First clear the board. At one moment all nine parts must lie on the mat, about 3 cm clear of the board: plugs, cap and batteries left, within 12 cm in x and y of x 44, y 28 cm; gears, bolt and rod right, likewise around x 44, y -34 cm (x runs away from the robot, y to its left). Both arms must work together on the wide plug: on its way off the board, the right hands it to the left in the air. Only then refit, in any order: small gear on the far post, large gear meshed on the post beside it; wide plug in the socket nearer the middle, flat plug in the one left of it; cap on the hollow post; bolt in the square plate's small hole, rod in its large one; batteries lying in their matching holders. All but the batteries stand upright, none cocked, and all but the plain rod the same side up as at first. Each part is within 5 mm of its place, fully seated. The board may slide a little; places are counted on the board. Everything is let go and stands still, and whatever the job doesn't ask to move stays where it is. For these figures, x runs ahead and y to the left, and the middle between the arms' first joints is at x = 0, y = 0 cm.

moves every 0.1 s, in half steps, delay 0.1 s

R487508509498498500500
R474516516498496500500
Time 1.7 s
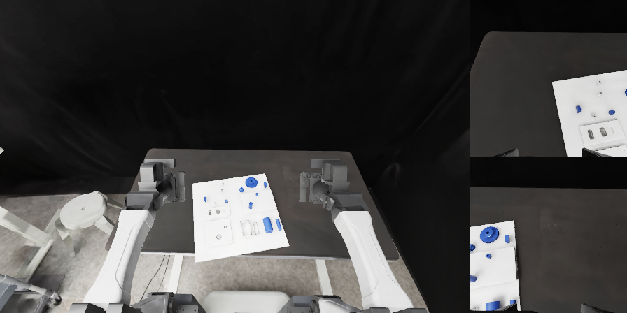C546 R569667357503567574600499496074 L441665361499566575600502500074

R455530530494492499489
R440542543492492499489
R435552548488492499500
R437550548490494499495
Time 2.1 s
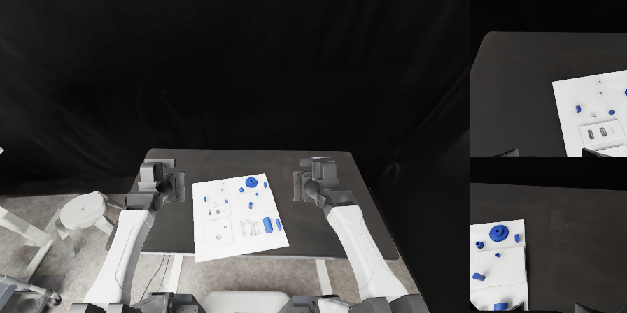C546 R559672362498570572600499504064 L441665361499566575600502500074

R439544551492496499490
R439542551494496497500
R437542552494496497493
R437546550494494497491
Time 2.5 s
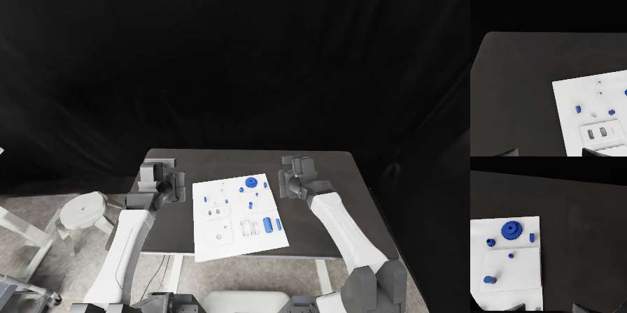C546 R549678369494573568599499510048 L441665361499566575600502500074

R437546550494494497500
R437548548492494499494
R435548548492494499491
R435550548492494497500
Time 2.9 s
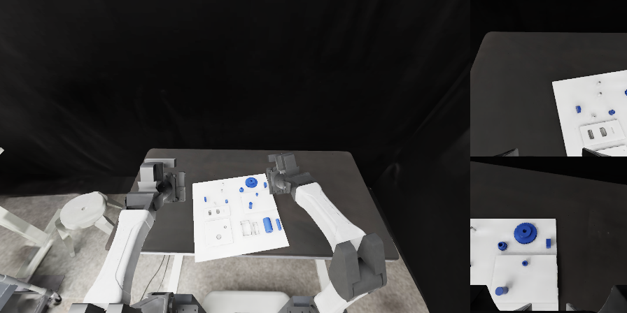C546 R538684377490575565599499516036 L441665361499566575600502500074

R433552546492494497495
R433554546490492497493
R436554544490492497500
R436556542488492497500
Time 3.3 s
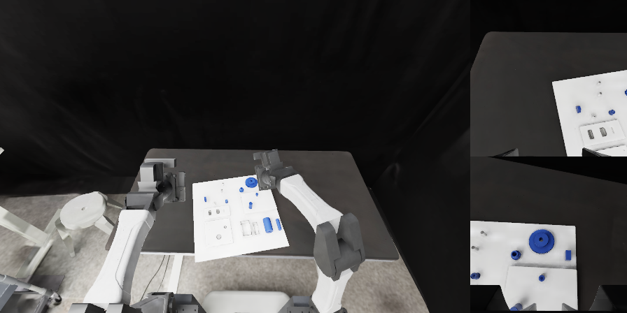C546 R527690385486577563598499522032 L441665361499566575600502500074

R434560536488492497500
R433564532486492497500
R437572524482490496500
R448574517482492496500
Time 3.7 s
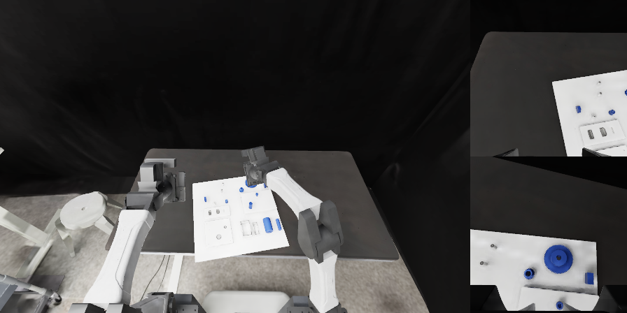C546 R516695393483577562596499527032 L441665361499566575600502500074

R459574510482492496500
R468568501482494494500
R472558497482494494500
R478554494484494495500
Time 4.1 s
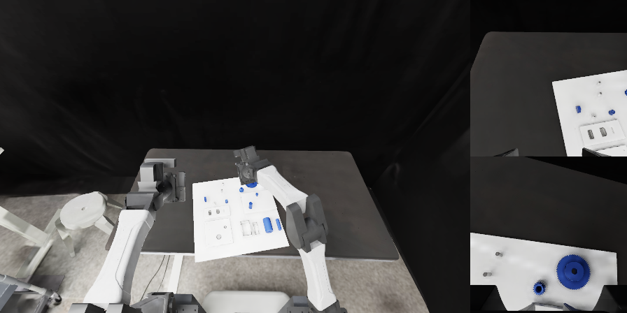C546 R510702398482579559595500530032 L441665361499566575600502500074

R487554489486494497500
R493556485486496495500
R493556485486496495500
R493560487486496495500
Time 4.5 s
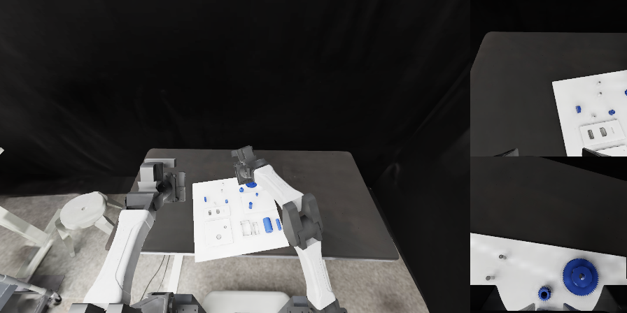C546 R509704398481580557595500531032 L441665361499566575600502500074

R491558489488496495500
R491550491490496497500
R491544491492496497500
R493538493492496497500
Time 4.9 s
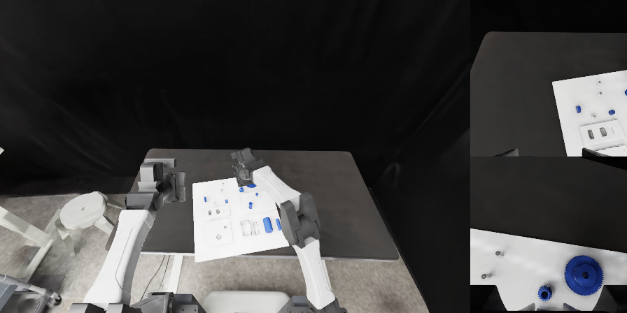C546 R508707398481581555595501531032 L441665361499566575600502500074

R493536493492498497500
R493536491492498497500
R495536491492498497500
R495534489492498497500
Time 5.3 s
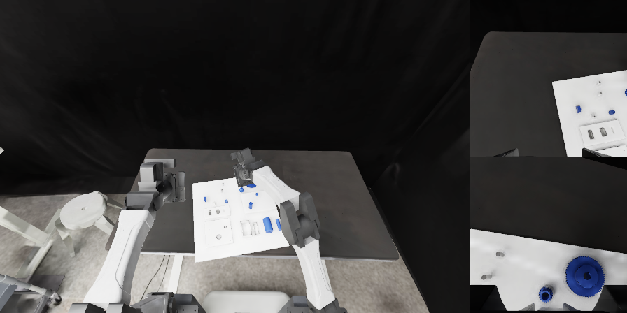C546 R508708398481581555595501531032 L441665361499566575600502500074

R495530491494498497500
R497522494
R498510496
R502504498
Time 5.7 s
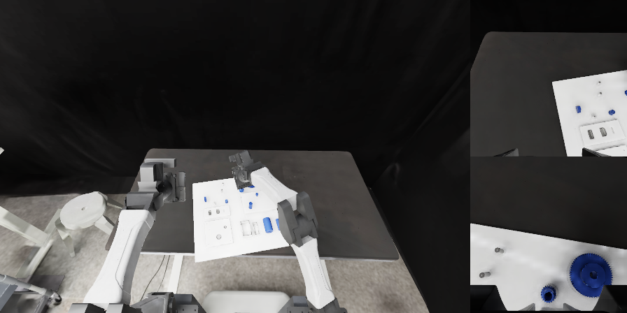C546 R507711397481583553595501532032 L441665361499566575600502500074

R504502498
R502502498
R504502498
R502502496
R504502498
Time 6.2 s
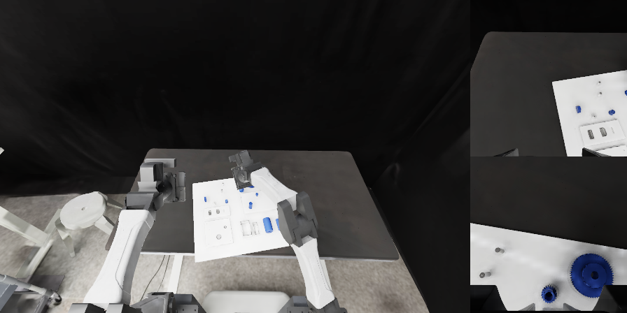C546 R507712397481583553595501532032 L441665361499566575600502500074

hold
R502496500
R502494502
R500494502
R500494502
R500494502
R500494502
R500494500
R500494500
R500494500
R500494502
R495498506
R493500509
R491506513
R488512517500498500500
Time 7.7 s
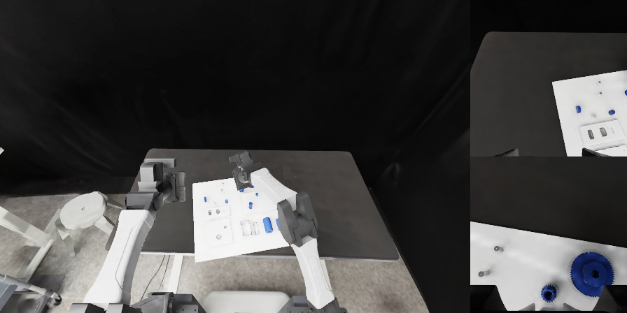C546 R507711397481582553595501532032 L441665361499566575600502500074

R491522511
R493536505494498497500
R496542500494498497500
R496536500494498497500
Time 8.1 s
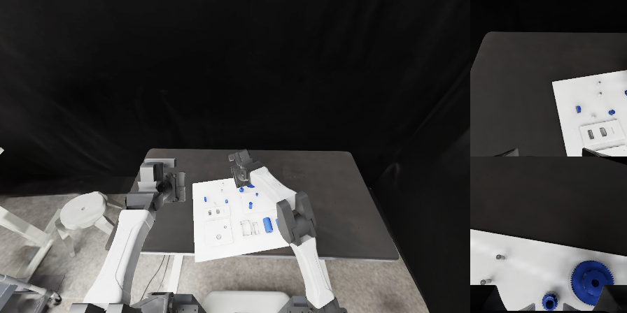C546 R506712399481582554594501533032 L441665361499566575600502500074

R496532502
R496534502
R496532502
R496532502
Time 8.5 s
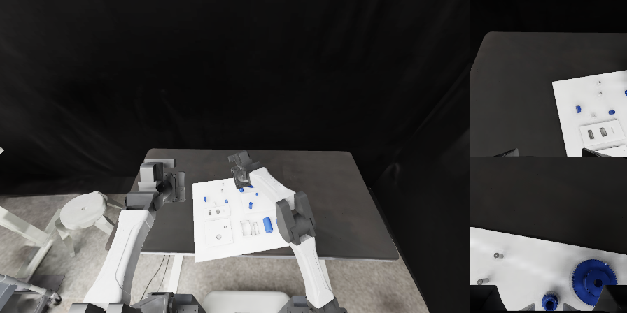C546 R506713399481582553594501533032 L441665361499566575600502500074

R496530502
R498530500
R498532498
R498530498
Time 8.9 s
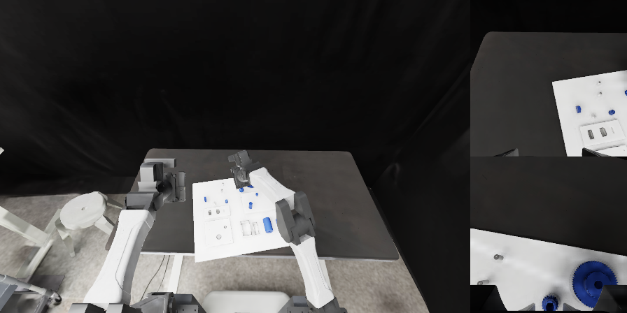C546 R506713400481582554594501533032 L441665361499566575600502500074

R498528498
R500518496
R498506498
R498496500
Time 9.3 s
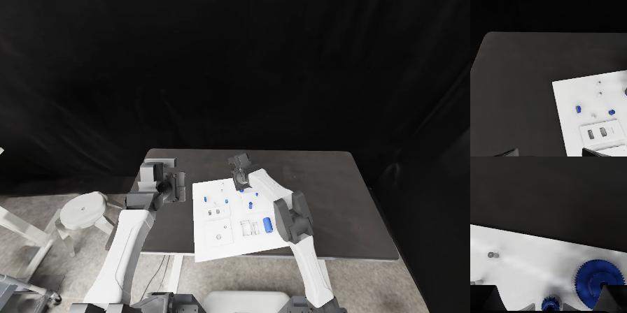C546 R506717399481583552594500533032 L441665361499566575600502500074

R498494500
R498494500
R500496500
R498494500
R500496500
R500496500
R500494500
R500496500
R500496500
R500496500
R500496500
R500496500
R500496500
R500496500
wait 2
R498496500
R500496500502500500467 L507512509498498500495
R500496500502500500467 L515526515496496500495
R502484500500502500482 L527548531492494497484
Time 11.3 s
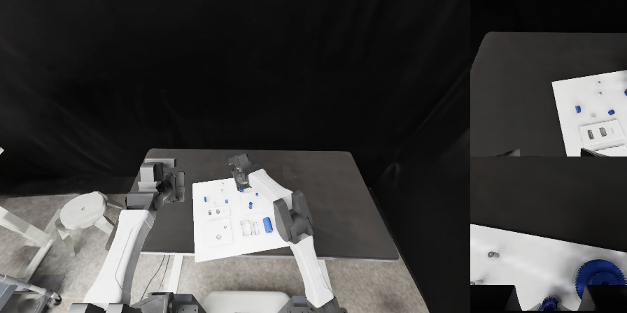C546 R506718399481583552594501534012 L443665361499566575600502500066

R502474500500504500488 L534570541488490497488
R502462500500504500488 L534584545484486497493
R510444501500506500488 L534588545484484499493
R518430504502508500490 L532584545486482499483
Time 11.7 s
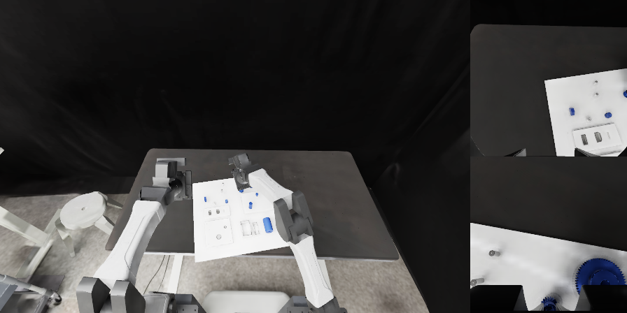C546 R506716399481584551594500534012 L449675368498571570600500502043

R526422504502512502490 L532580545488482499500
R542428504502514502490 L532576547490482497493
R554436505502516500490 L534572549492482497486
R568446506500516500490 L535566553494482497500
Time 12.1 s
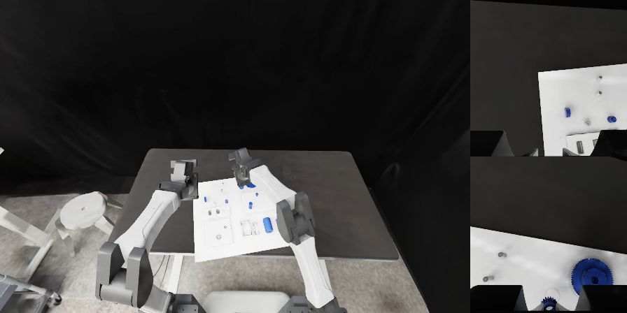C546 R508707399481583553595501532012 L455689374494578563600501508023

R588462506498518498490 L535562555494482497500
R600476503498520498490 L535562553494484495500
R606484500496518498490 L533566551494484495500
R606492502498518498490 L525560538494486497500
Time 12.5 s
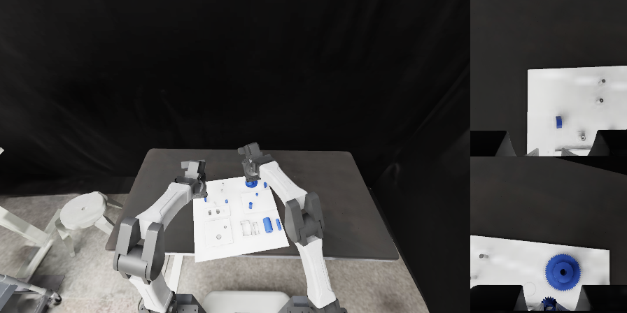C546 R520703399486583554597501524000 L461700381491581558599500514026

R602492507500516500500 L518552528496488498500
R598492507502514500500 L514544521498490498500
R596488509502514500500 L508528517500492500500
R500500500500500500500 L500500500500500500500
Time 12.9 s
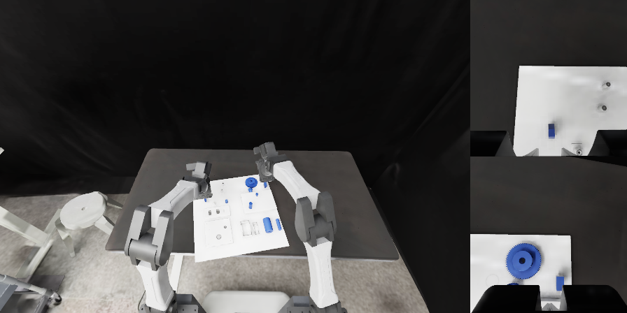C546 R536704399492585553599500515000 L463707384490583555598500519026

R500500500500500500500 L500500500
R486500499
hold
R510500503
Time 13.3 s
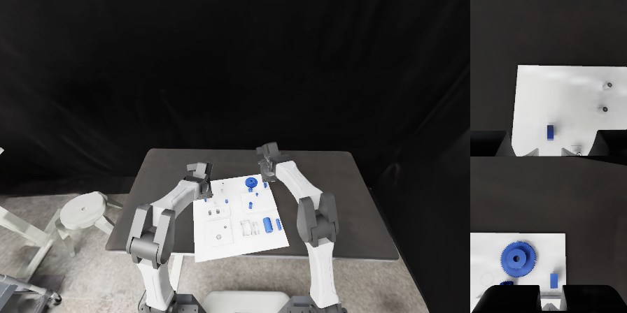C546 R535703399491585553599501517000 L463707384490583555598500519026

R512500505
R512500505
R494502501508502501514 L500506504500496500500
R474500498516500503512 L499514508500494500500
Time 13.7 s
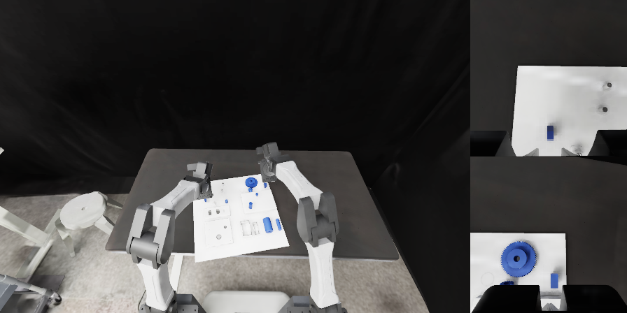C546 R535704399491584553599501516000 L463707384490582556598500518026

R444500493528498507531 L499514508500494500500
R426488497537496508516 L499514506500494500500
R427474509537496508510 L498514504
R434474520539498510504 L496516502498494502500
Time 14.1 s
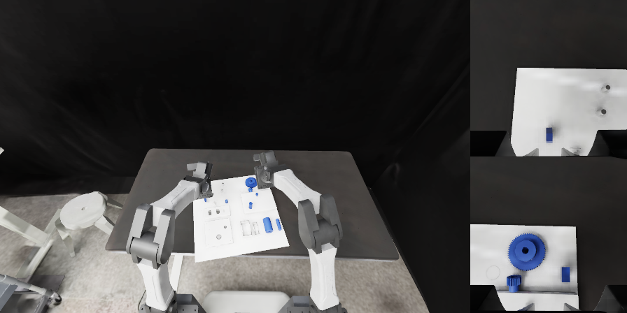C546 R528708394488580559598500521032 L463707385490582557598499519026

R451478526537502510506 L496516502496494502500
R464490519533504509500 L496516500496494502500
R466494515528504507500 L498516500
R468488515524504506500 L498510500
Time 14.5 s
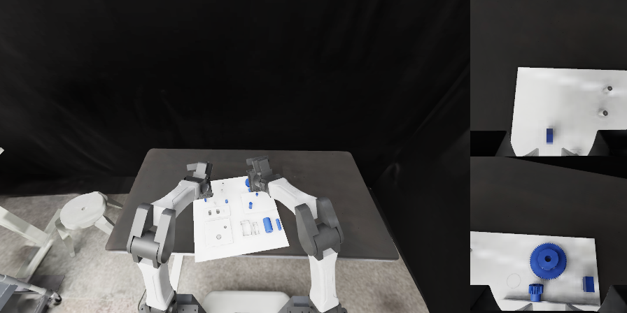C546 R522710395485571569598500522038 L463708385489582556598500521026

R473486514520502506500
R483488514518504506500
R489494511514504505500
R491500507512504505500
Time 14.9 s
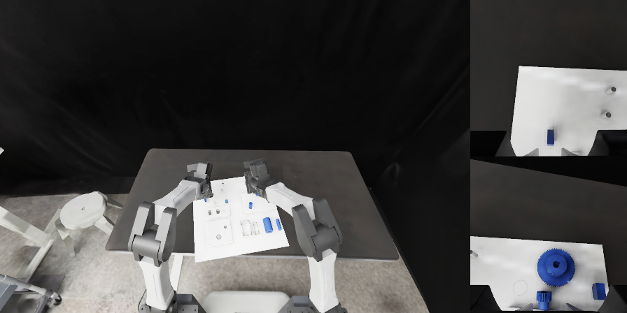C546 R520711396483566573598500522038 L463709385488582556598500522026

R489502505512502503500 L500502496
R488502503510502503500 L500502496
R490498503508502503500 L500502496
R490492503506502503500
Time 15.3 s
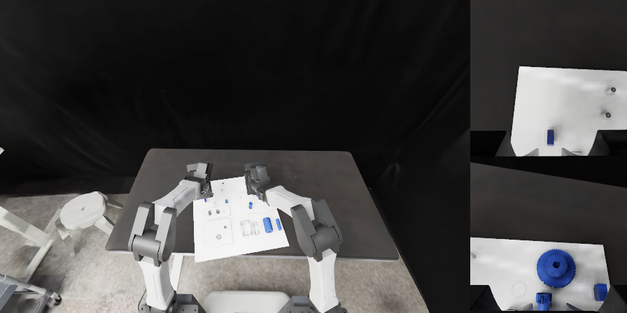C546 R519712396483564575598501522038 L463709385488582555598500522026

R492492503
R494496499
R494496499
R494496497
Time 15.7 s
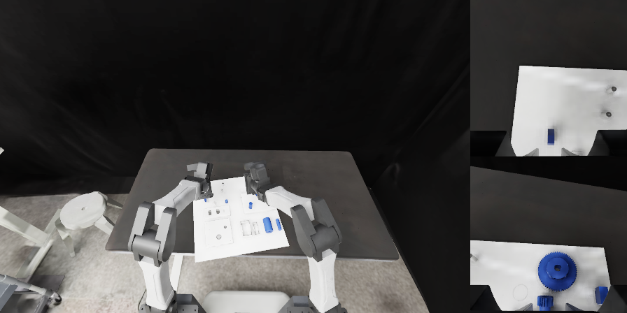C546 R519712397482562576598501522038 L463709385488583555598500522026

R496498498
hold
hold
hold
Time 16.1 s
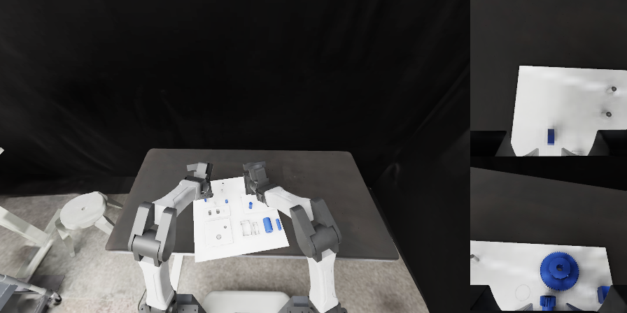C546 R518712397483562576598501521038 L463709385488583555598500522026

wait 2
R497500506 L499504506500502500500
R493504511500504500500 L497508510
R488514517 L497516516500504500500
R486522521500506500500 L496520522502506498500
R486524521 L498514522504506498500
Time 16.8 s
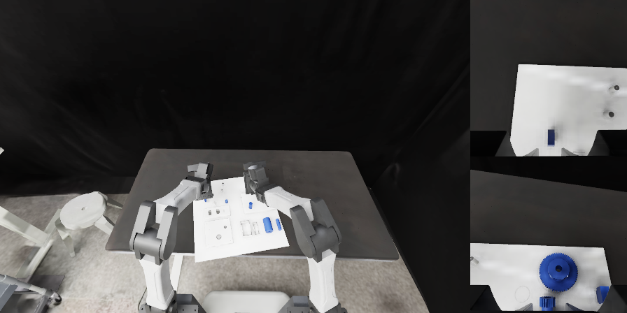C546 R518710398484561578598501519038 L463712385488584553598502521026

R488538517 L500510520506506497500
R493544511 L498508520506504497500
R495546512 L496512518506502497500
R493538509 L495514512
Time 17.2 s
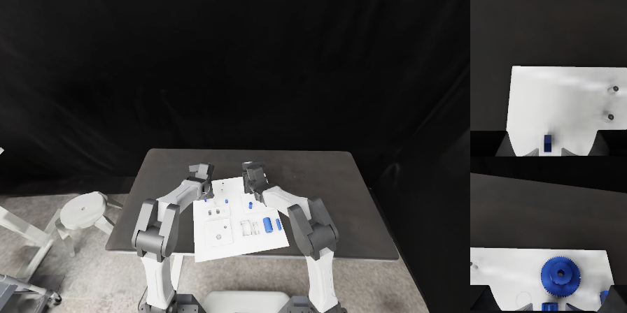C546 R517713399485561578598501518038 L464713387489583555598501519026

R493538509 L493516507
R495542508 L494520503
R495544506 L492520501
R496546504 L492522499
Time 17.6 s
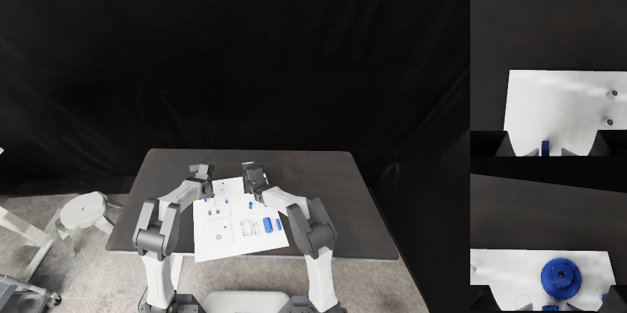C546 R516713400485560579598502518038 L464714388489582556598500519026

R498546502494500497500 L492520499
R498544500494500497500 L492516499
R498544498494500497500 L492514499
R498542498492500497500 L492512497
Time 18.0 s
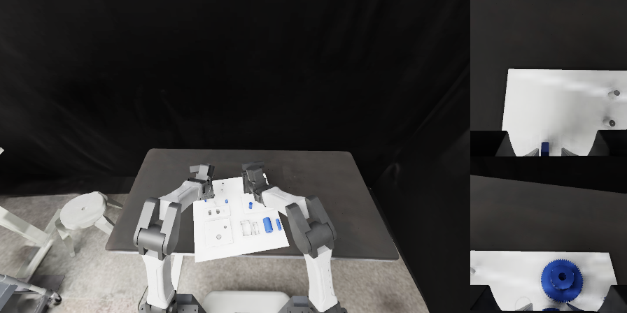C546 R516713400484559579598502518038 L464715388489582556598500519026

R498544496492500495500 L492512497
R501546494490500495500 L492512497
R501540494492498495500 L492510497
R500522498 L496506500
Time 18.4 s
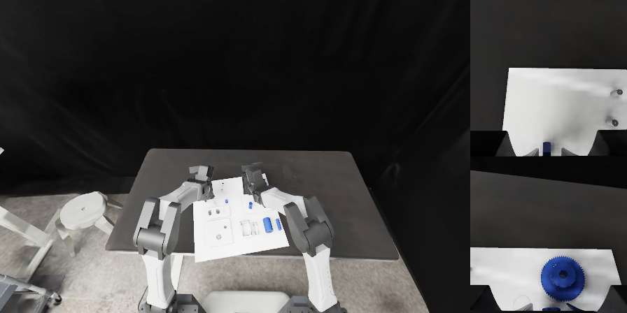C546 R516719400485561578598501518038 L463716388490582556598500519026

hold
R498494502
R498494502
R500494502
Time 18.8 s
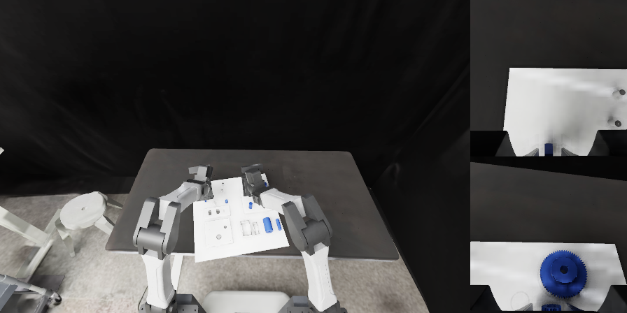C546 R516720400486562577598501518038 L463716388490582556598499518026

R500494502
R498494502
R498494502
R498494502
R498496502
R500496500
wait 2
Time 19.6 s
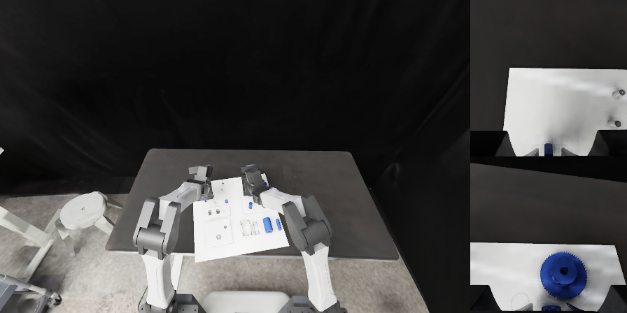C546 R516719400485562577598501518038 L463716388490582556598499518026

hold
R500498500500500502462
R500498500500500502462
R500498500500502502476
R502498500500502500483
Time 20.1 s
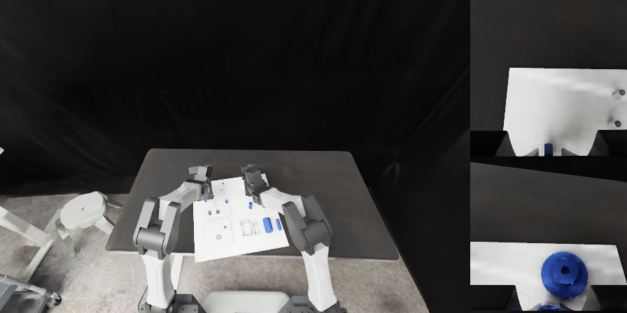C546 R516719400485562577598501519018 L463716388490582556598499518026

R502498500500502500483
R502498500500502500483
R502486500
R502476500
R502456500
R502436500
R502420502
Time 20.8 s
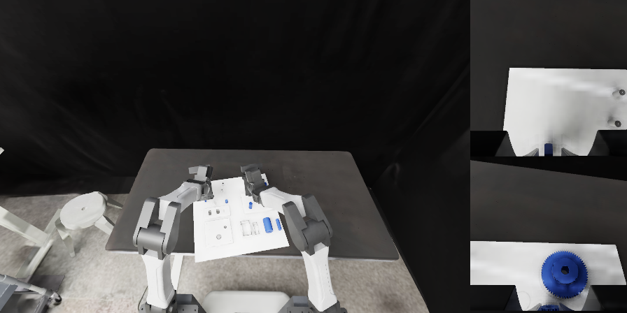C546 R516718399485564576598500519018 L463716388490582556598499518026

R500410502
R521416492494496495490
R542428476481490486490
R562452460470484481490
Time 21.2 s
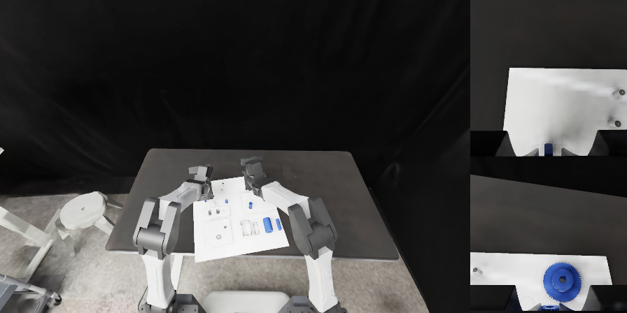C546 R516705399485564575598500520018 L463716388490582556598499518026

R583472449464480477490
R594494438460478474490
R593506430458476472490
R587506430458474472490
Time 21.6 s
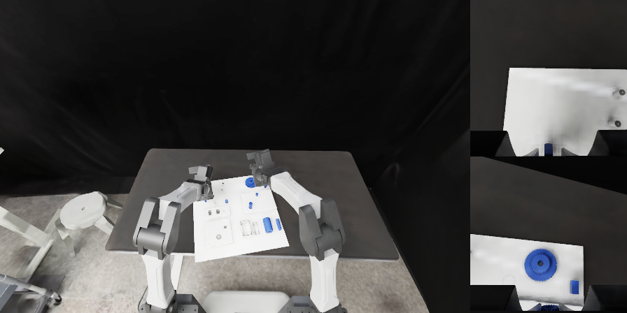C546 R530702394488578562596493527018 L463716388490582556598499518026

R583498433460472474490
R582492437462472476490
R584494440462474476490
R586502438460474474490
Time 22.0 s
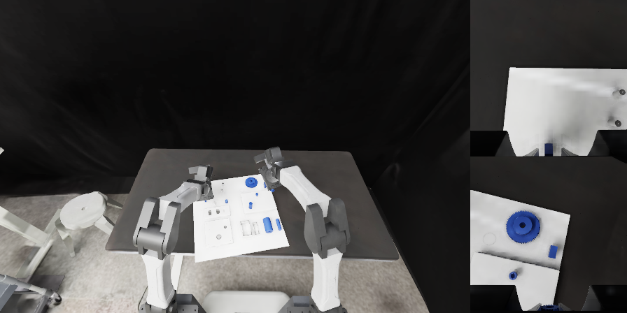C546 R543700386492588546591488539018 L463716388490582556598499518026

R586508436458474474490
R586516436456474474490
R588524436454474474490
R590526436452474473490
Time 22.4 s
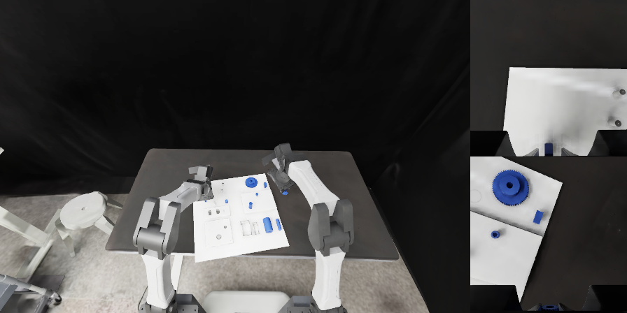C546 R555697379498595530585486551018 L463716388490582556598499518026

R592524436454474474490
R594518438456474472490
R596514441456474472490
R596516445457474470490
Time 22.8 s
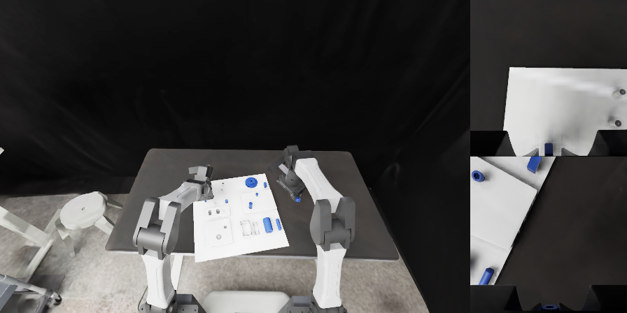C546 R568698370506599510578489562018 L463716388490582556598499518026

R595518449459474470490
R593532450459474470490
R589544452458474472490
R576568457456476472490
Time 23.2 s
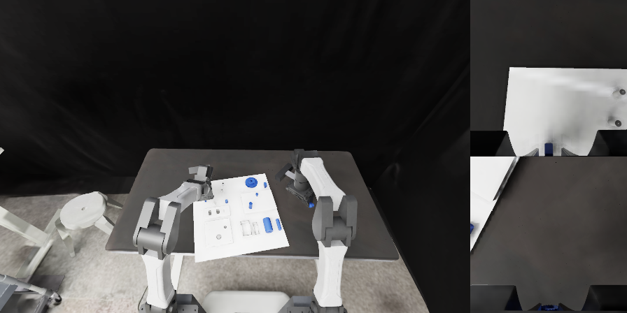C546 R581699364518598495569491572018 L463716388490582556598499518026

R562580464456476474490
R544570476466480479490
R534562485479486484490
R525550494489490489490
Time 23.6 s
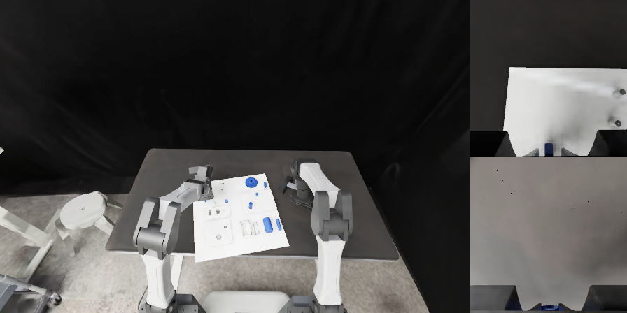C546 R587709360528594479562499579018 L463716388490582556598499518026

R520550500495494491490
R516546501497496494490
R514546501497496494490
R514544499496498496490
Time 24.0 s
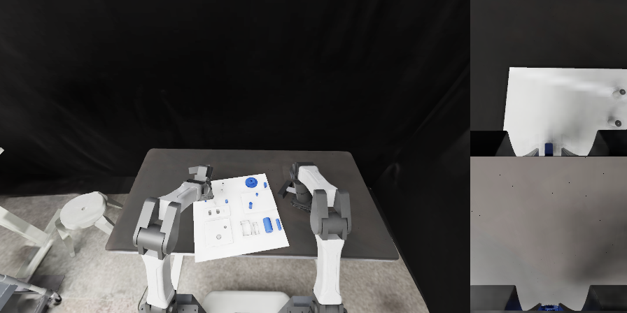C546 R588712359530593479560499580018 L463716388490582556598499518026

R512542501
R512538499
R512538497
R513538495
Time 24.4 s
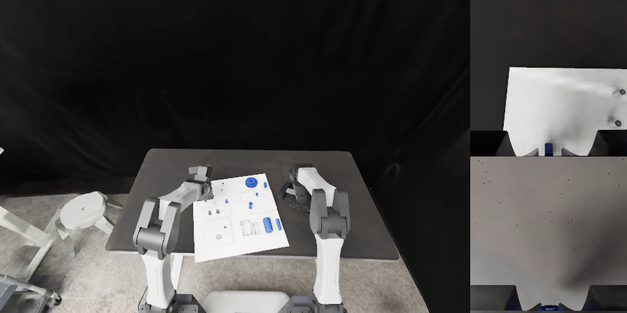C546 R588715360530593479560498580018 L463716388490582556598499518026

R512538497
R510534497
R510528497
R511524495
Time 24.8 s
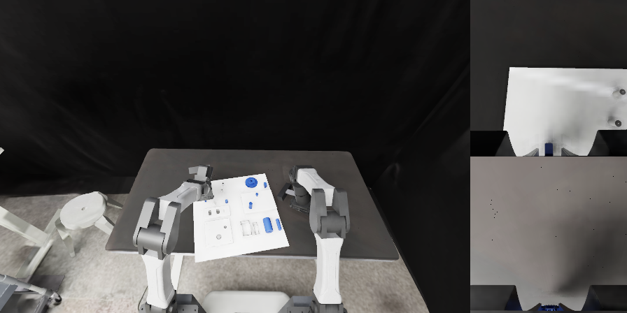C546 R589717360530593479560498580018 L463716388490582556598499518026

R511524495496498496490
R511522493496498496490
R511522493496498496490
R511518495
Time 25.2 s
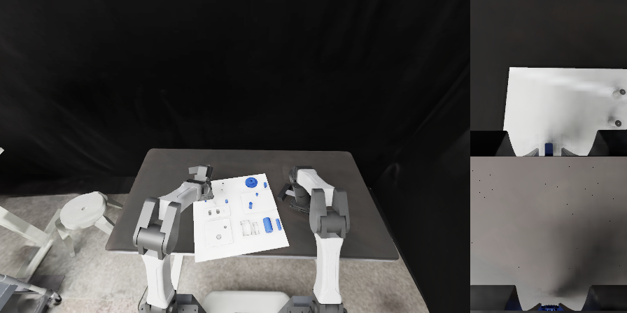C546 R589718359531593479560498580018 L463716388490582556598499518026

R508512501
R506506503
R502500500
hold
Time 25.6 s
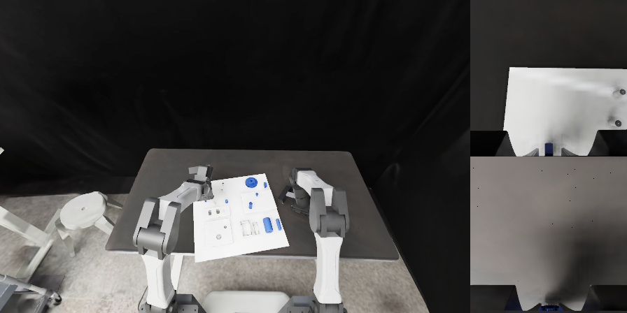C546 R590720360532592478559498580018 L463716388490582556598499518026

hold
hold
hold
hold
R498498500500500500514 L500500500500500500474
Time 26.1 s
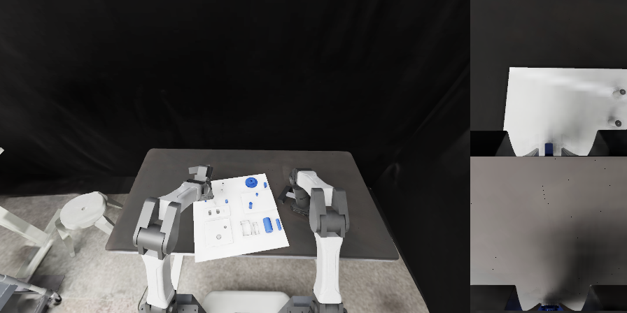C546 R590720359532592478559498580018 L463716388490582556598499518026

R498498500500500500513 L500500500500500500474
R498498500500500500512 L500500500500500500487
L500500500500500500494
L500500500500500500494
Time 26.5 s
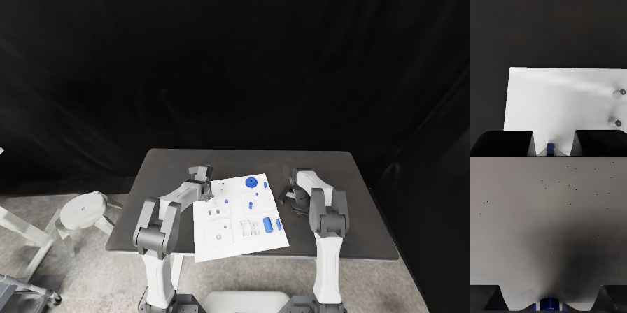C546 R590720359532592478559498580030 L463716388490582556598499518006

L500500500500500500494
hold
R498498500500500500508 L498484500500502500494
R500498500500500500508 L498466500
R500480500500500500505 L483442506500506500494
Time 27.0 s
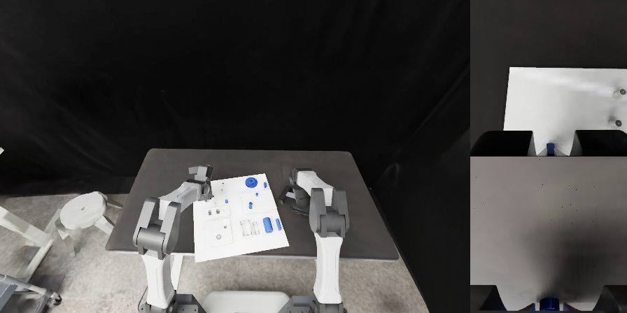C546 R590720359532592478559498580039 L463716388490583556598500518006

R500464500 L469420513500508500494
R500438502 L447410527504510498494
R499412508 L433412534508512497494
R488410517512504505500 L425428533508516497494
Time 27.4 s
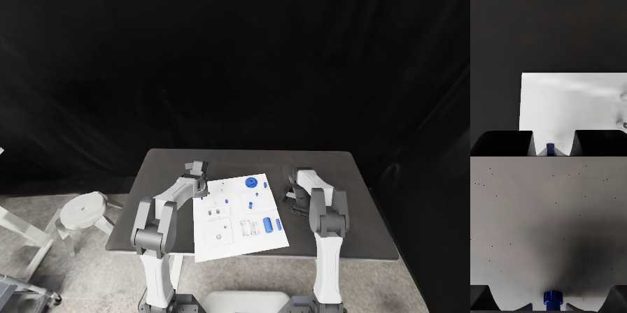C546 R590716359532591475559501581039 L455710390490584553599501517006

R478414520517508510500 L425444531506518499494
R470426521521512514500 L428452536506520499494
R456448524521516516500 L430460540508520497494
R445462529522516518500 L430474542506520497494
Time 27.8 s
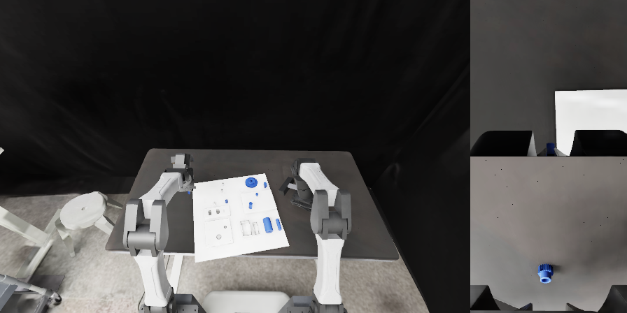C546 R588706362529594481562496578039 L441704394492583555599501513006

R437472532524516518500 L428488537502520498494
R424480541526518523500 L426496535500520498494
R415484550530520525500 L429496534502522498494
R410488560534522525500 L431504534504520498494
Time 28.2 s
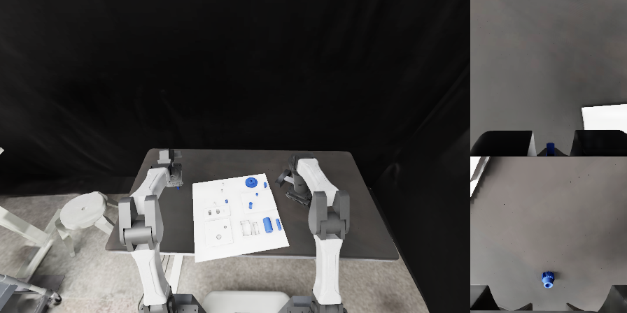C546 R580703367521597490568493573039 L427705399495583555600501508006

R406498560532522527500 L433512534504520498494
R404506561530524527505 L447532531504520498494
R406508566531524529505 L459546528504520498494
R405512568531524529505 L480546522506516499494
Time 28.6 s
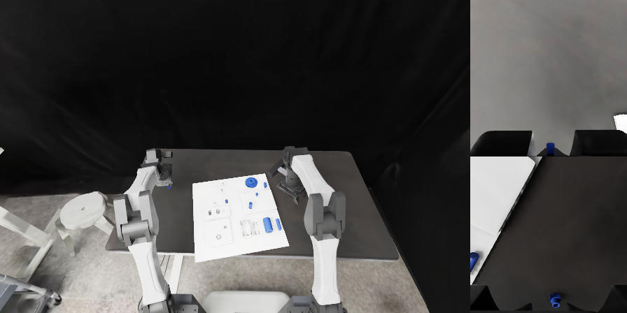C546 R567701375511599504575489565043 L416712401498585553600500503006

R405512568531524529500 L492536525508512499494
R405510571531524529500 L500518526512508499494
R403508575533524529500 L502512522512506499494
R403506575533524529500 L500504518510506499494
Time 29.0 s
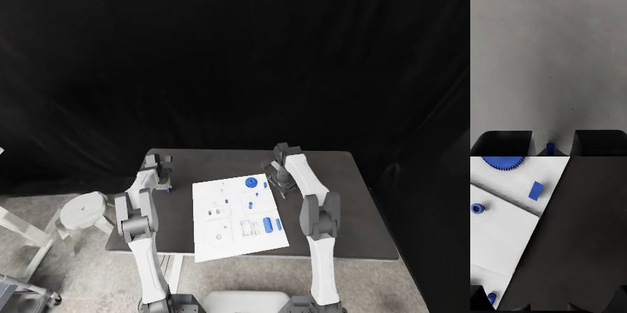C546 R555703382502599517582489556043 L415718403500584554600500499006

R403504575533524529500 L501502516508506499494
R402504577535522529500 L501502510506504499494
R404504579535522529500 L501502510504504498494
R404504579535522529500 L501502508
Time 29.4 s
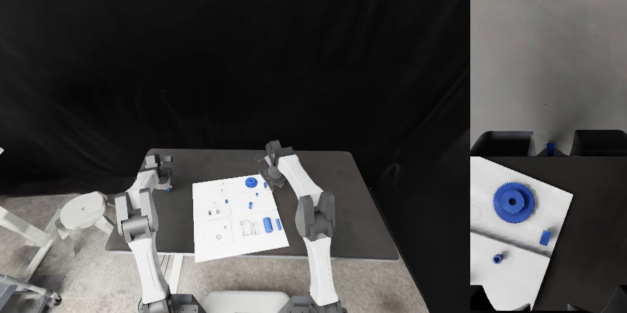C546 R543703391494594532589490545043 L415718404500583555600501499006

R405508575533522529500 L501502508
R407514572530522527500 L501502508
R416520564526520525500 L499502506
R433522552520518522500 L500502504
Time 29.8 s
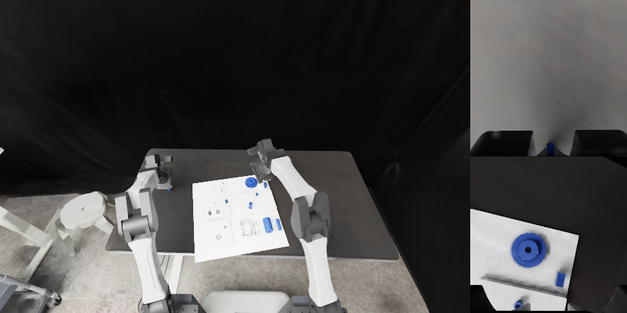C546 R530703400487587547593494536043 L415718404502583556600500497006

R448524545518516518500
R460526538519514516500
R465528535517512514500
R467526529513510511500
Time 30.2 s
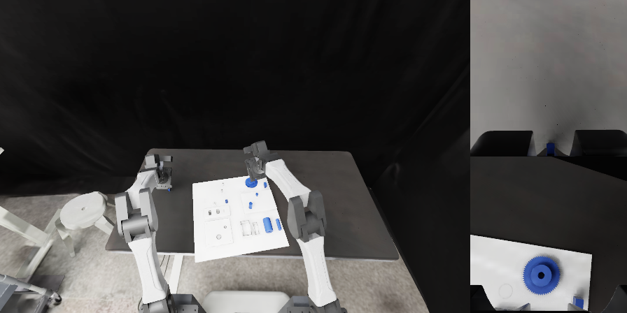C546 R524707404485583554596498530043 L415718405502582557600500497006

R469512529513508509500
R473508528513508509500
R480520520507506507500
R485530513504504504500
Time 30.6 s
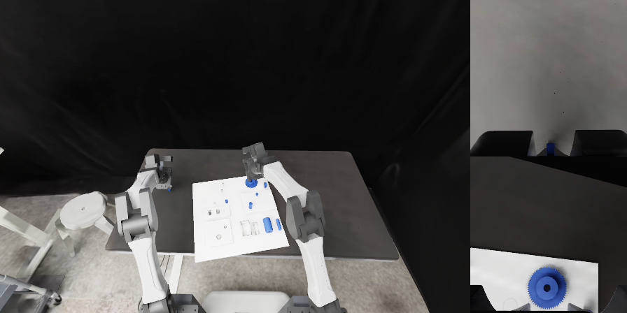C546 R521707407484579559596500526043 L415718405502582557600500497006

R487534511
R487534509
R487530507
R487526505
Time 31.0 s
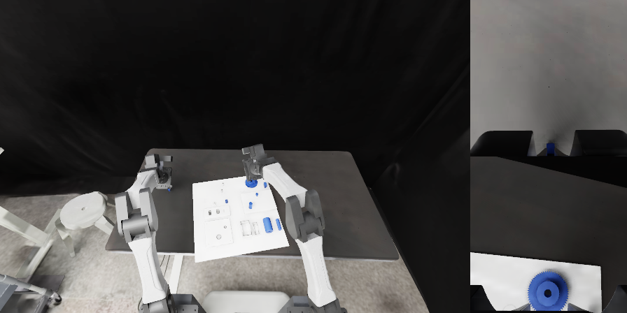C546 R520709408484578560597500526043 L415718405502582557600500497006

R490520503
R490520503
R490520503
R490520501
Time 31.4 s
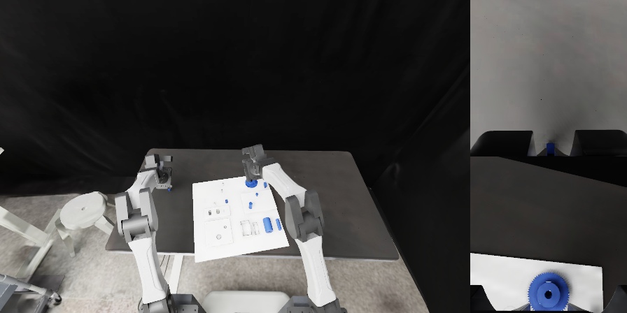C546 R520709408484578560597500526043 L415718405502582557600500497006

R492518501
R496514500
R500506500
hold
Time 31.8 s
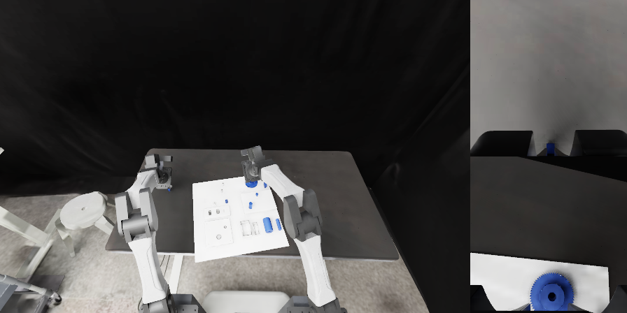C546 R519712408484579559597501526043 L415718405502582557600500497006

R500496502
R500494502
R500494502
R502494502
R500494502
R500494502
R500494502
R500494502
R500494502
R500494502
R500494502
R500494502
R500496500
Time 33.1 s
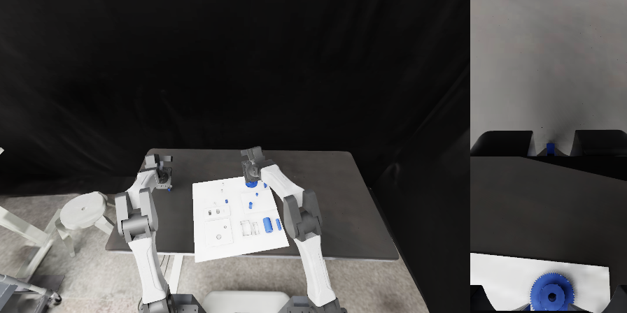C546 R519712408484578560597501525043 L415718405502582557600500497006

R502498500
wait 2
R502502504
R503504508502502500500
R503512512
R505522514
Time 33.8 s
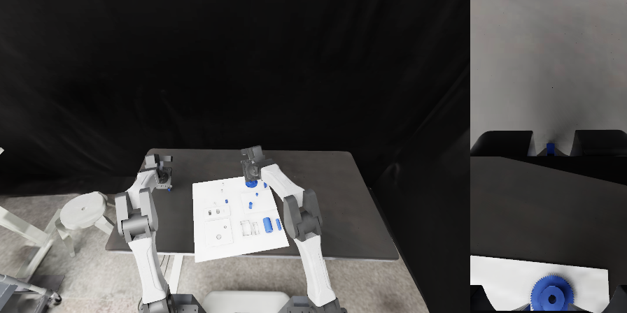C546 R519711409484578561597501525043 L415718405502582557600500497006

R503524514
R501526512
R503524512
R503520512
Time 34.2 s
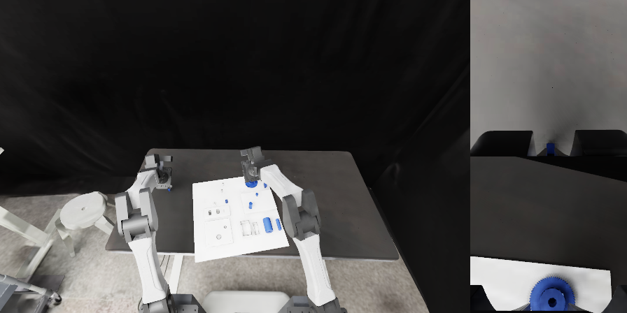C546 R518713410484578560597501525043 L415718405502582557600500497006

R503520510
R503522510
R505522509
R505524507
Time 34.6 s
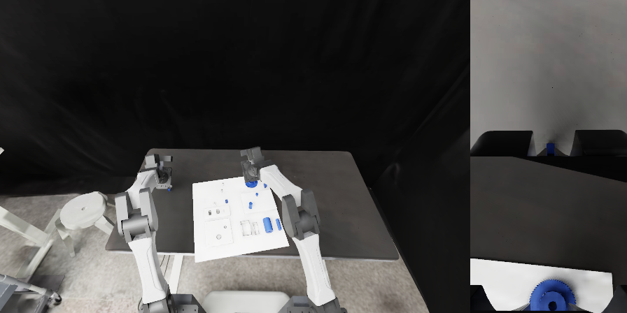C546 R518714411483578561597501525043 L415718405502582557600500497006

R506524505
R506524503
R508524501
R508524501
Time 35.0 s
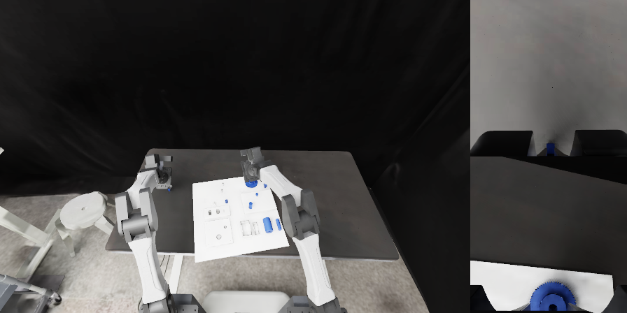C546 R518714411483577561597501525043 L415718405502582557600500497006

R508522501
R506518499
R504512496
R500504496
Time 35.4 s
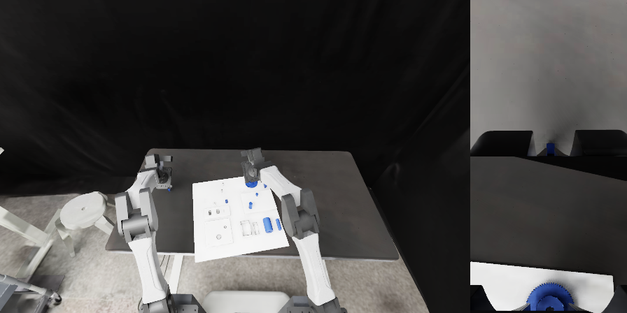C546 R519717411484578561597501525043 L415718405502582557600500497006

hold
R498496500
R498496500
R498496500
R498496500
hold
hold
hold
R498496500
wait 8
R492498497 L500500498500500500522
R486498495 L500500498500500500522
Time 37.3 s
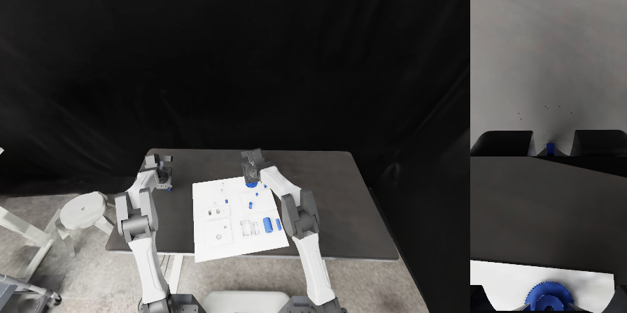C546 R519717411484578561597501525043 L415718405502582557600500497008

R488498495 L500490498500500500520
R492498497 L499468506
R492498497500502500460 L497438514508500501500
R494498497500502500460 L499418514508500501500
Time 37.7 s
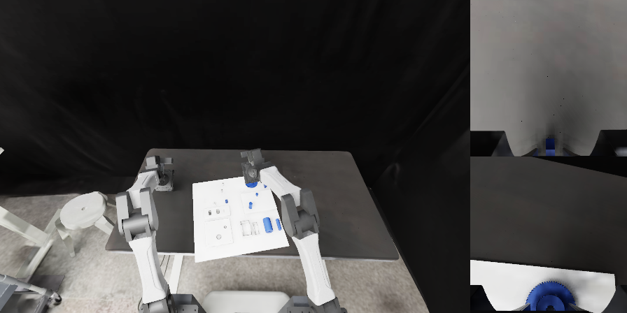C546 R518717411484578561597501525032 L416721402503585552600499497028

R494482497500502500469 L496400518512500501500
R496466498500502500470 L496386526516500503500
R496442498500502500470 L523392516516504503500
R496418502502502500470 L549398509518506504500
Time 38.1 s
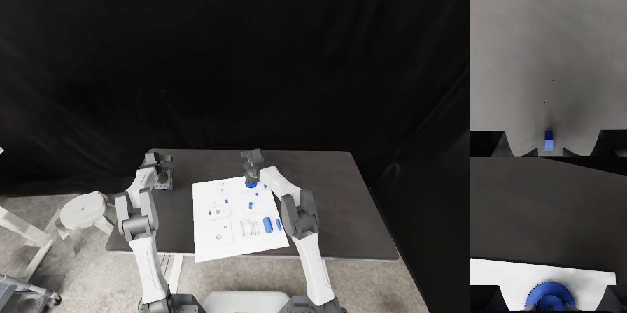C546 R518716410484579560597501525030 L416716402503587550600498497028

R510418497502506500490 L570410499518508504500
R527432486502508500490 L591420494520510502500
R543448474498512498490 L595430495520510502500
R563456466498514498490 L588438500520508502500
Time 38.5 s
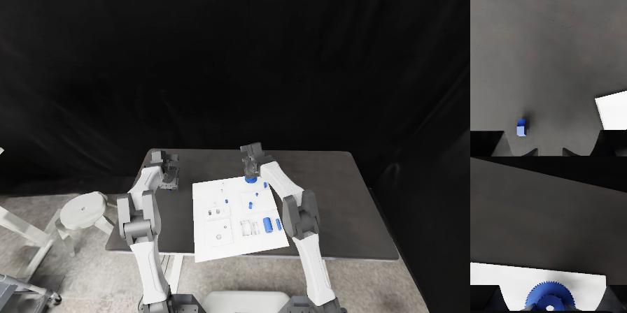C546 R519708410484578560597501524030 L429712396506588547600498491028

R586460466502518500490 L582436508524508502500
R601464467504520500490 L579434513526506502500
R603464475508522501490 L581432514528506501500
R592462484512520501490 L583432514528506501500
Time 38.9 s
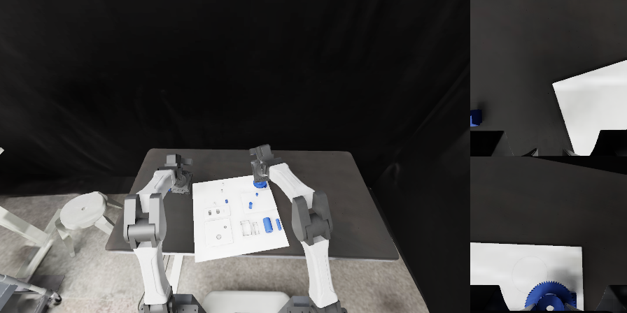C546 R532707402490582557599500517030 L443713391508589544599498485028

R584464486514518503490 L585434514528506499500
R584466484514518503490 L585436512526506498500
R586466484512518501490 L587436512526506496500
R588466484512516501490 L587436512526506496500
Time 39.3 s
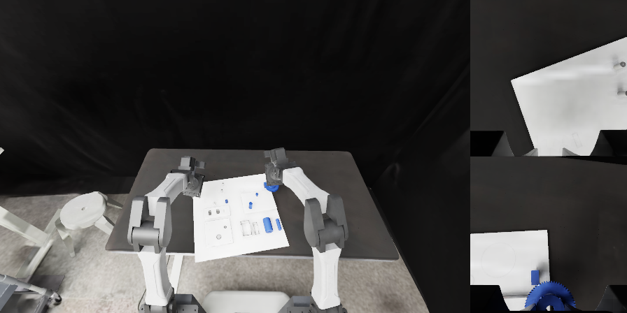C546 R546706396495581558600500508030 L456713387510589544598499479028

R586468482512516501490 L589438510526506496500
R586470478512514501490 L589438510526506496500
R585472476512514501490 L591440511525506494500
R582472478512512501490 L589444510525506492500
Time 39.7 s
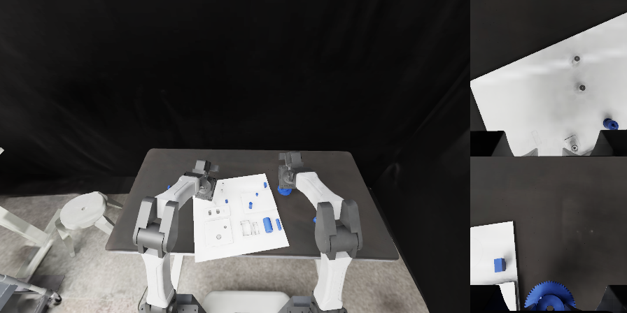C546 R560705391502581559600500497030 L470713383512589543596500473028

R582474478510512501490 L590448508525504492500
R582474478510510501490 L590454508523504492500
R582482478510510499490 L573464513523502492500
R581492475510510499490 L558474520523502490500
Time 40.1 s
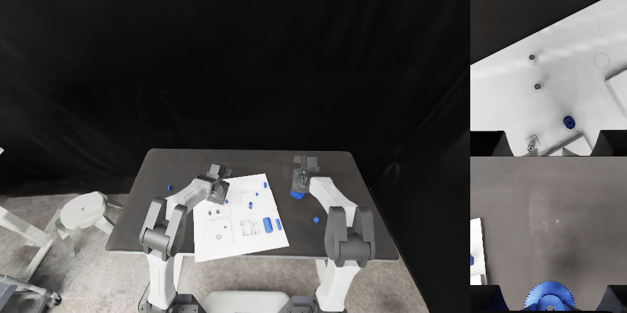C546 R573705386506580559599500489030 L483714379514589544595501468028

R572510477508510499490 L534474525521498490500
R562520482508510499490 L519470528521498492500
R541514492510506499490 L515462534521496492500
R526514502510502499490 L515462534519498492500
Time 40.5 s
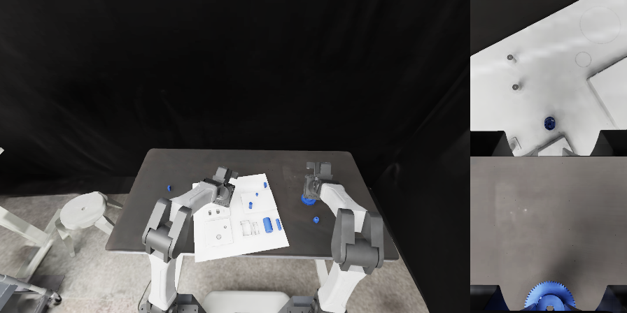C546 R584711380511581557598500481030 L486716378514588545594501467028

R517512510512500499490 L513462531519498492500
R515514513512500499490 L513462531517498492500
R515518509510502499490 L514464527517498492500
R511514507506502499490 L510466521513500493500
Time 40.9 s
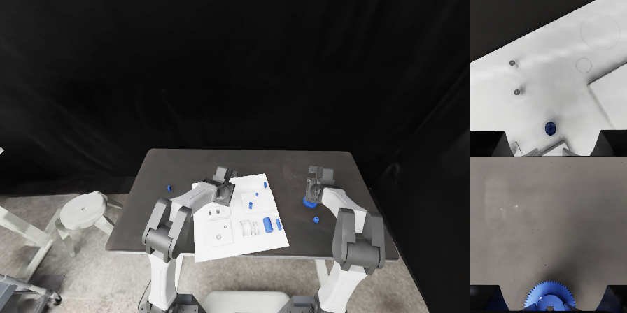C546 R585713380511579560598500481030 L487715380515587548595501468028

R509516507 L507470515511500495500
R507518507 L505474509506500497500
R508526503 L504482504
R506530501 L502492502
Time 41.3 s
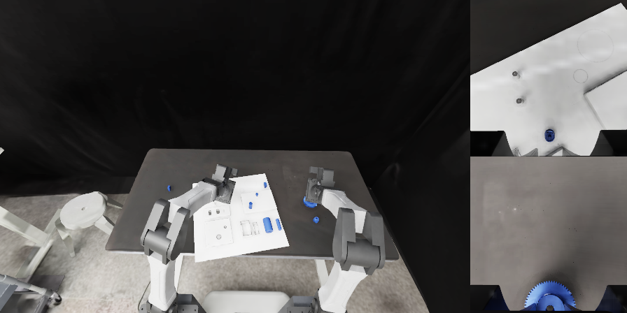C546 R586714381512578562598500481030 L487711382517584552595500468028

R506530499
R508528501
R508520501
R508516503
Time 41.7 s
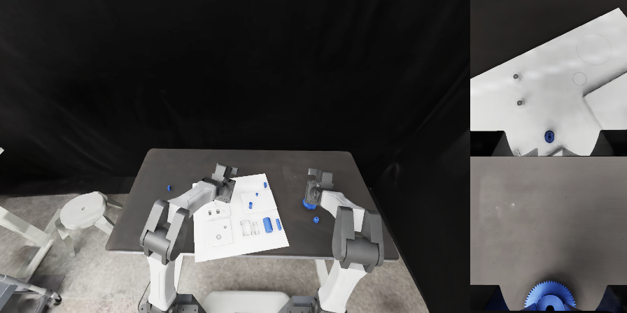C546 R586717381512578561598500481030 L488710383517583552595500468028

R508512501 L498504496
R508510501 L499506494
R506512499 L499506494
R506512499 L498506496
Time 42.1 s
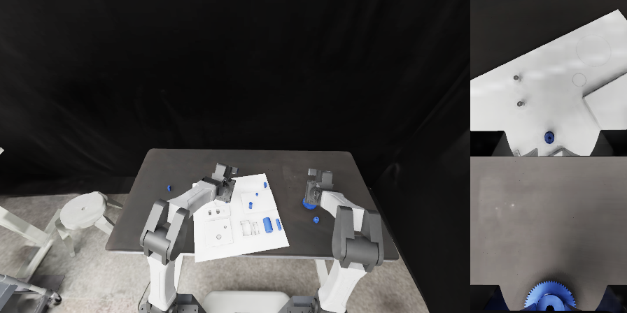C546 R586717381512578562598500480030 L488710383517584552595500468028

R506510499 L498504496
R504508498 L498504498
L500504498
hold
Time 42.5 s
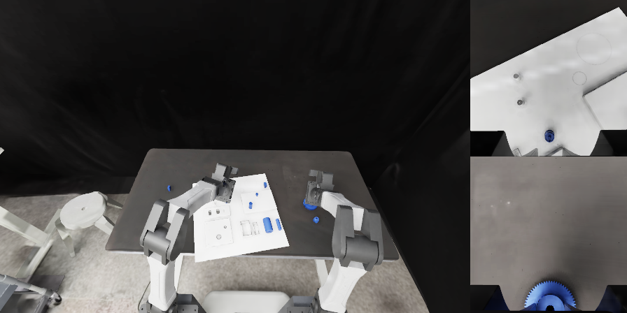C546 R587719381512578561598500480030 L488710382517584552595500468028

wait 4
L499506506
L499510510
L501518516
L502528518500498500500
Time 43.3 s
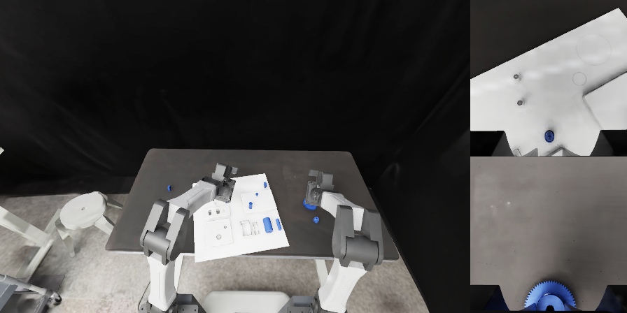C546 R587719381512578561598500480030 L488710383517584552595500468028

L501530516
L499532514
L499528514
L499526516
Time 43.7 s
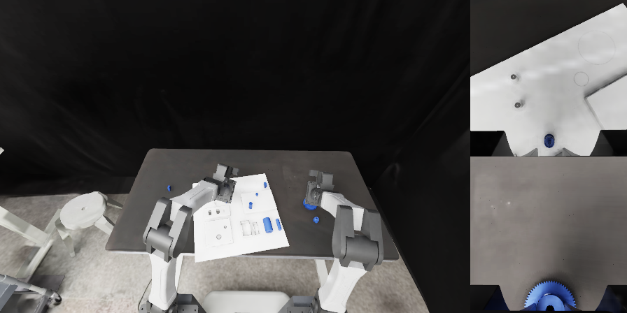C546 R587719381512578561598500480030 L488713384517584551595500468028

L499524514
L497530510
L495532508
L495530506
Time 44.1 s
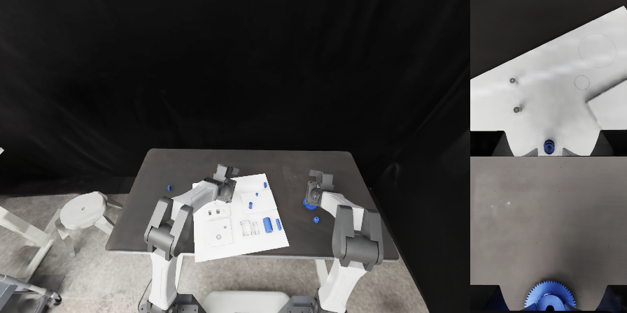C546 R587719381512578561598500480030 L489714385517584552595500469028

L494532501
L494532499
L492532497
L492530497
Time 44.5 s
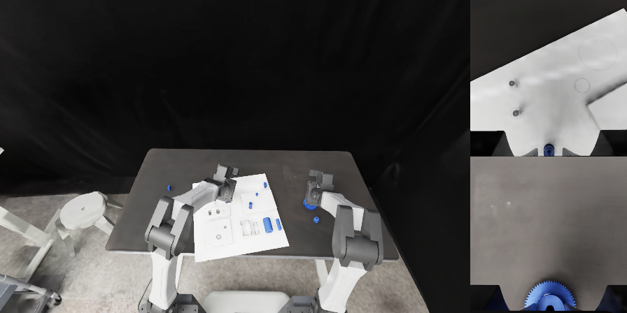C546 R587719381512578561598500480030 L489715386517583553595500469028

L492528497
L492528497
L492528497
L492526495
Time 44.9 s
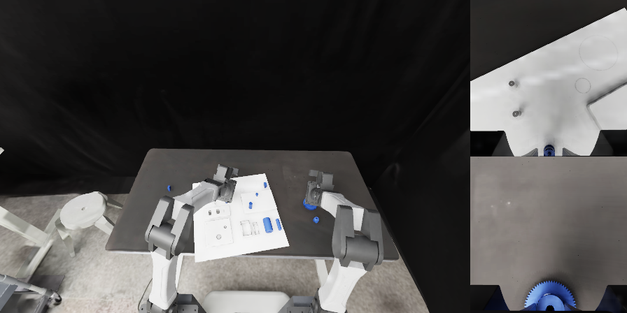C546 R587719381512578561598500480030 L489716386517583553595500469028

L494516497
hold
L502496504
L504494504
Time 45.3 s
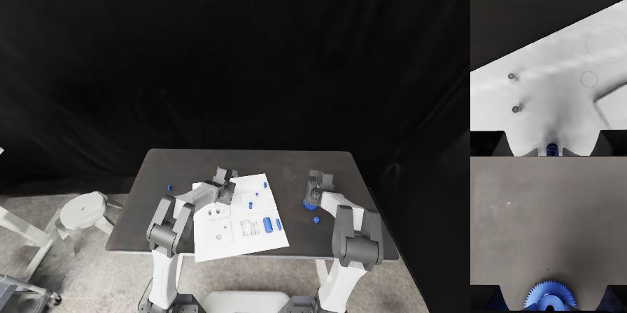C546 R587719381512578561598500480030 L488719385516584552595500469028

L502496502
L502496500
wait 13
R500500500500500500519 L500498502502500500472
R500500500500500500519 L500498502502500500472
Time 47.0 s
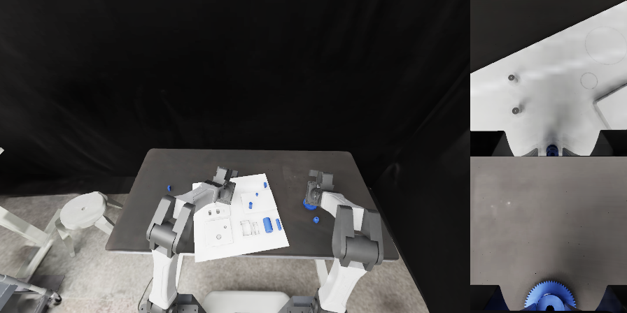C546 R587719381512578561598500480030 L488719385516584552595500469014

R500498500500500500518 L500498502502500500486
L500498502500500500490
L500498502500500500490
L500498500500500500490
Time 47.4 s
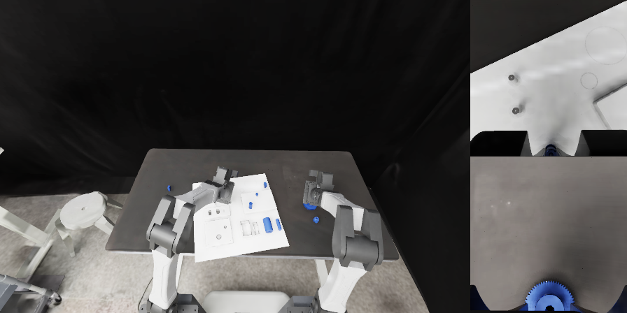C546 R587719381512578561598500480049 L488719385516584552595500469011

hold
R500488500 L500480502
R500476500 L498464502500496500490
R500454502 L481442506500492500490
R501430506 L465424511502488500490
R491402511506494499500 L438426514502484500490
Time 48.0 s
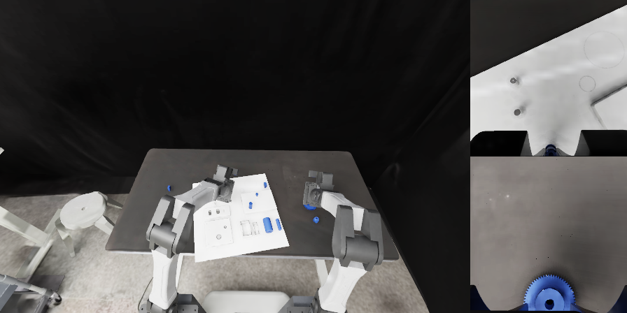C546 R586718379512581558598500480049 L487714386516584552596500471011

R483384510506488499500 L418436520502482500490
R465400505504484498495 L406460521498480502490
R450424497500484500495 L404480519496482502490
R439452488496484500500 L410490516496486502490
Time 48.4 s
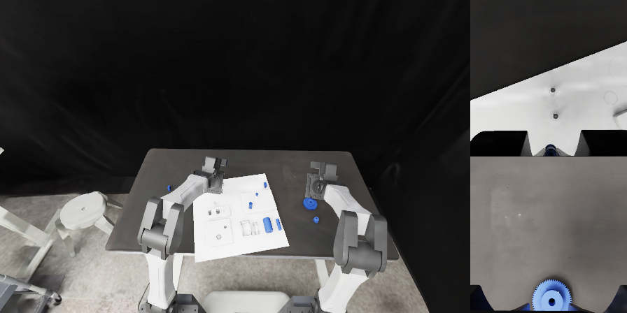C546 R584704382509578561599500485042 L473706392510583555598500483011

R427468481494482499500 L414496516496488502490
R419470482496482500500 L416496518496490502490
R415464488500482500500 L418498522498490502490
R413464490502482498494 L417504524496490502490
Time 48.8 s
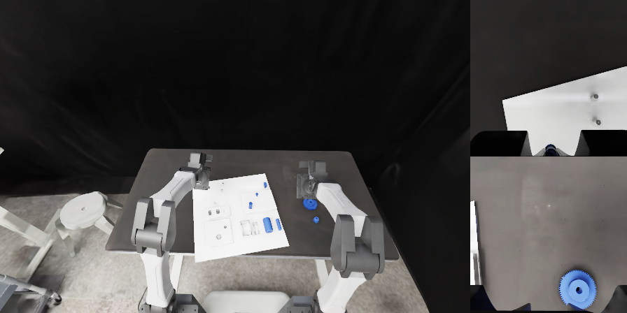C546 R571704378502582557600500497042 L459704396504582557600500492010

R414468492502484498494 L416516520494490501490
R416470494502486498500 L418524518492490501490
R418470494502488498500 L426530513490492499490
R418468496502488500500 L437532510490494499490
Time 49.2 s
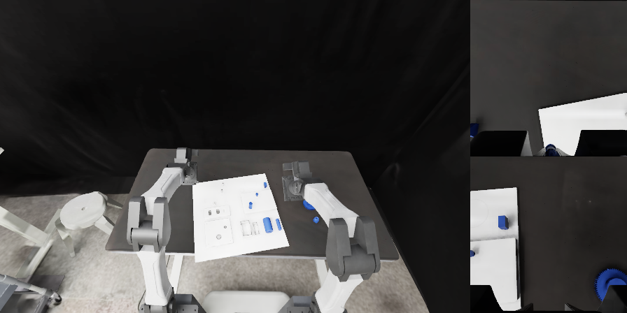C546 R556703375495584554600500509037 L445703400499582558600501501010

R418470496502488500500 L447534511492496499490
R418476496500488500500 L455542508492496499490
R416482496500488498500 L457550508492496499491
R418490494498488498500 L459556510494494499490
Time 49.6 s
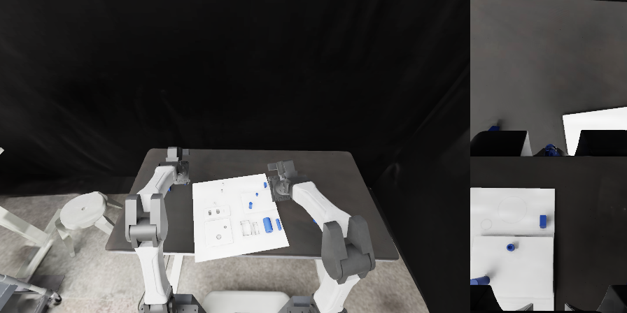C546 R541700374489584553598501520037 L436707402496583556600500506010

R418498494496490498500 L467558511
R422504493494490497500 L477554512
R430502495494492497500 L485550511500500500491
R446500499496494498500 L491550505
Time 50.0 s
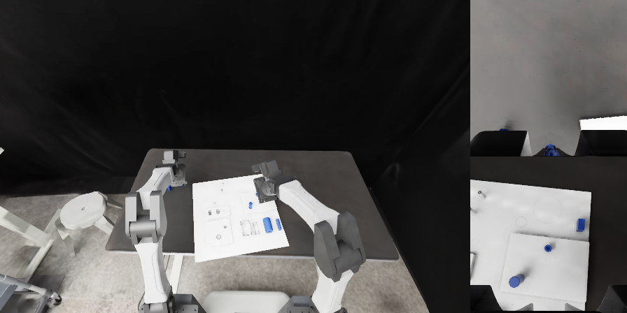C546 R527700371484586549596501529037 L432712404495583556600500509010

R458502500498496498500 L494554499
R468506503 L497554494494500499491
R472508503500500498500 L497550494494500499491
R473508506500500498500 L497546492494502499491
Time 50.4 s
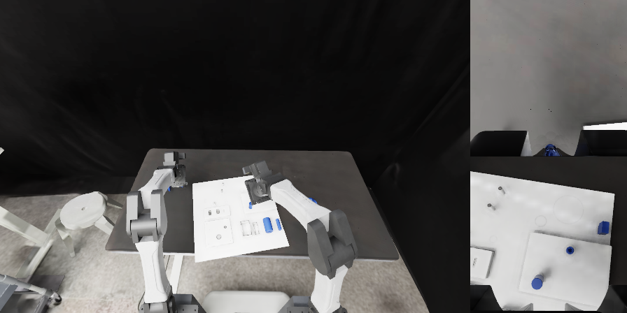C546 R521702370482587547594501533037 L432715405495583556600500509010

R477504508 L497542494
R481500510502500498500 L497542492494502499491
R485502511 L497540492494500499491
R487506511 L497538490494502499491
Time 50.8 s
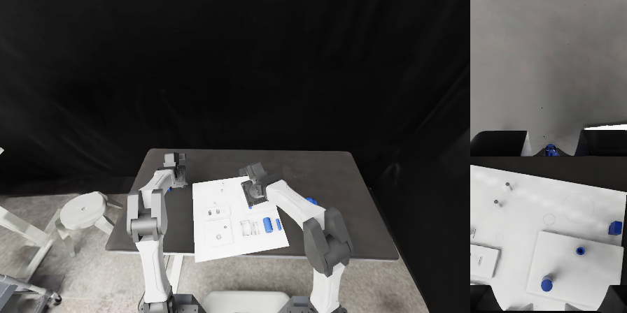C546 R518703369482587545594501535037 L432716405495582557600500509010

R489510509 L497536490492502499491
R491508511 L497536490492500499491
R493504511 L497534490492500499491
R493502513 L495532489494500499491
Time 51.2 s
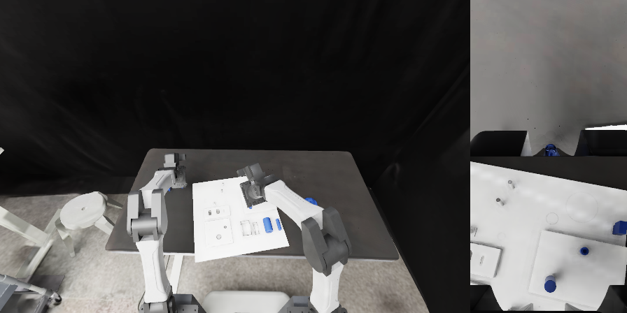C546 R518704369482588545593501536037 L432717405495583556600500509010

R495502514 L497528490
R495502514 L497518492
R493502513 L498508498
R495500512
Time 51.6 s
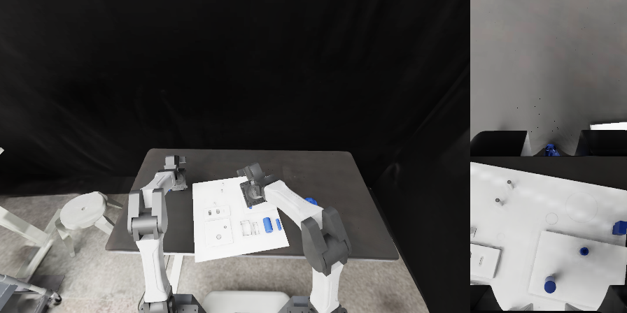C546 R518704369483588545594500535037 L431720404495584554600500509010

R495498510
R497494508
R497494506
R498496504
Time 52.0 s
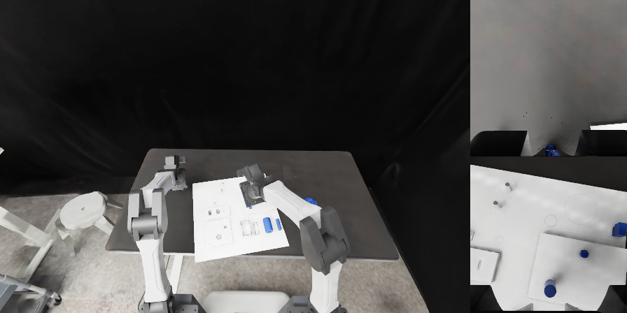C546 R517705370483587546594500534037 L431720404495584555600501509010

R498496502
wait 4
R500504504
R499508510
R499518514
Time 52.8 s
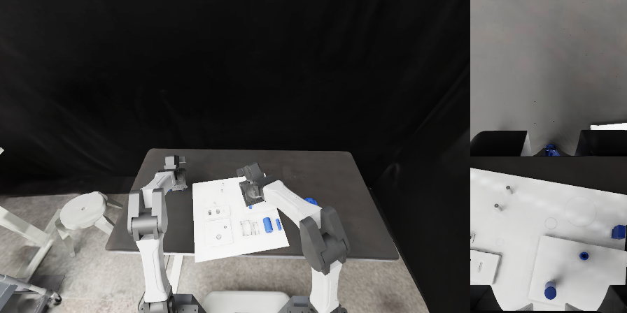C546 R517704371483587547594500534037 L431720404495584555600500509010

R499526516
R501522512
R501522510
R501518508
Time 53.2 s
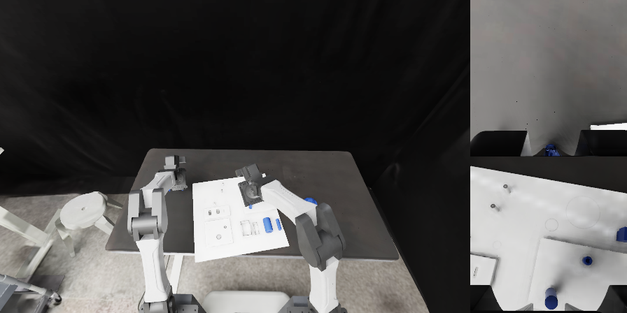C546 R516708373484587546594500534037 L431720404495584555600500509010

R501518508
R504520502
R506524499
R509528495
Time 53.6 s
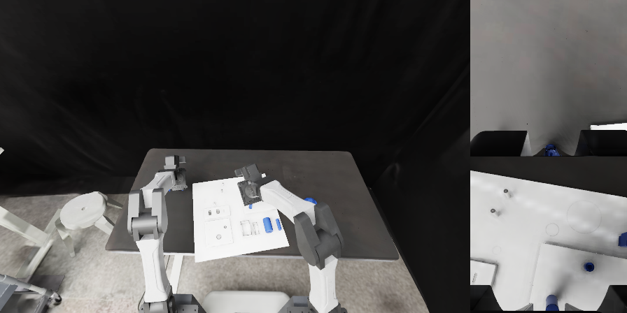C546 R515709375482586548594500534037 L431720404495584555600500509010

R509530493
R509532489494498499500
R511530489494498499500
R509526487494498499500
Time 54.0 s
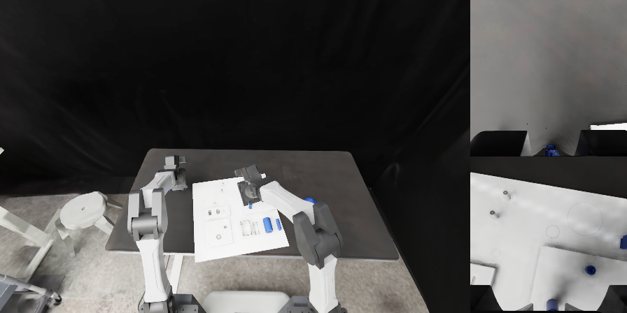C546 R515710375482585549594500534037 L431720404495584555600500509010

R509522489494498499500
R509522489494498499500
R509522487494498499500
R511520487494498499500
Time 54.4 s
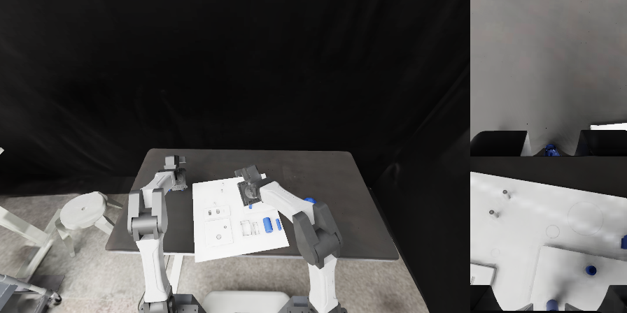C546 R515711375482585549594500534037 L431720404495584555600500509010

R511518489494498497500
R509510495
R504504498
hold
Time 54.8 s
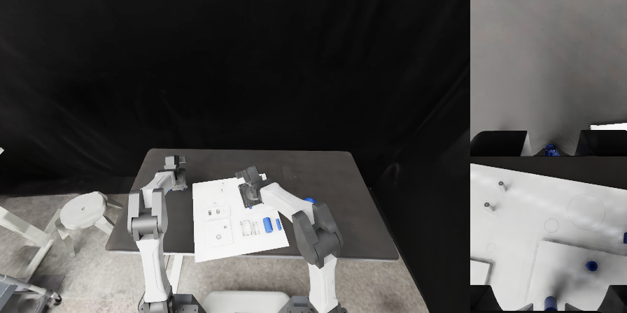C546 R516713374482586547594500534037 L431720404495584555600500509010

hold
hold
R502502498498500500463
R502500498498500500463
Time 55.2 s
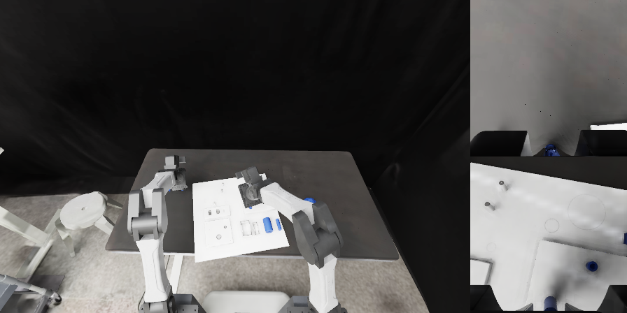C546 R516713374482586547594500535023 L431720404495584555600500509010

R502500498498500500477
R500500498500500500487
R500500498500500500487
R500500498500500500487
R500496498
R500492498
R500484498
R500478498
R500470498
R500464498
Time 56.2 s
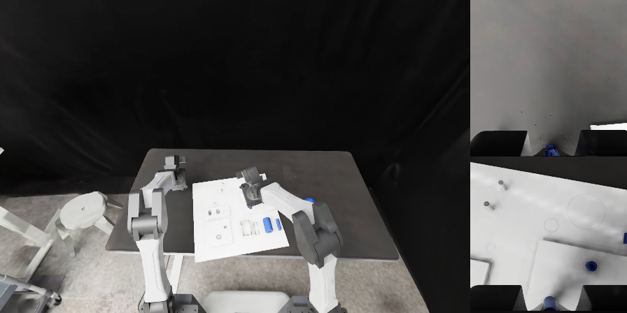C546 R516713374482587547594501535013 L431720404495584555600500509010

R500458498
R500454498
R500458498
R498462498
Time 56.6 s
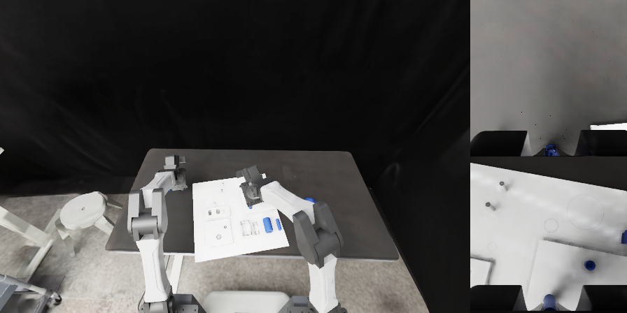C546 R516711374483587546594500535013 L431720404495584555600500509010

R498466500
R498466500
R498468500
R498468500
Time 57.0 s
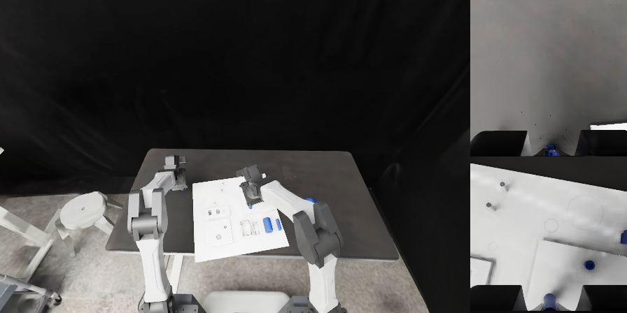C546 R516710374483587546594500535013 L431720404495584555600500509010

R500470500
R498474500
R498480500
R495486508
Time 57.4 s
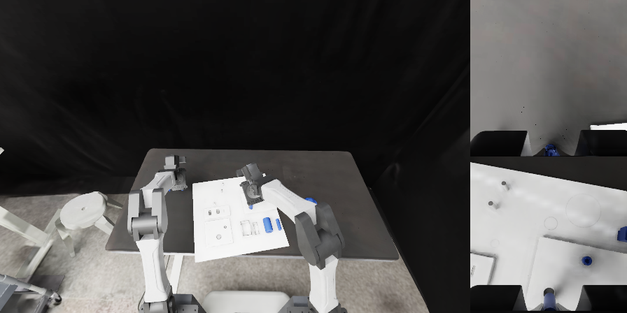C546 R517708372483588545594500535013 L431720404495584555600500509010

R493494511
R493498509
R493498509
R495498510
R495498510
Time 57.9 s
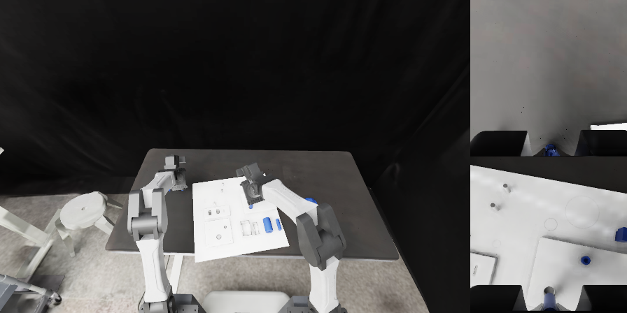C546 R517707373483587546594500535013 L431720404495584555600500509010

R497500508
R498500504
hold
hold
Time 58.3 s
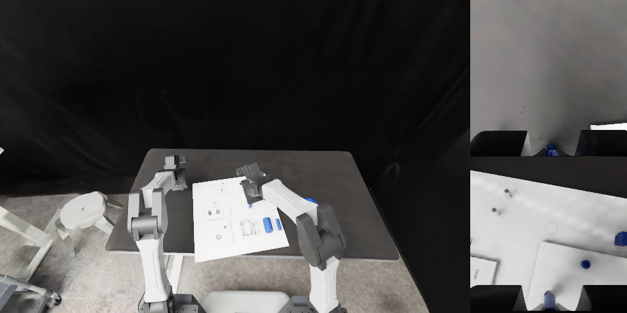C546 R516706374482586547594501535013 L431720404495584555600500509010

hold
R500504498
hold
R500504498
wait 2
R504486498498504500490 L500502498498500500522
R508470499498506500490 L500500498498500500522
R529452495498512500490 L500488498498500500520
R549444487498514498490 L502474500
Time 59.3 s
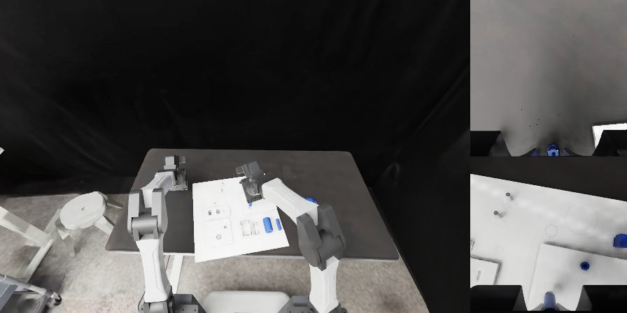C546 R516703375482586548594501534013 L430721404495584554600501509033

R580452477496518498490 L506452501
R597458475496520498490 L506428501
R605480472496520498490 L503414506
R606504464490518495490 L503406510508500501500
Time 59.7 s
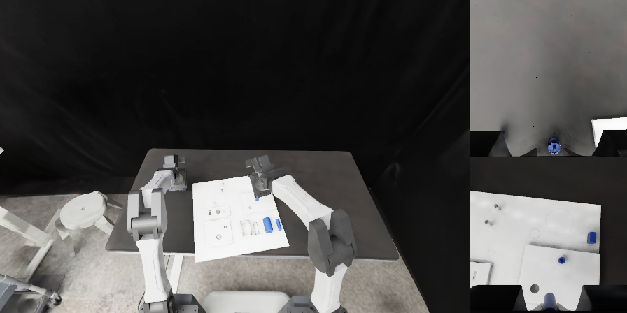C546 R527694375485584552597502525013 L431719403495586551600500509030

R600518461488516495490 L503402510508500501500
R596518465490514495490 L515406493504494500500
R596514465492512495490 L524404482502488498500
R594508467494512497490 L531406473498484496500
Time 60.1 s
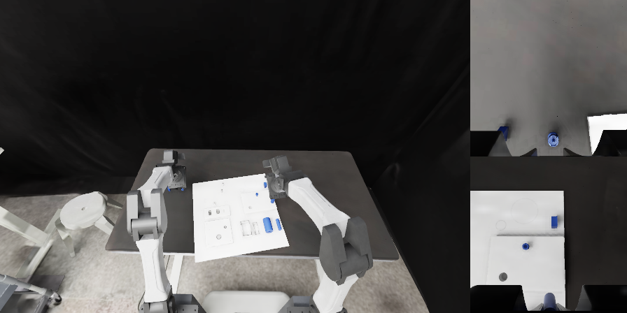C546 R543695371492586551599501514013 L431714401495588547599499510030

R591512470496512498490 L544408458494478495500
R589518470496512498490 L553410449492472495500
R581536473496510500490 L558414437488468495500
R574550477498510500490 L559416431488466495500
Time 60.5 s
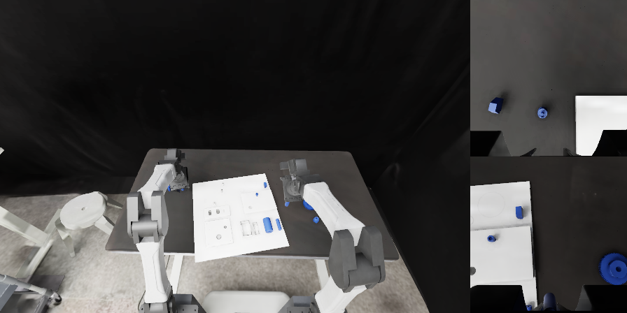C546 R558696368497586550600500505013 L438710393494592538598498520030

R556568483500508500490 L555422427486464495500
R541578486500508500490 L553426427486462495500
R523570494 L553428425486462495500
R512558503 L549432428486464495500
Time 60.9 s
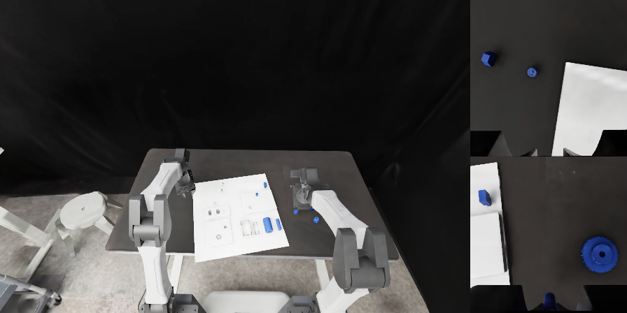C546 R566707364500587549600501499013 L447706381492597525594498535030

R507542507 L537438445492472495500
R504538504 L530442455496476498500
R504538496 L528444462498478498500
R505540492 L527446466500482498500
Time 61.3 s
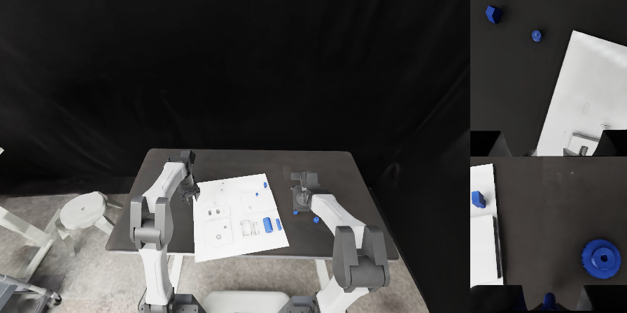C546 R566709367500585553600501499013 L452703373492599515589500546030

R505540486492500499490 L525448470502484498500
R505540486492500499490 L520448476504486498500
R505536484492500499490 L518450480504488498500
R505532484492500499490 L518452484506490499500
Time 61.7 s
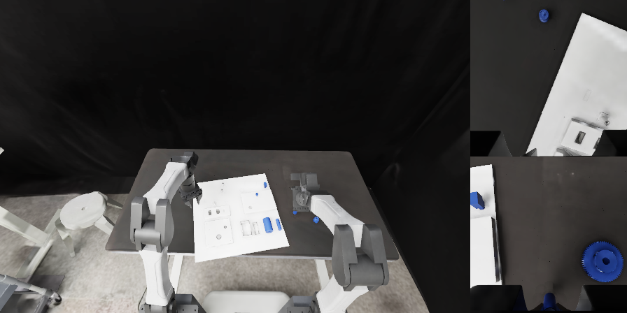C546 R566711367500585553600501499013 L454702369492599509585502552030

R505530484492500499490 L519454486506492499500
R505530484490500499490 L519454486506492499500
R506530482490500499490 L519454488508494499500
R506528482490500499490 L515454493510494499500
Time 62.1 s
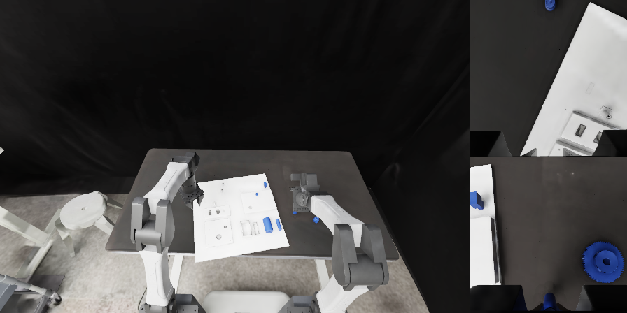C546 R566712367500585552600501499013 L456702367492599506584504555030

R503518486494500499490 L510454497512496499500
R501506494 L508456501512498499500
L508458501512498499500
L508458503512500499500
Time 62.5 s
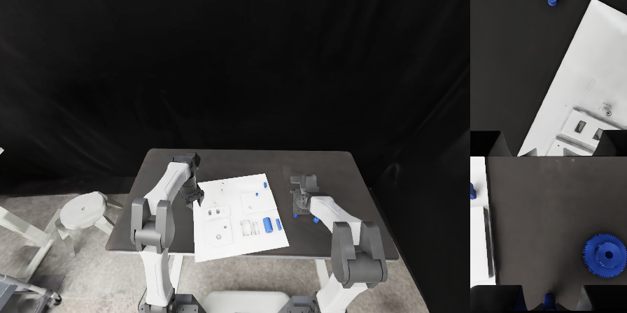C546 R566714365500586550600501499013 L457701366492599505583504556030

L508458503512500499500
L506462503510500499500
L504474504508500499500
L501488506
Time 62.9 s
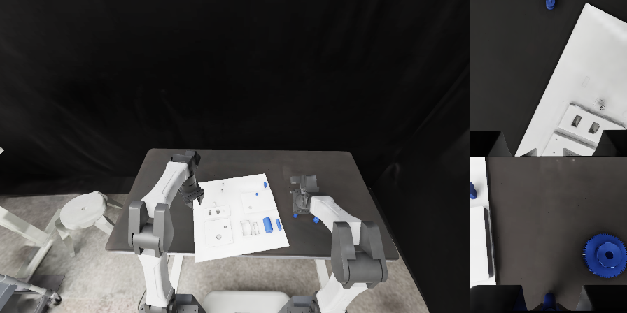C546 R566714365500586550600501499013 L457696365492599510583501556030

L501498506
L501500506
L501500506
L500500504
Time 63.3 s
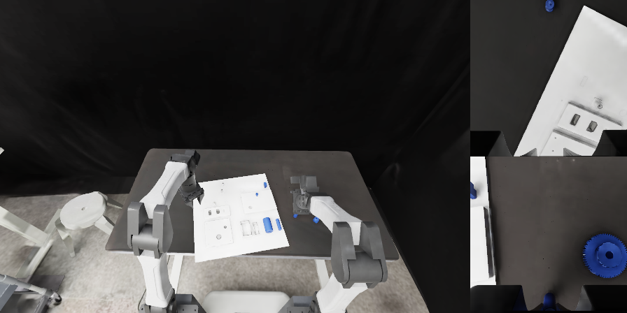C546 R566714365500586550600501499013 L458696366492599511583501556030

hold
L500504500
L500504500
L500504500
L500504500
L500504500
L500504500
L500504500
L500504500
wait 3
R500500500500500500522
R500500500500500500522
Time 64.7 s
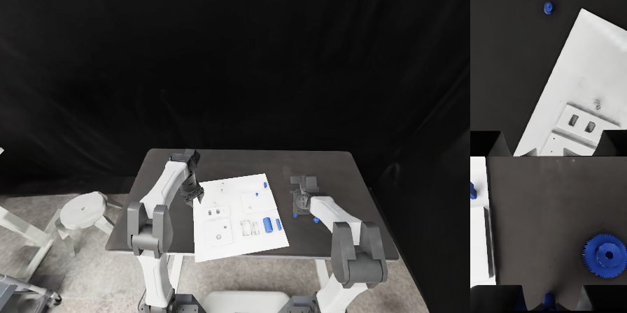C546 R566714365500586551600501499013 L458695366492599511583500556030

R500500500500500500520
R500496504
R499492508
R501492508
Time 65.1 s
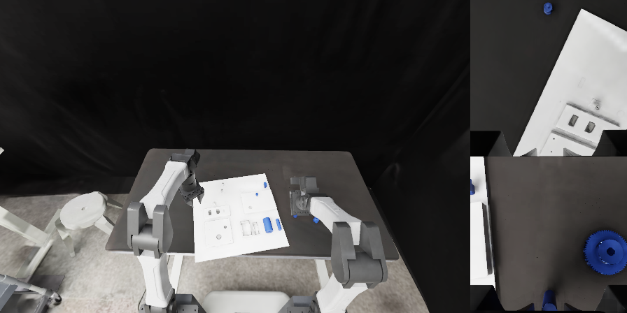C546 R566715364500587549600501499034 L458695366492599511583500556030

R501494508
R499482508
R499472508
R499452508
R501434508
R501420508
R499416506
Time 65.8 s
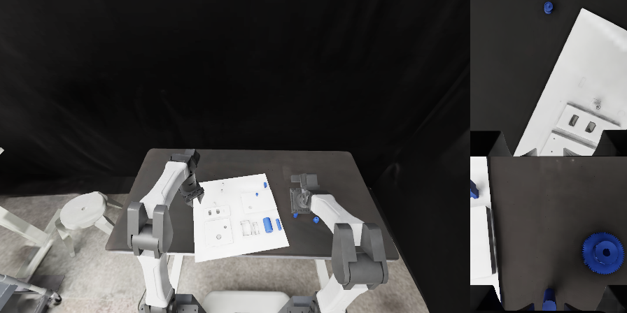C546 R566709365500587550600501499034 L458696366492599511583500556030

R475436514504494500500
R450456519504490500500
R427478527504486500500
R416492534504486500500
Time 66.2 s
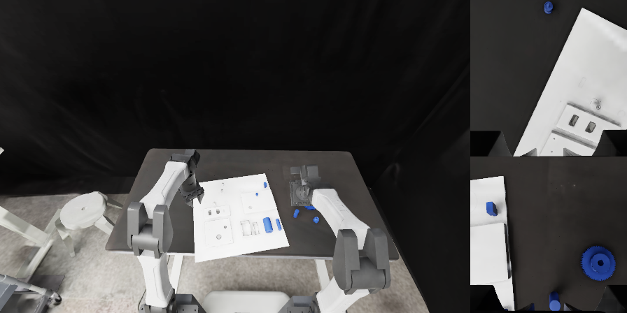C546 R561700368497585553600501504034 L458696366492599511583500556030

R420502541504488500500
R425508545504490500495
R427506549506492501495
R424500557510492501500
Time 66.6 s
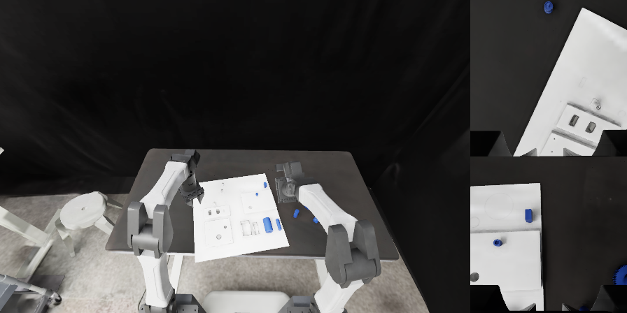C546 R547701373491585552599502513028 L458696366492599511583500556030

R422500559514492501500
R420504561514490501500
R426506557512490499500
R447506547510494499500
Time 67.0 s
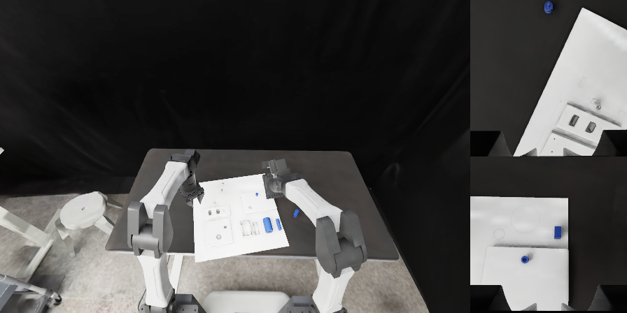C546 R535702379487583555598502521028 L458696366492599511583500556030

R458510540510496501500
R467514535510498501500
R467518535510498501500
R467518533508498501500
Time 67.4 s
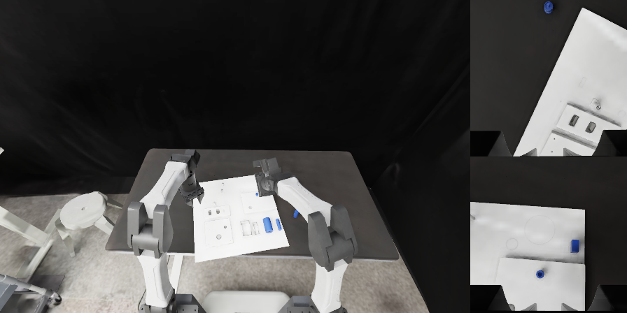C546 R529704383484581556597502524028 L458696366492599511583500556030

R473512530508498501500
R479510528508500501500
R485510527508500501500
R488514525508500501500
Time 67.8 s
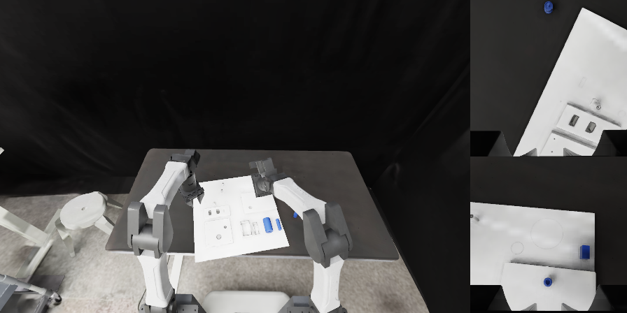C546 R527706384483581557597502526028 L458696366492599511583500556030

R488518521506500501500
R488522519
R489522515
R491522511
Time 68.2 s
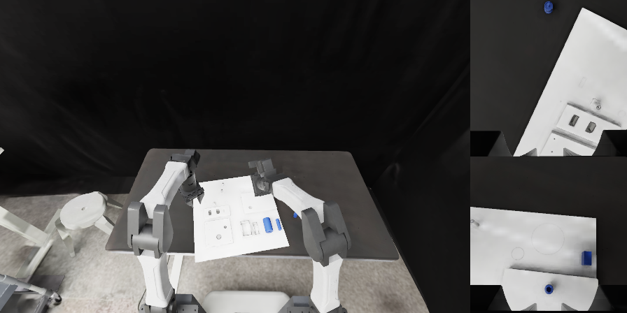C546 R526707386482579559596502526028 L458696366492599511583500556030

R493518507
R495516508
R495516508
R495516506
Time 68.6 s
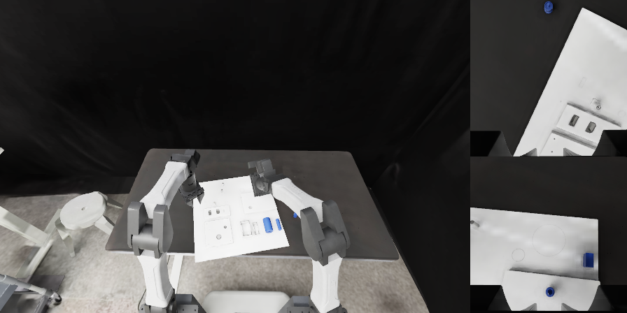C546 R525708387482579559596502526028 L458696366492599511583500556030

R498514504
R498510502
R500504502
hold
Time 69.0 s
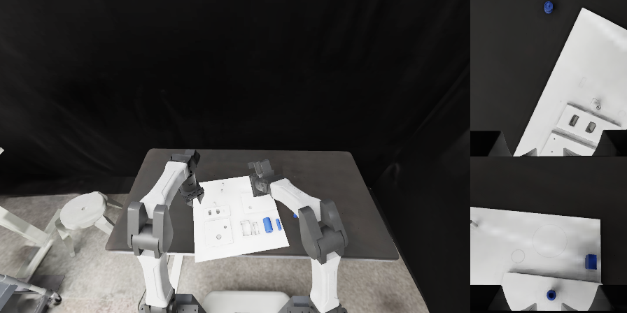C546 R525709387483579559596501526028 L458696366492599511583500556030

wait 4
R500504502
R497506506
R497514510
R497514516
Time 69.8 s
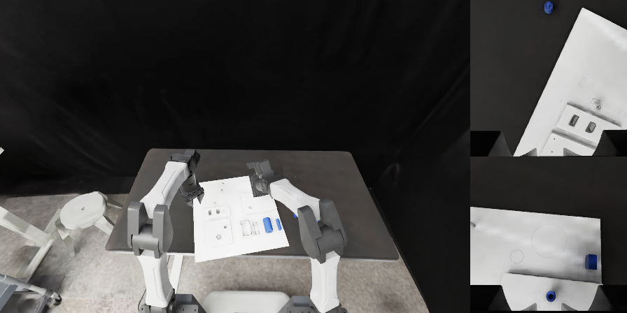C546 R525712387484580558597501526028 L458696366492599511583500556030

R495506516
R494500518
R494496518506500501500
R494496518506500501500
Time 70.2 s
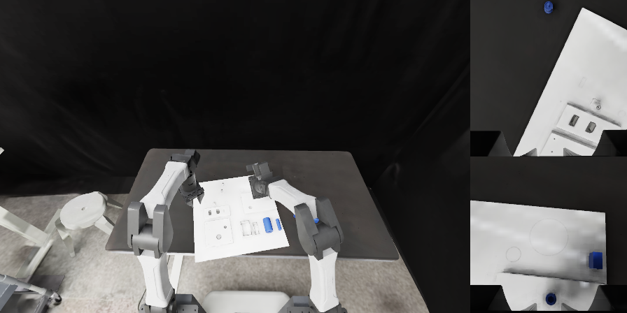C546 R525715388484581557597501526028 L458696366492599511583500556030

R497498516506500501500
R497500514
R497498512
R497498508
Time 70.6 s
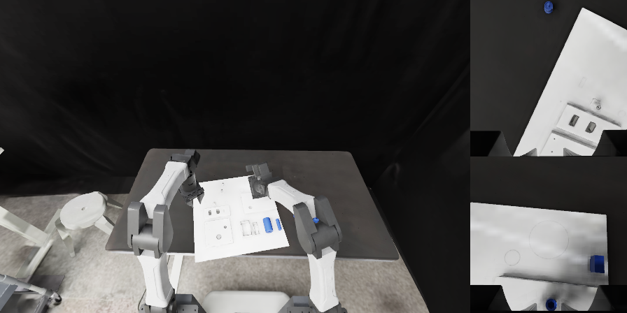C546 R524716389484580558597501526028 L458696366492599511583500556030

R499500506
hold
hold
hold
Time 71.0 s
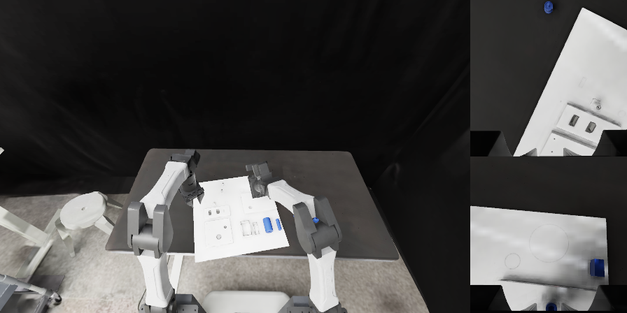C546 R524716390484579559597501526028 L458696366492599511583500556030

hold
hold
R502500500500500500471
R500500500500500500471
R502500498500498500484
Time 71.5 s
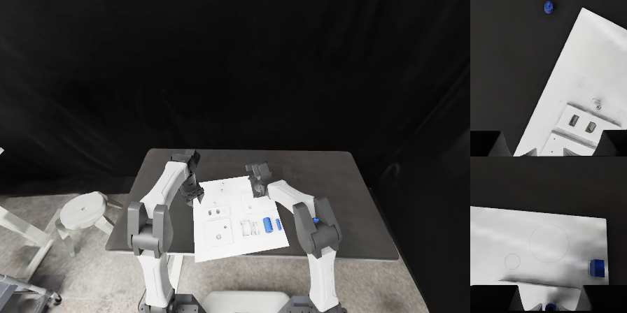C546 R524716390484579559597500525010 L458696366492599511583500556030

R500500498500498500490
R498500498500498502490
R500500498500498502490
R500496498
R500492498
R498486498
R498478498
R498470498
R500464498
R500458498
R500452498
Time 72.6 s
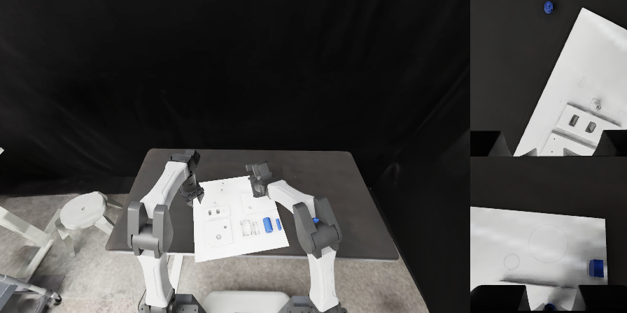C546 R524716390484579559597500526010 L458696366492599511583500556030

R498454498
R498456498
R498458498
R500458498
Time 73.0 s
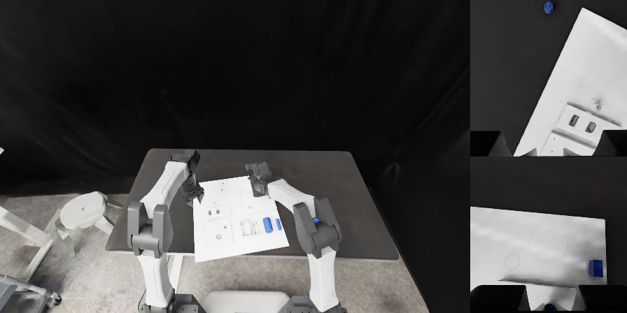C546 R524715390484579559597500526010 L458696366492599511583500556030

R500458500
R500462498
R498470500
R498484502
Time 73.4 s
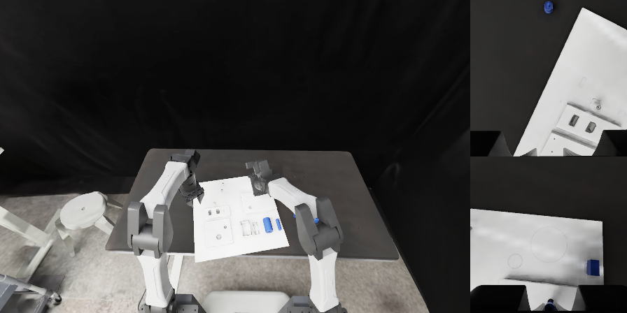C546 R524710389484579559596501526010 L458696366492599511583500556030

R497496506
R499504506
R499504506
R500504504
R498504504
R498504504
R500504504
R500504504
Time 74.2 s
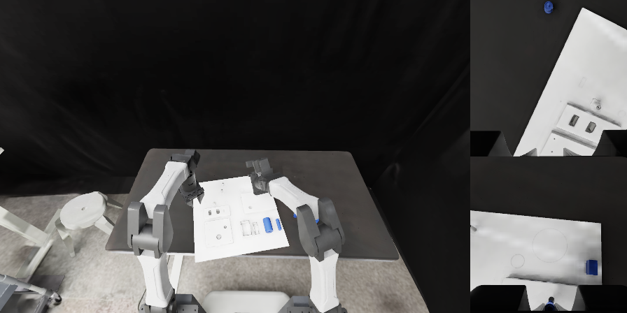C546 R524709389483579559596501526010 L458696366492599511583500556030

R500504504
R500506500
R500506500
R500506498
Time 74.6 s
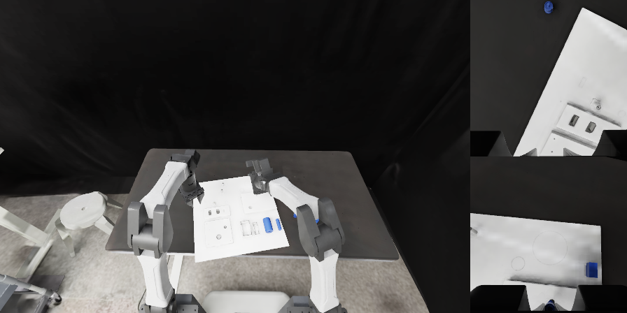C546 R524709390483578560596501526010 L458696366492599511583500556030

R502508498
R502508498
R502506498
R500506498
R500506498
R508492497498504498490
R516476496498506498490
R541466492498510500490
R567456488498514500490
R591454488500518500490
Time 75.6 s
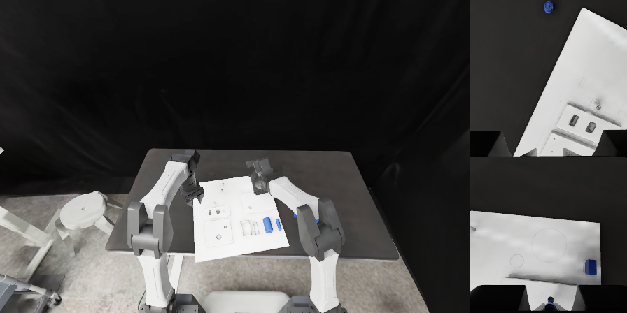C546 R527709389485580558597501524010 L458696366492599511583500556030

R602454483502518500490
R599466475502516500490
R593480471500514500490
R589486472500512500490
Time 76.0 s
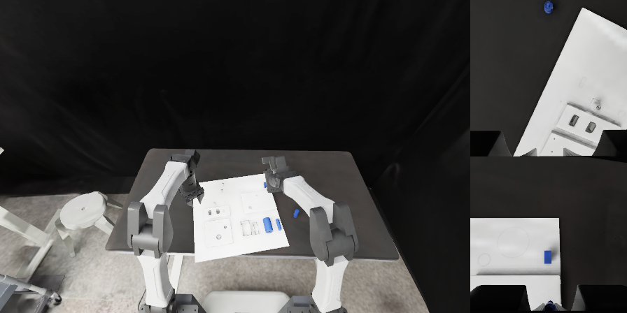C546 R543705387492579560599501513010 L458696366492599511583500556030

R588484480502512500490
R586486484504512500490
R584492486506512501490
R555490491506506501490
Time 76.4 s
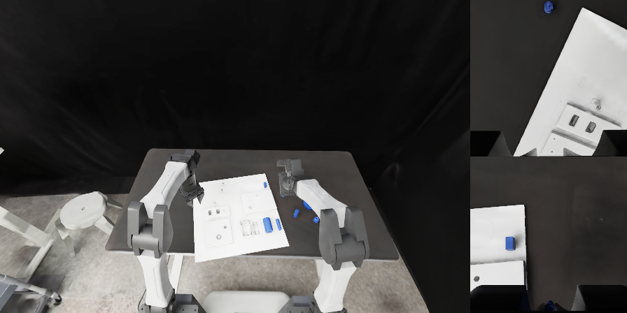C546 R557707384497581559600501504010 L458696366492599511583500556030

R543502494506506501490
R532508499508504501490
R530516497508506501490
R524506498506504501490
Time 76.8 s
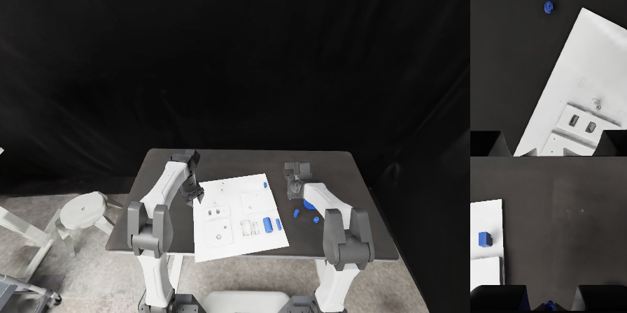C546 R563711382499581558600501501010 L458696366492599511583500556030

R518504504508504499490
R511504507508502499490
R508512503506500499490
R508516501
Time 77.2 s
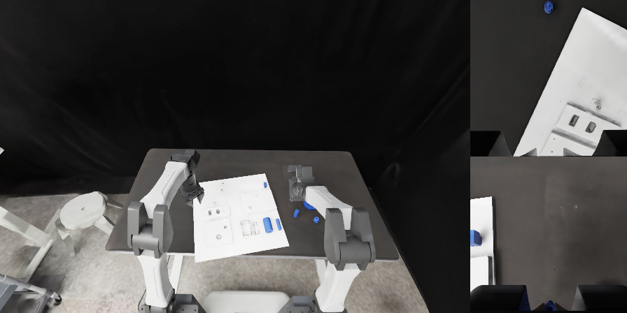C546 R565713383500580560600501500010 L458696366492599511583500556030

R510514501
R510518501
R510522499
R508528497
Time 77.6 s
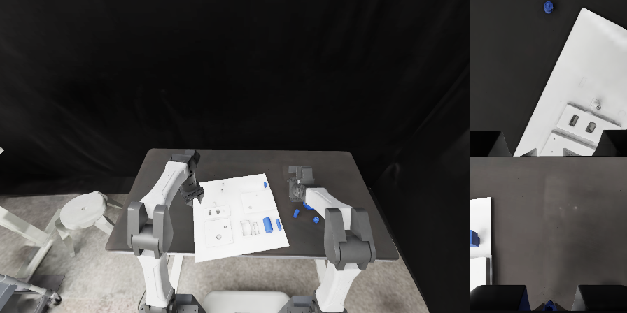C546 R565715383500579562600500500010 L458696366492599511583500556030

R506524497
R506516497
R506510497
R506506497
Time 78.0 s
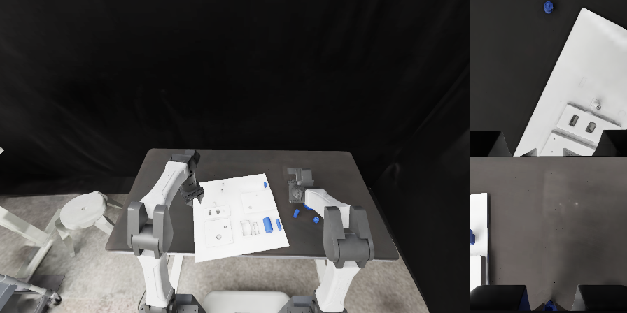C546 R565717383500579562600500500010 L458696366492599511583500556030

R507506495
R507508495
R505506494
R502504496
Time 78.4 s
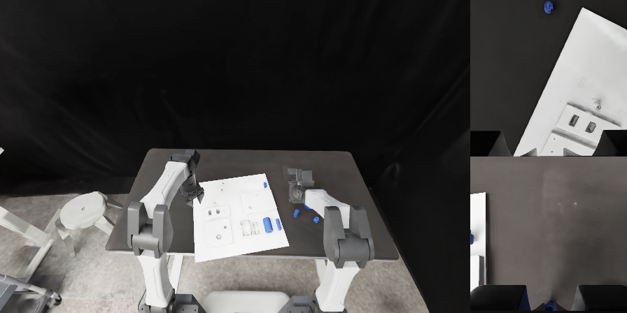C546 R566717383500579561600500499010 L458696366492599511583500556030

hold
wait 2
R500500500500500500521
R500502500500500500521
R500502500500502502520
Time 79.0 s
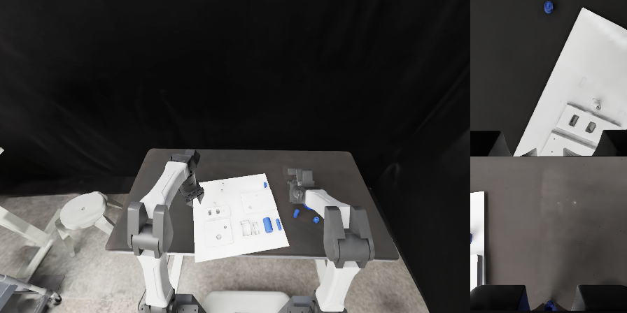C546 R566717383500579561600500500031 L458696366492599511583500556030

hold
hold
hold
R500486500
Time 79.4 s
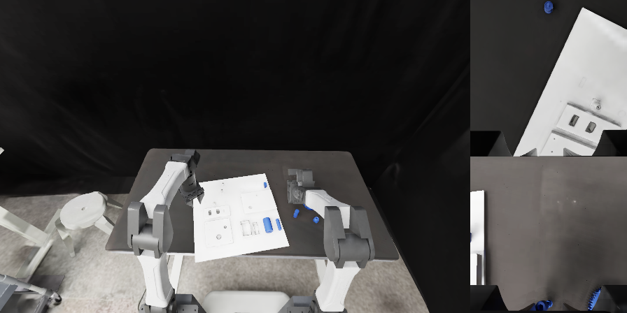C546 R566718382500579561600500499031 L458696366492599511583500556030

R500474500
R500452500
R500430502
R478416520514496501500
R457408534528492503500
R434422544536488503500
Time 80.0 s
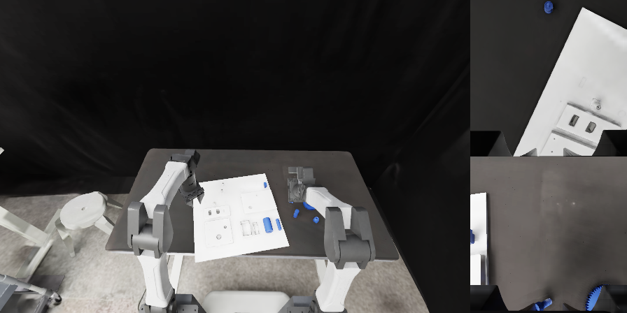C546 R566713383500579562600500500031 L458696366492599511583500556030

R416438556540486506500
R410454558542488506500
R414464558542490506500
R418472561542490506500
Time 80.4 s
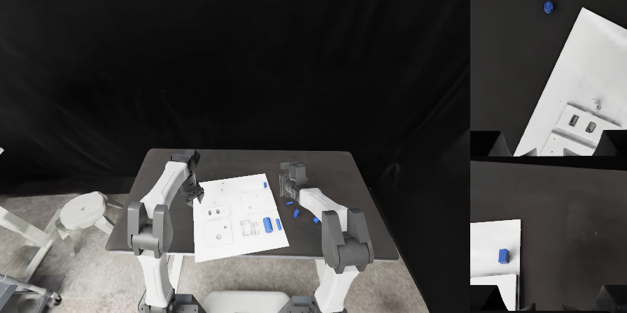C546 R553708390492567574600502509031 L458696366492599511583500556030

R426478561540492506500
R447484549532496505500
R456490540528498503500
R463490535524500502500
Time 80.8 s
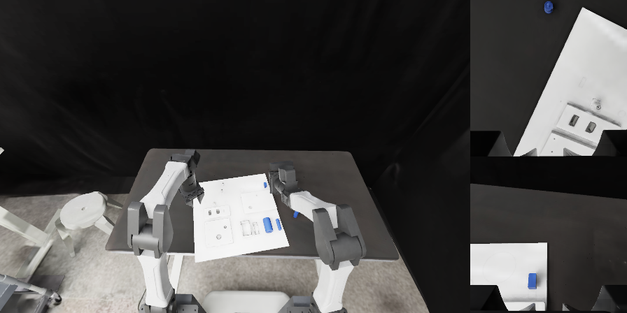C546 R543708397486555582599502515031 L458696366492599511583500556030

R463492533522500502500
R465496527520498502500
R472496521516500501500
R483494514512500501500
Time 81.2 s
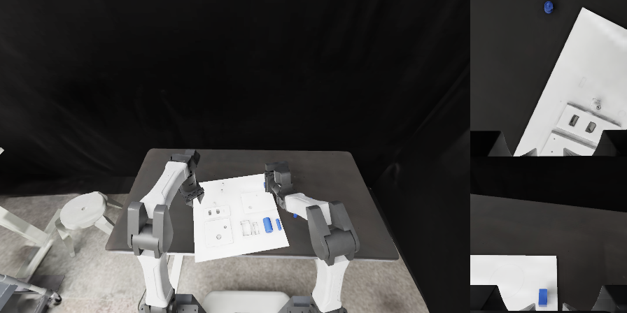C546 R538709401483548586598502518031 L458696366492599511583500556030

R487496511510502501500
R487500509508502501500
R485508507508500501500
R485514507
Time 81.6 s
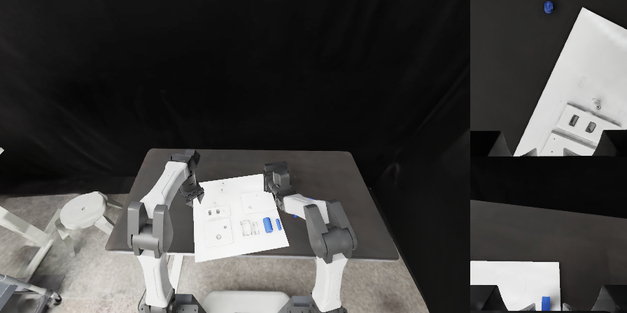C546 R537709403483544588598502518031 L458696366492599511583500556030

R486512505
R487504505
R490496503
R490494503
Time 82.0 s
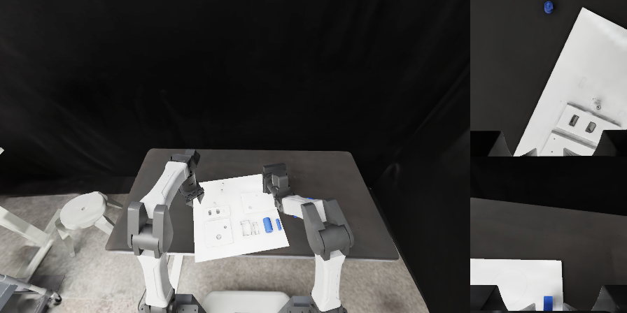C546 R537711403483544588598502519031 L458696366492599511583500556030

R492494501
R492496499
R496498500
hold
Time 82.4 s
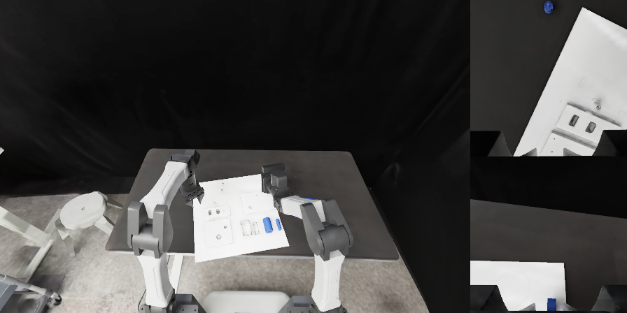C546 R535711403482543589598501519031 L458696366492599511583500556030

hold
hold
hold
hold
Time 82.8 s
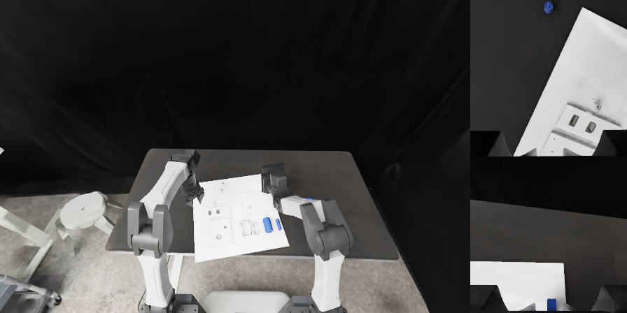C546 R535711403483543589598501518031 L458696366492599511583500556030

R500504500
R500508502
R500518502
R500528502500502500500
R500526500
R500524498
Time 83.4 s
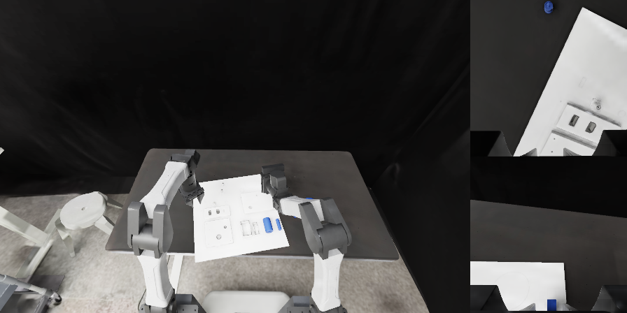C546 R536713404484543589598501517031 L458696366492599511583500556030

R500518498
R498518500
R498516500
R498518500
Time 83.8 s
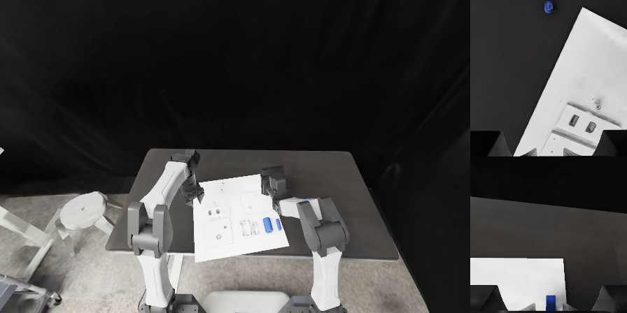C546 R536716404484542589599501517031 L458696366492599511583500556030

R498520498
R498516500
R498516498
R498512498
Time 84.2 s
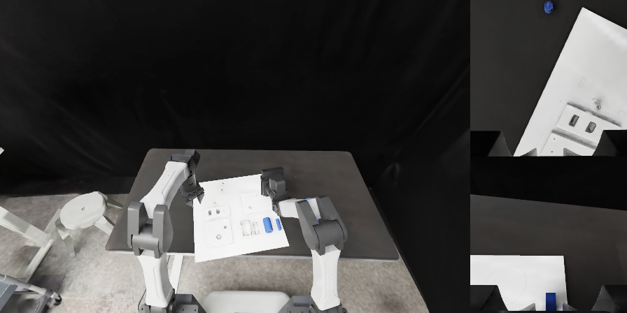C546 R536718404484543589599501517031 L458696366492599511583500556030

R498508498
R498506498
R498506498
R498508498
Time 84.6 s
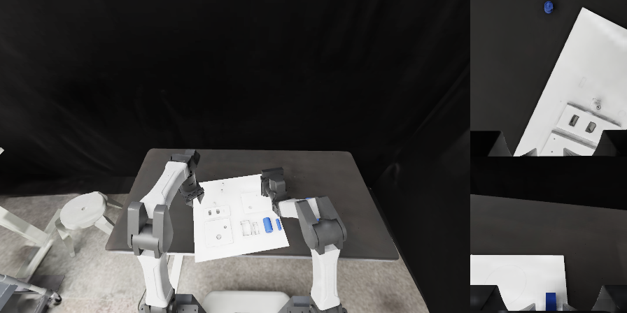C546 R536718404484542589599501517031 L458696366492599511583500556030

R498508498
R500506498
hold
hold
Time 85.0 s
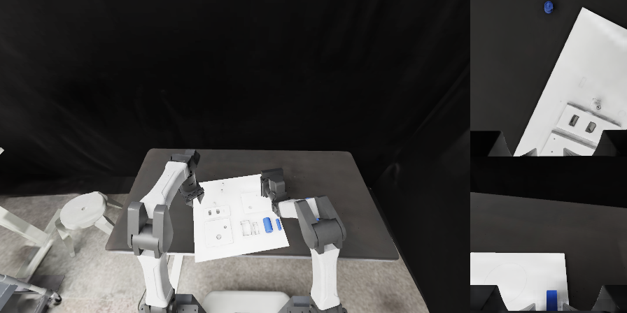C546 R535719404484543589599501517031 L458696366492599511583500556030

hold
hold
R500498500500500500468
R500498500500500500468
R500498500500500500483
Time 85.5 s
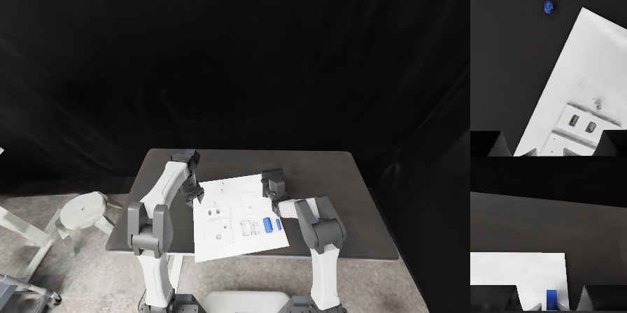C546 R535719404484543589599501517009 L458696366492599511583500556030

R500498500500500500491
R500498500500500500491
R500498500500500500491
R500482500
R500464500
R489440491500494500491
R478418482500488500491
R457410468504482500491
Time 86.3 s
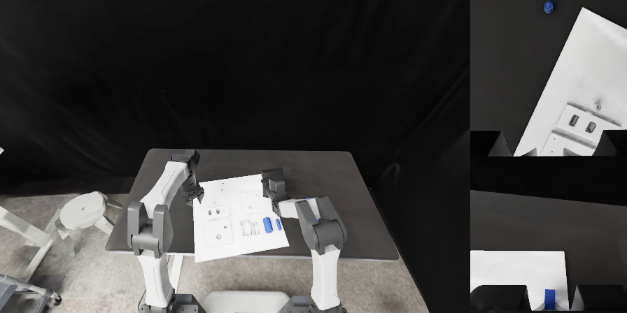C546 R535717402484545588598501517009 L458696366492599511583500556030

R440416454506476501491
R427446441502474500491
R426476429496474498491
R430490427494474497491
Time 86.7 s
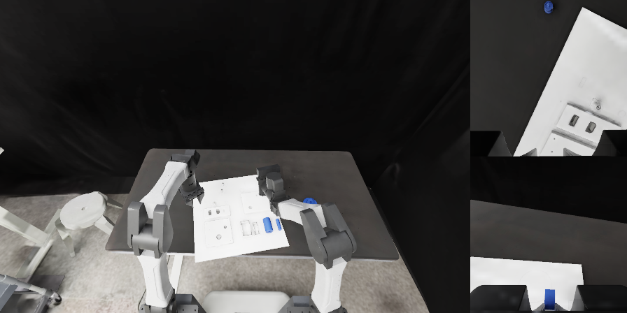C546 R525706396474541587596502528009 L458696366492599511583500556030

R434490428496476498491
R434480432500476498491
R434474436502476498491
R432472437504476500491
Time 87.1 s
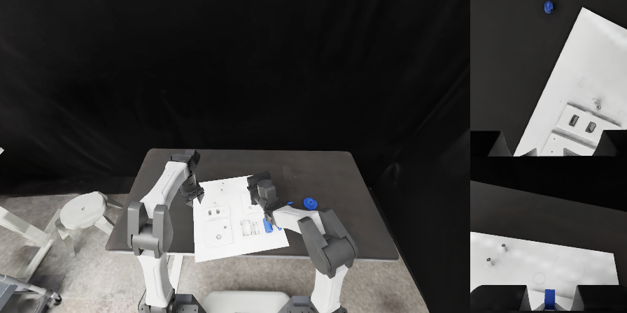C546 R514708385465544583592502539009 L458696366492599511583500556030

R434474436504476500491
R434476436502478500491
R434474436504478500491
R434472438504478500491
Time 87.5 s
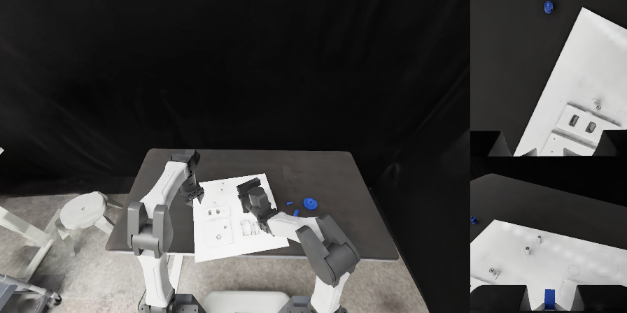C546 R503707375455544578587502549009 L458696366492599511583500556030

R436474436504478500491
R437476438504480500491 L511500495496498498500
R439478438502480500491 L521500490494494495500
R441478440502482500491 L529500487491492493500
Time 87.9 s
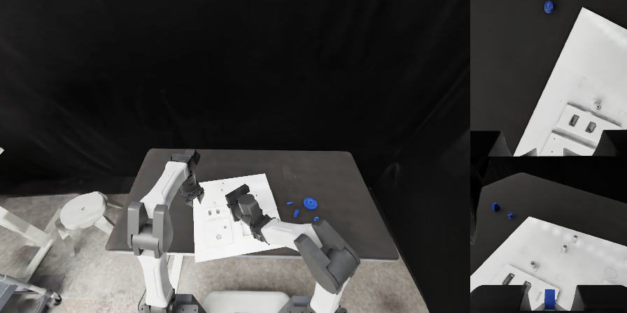C546 R491706364445544571580502560009 L458696366492599510582501557030

R447476445502484500491 L548500478487486489500
R454478452502486500491 L559500475483484484500
R466478461502490500491 L561498474483482484500
R478478474502494500491 L554496477485482487500
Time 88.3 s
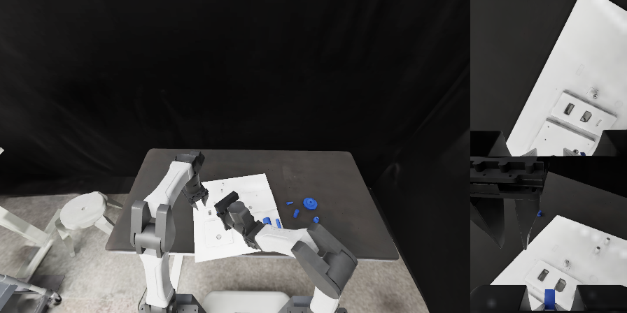C546 R482706356439544566574502568009 L465696362497600503579500561030

R487476485 L546496480487484489500
R493476491504498502491 L538496483489486489500
R494474495 L531496487491488491500
R494474495 L527496490493490491500
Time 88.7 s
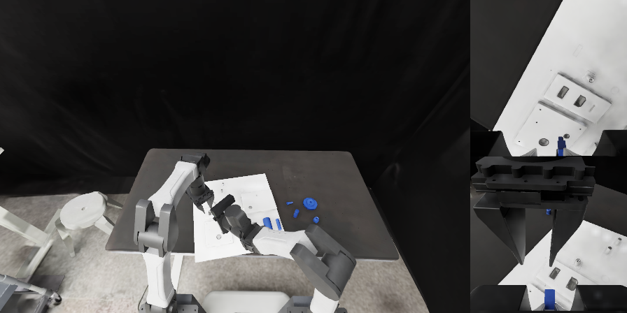C546 R480706353438545564572501569009 L471696359501600498576500565030

R492474495 L525498492493490493500
R494474495 L520498496495494493500
R496472498 L520498496494494495500
R498474500 L520498496495494493500
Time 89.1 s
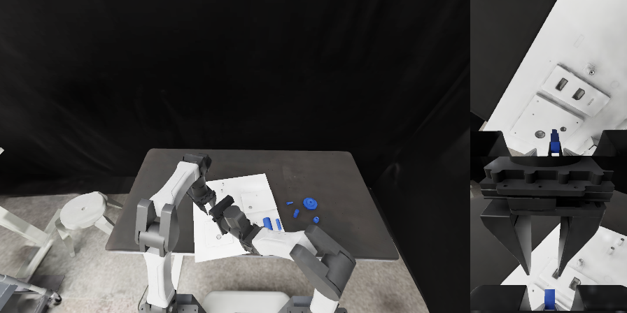C546 R480706353438545564572501569009 L473696358504600495574501568030

R498474502 L520496496496494496500
R498474502 L516498498496496496500
R498474500 L510498499
R498474500 L508498501
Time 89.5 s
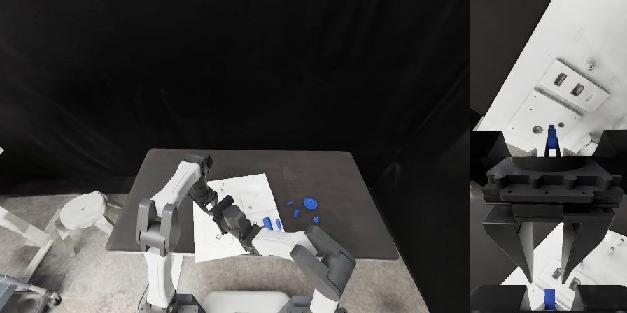C546 R480705353438544565572501569009 L475696357505600493573501569030

R498482500 L506498503
R500494500 L506498505
L504498502
hold
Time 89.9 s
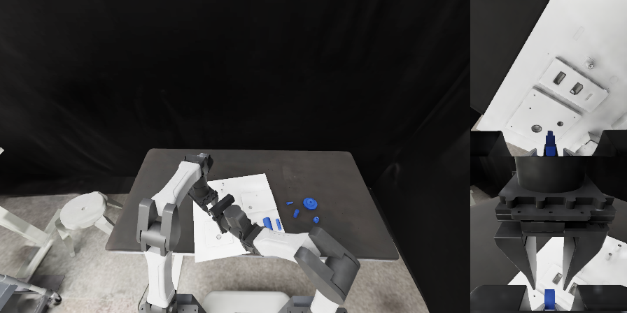C546 R479703353437542565572501569009 L475696358506600493572500569030

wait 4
L502508498
L504514496
L505522494
L503526494
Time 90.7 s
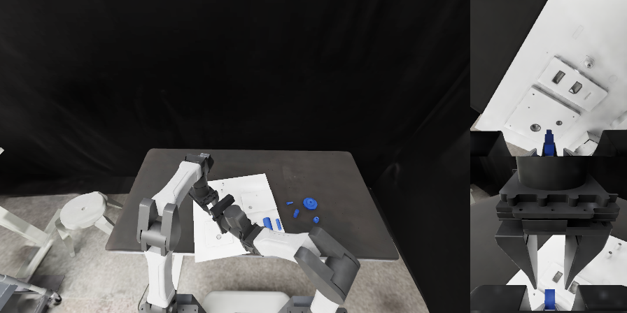C546 R480703352437543565572501569009 L476697357506600493572501569030

L500526496
L500518500
L502518502
L502518502
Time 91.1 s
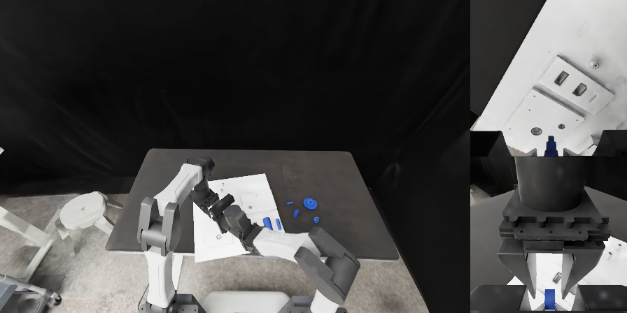C546 R479703353437542565572501569009 L476700356506599492572502569030

L500516502
L500514500
L500508500
L500508500
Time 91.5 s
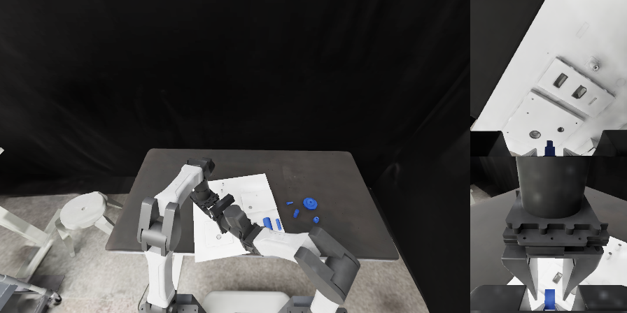C546 R479703353437542565572501569009 L476701357506600492572501569030

L498506498502502500470
L498506498502502500470
L498504498502502500483
L500500500502500500492
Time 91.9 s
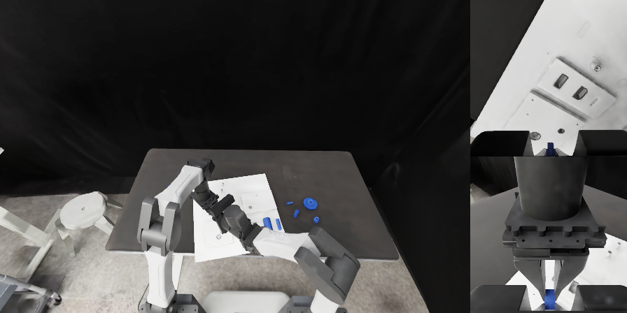C546 R480703352438543565573501569009 L476702356506599492572501569009

R496496502 L498498502502500500492
R496494502 L498496502502500500492
R496494502 L498496502
R496494502 L498496502
R496494502 L498496502
R496494502 L498496502
R496494502 L498496502
R498496502
R498496502
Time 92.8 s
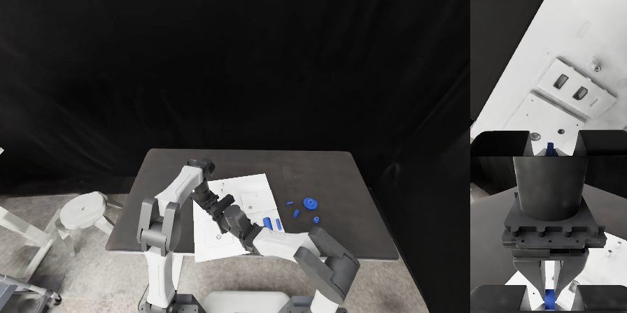C546 R480703352438543565573501569009 L476702356506600493572501569009

R498496502
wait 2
R500498502500498500517
R500498502500498500517
R498498500500498500516
R500506496
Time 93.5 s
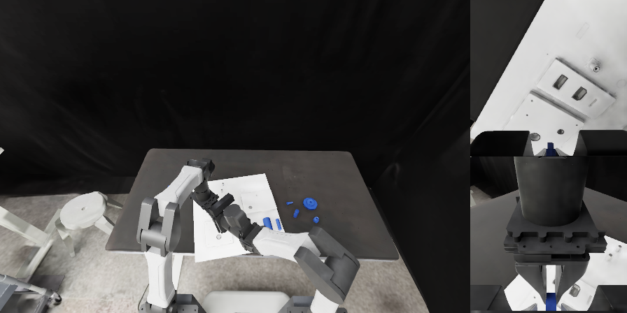C546 R478701353436540565572502569026 L476702357506600493572500569009

R507516493496500496500
R509518493494500495500
R509518493494500495500
R527518492494506495500
R543518490495512493500
R571518489493520493510
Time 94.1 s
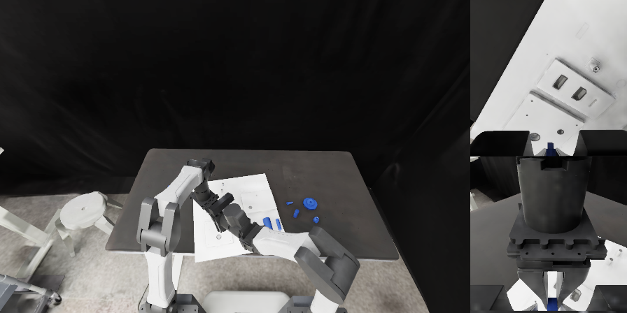C546 R479703353436542565572502569026 L476702357506600493572500569009

R595506493492530495510
R606490500496536500506
R608488504496540502506 L490500501500504500492
R608494500496540500506 L480500504500506500492
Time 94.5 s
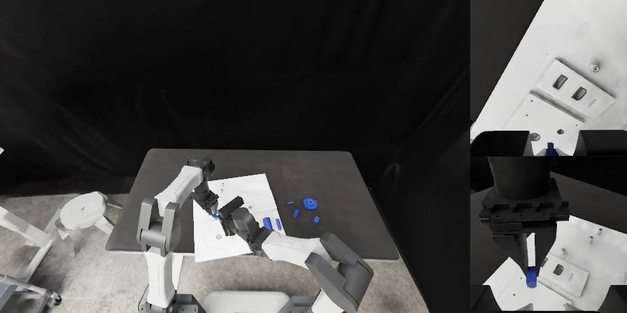C546 R492703351446544571580501560039 L476702357506600493572500569009

R609502496492540497500 L471502505500508500492
R611506494492540497506 L445502511500512502492
R611506494492540497506 L424504517500518502492
R611508492492540497505 L410504522500522502492
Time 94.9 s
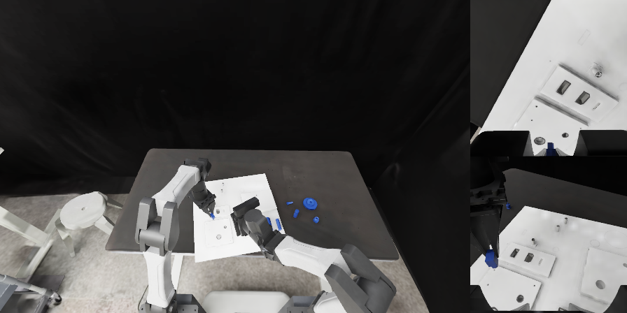C546 R507702351458546578589502546050 L470702358507600493575500566009

R611512490492540497500 L405506525500526502492
R611514490492540497500 L405512525498528504492
R612518488490540497500 L406520521495530506492
R595522489492534497500 L406522517493532505492
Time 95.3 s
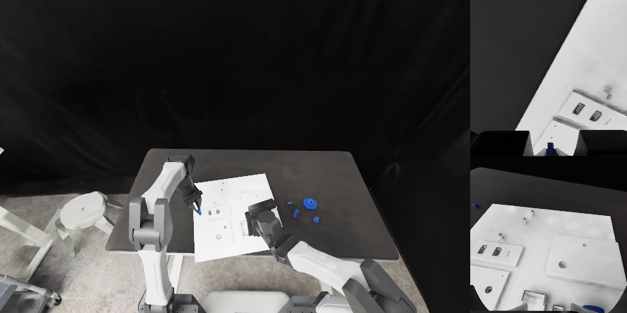C546 R522703350473548583595502530050 L456701362507600495581497558009

R580526487492530497500 L404520517493532505492
R567530488492526497500 L404518517493532505492
R551528489494520497500 L402518517493530505492
R537522491498516500500 L402520517493530505492
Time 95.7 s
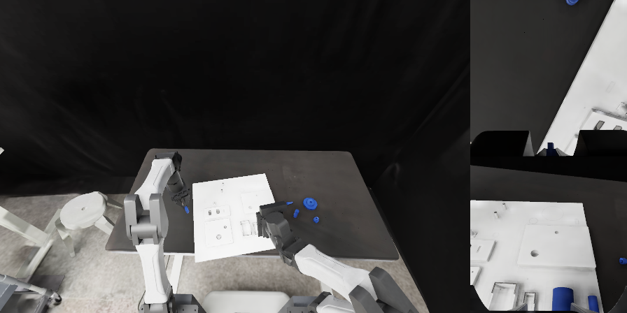C546 R531706350483552584598501519050 L442702366506600495588497548009

R525518492500510500500 L402520515494530503492
R518508498502508502500 L404530513494530503492
R514500503504508502500 L409538512494530503492
R510496505504508504500 L435536506492524503492
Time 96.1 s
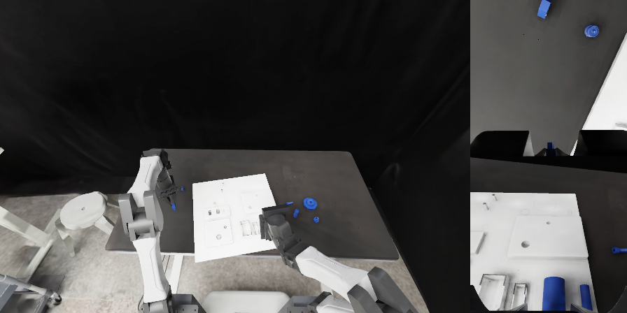C546 R533709348485553583598500517050 L428703370505600495593498537009

R508496503504508502500 L449546503492522503492
R510498501502506502500 L459552504494520503492
R510498501502506502500 L461554506494518503492
R508498501502506502500 L469550507496514504492
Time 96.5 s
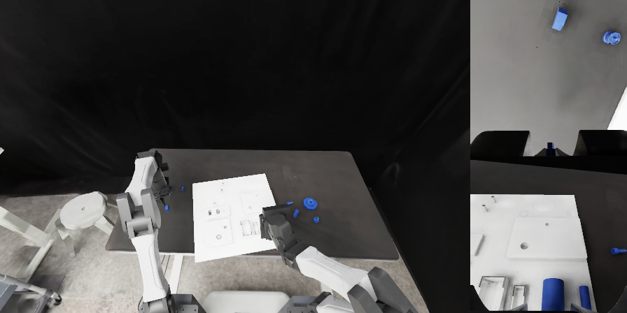C546 R533709349486553584599501517050 L423708370504600493596498528009

R508498501 L471550505496508504492
R504498500 L477548506498506504492
R502496500 L482548502496504504492
R500496500 L484552499494502503492
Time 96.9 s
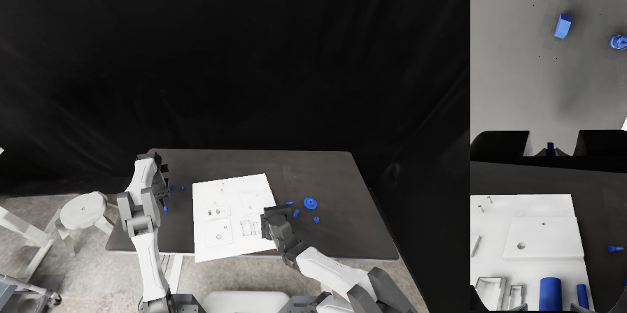C546 R534709349487553584599501514050 L420711371504600493597498525009

L484548499494500503492
L486546497494500503492
L486546497496500504492
L486548497496500504492
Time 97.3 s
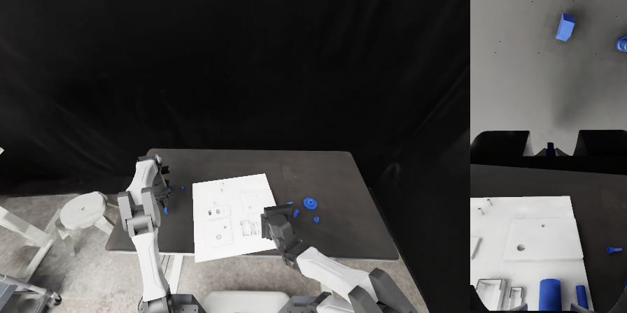C546 R534708349487552585599501514050 L420714371503600493597498524009

L488542497494500503492
L488532501
L488528501
L488526501
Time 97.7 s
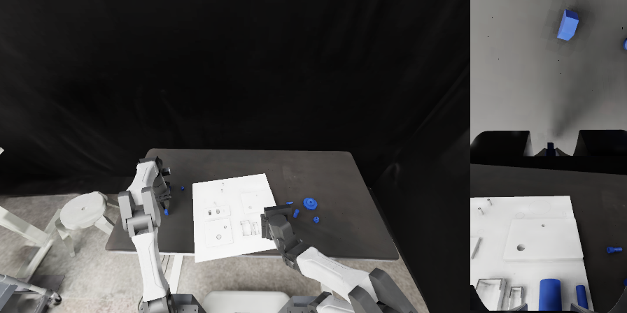C546 R534708349487552585599501514050 L420716371504600492597498524009

L488524501
L488524501
L488520501
L492512503
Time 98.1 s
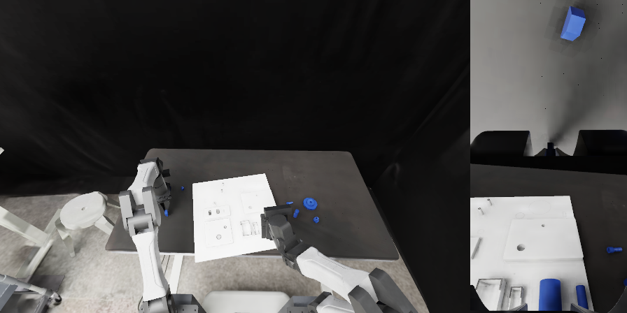C546 R534708349487552585599501514050 L419719370503599490597500524009

L494502503
L496502504
hold
hold
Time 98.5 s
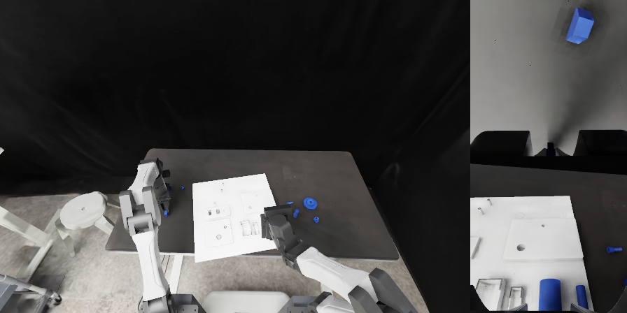C546 R534708349487552585599501514050 L419719371502599490597500524009

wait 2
R499506506
R497510514
R496520520
R496526524
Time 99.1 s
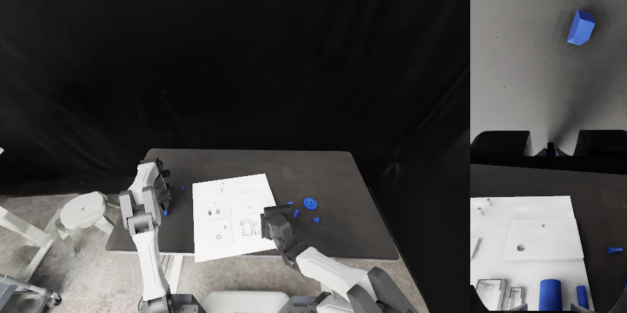C546 R534710349488553584599501514050 L419719371502599490597501524009

R494518522
R492514519
R490510517
R493516513
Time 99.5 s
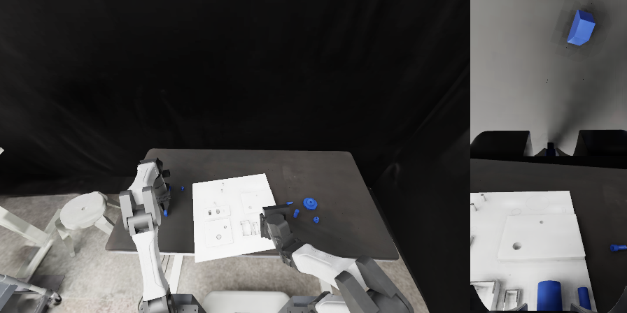C546 R534713352489553584599501513050 L419719371502599490597501524009

R495514510
R497516506
R497516506
R497516506
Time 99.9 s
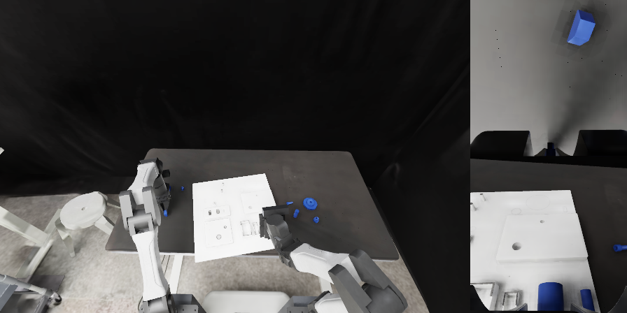C546 R533715352488552585599502513050 L418719371502599490597500524009

R497514506
R497510506
R497506506
R498506504
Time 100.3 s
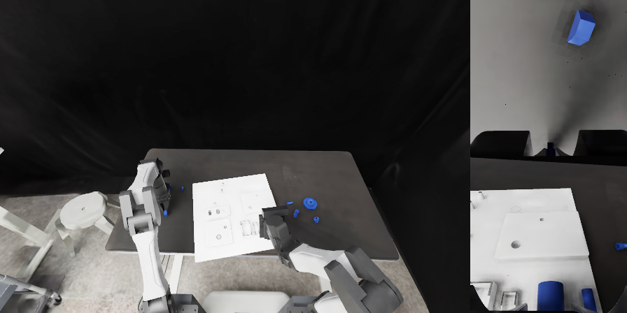C546 R533717352488552585599502513050 L418719371502599490597501524009

R498506502
R498506502
R500506502
hold
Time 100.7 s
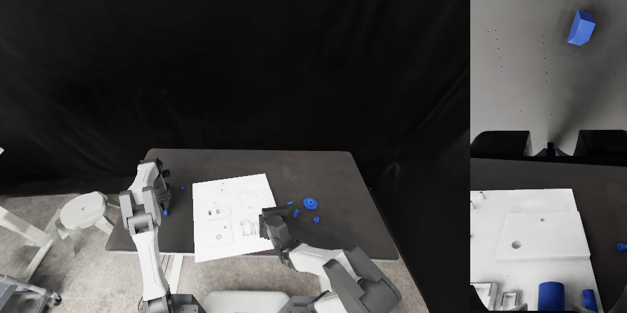C546 R533717352488552585599502514050 L418719371502599490597501524009

hold
hold
hold
L500502500500500500522
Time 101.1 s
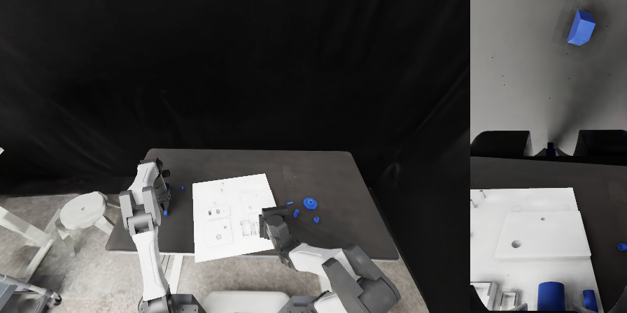C546 R533717353487552584599502514050 L418719371502599490597501524009

L500502500500500500522
L500502500500500500520
L503492494
L503486492
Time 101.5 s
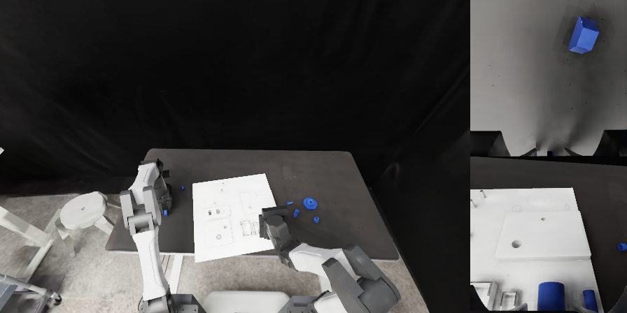C546 R533717353487552584599502514050 L418721372502600491597500524029

L503486492
L503486492
L503486494
L503476494
L502466496
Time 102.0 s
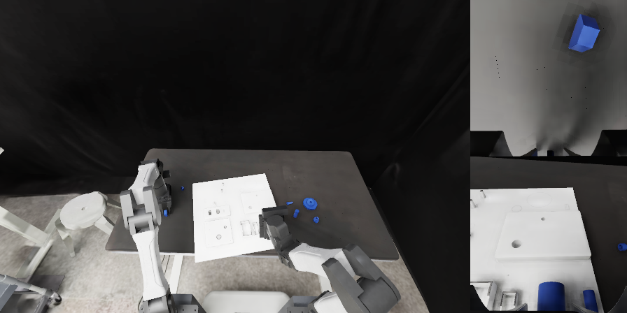C546 R533718353487552584599502514050 L418721371502599490597500524029

L500446500
L499426506
L499416510510500501500
L500414504510500503500
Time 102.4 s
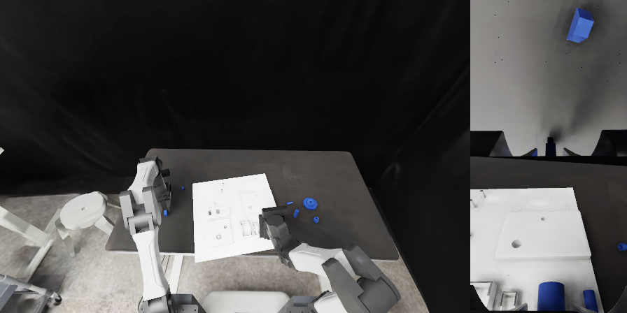C546 R533718353487552584599502514050 L418715372502599489597500524029

L491426487522498506500
L480438476535494509500
L469454467545492512500
L457466482555492515500
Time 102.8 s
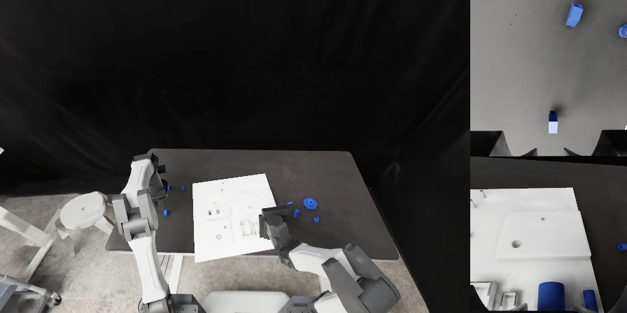C546 R533718353487552584599502514050 L418705363500600497596500527029

L463482513549496515500
L466492523545498514500
L472496525541500514500
L475496514537498511500
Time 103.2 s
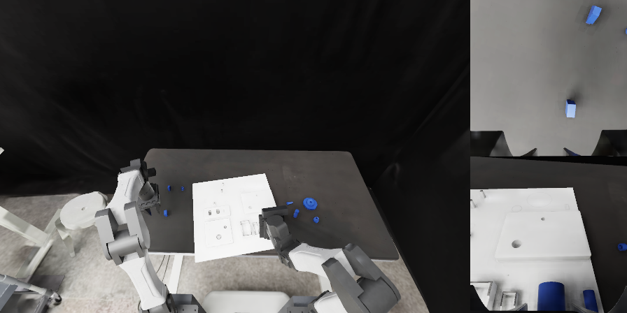C546 R533718353487552584599502514050 L413704360494598516595501530029

L475486510535498511500
L474482516533498509500
L478484516529500509500
L483488512527500509500
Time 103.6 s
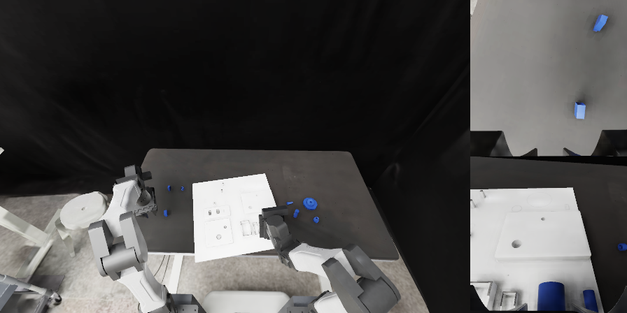C546 R533718353487552584599502514050 L409703358489595528594502533029

L485490509526500506500
L489490509522502504500
L491488515518502504500
L496490518514502501500
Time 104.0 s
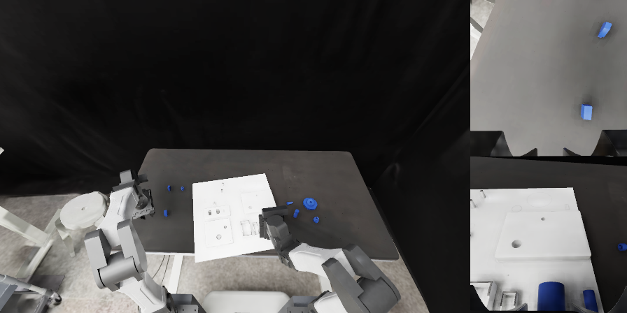C546 R533718353487552584599502514050 L407702357486593534594502534029

L501492516510504501500
L503494510508504499500
L503494510508504499500
L503494508506502501500
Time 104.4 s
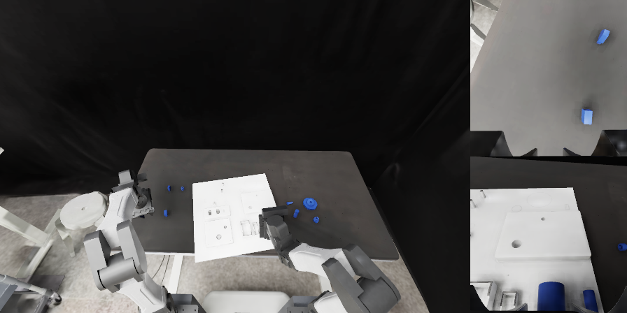C546 R533718353487552584599502514050 L407702358486592537594501533029

L501496506
hold
hold
hold
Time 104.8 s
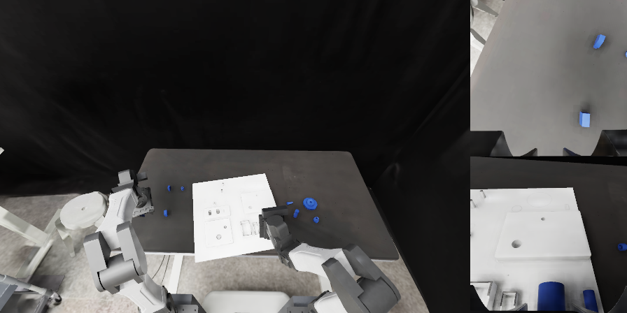C546 R533718353487552584599502514050 L407701359486591539594501533029

hold
R500500500500500500460 L487500493500494500500
R500500500500500500460 L469500485500486500500
R498482500500500500463 L450500479500478500500
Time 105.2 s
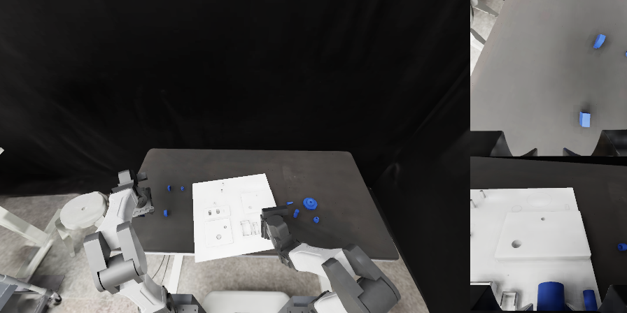C546 R533718353487552584599502514030 L406701358485591539594501534029

R498466500500498500471 L436500474500474500500
R486440503500494500471 L450500481500478500500
R471418507502490502471 L467500491500484500500
R447418513504486502490 L486498501500492500500
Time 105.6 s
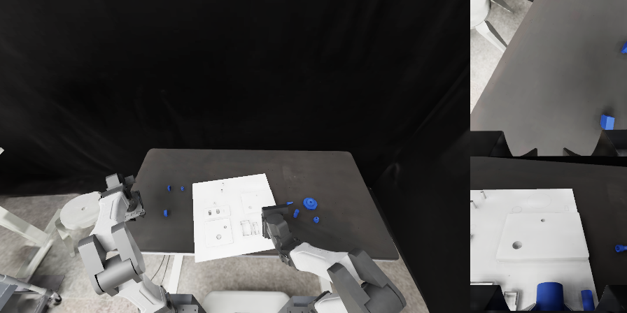C546 R532712354487552584599502514029 L398701354481591537590500544029

R431434512500484500490 L492500503
R415466506496482498490 L494500503
R413488506494484495490 L493500505
R417502508494488495490 L495498506
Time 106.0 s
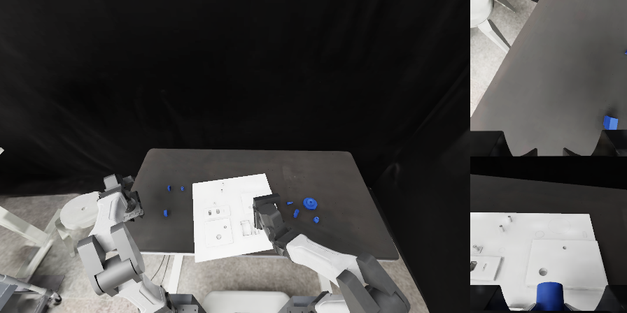C546 R520702357478550584597502523029 L398701354481591537589500545029

R419504510496490496490 L495500506
R414496516498492500490 L495500506
R412490520502492502490 L495498506
R410488520502492502490 L496500504
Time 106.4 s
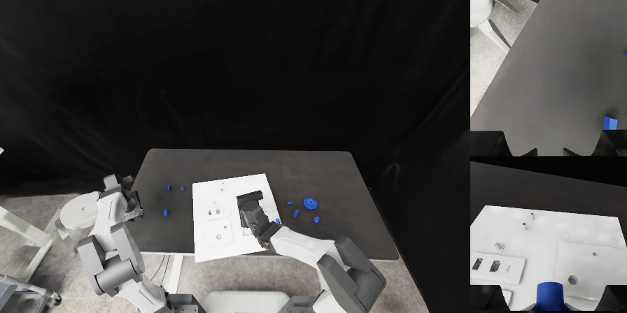C546 R506704359474553581595501530029 L397701355481591538589500545029

R410490520502490502490 L498504502
R410492520502490502490 L500506498
R410492518500490502490 L500506496
R410494516500490502490 L500504496
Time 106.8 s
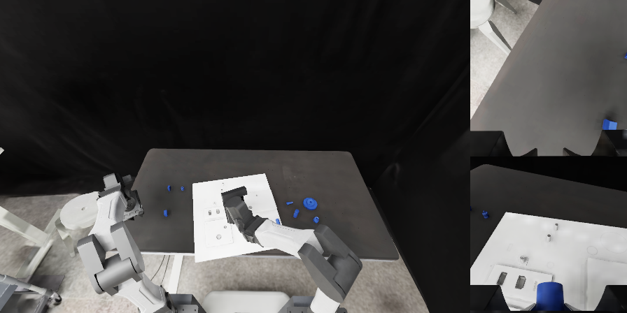C546 R492704363469552580593501536029 L397701355481591537589500546029

R408494516500490502490
R408496514500490500490
R408498514498488500490
R409498512498488500490
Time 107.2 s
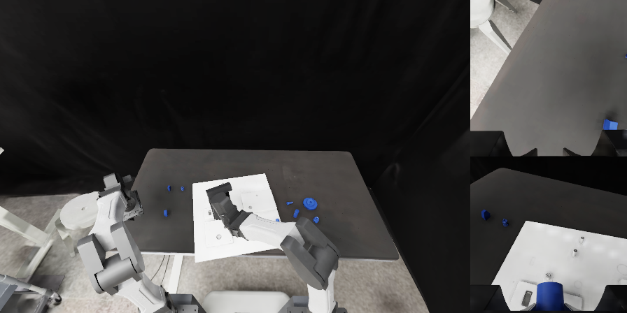C546 R477704367464551578591501541029 L397701355481591537589500546029

R411500512498488500490
R409502510498486500490
R407504507498486498490
R405504505496484498490
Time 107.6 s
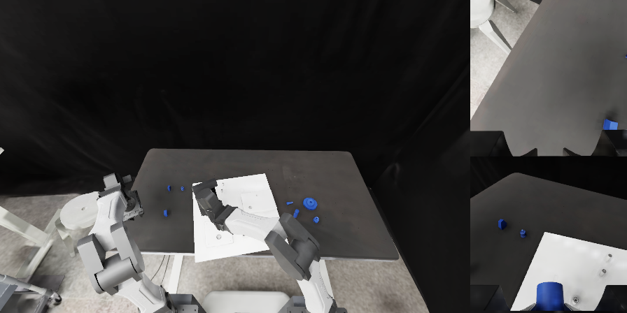C546 R463703371460550577589502545029 L397701355481591537589500546029

R405504505496482498490
R407504503496482496490
R409510504496482496490
R409516502496482496490
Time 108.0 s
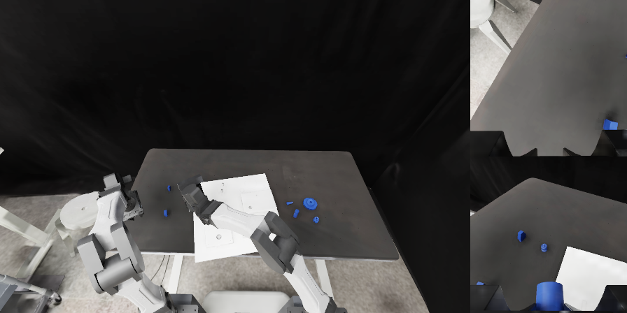C546 R449702375455549575586503550029 L397701355481591537589500546029

R412532498497482494490
R418542494495482493490
R445540489495484491490
R461548486495486491490
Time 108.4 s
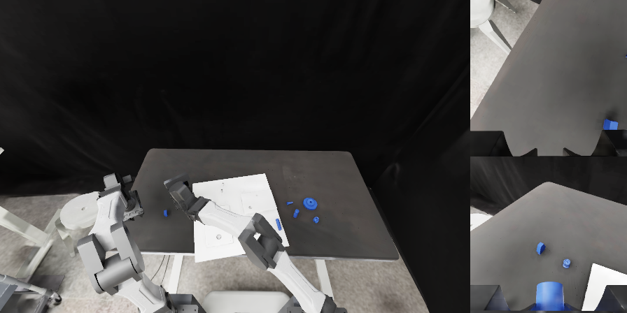C546 R436706378450549572583503556029 L397701355481591537589500546029

R471548487497488494490
R469544491498488498490
R471538491498490498490
R475530490500490500490
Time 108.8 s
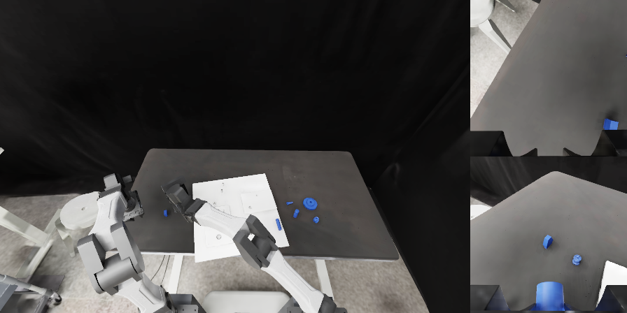C546 R434714378450552569582501558029 L397701355481591537589500546029

R477518490500492502490
R479512488502492502490
R479516490502494502490
R479516490502494502490
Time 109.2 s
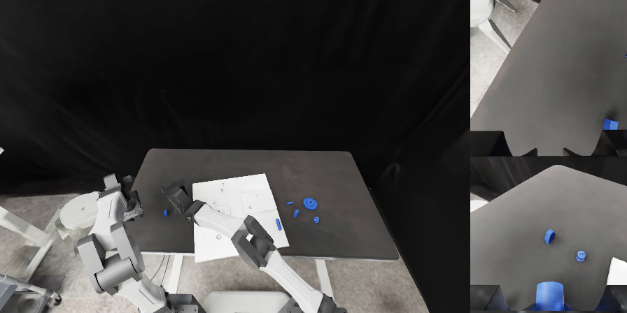C546 R433716378450553569581501558029 L397701355481591537589500546029

R481522488502494502490
R481522490502494502490
R481516490502494502490
R485514491502494502490
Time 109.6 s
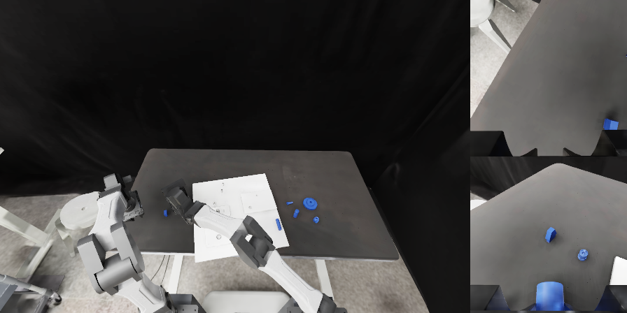C546 R433718378449552569581501559029 L397701355481591537589500546029

R485516489500494500490
R485512489500494502490
R487512489
R485512489
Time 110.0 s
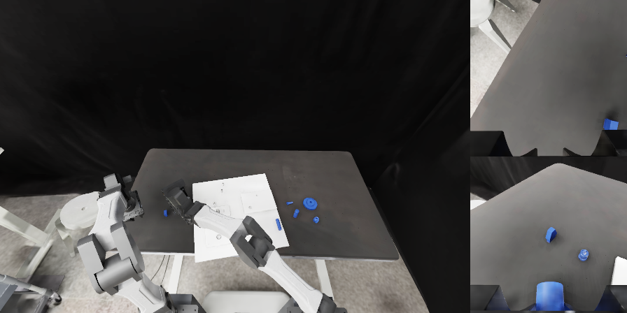C546 R432718378449552569581502559029 L397701355481591537589500546029

R489512489
R493512489
R497508494
R500504498
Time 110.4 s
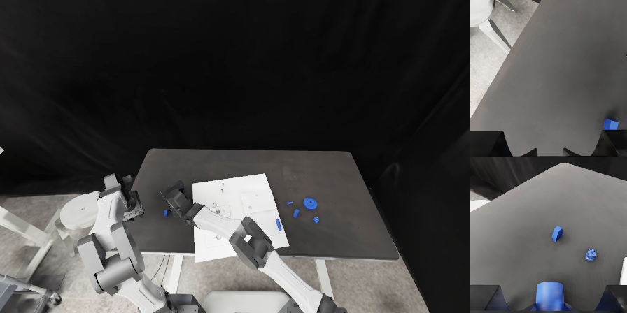C546 R431719377447552567579502561029 L397701355481591537589500546029

hold
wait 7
R502502500500500498531
R502502500500500498531
R502502500500500498529
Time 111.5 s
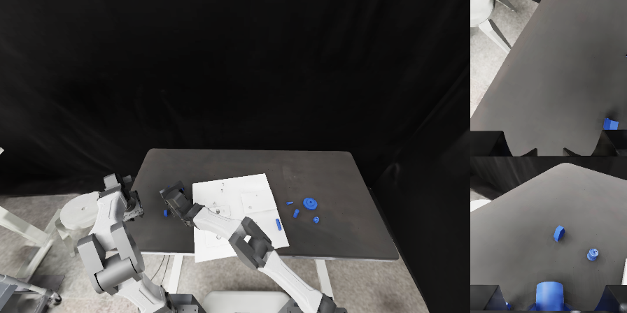C546 R430719377447552567579502561050 L397701355481591537589500546029

R502502500500502500509
hold
hold
hold
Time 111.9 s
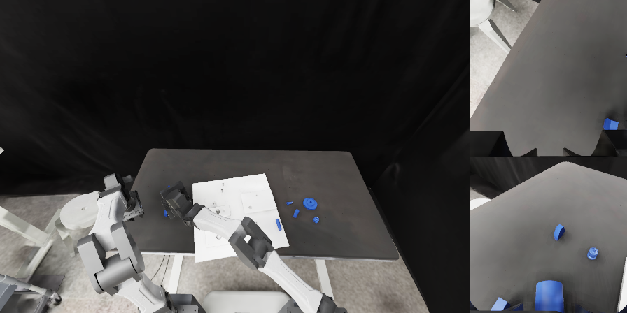C546 R431720376447552567579502561060 L397701355481591537589500546029

R500496502
R500478502
R500460502
R500432502
R500402502
R524398498502504502500
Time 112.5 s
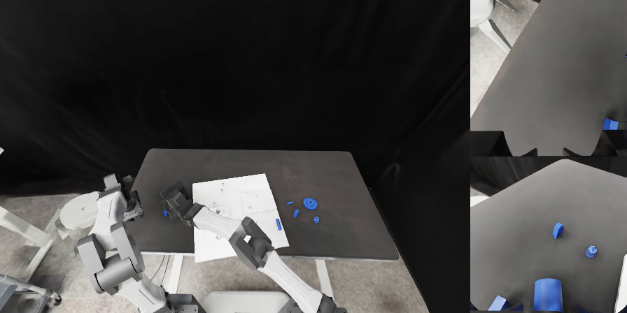C546 R431717376448553567579501561060 L397701355481591537589500546029

R553412491500508502500
R582432482498510500493
R588432486500512504493
R585428498503514510500
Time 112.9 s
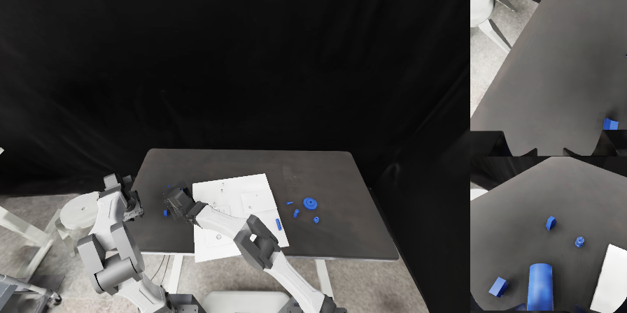C546 R442715371453560565580498559050 L397701355481591537589500546029

R582424506507516515500
R580424505508516517500
R576426503508516517500
R572428503509516515492
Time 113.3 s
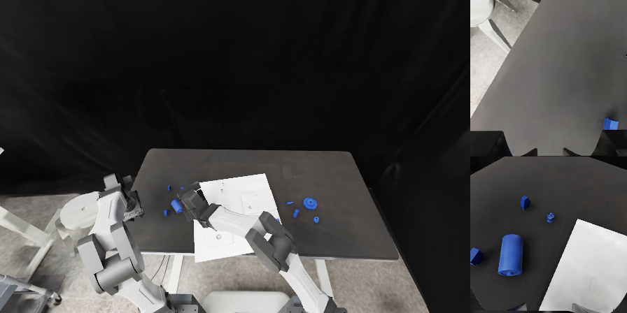C546 R457715368459561567584498554053 L397701355481591537589500546029

R574430503507516515492
R576434501507514515500
R580438499507514513500
R580442499507514513500
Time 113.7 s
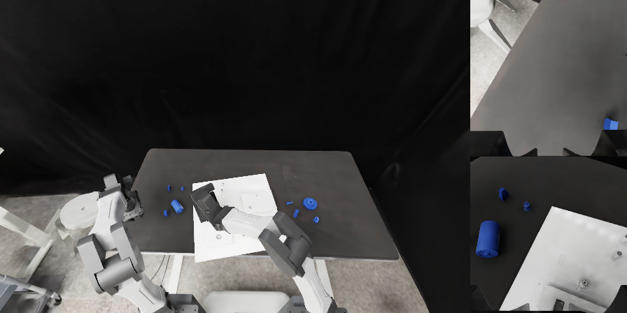C546 R471713366463562569588499548045 L397701355481591537589500546029

R577444497507514513500
R579446497505514513492
R579446497505514511492
R579448497505514511500
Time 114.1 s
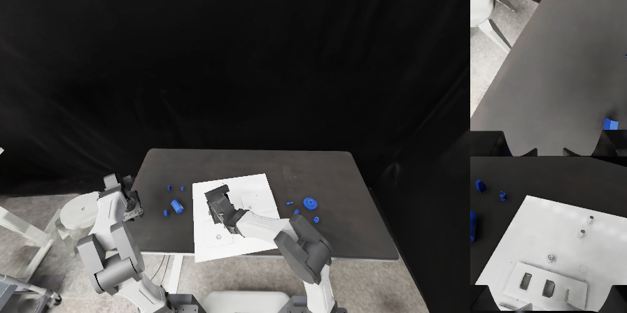C546 R485712363468563571591499542036 L397701355481591537589500546029

R579452495505514511500
R581458491505514511500
R581460491505512509500
R579462491505512509494
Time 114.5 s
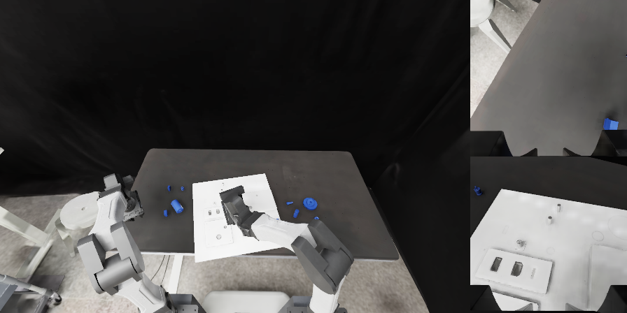C546 R500711361474564572594499535038 L397701355481591537589500546029

R577462491505510509494
R575462491503510508500
R577466489503508508500
R578468487501508508500
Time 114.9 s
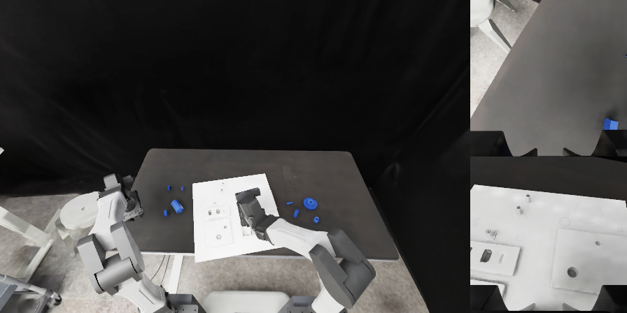C546 R514709359479564574596500527031 L397701355481591537589500546029

R580474481502506504500
R580478481500506504500
R582482478498504502500
R582486478498504502500
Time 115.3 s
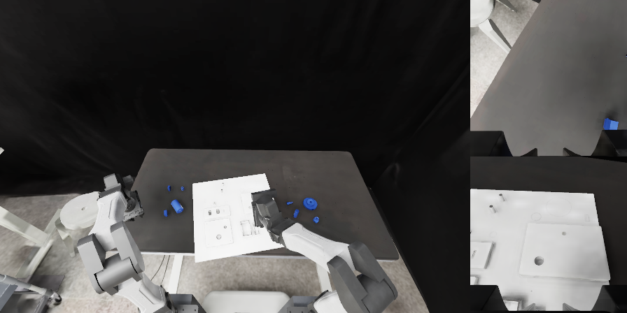C546 R528708357484564575598501520031 L397701355481591537589500546029

R574494477498504500500
R560498478498502500500
R548500480
R530496485
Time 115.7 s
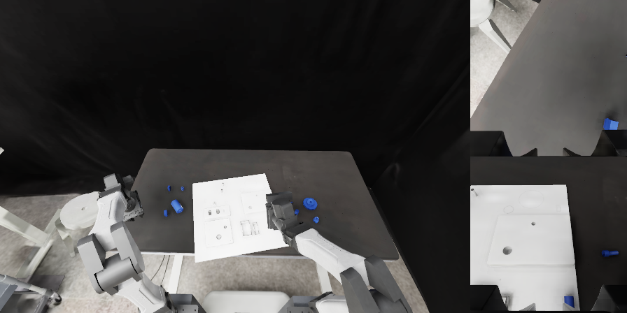C546 R540709354489566575599501515031 L397701355481591537589500546029

R519496488500496502500
R513498491
R513500493502498502500
R512500497
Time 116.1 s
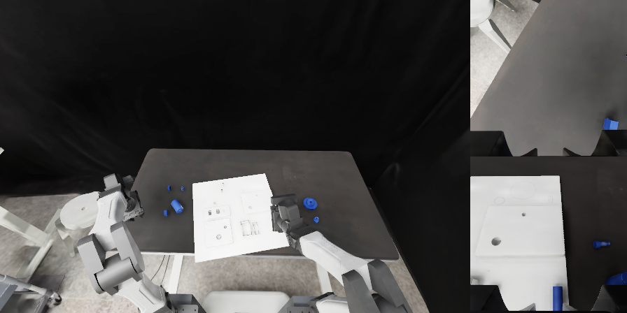C546 R544712352490568573599500514031 L397701355481591537589500546029

R508494503506500505500
R507490507508498505500
R503486506508498505500
R499490506508498505500
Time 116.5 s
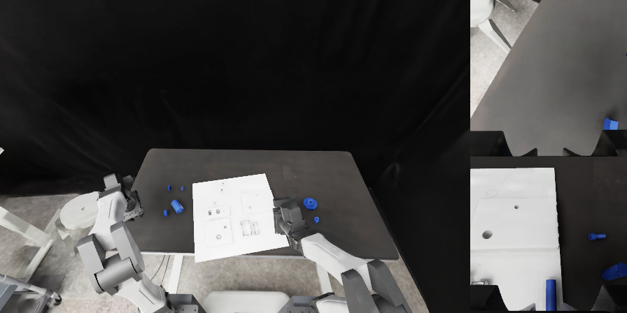C546 R546714351491568572599500513031 L397701355481591537589500546029

R497494506508496505500
R497492506508496505500
R497490506506498503500
R495486508506498503500
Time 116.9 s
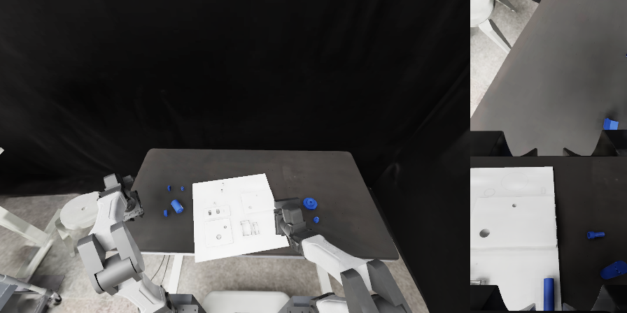C546 R547715351490568573599500513031 L397701355481591537589500546029

R495486508506498503500
R493486507504496502500
R493486507504496502500
R495486506
R495488506
R497488506
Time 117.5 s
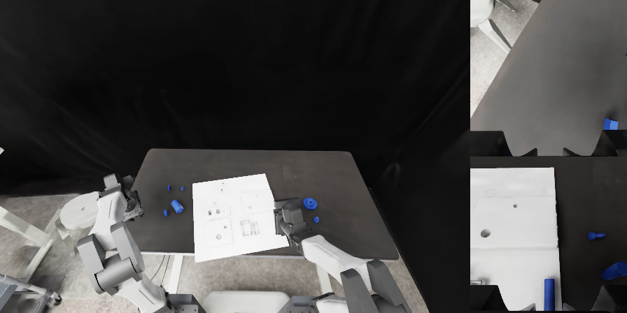C546 R546715351489567573599501514031 L397701355481591537589500546029

R499488508
R499488508
R499488506
R499488506
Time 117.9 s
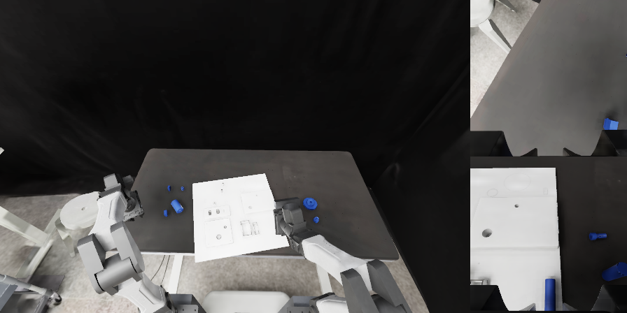C546 R546714351489567573599501515031 L397701355481591537589500546029

R499490506
R500496502
hold
R500504498
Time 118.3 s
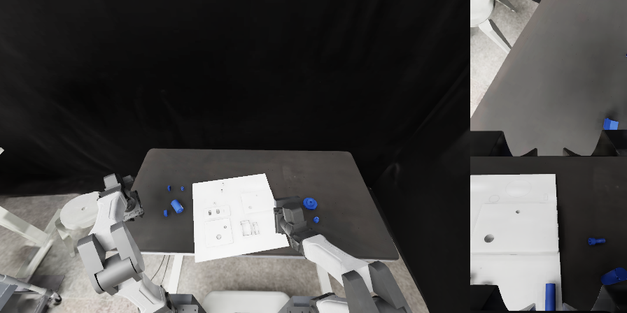C546 R546713352488566574599501515031 L397701355481591537589500546029

R500504498
R500504498
R500504498
R500504498
hold
R500504498
R500504498
hold
R500506502
R499510506
R497516510500502500500
R497520514
R499516512
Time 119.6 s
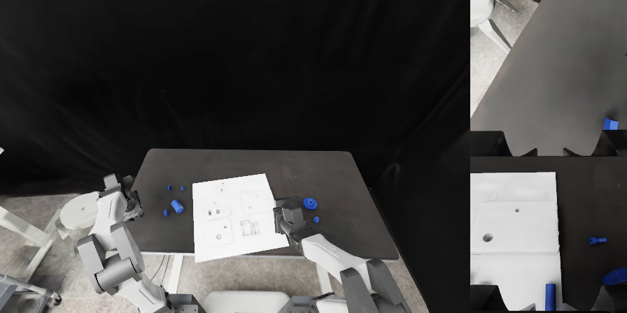C546 R546715353489566574599501515031 L397701355481591537589500546029

R497514510
R499514508
R499518506
R500524500
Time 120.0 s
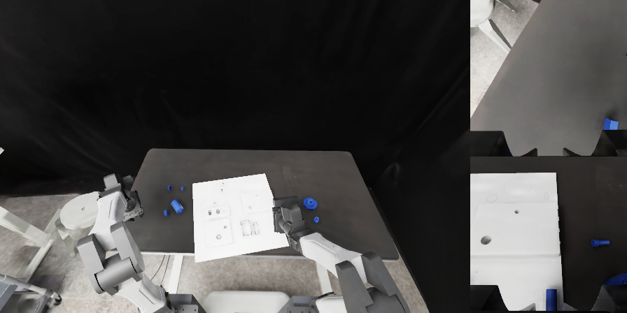C546 R545716355488565575599501515031 L397701355481591537589500546029

R502526498
R503524494
R503524492
R505520490
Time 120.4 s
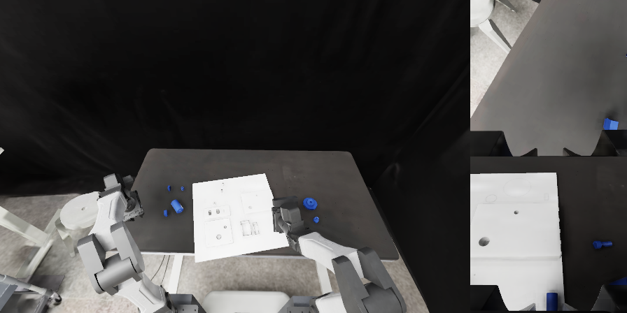C546 R545717356488565575599501515031 L397701355481591537589500546029

R505518490
R505518490
R505518490
R505518490
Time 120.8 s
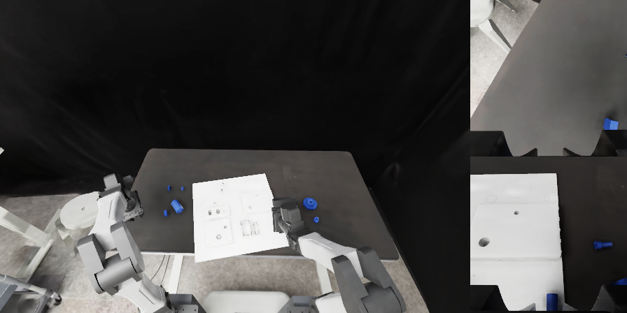C546 R545717356488564576599501515031 L397701355481591537589500546029

R505516490
R503510492
R502504498
hold
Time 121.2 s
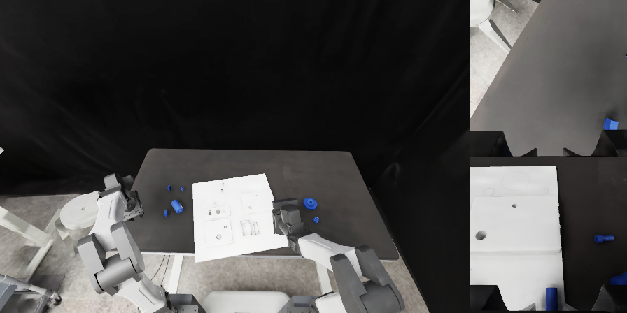C546 R545719354488566574599501515031 L397701355481591537589500546029

hold
hold
hold
R500500500500502500468
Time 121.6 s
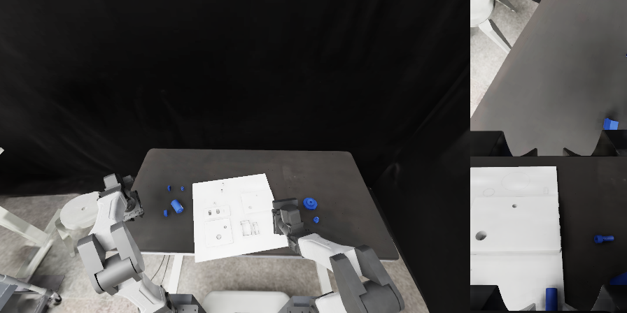C546 R545719354488566575599501515031 L397701355481591537589500546029

R500500500500502500468
R500500500500502500482
R500500500498500500489
R500500500500500500489
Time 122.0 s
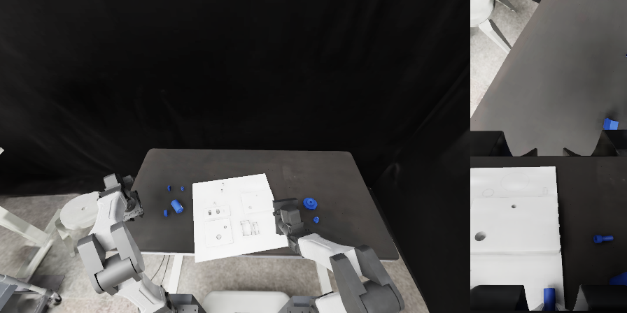C546 R545719354489566575599501514011 L397701355481591537589500546029

R500500500500500500489
R500484500
R498466500500498500490
R488440499500496500490
R476414502500492500490
R451408507502490502490
R433420504502490502490
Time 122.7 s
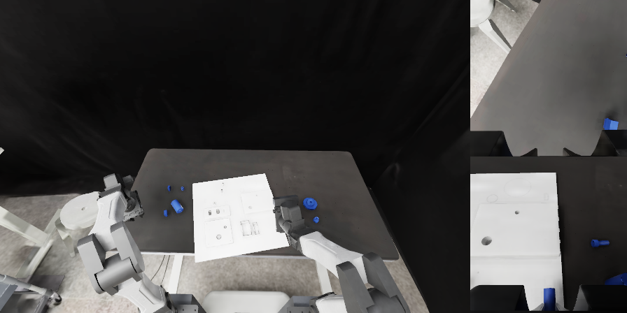C546 R543710356487565575599501516011 L397701355481591537589500546029

R420454493496490500490
R419476486494492497490
R418486492494494497490
R418492498494496497490
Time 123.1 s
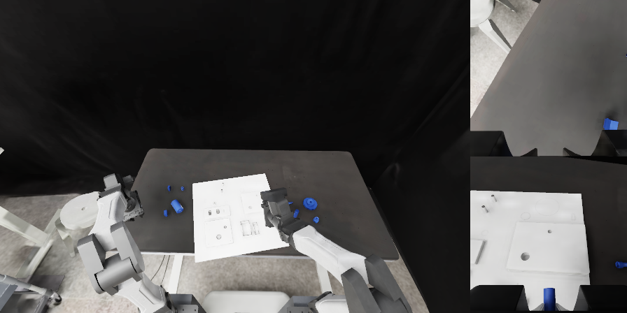C546 R529704355481565574597502523011 L397701355481591537589500546029

R417492502498498500490
R415490504500498500490
R413488504500496500490
R411486506500496500490
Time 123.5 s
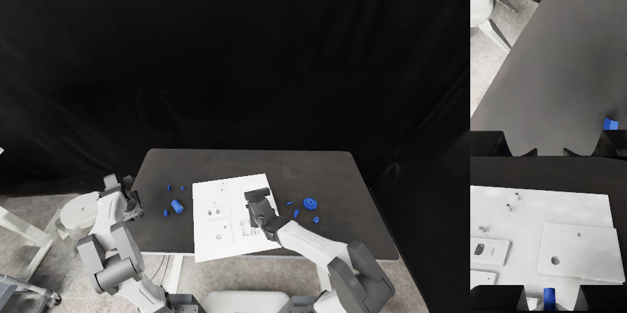C546 R515705355479566572596501527011 L397701355481591537589500546029

R411486508502496500490
R411486506502496502490
R411490504500496500490
R411490504500496500490
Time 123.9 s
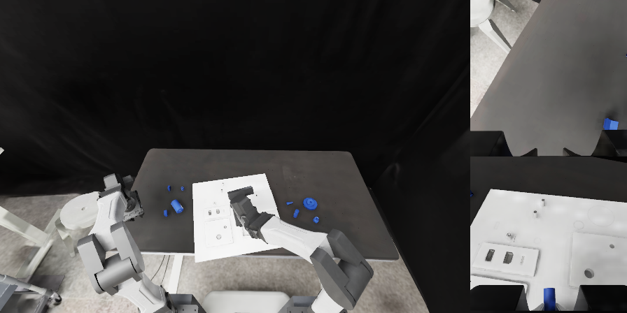C546 R500705356476566571595501531011 L397701355481591537589500546029

R409490504500494500490
R411490502500494500490
R412490500500494500490
R412492500500494500490
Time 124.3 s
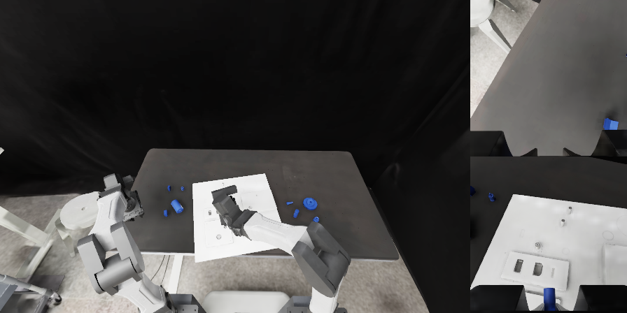C546 R485705358473565571594502534011 L397701355481591537589500546029

R410492498500494498490
R412494498498492498490
R412496498498492498490
R414496498498492498490
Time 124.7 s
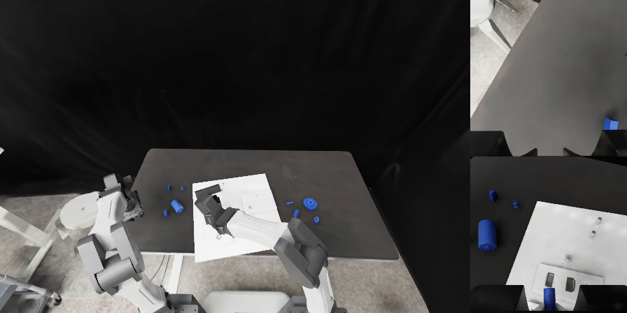C546 R470704358469565570592502539011 L397701355481591537589500546029

R414498496498492498490
R412500494498492496490
R412502494498492496490
R414502494498492496490
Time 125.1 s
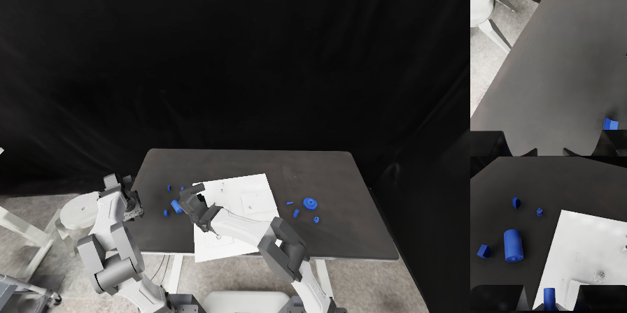C546 R455704359466564569591502542011 L397701355481591537589500546029

R420514493496492496490
R425526491497492494490
R439544490497492494490
R455554488497492494490
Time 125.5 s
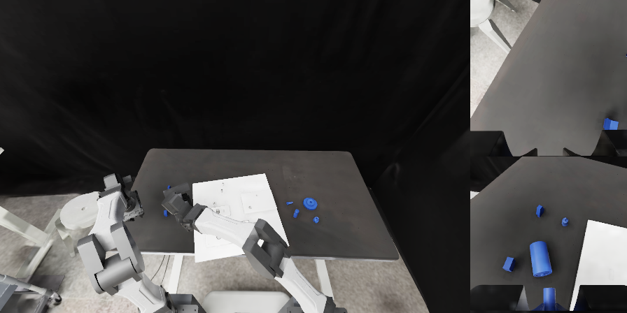C546 R441707360463564568589503546011 L397701355481591537589500546029

R471554487497494494490
R481534490498494496490
R482520494
R482512494
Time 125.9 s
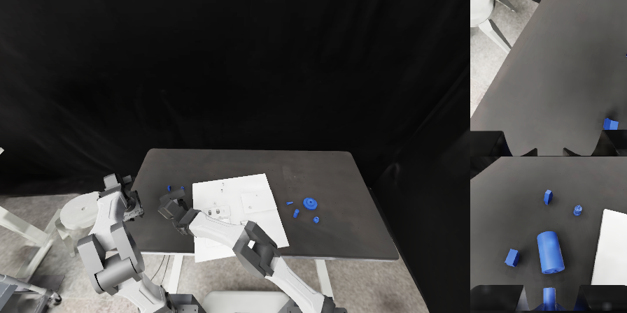C546 R440716359465567566588500547011 L397701355481591537589500546029

R478512496
R480520494
R483526492
R485520491
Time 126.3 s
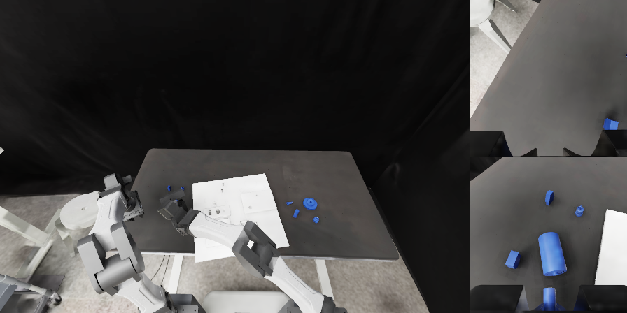C546 R438717360464566566588501547011 L397701355481591537589500546029

R487518491
R489520491
R489524491
R493526489
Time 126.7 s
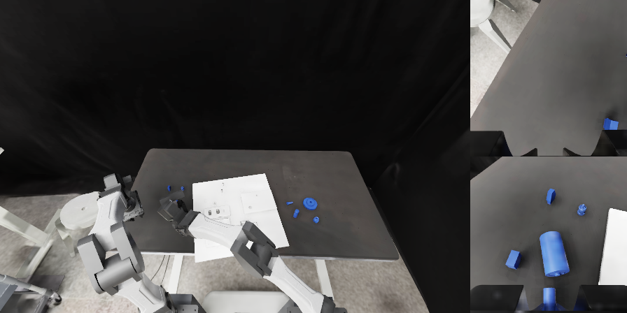C546 R438719360463565567588502547011 L397701355481591537589500546029

R493522489
R493518489
R491514491
R493512491
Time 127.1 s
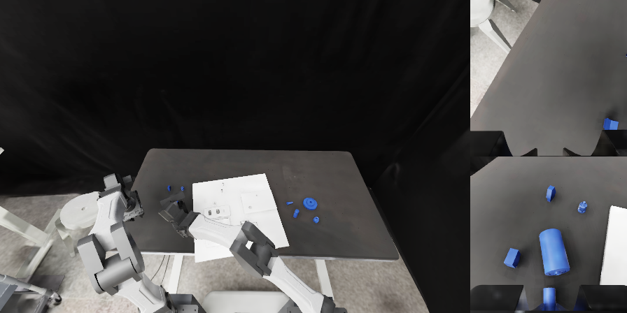C546 R438720360463565566588502547011 L397701355481591537589500546029

R493514489
R493512491
R495508491
R498506496
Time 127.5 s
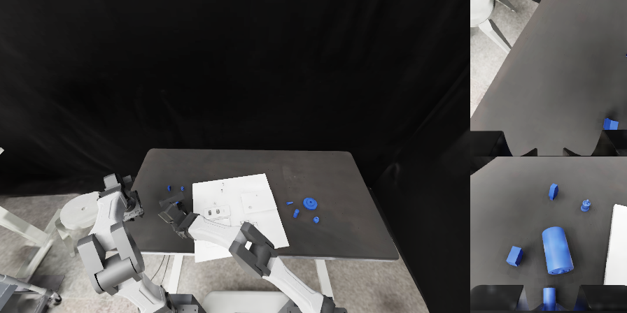C546 R437721359463565566588502548011 L397701355481591537589500546029

hold
hold
hold
R500502498498500498530
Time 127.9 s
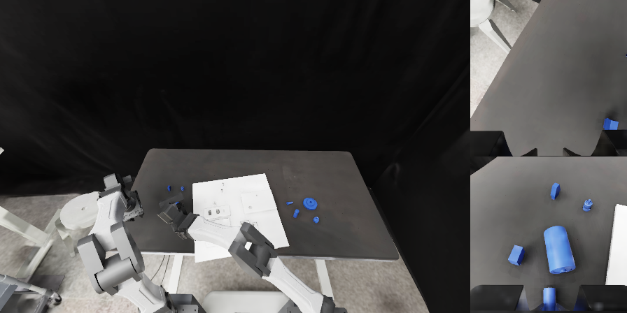C546 R437721359462565566588501548011 L397701355481591537589500546029

R500502498498500500530
R500502498498500500527
R500496500498500500505
R500492500
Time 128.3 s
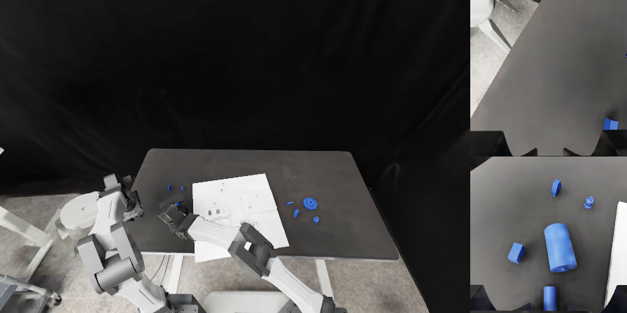C546 R437722359462566565587501549042 L397701355481591537589500546029

R500492500
R500492502
R498490504
R498490504
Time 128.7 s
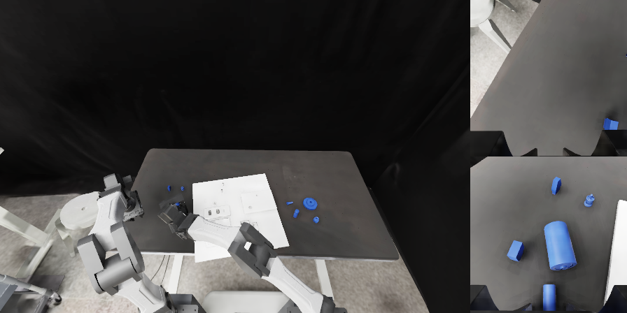C546 R437722358463566565587501549040 L397701355481591537589500546029

R498480504
R500472502
R500452502
R502434502
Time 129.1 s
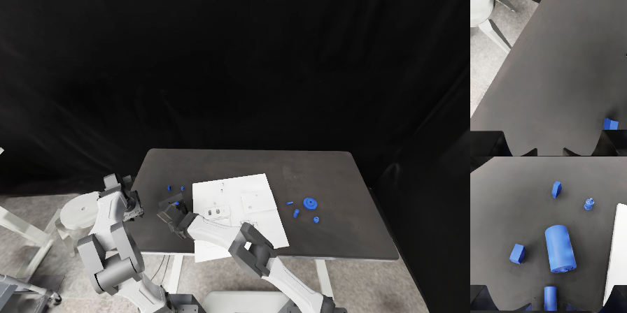C546 R437720359463566565587501549040 L397701355481591537589500546029

R524426506499494494500
R545426508495486487500
R573440509494480481500
R595440519494476479500
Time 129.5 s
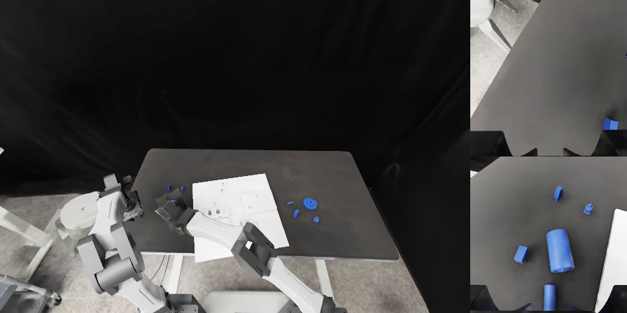C546 R440715358464571560584498553040 L397701355481591537589500546029

R602444524494476479500
R603456520494474479500
R597470513494470477500
R598480505492468475500
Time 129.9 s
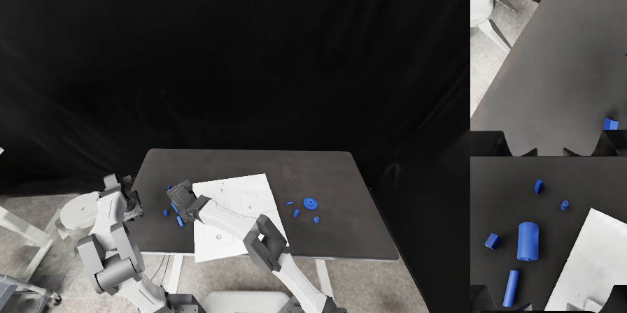C546 R455710363466577554578492561040 L397701355481591537589500546029

R598480505492468475495
R600476509492470477495
R600472509494470477500
R599470511494470479500
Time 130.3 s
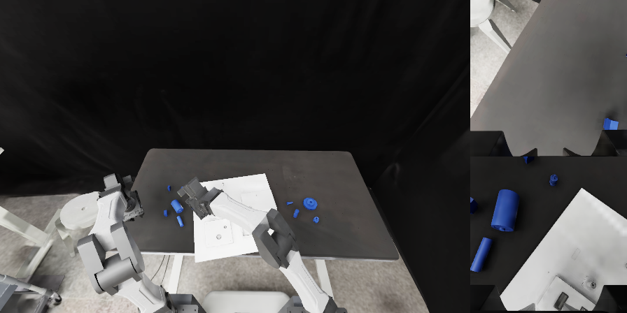C546 R470711365470584544568487572034 L397701355481591537589500546029

R600472509494468477500
R600476507492468477500
R602478505492468477500
R604478506492470477500
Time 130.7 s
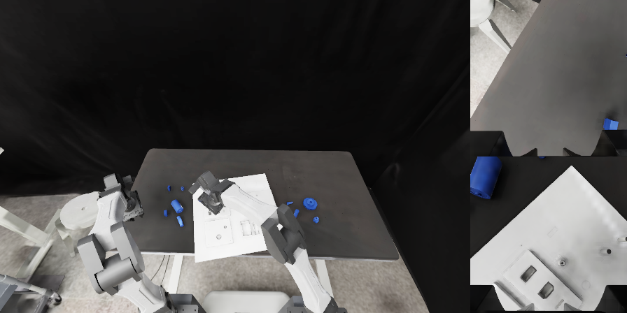C546 R484710369474589536557484580034 L397701355481591537589500546029

R604478504492470477500
R602476505494468477495
R602476505494468475495
R602476505494468475500
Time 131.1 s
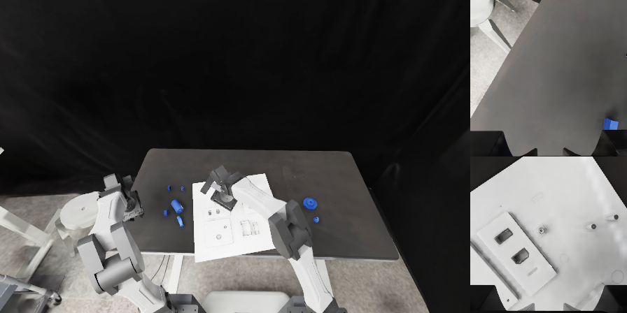C546 R499710371481594528544483588027 L397701355481591537589500546029

R602476507492468475500
R604474510494468477500
R601472511494470477500
R599470513496470480500
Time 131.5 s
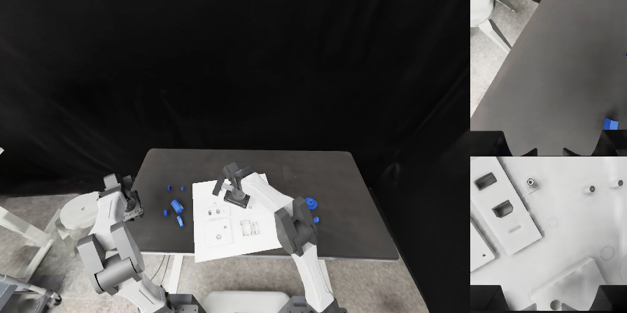C546 R515710373490597520531484594029 L397701355481591537589500546029

R597470515496468478500
R597468517496468478500
R599468519496468476500
R602468522498468476500
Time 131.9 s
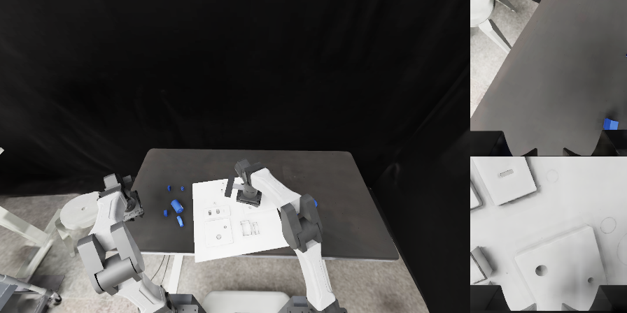C546 R529709375497599512516488598029 L397701355481591537589500546029

R602472524498470474500
R604478522496468474500
R604480522497468472500
R602482522497468472500
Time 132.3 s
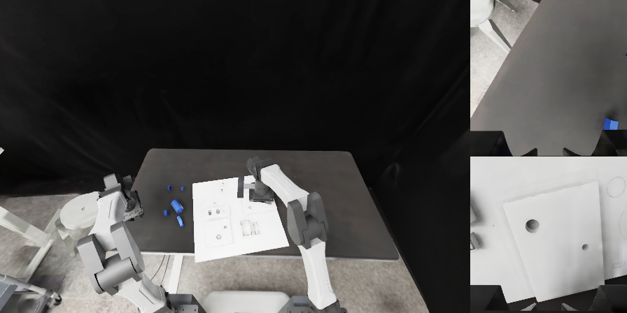C546 R543708378506599508502491600029 L397701355481591537589500546029

R600490521497470472500
R593498519494472473500
R575504511496476478500
R562516506494480479500
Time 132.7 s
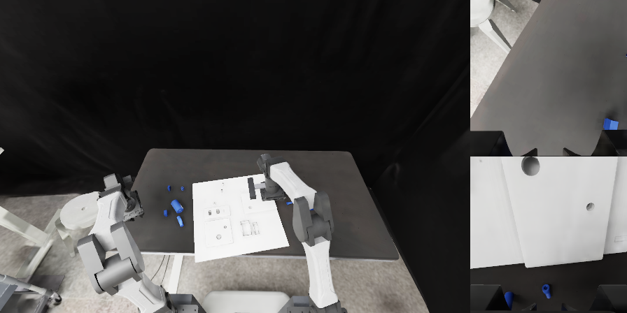C546 R556707382514599508490494599029 L397701355481591537589500546029

R548524502494482481500
R539522508498484484500
R535524509499486486500
R533526509499490486500
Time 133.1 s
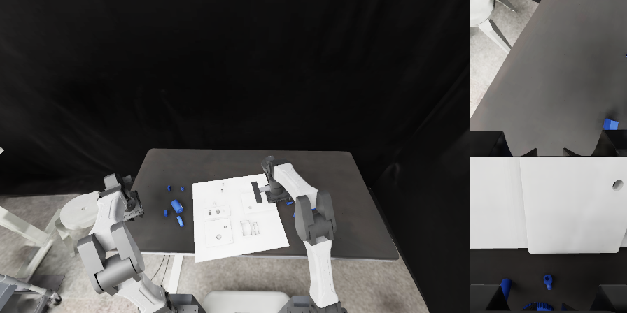C546 R561709382519598506482498598029 L397701355481591537589500546029

R529522509501492488500
R525522508501496492500
R522522504501496494500
R520524504503498494500
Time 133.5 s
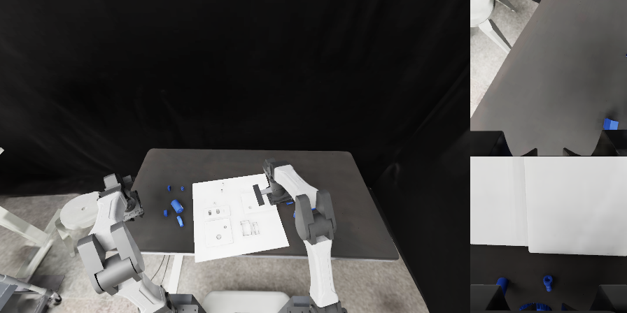C546 R562712383521597506479499598029 L397701355481591537589500546029

R518526502501498494500
R516520503501500494500
R514512505
R516508503503500494500
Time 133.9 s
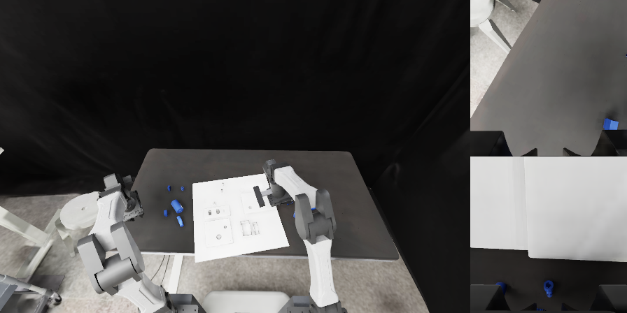C546 R563714382522597505479500598029 L397701355481591537589500546029

R516504505505500494500
R514502505505500494500
R514502503
R512502499
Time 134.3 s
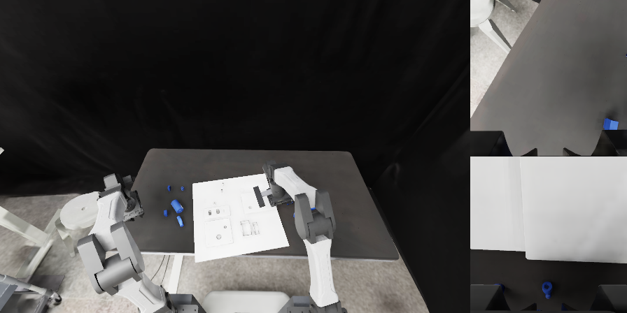C546 R563715383523597506479499598029 L397701355481591537589500546029

R510500501
R506496501
R502494502
R498494502
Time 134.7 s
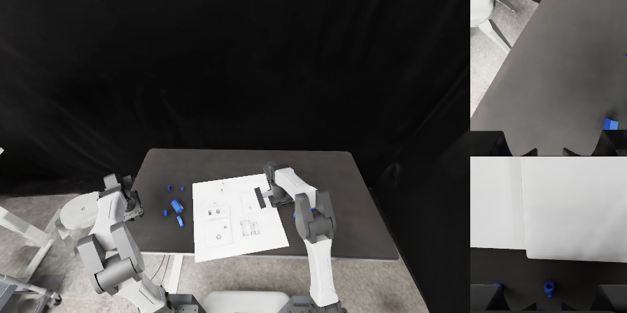C546 R565716383525597506479499598029 L397701355481591537589500546029

R498494500
R498494500
R498494500
R498494500
R498494500
R498494500
R498494500
R498494500
R498494500
R498496500
hold
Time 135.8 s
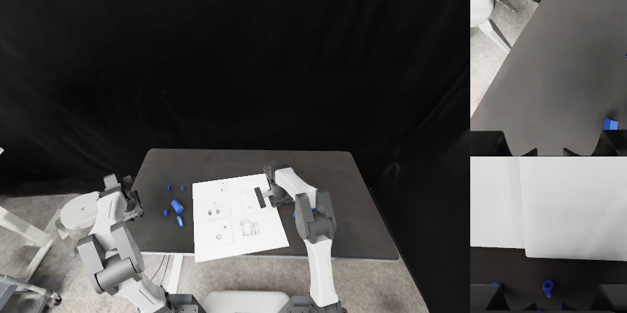C546 R565715383525597507478499598029 L397701355481591537589500546029

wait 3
R494502495498498500500
R489506493498496500500
R485512491498494500500
R483518490498492500500
R482514496500492500500
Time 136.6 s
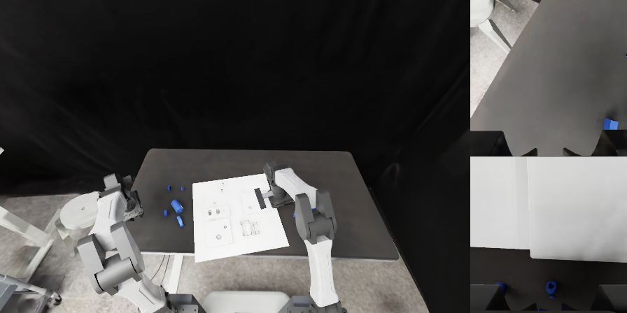C546 R564716381525597505477501597029 L397701355481591537589500546029

R486514503502494500500
R489514507504496500500
R493516507
R493518505
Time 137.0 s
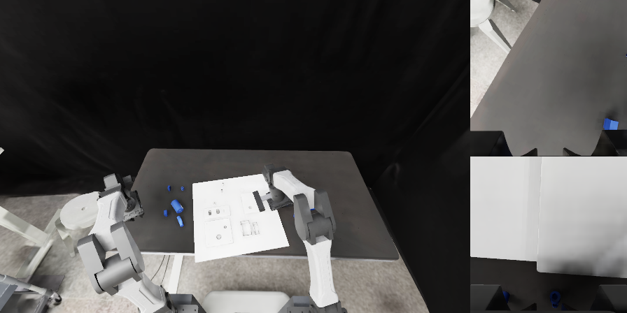C546 R563718380525597505476501597029 L397701355481591537589500546029

R493520507
R493518507
R493516507
R493514505
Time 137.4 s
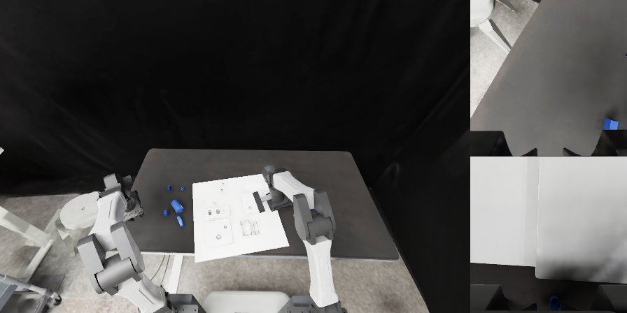C546 R563719381525597507476499597029 L397701355481591537589500546029

R494514503
R494514501
R494514501
R496514500
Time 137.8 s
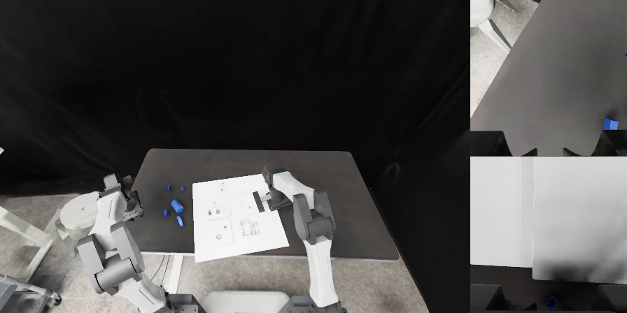C546 R563719381524597507475499597029 L397701355481591537589500546029

R498512500
R502512498
R502510498
R502510498
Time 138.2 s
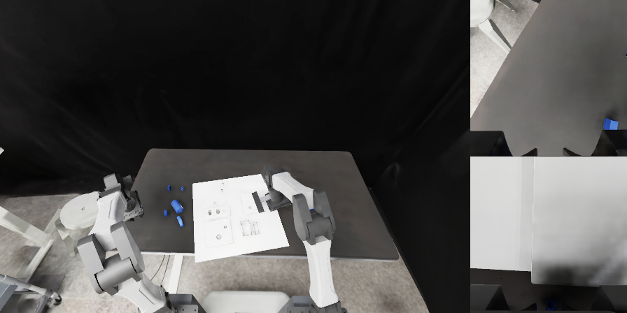C546 R562720382524597508475498597029 L397701355481591537589500546029

R502508498
R502508498
R502504498
hold
hold
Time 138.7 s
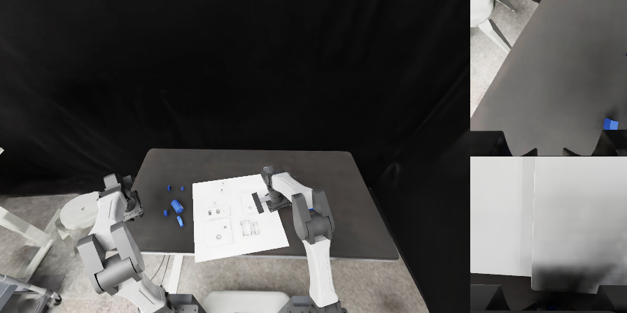C546 R562721381525597507475499597029 L397701355481591537589500546029

hold
R502498500500500500470
R500498500500500500470
R500498500500500500484
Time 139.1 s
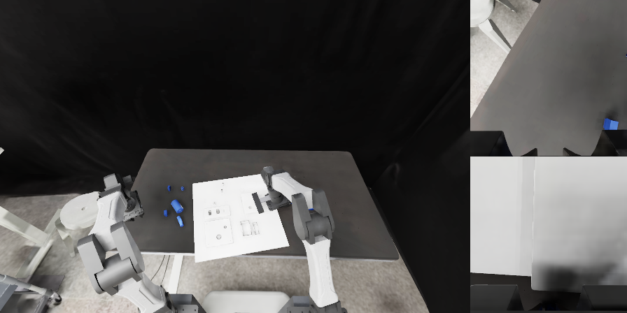C546 R562721381525597507475499597010 L397701355481591537589500546029

R500498500500500500490
R500498500500500500490
R500498500500500500490
R500484500
R500470500
R500456502
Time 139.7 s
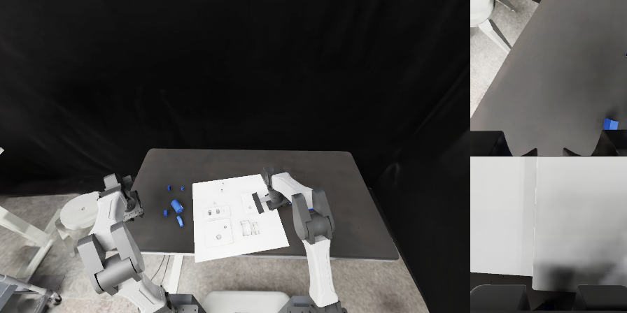C546 R563721380525597506475501597010 L397701355481591537589500546029

R499444506
R497446508506506519490
R497452506507510533490
R493454505508514547490
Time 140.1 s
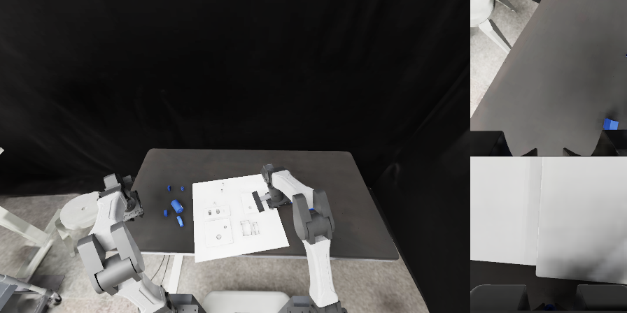C546 R562718380522598504475502597010 L397701355481591537589500546029

R495450510509518555490
R489450511511518557490
R483452510511518559490
R479454512512516561490
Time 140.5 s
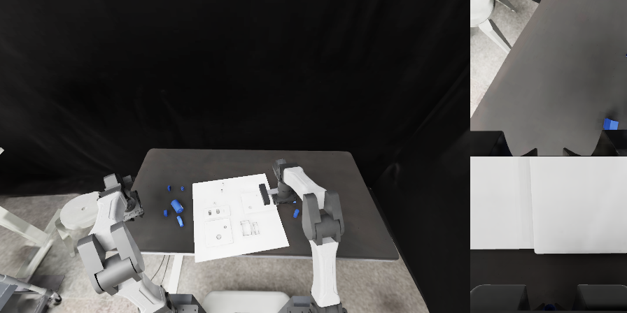C546 R565716380500600504487496599010 L397701355481591537589500546029

R481454512512518561490
R485456515512518561490
R487458515512518561490
R486462517512518561490
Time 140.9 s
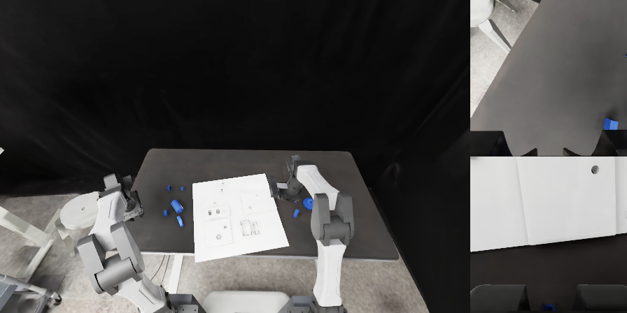C546 R566714380475597506499493600010 L397701355481591537589500546029

R486462517512518561490
R486464517514518562490
R487466515512518561490
R487468513513518559490
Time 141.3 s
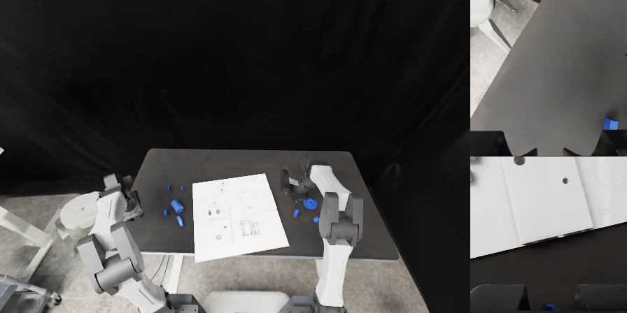C546 R567714381451586512511492599010 L397701355481591537589500546029

R488466517513518559490
R488472517513518559490
R488476517512518561490
R491484515510518561490
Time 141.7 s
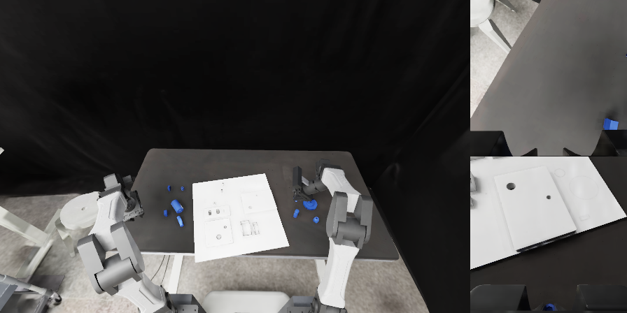C546 R568713382433571521523493597010 L397701355481591537589500546029

R491490513508518561490
R489496513506518561490
R489500513506518563490
R489504513506514549490
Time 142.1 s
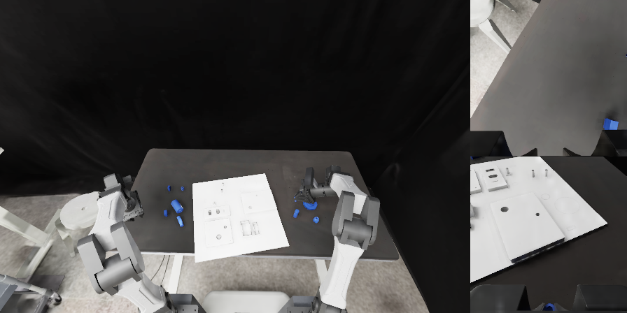C546 R568714383419551530534499594010 L397701355481591537589500546029

R491504513507510537490
R491500513508506523490
R493500511506502517490
R497504510505502513490
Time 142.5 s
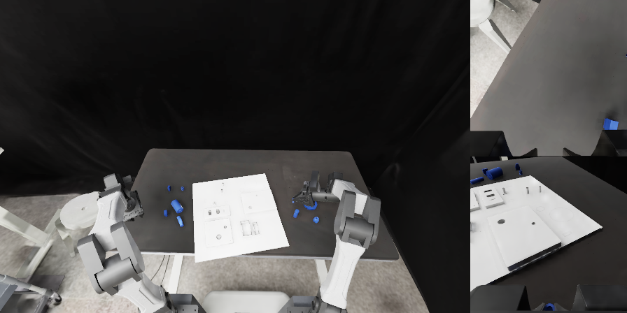C546 R567716383415541534538501593010 L397701355481591537589500546029

R499510506503502510490
R499506506503502508490
R500504504501502508490
R500504502501502508490
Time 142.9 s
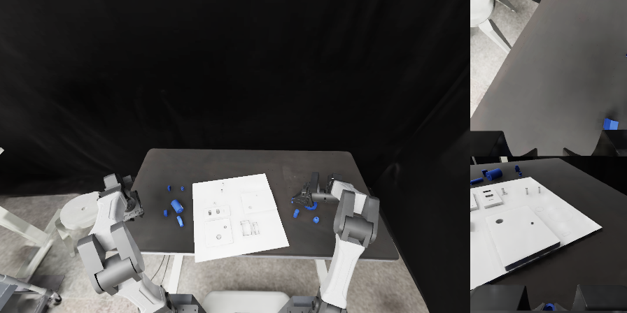C546 R567718384415540534537501593010 L397701355481591537589500546029

R500504502501502508490
R500504500499502506490
R502504500499502506490
R502504498499502506490
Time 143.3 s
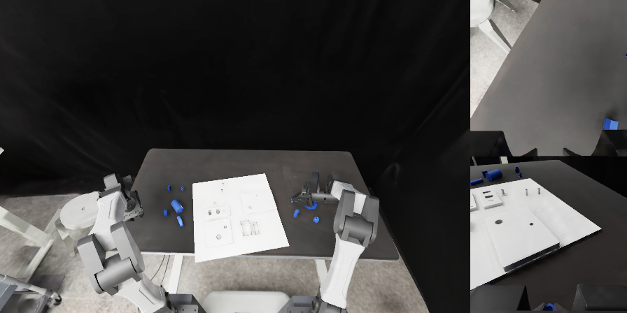C546 R567718384414539534537500593010 L397701355481591537589500546029

R502504498499502506490
R502504498499502506490
hold
hold
hold
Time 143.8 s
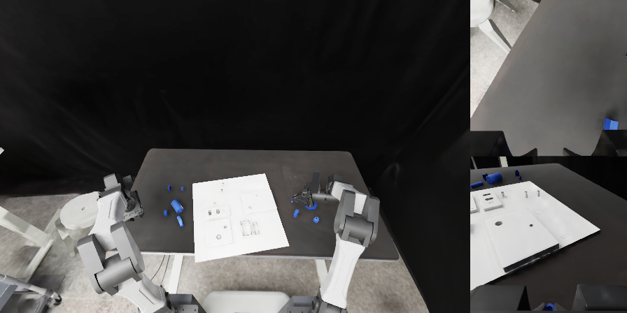C546 R567718384414536535538501593010 L397701355481591537589500546029

hold
hold
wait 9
R500502498498500498514 L516502501
R500502498498500498512 L534504503
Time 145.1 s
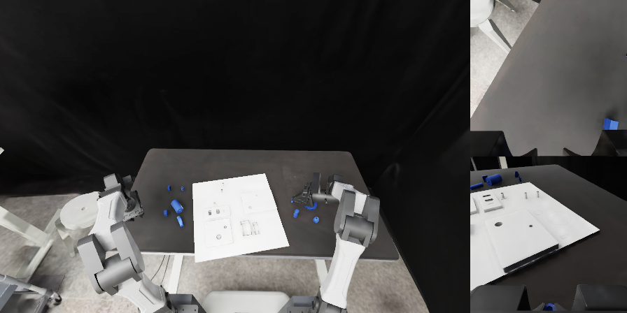C546 R567718384414536535538501592010 L397701355481591537589500546029

R500502498498500500525 L558508503498498500500
R498496502500500500510 L580510507
R497488506502500500507 L588508508500494500500
R499472506 L586508508502492500500
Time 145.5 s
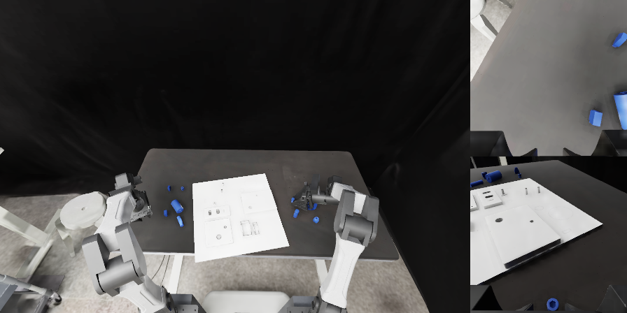C546 R567720383414537534538504592035 L409703355483592535590500543029

R499460506 L582508508504488500500
R499448508 L579508509504488502500
R501430510508500499500 L579514509504488502500
R503414514510500499500 L577518511504488502500
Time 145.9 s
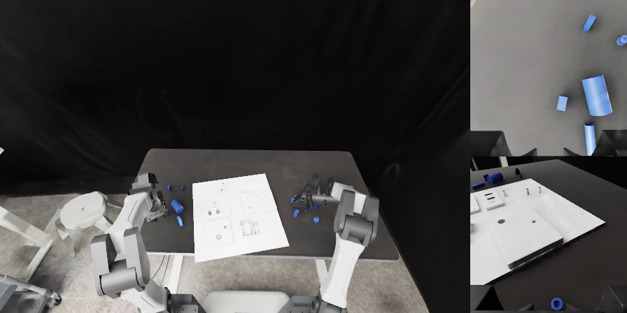C546 R566719382413538533539507592035 L424705356482592534590501544029

R502402516512500497500 L575522509504486500500
R507402511509514495500 L565534510504486500500
R512410503505530494500 L555546511504488500500
R519426490501542492500 L531548509502488500500
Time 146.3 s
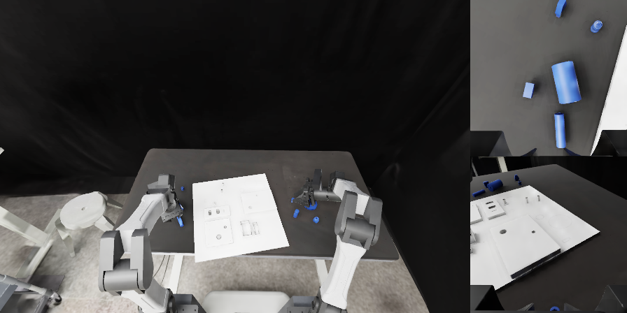C546 R567710381416539537543508590035 L436709357482592535589500546029

R529442493499550492500 L513546507500490500500
R542454500499554490500 L501532506502492502500
R548460502501556490500 L499520506
R548462500501558488500 L497514506
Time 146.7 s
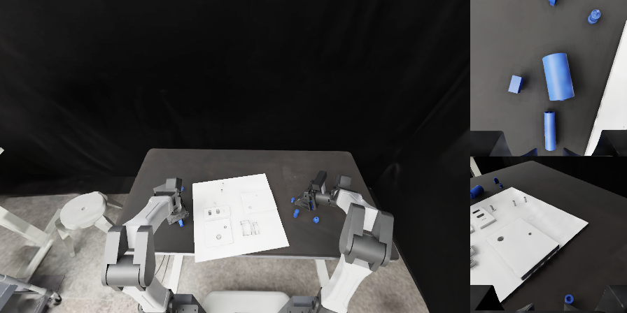C546 R569707375428545552563512577035 L438713357481592535587500548029

R547462496501556488500 L500512504
R547462494501556488500 L500512502
R549464494501556488500 L500512500
R549470489501558490500 L500510498
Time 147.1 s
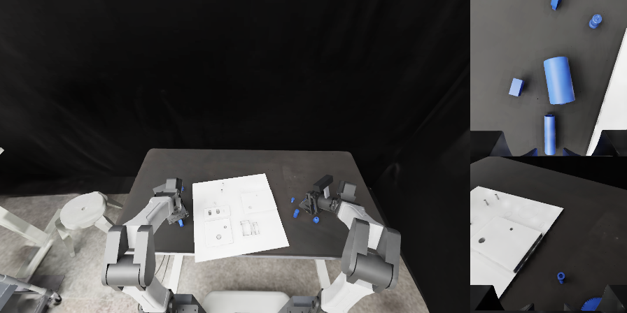C546 R574705370447553566582512557035 L438714358480591536587500549029

R547472486499558490500 L500506498
R546478482499558490500
R546478482499556490500
R544484482499556490500
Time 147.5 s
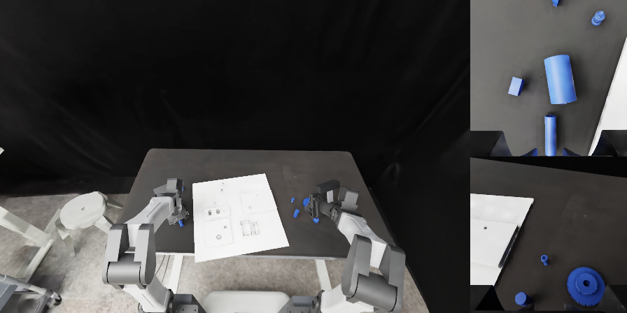C546 R580706365469559575595510531035 L438714358479591535587501550029

R542488482497556490500
R538496481497554490500
R534502481497554490500
R529506487499552490500
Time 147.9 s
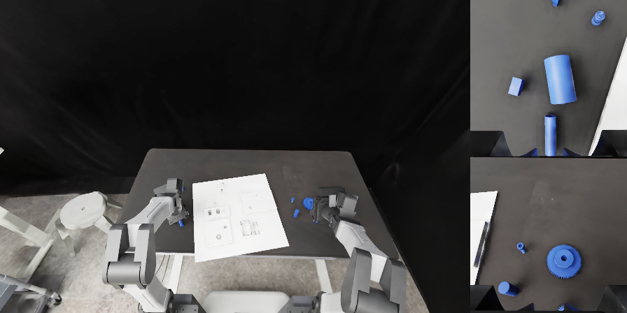C546 R584708360493565575600506504035 L438714358479591535587501550029

R525504492501548492500
R520498500503540492500
R517488508507528495500
R513486511511518495500
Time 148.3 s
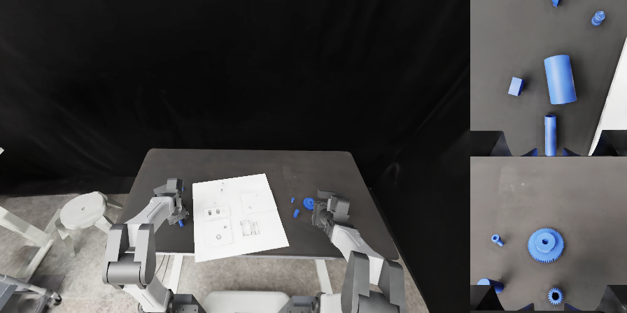C546 R587712357510569571599502484035 L438714358479591535587501550029

R507492511510510497500
R501498510508504497500
R499502510508500499500
R497504512508500499500
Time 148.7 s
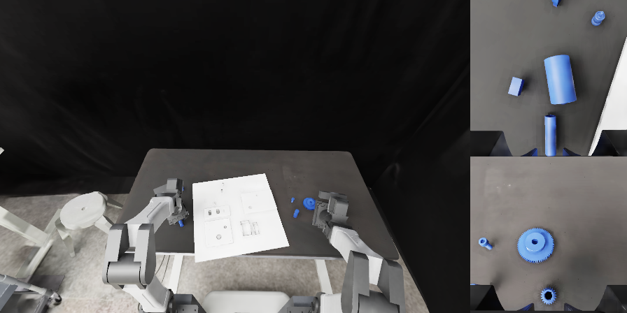C546 R588713357515568572598501479035 L438714358479591535587501550029

R497500512508498499500
R497494512508498499500
R497488514508498499500
R497486514508498499500
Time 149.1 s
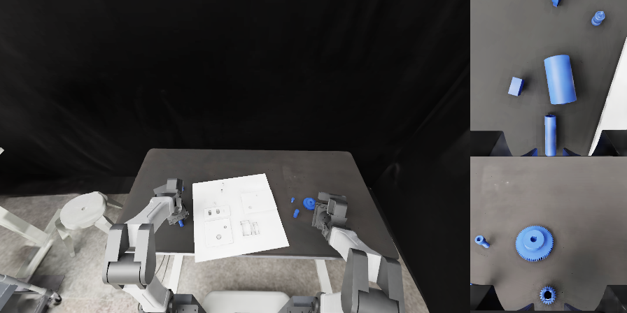C546 R588715357515568572598501479035 L438714358479591535587501550029

R495488512506498499500
R495488510506498499500
R495490510
R497492508
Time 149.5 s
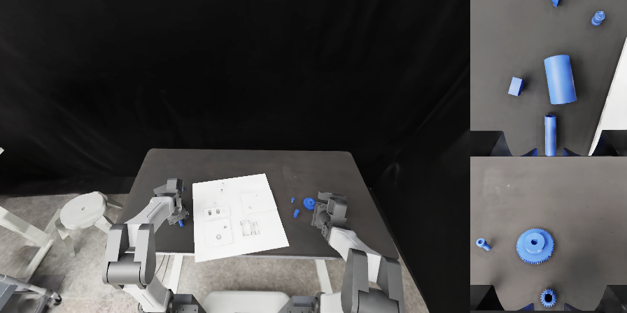C546 R588714357515567573598501479035 L438714358479591535587501550029

R498494504
R498496502
hold
hold
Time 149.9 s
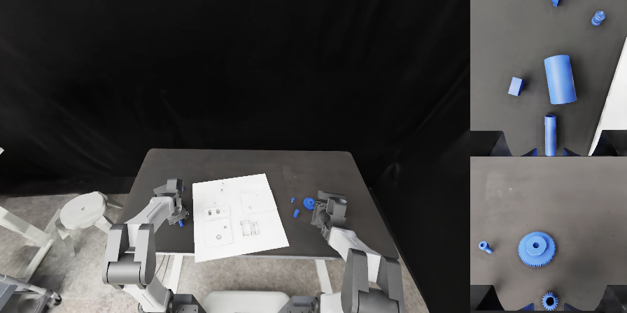C546 R588714358515566574598501479035 L438714358479591535587501550029

hold
R502500502 L498504504
R501502508 L495506508498498498500
R503508512 L493512511
R502514516 L490514517
R503516514 L494506520
R503516512 L492502523506498499500
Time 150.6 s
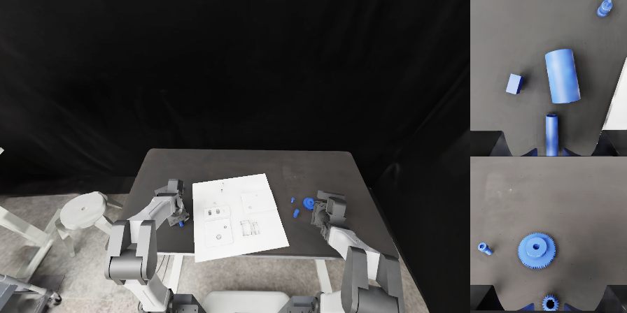C546 R588715359515566574598501479035 L438718357479593531587503550029

R503514512 L492502525508498499500
R503512512 L494502526508500499500
R503516508 L494506522506500499500
R502518504 L494506518
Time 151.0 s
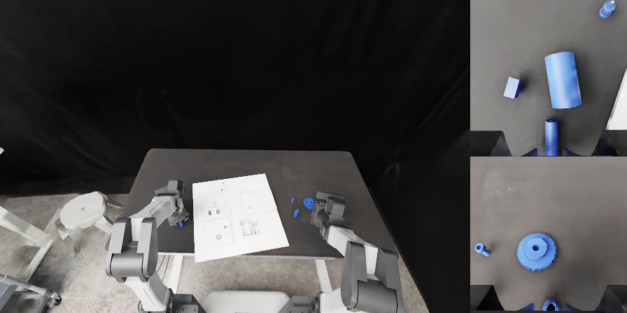C546 R588717360515565574598501480035 L437719358479592532587502550029

R502518502 L495506516
R502518500 L495506512
R500514500 L495504510
R502510500 L495502508
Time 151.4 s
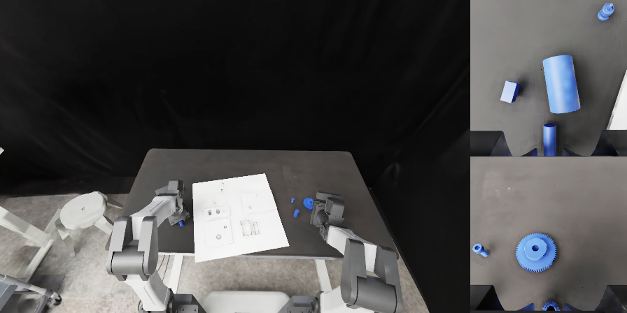C546 R588718361515565575598501480035 L437720359479592533587502550029

R500510498 L495502508
R500512498 L495502508
R500510498 L495502508
R500508498 L495500506
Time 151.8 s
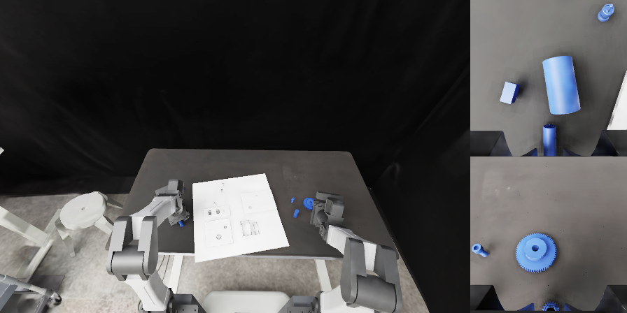C546 R588718361515566574598501479035 L437720360480592533587501550029

L498500504
hold
hold
hold
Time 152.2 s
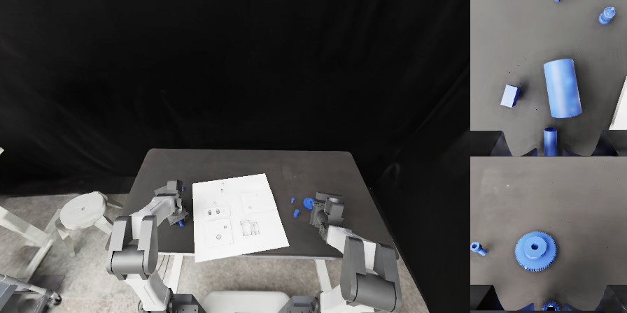C546 R588719361515566574598501479035 L437720360480592534587500550029

hold
hold
L500500500500498500471
L500500500500500500471
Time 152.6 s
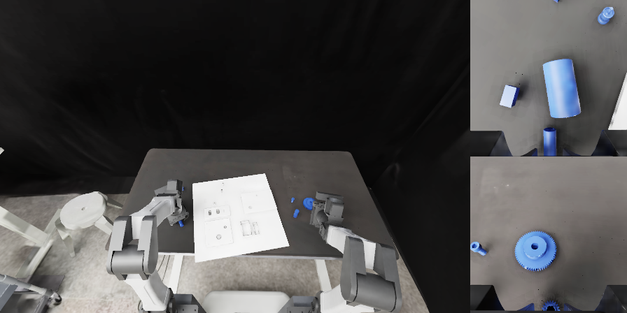C546 R588719361515566574598501479035 L437720360480592534587500550016

L500500500500500500484
L500500500500500500490
L500500500500500500490
L500500500500500500490
L502482500
L502466500498502500490
L512438499498504500490
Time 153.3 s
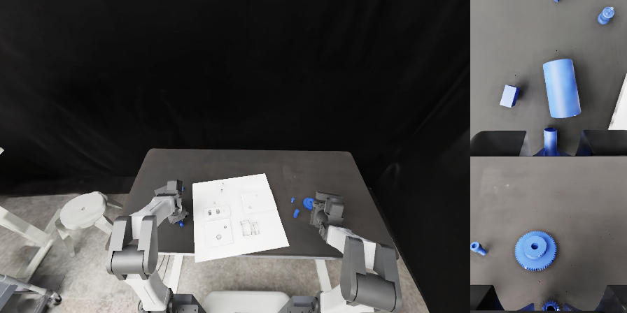C546 R588719361515566574598501479035 L437720360480592533587501550011

L524414500498508498490
L546406498498510498490
L565410492498512498490
L584436482496514498490
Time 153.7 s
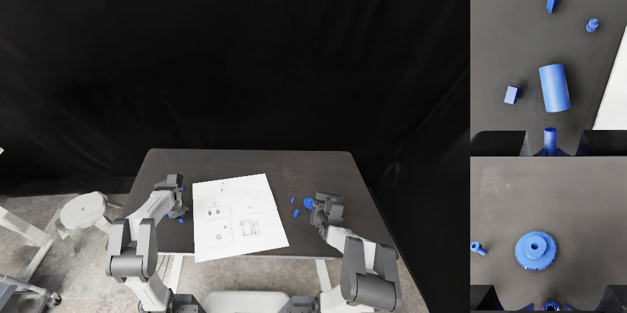C546 R588719361515566574598501479035 L441709362482592534589501546011

L591458472492510497490
L589468470492506497490
L588472478494504497490
L588476486496504500490
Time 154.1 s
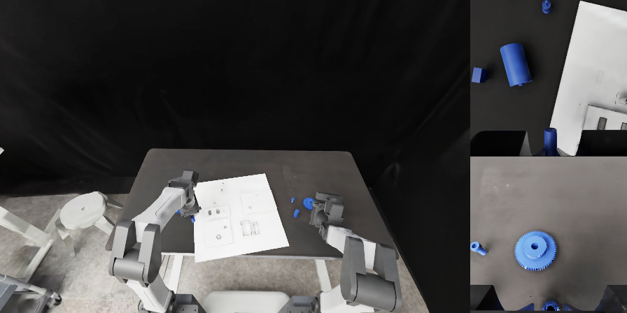C546 R588719361515566574598501479035 L456706358487594531592500538011

L585482488496504500490
L586490486496502502490
L584492484494502501490
L584492486496502502490
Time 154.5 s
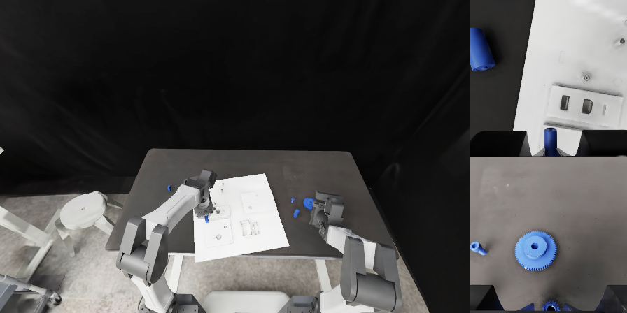C546 R588719361515566574598501479035 L471705356489595530594500533011

L585490488496502500490
L585490488496504500490
L584490488496504502490
L585490488496504502490
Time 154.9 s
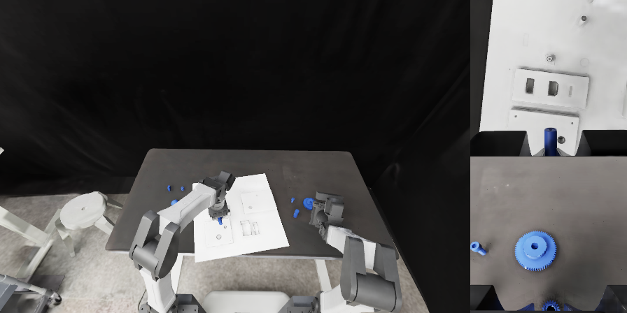C546 R588719361515566574598501479035 L486705355492596528596500528011

L586490486496504502490
L586490484496504502490
L584492484496504502490
L584494484496504500490
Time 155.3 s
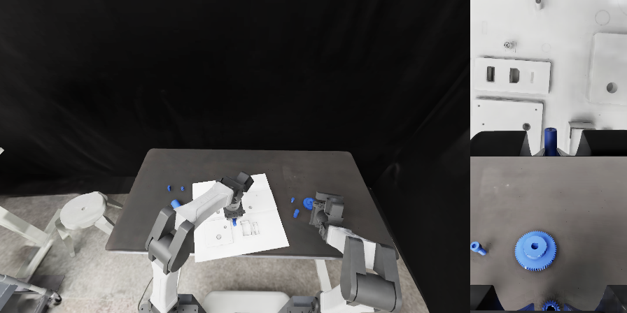C546 R588719361515566574598501479035 L501705353494596526597500523011

L584496484494504499490
L578504483494504499490
L568510482494504499490
L556512481494504501490
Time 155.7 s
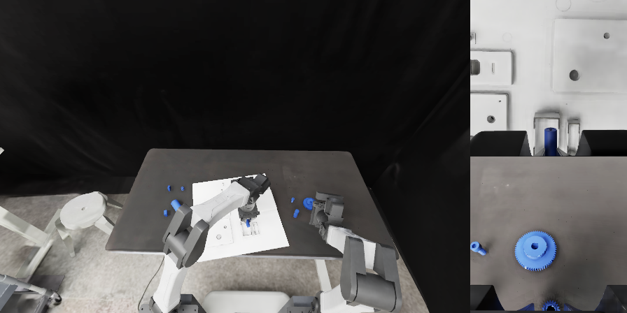C546 R588719361515566574598501479035 L514706352496597525598500518011

L534506485
L525508490
L517510490
L519514492
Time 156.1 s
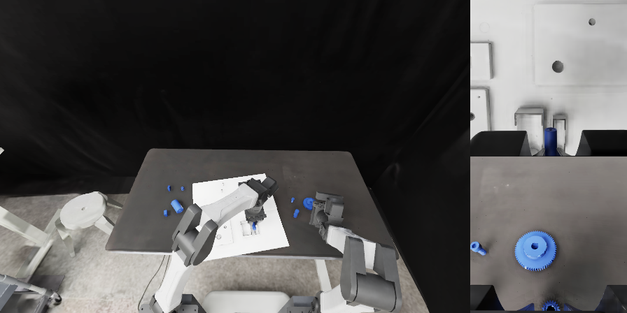C546 R588719361515566574598501479035 L517709351495597523598501517011

L521516492498502498490
L523516494
L522514496
L518510496
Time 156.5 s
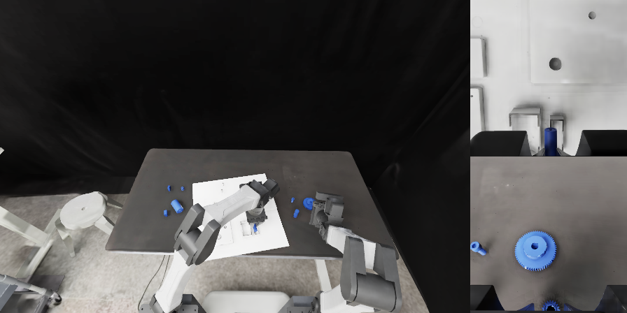C546 R588719361515566574598501479035 L519712351495597522599501517011

L514512495
L513516493
L511514493
L509514493
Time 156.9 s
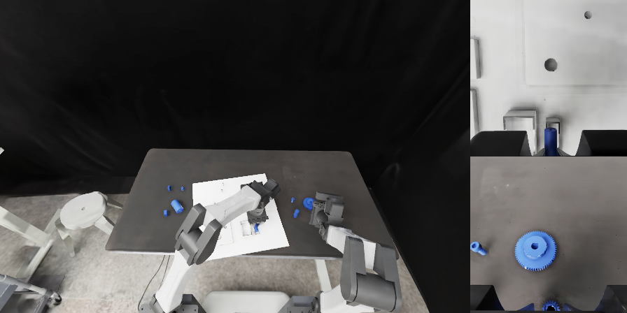C546 R588719361515566574598501479035 L520713351496597523599500517011

L509508493
L509506493
L507506491
L507506491
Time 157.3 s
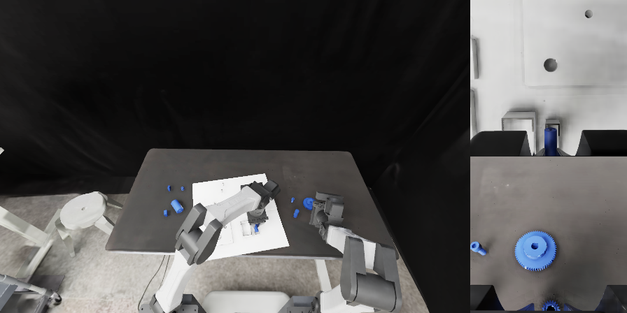C546 R588719361515566574598501479035 L520713351496597523599500517011

L507504493
L505502494
hold
hold
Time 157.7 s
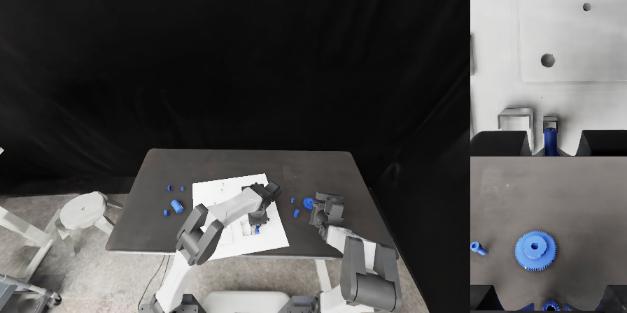C546 R588719361515566574598501479035 L521714350496597522599500516011

hold
L498502504
L498506504502500502490
L498510504
L498512504
L498512504
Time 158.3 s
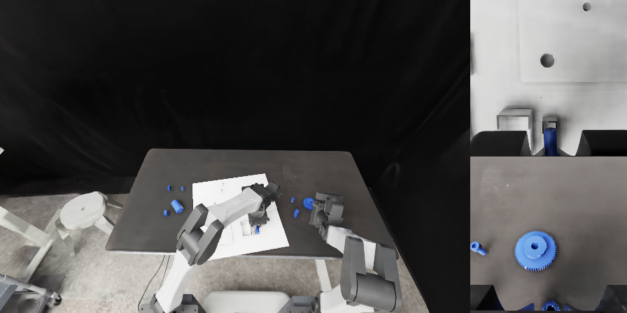C546 R588719361515566574598501479035 L521715350496597522599500517011

L495510506
L497506508
L497504510
L495504512
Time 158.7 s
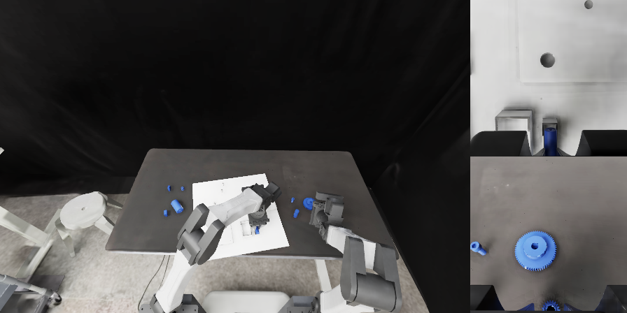C546 R588719361515566574598501479035 L521716350496597522599501517011

L497504516
L497500516506500501490
L499498514508500501490
L499498512514500501490
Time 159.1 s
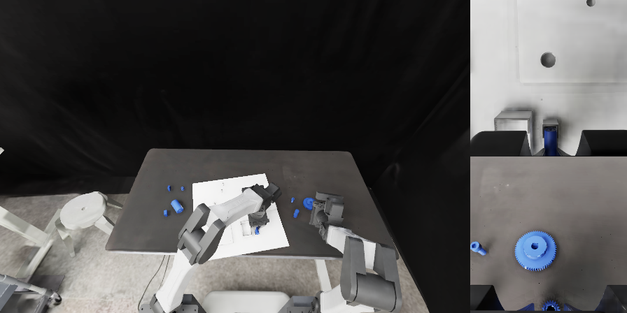C546 R588719361515566574598501479035 L521717350495598522599501517011

L499498514520500502490
L497498516520500504490
L497496514516500503490
L497496514512500503490
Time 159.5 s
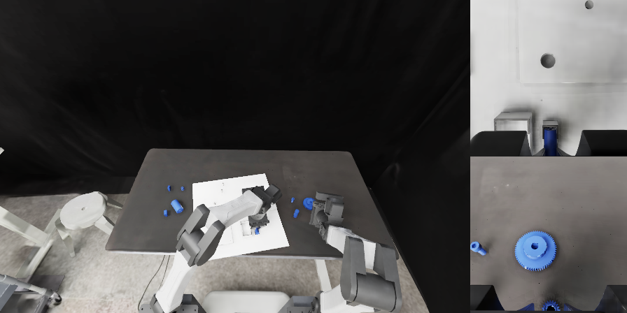C546 R588719361515566574598501479035 L521717350494596526599501516011

L497496514510500501490
L497496514510500501490
L497496514510500501490
L497496514508500501490
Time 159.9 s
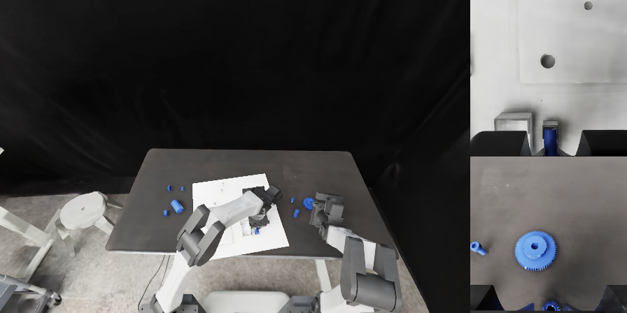C546 R588719361515566574598501479035 L521717350494596527599501516011

L497496512508500501490
L497496512508500501490
L497496510506500501490
L497494510
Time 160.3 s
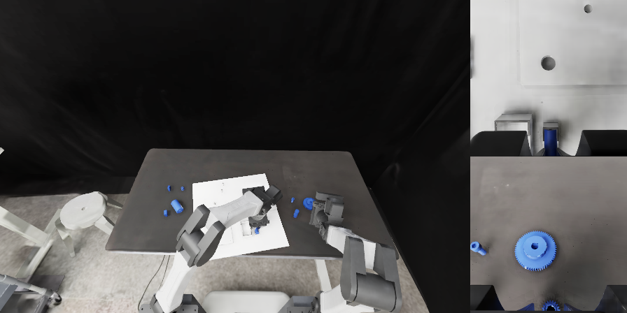C546 R588719361515566574598501479035 L521717351494596528599502516011

L497494510
L499494506
L502494504
L502494504
R500500500500500500465 L502494502502500498517
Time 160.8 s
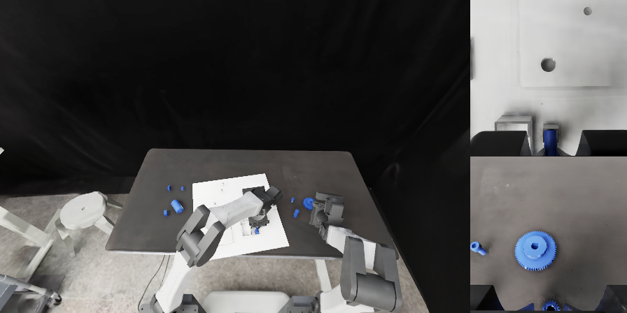C546 R588719361515566574598501479035 L521717351494595529599502516011

R500500500500500502465 L502494502502500498517
R500500500500500500479 L502494502502500498516
R500500500500500500488 L498496498
R500500500500498500488 L497496494
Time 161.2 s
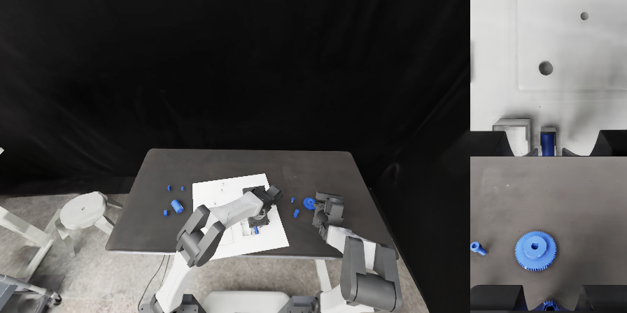C546 R588719361515566574598501479012 L521717352494595531599501517026

R500500500500500500488 L497496494
L499494494
L500494496
R500482500500498500490 L500480496
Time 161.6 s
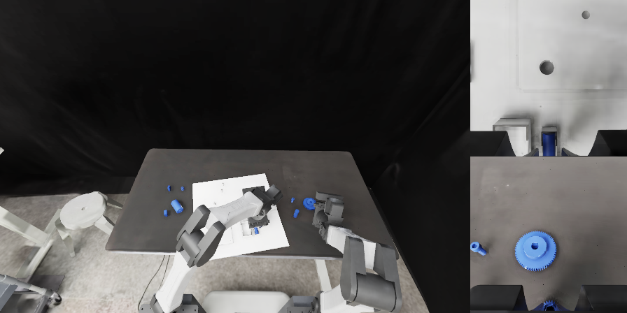C546 R588719361515566574598501479012 L521717352494595531599501517026

R500466500502496502490 L498468496
R494438503504490502490 L500446496
R487410509506486501490 L504426500
R476392520508484501490 L479430510502496498500
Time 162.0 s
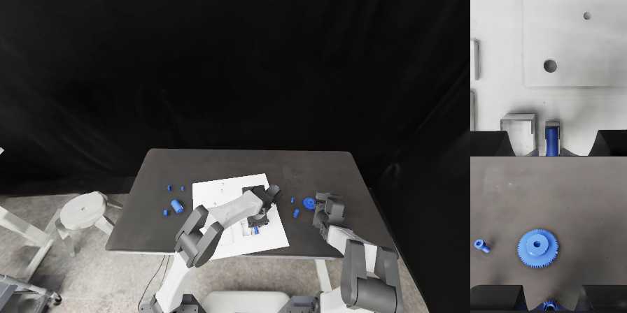C546 R587715360512566574598502482012 L520712351493595530599502516026

R464394521508482501490 L449446513502492500500
R452424516502482500490 L418472516500488502508
R441454509498482502490 L402494521497484506508
R439470506496484502490 L401508523497484506500
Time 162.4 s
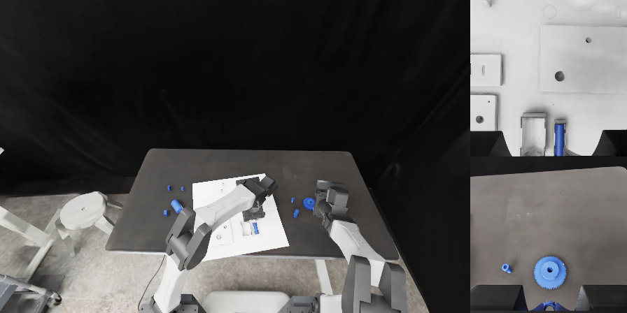C546 R582701365507562578599502489012 L511704354493595532598500522035

R432476514500486502490 L411508526500486504500
R425472527504486502490 L417504526504488500500
R420472537506486503490 L421500531506488501505
R422478541506488503490 L420498535508488499509
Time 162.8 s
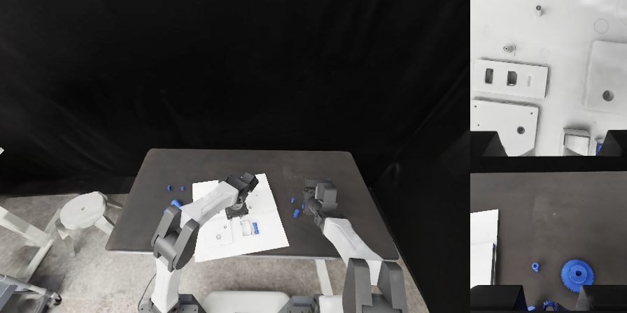C546 R569699368498562578600503501012 L495705356488595529595503530035

R424484543506490501490 L420500537508488499507
R424484543508492501490 L418502535506490501500
R423480549512492501490 L418502535506490501505
R423474553514492501490 L420502535506490501505
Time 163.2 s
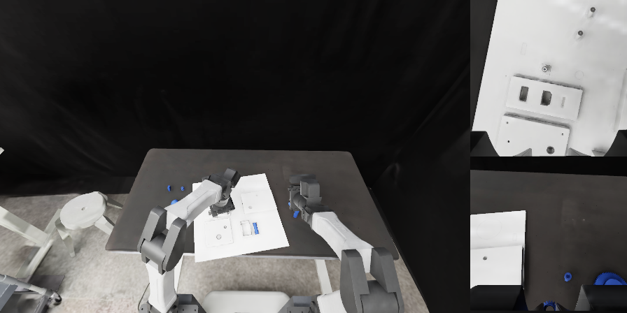C546 R556701372491563577600503509012 L481705361485594530592502538044

R425472555514492503490 L421502533506490501500
R423472555514492503490 L419502533506488501500
R421472555514492503490 L419502533506488501500
R419474553514490503490 L419504531504490500500
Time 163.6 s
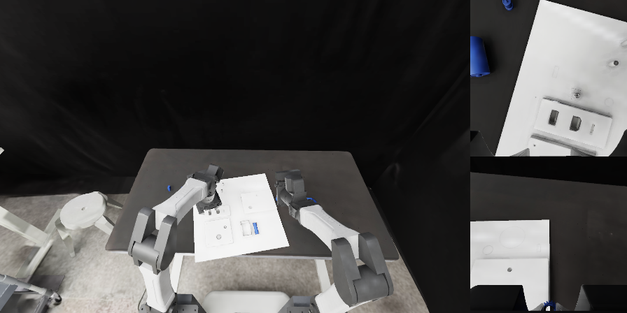C546 R543701378485560578599503517012 L467705365482593531589502546047

R417476553514490503490 L419504531504490500500
R417476551514490503490 L419504529504490500500
R417476551512490503490 L419504529504490498500
R417476551512490503490 L419506529504490498500
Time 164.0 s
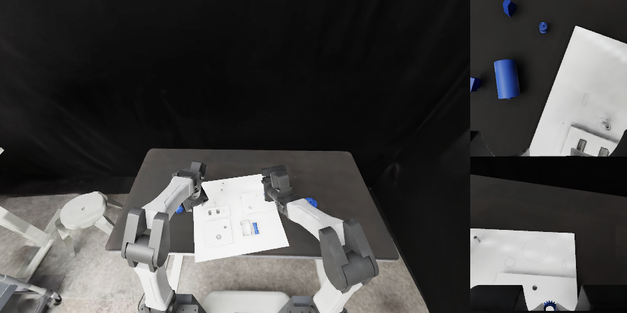C546 R530701384478558579597503525012 L453705369478593531585502553047

R415476550512490505490 L419508529504490498500
R415476548512490505490 L421510531504492498500
R415480548512488505490 L435516528504494498500
R413480548510488503490 L447524527502494498500
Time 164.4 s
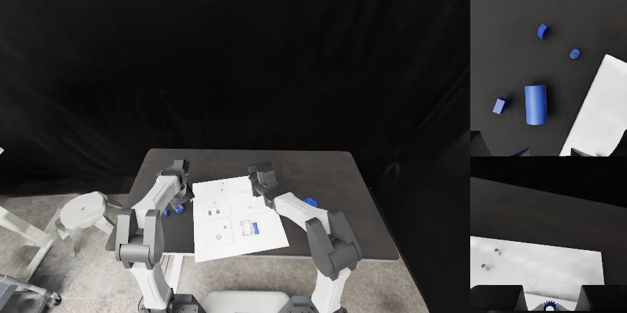C546 R517700391471555578595503532012 L438704372476592531581501559047

R413480546510488503490 L457530528
R412482544510486503490 L474536524498498498500
R414486540508486503490 L484538519
R414490540508486501490 L494534518
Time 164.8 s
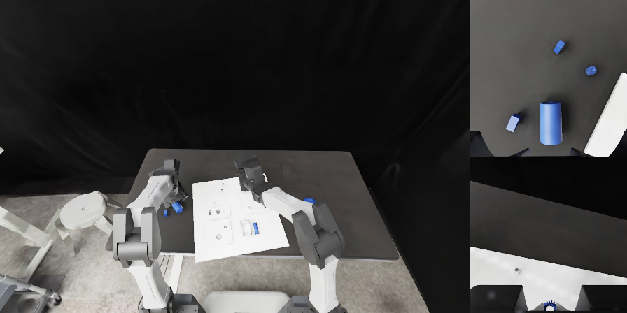C546 R503699398465551579592503539012 L433706373475591531579501561047

R416502538506484501490 L499528516
R419510533506484499490 L499528512
R442512519502488498490 L499530508
R455522514502488498490 L499528506
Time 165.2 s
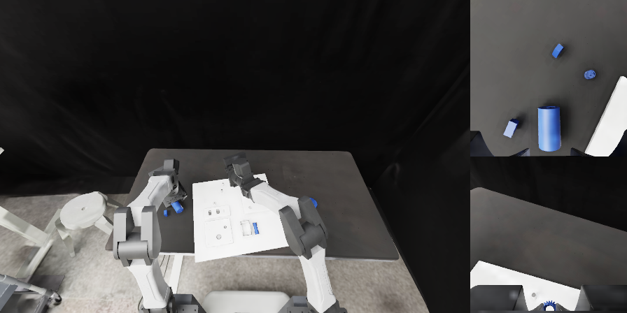C546 R491701404460548578590502544012 L433706375475591533580500560047

R463524511502488498490 L500528504
R464524515504488500490 L498524504
R464518515506488501490 L498512504
R469512511506490503490 L500500504
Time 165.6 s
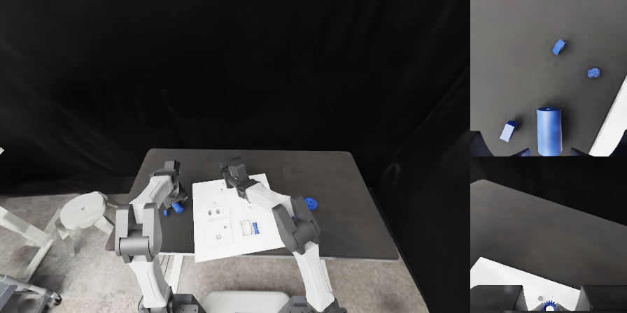C546 R488708405458550576588502548012 L432710375476592530580501561047

R473502512508492503490 L502496504
R477496510508494505490 L502496504
R479498510508494503490 L502496502
R479502508506494503490 L500496502
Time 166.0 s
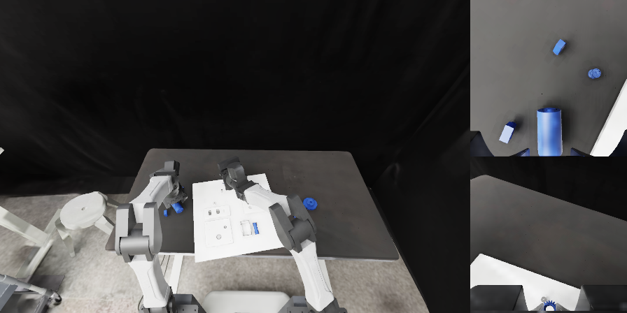C546 R487710405457549576587502549012 L432710375476592531580501561047

R481508506504496502490 L500496502
R482508504504496502490 L500496502
R484502504504496502490 L500496502
R486498505504496502490 L500496502
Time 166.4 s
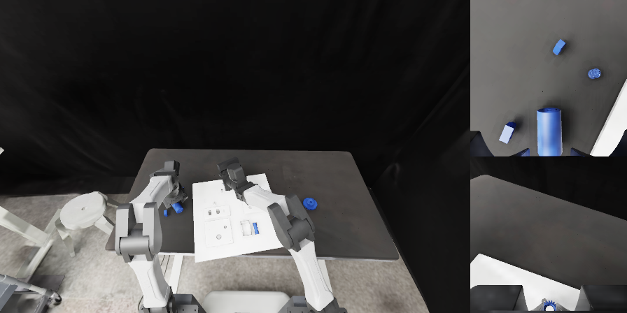C546 R486712406456548576587502549012 L432710375476592531580501561047

R486496503 L500496502
R488496503
R488498501
R488498501
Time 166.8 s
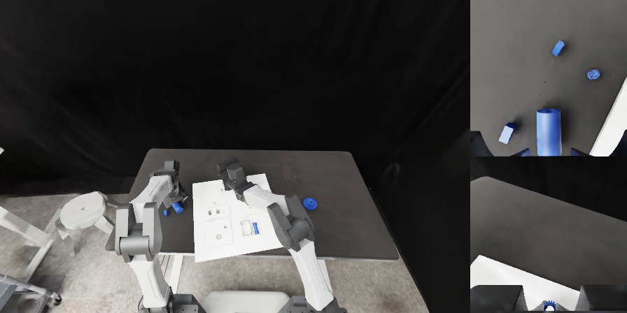C546 R486712406456548576587502549012 L432710375476592531580500561047

R488498501
R490498501
R494494503
R498492504
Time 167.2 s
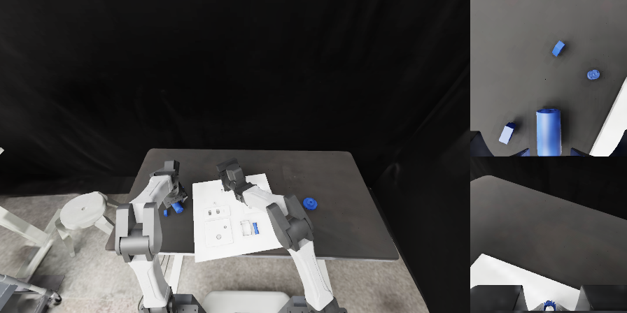C546 R484712406455548575586502551012 L432710375476592531580500561047

R500492504
R502496502
hold
hold
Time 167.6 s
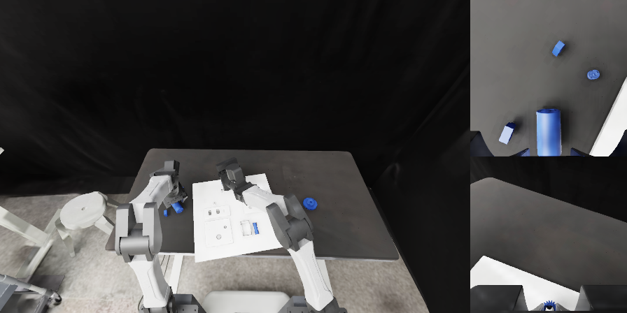C546 R484712406454547576586502551012 L432710375476592531580500561047

R502502500 L498502502
R502506500 L496504504502498500500
R502508500 L491512507
R502510500 L489518511502496500500
R502514500 L485526511
R502518500 L485536511498496500500
R502518498 L489534507
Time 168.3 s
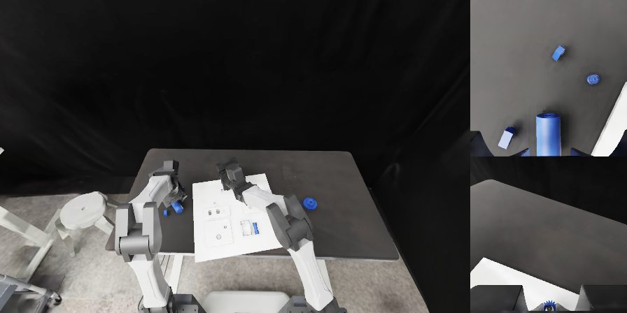C546 R484712406454546576586502551012 L431711377475591532579499562047

R502516500 L494534503
R500512500 L496528504
R500510502 L496526504
R500508504 L496532500
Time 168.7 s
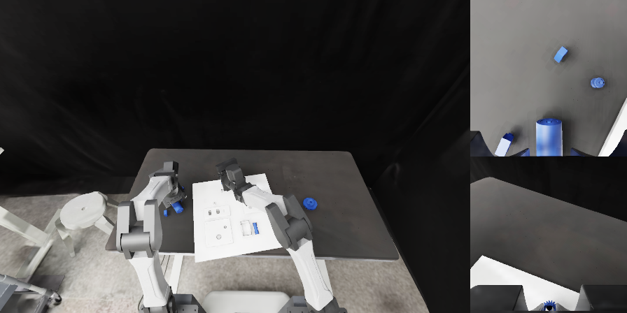C546 R484713406454547576586502551012 L430713378475591532579499562047

R500506504 L496536496
R500508504496500500490 L497536492
R500510504494502497490 L497536488
R500512502485502493490 L497532488494498501500
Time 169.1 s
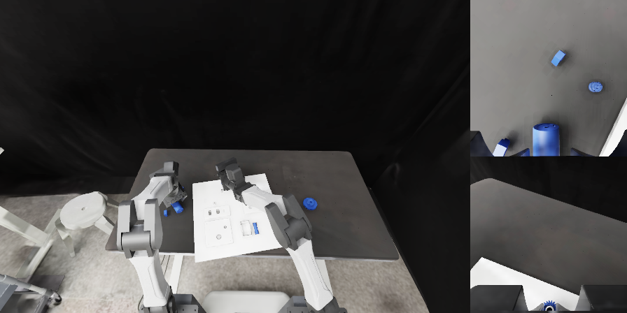C546 R483712408454545576586502551012 L430714379475591534579499562047

R504518498477502486490 L497530488494498501500
R507524493469502483490 L497528488494498501500
R511534485468502481490 L497528486494498501500
R516544477470502481490 L497528486494498499500
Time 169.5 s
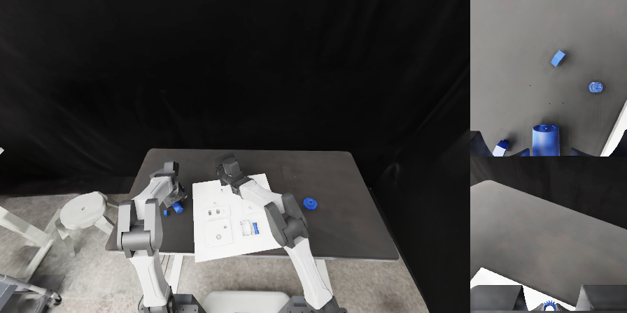C546 R481708411455550574586502551012 L430715379475591534579498562047

R521552472473502483490 L497524486494498499500
R521550472479502488490 L497514492
R516542477483502490490 L496502500
R512532483489502493490 L496498504
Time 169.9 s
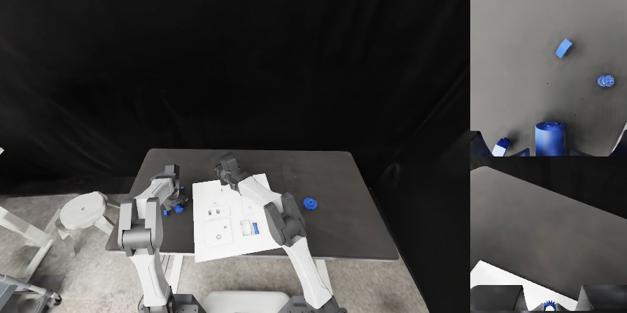C546 R482711409457557570586502551012 L430719377475592531579500562047

R511528487490502495490 L498496502
R509522489492502495490
R507516493494500497490
R505514494
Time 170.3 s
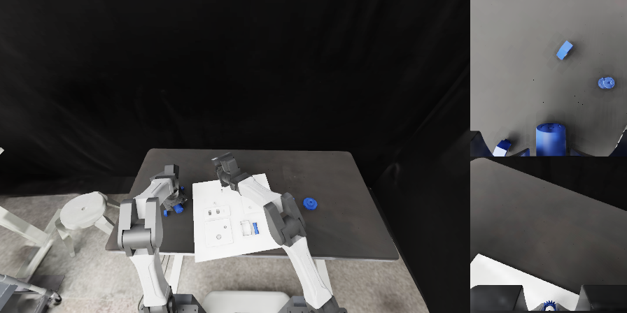C546 R483713408458559569586502551012 L430718377475592531578500562047

R505512494
R505512494
R505512494
R505512494
R505512494
R505512494
R505512494
R505512494
R503512494
R503512492
R503512494
R505512494
R505512494
R503512494
R503510494
R503510494
R505504494
R503496494
R503488494
R503482494
R502478496
R500468502
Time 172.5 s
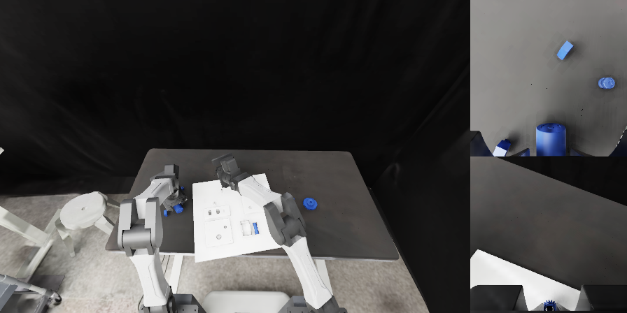C546 R483714407459562567586502551012 L430718377475592531578500562047

R500468502
R498470504
R498470504
R498470504
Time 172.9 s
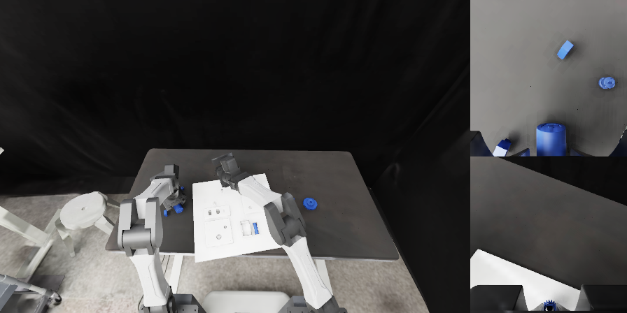C546 R483713407459562567586502551012 L430718377475592531578500562047

R498472504
R498472504
R498472504
R495474506
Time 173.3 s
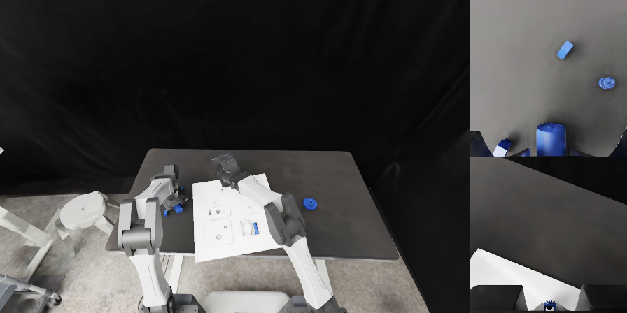C546 R484713407460563566586502551012 L430718377475592531578500562047

R495474508506500505490
R495474508506500505490
R493476507508500505490
R493476507508500505490
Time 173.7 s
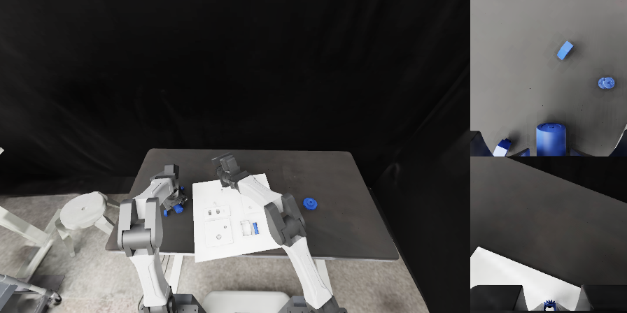C546 R484713406460564566586502551012 L430718377475592531578500562047

R493476507508500505490
R495476510508500505490
R495478508506500505490
R495478508506500505490
R495478508506500505490
R495478508508500505490
R495480508506500505490
R495484510506500503490
R493490509506500503490
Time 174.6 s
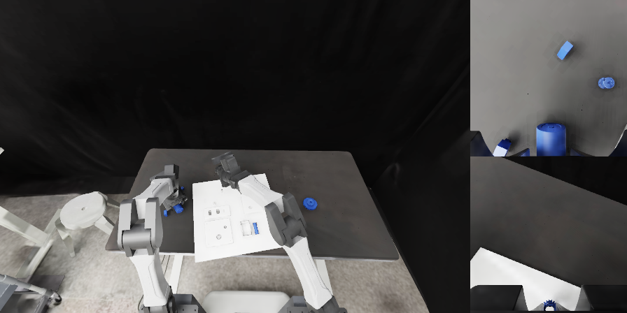C546 R484711406460563566586502551012 L430718377475592531578500562047

R493492509
R495492508
R497496506
R499498506
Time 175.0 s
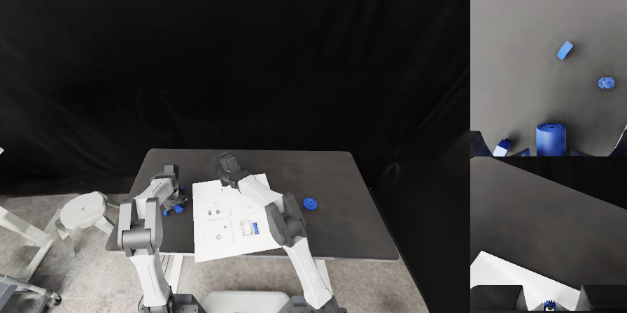C546 R483710407459562567586502551012 L430718377475592531578500562047

hold
R504500500508502505490
R506498497517500510490
R511502493523500512490
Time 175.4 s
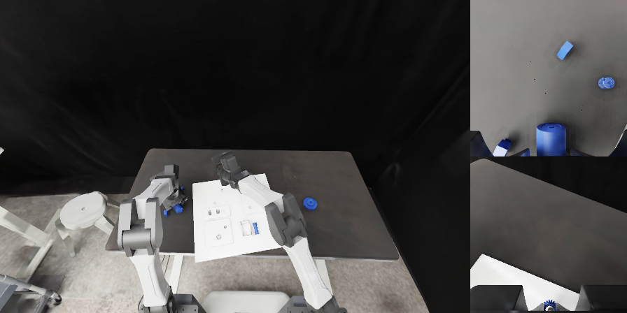C546 R483710407458559569586502551012 L430718377475592531578500562047

R511498493525500514490
R504490504523500512490
R499484510519500510490
R499482512513500507490
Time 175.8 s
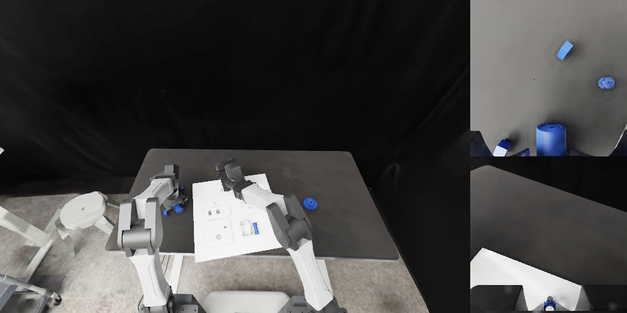C546 R484713405455551573586502551012 L430718377475592531578500562047

R501488506510500505490
R504500498
R509508495
R509510495
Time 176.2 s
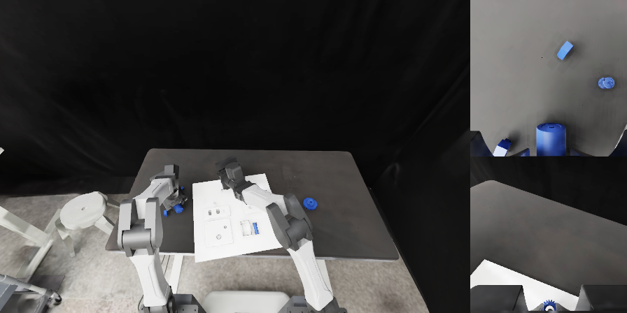C546 R483711407454546576586502551012 L430718377475592531578500562047

R509510493
R509510493
R509510493
R509510495
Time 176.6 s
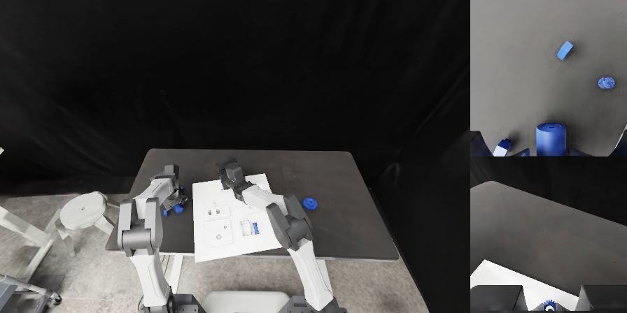C546 R484711407454546576586502551012 L430718377475592531578500562047

R506504497
R504500498
R504498500
hold
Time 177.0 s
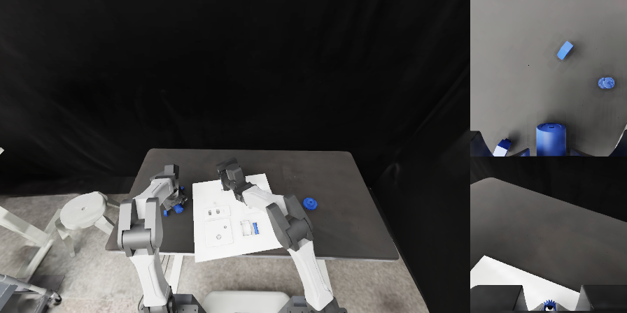C546 R484712406454547575586502551012 L430718377475592531578500562047

hold
R502504500
R502504500
hold
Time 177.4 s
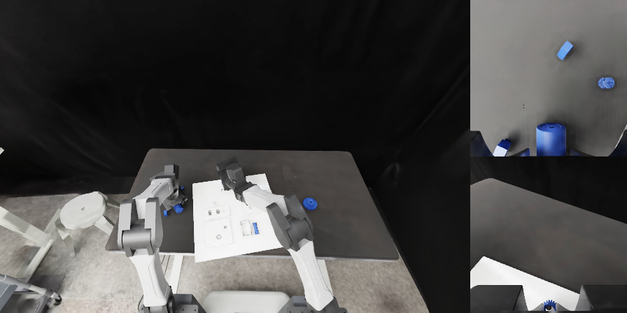C546 R484711406454547576586502551012 L430718377475592531578500562047

hold
R500506498498502500490
R500510498496504504490
R500512496
R498514498
R498514498
R498510502
R496512504
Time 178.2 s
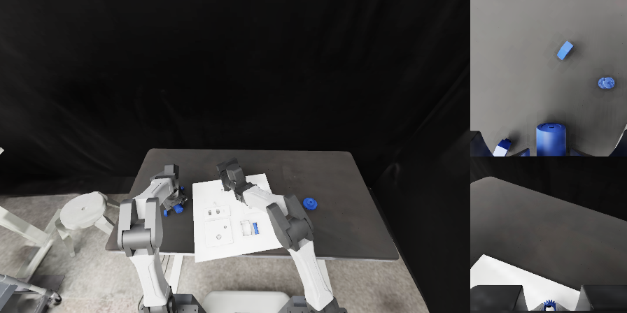C546 R484712406454547575586502551012 L430718377475592531578500562047

R495514506
R493514507
R493514507
R493514509496502500490
R491516511
R491518511486502495490
R493526509479502488490
R496540504471502483490
R503558494466502481490
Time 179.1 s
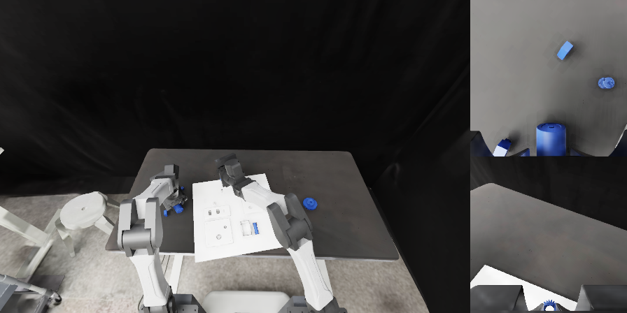C546 R482706409454548575586502551012 L430718377475592531578500562047

R507572485467502483490
R510580481471502485490
R510576481477502488490
R507566487483502490490
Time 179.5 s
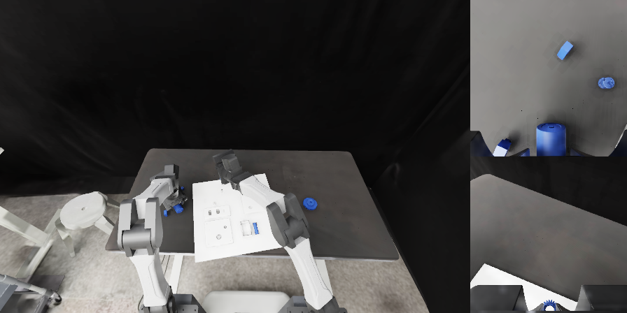C546 R483708408457556570586502551012 L430718377475592531578500562047

R503552494486502495490
R500544498490502497490
R500538498492502497490
R500528496494502497490
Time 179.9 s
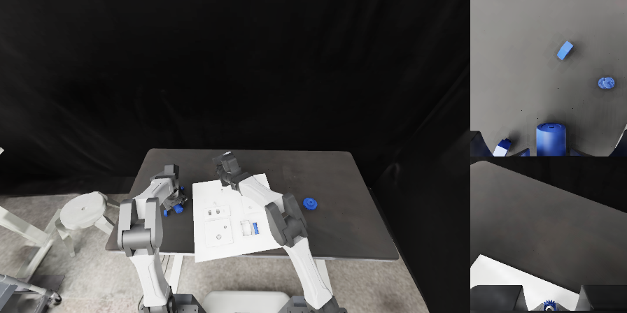C546 R483713408459560568586503550012 L430718377475592531578500562047

R500510498
hold
hold
hold
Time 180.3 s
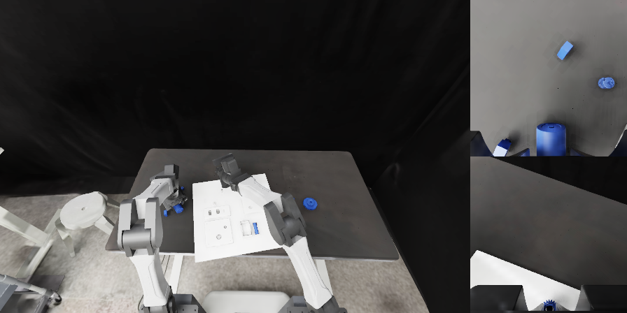C546 R483714407459561568587503550012 L430718377475592531578500562047

R500504500496500498490
R500506500492500495490
R500510500491500493490
R500514498491500493490
R502516498494500495490
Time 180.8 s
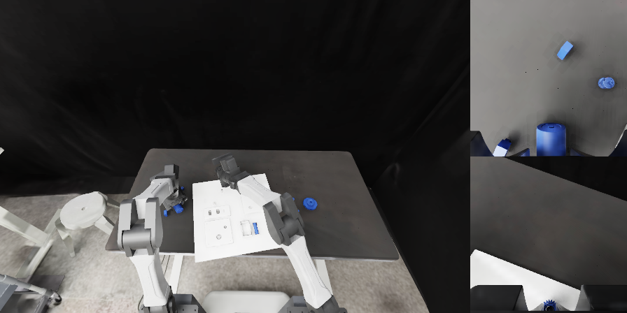C546 R483715408460565565587503550012 L430718377475592531578500562047

R502516498
R500514498
R500514498
R500514498
R502512498
R502512498
R500512498
R500512498
R502510498
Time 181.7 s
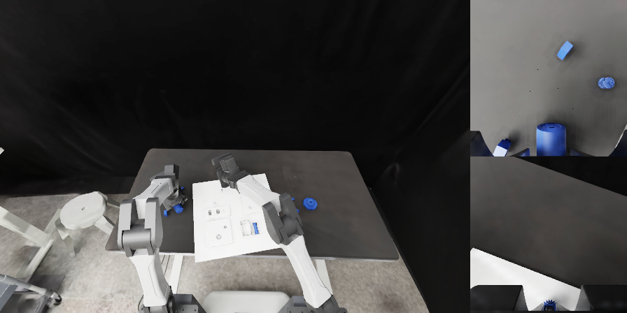C546 R483716408461565565587503549012 L430718377475592531578500562047

R502508498
R502506498
R502504498
R500504498
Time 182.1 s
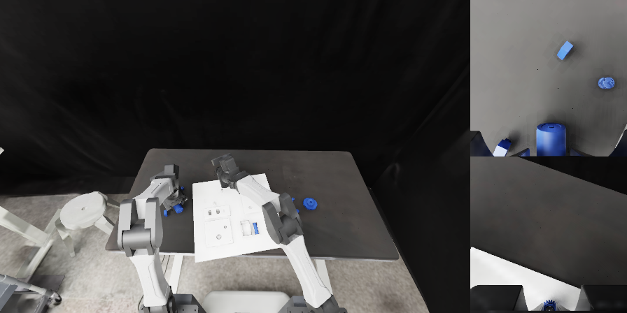C546 R483717408461565565587503549012 L430718377475592531578500562047

R502504498
R502502498
hold
hold
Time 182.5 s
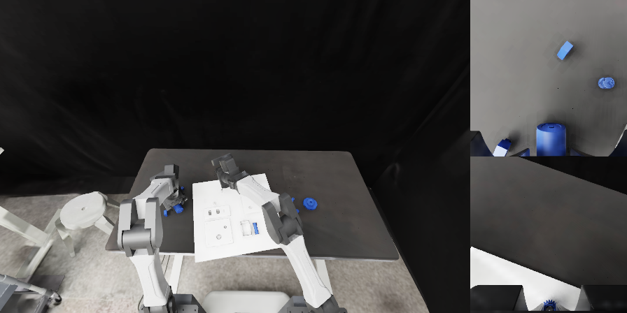C546 R483717408461565565587503549012 L430718377475592531578500562047

hold
R500502498498500500515 L500502500500500500460
R502502498498500500515 L500500500500500500460
R502500498498500500514 L500500500500500500467
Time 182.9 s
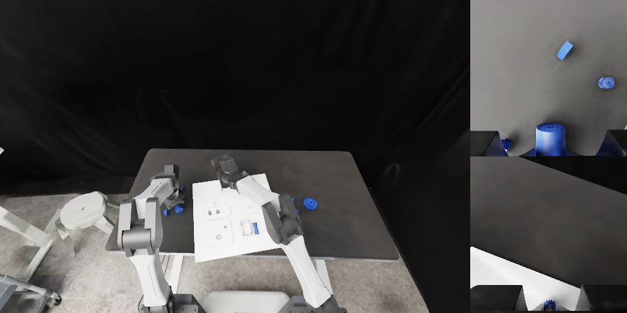C546 R483718407461566564587503549029 L430718377475592531578500562030

L500500500500500500472
R498496502 L500500500500500500472
R496494504 L500502500500500500472
R496494504
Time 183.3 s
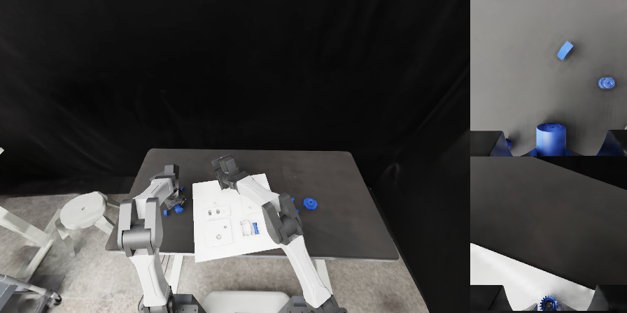C546 R484718407462567564587503549027 L430718377475592531578500562030

R498482504 L500484500
R498472504 L502468500500504500490
R498450504 L514442497498508500490
R495428506 L527418494498512500490
R520422502506506505500 L547418486498516498490
R549426494506510505500 L568430476496518498490
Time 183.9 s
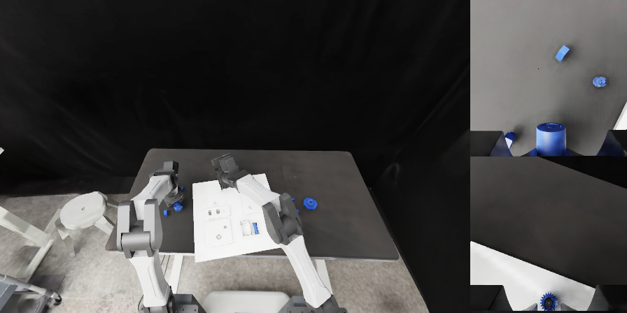C546 R484715407462568563587503549027 L432709378476592532580500560030

R578442483502516502505 L586460464492520497490
R589436488506518505505 L590482458490518497490
R587426498511520507500 L588492458490514495490
R580422499515520509500 L586496458490512495490
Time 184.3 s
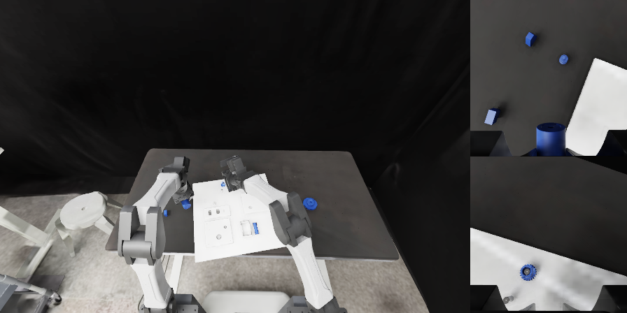C546 R499717400470574560590502543032 L446703374480592533586501550030

R574424499517520510500 L584502456490510497490
R572428499515520509500 L584504456490510497490
R574432499515520509506 L584506456492510497490
R576434501515520509506 L582504457492510497490
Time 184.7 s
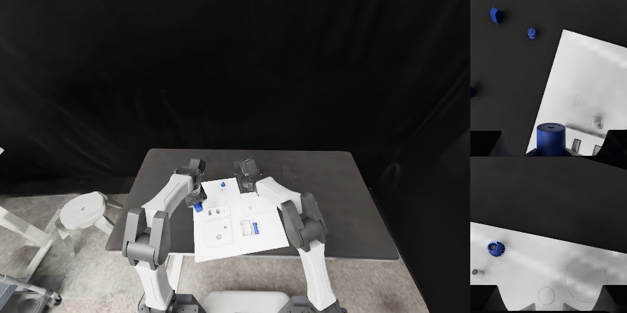C546 R512715397476574562594501534034 L461703369484594532590501543030

R579438497515520507500 L578502459494510497490
R579438497515520507500 L580502459494510497490
R577440497515518507500 L580500461494510499490
R577442497513518507500 L582500461494510499490
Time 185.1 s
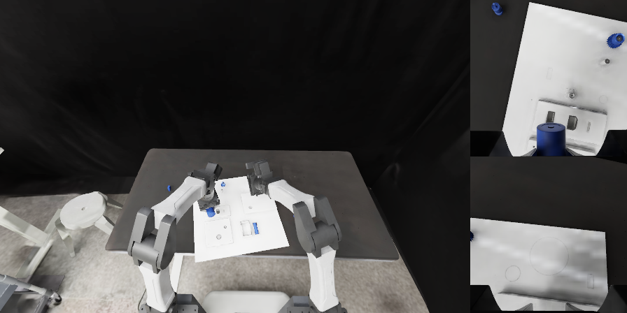C546 R527714393483575564597501525038 L474704363488594531594500535030

R579442497513518507506 L582500465494510499490
R579444495514518505506 L583500472494508497490
R577446493514518505500 L581504473494508499490
R577450493514516505500 L581514471492508501490
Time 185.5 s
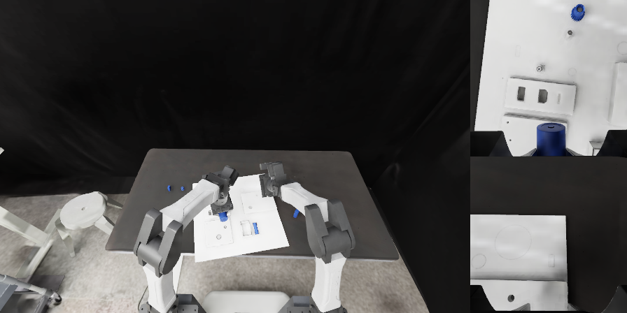C546 R541713389489576564599501515044 L488701359492595532596499527029

R577450493514516505500 L581522467490510501490
R579452493514516503500 L581522467490510501490
R577452491514514503500 L571526470490508501490
R577452491514514503500 L563528476490508501490
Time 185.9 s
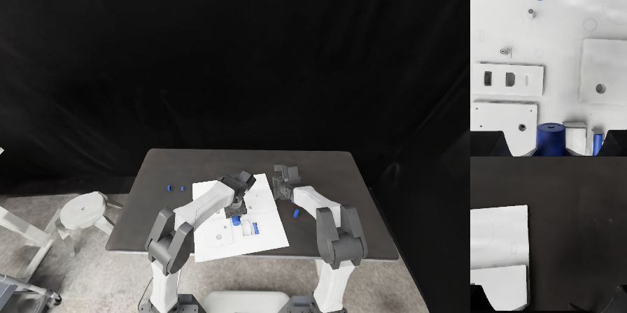C546 R555713385497577564600501504044 L502702354495595530598499520029

R577454491512512503500 L554532477490506501490
R577456493512512501500 L540538482492504501490
R577458491512512501500 L528542484492502501490
R576462487510510501500 L519544490494500501490
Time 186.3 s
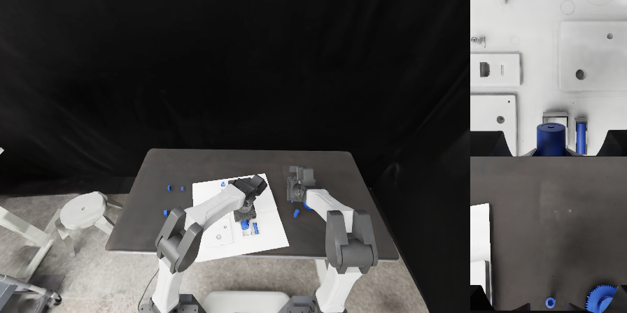C546 R569712382504577564600500494044 L508705351496596528599500516029

R547462492510506501500 L514538495
R541466496510504501500 L511536495
R535470495510502501500 L507532495
R535474493510502501500 L505530494
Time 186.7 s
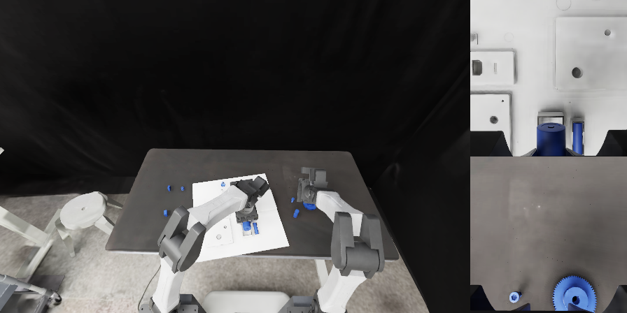C546 R578712380507577563599500488044 L510706351496596529599499517029

R530472497512502501500 L505528492494500501490
R524472504512502501500 L503528492494500501490
R513470511514500501500 L503526492494500501490
R513472513516500499500 L503516494
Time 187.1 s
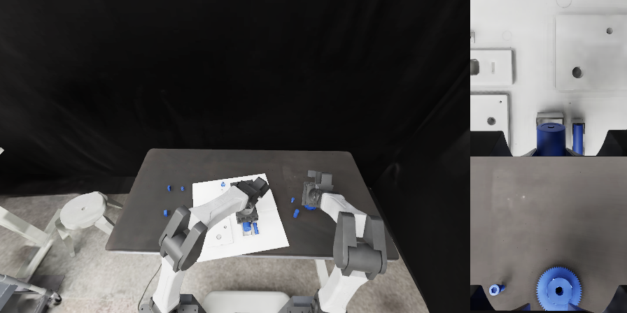C546 R583714377509579561599500485044 L510709351495596527599500517029

R513476513514500499500 L504506498
R513478511514500499500
R513476513514500499500
R509476515514500499500
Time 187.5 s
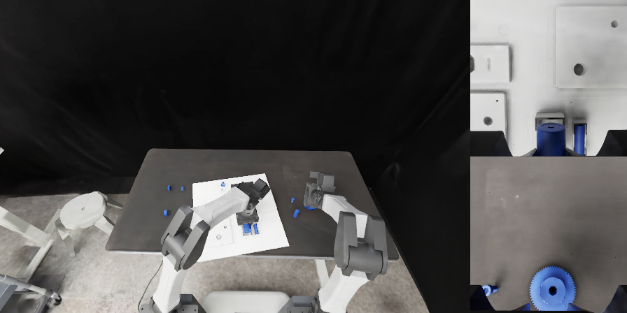C546 R585716376511578562599500483044 L510710351495596526599500517029

R503480514512498501500
R501482516512498501500
R501482514512498501500
R501482514510498501500
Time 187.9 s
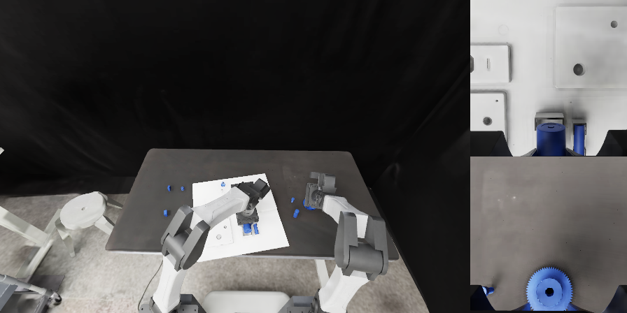C546 R586716377511577563599500483044 L510710351496596526599500517029

R499482512510498501500
R499480514510498501500
R499480514510498501500
R499480512510498501500
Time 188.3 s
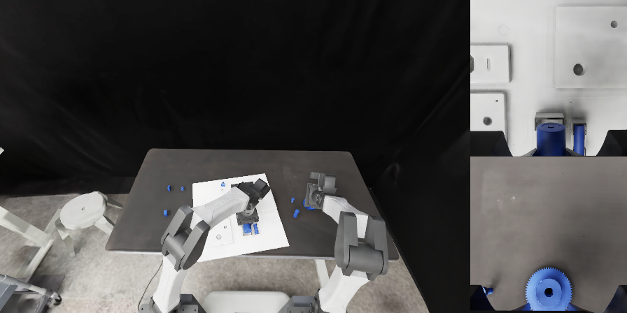C546 R586716377511577563599500483044 L510710351496596526599500517029

R499482510508498501500
R499484508506498501500
R499484506
R500486504
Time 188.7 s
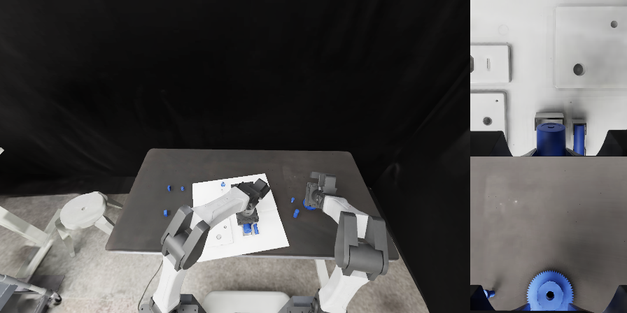C546 R586715378510576564599501484044 L510710351496596526599500517029

R502486504
R502488502
R502492502
hold
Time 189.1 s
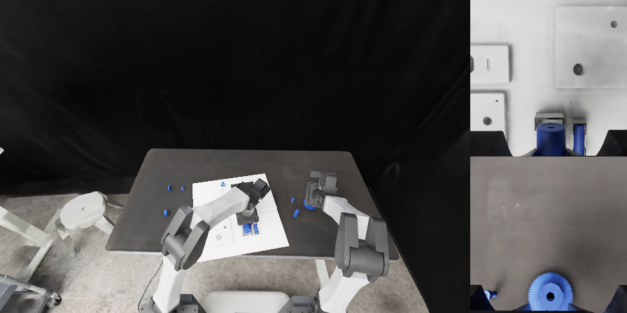C546 R586714378510575566599501484044 L510710351496596526599500517029

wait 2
R502502504 L498500500
R501502508 L496504500502502502490
R503506512 L496506500
R504510516 L496508500
R504518518 L498508504
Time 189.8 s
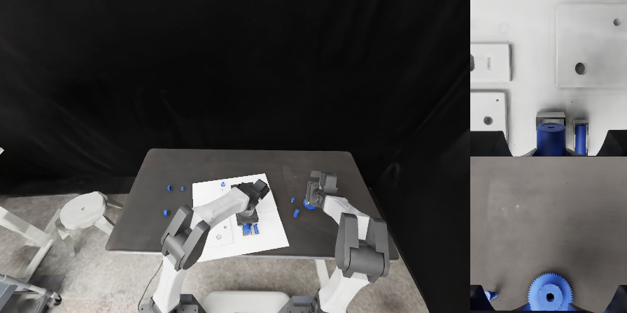C546 R586713379510574566599501484044 L510711350495597525599501517029

R504526518 L499508506
R503534514 L501508508
R503534512 L499508510
R503530510 L499508510508502501490
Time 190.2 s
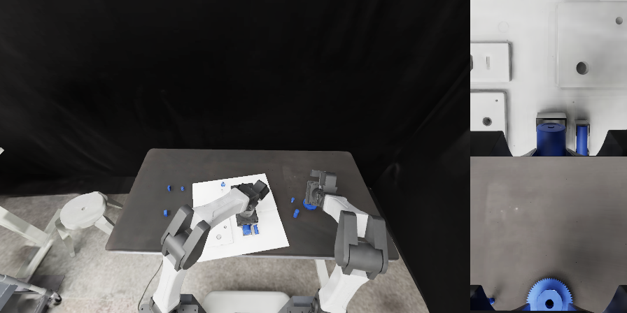C546 R587715380510574566599501484044 L510712350495596526599500517029

R501526508 L497510508510502503490
R501524506 L497510506516500503490
R500524504 L501504506520500504490
R500526502 L499498506522500502490
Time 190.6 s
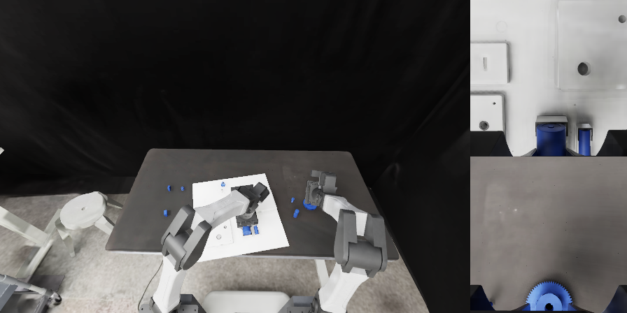C546 R587715381510573567599501484044 L510715350494595529599501516029

R500528500 L499492506522500502490
R498528500 L499488508516498499490
R498528500 L499488508512498501490
R500522498 L499490508508498501490
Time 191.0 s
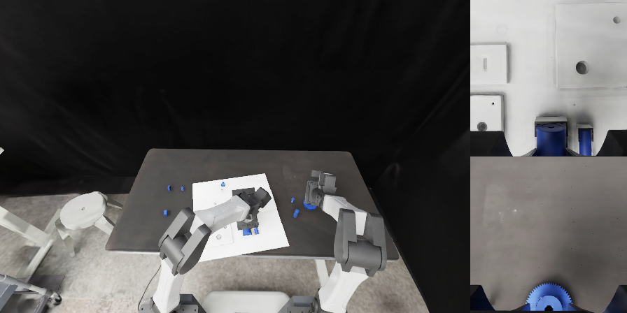C546 R587717381510574566599501484044 L510715350493593535599501515029

R500510500 L499490508506498501490
L499490506
L499490506
L500490504
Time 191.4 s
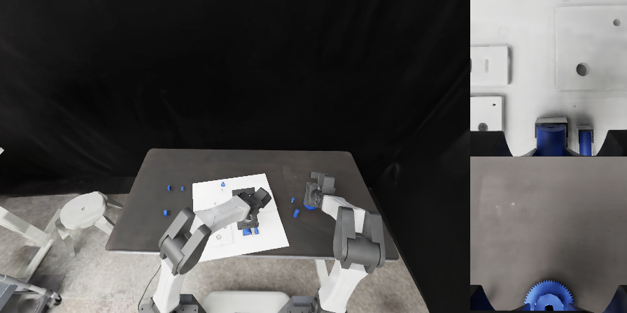C546 R587719381510575565599501484044 L510715350493593537599502516029

L500492502
L500496500
L500498502
hold
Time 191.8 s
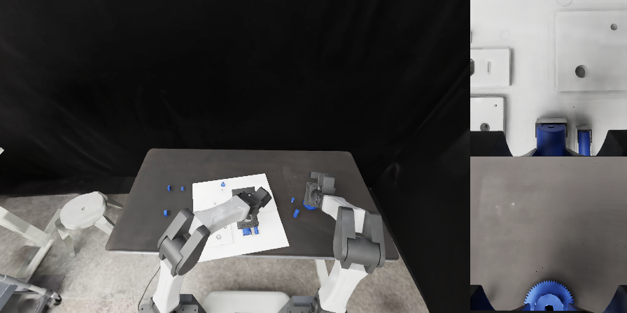C546 R587719381510575565599501484044 L510714351493592538599501516029

hold
R500498502502500498460 L500500500500500498517
R500500500500500498460 L500500500500500498517
R500500500500500498469 L500500500500500498517
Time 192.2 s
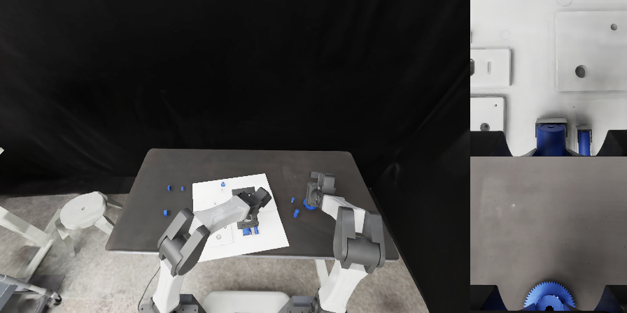C546 R587719381510575566599501484030 L510714351493592538599501516045

R500502498500500500470
R498502498500500500470
R498502498500500500470
hold
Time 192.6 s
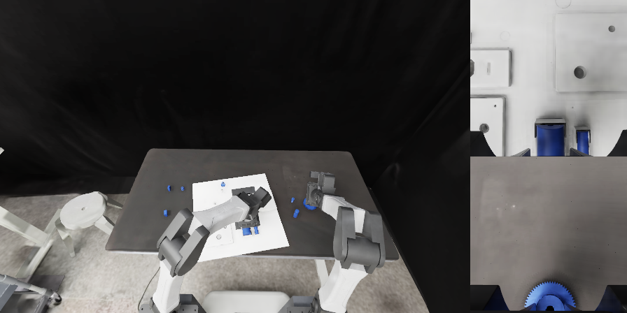C546 R587719382510574566599501484030 L510714351493592539599500516046

hold
R498486496 L502488498
R496468496500496500490 L502474500
R490440497502490500490 L500452500
R484412501504486500490 L502430500
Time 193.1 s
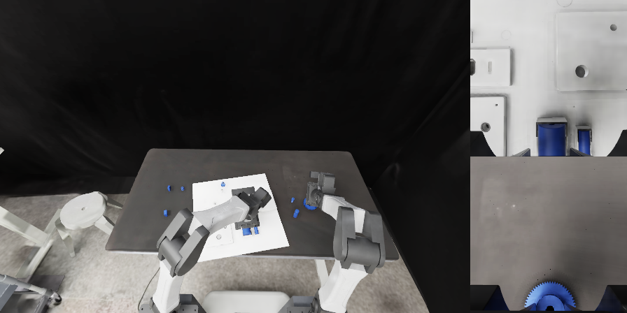C546 R587718381509575565599501485030 L509713350493592538599501516046

R469390507508484501490 L477432506502500500500
R455386510508482501490 L447444507504500500500
R443414503504482502490 L415470506502498504495
R432444494500482504490 L397492508499498508495
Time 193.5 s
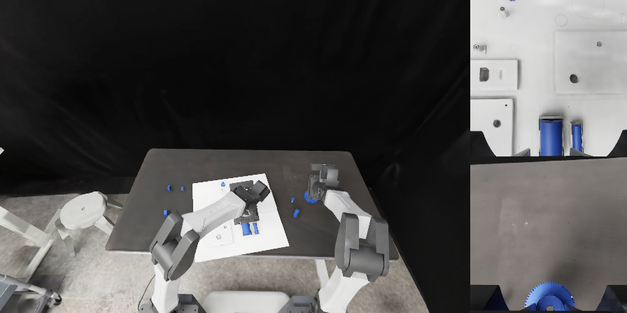C546 R583703385505571570600501492030 L505702352495591542598498517043

R433466488496484504490 L402504513499500508500
R425476489498484504490 L412508518504502504500
R414472498502484502490 L418504520506504503500
R407468505506484503490 L420498521506504501500
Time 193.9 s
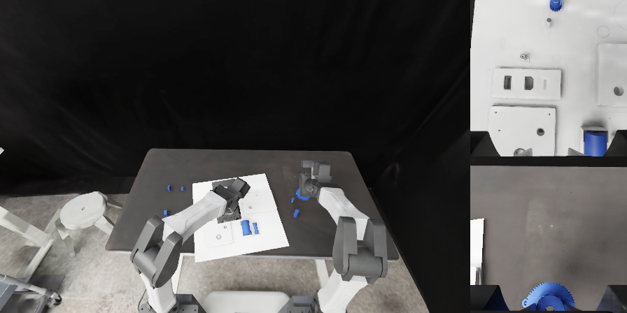C546 R572702384498573569600501502030 L488703353490591541598501521041

R405468507506486503490 L421496525508506501494
R411468512508488505490 L421498525508506501494
R416470514510490503490 L420502523506506501500
R416474516508490503490 L420502523506506501500
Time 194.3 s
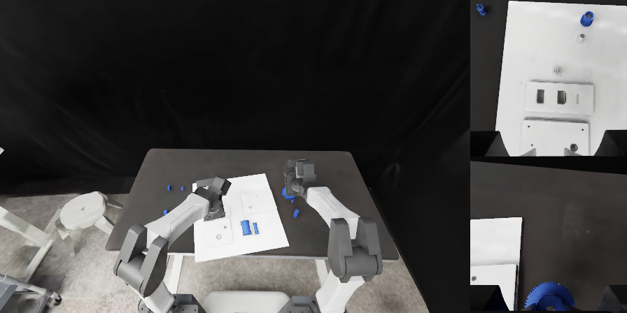C546 R556701385489571569599502513030 L473703356489589544597501523035

R414480518508490503490 L420500523506506501500
R412482522508490503490 L422500521506508501500
R412490520506492503490 L422500521506508501495
R414494518506492503490 L420502523506508501495
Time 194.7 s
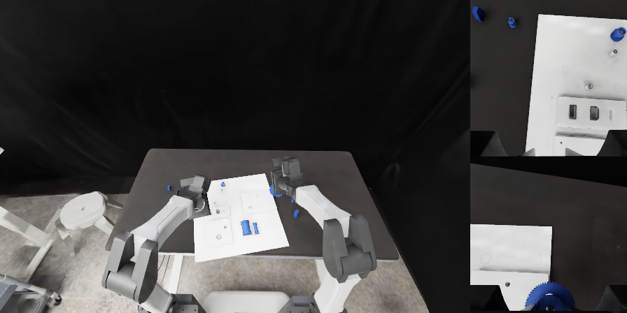C546 R542699387482569570597502522030 L459703359488587547597501525031

R414494520506492503490 L420502521506508503500
R414492520506490503490 L420502523506508503500
R412490522508490503490 L422502521506508503500
R412490522508490503490 L420500523506508501500
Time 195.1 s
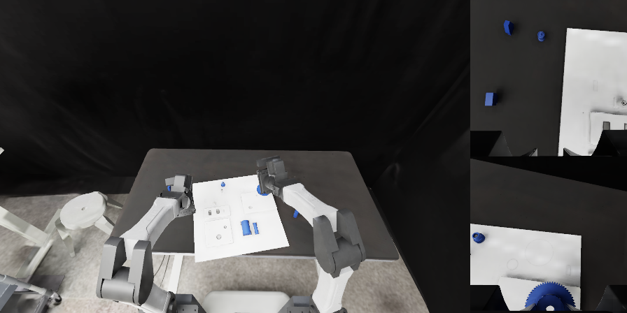C546 R527699389476568569595502531030 L444703361486586549596501526030

R412490520508490503490 L420504521506508501500
R412492520506490505490 L420508521506508503500
R412492520506490505490 L422512521506508503500
R410492520506490505490 L434522518504508502500
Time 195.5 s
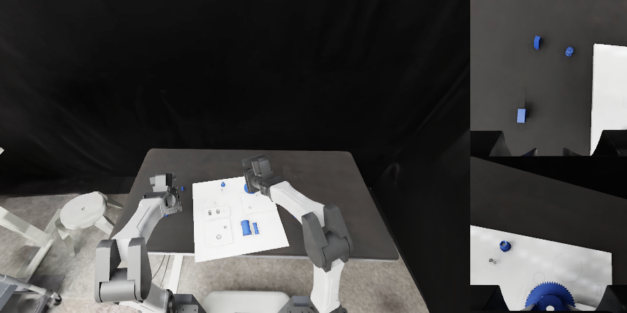C546 R513699391469566569592502539030 L430702364484584553596501528030

R408494518506490503490 L446534517502508500500
R408494516506490503490 L455546514500508500500
R410500516504488502490 L471558511498508500500
R414506514504488502490 L479562510498508500500
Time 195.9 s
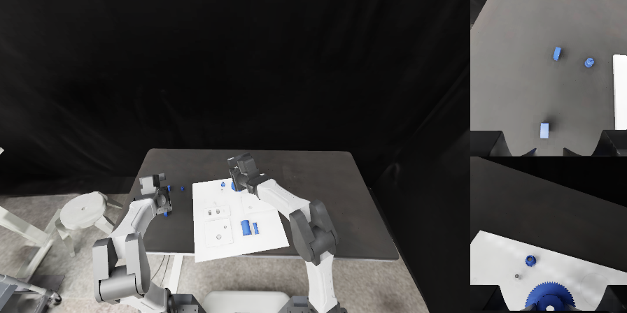C546 R498699394463563568588502547030 L421705365483582555596501528030

R445508509502494500490 L491548509498506498500
R453522506500494500490 L495532508498506498500
R457528506500494500490 L497518508
R455528510502492500490 L497516508
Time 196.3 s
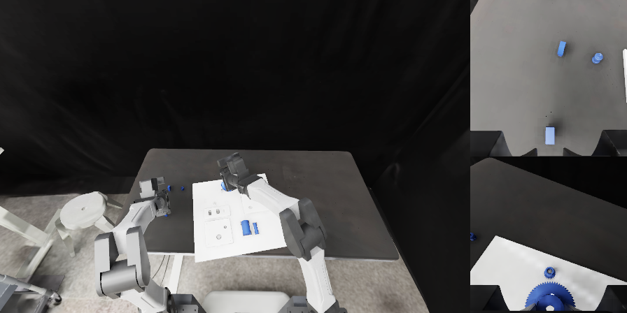C546 R490702395459562567586502551030 L420709366485582556597501526030

R463518507502494502490 L500518504
R472516503504494502490 L498518500
R477512506504496502490 L498516500
R479514506506496503490 L498510500
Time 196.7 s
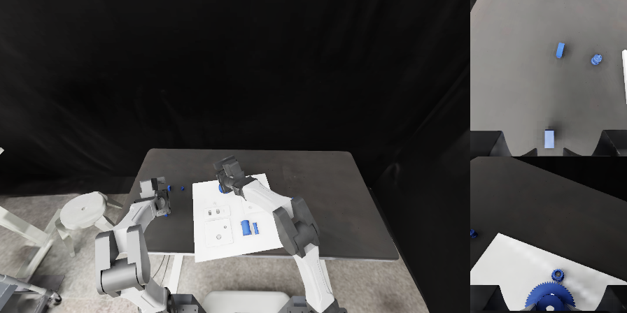C546 R486706396458562566585502552030 L420711366486582555597500525030

R482522502
R484526499
R486530497
R488528495
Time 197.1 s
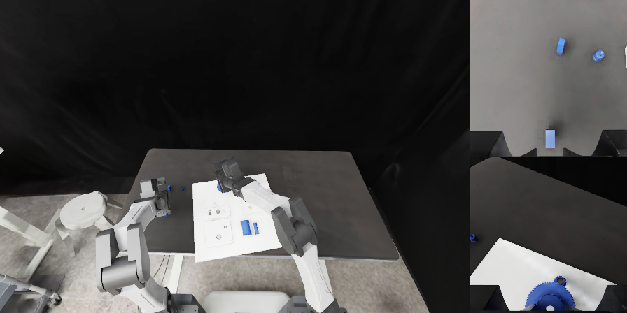C546 R484707397457560567585502553030 L420712366486583554597500524030

R493532491
R495536489
R495532489
R495528489
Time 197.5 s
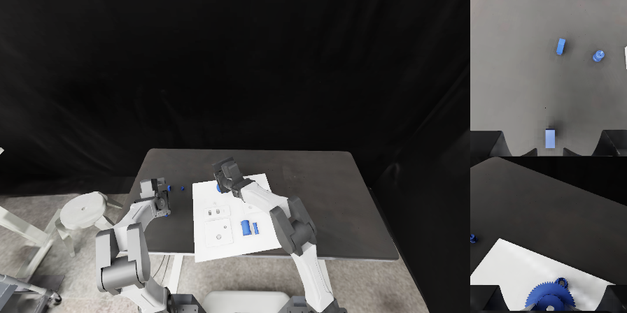C546 R484709397456560568585502553030 L420712366486583554597500524030

R495524489
R495522489
R495522489
R497520492
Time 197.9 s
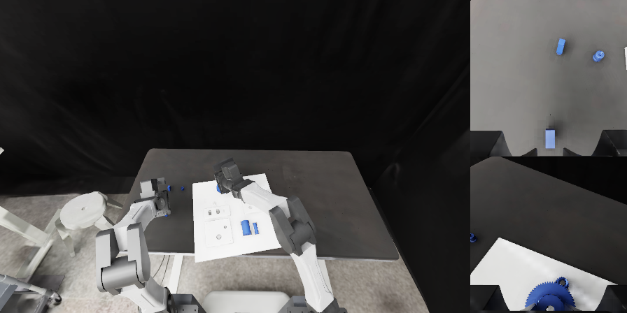C546 R484710397456560567584502554030 L420711366486583554597500524030

R499516494
R502506498
R502500498
hold
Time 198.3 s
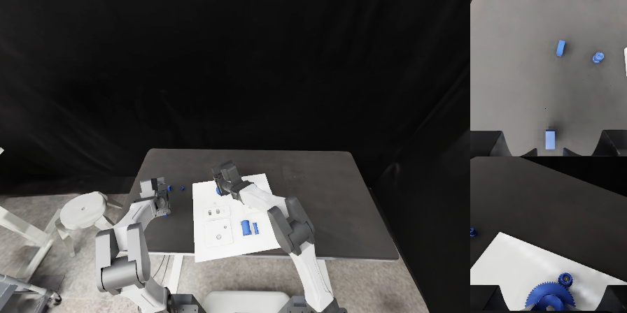C546 R483712396457561566584501554030 L420711367486583555597500524030

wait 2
R502496500
R502496500
R502496500
R500496502
R500494502
R500494502
R500494502
R500494502
R500496502
R500496502
R500494502
R500496502
R500496500
R498498502498500504490 L500502502
R496500502497502506490 L499504506
R496504502497502506490 L497508510
R494506499 L495512514
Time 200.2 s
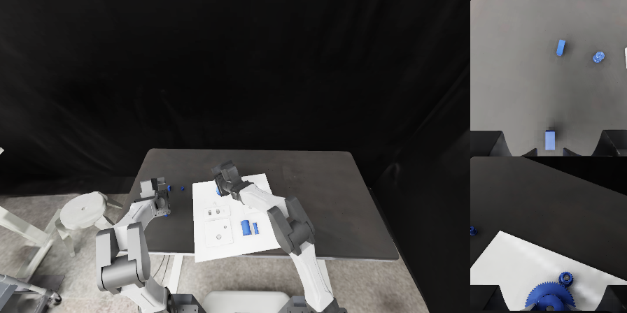C546 R483712396456561566584502554030 L420712367486583554597500524030

R494508501 L495514516502498502500
R494510501 L494516518
R494510501 L495508514
R494510503 L497508512
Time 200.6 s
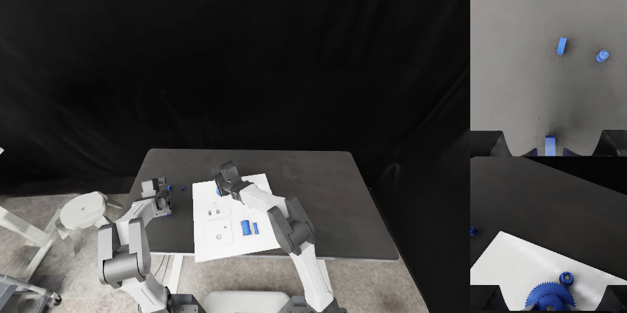C546 R483712396456561566584502554030 L419715368486584553597500524030

R491512505 L497508510
R491512505 L497508508
R491512507 L498512504
R491510507 L500514500
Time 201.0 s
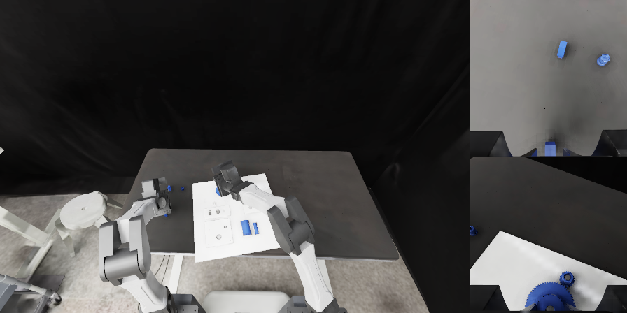C546 R483713396456561566584503554030 L419716370486583555597500524030

R491508509498502502490 L500514498
R491510509496502500490 L500514496
R493512507488502495490 L501514494
R498514502481502490490 L503512492
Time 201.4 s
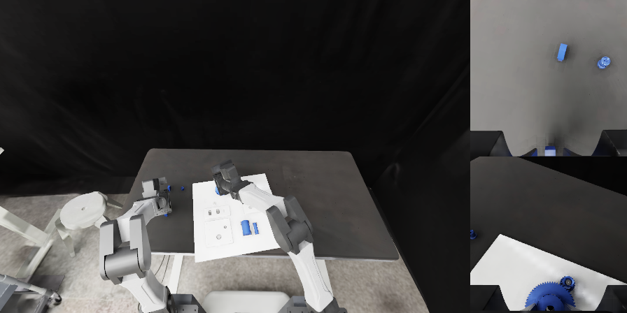C546 R482712398456561566584503554030 L419716371486582556597500524030

R502518498477502488490 L503512490
R505526490473502485490 L503512490
R510534483477502486490 L501512490
R512536479481502488490 L501510490
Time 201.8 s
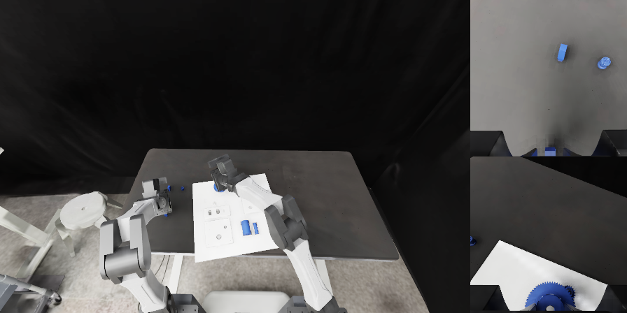C546 R480710400458566562585503553030 L419717371486582556597500525030

R514536479485502491490 L501508492
R509530487488502495490 L500504496
R505524490492502497490
R503520494492502497490
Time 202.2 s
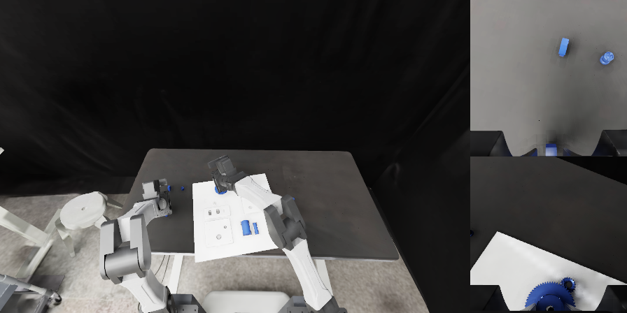C546 R481712398460570560585503553030 L419718370485582555597501525030

R503518494494502497490
R504516496
R505516494
R505516494
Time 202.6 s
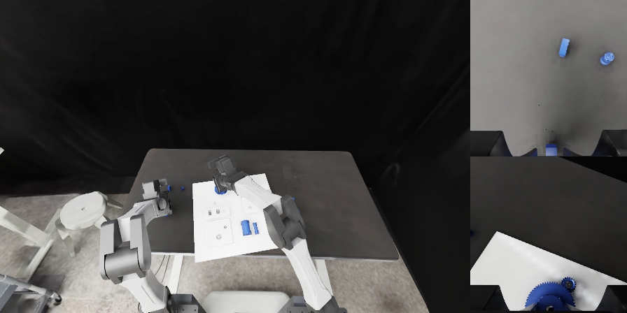C546 R481712398461570559585504552030 L419718370485582555597501525030

R503516494
R503516494
R505516494
R505516494
R505514494
R503514494
R503514494
R505508494
R505500494
R505494494
R505486494
R505484494
R505480494
R502480496
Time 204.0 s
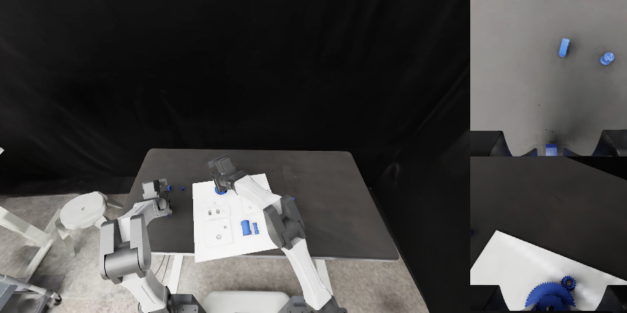C546 R482713397462572558585503552030 L419718370485582555597501525030

R500474500
R500474500
R500474500
R500474500
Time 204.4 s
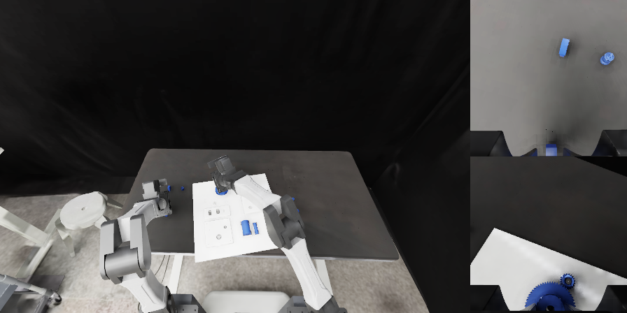C546 R482713397462572558586503552030 L419718370485582555597501525030

R500474500
R498476500
R498476500
R498478500
R500480502
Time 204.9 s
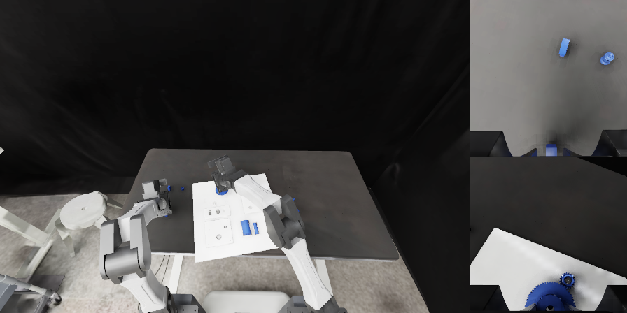C546 R482713397463573557586503552030 L419718370485582555597501525030

R500480502
R498480502
R498480500
R498482502
R498482502
R495484506506498503490
R493484509508500505490
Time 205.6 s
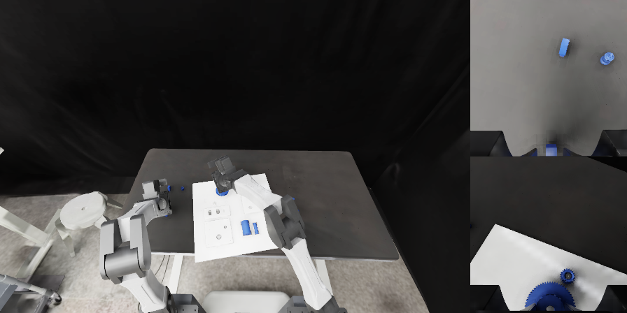C546 R483712396463574556585504552030 L419718370485582555597501525030

R493484511508500505490
R495486512506500505490
R495492510506500503490
R495498508
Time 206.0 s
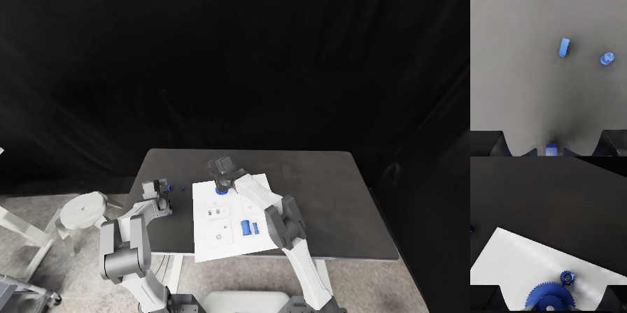C546 R482711396462573557585504552030 L419718370485582555597501525030

R495498506
R500500504
R502504502
R502504500
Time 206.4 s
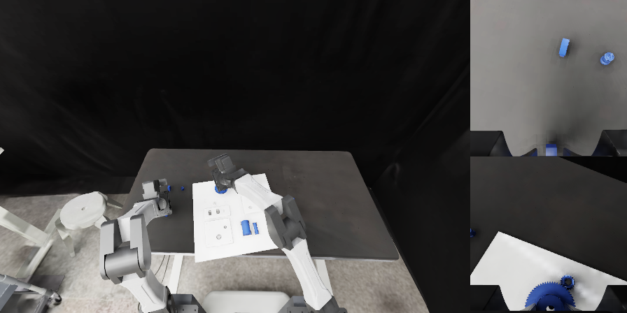C546 R482710397461572558585504552030 L419718370485582555597501525030

R502504498
R505504494506498503490
R505504492513496507490
R505502490519496510490
R498488500527496513490
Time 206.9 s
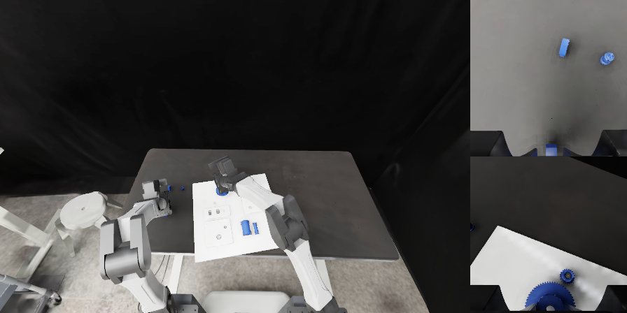C546 R484713394460570559585503553030 L419718370485582555597501525030

R493482509523496512490
R491484515519498510490
R488486517513498507490
R491490511508500505490
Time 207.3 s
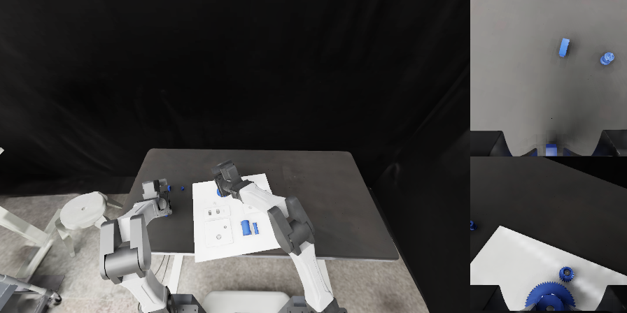C546 R484712395457563565584502554030 L419718370485582555597501525030

R495492508
R498498504
R498498502
hold
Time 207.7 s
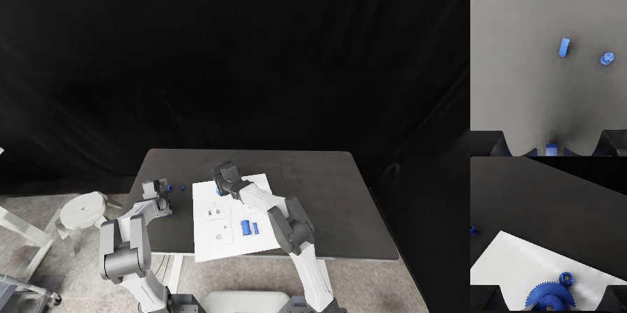C546 R483712396456562565584502555030 L419718370485582555597501525030

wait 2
R498502502
R496504502500502504490
R496508500
R498510500
R500516498
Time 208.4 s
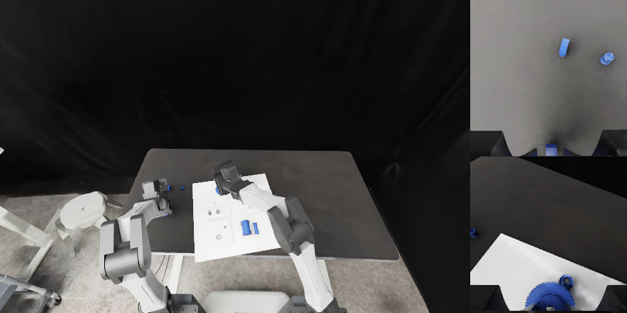C546 R483712396456560566584502555030 L419718370485582555597501525030

R498516498
R498516500
R498516502
R498518502
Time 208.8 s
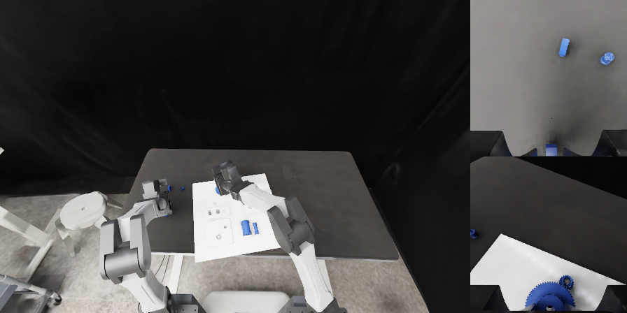C546 R483712396455560567584502555030 L419718370485582555597501525030

R496520504
R495520506494502499490
R495520506492502497490
R493522505485502493490
R496530504477502488490
R500546496471502483490
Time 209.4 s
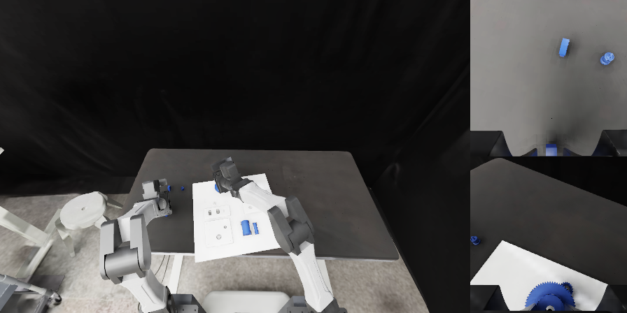C546 R481707399455559567584502555030 L419718370485582555597501525030

R507562487466502481490
R514572477470502481490
R514572475473502485490
R516566475477502488490
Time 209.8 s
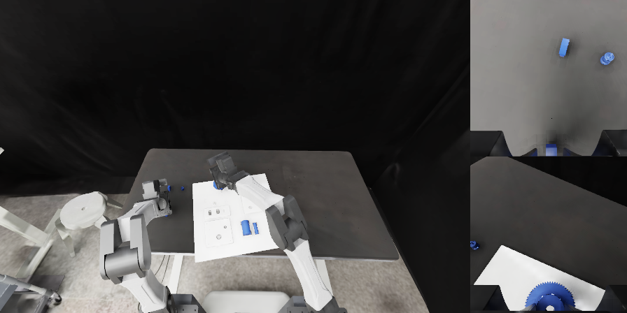C546 R480707400458565563584502554030 L419718370485582555597501525030

R510558483483502490490
R507552489485502493490
R505548490486502495490
R505542492488502495490
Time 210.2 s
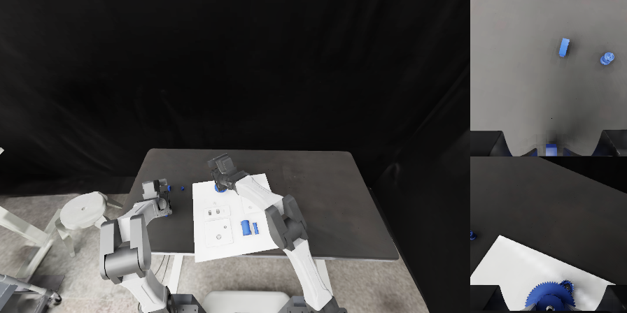C546 R481711398460569560584502554030 L419718370485582555597501525030

R503526492492500497490
R503516494
R503516494
R503514494
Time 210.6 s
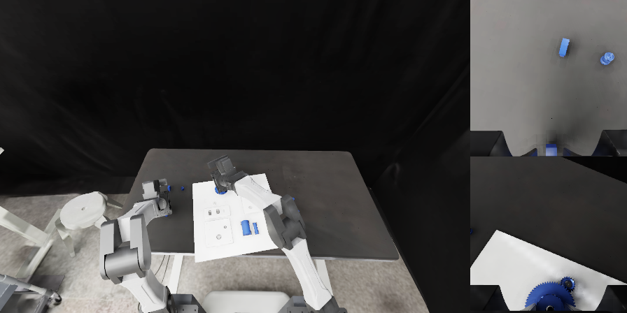C546 R481712398461570559584502554030 L419718370485582555597501525030

R501514494
R501514494
R501514494
R501514494
R501514494
R500506496
R502500496
R502492496
R501486494
R501482494
R500480496
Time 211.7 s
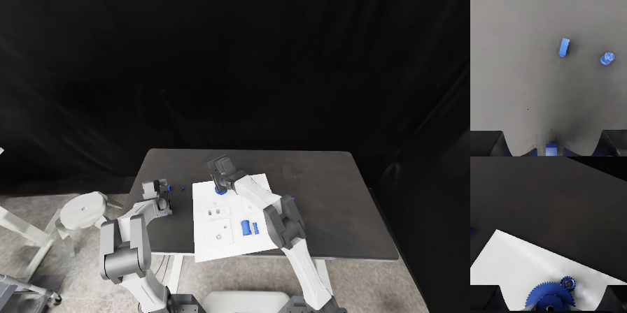C546 R482713397461572557584503554030 L419718370485582555597501525030

R500474500
R500474500
R500474500
R500474500
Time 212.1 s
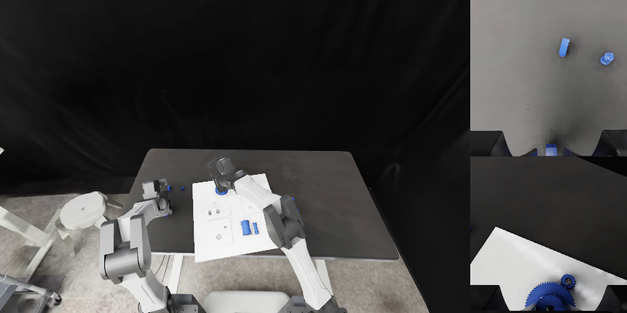C546 R482713397461572557584503554030 L419718370485582555597501525030

R500474500
R500474500
R500476500
R500478502
R500480502
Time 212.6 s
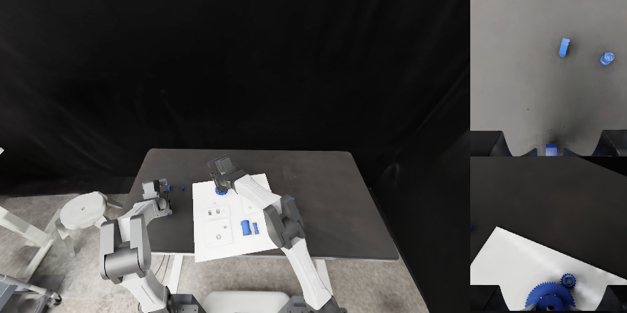C546 R482713397461573556584503554030 L419718370485582555597501525030

R500480502
R500480502
R500480502
R500480502
R500482502
R497484510508500503490
R495484514508502503490
R495486514508502503490
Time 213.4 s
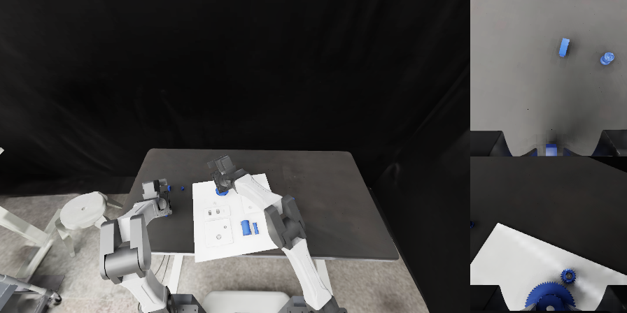C546 R483711396462574555584503554030 L419718370485582555597501525030

R495490512508502503490
R493492511506500503490
R495494510
R497498506
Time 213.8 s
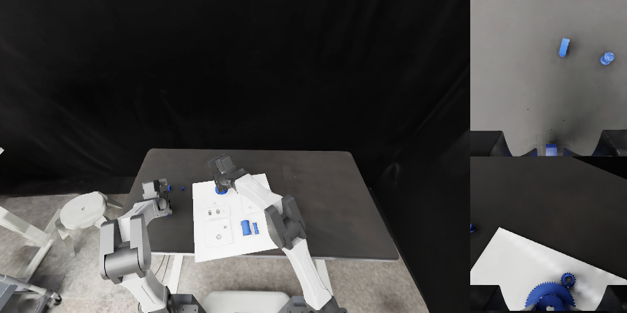C546 R482711397461572557584503554030 L419718370485582555597501525030

hold
hold
R502500498508500503490
R505500494515500507490
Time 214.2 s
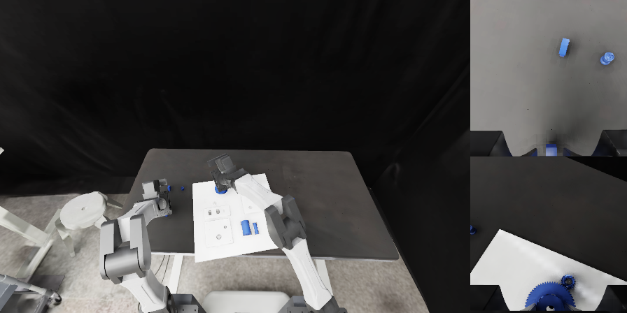C546 R481710397460571558584503554030 L419718370485582555597501525030

R509502491521500510490
R507502493523498510490
R498498504521498510490
R493496509515498507490
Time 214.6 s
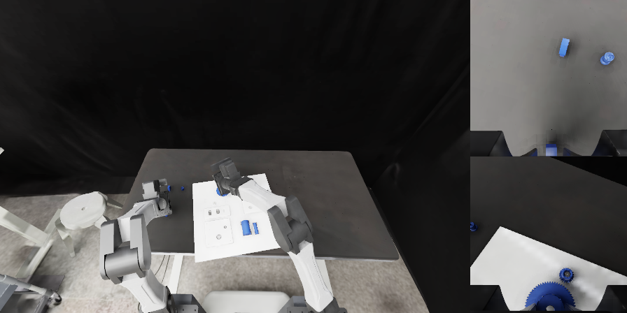C546 R484712395457565563584502554030 L419718370485582555597501525030

R493498509510500505490
R498504502506500503490
R502512496
R505518492
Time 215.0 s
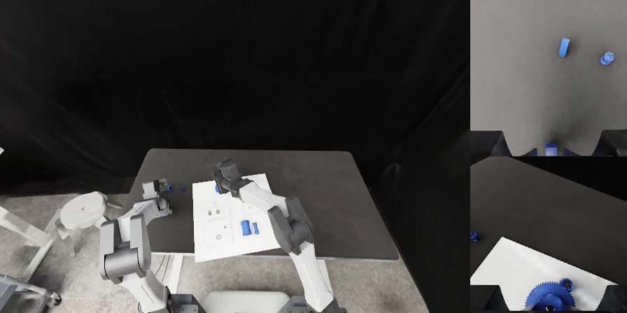C546 R482710397455560566584502555030 L419718370485582555597501525030

R505516490
R505516490
R505518490
R507518489
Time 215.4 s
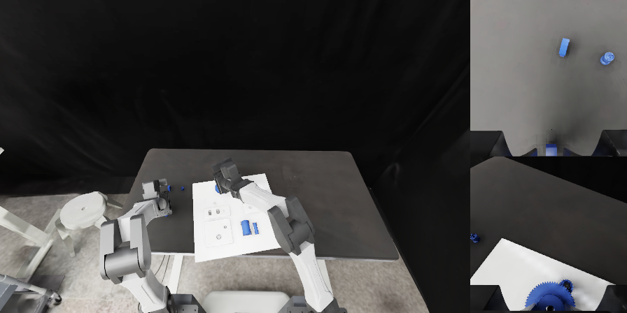C546 R482710397455559567584502554030 L419718370485582555597501525030

R505516490
R503510492
hold
hold
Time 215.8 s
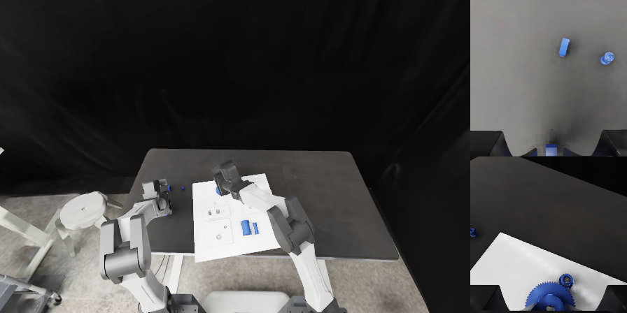C546 R483712396456561566584502555030 L419718370485582555597501525030

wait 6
L500482500
L500466500
L500444502
L499420510
L504418520514516499500
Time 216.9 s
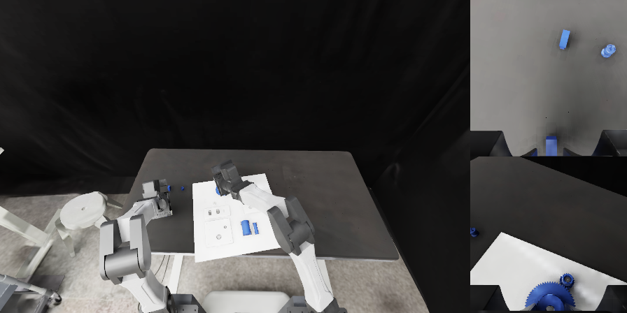C546 R483712396456561566584502555030 L419715368486585551597501525030

L512430523518530496500
L524456520519544494508
L528470521517550492508
L534472523519554492509
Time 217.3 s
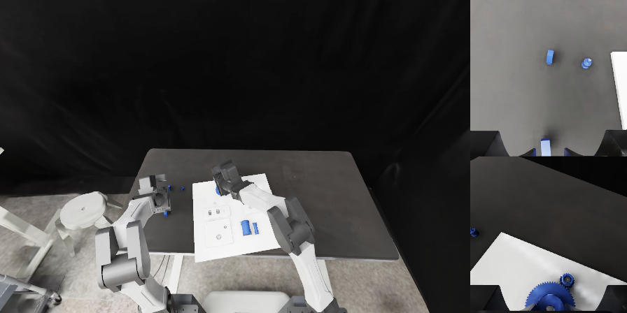C546 R483712396456561566584502555030 L421709370496581558599497511039

L536472527523556492500
L535472529525558492507
L535472531527558492505
L533474533527558492508
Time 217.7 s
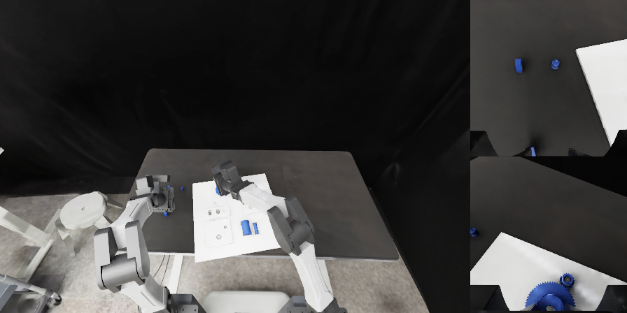C546 R483712396456561566584502555030 L426708372516577562599492485046

L535478533527558492500
L535480535527558490507
L533478537527558490500
L533476537527558490507
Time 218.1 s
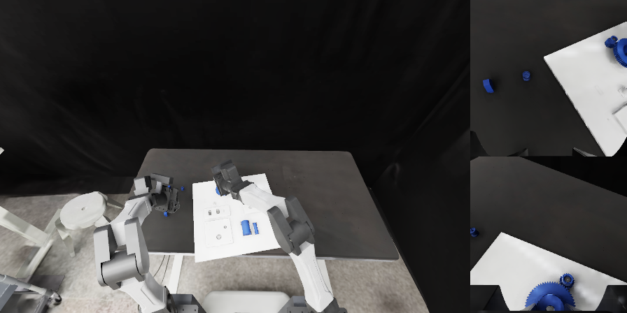C546 R483712396456561566584502555030 L432707374536570561591489459054

L533476533525558492505
L536480525525558490505
L536482521523558490500
L537484517521558490500
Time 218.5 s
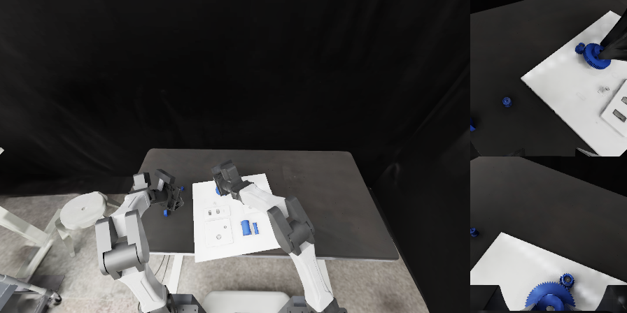C546 R483712396456561566584502555030 L436706379555563555576491436059

L537484517521556490500
L535484515521554490500
L533486509519548490500
L529488507517542490500
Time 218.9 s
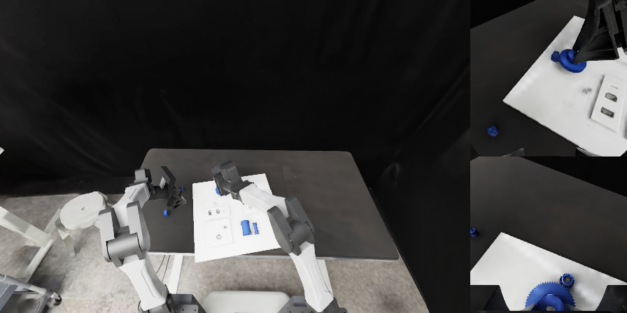C546 R483712396456561566584502555030 L440705382569556545557494418059

L528490505515538491500
L526488504513534491500
L526488506513532491500
L526488506513532491500
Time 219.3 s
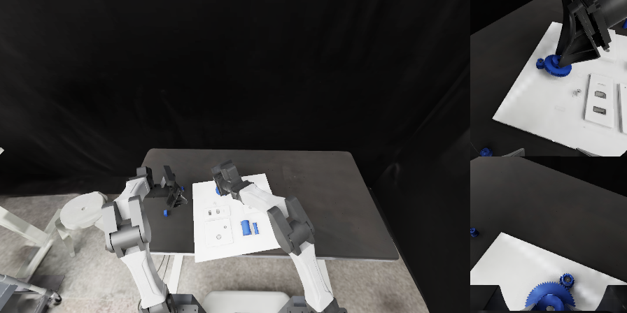C546 R483712396456561566584502555030 L442705382578552536543497410059

L522490504511524493500
L518492502507516495500
L514492499505510494500
L510492505504506496500
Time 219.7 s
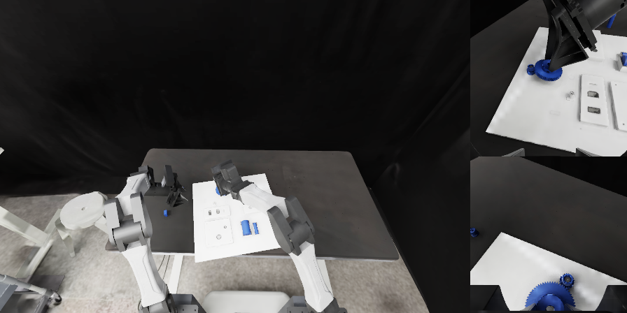C546 R483712396456561566584502555030 L444704382581550530535498406059

L507492509506504497500
L507492511506504497500
L505494511504502498500
L503496508
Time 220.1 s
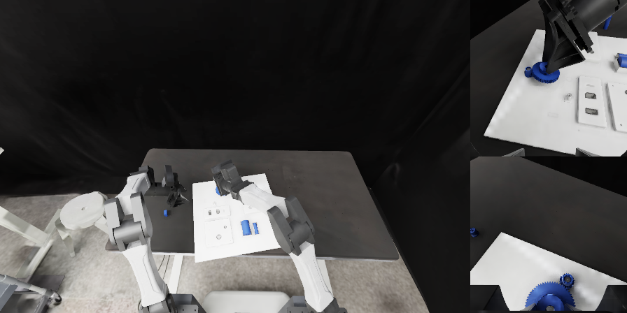C546 R483712396456561566584502555030 L445703383582549529534499406059

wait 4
R500500500
R502498502
hold
R504496502
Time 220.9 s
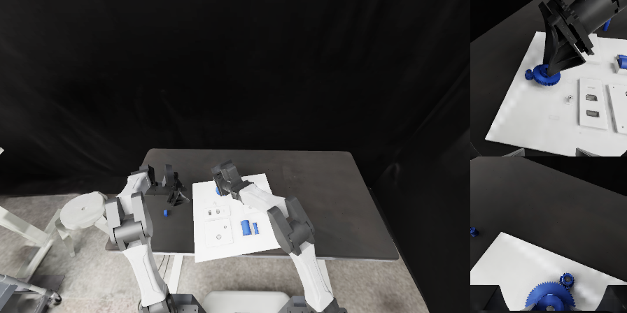C546 R483712396456561566584502555030 L445703383583548529533500406059

R502496502
R502496504
R502496502
R502496502
R500496502
R500496502
R500496502
R500496502
R500496502
R500496502
R500496502
R502496502
R502496502
R500496502
hold
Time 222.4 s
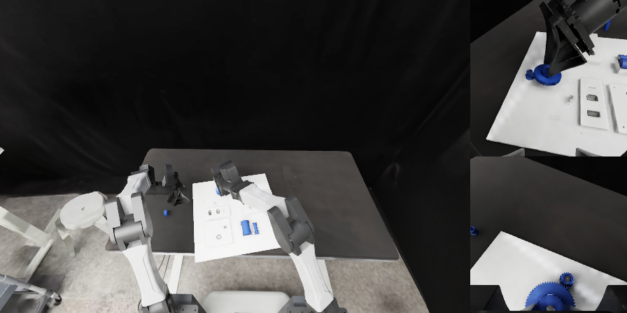C546 R483712396456561566584501555030 L445703383583548529534500406059

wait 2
R500500500
R500504500500502502490
R500506500
R500508500
R500510500
R500512500
R498512502
R498514504
R495514506
R495514506
R493516507498502500490
R493516509496502500490
R493516511490502495490
R493524507483500490490
R498542504475502486490
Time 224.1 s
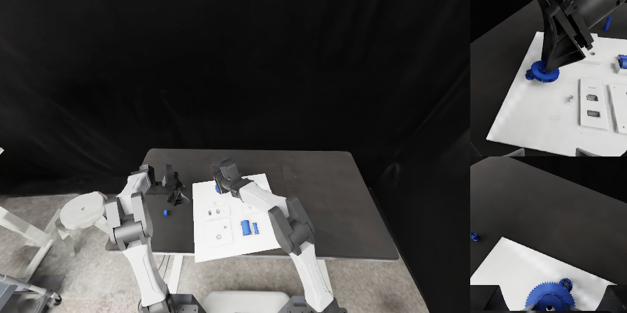C546 R482706398455560567584501555030 L445703383583548529534500406059

R503564494470502481490
R509580485470502481490
R514584479473502483490
R514578477479502488490
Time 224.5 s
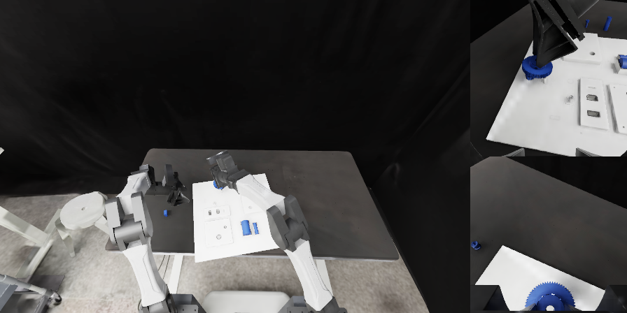C546 R481706399458566562584501555030 L445703383583548529534500406059

R509566485485502491490
R505560490489502493490
R503558492489502493490
R503552492490500495490
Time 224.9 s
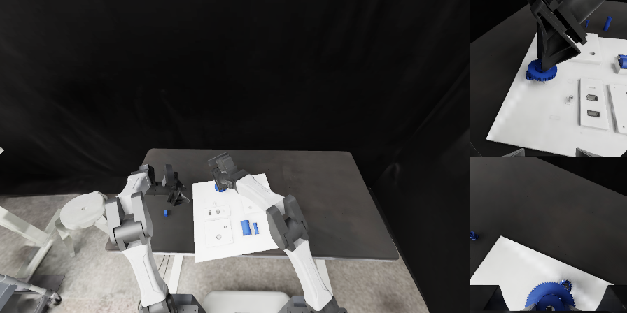C546 R482710398460569560584501555030 L445703383582548529534500406059

R501536494492500497490
R498510498
hold
hold
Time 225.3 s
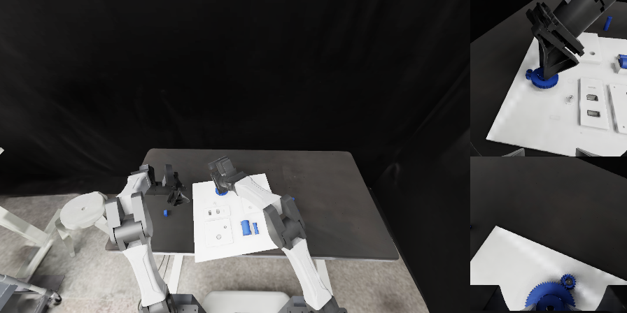C546 R482714397461571558584502555030 L445703383582548529534500406059

R500504500496500498490
R500506502494500495490
R500510502492500495490
R500512500492500495490
R500508500
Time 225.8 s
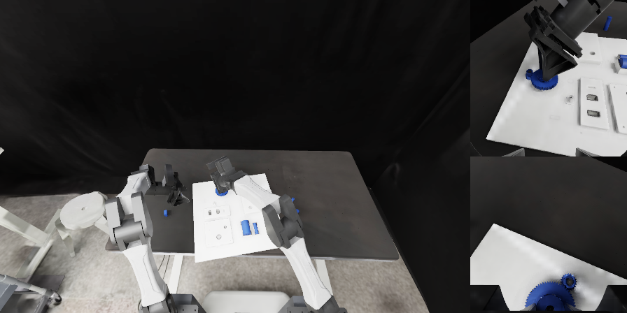C546 R482716398462574555584502554030 L445703383582548529534500406059

R502506500
R502506500
R502506500
R502506500
R502506500
R502506500
R502506500
R502506500
R502506500
R502506500
R502506500
R502504500
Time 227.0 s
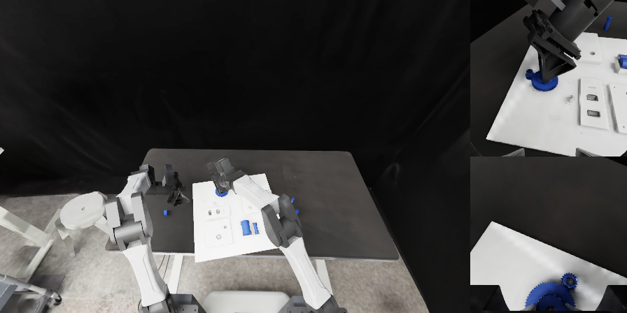C546 R482717398463575555584502554030 L445703383582548529534500406059

hold
hold
hold
R502500500500500500514 L492500495496486502500
R502500500500500500513 L483502488492472503500
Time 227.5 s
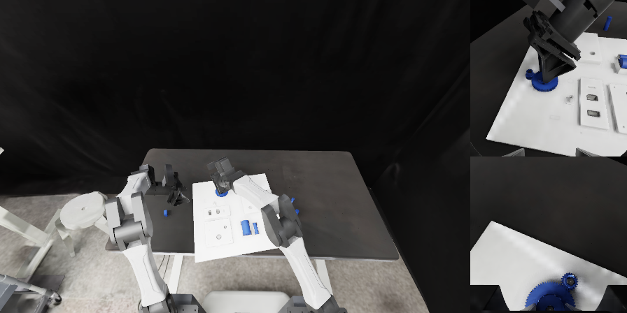C546 R482717398463575555584502554030 L445704383582549530534499406059

R500490500500500500512 L475500484489458507493
R498478500 L469482491493452509493
R496456500 L457468506499448514492
R494436501 L453468512499444514500
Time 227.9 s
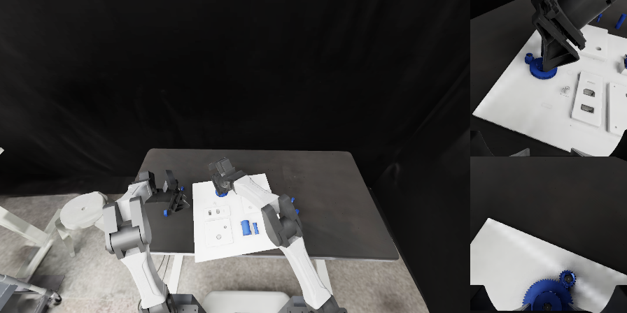C546 R483718397464577553584502554042 L444707377574555539551490415052

R518428502504506502500 L455476510495444514492
R544430498506510503500 L455484504493442511500
R574444487504516502500 L460484502493448509493
R589438488506520503500 L462484500495452510500
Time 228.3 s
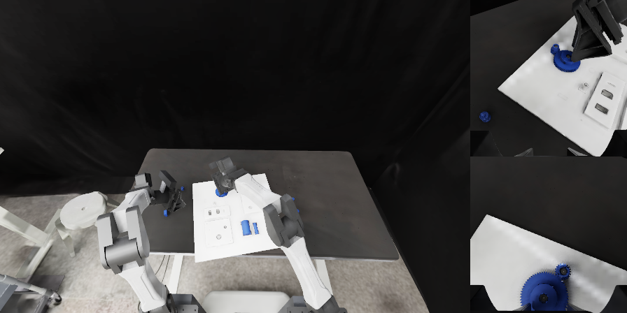C546 R489717394468580550586502551042 L439707376559562552572489431043

R582424502513522507500 L466480501495456508500
R573418511519520508494 L468480499497458508500
R569422510521520508494 L470482495497460508500
R570428508519520508500 L472484493497460508500
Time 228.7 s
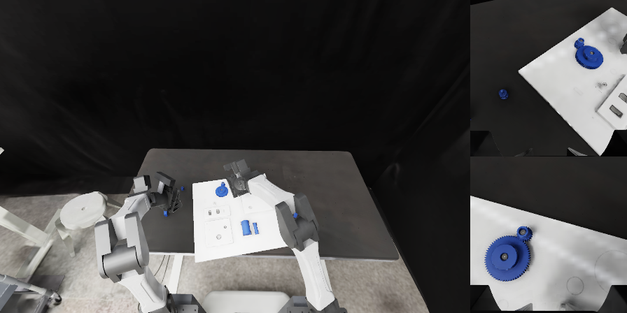C546 R505716390474582551591502542033 L434707375545567559584489447039

R573434509517520508500 L474484494495462508492
R575436509517520508500 L474484494495462508492
R575438509518520506500 L474484494495462508500
R576438507518520506495 L477486490495462508500
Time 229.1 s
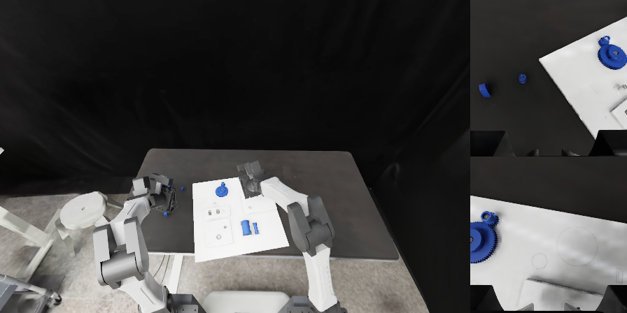C546 R519715387480582553595502533035 L430707373531572562593490464033

R576438507518520504495 L479486488495462508500
R576440505518518504500 L479488488495464506500
R578442505518518504500 L479488488497464506500
R578444505518518504500 L479488490497462506500
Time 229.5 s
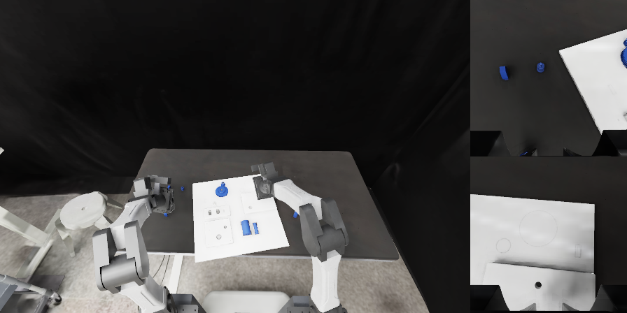C546 R533714385486582555597502523030 L426708371518576562598492482030

R578446505516518501500 L481490488495462508500
R578446505516518501500 L483488490495464508500
R578448503516516501500 L481490488495464508500
R580450501516516499500 L481492484495462506500
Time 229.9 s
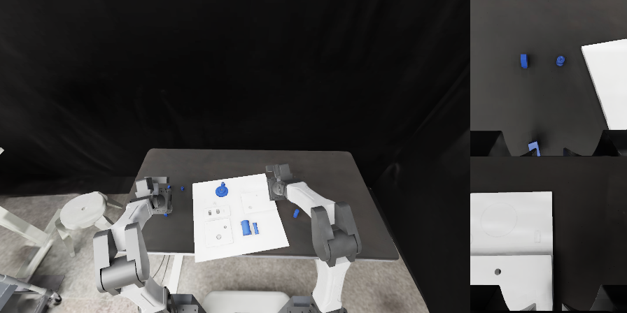C546 R547713382492583556599502511030 L423709370504580560600495499030

R574454503516514499500 L483494484495464506500
R562458508516510499500 L488496483495468506500
R547460510516508499500 L492496483496474504500
R535460511516504499500 L496498484496478502500
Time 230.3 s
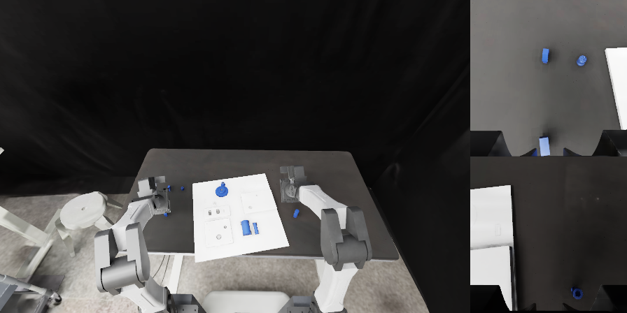C546 R560714380498583556600501502030 L421710369493581558599498514030

R527458513516502499500 L498498484496482502500
R521456514516502499500 L499498486496484502500
R512454517518500500500 L503498488498490500500
R506458517518498500500 L503500490498494500500
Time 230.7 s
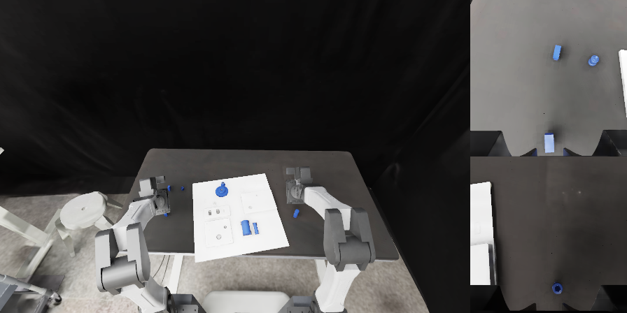C546 R565715379501583555600501498030 L420710368487582556597500522030

R504464516516498499500 L503500490
R504466516516498499500 L505504490500496498500
R506468519516498499500 L505506490
R508470519516498499500 L505508490
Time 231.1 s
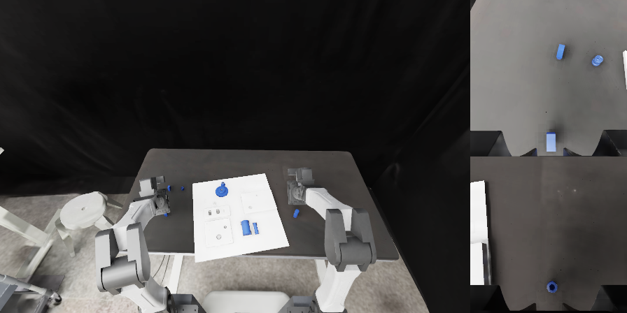C546 R566716378501583556600500497030 L419711367486583555597500524030

R504468518516498499500 L505504494
R500464520516498499500
R496462520516496499500
R496460520514496499500 L502496502
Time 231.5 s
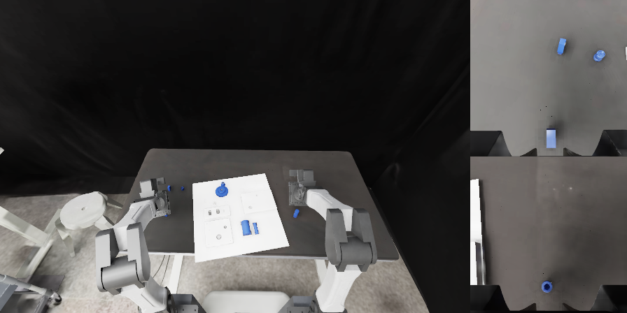C546 R567717378502583556600500497030 L420712366486583554597500525030

R496462520514496499500 L502496500
R496462520514496499500 L502494502
R496462518514498499500 L502494502
R497468516512498501500 L502492502
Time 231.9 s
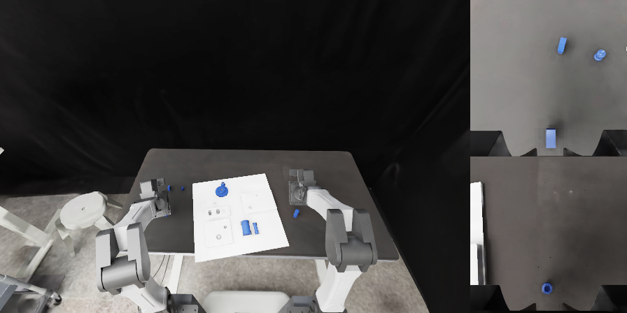C546 R567714379501581559600500498030 L420712366486583554597500525030

R497480510508498501500 L500492502
R496494504 L500494502
R498504500 L500496500
R498504498
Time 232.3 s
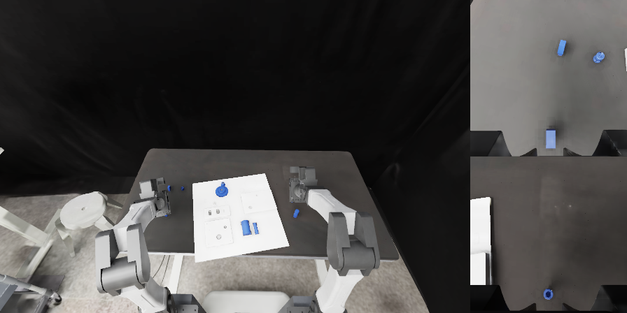C546 R567711381501578562600500498030 L420711366486582555597500525030

R498504498
R498504498
R500504498
R500504498
R500504498
R500504498
R500504498
R500504498
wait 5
R498506504 L500504504
R495510510 L499508510
R495516516 L499514516
R496520522 L496522520
R496512522 L496522522
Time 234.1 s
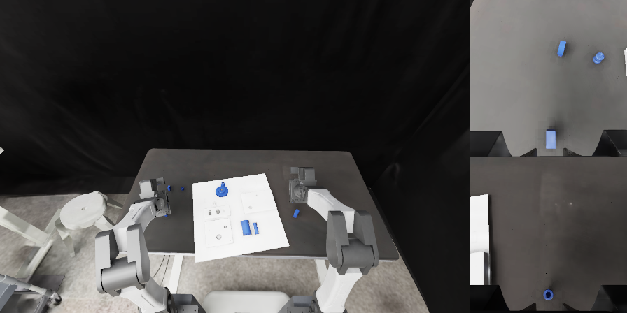C546 R567714381501580560600500498030 L419712367486582555597500525030

R494508522 L496524522498498500500
R494504522 L496520522
R494504524506500501500 L498518522
R496508522 L498518522
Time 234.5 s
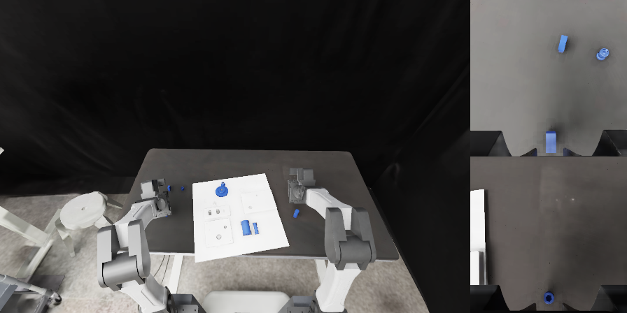C546 R566716381500580560600500499030 L419715367486583553597500525030

R496510520 L498518522
R496506518 L498518518
R496504518506500501500 L499520514
R497502516 L501518510
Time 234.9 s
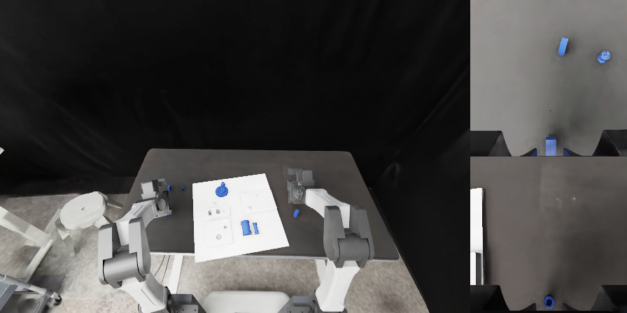C546 R566718382500580560600500499030 L419716368486582555597500525030

R497502512 L501518508
R497502510 L501518506
R497502510 L502518504
R497502508 L502520504
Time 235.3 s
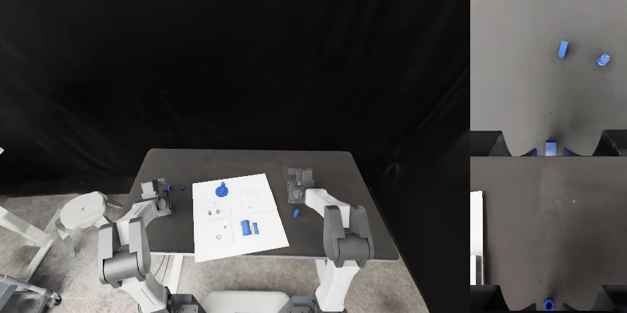C546 R566718383500579561600500499030 L419716369486582556597500525030

R497502506 L502516502
R498500504 L500508504
R498498502
L500498504
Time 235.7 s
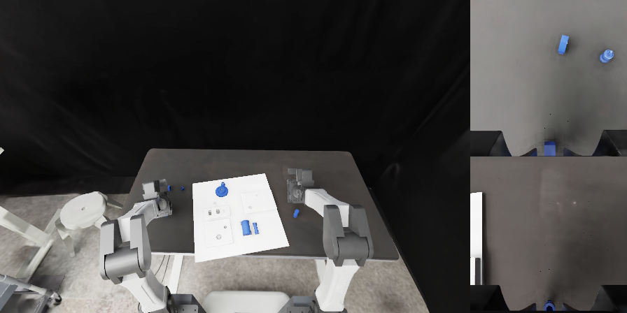C546 R566718384500579561600500499030 L419718369486583554597500526030

hold
hold
hold
L500498500500502502470
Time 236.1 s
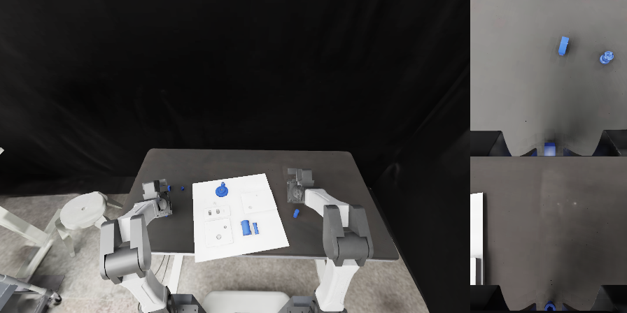C546 R566718384500579561600500499030 L419718369486583554597500526030

L500498502500502502470
L500498500500502500483
L498498500500500500492
L498498500500500500492
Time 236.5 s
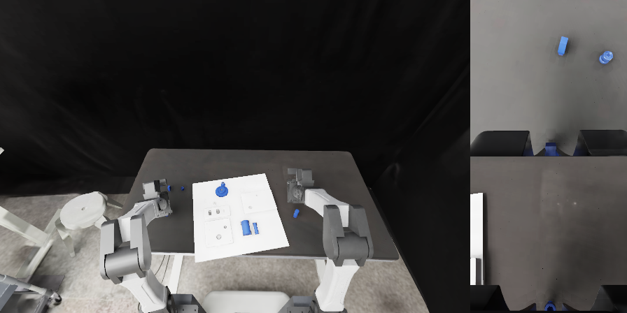C546 R566718384500579561600501499030 L419718369486583554597500526009

L498498500500500500492
L500482500
L500464500
L514440501498502500492
L528418503498504500492
L552416501
L571424495496504498492
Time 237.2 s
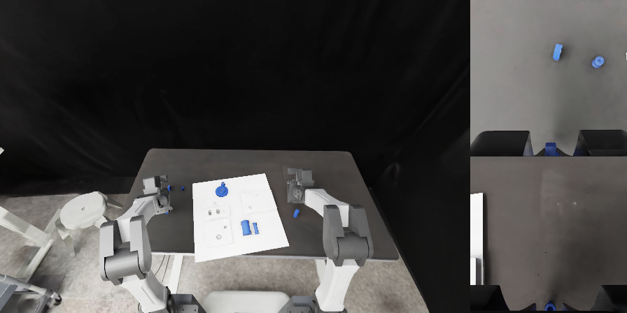C546 R566718384500579561600501499030 L422710372487583554597501523009

L584454486492500497492
L588474482490498497492
L586484482490496497492
L584484486492496497492
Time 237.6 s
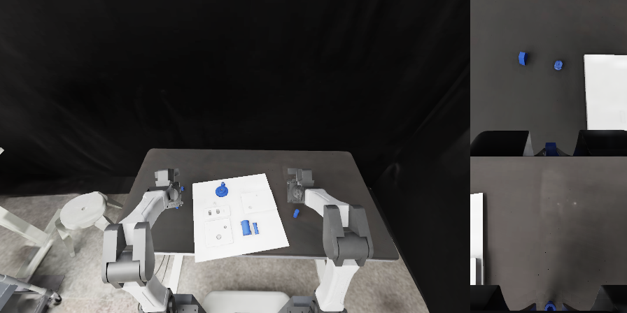C546 R566718384500579561600501499030 L438706371490585552598500518009

L581482493494494497492
L579488495494494497492
L581496495492494499492
L581504491490494499492
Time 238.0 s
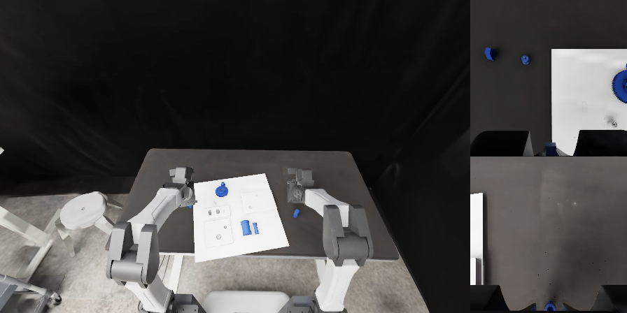C546 R566718384500579561600501499030 L452703372492585552599499517009

L581504491490494499492
L579506491492494499492
L575508495492494499492
L567512494492494499492
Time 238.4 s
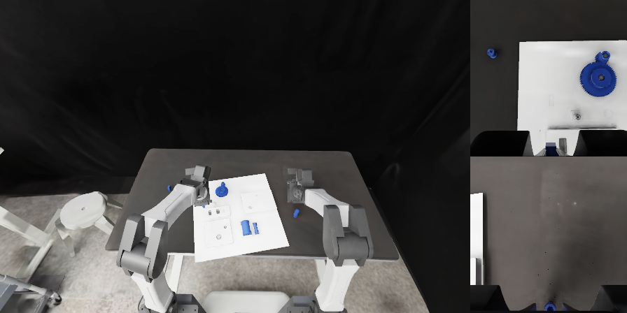C546 R566718384500579561600501499030 L467704372493587549599499515009

L549512494494492499492
L535516493494492499492
L523520494496494502492
L520522498496496502492
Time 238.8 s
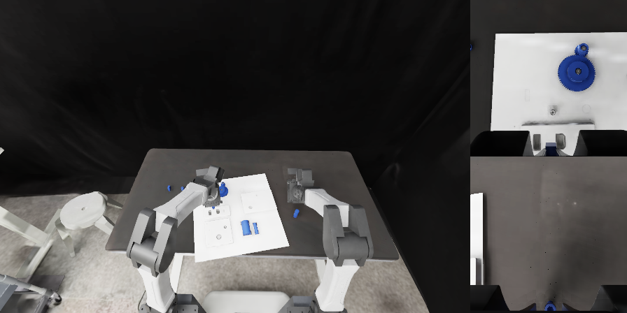C546 R566718384500579561600501499030 L475707372493588546599499516009

L518520498
L518514502
L514506505
L509506507
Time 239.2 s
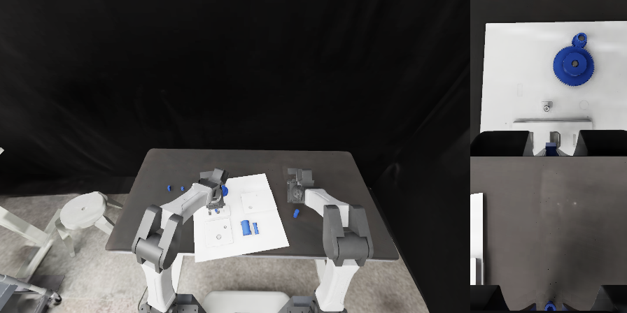C546 R566718384500579561600501499030 L477710371492589544599501516009

L507510509
L505514509
L506518505
L504516500
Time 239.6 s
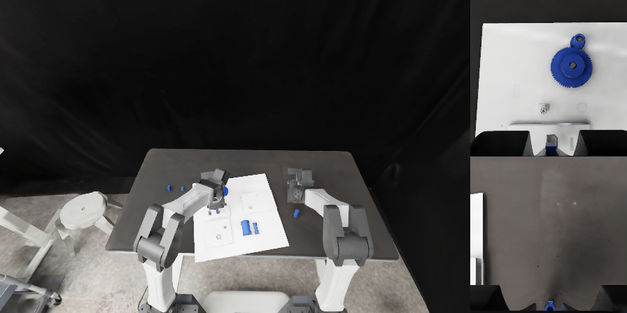C546 R566718384500579561600501499030 L478711372492589545599500516009

L502512496
L501510494
L499512494
L499512494
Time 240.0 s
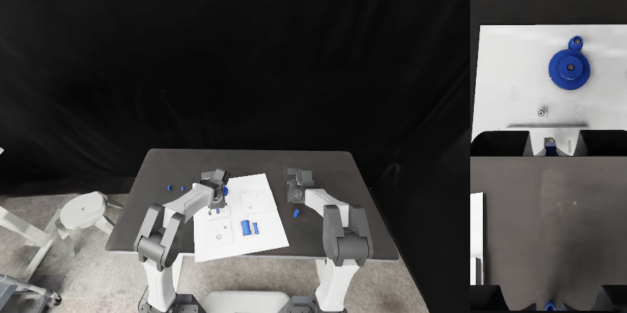C546 R566718384500579561600501499030 L478711372493588546599500516009

L499512494
L499510494
L498506496
hold
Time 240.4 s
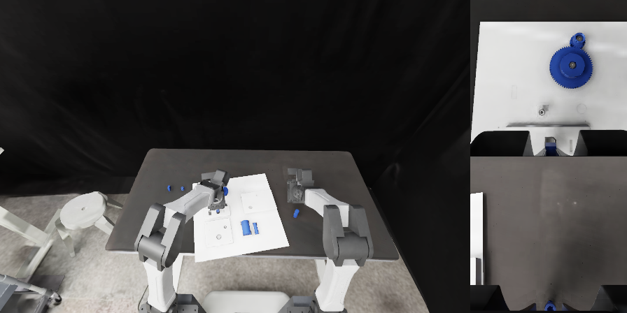C546 R566718384500579561600501499030 L478713372492589545599500517009

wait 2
L502504498
L502506496498502498492
L502510496
L502510498
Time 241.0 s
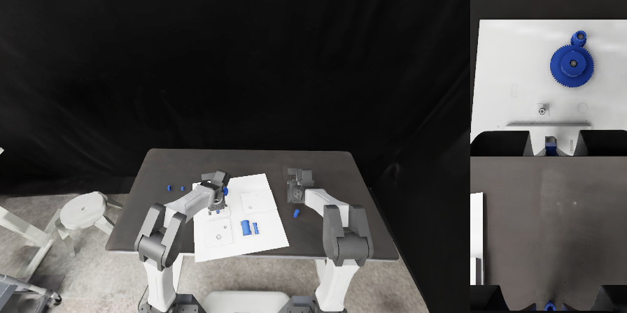C546 R566718384500579561600501499030 L478714371492589545599500517009

L504510500
L504510502
L504506504
L502506504
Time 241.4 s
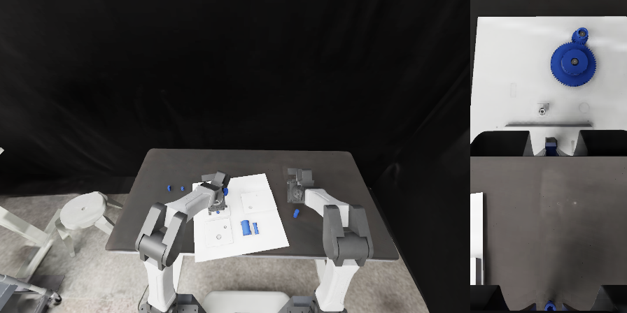C546 R566718384500579561600501499030 L478715371492589545599500517009

L502506504502502498492
L502504504504502498492
L502504502510502499492
L502500504516502501492
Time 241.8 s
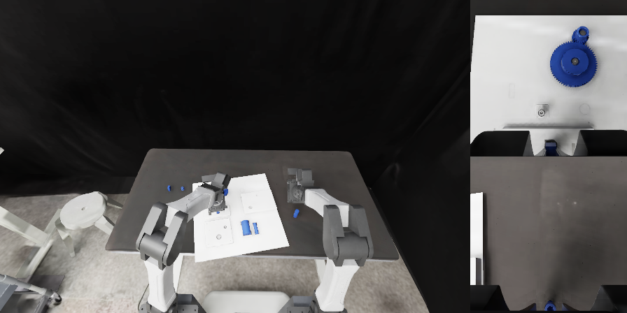C546 R566718384500579561600501499030 L478717371492588546599500517009

L502498502518500502492
L502500502516500501492
L502498502512500499492
L502498502506500499492
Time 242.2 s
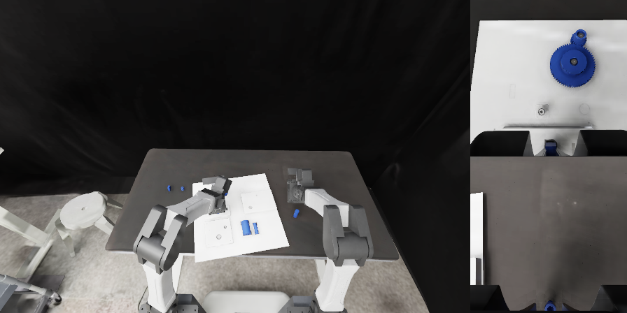C546 R566718384500579561600501499030 L478717371490584553599501517009

hold
hold
hold
hold
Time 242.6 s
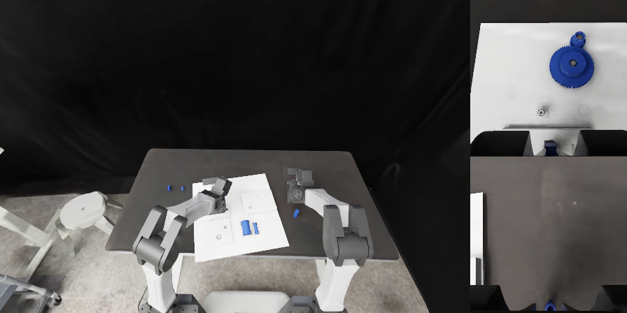C546 R566718384500579561600501499030 L478717371490584554599500517009

R500500502500500500470 L500498500500502498516
R500500502500500500470 L500498500500502498516
R500500500500500500483 L500498500500502498515
R500500502500502500490 L502496500
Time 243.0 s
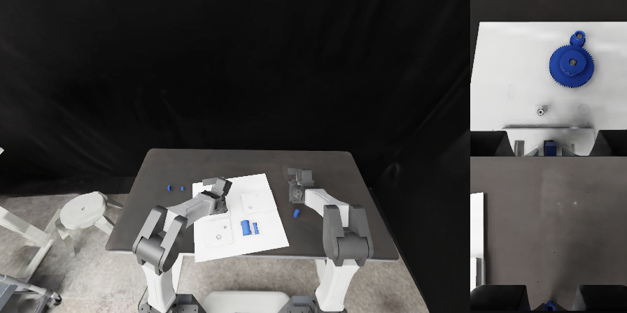C546 R566718384500579561600501499010 L479717371491584554599500517025

R500500502500502500490 L502494500
R500500502500502500490 L502494502
L502494502
L502494502
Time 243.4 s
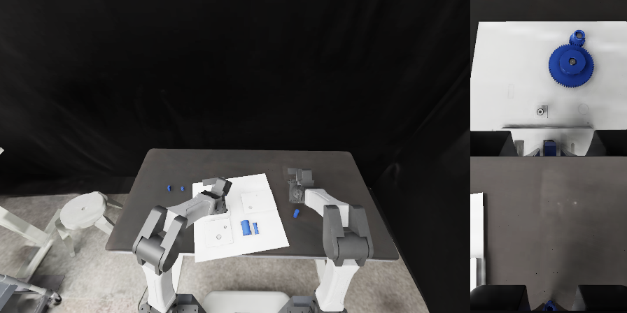C546 R566718384500579561600501498010 L479717371491584554599500517024

R498484500500496498490 L502478502
R498466500498494498490 L502460502
R490440495496488498490 L500432502
R483418492496482498490 L500408504
R466412481496476498490 L474414518
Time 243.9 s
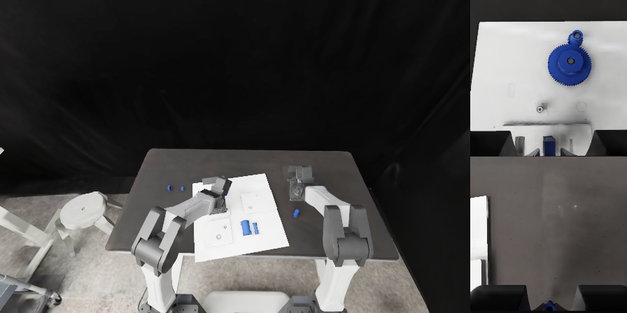C546 R565712385499580560600501501010 L479712371492584554599499516024

R449422469494474497490 L448434523502504502500
R442452458492474497490 L419470527498506504500
R442478454488478495490 L407490527495506506500
R448492455488480495490 L413492530497510506500
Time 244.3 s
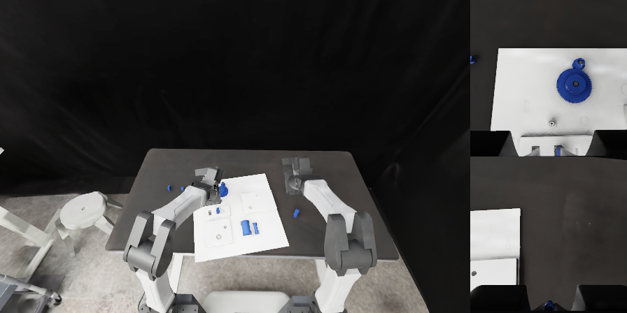C546 R556701382492580560599500512010 L469705376493583555599498516024

R442496456490480495490 L420492535500514504500
R433492460492478495490 L426492541502514502500
R427488459496478496490 L425490547504514502500
R424490459496478496490 L425492553504514502500
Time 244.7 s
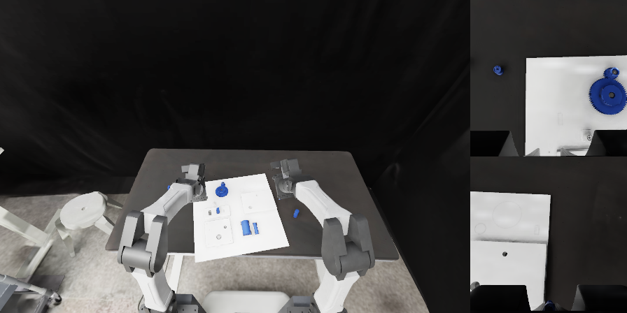C546 R544701376487583554597500524010 L455704380493584554599499513024

R427492459496480496490 L425500553502514502500
R431496459496480496490 L425506551502514502500
R431496461494482495490 L423506549502514502500
R431494463496484496490 L423506549502514502500
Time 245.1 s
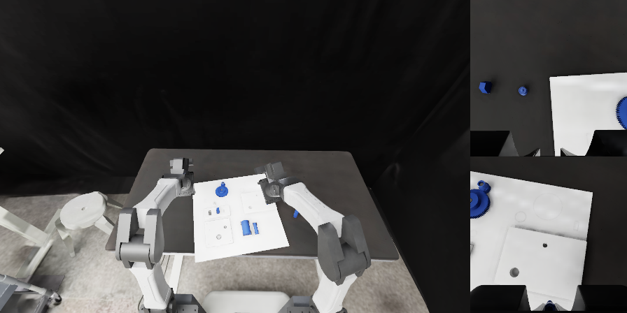C546 R531701369480585549593500537010 L442704387495583555600499510024

R429492465496484496490 L423502549502514502500
R429496465496484496490 L421504549502514502500
R431502465495484493490 L421508545500514502500
R431510465493484493490 L422514541498514502500
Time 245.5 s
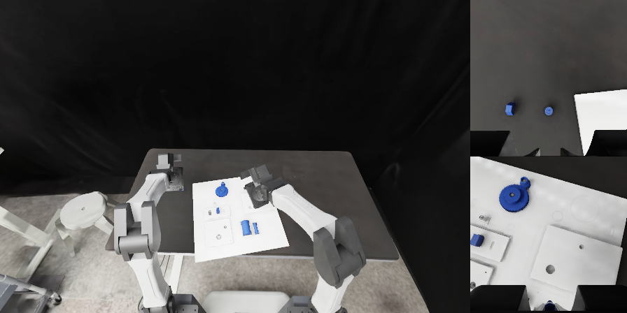C546 R517698363475585546588500548010 L429703395497581558600499505024

R431518465491484491490 L433520532494512501500
R431524463489484491490 L443526525494512501500
R433524464489484491490 L452530518492510501500
R433526464491484491490 L463538513494510501500
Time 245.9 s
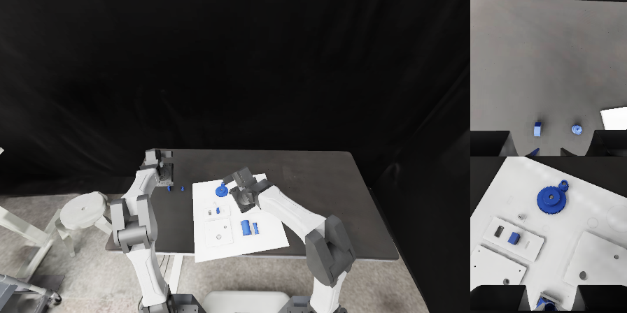C546 R503697358471587540582500558010 L419705400499581559600500501024

R435530464491484491490 L469546509494506501500
R460528476493490493490 L480538504494504499500
R468540481493490493490 L487526507
R475546486493492493490 L491514509
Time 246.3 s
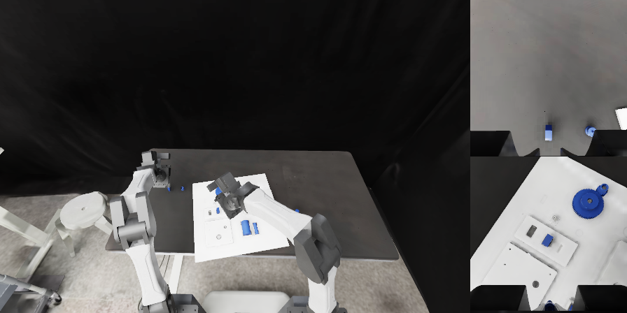C546 R493699352469588535576501565010 L416710400501582557600500499024

R471550487495490493490 L493508509
R475542490494492495490 L491506509
R480538494498494498490 L491508507
R486536503500496500490 L491508505
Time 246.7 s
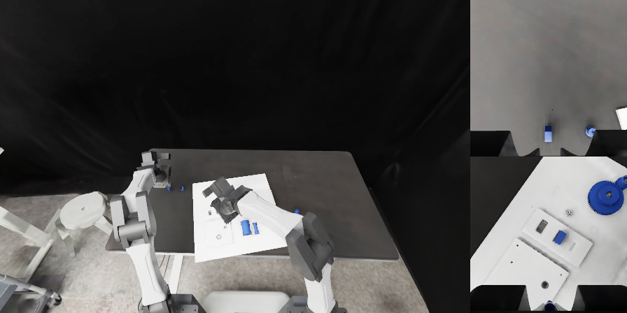C546 R491704350470590531574501568010 L416710401501582557600500498024

R487538507 L494508501
R490544503498496498490 L496504502
R494548499496494496490
R496550496496494496490
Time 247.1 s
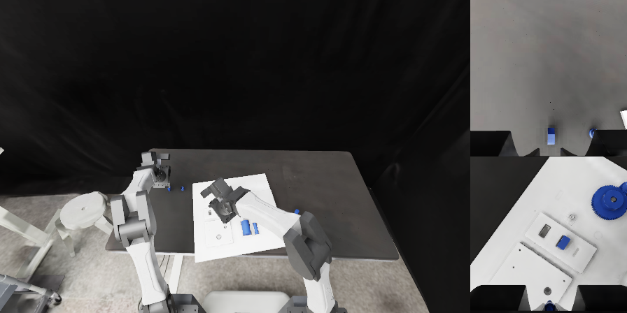C546 R489705351469589532573501568010 L415711402501582557600500498024

R498544496
R500542496
R500546496
R502542498
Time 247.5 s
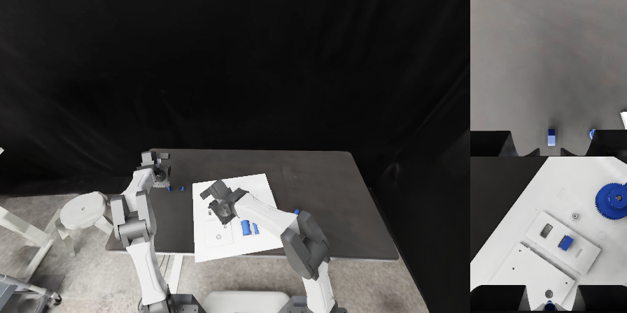C546 R488707351469589532573501568010 L415711402501582557600500498024

R502540496
R502536496
R502534496
R504534496
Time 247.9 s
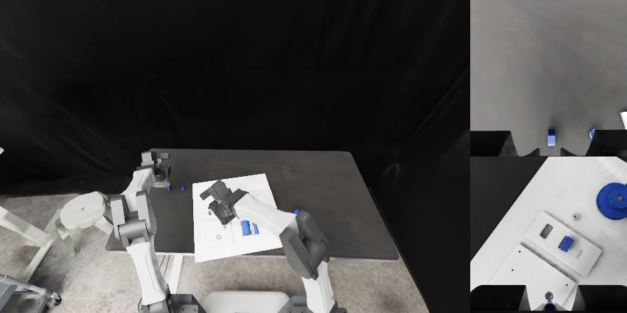C546 R488708351469589533573501568010 L415711402501582557600500498024

R505534494496496496490
R505530494496498496490
R502518496
R500504500
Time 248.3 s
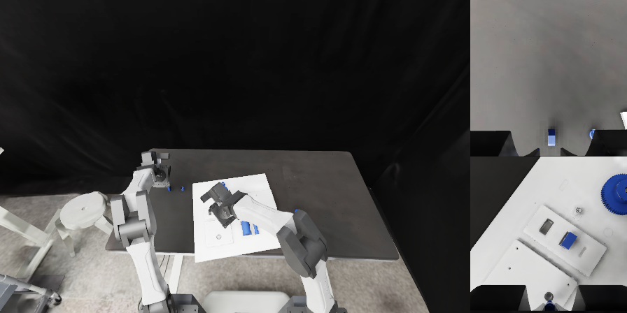C546 R489713350471591530572500569010 L415711402501582557600500498024

R498496502
R498496502
hold
hold
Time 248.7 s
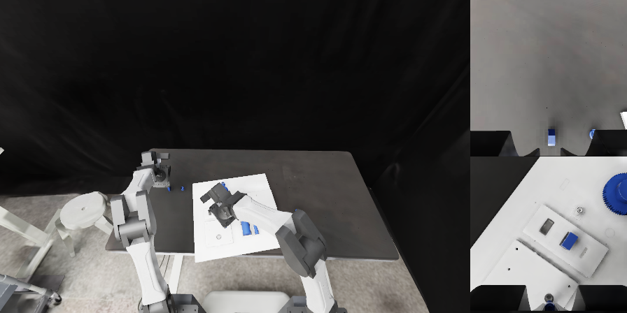C546 R489713350470590531572500569010 L415711402501582557600500499024

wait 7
R500500498500502502490 L502502502
R500502498498504502490 L503504506500502500500
R500504498 L505510513
R498506500 L504516516500504500500
R498508500 L504522516
R498510500 L507526515500506500500
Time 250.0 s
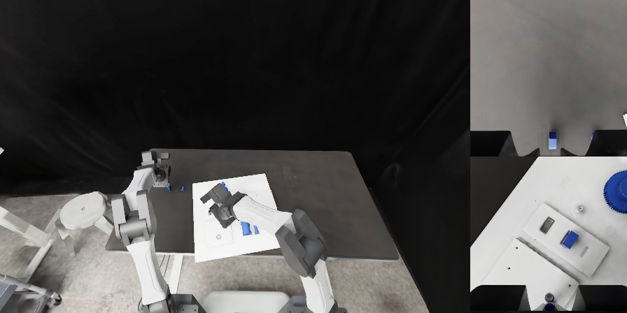C546 R489713350470591530572501569010 L414712403501583556600500498024

R498508502 L507518515
R496508504 L507514515504504500500
R496508504 L506510517506504501500
R496508504 L506506519508504501500
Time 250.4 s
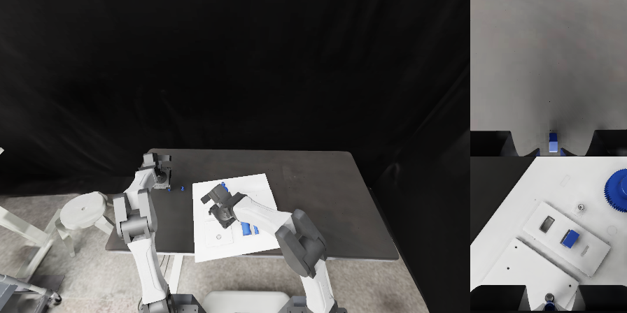C546 R489714350470590531572501569010 L414716403501584555600500498024

R496510504 L509512515506504501500
R496510504 L509516511
R496512504504504504490 L509518509
R496512504507504509490 L510520505
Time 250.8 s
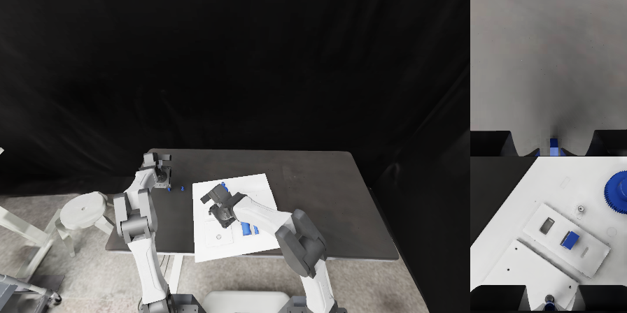C546 R488714350469590531572501569010 L414716404501583556600500498024

R498510502513502515490 L508518503
R502506498514502517490 L508516503
R500494498518502520490 L508516501
R500496498518502520490 L508516501
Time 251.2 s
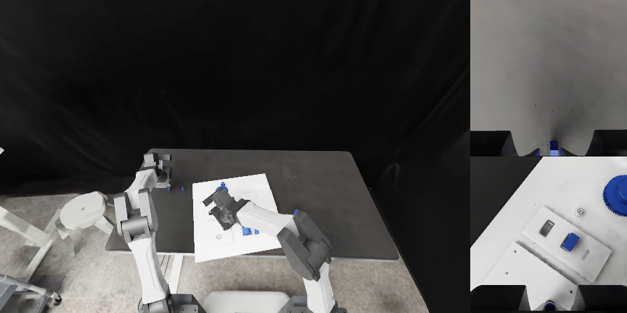C546 R488716351462584538573501569010 L414716405501582557600500498024

R500496500513502513490 L508516501
R500496500505502509490 L508514501
R500496500 L508508501
R500496500 L506502501
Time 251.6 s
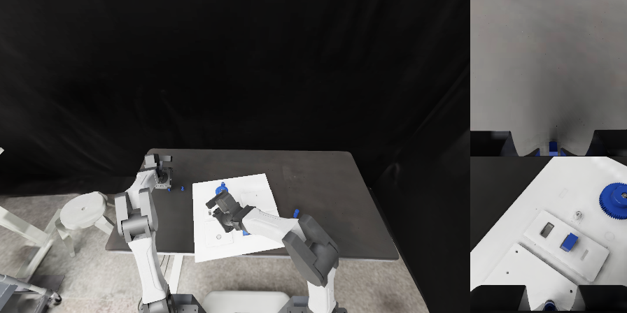C546 R488716350458580542572501569010 L415718405501583556600500497024

R500496500 L504498502
R500496500
R500496500
R500496500
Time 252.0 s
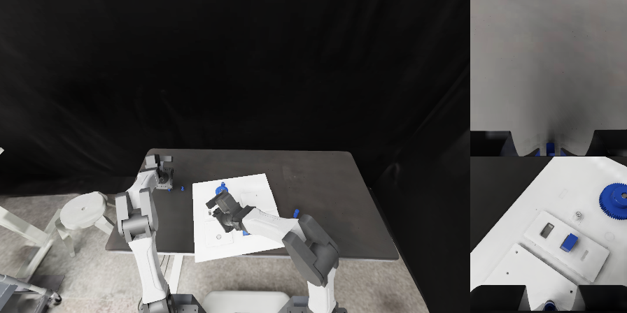C546 R488716350458580543573502569010 L415718405502582556600500496024

R500496500
R500496500
hold
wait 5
R498498500500500500515 L500498500500500500477
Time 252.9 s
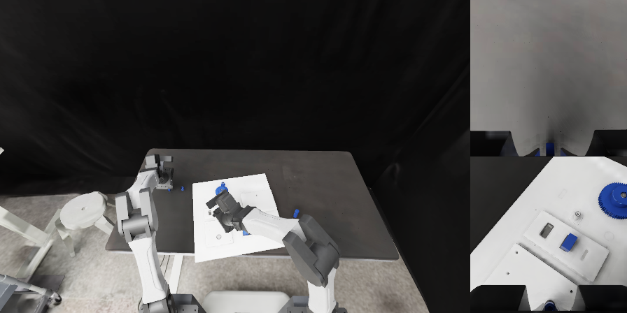C546 R488716350458580543573502568010 L415718405502582557600500496024

R500498500500500500515 L500498500500500500477
R500498500500500500514 L500498500500500500489
L498498500500500500494
L498498500500500500494
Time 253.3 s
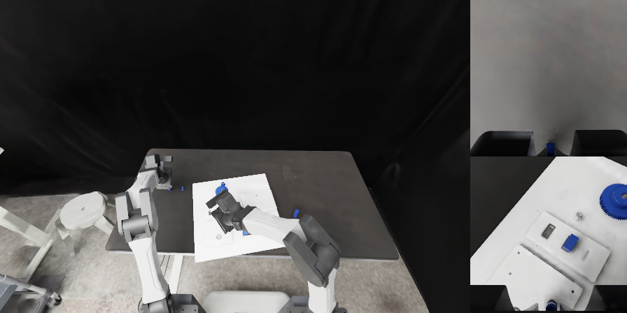C546 R488716350457580542573503568024 L415718405502582557600500496007

R504502502 L500498500500500500494
R504502502
R502490502 L500482500
R502476502 L500464498498498500494
R502452502 L511438493498496500494
R497428508 L521418486498494500494
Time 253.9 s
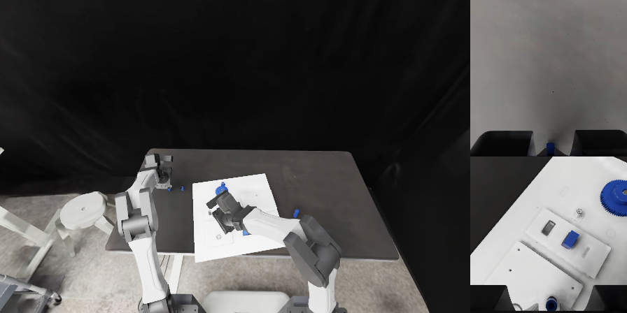C546 R489715349459582540573503568024 L416716405503583556600500496007

R515420513504508502500 L543416470496492500494
R539424516502516500500 L558414459496488502494
R569454514498522496500 L567430454498486502494
R593476519497528494500 L571454444496486502494
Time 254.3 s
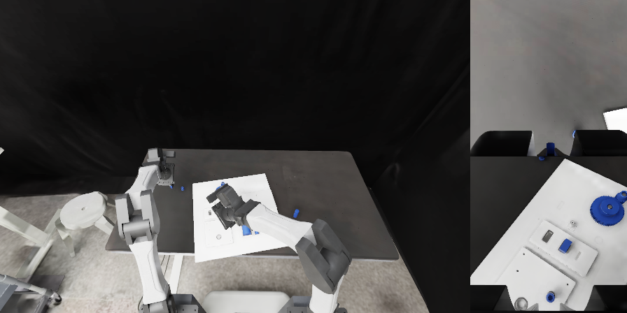C546 R492703350458580544575504566024 L424706402502584555600500497007

R600492521495530493500 L568480434492484501494
R603504514495530493504 L564494434490482501494
R601512511493528491500 L564494438492482501494
R598512509493526493500 L564486442496482502494
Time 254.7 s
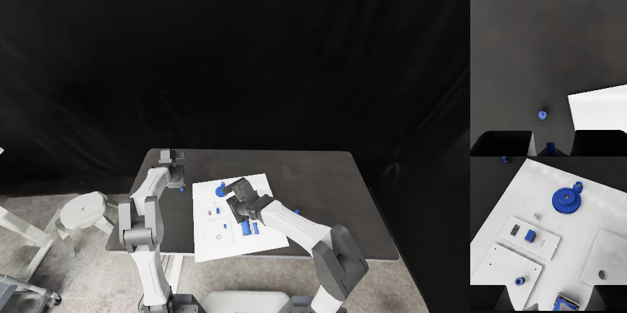C546 R506701353466581548584504554028 L437705393501586550600499500007

R597510513495526493500 L564482444498482502494
R597506513495528493500 L563480446498482502494
R595506513494526495500 L561484445498480502494
R595506511494526495500 L562488443498480502494
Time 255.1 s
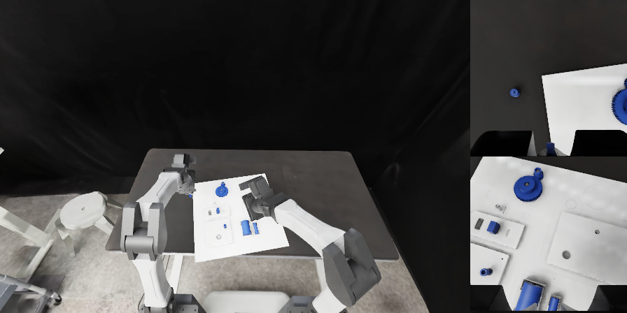C546 R521701356474583550591504541028 L450704385499588548600499503007

R598508509494526495500 L562494441496480502494
R596510509494526495500 L560494441496480502494
R594508509494524495505 L551500449498480500494
R594508509494524495505 L540506454498482500494
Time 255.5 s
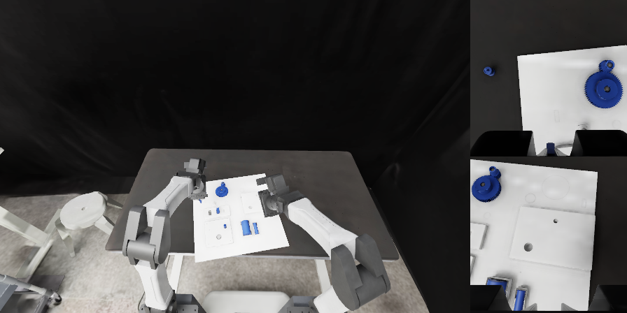C546 R536701358483584552596503526029 L463705377497589546600499507007

R592508509494522495500 L532510459500482502494
R592510507492520495500 L523518470500484502494
R588512506492520495500 L516522477502486502494
R580512505492518495500 L509522487504486500494
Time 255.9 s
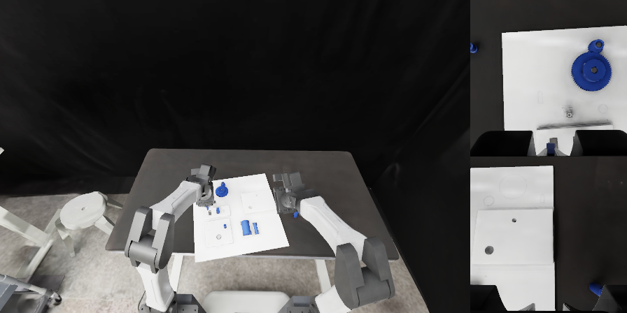C546 R551701360492585552599503511032 L469709371495591542599500511007

R560510506494512495500 L505518494506488501494
R548514506496508496500 L502514500506490501494
R539516508496506496500 L500510504506492501494
R535518509496506498500 L497508506506494501494
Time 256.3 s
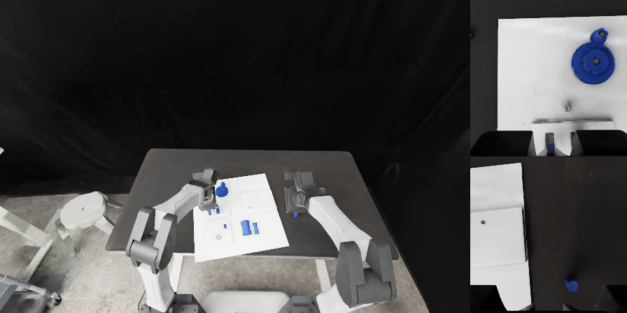C546 R559701361497586552600502504032 L470712370494590542599499514007

R531520509496506498500 L496510504506494503494
R527522509496504498500 L494512501504496502494
R521524508 L494510499
R517528508496502498500 L496508500
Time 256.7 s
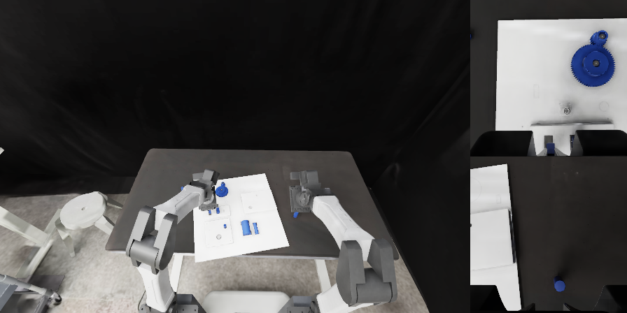C546 R563701361499586551600501500032 L470712370494590543599499515007

R515530509 L496506502
R513536509 L494508499
R513536507 L494508499
R509530507 L496506500
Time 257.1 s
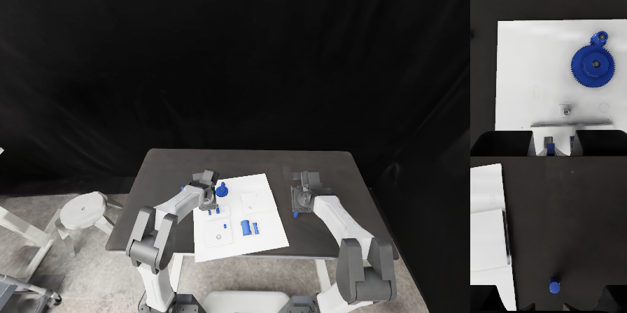C546 R565703361500586551600501498032 L470713370494590544599499515007

R507524507
R505520509
R505522507
R505522507
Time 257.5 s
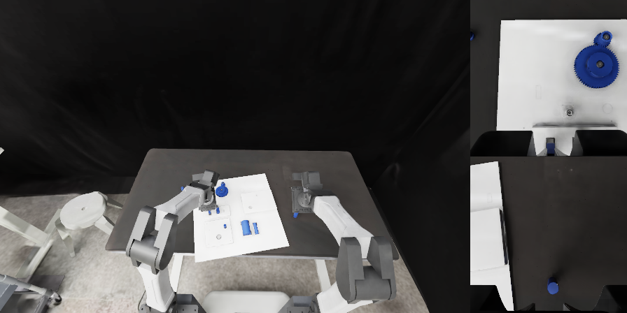C546 R565704361500586551600501499032 L469713371493589544599500516007

R504520504
R502512502
hold
hold
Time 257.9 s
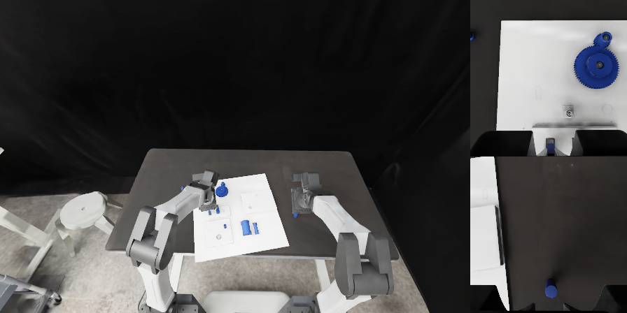C546 R566706362500587550600500499032 L469713371493589544599500516007

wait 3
R500502502 L500504498
R502504504 L502508498
R501510510 L502510498
R503516514 L502512498
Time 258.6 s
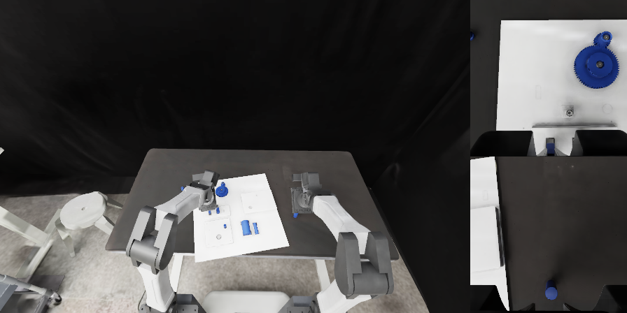C546 R566707362500587550600500499032 L469713370493589544599500516007

R502520516 L500512500
R501520516 L500514500
R501512514 L500512500
R499512510 L500510500
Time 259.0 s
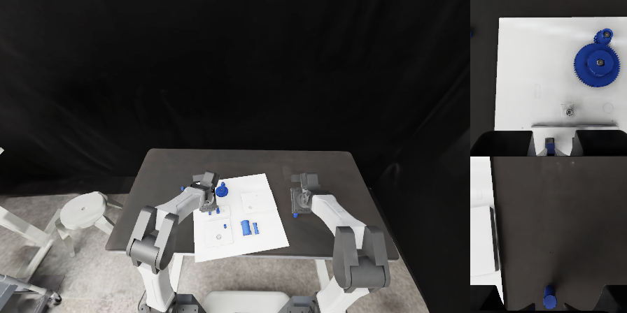C546 R566710364500587549600500499032 L469715370493589544599500516007

R499514506 L500508502
R500516504 L500508502
R500518502 L500510502506500501494
R500518502 L500510500512500501494
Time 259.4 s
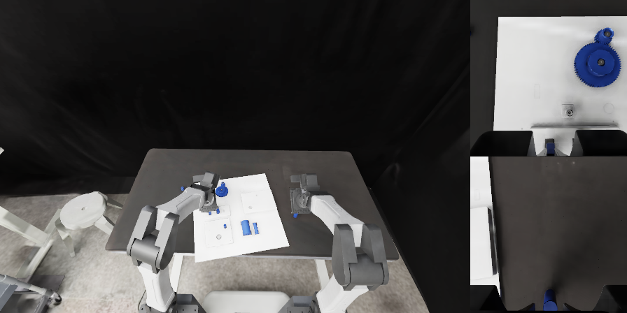C546 R566713365500587550600500499032 L470715370493589545599500516007

R500514502 L500508500518500502494
R500510502 L502498500522500502494
R500504502 L502496500516500501494
L502496502510500501494
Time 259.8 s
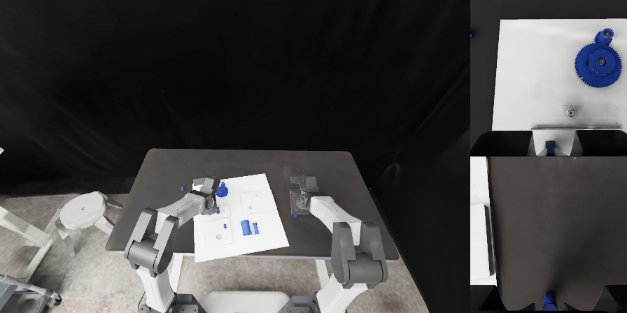C546 R566714365500587550600500499032 L469717370491585552599500516007

L502496502
L502496500
L500496500
L500496498
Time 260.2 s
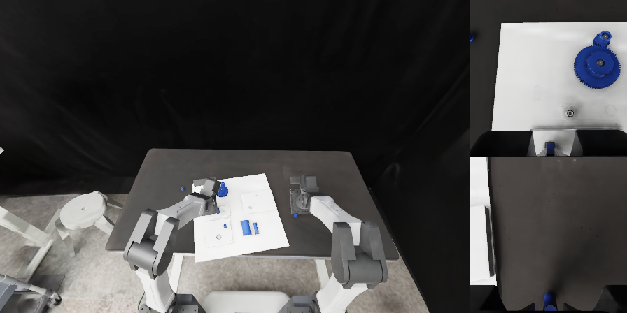C546 R566714365500586550600500499032 L470717370491584554599501516007

L500496498
L500496498
L500496498
L500496498
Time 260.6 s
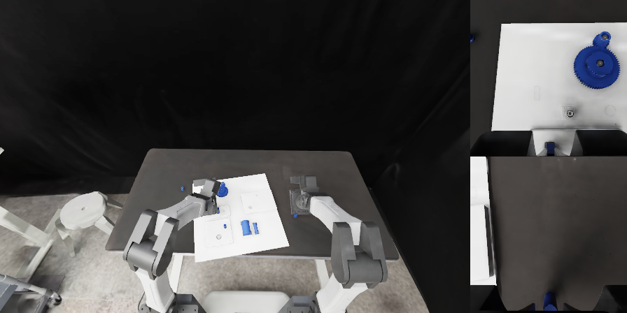C546 R566714365500587550600500499032 L469717370491584554599500516007

L500496498
L500496498
L500496498
L500496500
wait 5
R500500500498502500467 L500498502500500500516
R500500500498502500467 L500498502500500500516
R500500500498502500480 L500498502500500500515
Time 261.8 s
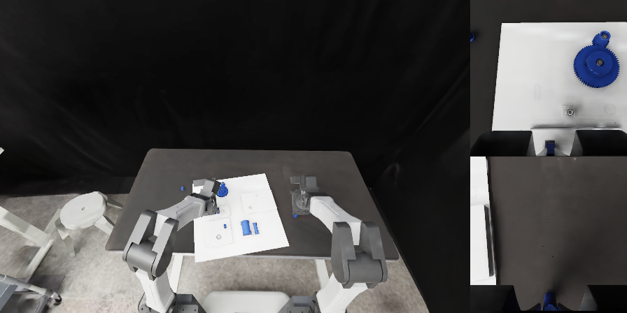C546 R566715365500587550600501499013 L469717370491584554599500516025

R500500500498502500487 L502496504
R500500500498500500487 L502496504
R500500500498500500487 L502496504
L501496506
L501496506
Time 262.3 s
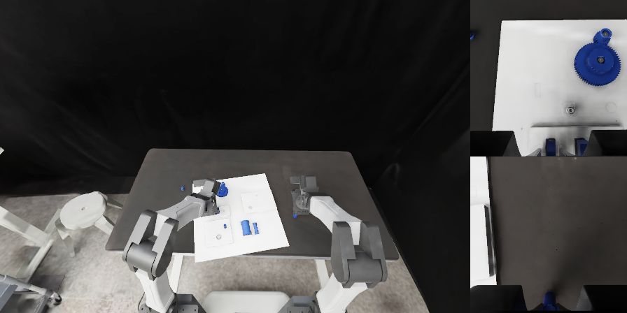C546 R566715365500587550600501499013 L469717369491584553599500516021

R498482500500498500490 L501482506
R498466500500494500490 L502466504
R490438497498488500490 L500444502
R484414499500480498490 L498428500
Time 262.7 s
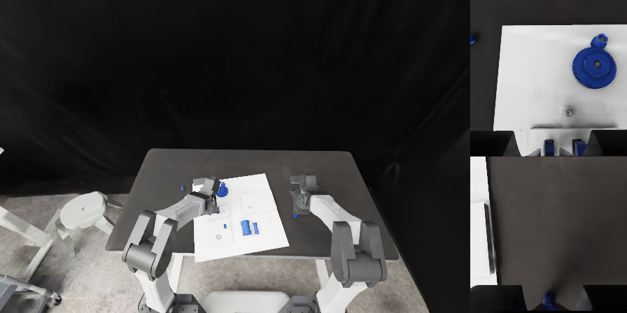C546 R566713364500588547600500500013 L470713371491583554599500516021

R465404493502476498490 L477442512
R447404483502472498490 L454464524496502502500
R434424474500472500490 L431494534492506503505
R432444472500476500490 L418512539489506505505
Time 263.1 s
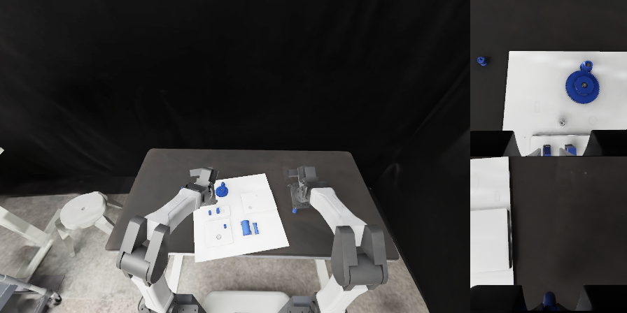C546 R560701364495589546599499511013 L466701376493581558599497517023

R440458470500480500490 L424524543489510505500
R433468470500480500490 L434532544489514505500
R422466473504478500490 L436534544489516505500
R414464476506478501490 L435530546492514503500
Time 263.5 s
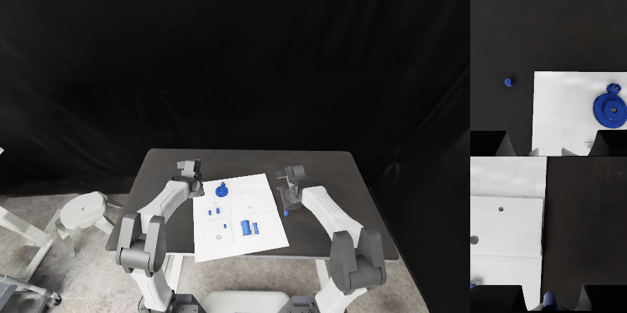C546 R550701359491591540597500524013 L453701384492582557599499516026

R412462478508478501490 L433528550492514503500
R413464480508480501490 L433530550492514503500
R417466482508482501490 L433534548492514503500
R417470482506482501490 L442542539490514503500
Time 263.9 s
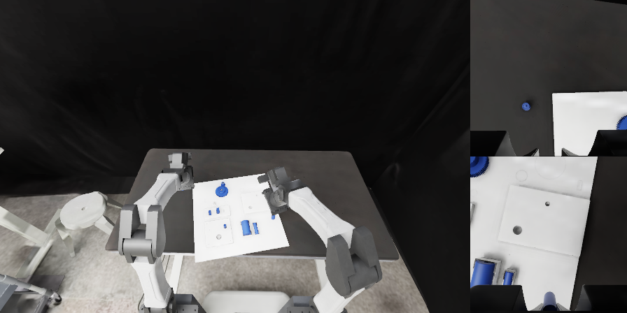C546 R535699355485591537593500538013 L441700394493581559599499513026

R417476482506482501490 L451548530490512501500
R417484480504482498490 L457552526490512501500
R418490478500482498490 L468560517490510501500
R418492478500482498490 L475562514490510501500
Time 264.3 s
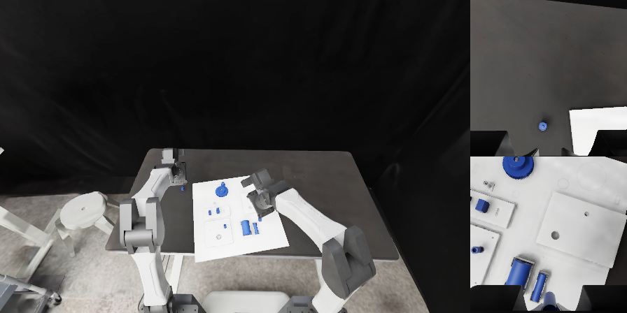C546 R521697351480592535587500549013 L434703400494581558599500510026

R417488480500482500490 L479566510490508501500
R418488478502482500490 L487556511494506501500
R416486478500482500490 L491544509496504502500
R416488476500482500490 L493534509
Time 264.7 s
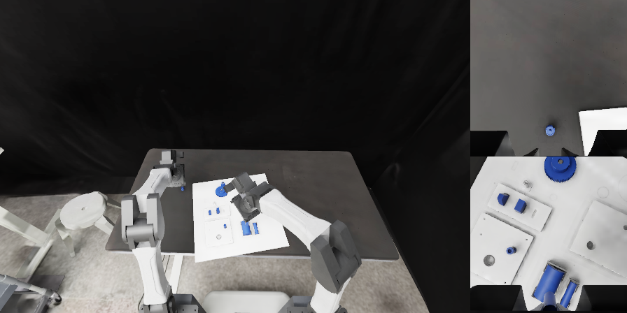C546 R508697347477592531580500560013 L432708400495583556600500508026

R414492476500482498490 L495532508
R416496474500482498490 L495532506
R418498474500480498490 L495532506
R428510479500482500490 L496534504
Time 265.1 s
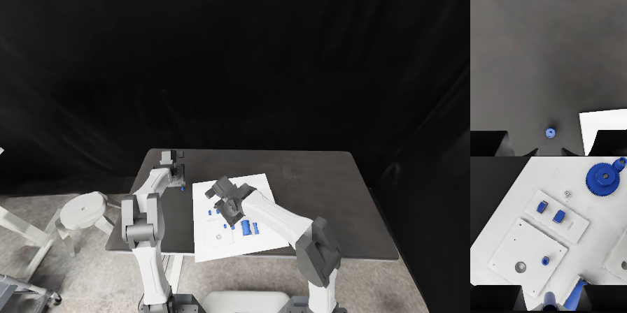C546 R493698343475593526572500569013 L432708401495583556600500508026

R439516482500484500490 L496534504
R453520486500486500490 L496530502
R463520492502488502490 L496518500
R470516497504490504490 L496506500
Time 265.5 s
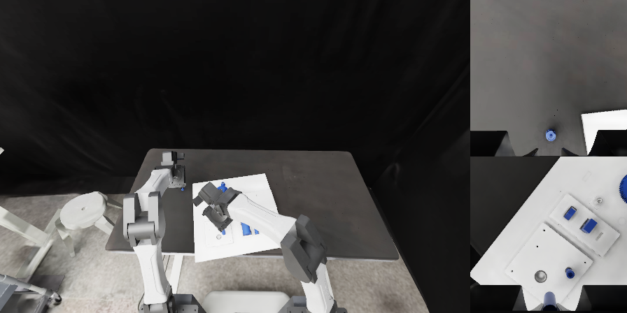C546 R486703340476595522567500574013 L431712401496584555600501507026

R474512504505492507490
R476512504505494507490
R478514502503494506490
R480518498504492504490
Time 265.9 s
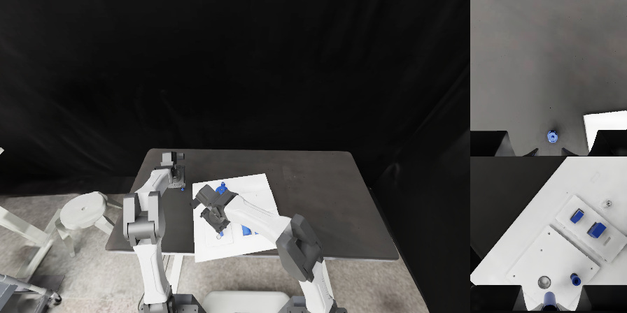C546 R484705340475594523566500575013 L431712402496583555600501507026

R484514497502494504490
R488516495502494504490
R488518497502494504490
R490516497502494504490
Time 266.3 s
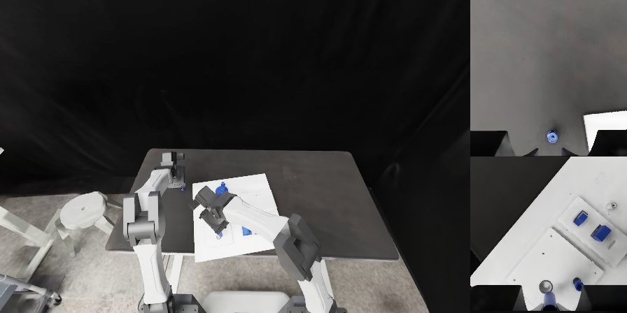C546 R484707340475594522566500575013 L431712402496583555600501507026

R490510497504496504490
R488504497504496504490
R490502497504496504490
R488498499504496504490
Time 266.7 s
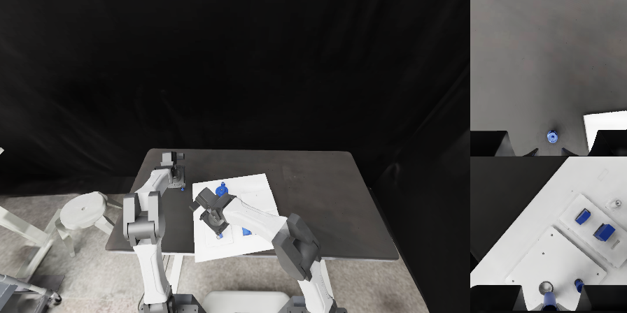C546 R484709340474594522565500576013 L431712402496583555600501507026

R490498499504496504490
R492498499
R494498497
R496496500
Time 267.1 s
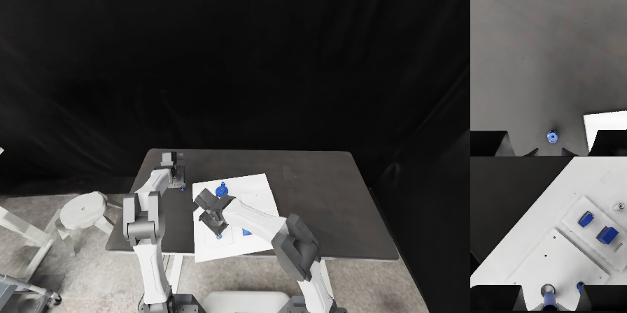C546 R483710340473594522564500577013 L431712402496583555600501507026

R498492500
R498492502
R500492500
R500492500
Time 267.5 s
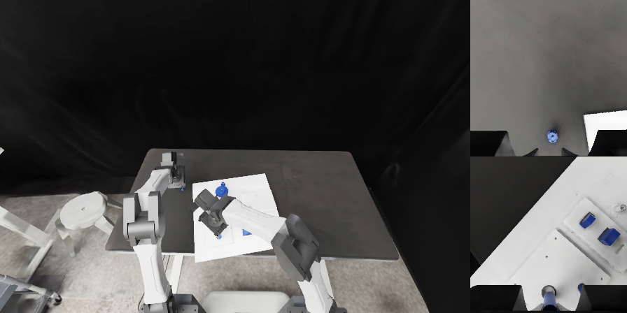C546 R483709340473594523564500577013 L431712401496583555600501507026

R500494500
R500494500
R500494500
R500494500
R500494500
R500494500
R500494500
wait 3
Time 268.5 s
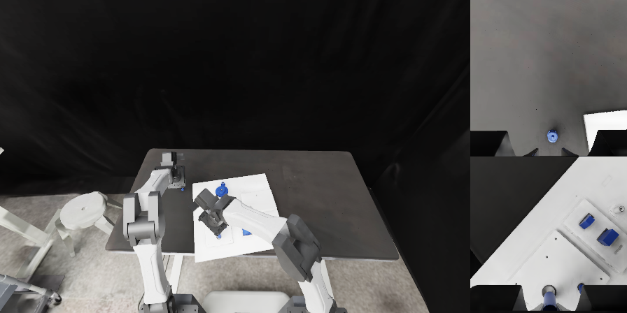C546 R482709340472593523564500577013 L431712401496583555600501507026

hold
R500502498498502500490 L502502502
R500504498498506502490 L503504506
R500508498 L505510513
R502512498 L506516517
R502514500 L506524521
R500514502 L506530525500500498500
R496508504 L504522524
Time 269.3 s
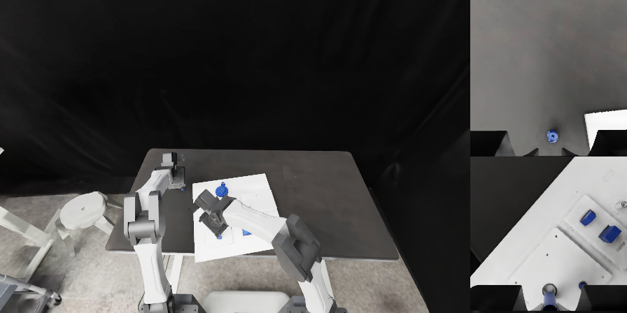C546 R483710339473594522565500576013 L431715401496585553600501507026

R496508504 L504516526
R496510504 L503510528508500501500
R498510504 L503508528508500501500
R496510504 L504514526508500501500
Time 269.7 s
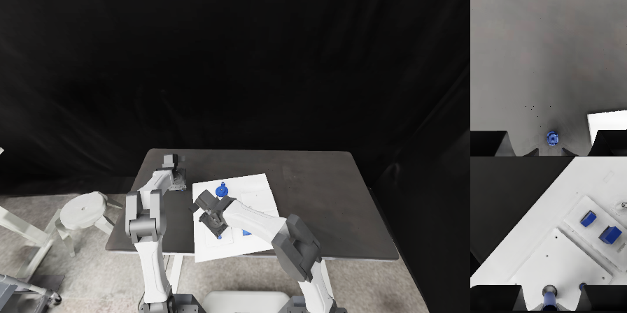C546 R483710339472593523565501576013 L431717402496585553600501507026

R496512504 L504518522
R496512504502502504490 L504518520
R496512504503502506490 L504518516
R498512502507502511490 L505518513
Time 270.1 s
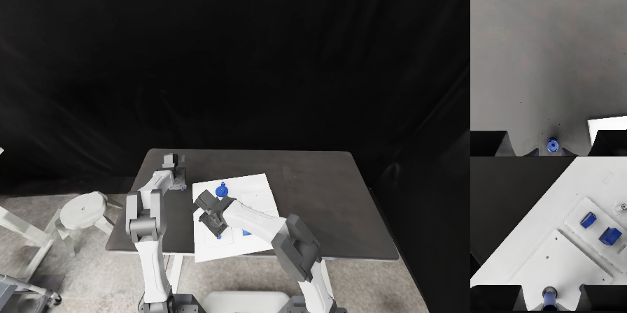C546 R482711340471593524565501576013 L431717403496584555600501507026

R500510502511502515490 L505518511
R500510502512502517490 L505520511
R500512502512502517490 L505520509
R498512504509502511490 L505516507
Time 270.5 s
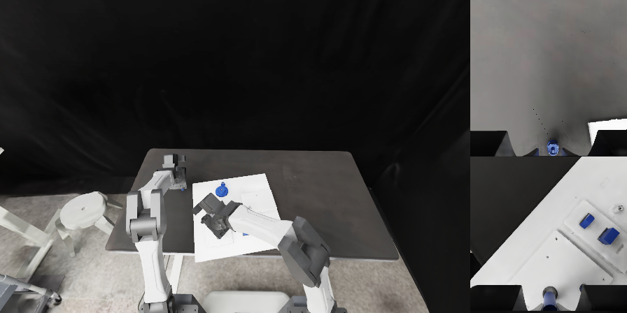C546 R483711339464589529565501576013 L431719404496583555600501507026

R495512506503502506490 L506508505
R495512506 L502500504
R495512506 L500496504
R498514504
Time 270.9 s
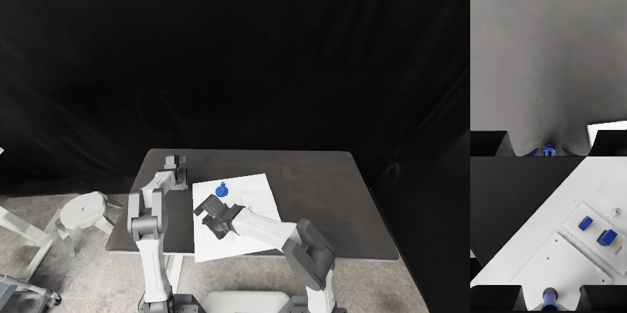C546 R483711339462587531564501576013 L432720404496583555600500506026

R500514502
R500514500
R502514500
R502512500
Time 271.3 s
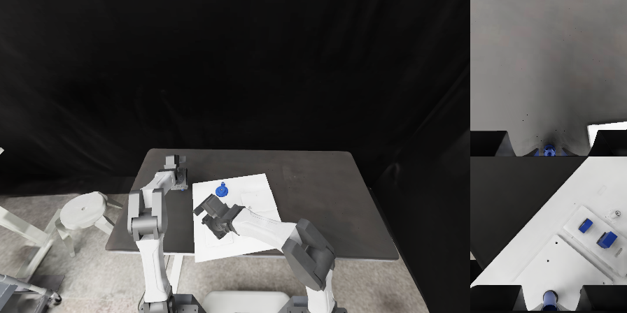C546 R482711340461586532565502576013 L432720404496583555600500506026

R502512498
R500512498
R502512498
R502510498
R502504498
R502496498
R502490498
R502484498
R502480498
R502478498
R502478498
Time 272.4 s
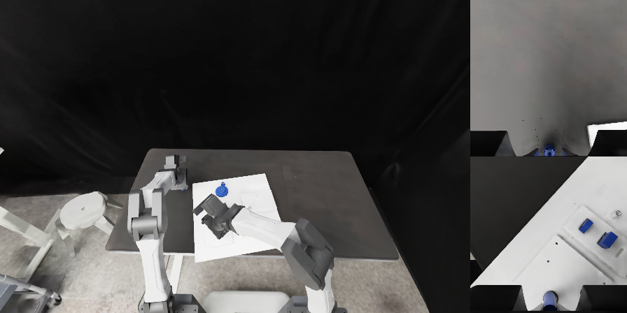C546 R482711340461587531565502576013 L432720404496583555600500506026

R500478498
R500478500
R498478502
R498478502
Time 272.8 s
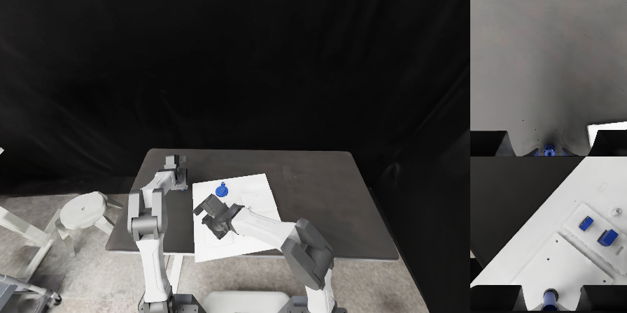C546 R483711339462588530565502576013 L432720404496583555600500506026

R498480502
R498484502
R500488502
R500488502
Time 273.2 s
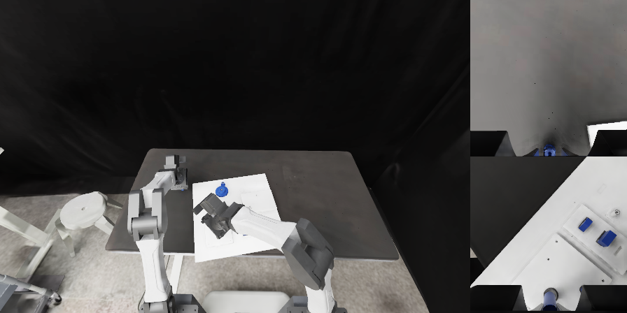C546 R483710339463588530565502576013 L432720404496583555600500506026

R498488502
R498490502
R498490502
R498490502
R498492502
R498492502
R500492502
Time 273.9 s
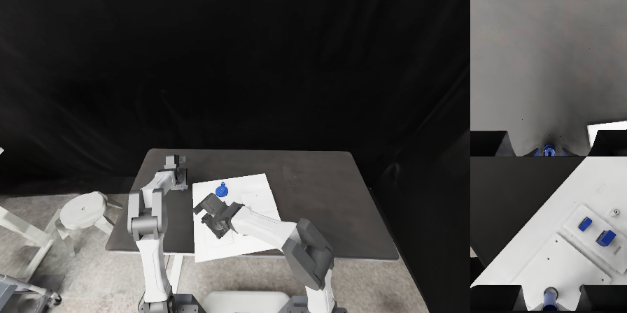C546 R482709339462588530565502576013 L432720404496583555600500506026

R500496502
hold
hold
hold
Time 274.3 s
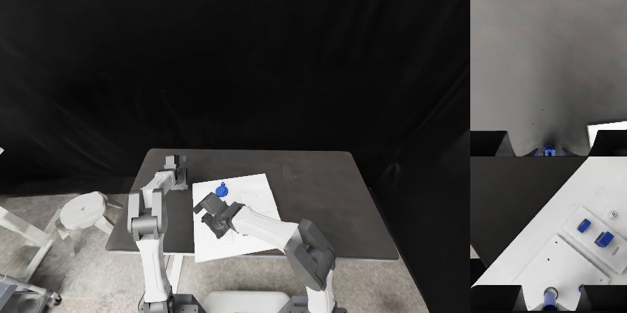C546 R482708339462587531565502576013 L432720404496583555600500506026

hold
R500504500497498492490
R500504500491498485490
R502506502486498479490
R506522499482496474490
R519540488481496472490
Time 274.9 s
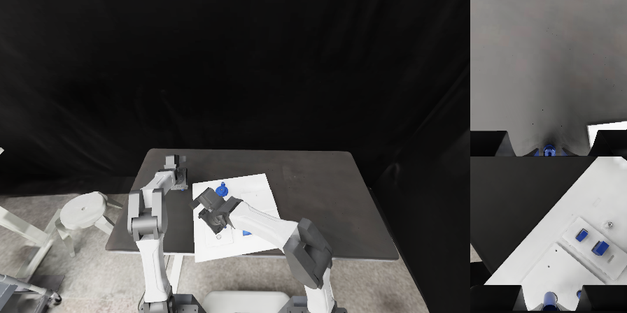C546 R479703342462588530565502576013 L432720404496583555600500506026

R528548479482498474490
R528544481486498479490
R521538486489498485490
R515534491493498487490
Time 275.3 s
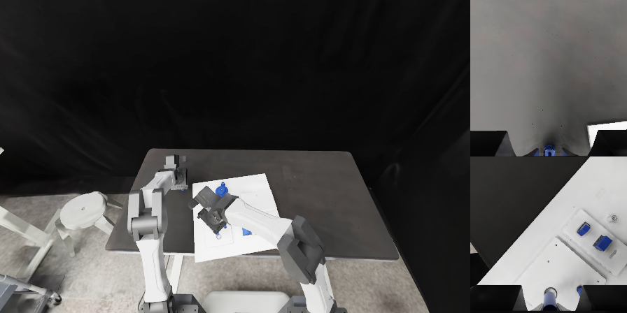C546 R481705340468591525565501576013 L432720404496583555600500506026

R511534493493498489490
R511534493493498489490
R511534495493498489490
R509530495495498491490
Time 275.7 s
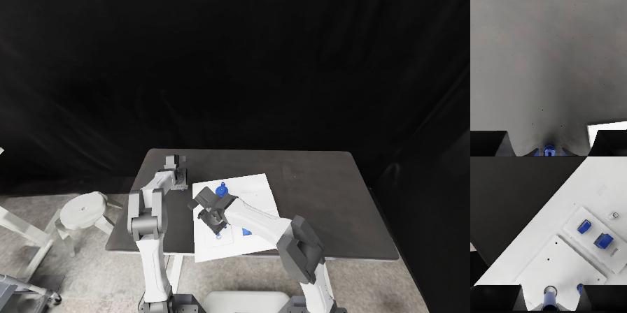C546 R482707340470592524564501577013 L432720404496583555600500506026

R506516497497500494490
hold
hold
R498498504
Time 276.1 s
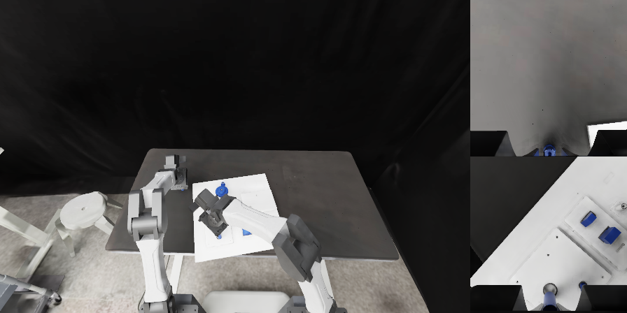C546 R483709339473594522564501577013 L432720404496583555600500506026

R498498504
R498498504
hold
hold
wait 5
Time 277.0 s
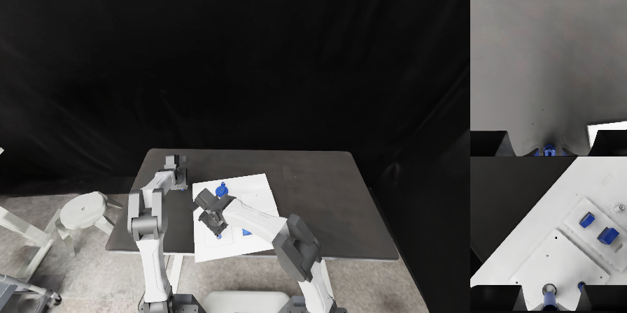C546 R483709340473594522564500577013 L432720404496583555600500506026

L500484500
L500468500
L500444500
L500424500
L507426471504510496508
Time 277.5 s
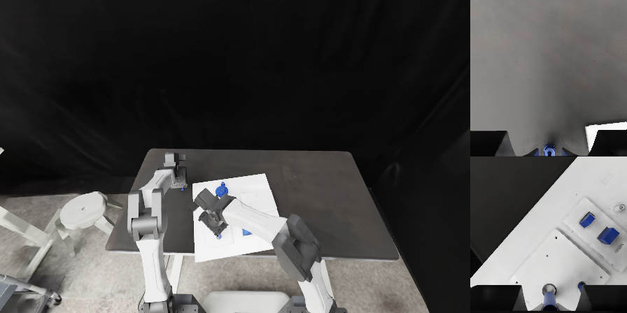C546 R483709340473594522564500577013 L432716405496584554600500506026

L512434441511520495508
L518454411513528493511
L519472407515534493505
L518484419519536494500
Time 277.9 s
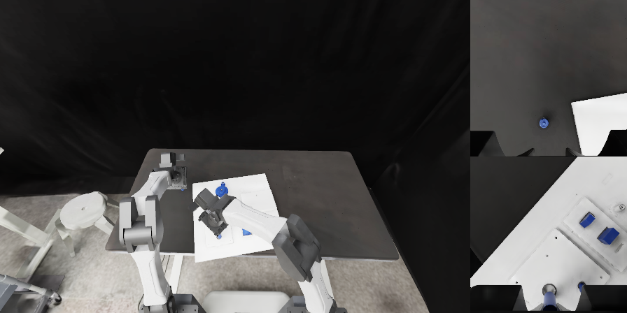C546 R483709340473594522564500577013 L434708393504582557600498497041

L519484425521536492505
L521480430523538492505
L522476432525538492500
L523476430527540492506
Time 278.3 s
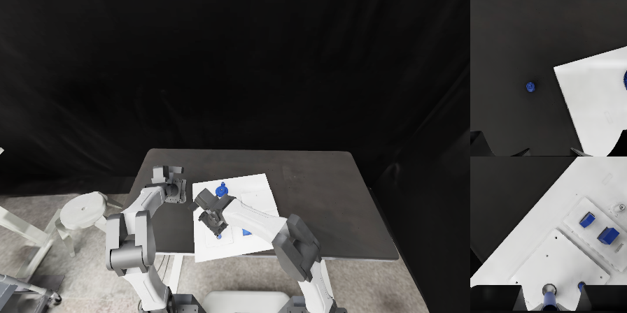C546 R483709340473594522564500577013 L436707378516579560598494481046

L525482426527540492506
L525484422525540492500
L525486422523540492505
L526486420523540492505
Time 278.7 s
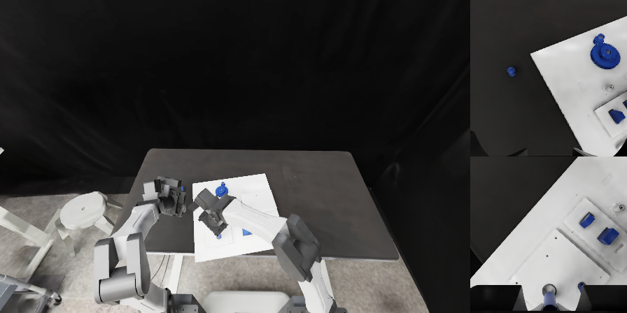C546 R483709340473594523564500577013 L439705365529572563593493465053

L528488418523540492500
L530492412521542492500
L533496407517542492500
L533500403515542491500
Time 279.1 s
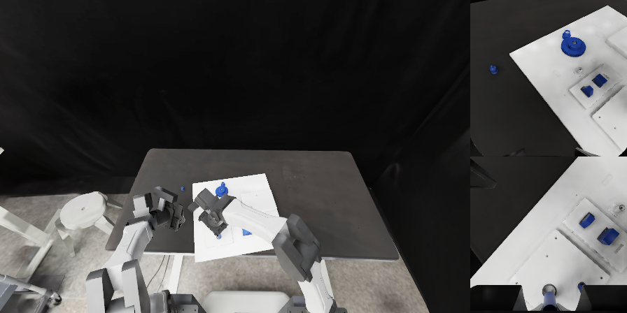C546 R483709340473594523564500577013 L441702353542564565586495450057

L536504397513542489500
L538506393511542489500
L540506391511544489500
L542506395511542489500
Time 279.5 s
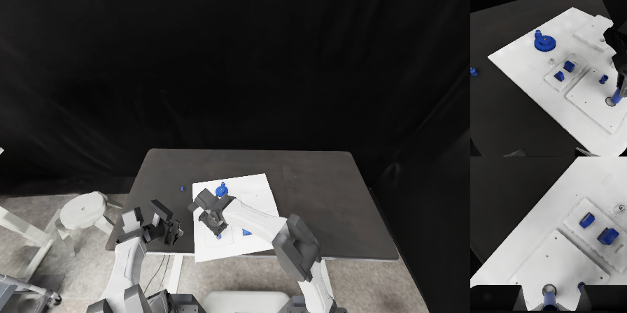C546 R483709340473594523564500577013 L442700339553558562577498436057

L543506404509538489500
L542506416507534489500
L539506429507530489500
L534504441507524489500
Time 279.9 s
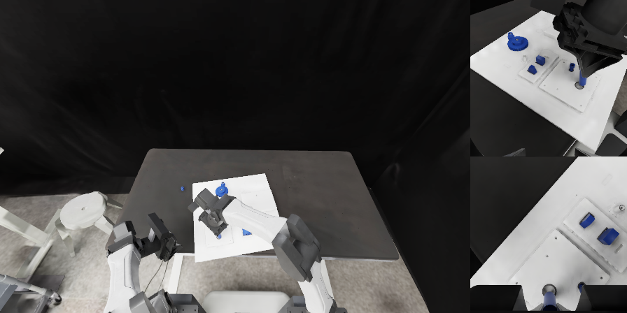C546 R483709340473594523564500577013 L445700328563554556567499425057

L529502450507520491500
L525502466505514492500
L523502472505512492500
L518502476505510492500
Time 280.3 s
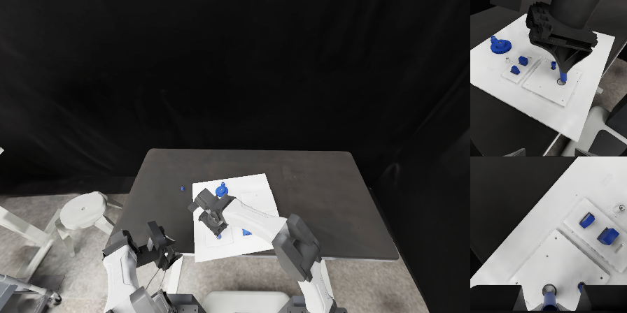C546 R483709340473594523564500577013 L447700322568552552561500421057

L516502475505508492500
L514500475505508492500
L516500475505510494500
L514500481503508494500
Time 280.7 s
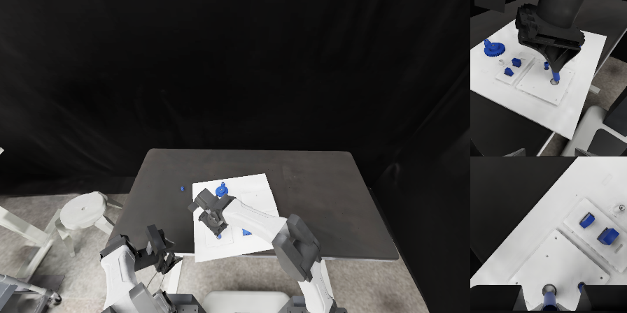C546 R483709340473594523564500577013 L447700320570550550558500419057

L513500489504506496500
L509500495
L506500497
L506502499
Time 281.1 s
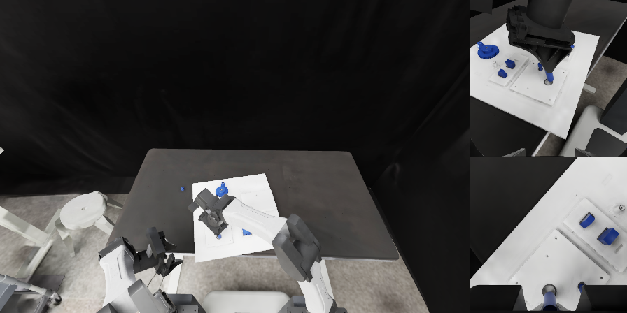C546 R483709340473594523564500577013 L448700318572550549556501417057

L506502499
L504502498
L504502498
L504502498
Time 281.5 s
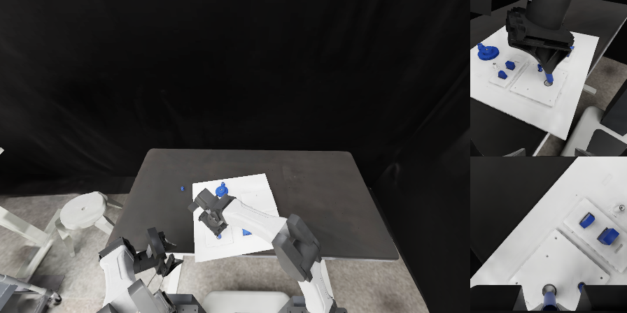C546 R483709340473594523564500577013 L449700318572549549556502417057

L504502498
hold
hold
hold
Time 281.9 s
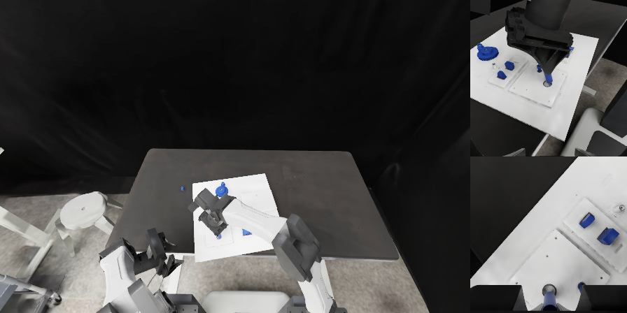C546 R483709340473594523564500577013 L449700318572548550556501417057

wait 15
R498502498
R498506498498502502490
R500510498
R500512498
R500516496
R503520494
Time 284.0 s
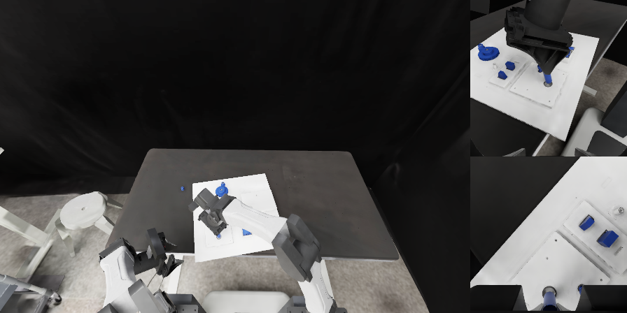C546 R482709340471593524564500577013 L449700318572548550556501417057

R505522492
R507524493
R507524493
R507522493
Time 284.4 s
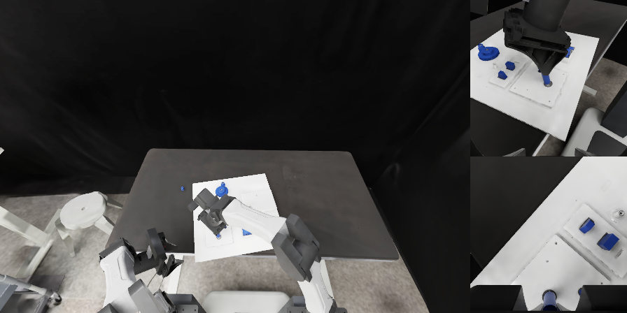C546 R481709341471593524564500577013 L449700318572548550556501417057

R507520493498502502490
R507518491502502504490
R509516491505502509490
R509512491509502513490
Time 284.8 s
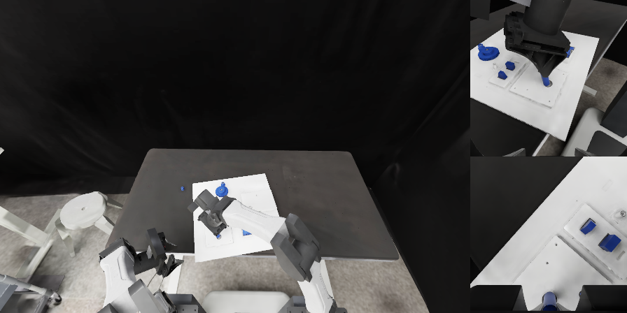C546 R481710341469592526564500577013 L449700318572548550556501417057

R509514491509502515490
R509514491509502515490
R507514491505502511490
R507514493
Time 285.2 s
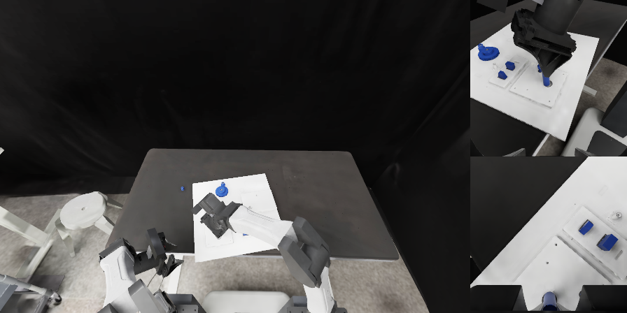C546 R482711340462587531564501577013 L449700318572548550556501417057

R505514492
R505514492
R507514493
R509514491
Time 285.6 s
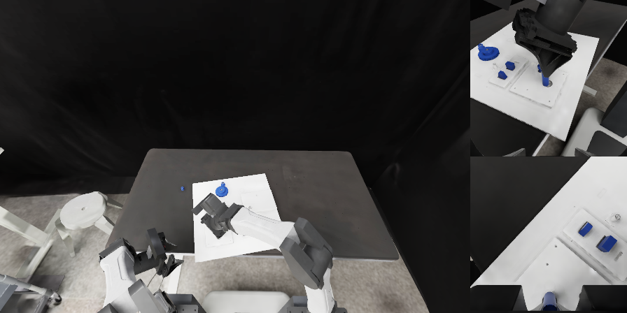C546 R481711341461586532564501577013 L449700318572548550556501417057

R509514491
R509514491
R511514489
R511514489
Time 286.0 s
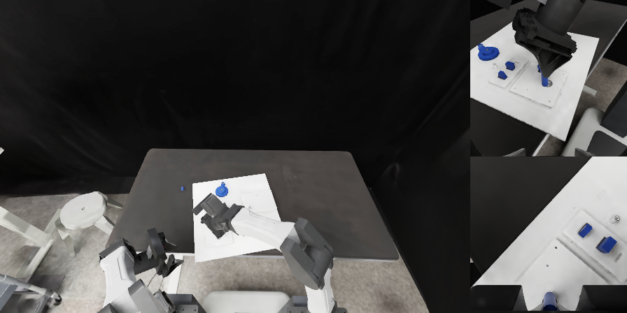C546 R481711341460586533565501576013 L449700318572548550556501417057

R511506491
R511500491496500496490
R511492491496500496490
R511486491496500496490
R511482491496500496490
R511480491496500496490
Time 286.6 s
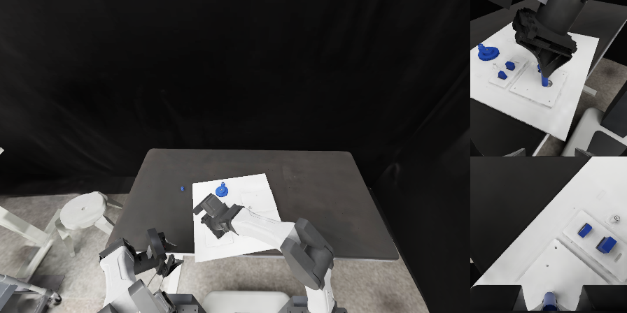C546 R481711341460586533565501576013 L449700318572548550556501417057

R509480491
R507480493
R505480492
R505480494
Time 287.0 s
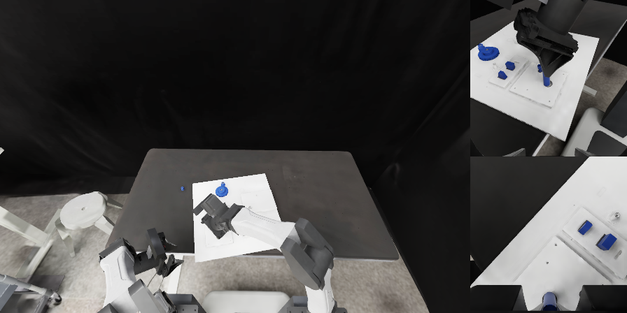C546 R482711340461587532565501576013 L449700318572548550556501417057

R505480494
R502480496
R498480500
R496482502
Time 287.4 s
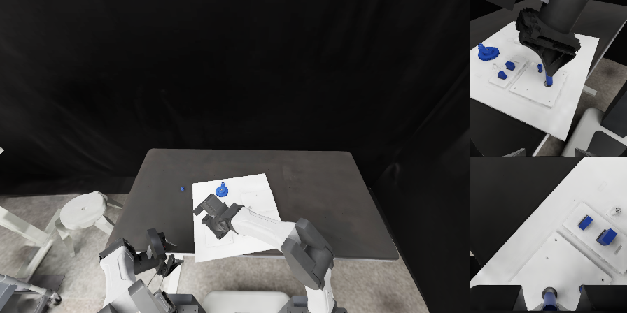C546 R483710339464588530565501576013 L449700318572548550556501417057

R494484503
R496488504
R496496502
hold
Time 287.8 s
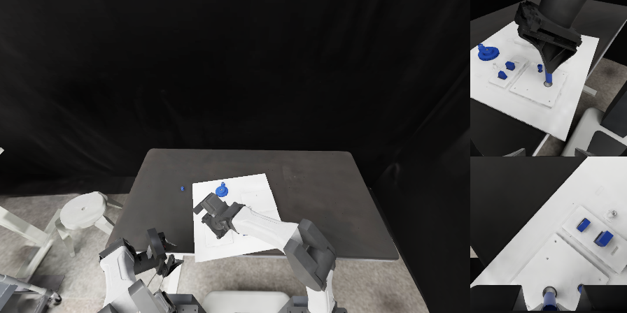C546 R483708339462587531565501576013 L449700318572548550556501417057

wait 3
R498502502495500493490
R500502504489500487490
R502506504486498481490
R512526499480498474490
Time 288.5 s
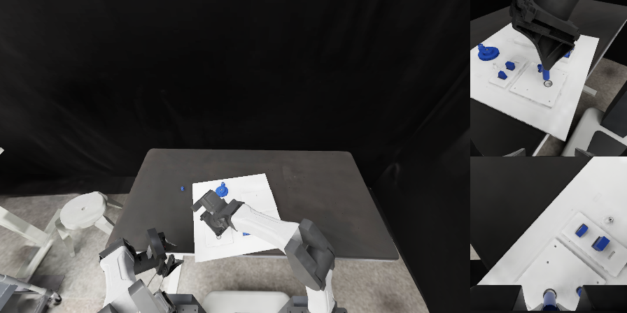C546 R480703342461587532565501576013 L449700318572548550556501417057

R525546486479498472490
R532552481480500474490
R530546483484500480490
R523538490489500485490
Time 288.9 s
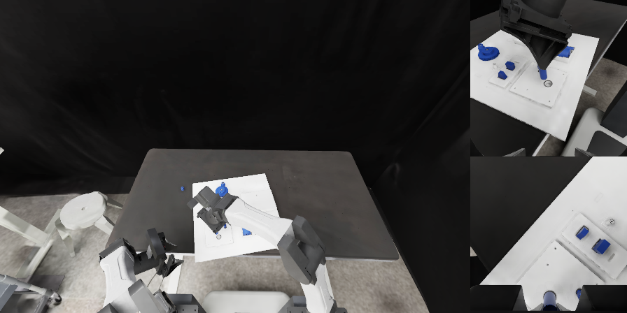C546 R481705341468591526565501576013 L449700318572548550556501417057

R516534496491498489490
R512532497493498489490
R512532497493498489490
R511532495493498491490
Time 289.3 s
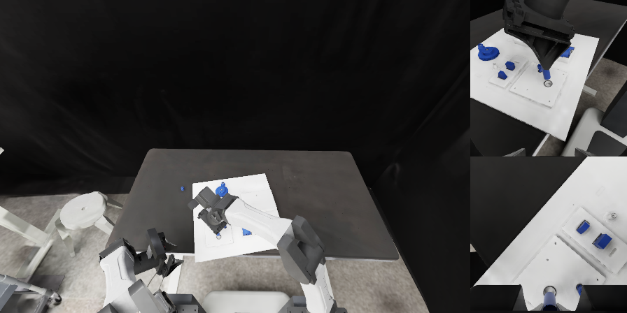C546 R481705340469591526565501576013 L449700318572548550556501417057

R512532497493500491490
R510528497495498491490
R508520497495498493490
R504508498
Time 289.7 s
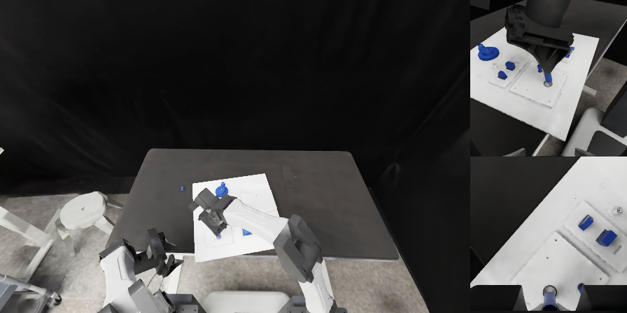C546 R482709340472593523564500577013 L449700318572548550556501417057

hold
R500496504
R498494504
R500496504
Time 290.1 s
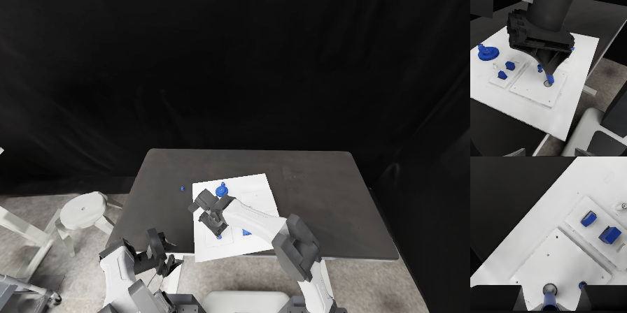C546 R483709339473594522564501577013 L449700318572548550556501417057

R500496504
hold
hold
hold
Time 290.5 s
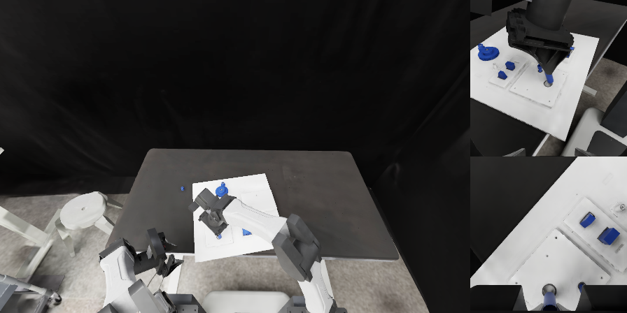C546 R483709340472594522564501577013 L449700318572548550556501417057

hold
hold
R498500498
hold
R496500498
R496500496
R496500496
R496500496
R496500496
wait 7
R500504498500502502490
R500506496500504502490
R500510496
R502512496
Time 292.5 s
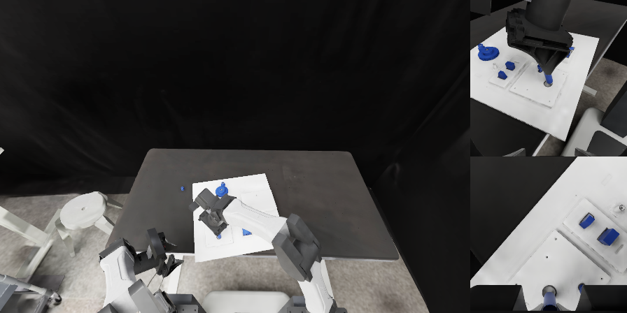C546 R482710340472593522565501576013 L449700318572548550556501417057

R500510496
R500510498
R502512498
R502512498
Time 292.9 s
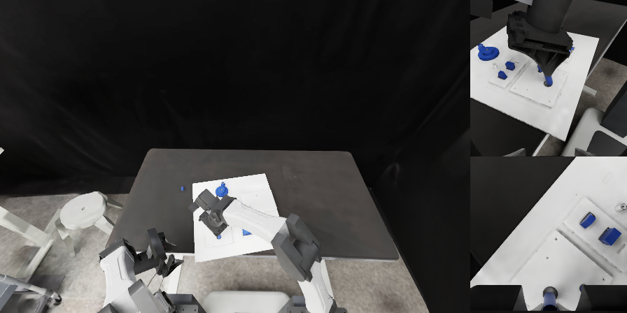C546 R482710340471593523565501576013 L449700318572548550556501417057

R502514498
R500512498
R500512498502500502490
R502514498504500504490
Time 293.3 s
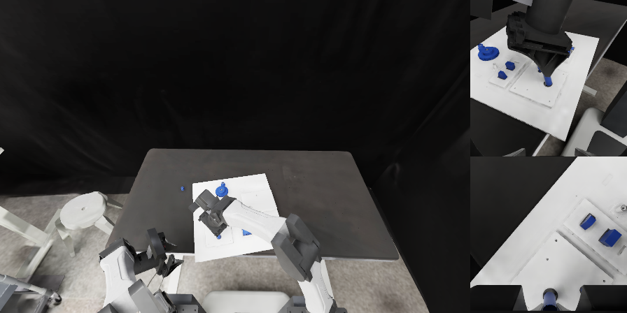C546 R482711340471593523565502576013 L449700318572548550556501417057

R504512496507500509490
R504502496511500513490
R504498496513500515490
R502500496513500515490
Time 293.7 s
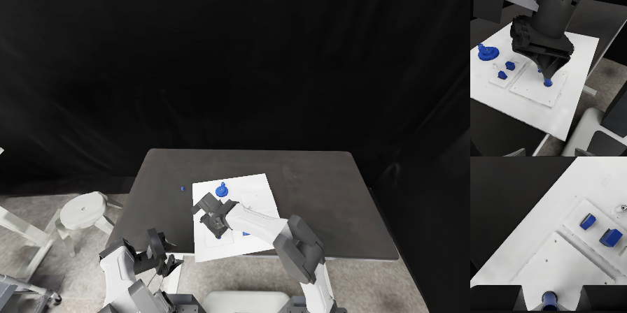C546 R482713340466590528566501576013 L449700318572548550556501417057

R502500498509500511490
R500500498505500507490
hold
hold
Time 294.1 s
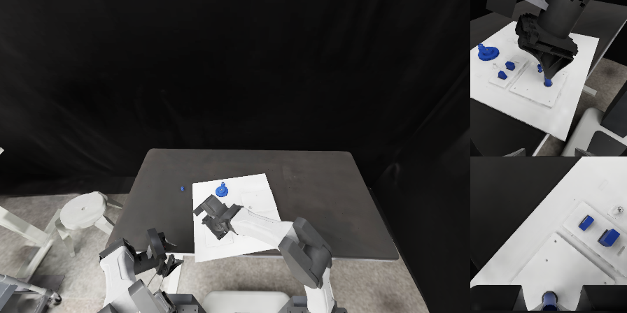C546 R482713340463588531566502576013 L449700318572548550556501417057

hold
hold
hold
hold
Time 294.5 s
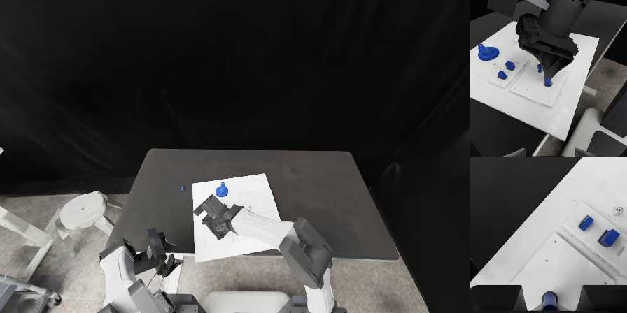C546 R482713340462587531566502575013 L449700318572548550556501417057

hold
hold
R500500498500500500516 L497500516496494500500
R500500498500500500516 L493502533494488501500
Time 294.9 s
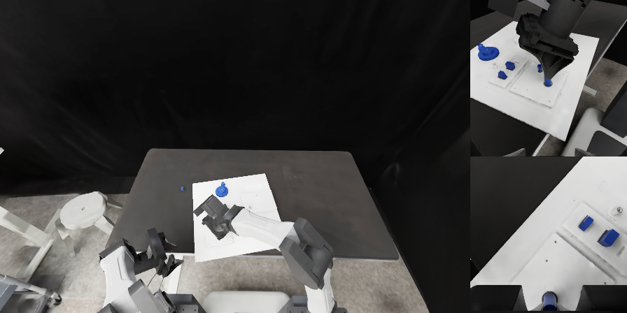C546 R482713340462587531566502575013 L449700318572548550557501418057

R500488498500500500515 L486504561492478503495
R500474500 L478506584487470505495
R502462502 L471508598485462507500
R502436504 L466508607485456507500
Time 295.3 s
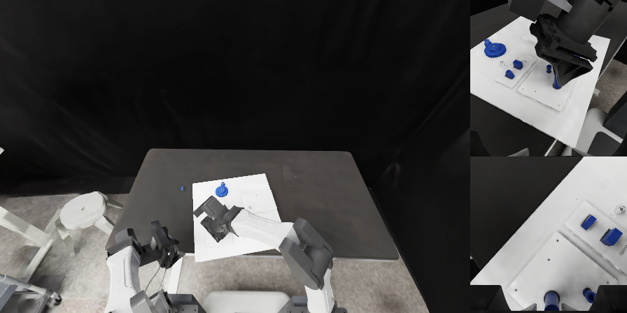C546 R483713339463588531565502576029 L449701327567553552562498422052

R499410506 L464506611485452507500
R525410510502504502505 L462506611485452507492
R555424509502508500505 L461502615487452507492
R588452506498512498513 L460492611491456509495
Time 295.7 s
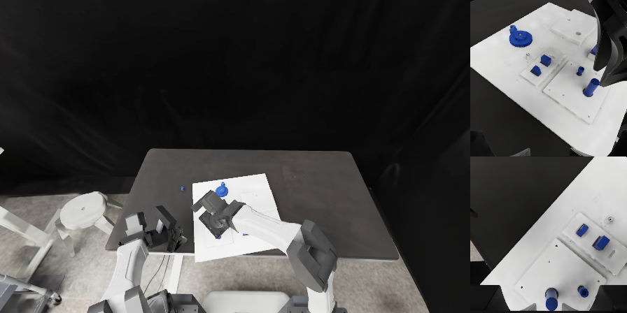C546 R483701339460585533566502575033 L447705340556561556575492434041

R608476510497514494510 L462486603495460510500
R614494509493514491506 L467488591497464508500
R608498506495510491508 L472492584495468508500
R602494503497508494508 L474496580495470506500
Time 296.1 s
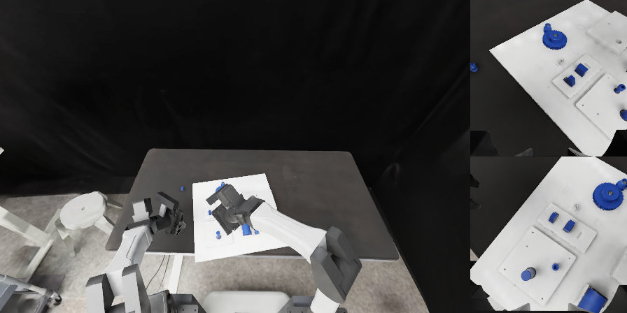C546 R498697342464586536573502569047 L443705352544566561585492448041

R598488503498506496505 L477494578495470506500
R598486507498506496509 L477492578495470506492
R598486507498506496509 L479492578495472506492
R598490505496506496505 L479494578495472506500
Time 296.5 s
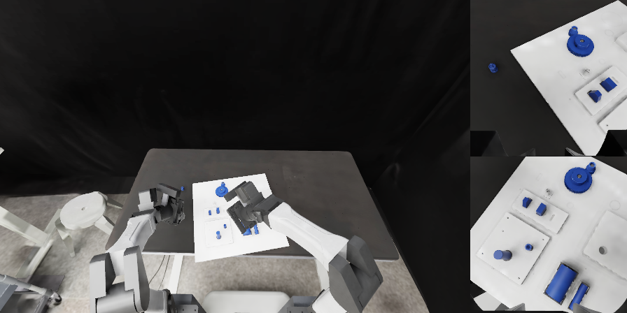C546 R512695343466585539577501564063 L440705363534570563591493459030

R600492501496506496508 L481496575493472505500
R598492501494506495508 L481498573493472505500
R597492499494506495505 L483500571493474505500
R597492499494506495500 L482502569491474505500
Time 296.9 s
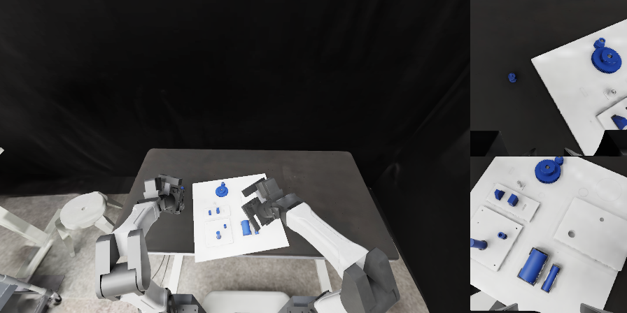C546 R527692345469585542582501558071 L438705373524573564595494470032

R597494497494504495500 L484504567489474505500
R597494495494504495500 L484506563487472505500
R595494495494504495500 L486508559487472505500
R595494495494504495500 L487512555486472503500
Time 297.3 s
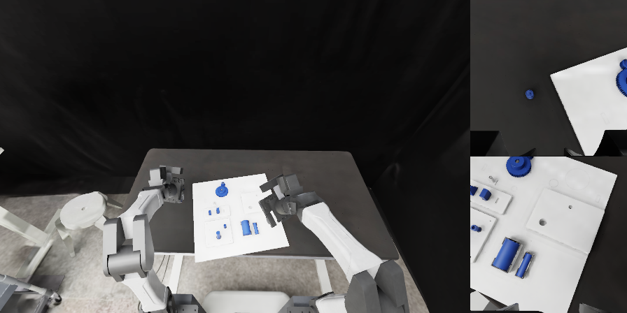C546 R542690347473585544585501552070 L435705385514576564598497482032

R589494494494502495500 L487516551486474503500
R563496492 L491514533488480501500
R549496491496498498500 L491518531488482503500
R541492494 L493520531486482503500
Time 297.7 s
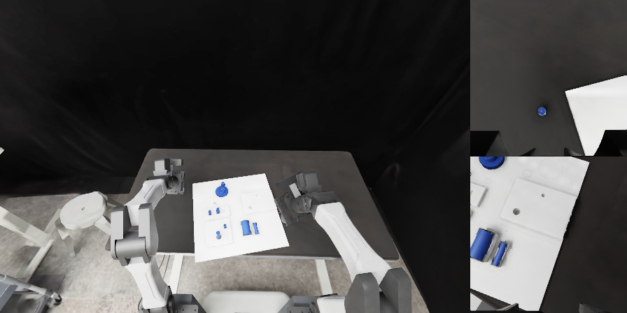C546 R554690347476586544588500548070 L433706392506579562600498493032

R543490496498500500500 L494520540488482503500
R543490496 L497520534488484501500
R528490497 L498518518490488501500
R520488498 L499520512490490499500
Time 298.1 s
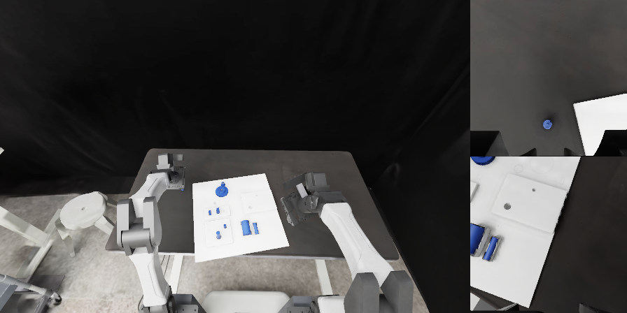C546 R559690347476587544588501547070 L432707398501581559600499500032

R516488499 L499522508492492499500
R518486502500498500500 L501526512492492499500
R518486504 L503526512494492499500
R518484504 L503524514494494499500
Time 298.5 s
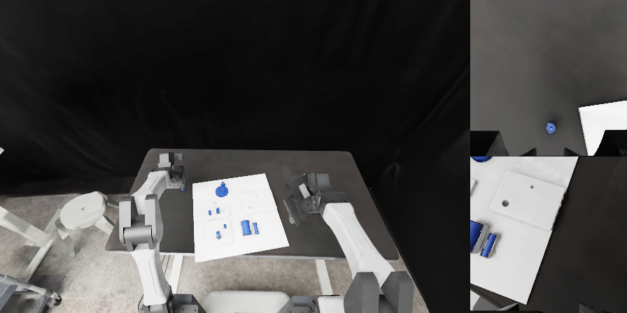C546 R561690347476587543588501547070 L431709399498582557600500504032

R518484504500500500500 L505522514496494500500
R514486503 L505516514
R512488503 L505512511
R508488503 L505510509
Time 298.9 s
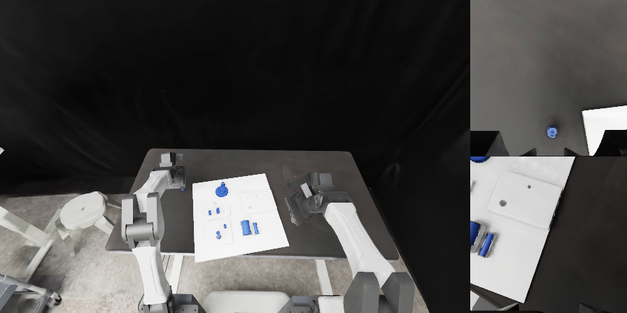C546 R562690347476587544588501547070 L431711400497583556600500506032

R508488503 L505508509
R508488503 L505508509
R508488505 L505508507
R508492505 L504506502
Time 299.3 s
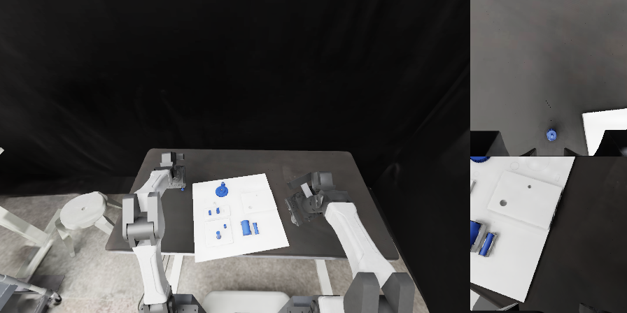C546 R562689347476587544588501547070 L432712401497583556600500506032

R504498502
R502506498
R500506498
R500504500
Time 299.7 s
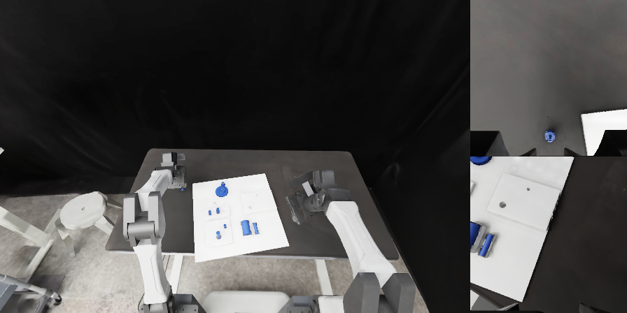C546 R563688347476587543588501547070 L432712401497583556600500506032

hold
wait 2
L498504504
L499508510
L499516516
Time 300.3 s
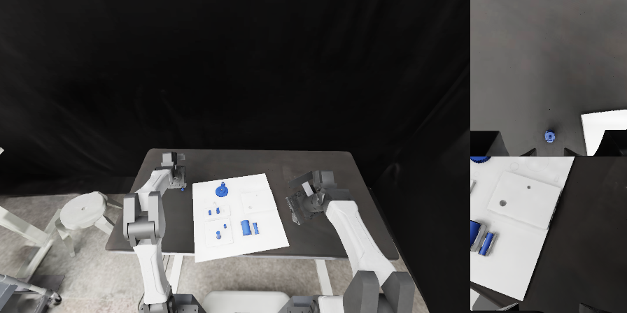C546 R563688347476587543588501547070 L432713402497583555600500506032

L498520518
L499516512
L499514510
L499510510
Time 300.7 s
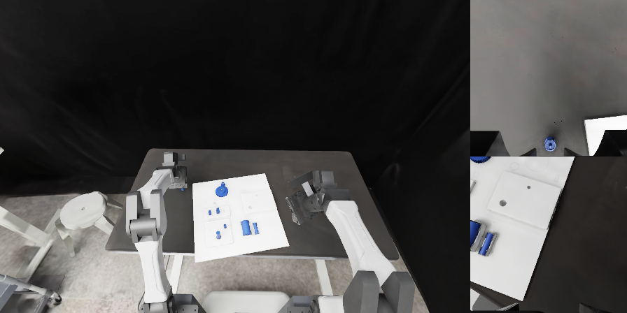C546 R563688347476587543588501547070 L432716403497584554600500506032

L499512512
L499514512
L499516512
L499514510
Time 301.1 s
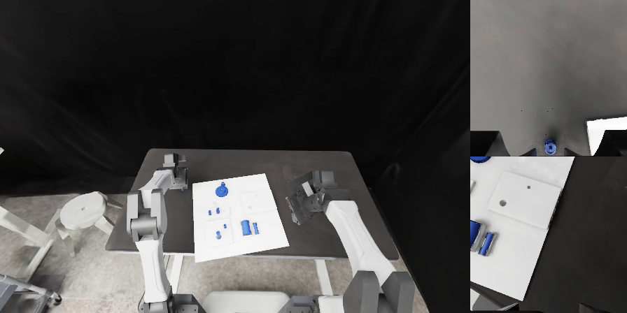C546 R563688347476587543588501547070 L432718404497584554600500506032

L499512506
L500510504
L500508502
L500510500
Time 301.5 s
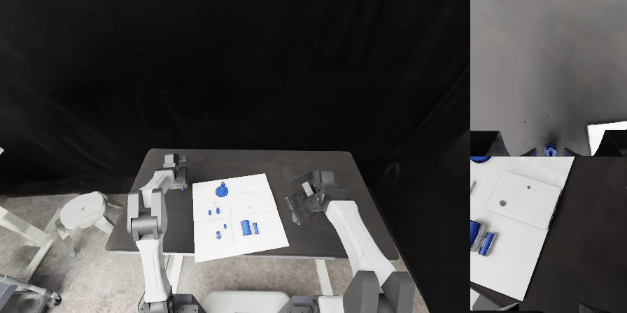C546 R563688347476587543588501547070 L432718405497584555600500506032

L498510498
L500510498
L500510498
L498506498
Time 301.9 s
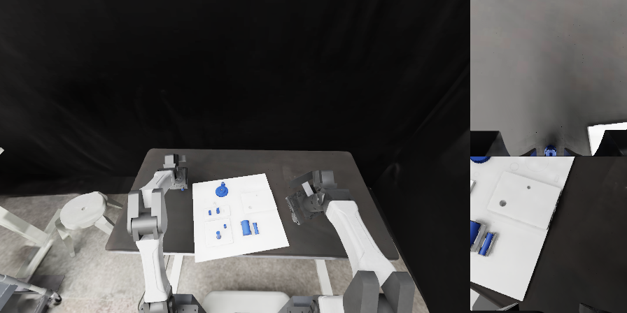C546 R563688347476587543588501547070 L432719405497583555600500506032

hold
hold
hold
hold
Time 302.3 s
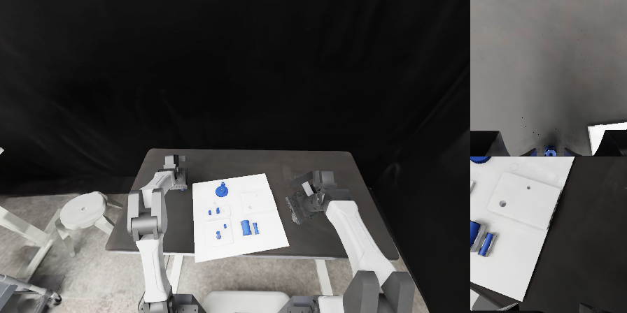C546 R563688347476587543588501547070 L432720405497583556600500506032

L500500498498500502469
L500500498498500502469
L500500498498500500482
L500500498498502500491
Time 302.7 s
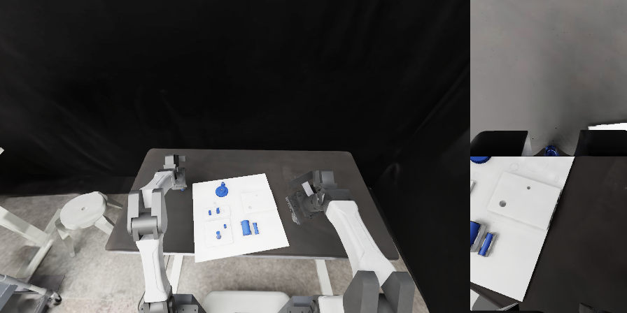C546 R563688347476587543588501547070 L431720405496583556600500507010

L500500498498502500491
L500500498498502500491
L502482498500502500491
L502466498502504500491
L513440493506510501491
L521414490510514499491
L542400480514518499491
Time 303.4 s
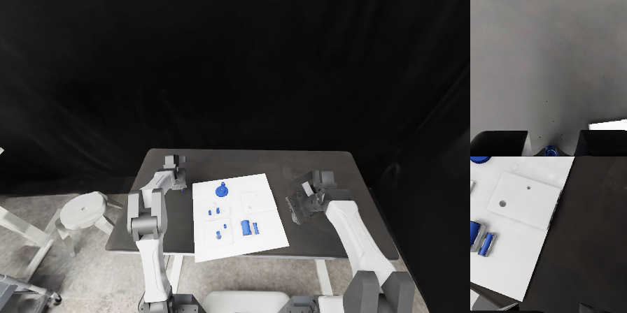C546 R563688347476587543588501547070 L432719403497584554600501505010

L563394474518520498491
L582414463518522496491
L590442458518522496491
L586460458518520496491
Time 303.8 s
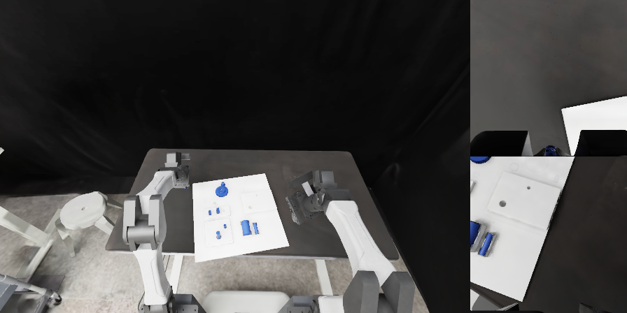C546 R563688347476587543588501547070 L442708397503581558600500495010

L584466462520518496491
L581460471524518496491
L582454478527516494491
L582454480529516495491
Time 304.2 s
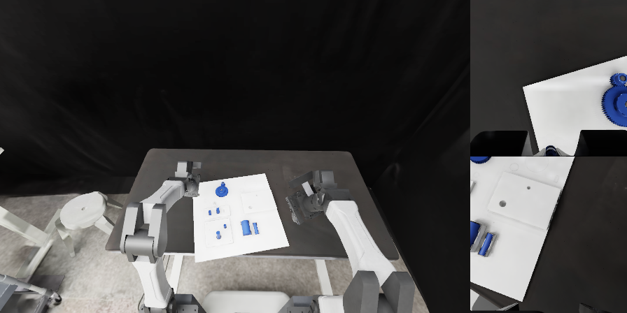C546 R563688347476587543588501547070 L455709388509580559599500484010

L582460480529514493491
L576466479527512492491
L553466491525508494491
L540474500523504494491
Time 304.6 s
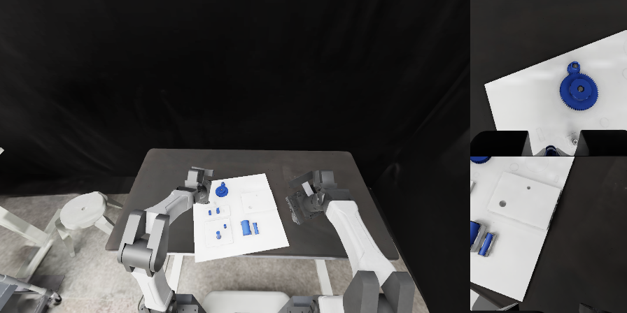C546 R563688347476587543588501547070 L468710381517577562597499474010

L532480503523504494491
L530486501523504494491
L526482500519504494491
L521478508519502494491
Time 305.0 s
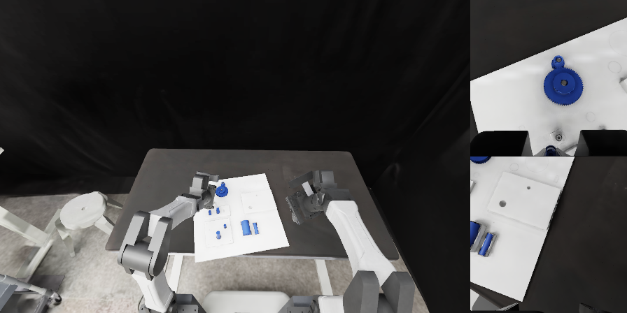C546 R563688347476587543588501547070 L471714378519575563596500471010

L514474517519498494491
L510478517517498494491
L509482511514498495491
L509488509513498495491
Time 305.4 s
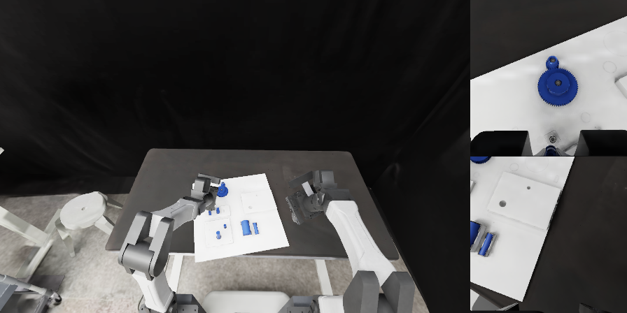C546 R563688347476587543588501547070 L472714379520572566596500471010

L507494507510498497491
L507498509508498497491
L505496509508498497491
L505496507506498497491
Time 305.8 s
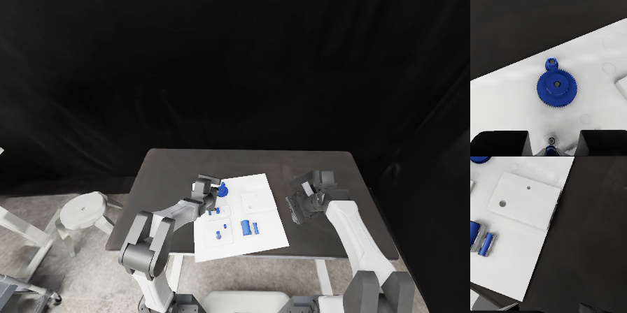C546 R563688347476587543588501547070 L473715379520571567596500471010

L505494507506500497491
L505492507506500497491
L505492507506500497491
L505492507506500497491
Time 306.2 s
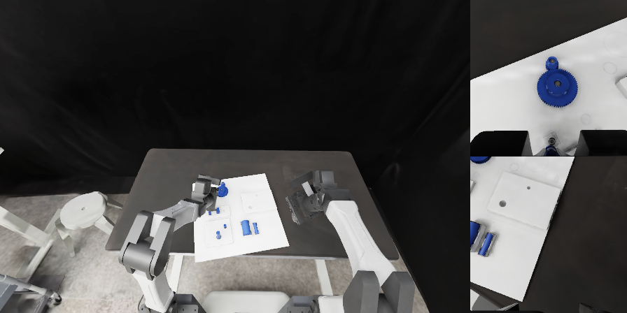C546 R563688347476587543588501547070 L473715379520571568596500471010

L505492507506500497491
L505492507506500499491
L503490506
L503490506
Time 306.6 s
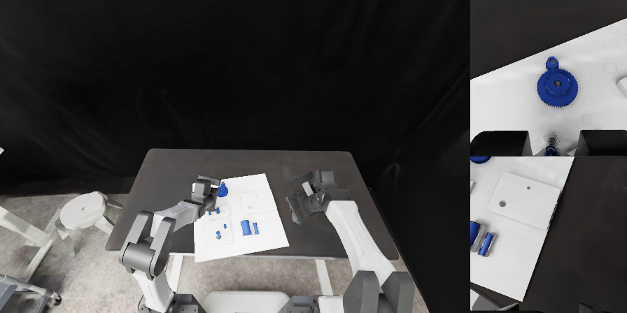C546 R563688347476587543588501547070 L473715379520570568596500472010

L503490506
L503490506
L503490506
L501490506
L501490506
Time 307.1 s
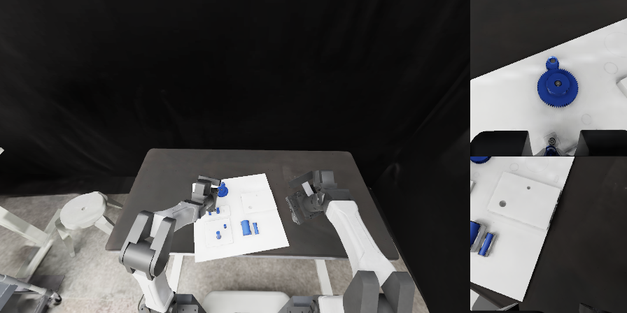C546 R563688347476587543588501547070 L473715379519570569596501472010

L501490506
L503490506
L503490506
L501490506
L502492504
L502492504
L502492504
L502492504
L502492504
L502492504
L502492504
L502488504
L502484504
L502480504
L502480504
L500486500
L495506486488500503491
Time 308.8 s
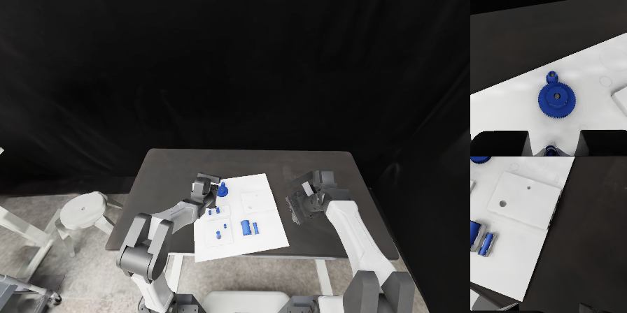C546 R563688347476587543588501547070 L474708383522563575596501472010

L492526475482500504491
L491536469479500506491
L491538469477498506491
L489538469477498506491
L489538469477498506491
L489538469479498506491
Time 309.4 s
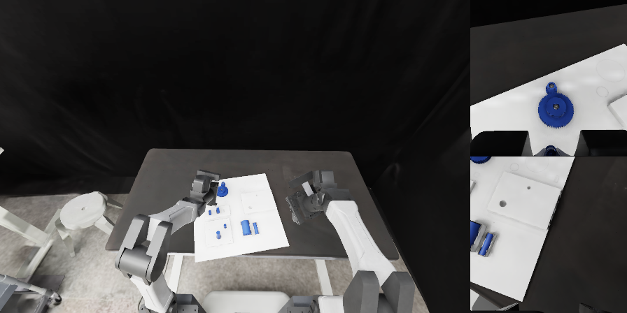C546 R563688347476587543588501547070 L475707384522562575596500472010

L489538469479500506491
L490534473481500506491
L492530477486500505491
L493522485490500503491
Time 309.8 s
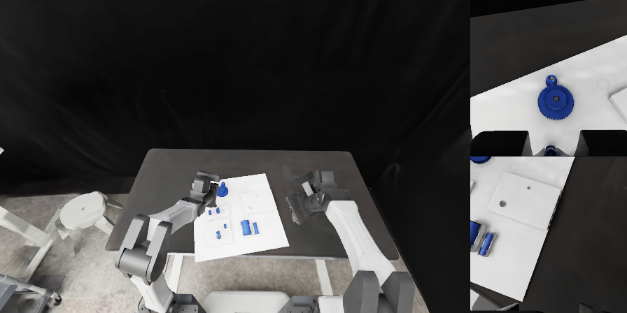C546 R563688347476587543588501547070 L474709381521567571596500472010

L497516492494500501491
L496512496
L498506500
hold
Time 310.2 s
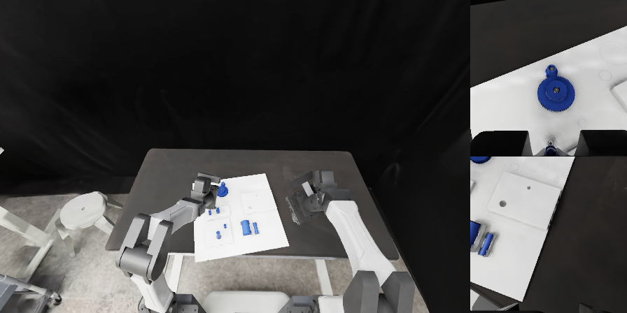C546 R563688347476587543588501547070 L473711380520569569596500472010

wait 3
L500500504
L498500504
L498502504
L500504504
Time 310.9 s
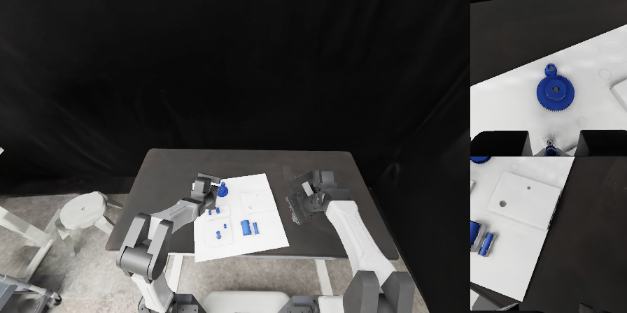C546 R563688347476587543588501547070 L474712380521569569596500471010

L498508504
L498510504
L498512504
L496512502
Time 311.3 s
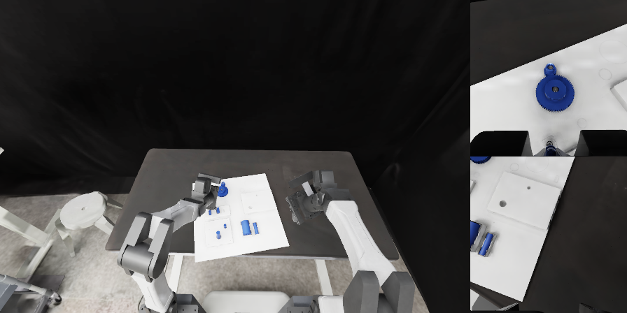C546 R563688347476587543588501547070 L474712380521569569596499471010

L496512500
L494510497
L494510497
L494508495
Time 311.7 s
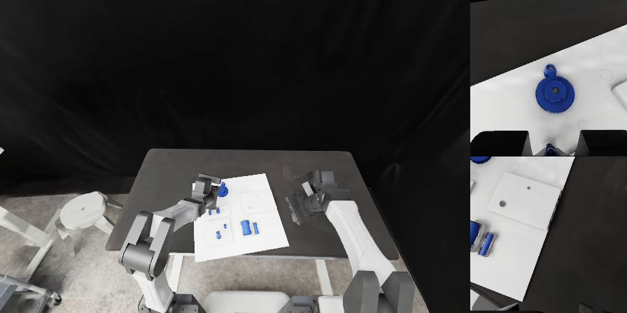C546 R563688347476587543588501547070 L474713381521569569596499471010

L494508495
L494508495
L494508495
L494506497
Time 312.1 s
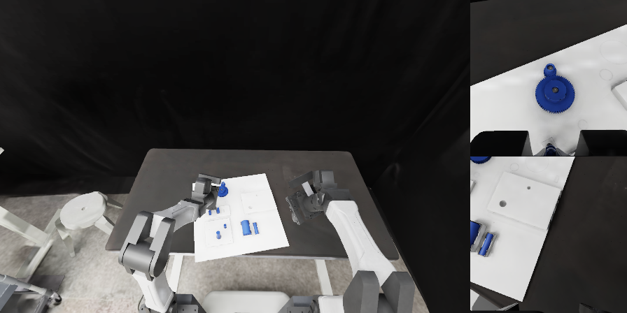C546 R563688347476587543588501547070 L474714380521569569596499471010

L496504500
hold
hold
hold
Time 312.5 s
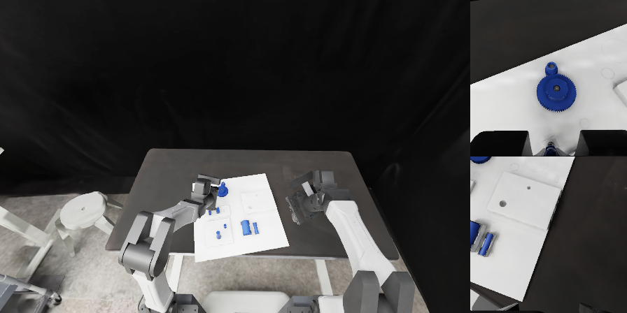C546 R563688347476587543588501547070 L473714380521569570596499471010

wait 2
L500502500500498500491
L502502502
L502504502
L502504502
L502506504
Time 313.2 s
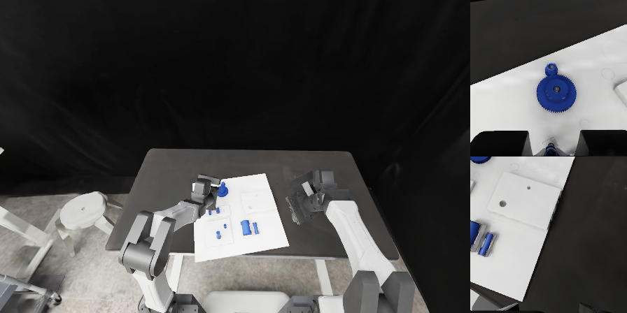C546 R563688347476587543588501547070 L474714381521568570596500471010

L502506504
L502506504
L502506502494498501491
L502506502494498501491
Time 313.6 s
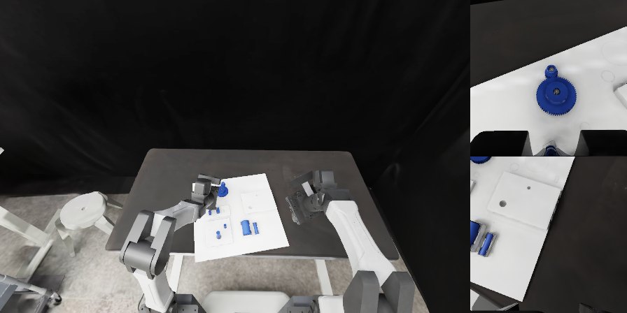C546 R563688347476587543588501547070 L474714382522567571596500471010

L500504502488498503491
L500500502484498504491
L500500500486498505491
L500500500490498503491
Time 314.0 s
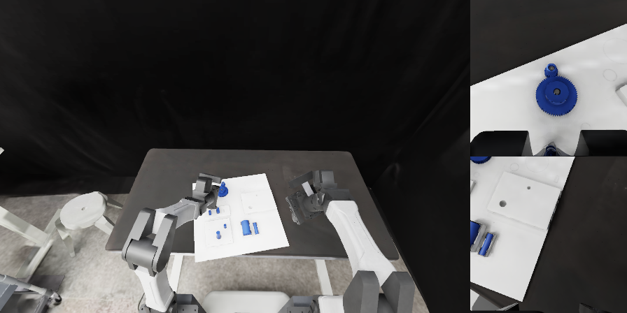C546 R563688347476587543588501547070 L474715382521571567596499471010

hold
hold
hold
hold
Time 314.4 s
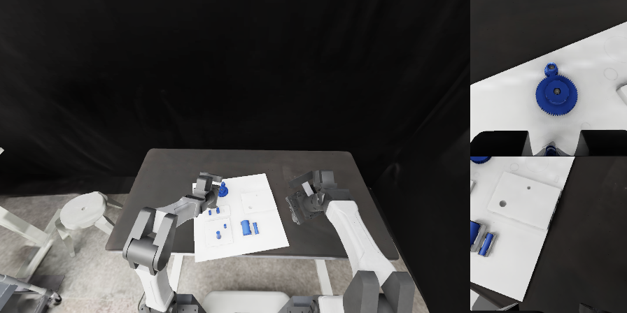C546 R563688347476587543588501547070 L474715382520572566596499471010

hold
hold
hold
L500500500500498500516
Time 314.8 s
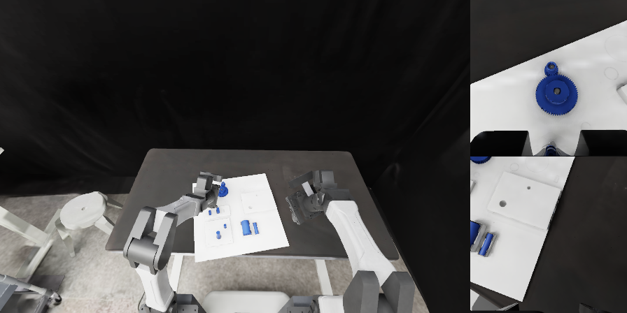C546 R563688347476587543588501547070 L474715382520573565596499471010

L500500498500498500516
L500500500500498500515
hold
hold
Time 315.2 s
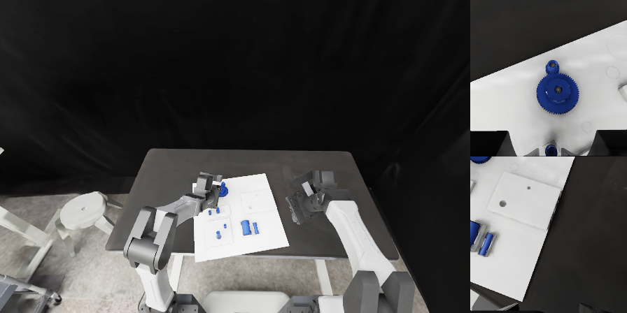C546 R563688347476587543588501547070 L474715382519574565596499472024

L500496502
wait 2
L502480502
L502462502
L502434502
L500408502
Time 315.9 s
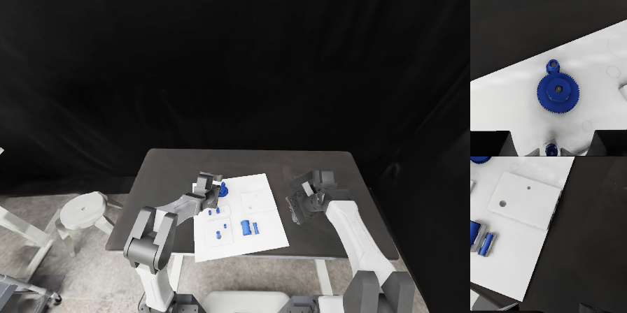C546 R563688347476587543588501547070 L474714382519575564596499473024

L485398485500506500522
L469402467494512503522
L455424444487518507540
L446446431481520508526
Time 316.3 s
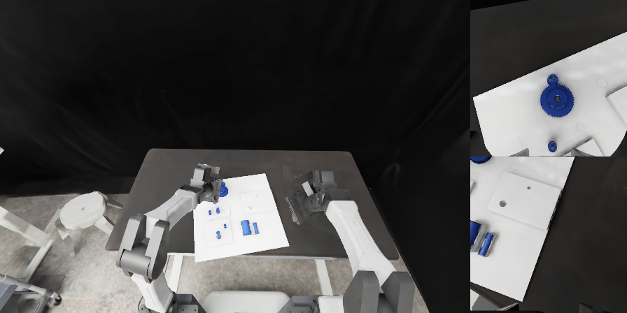C546 R563688347476587543588501547070 L471699381519574564596500471057

L451462427479520508517
L464468436481520506500
L475468447486520505500
L480468456490518503500
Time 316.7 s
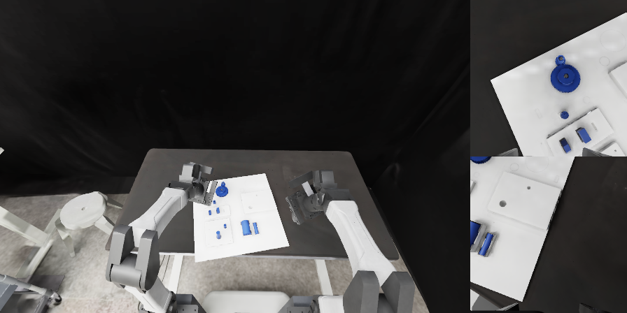C546 R563688347476587543588501547070 L463696373520581555594501465074

L483468464494514501500
L487468471496512500500
L488470477500512500500
L490470481500510498500
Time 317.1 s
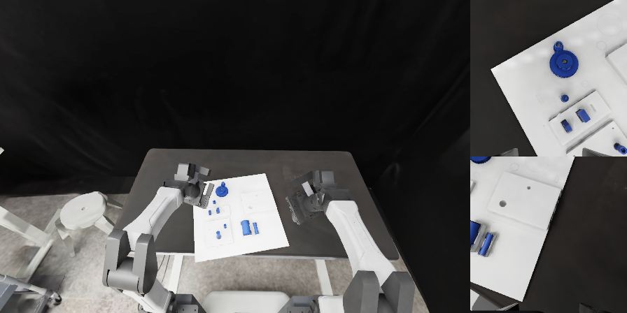C546 R563688347476587543588501547070 L461694369520584550592500461074

L492470483502510498500
L492468483502510498500
L493468485502510498500
L497470490504508498500
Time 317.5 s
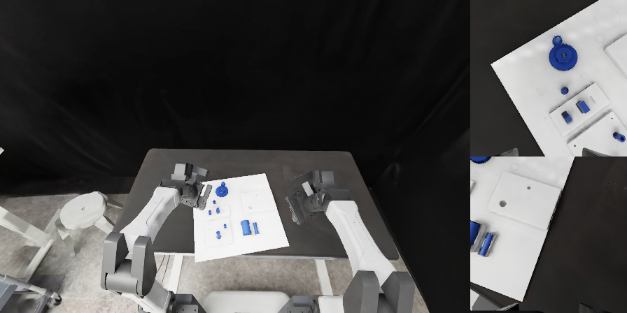C546 R563688347476587543588501547070 L459693366521586547591500459074

L498474496504506498500
L500476496506506499500
L502476498506504499500
L502476500506504497500
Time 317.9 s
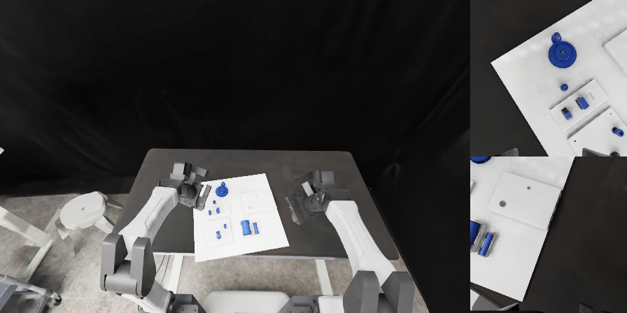C546 R563688347476587543588501547070 L458693366521586546591500458074

L502476500506504497500
L502478500506504497500
L500486502
L500494500
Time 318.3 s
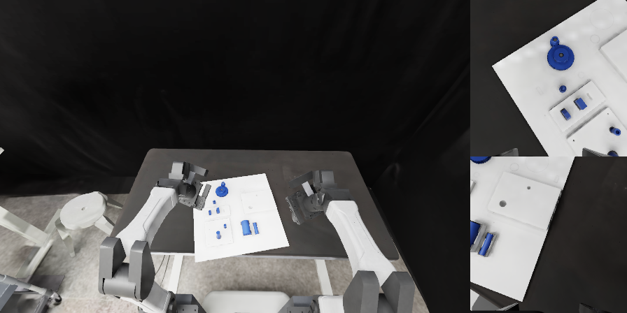C546 R563688347476587543588501547070 L459690366523584549590500457074

hold
hold
hold
hold
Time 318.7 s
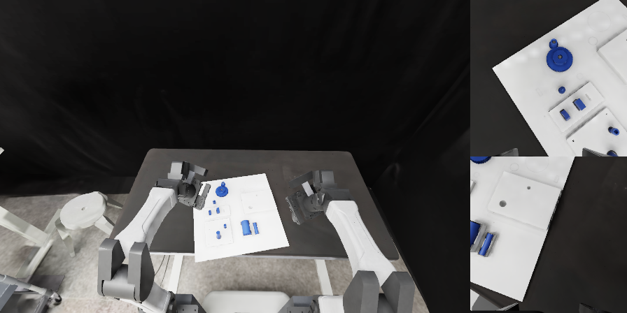C546 R563688347476587543588501547070 L459689366524584549590500456074

hold
hold
hold
hold
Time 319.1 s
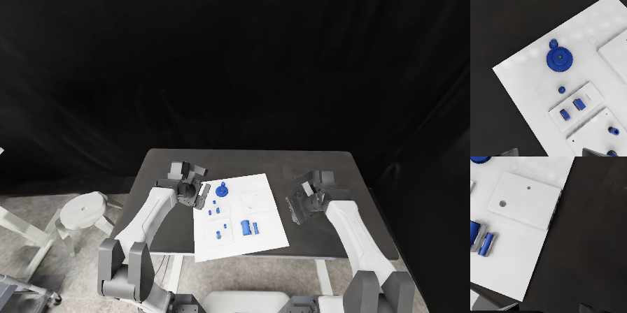C546 R563688347476587543588501547070 L459689366524584549590500456074

hold
hold
hold
hold
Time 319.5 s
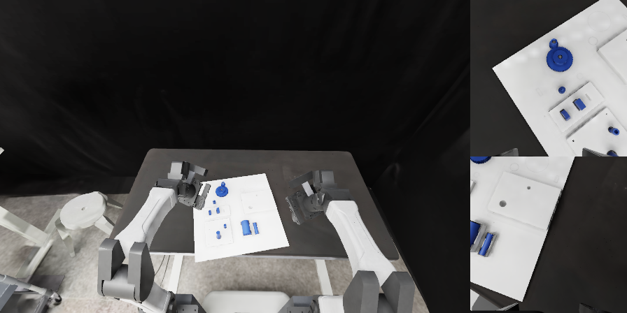C546 R563688347476587543588501547070 L459689366524584549590500456074

hold
hold
hold
hold
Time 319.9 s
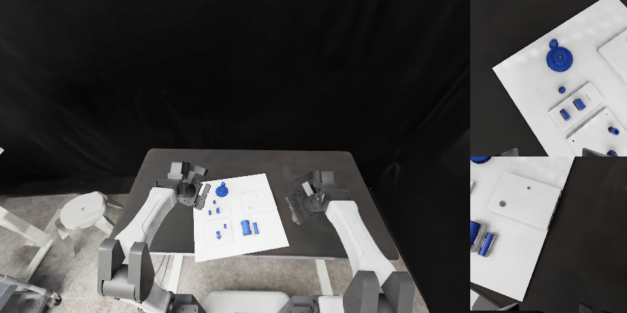C546 R563688347476587543588501547070 L459689366524584549590500456074

done
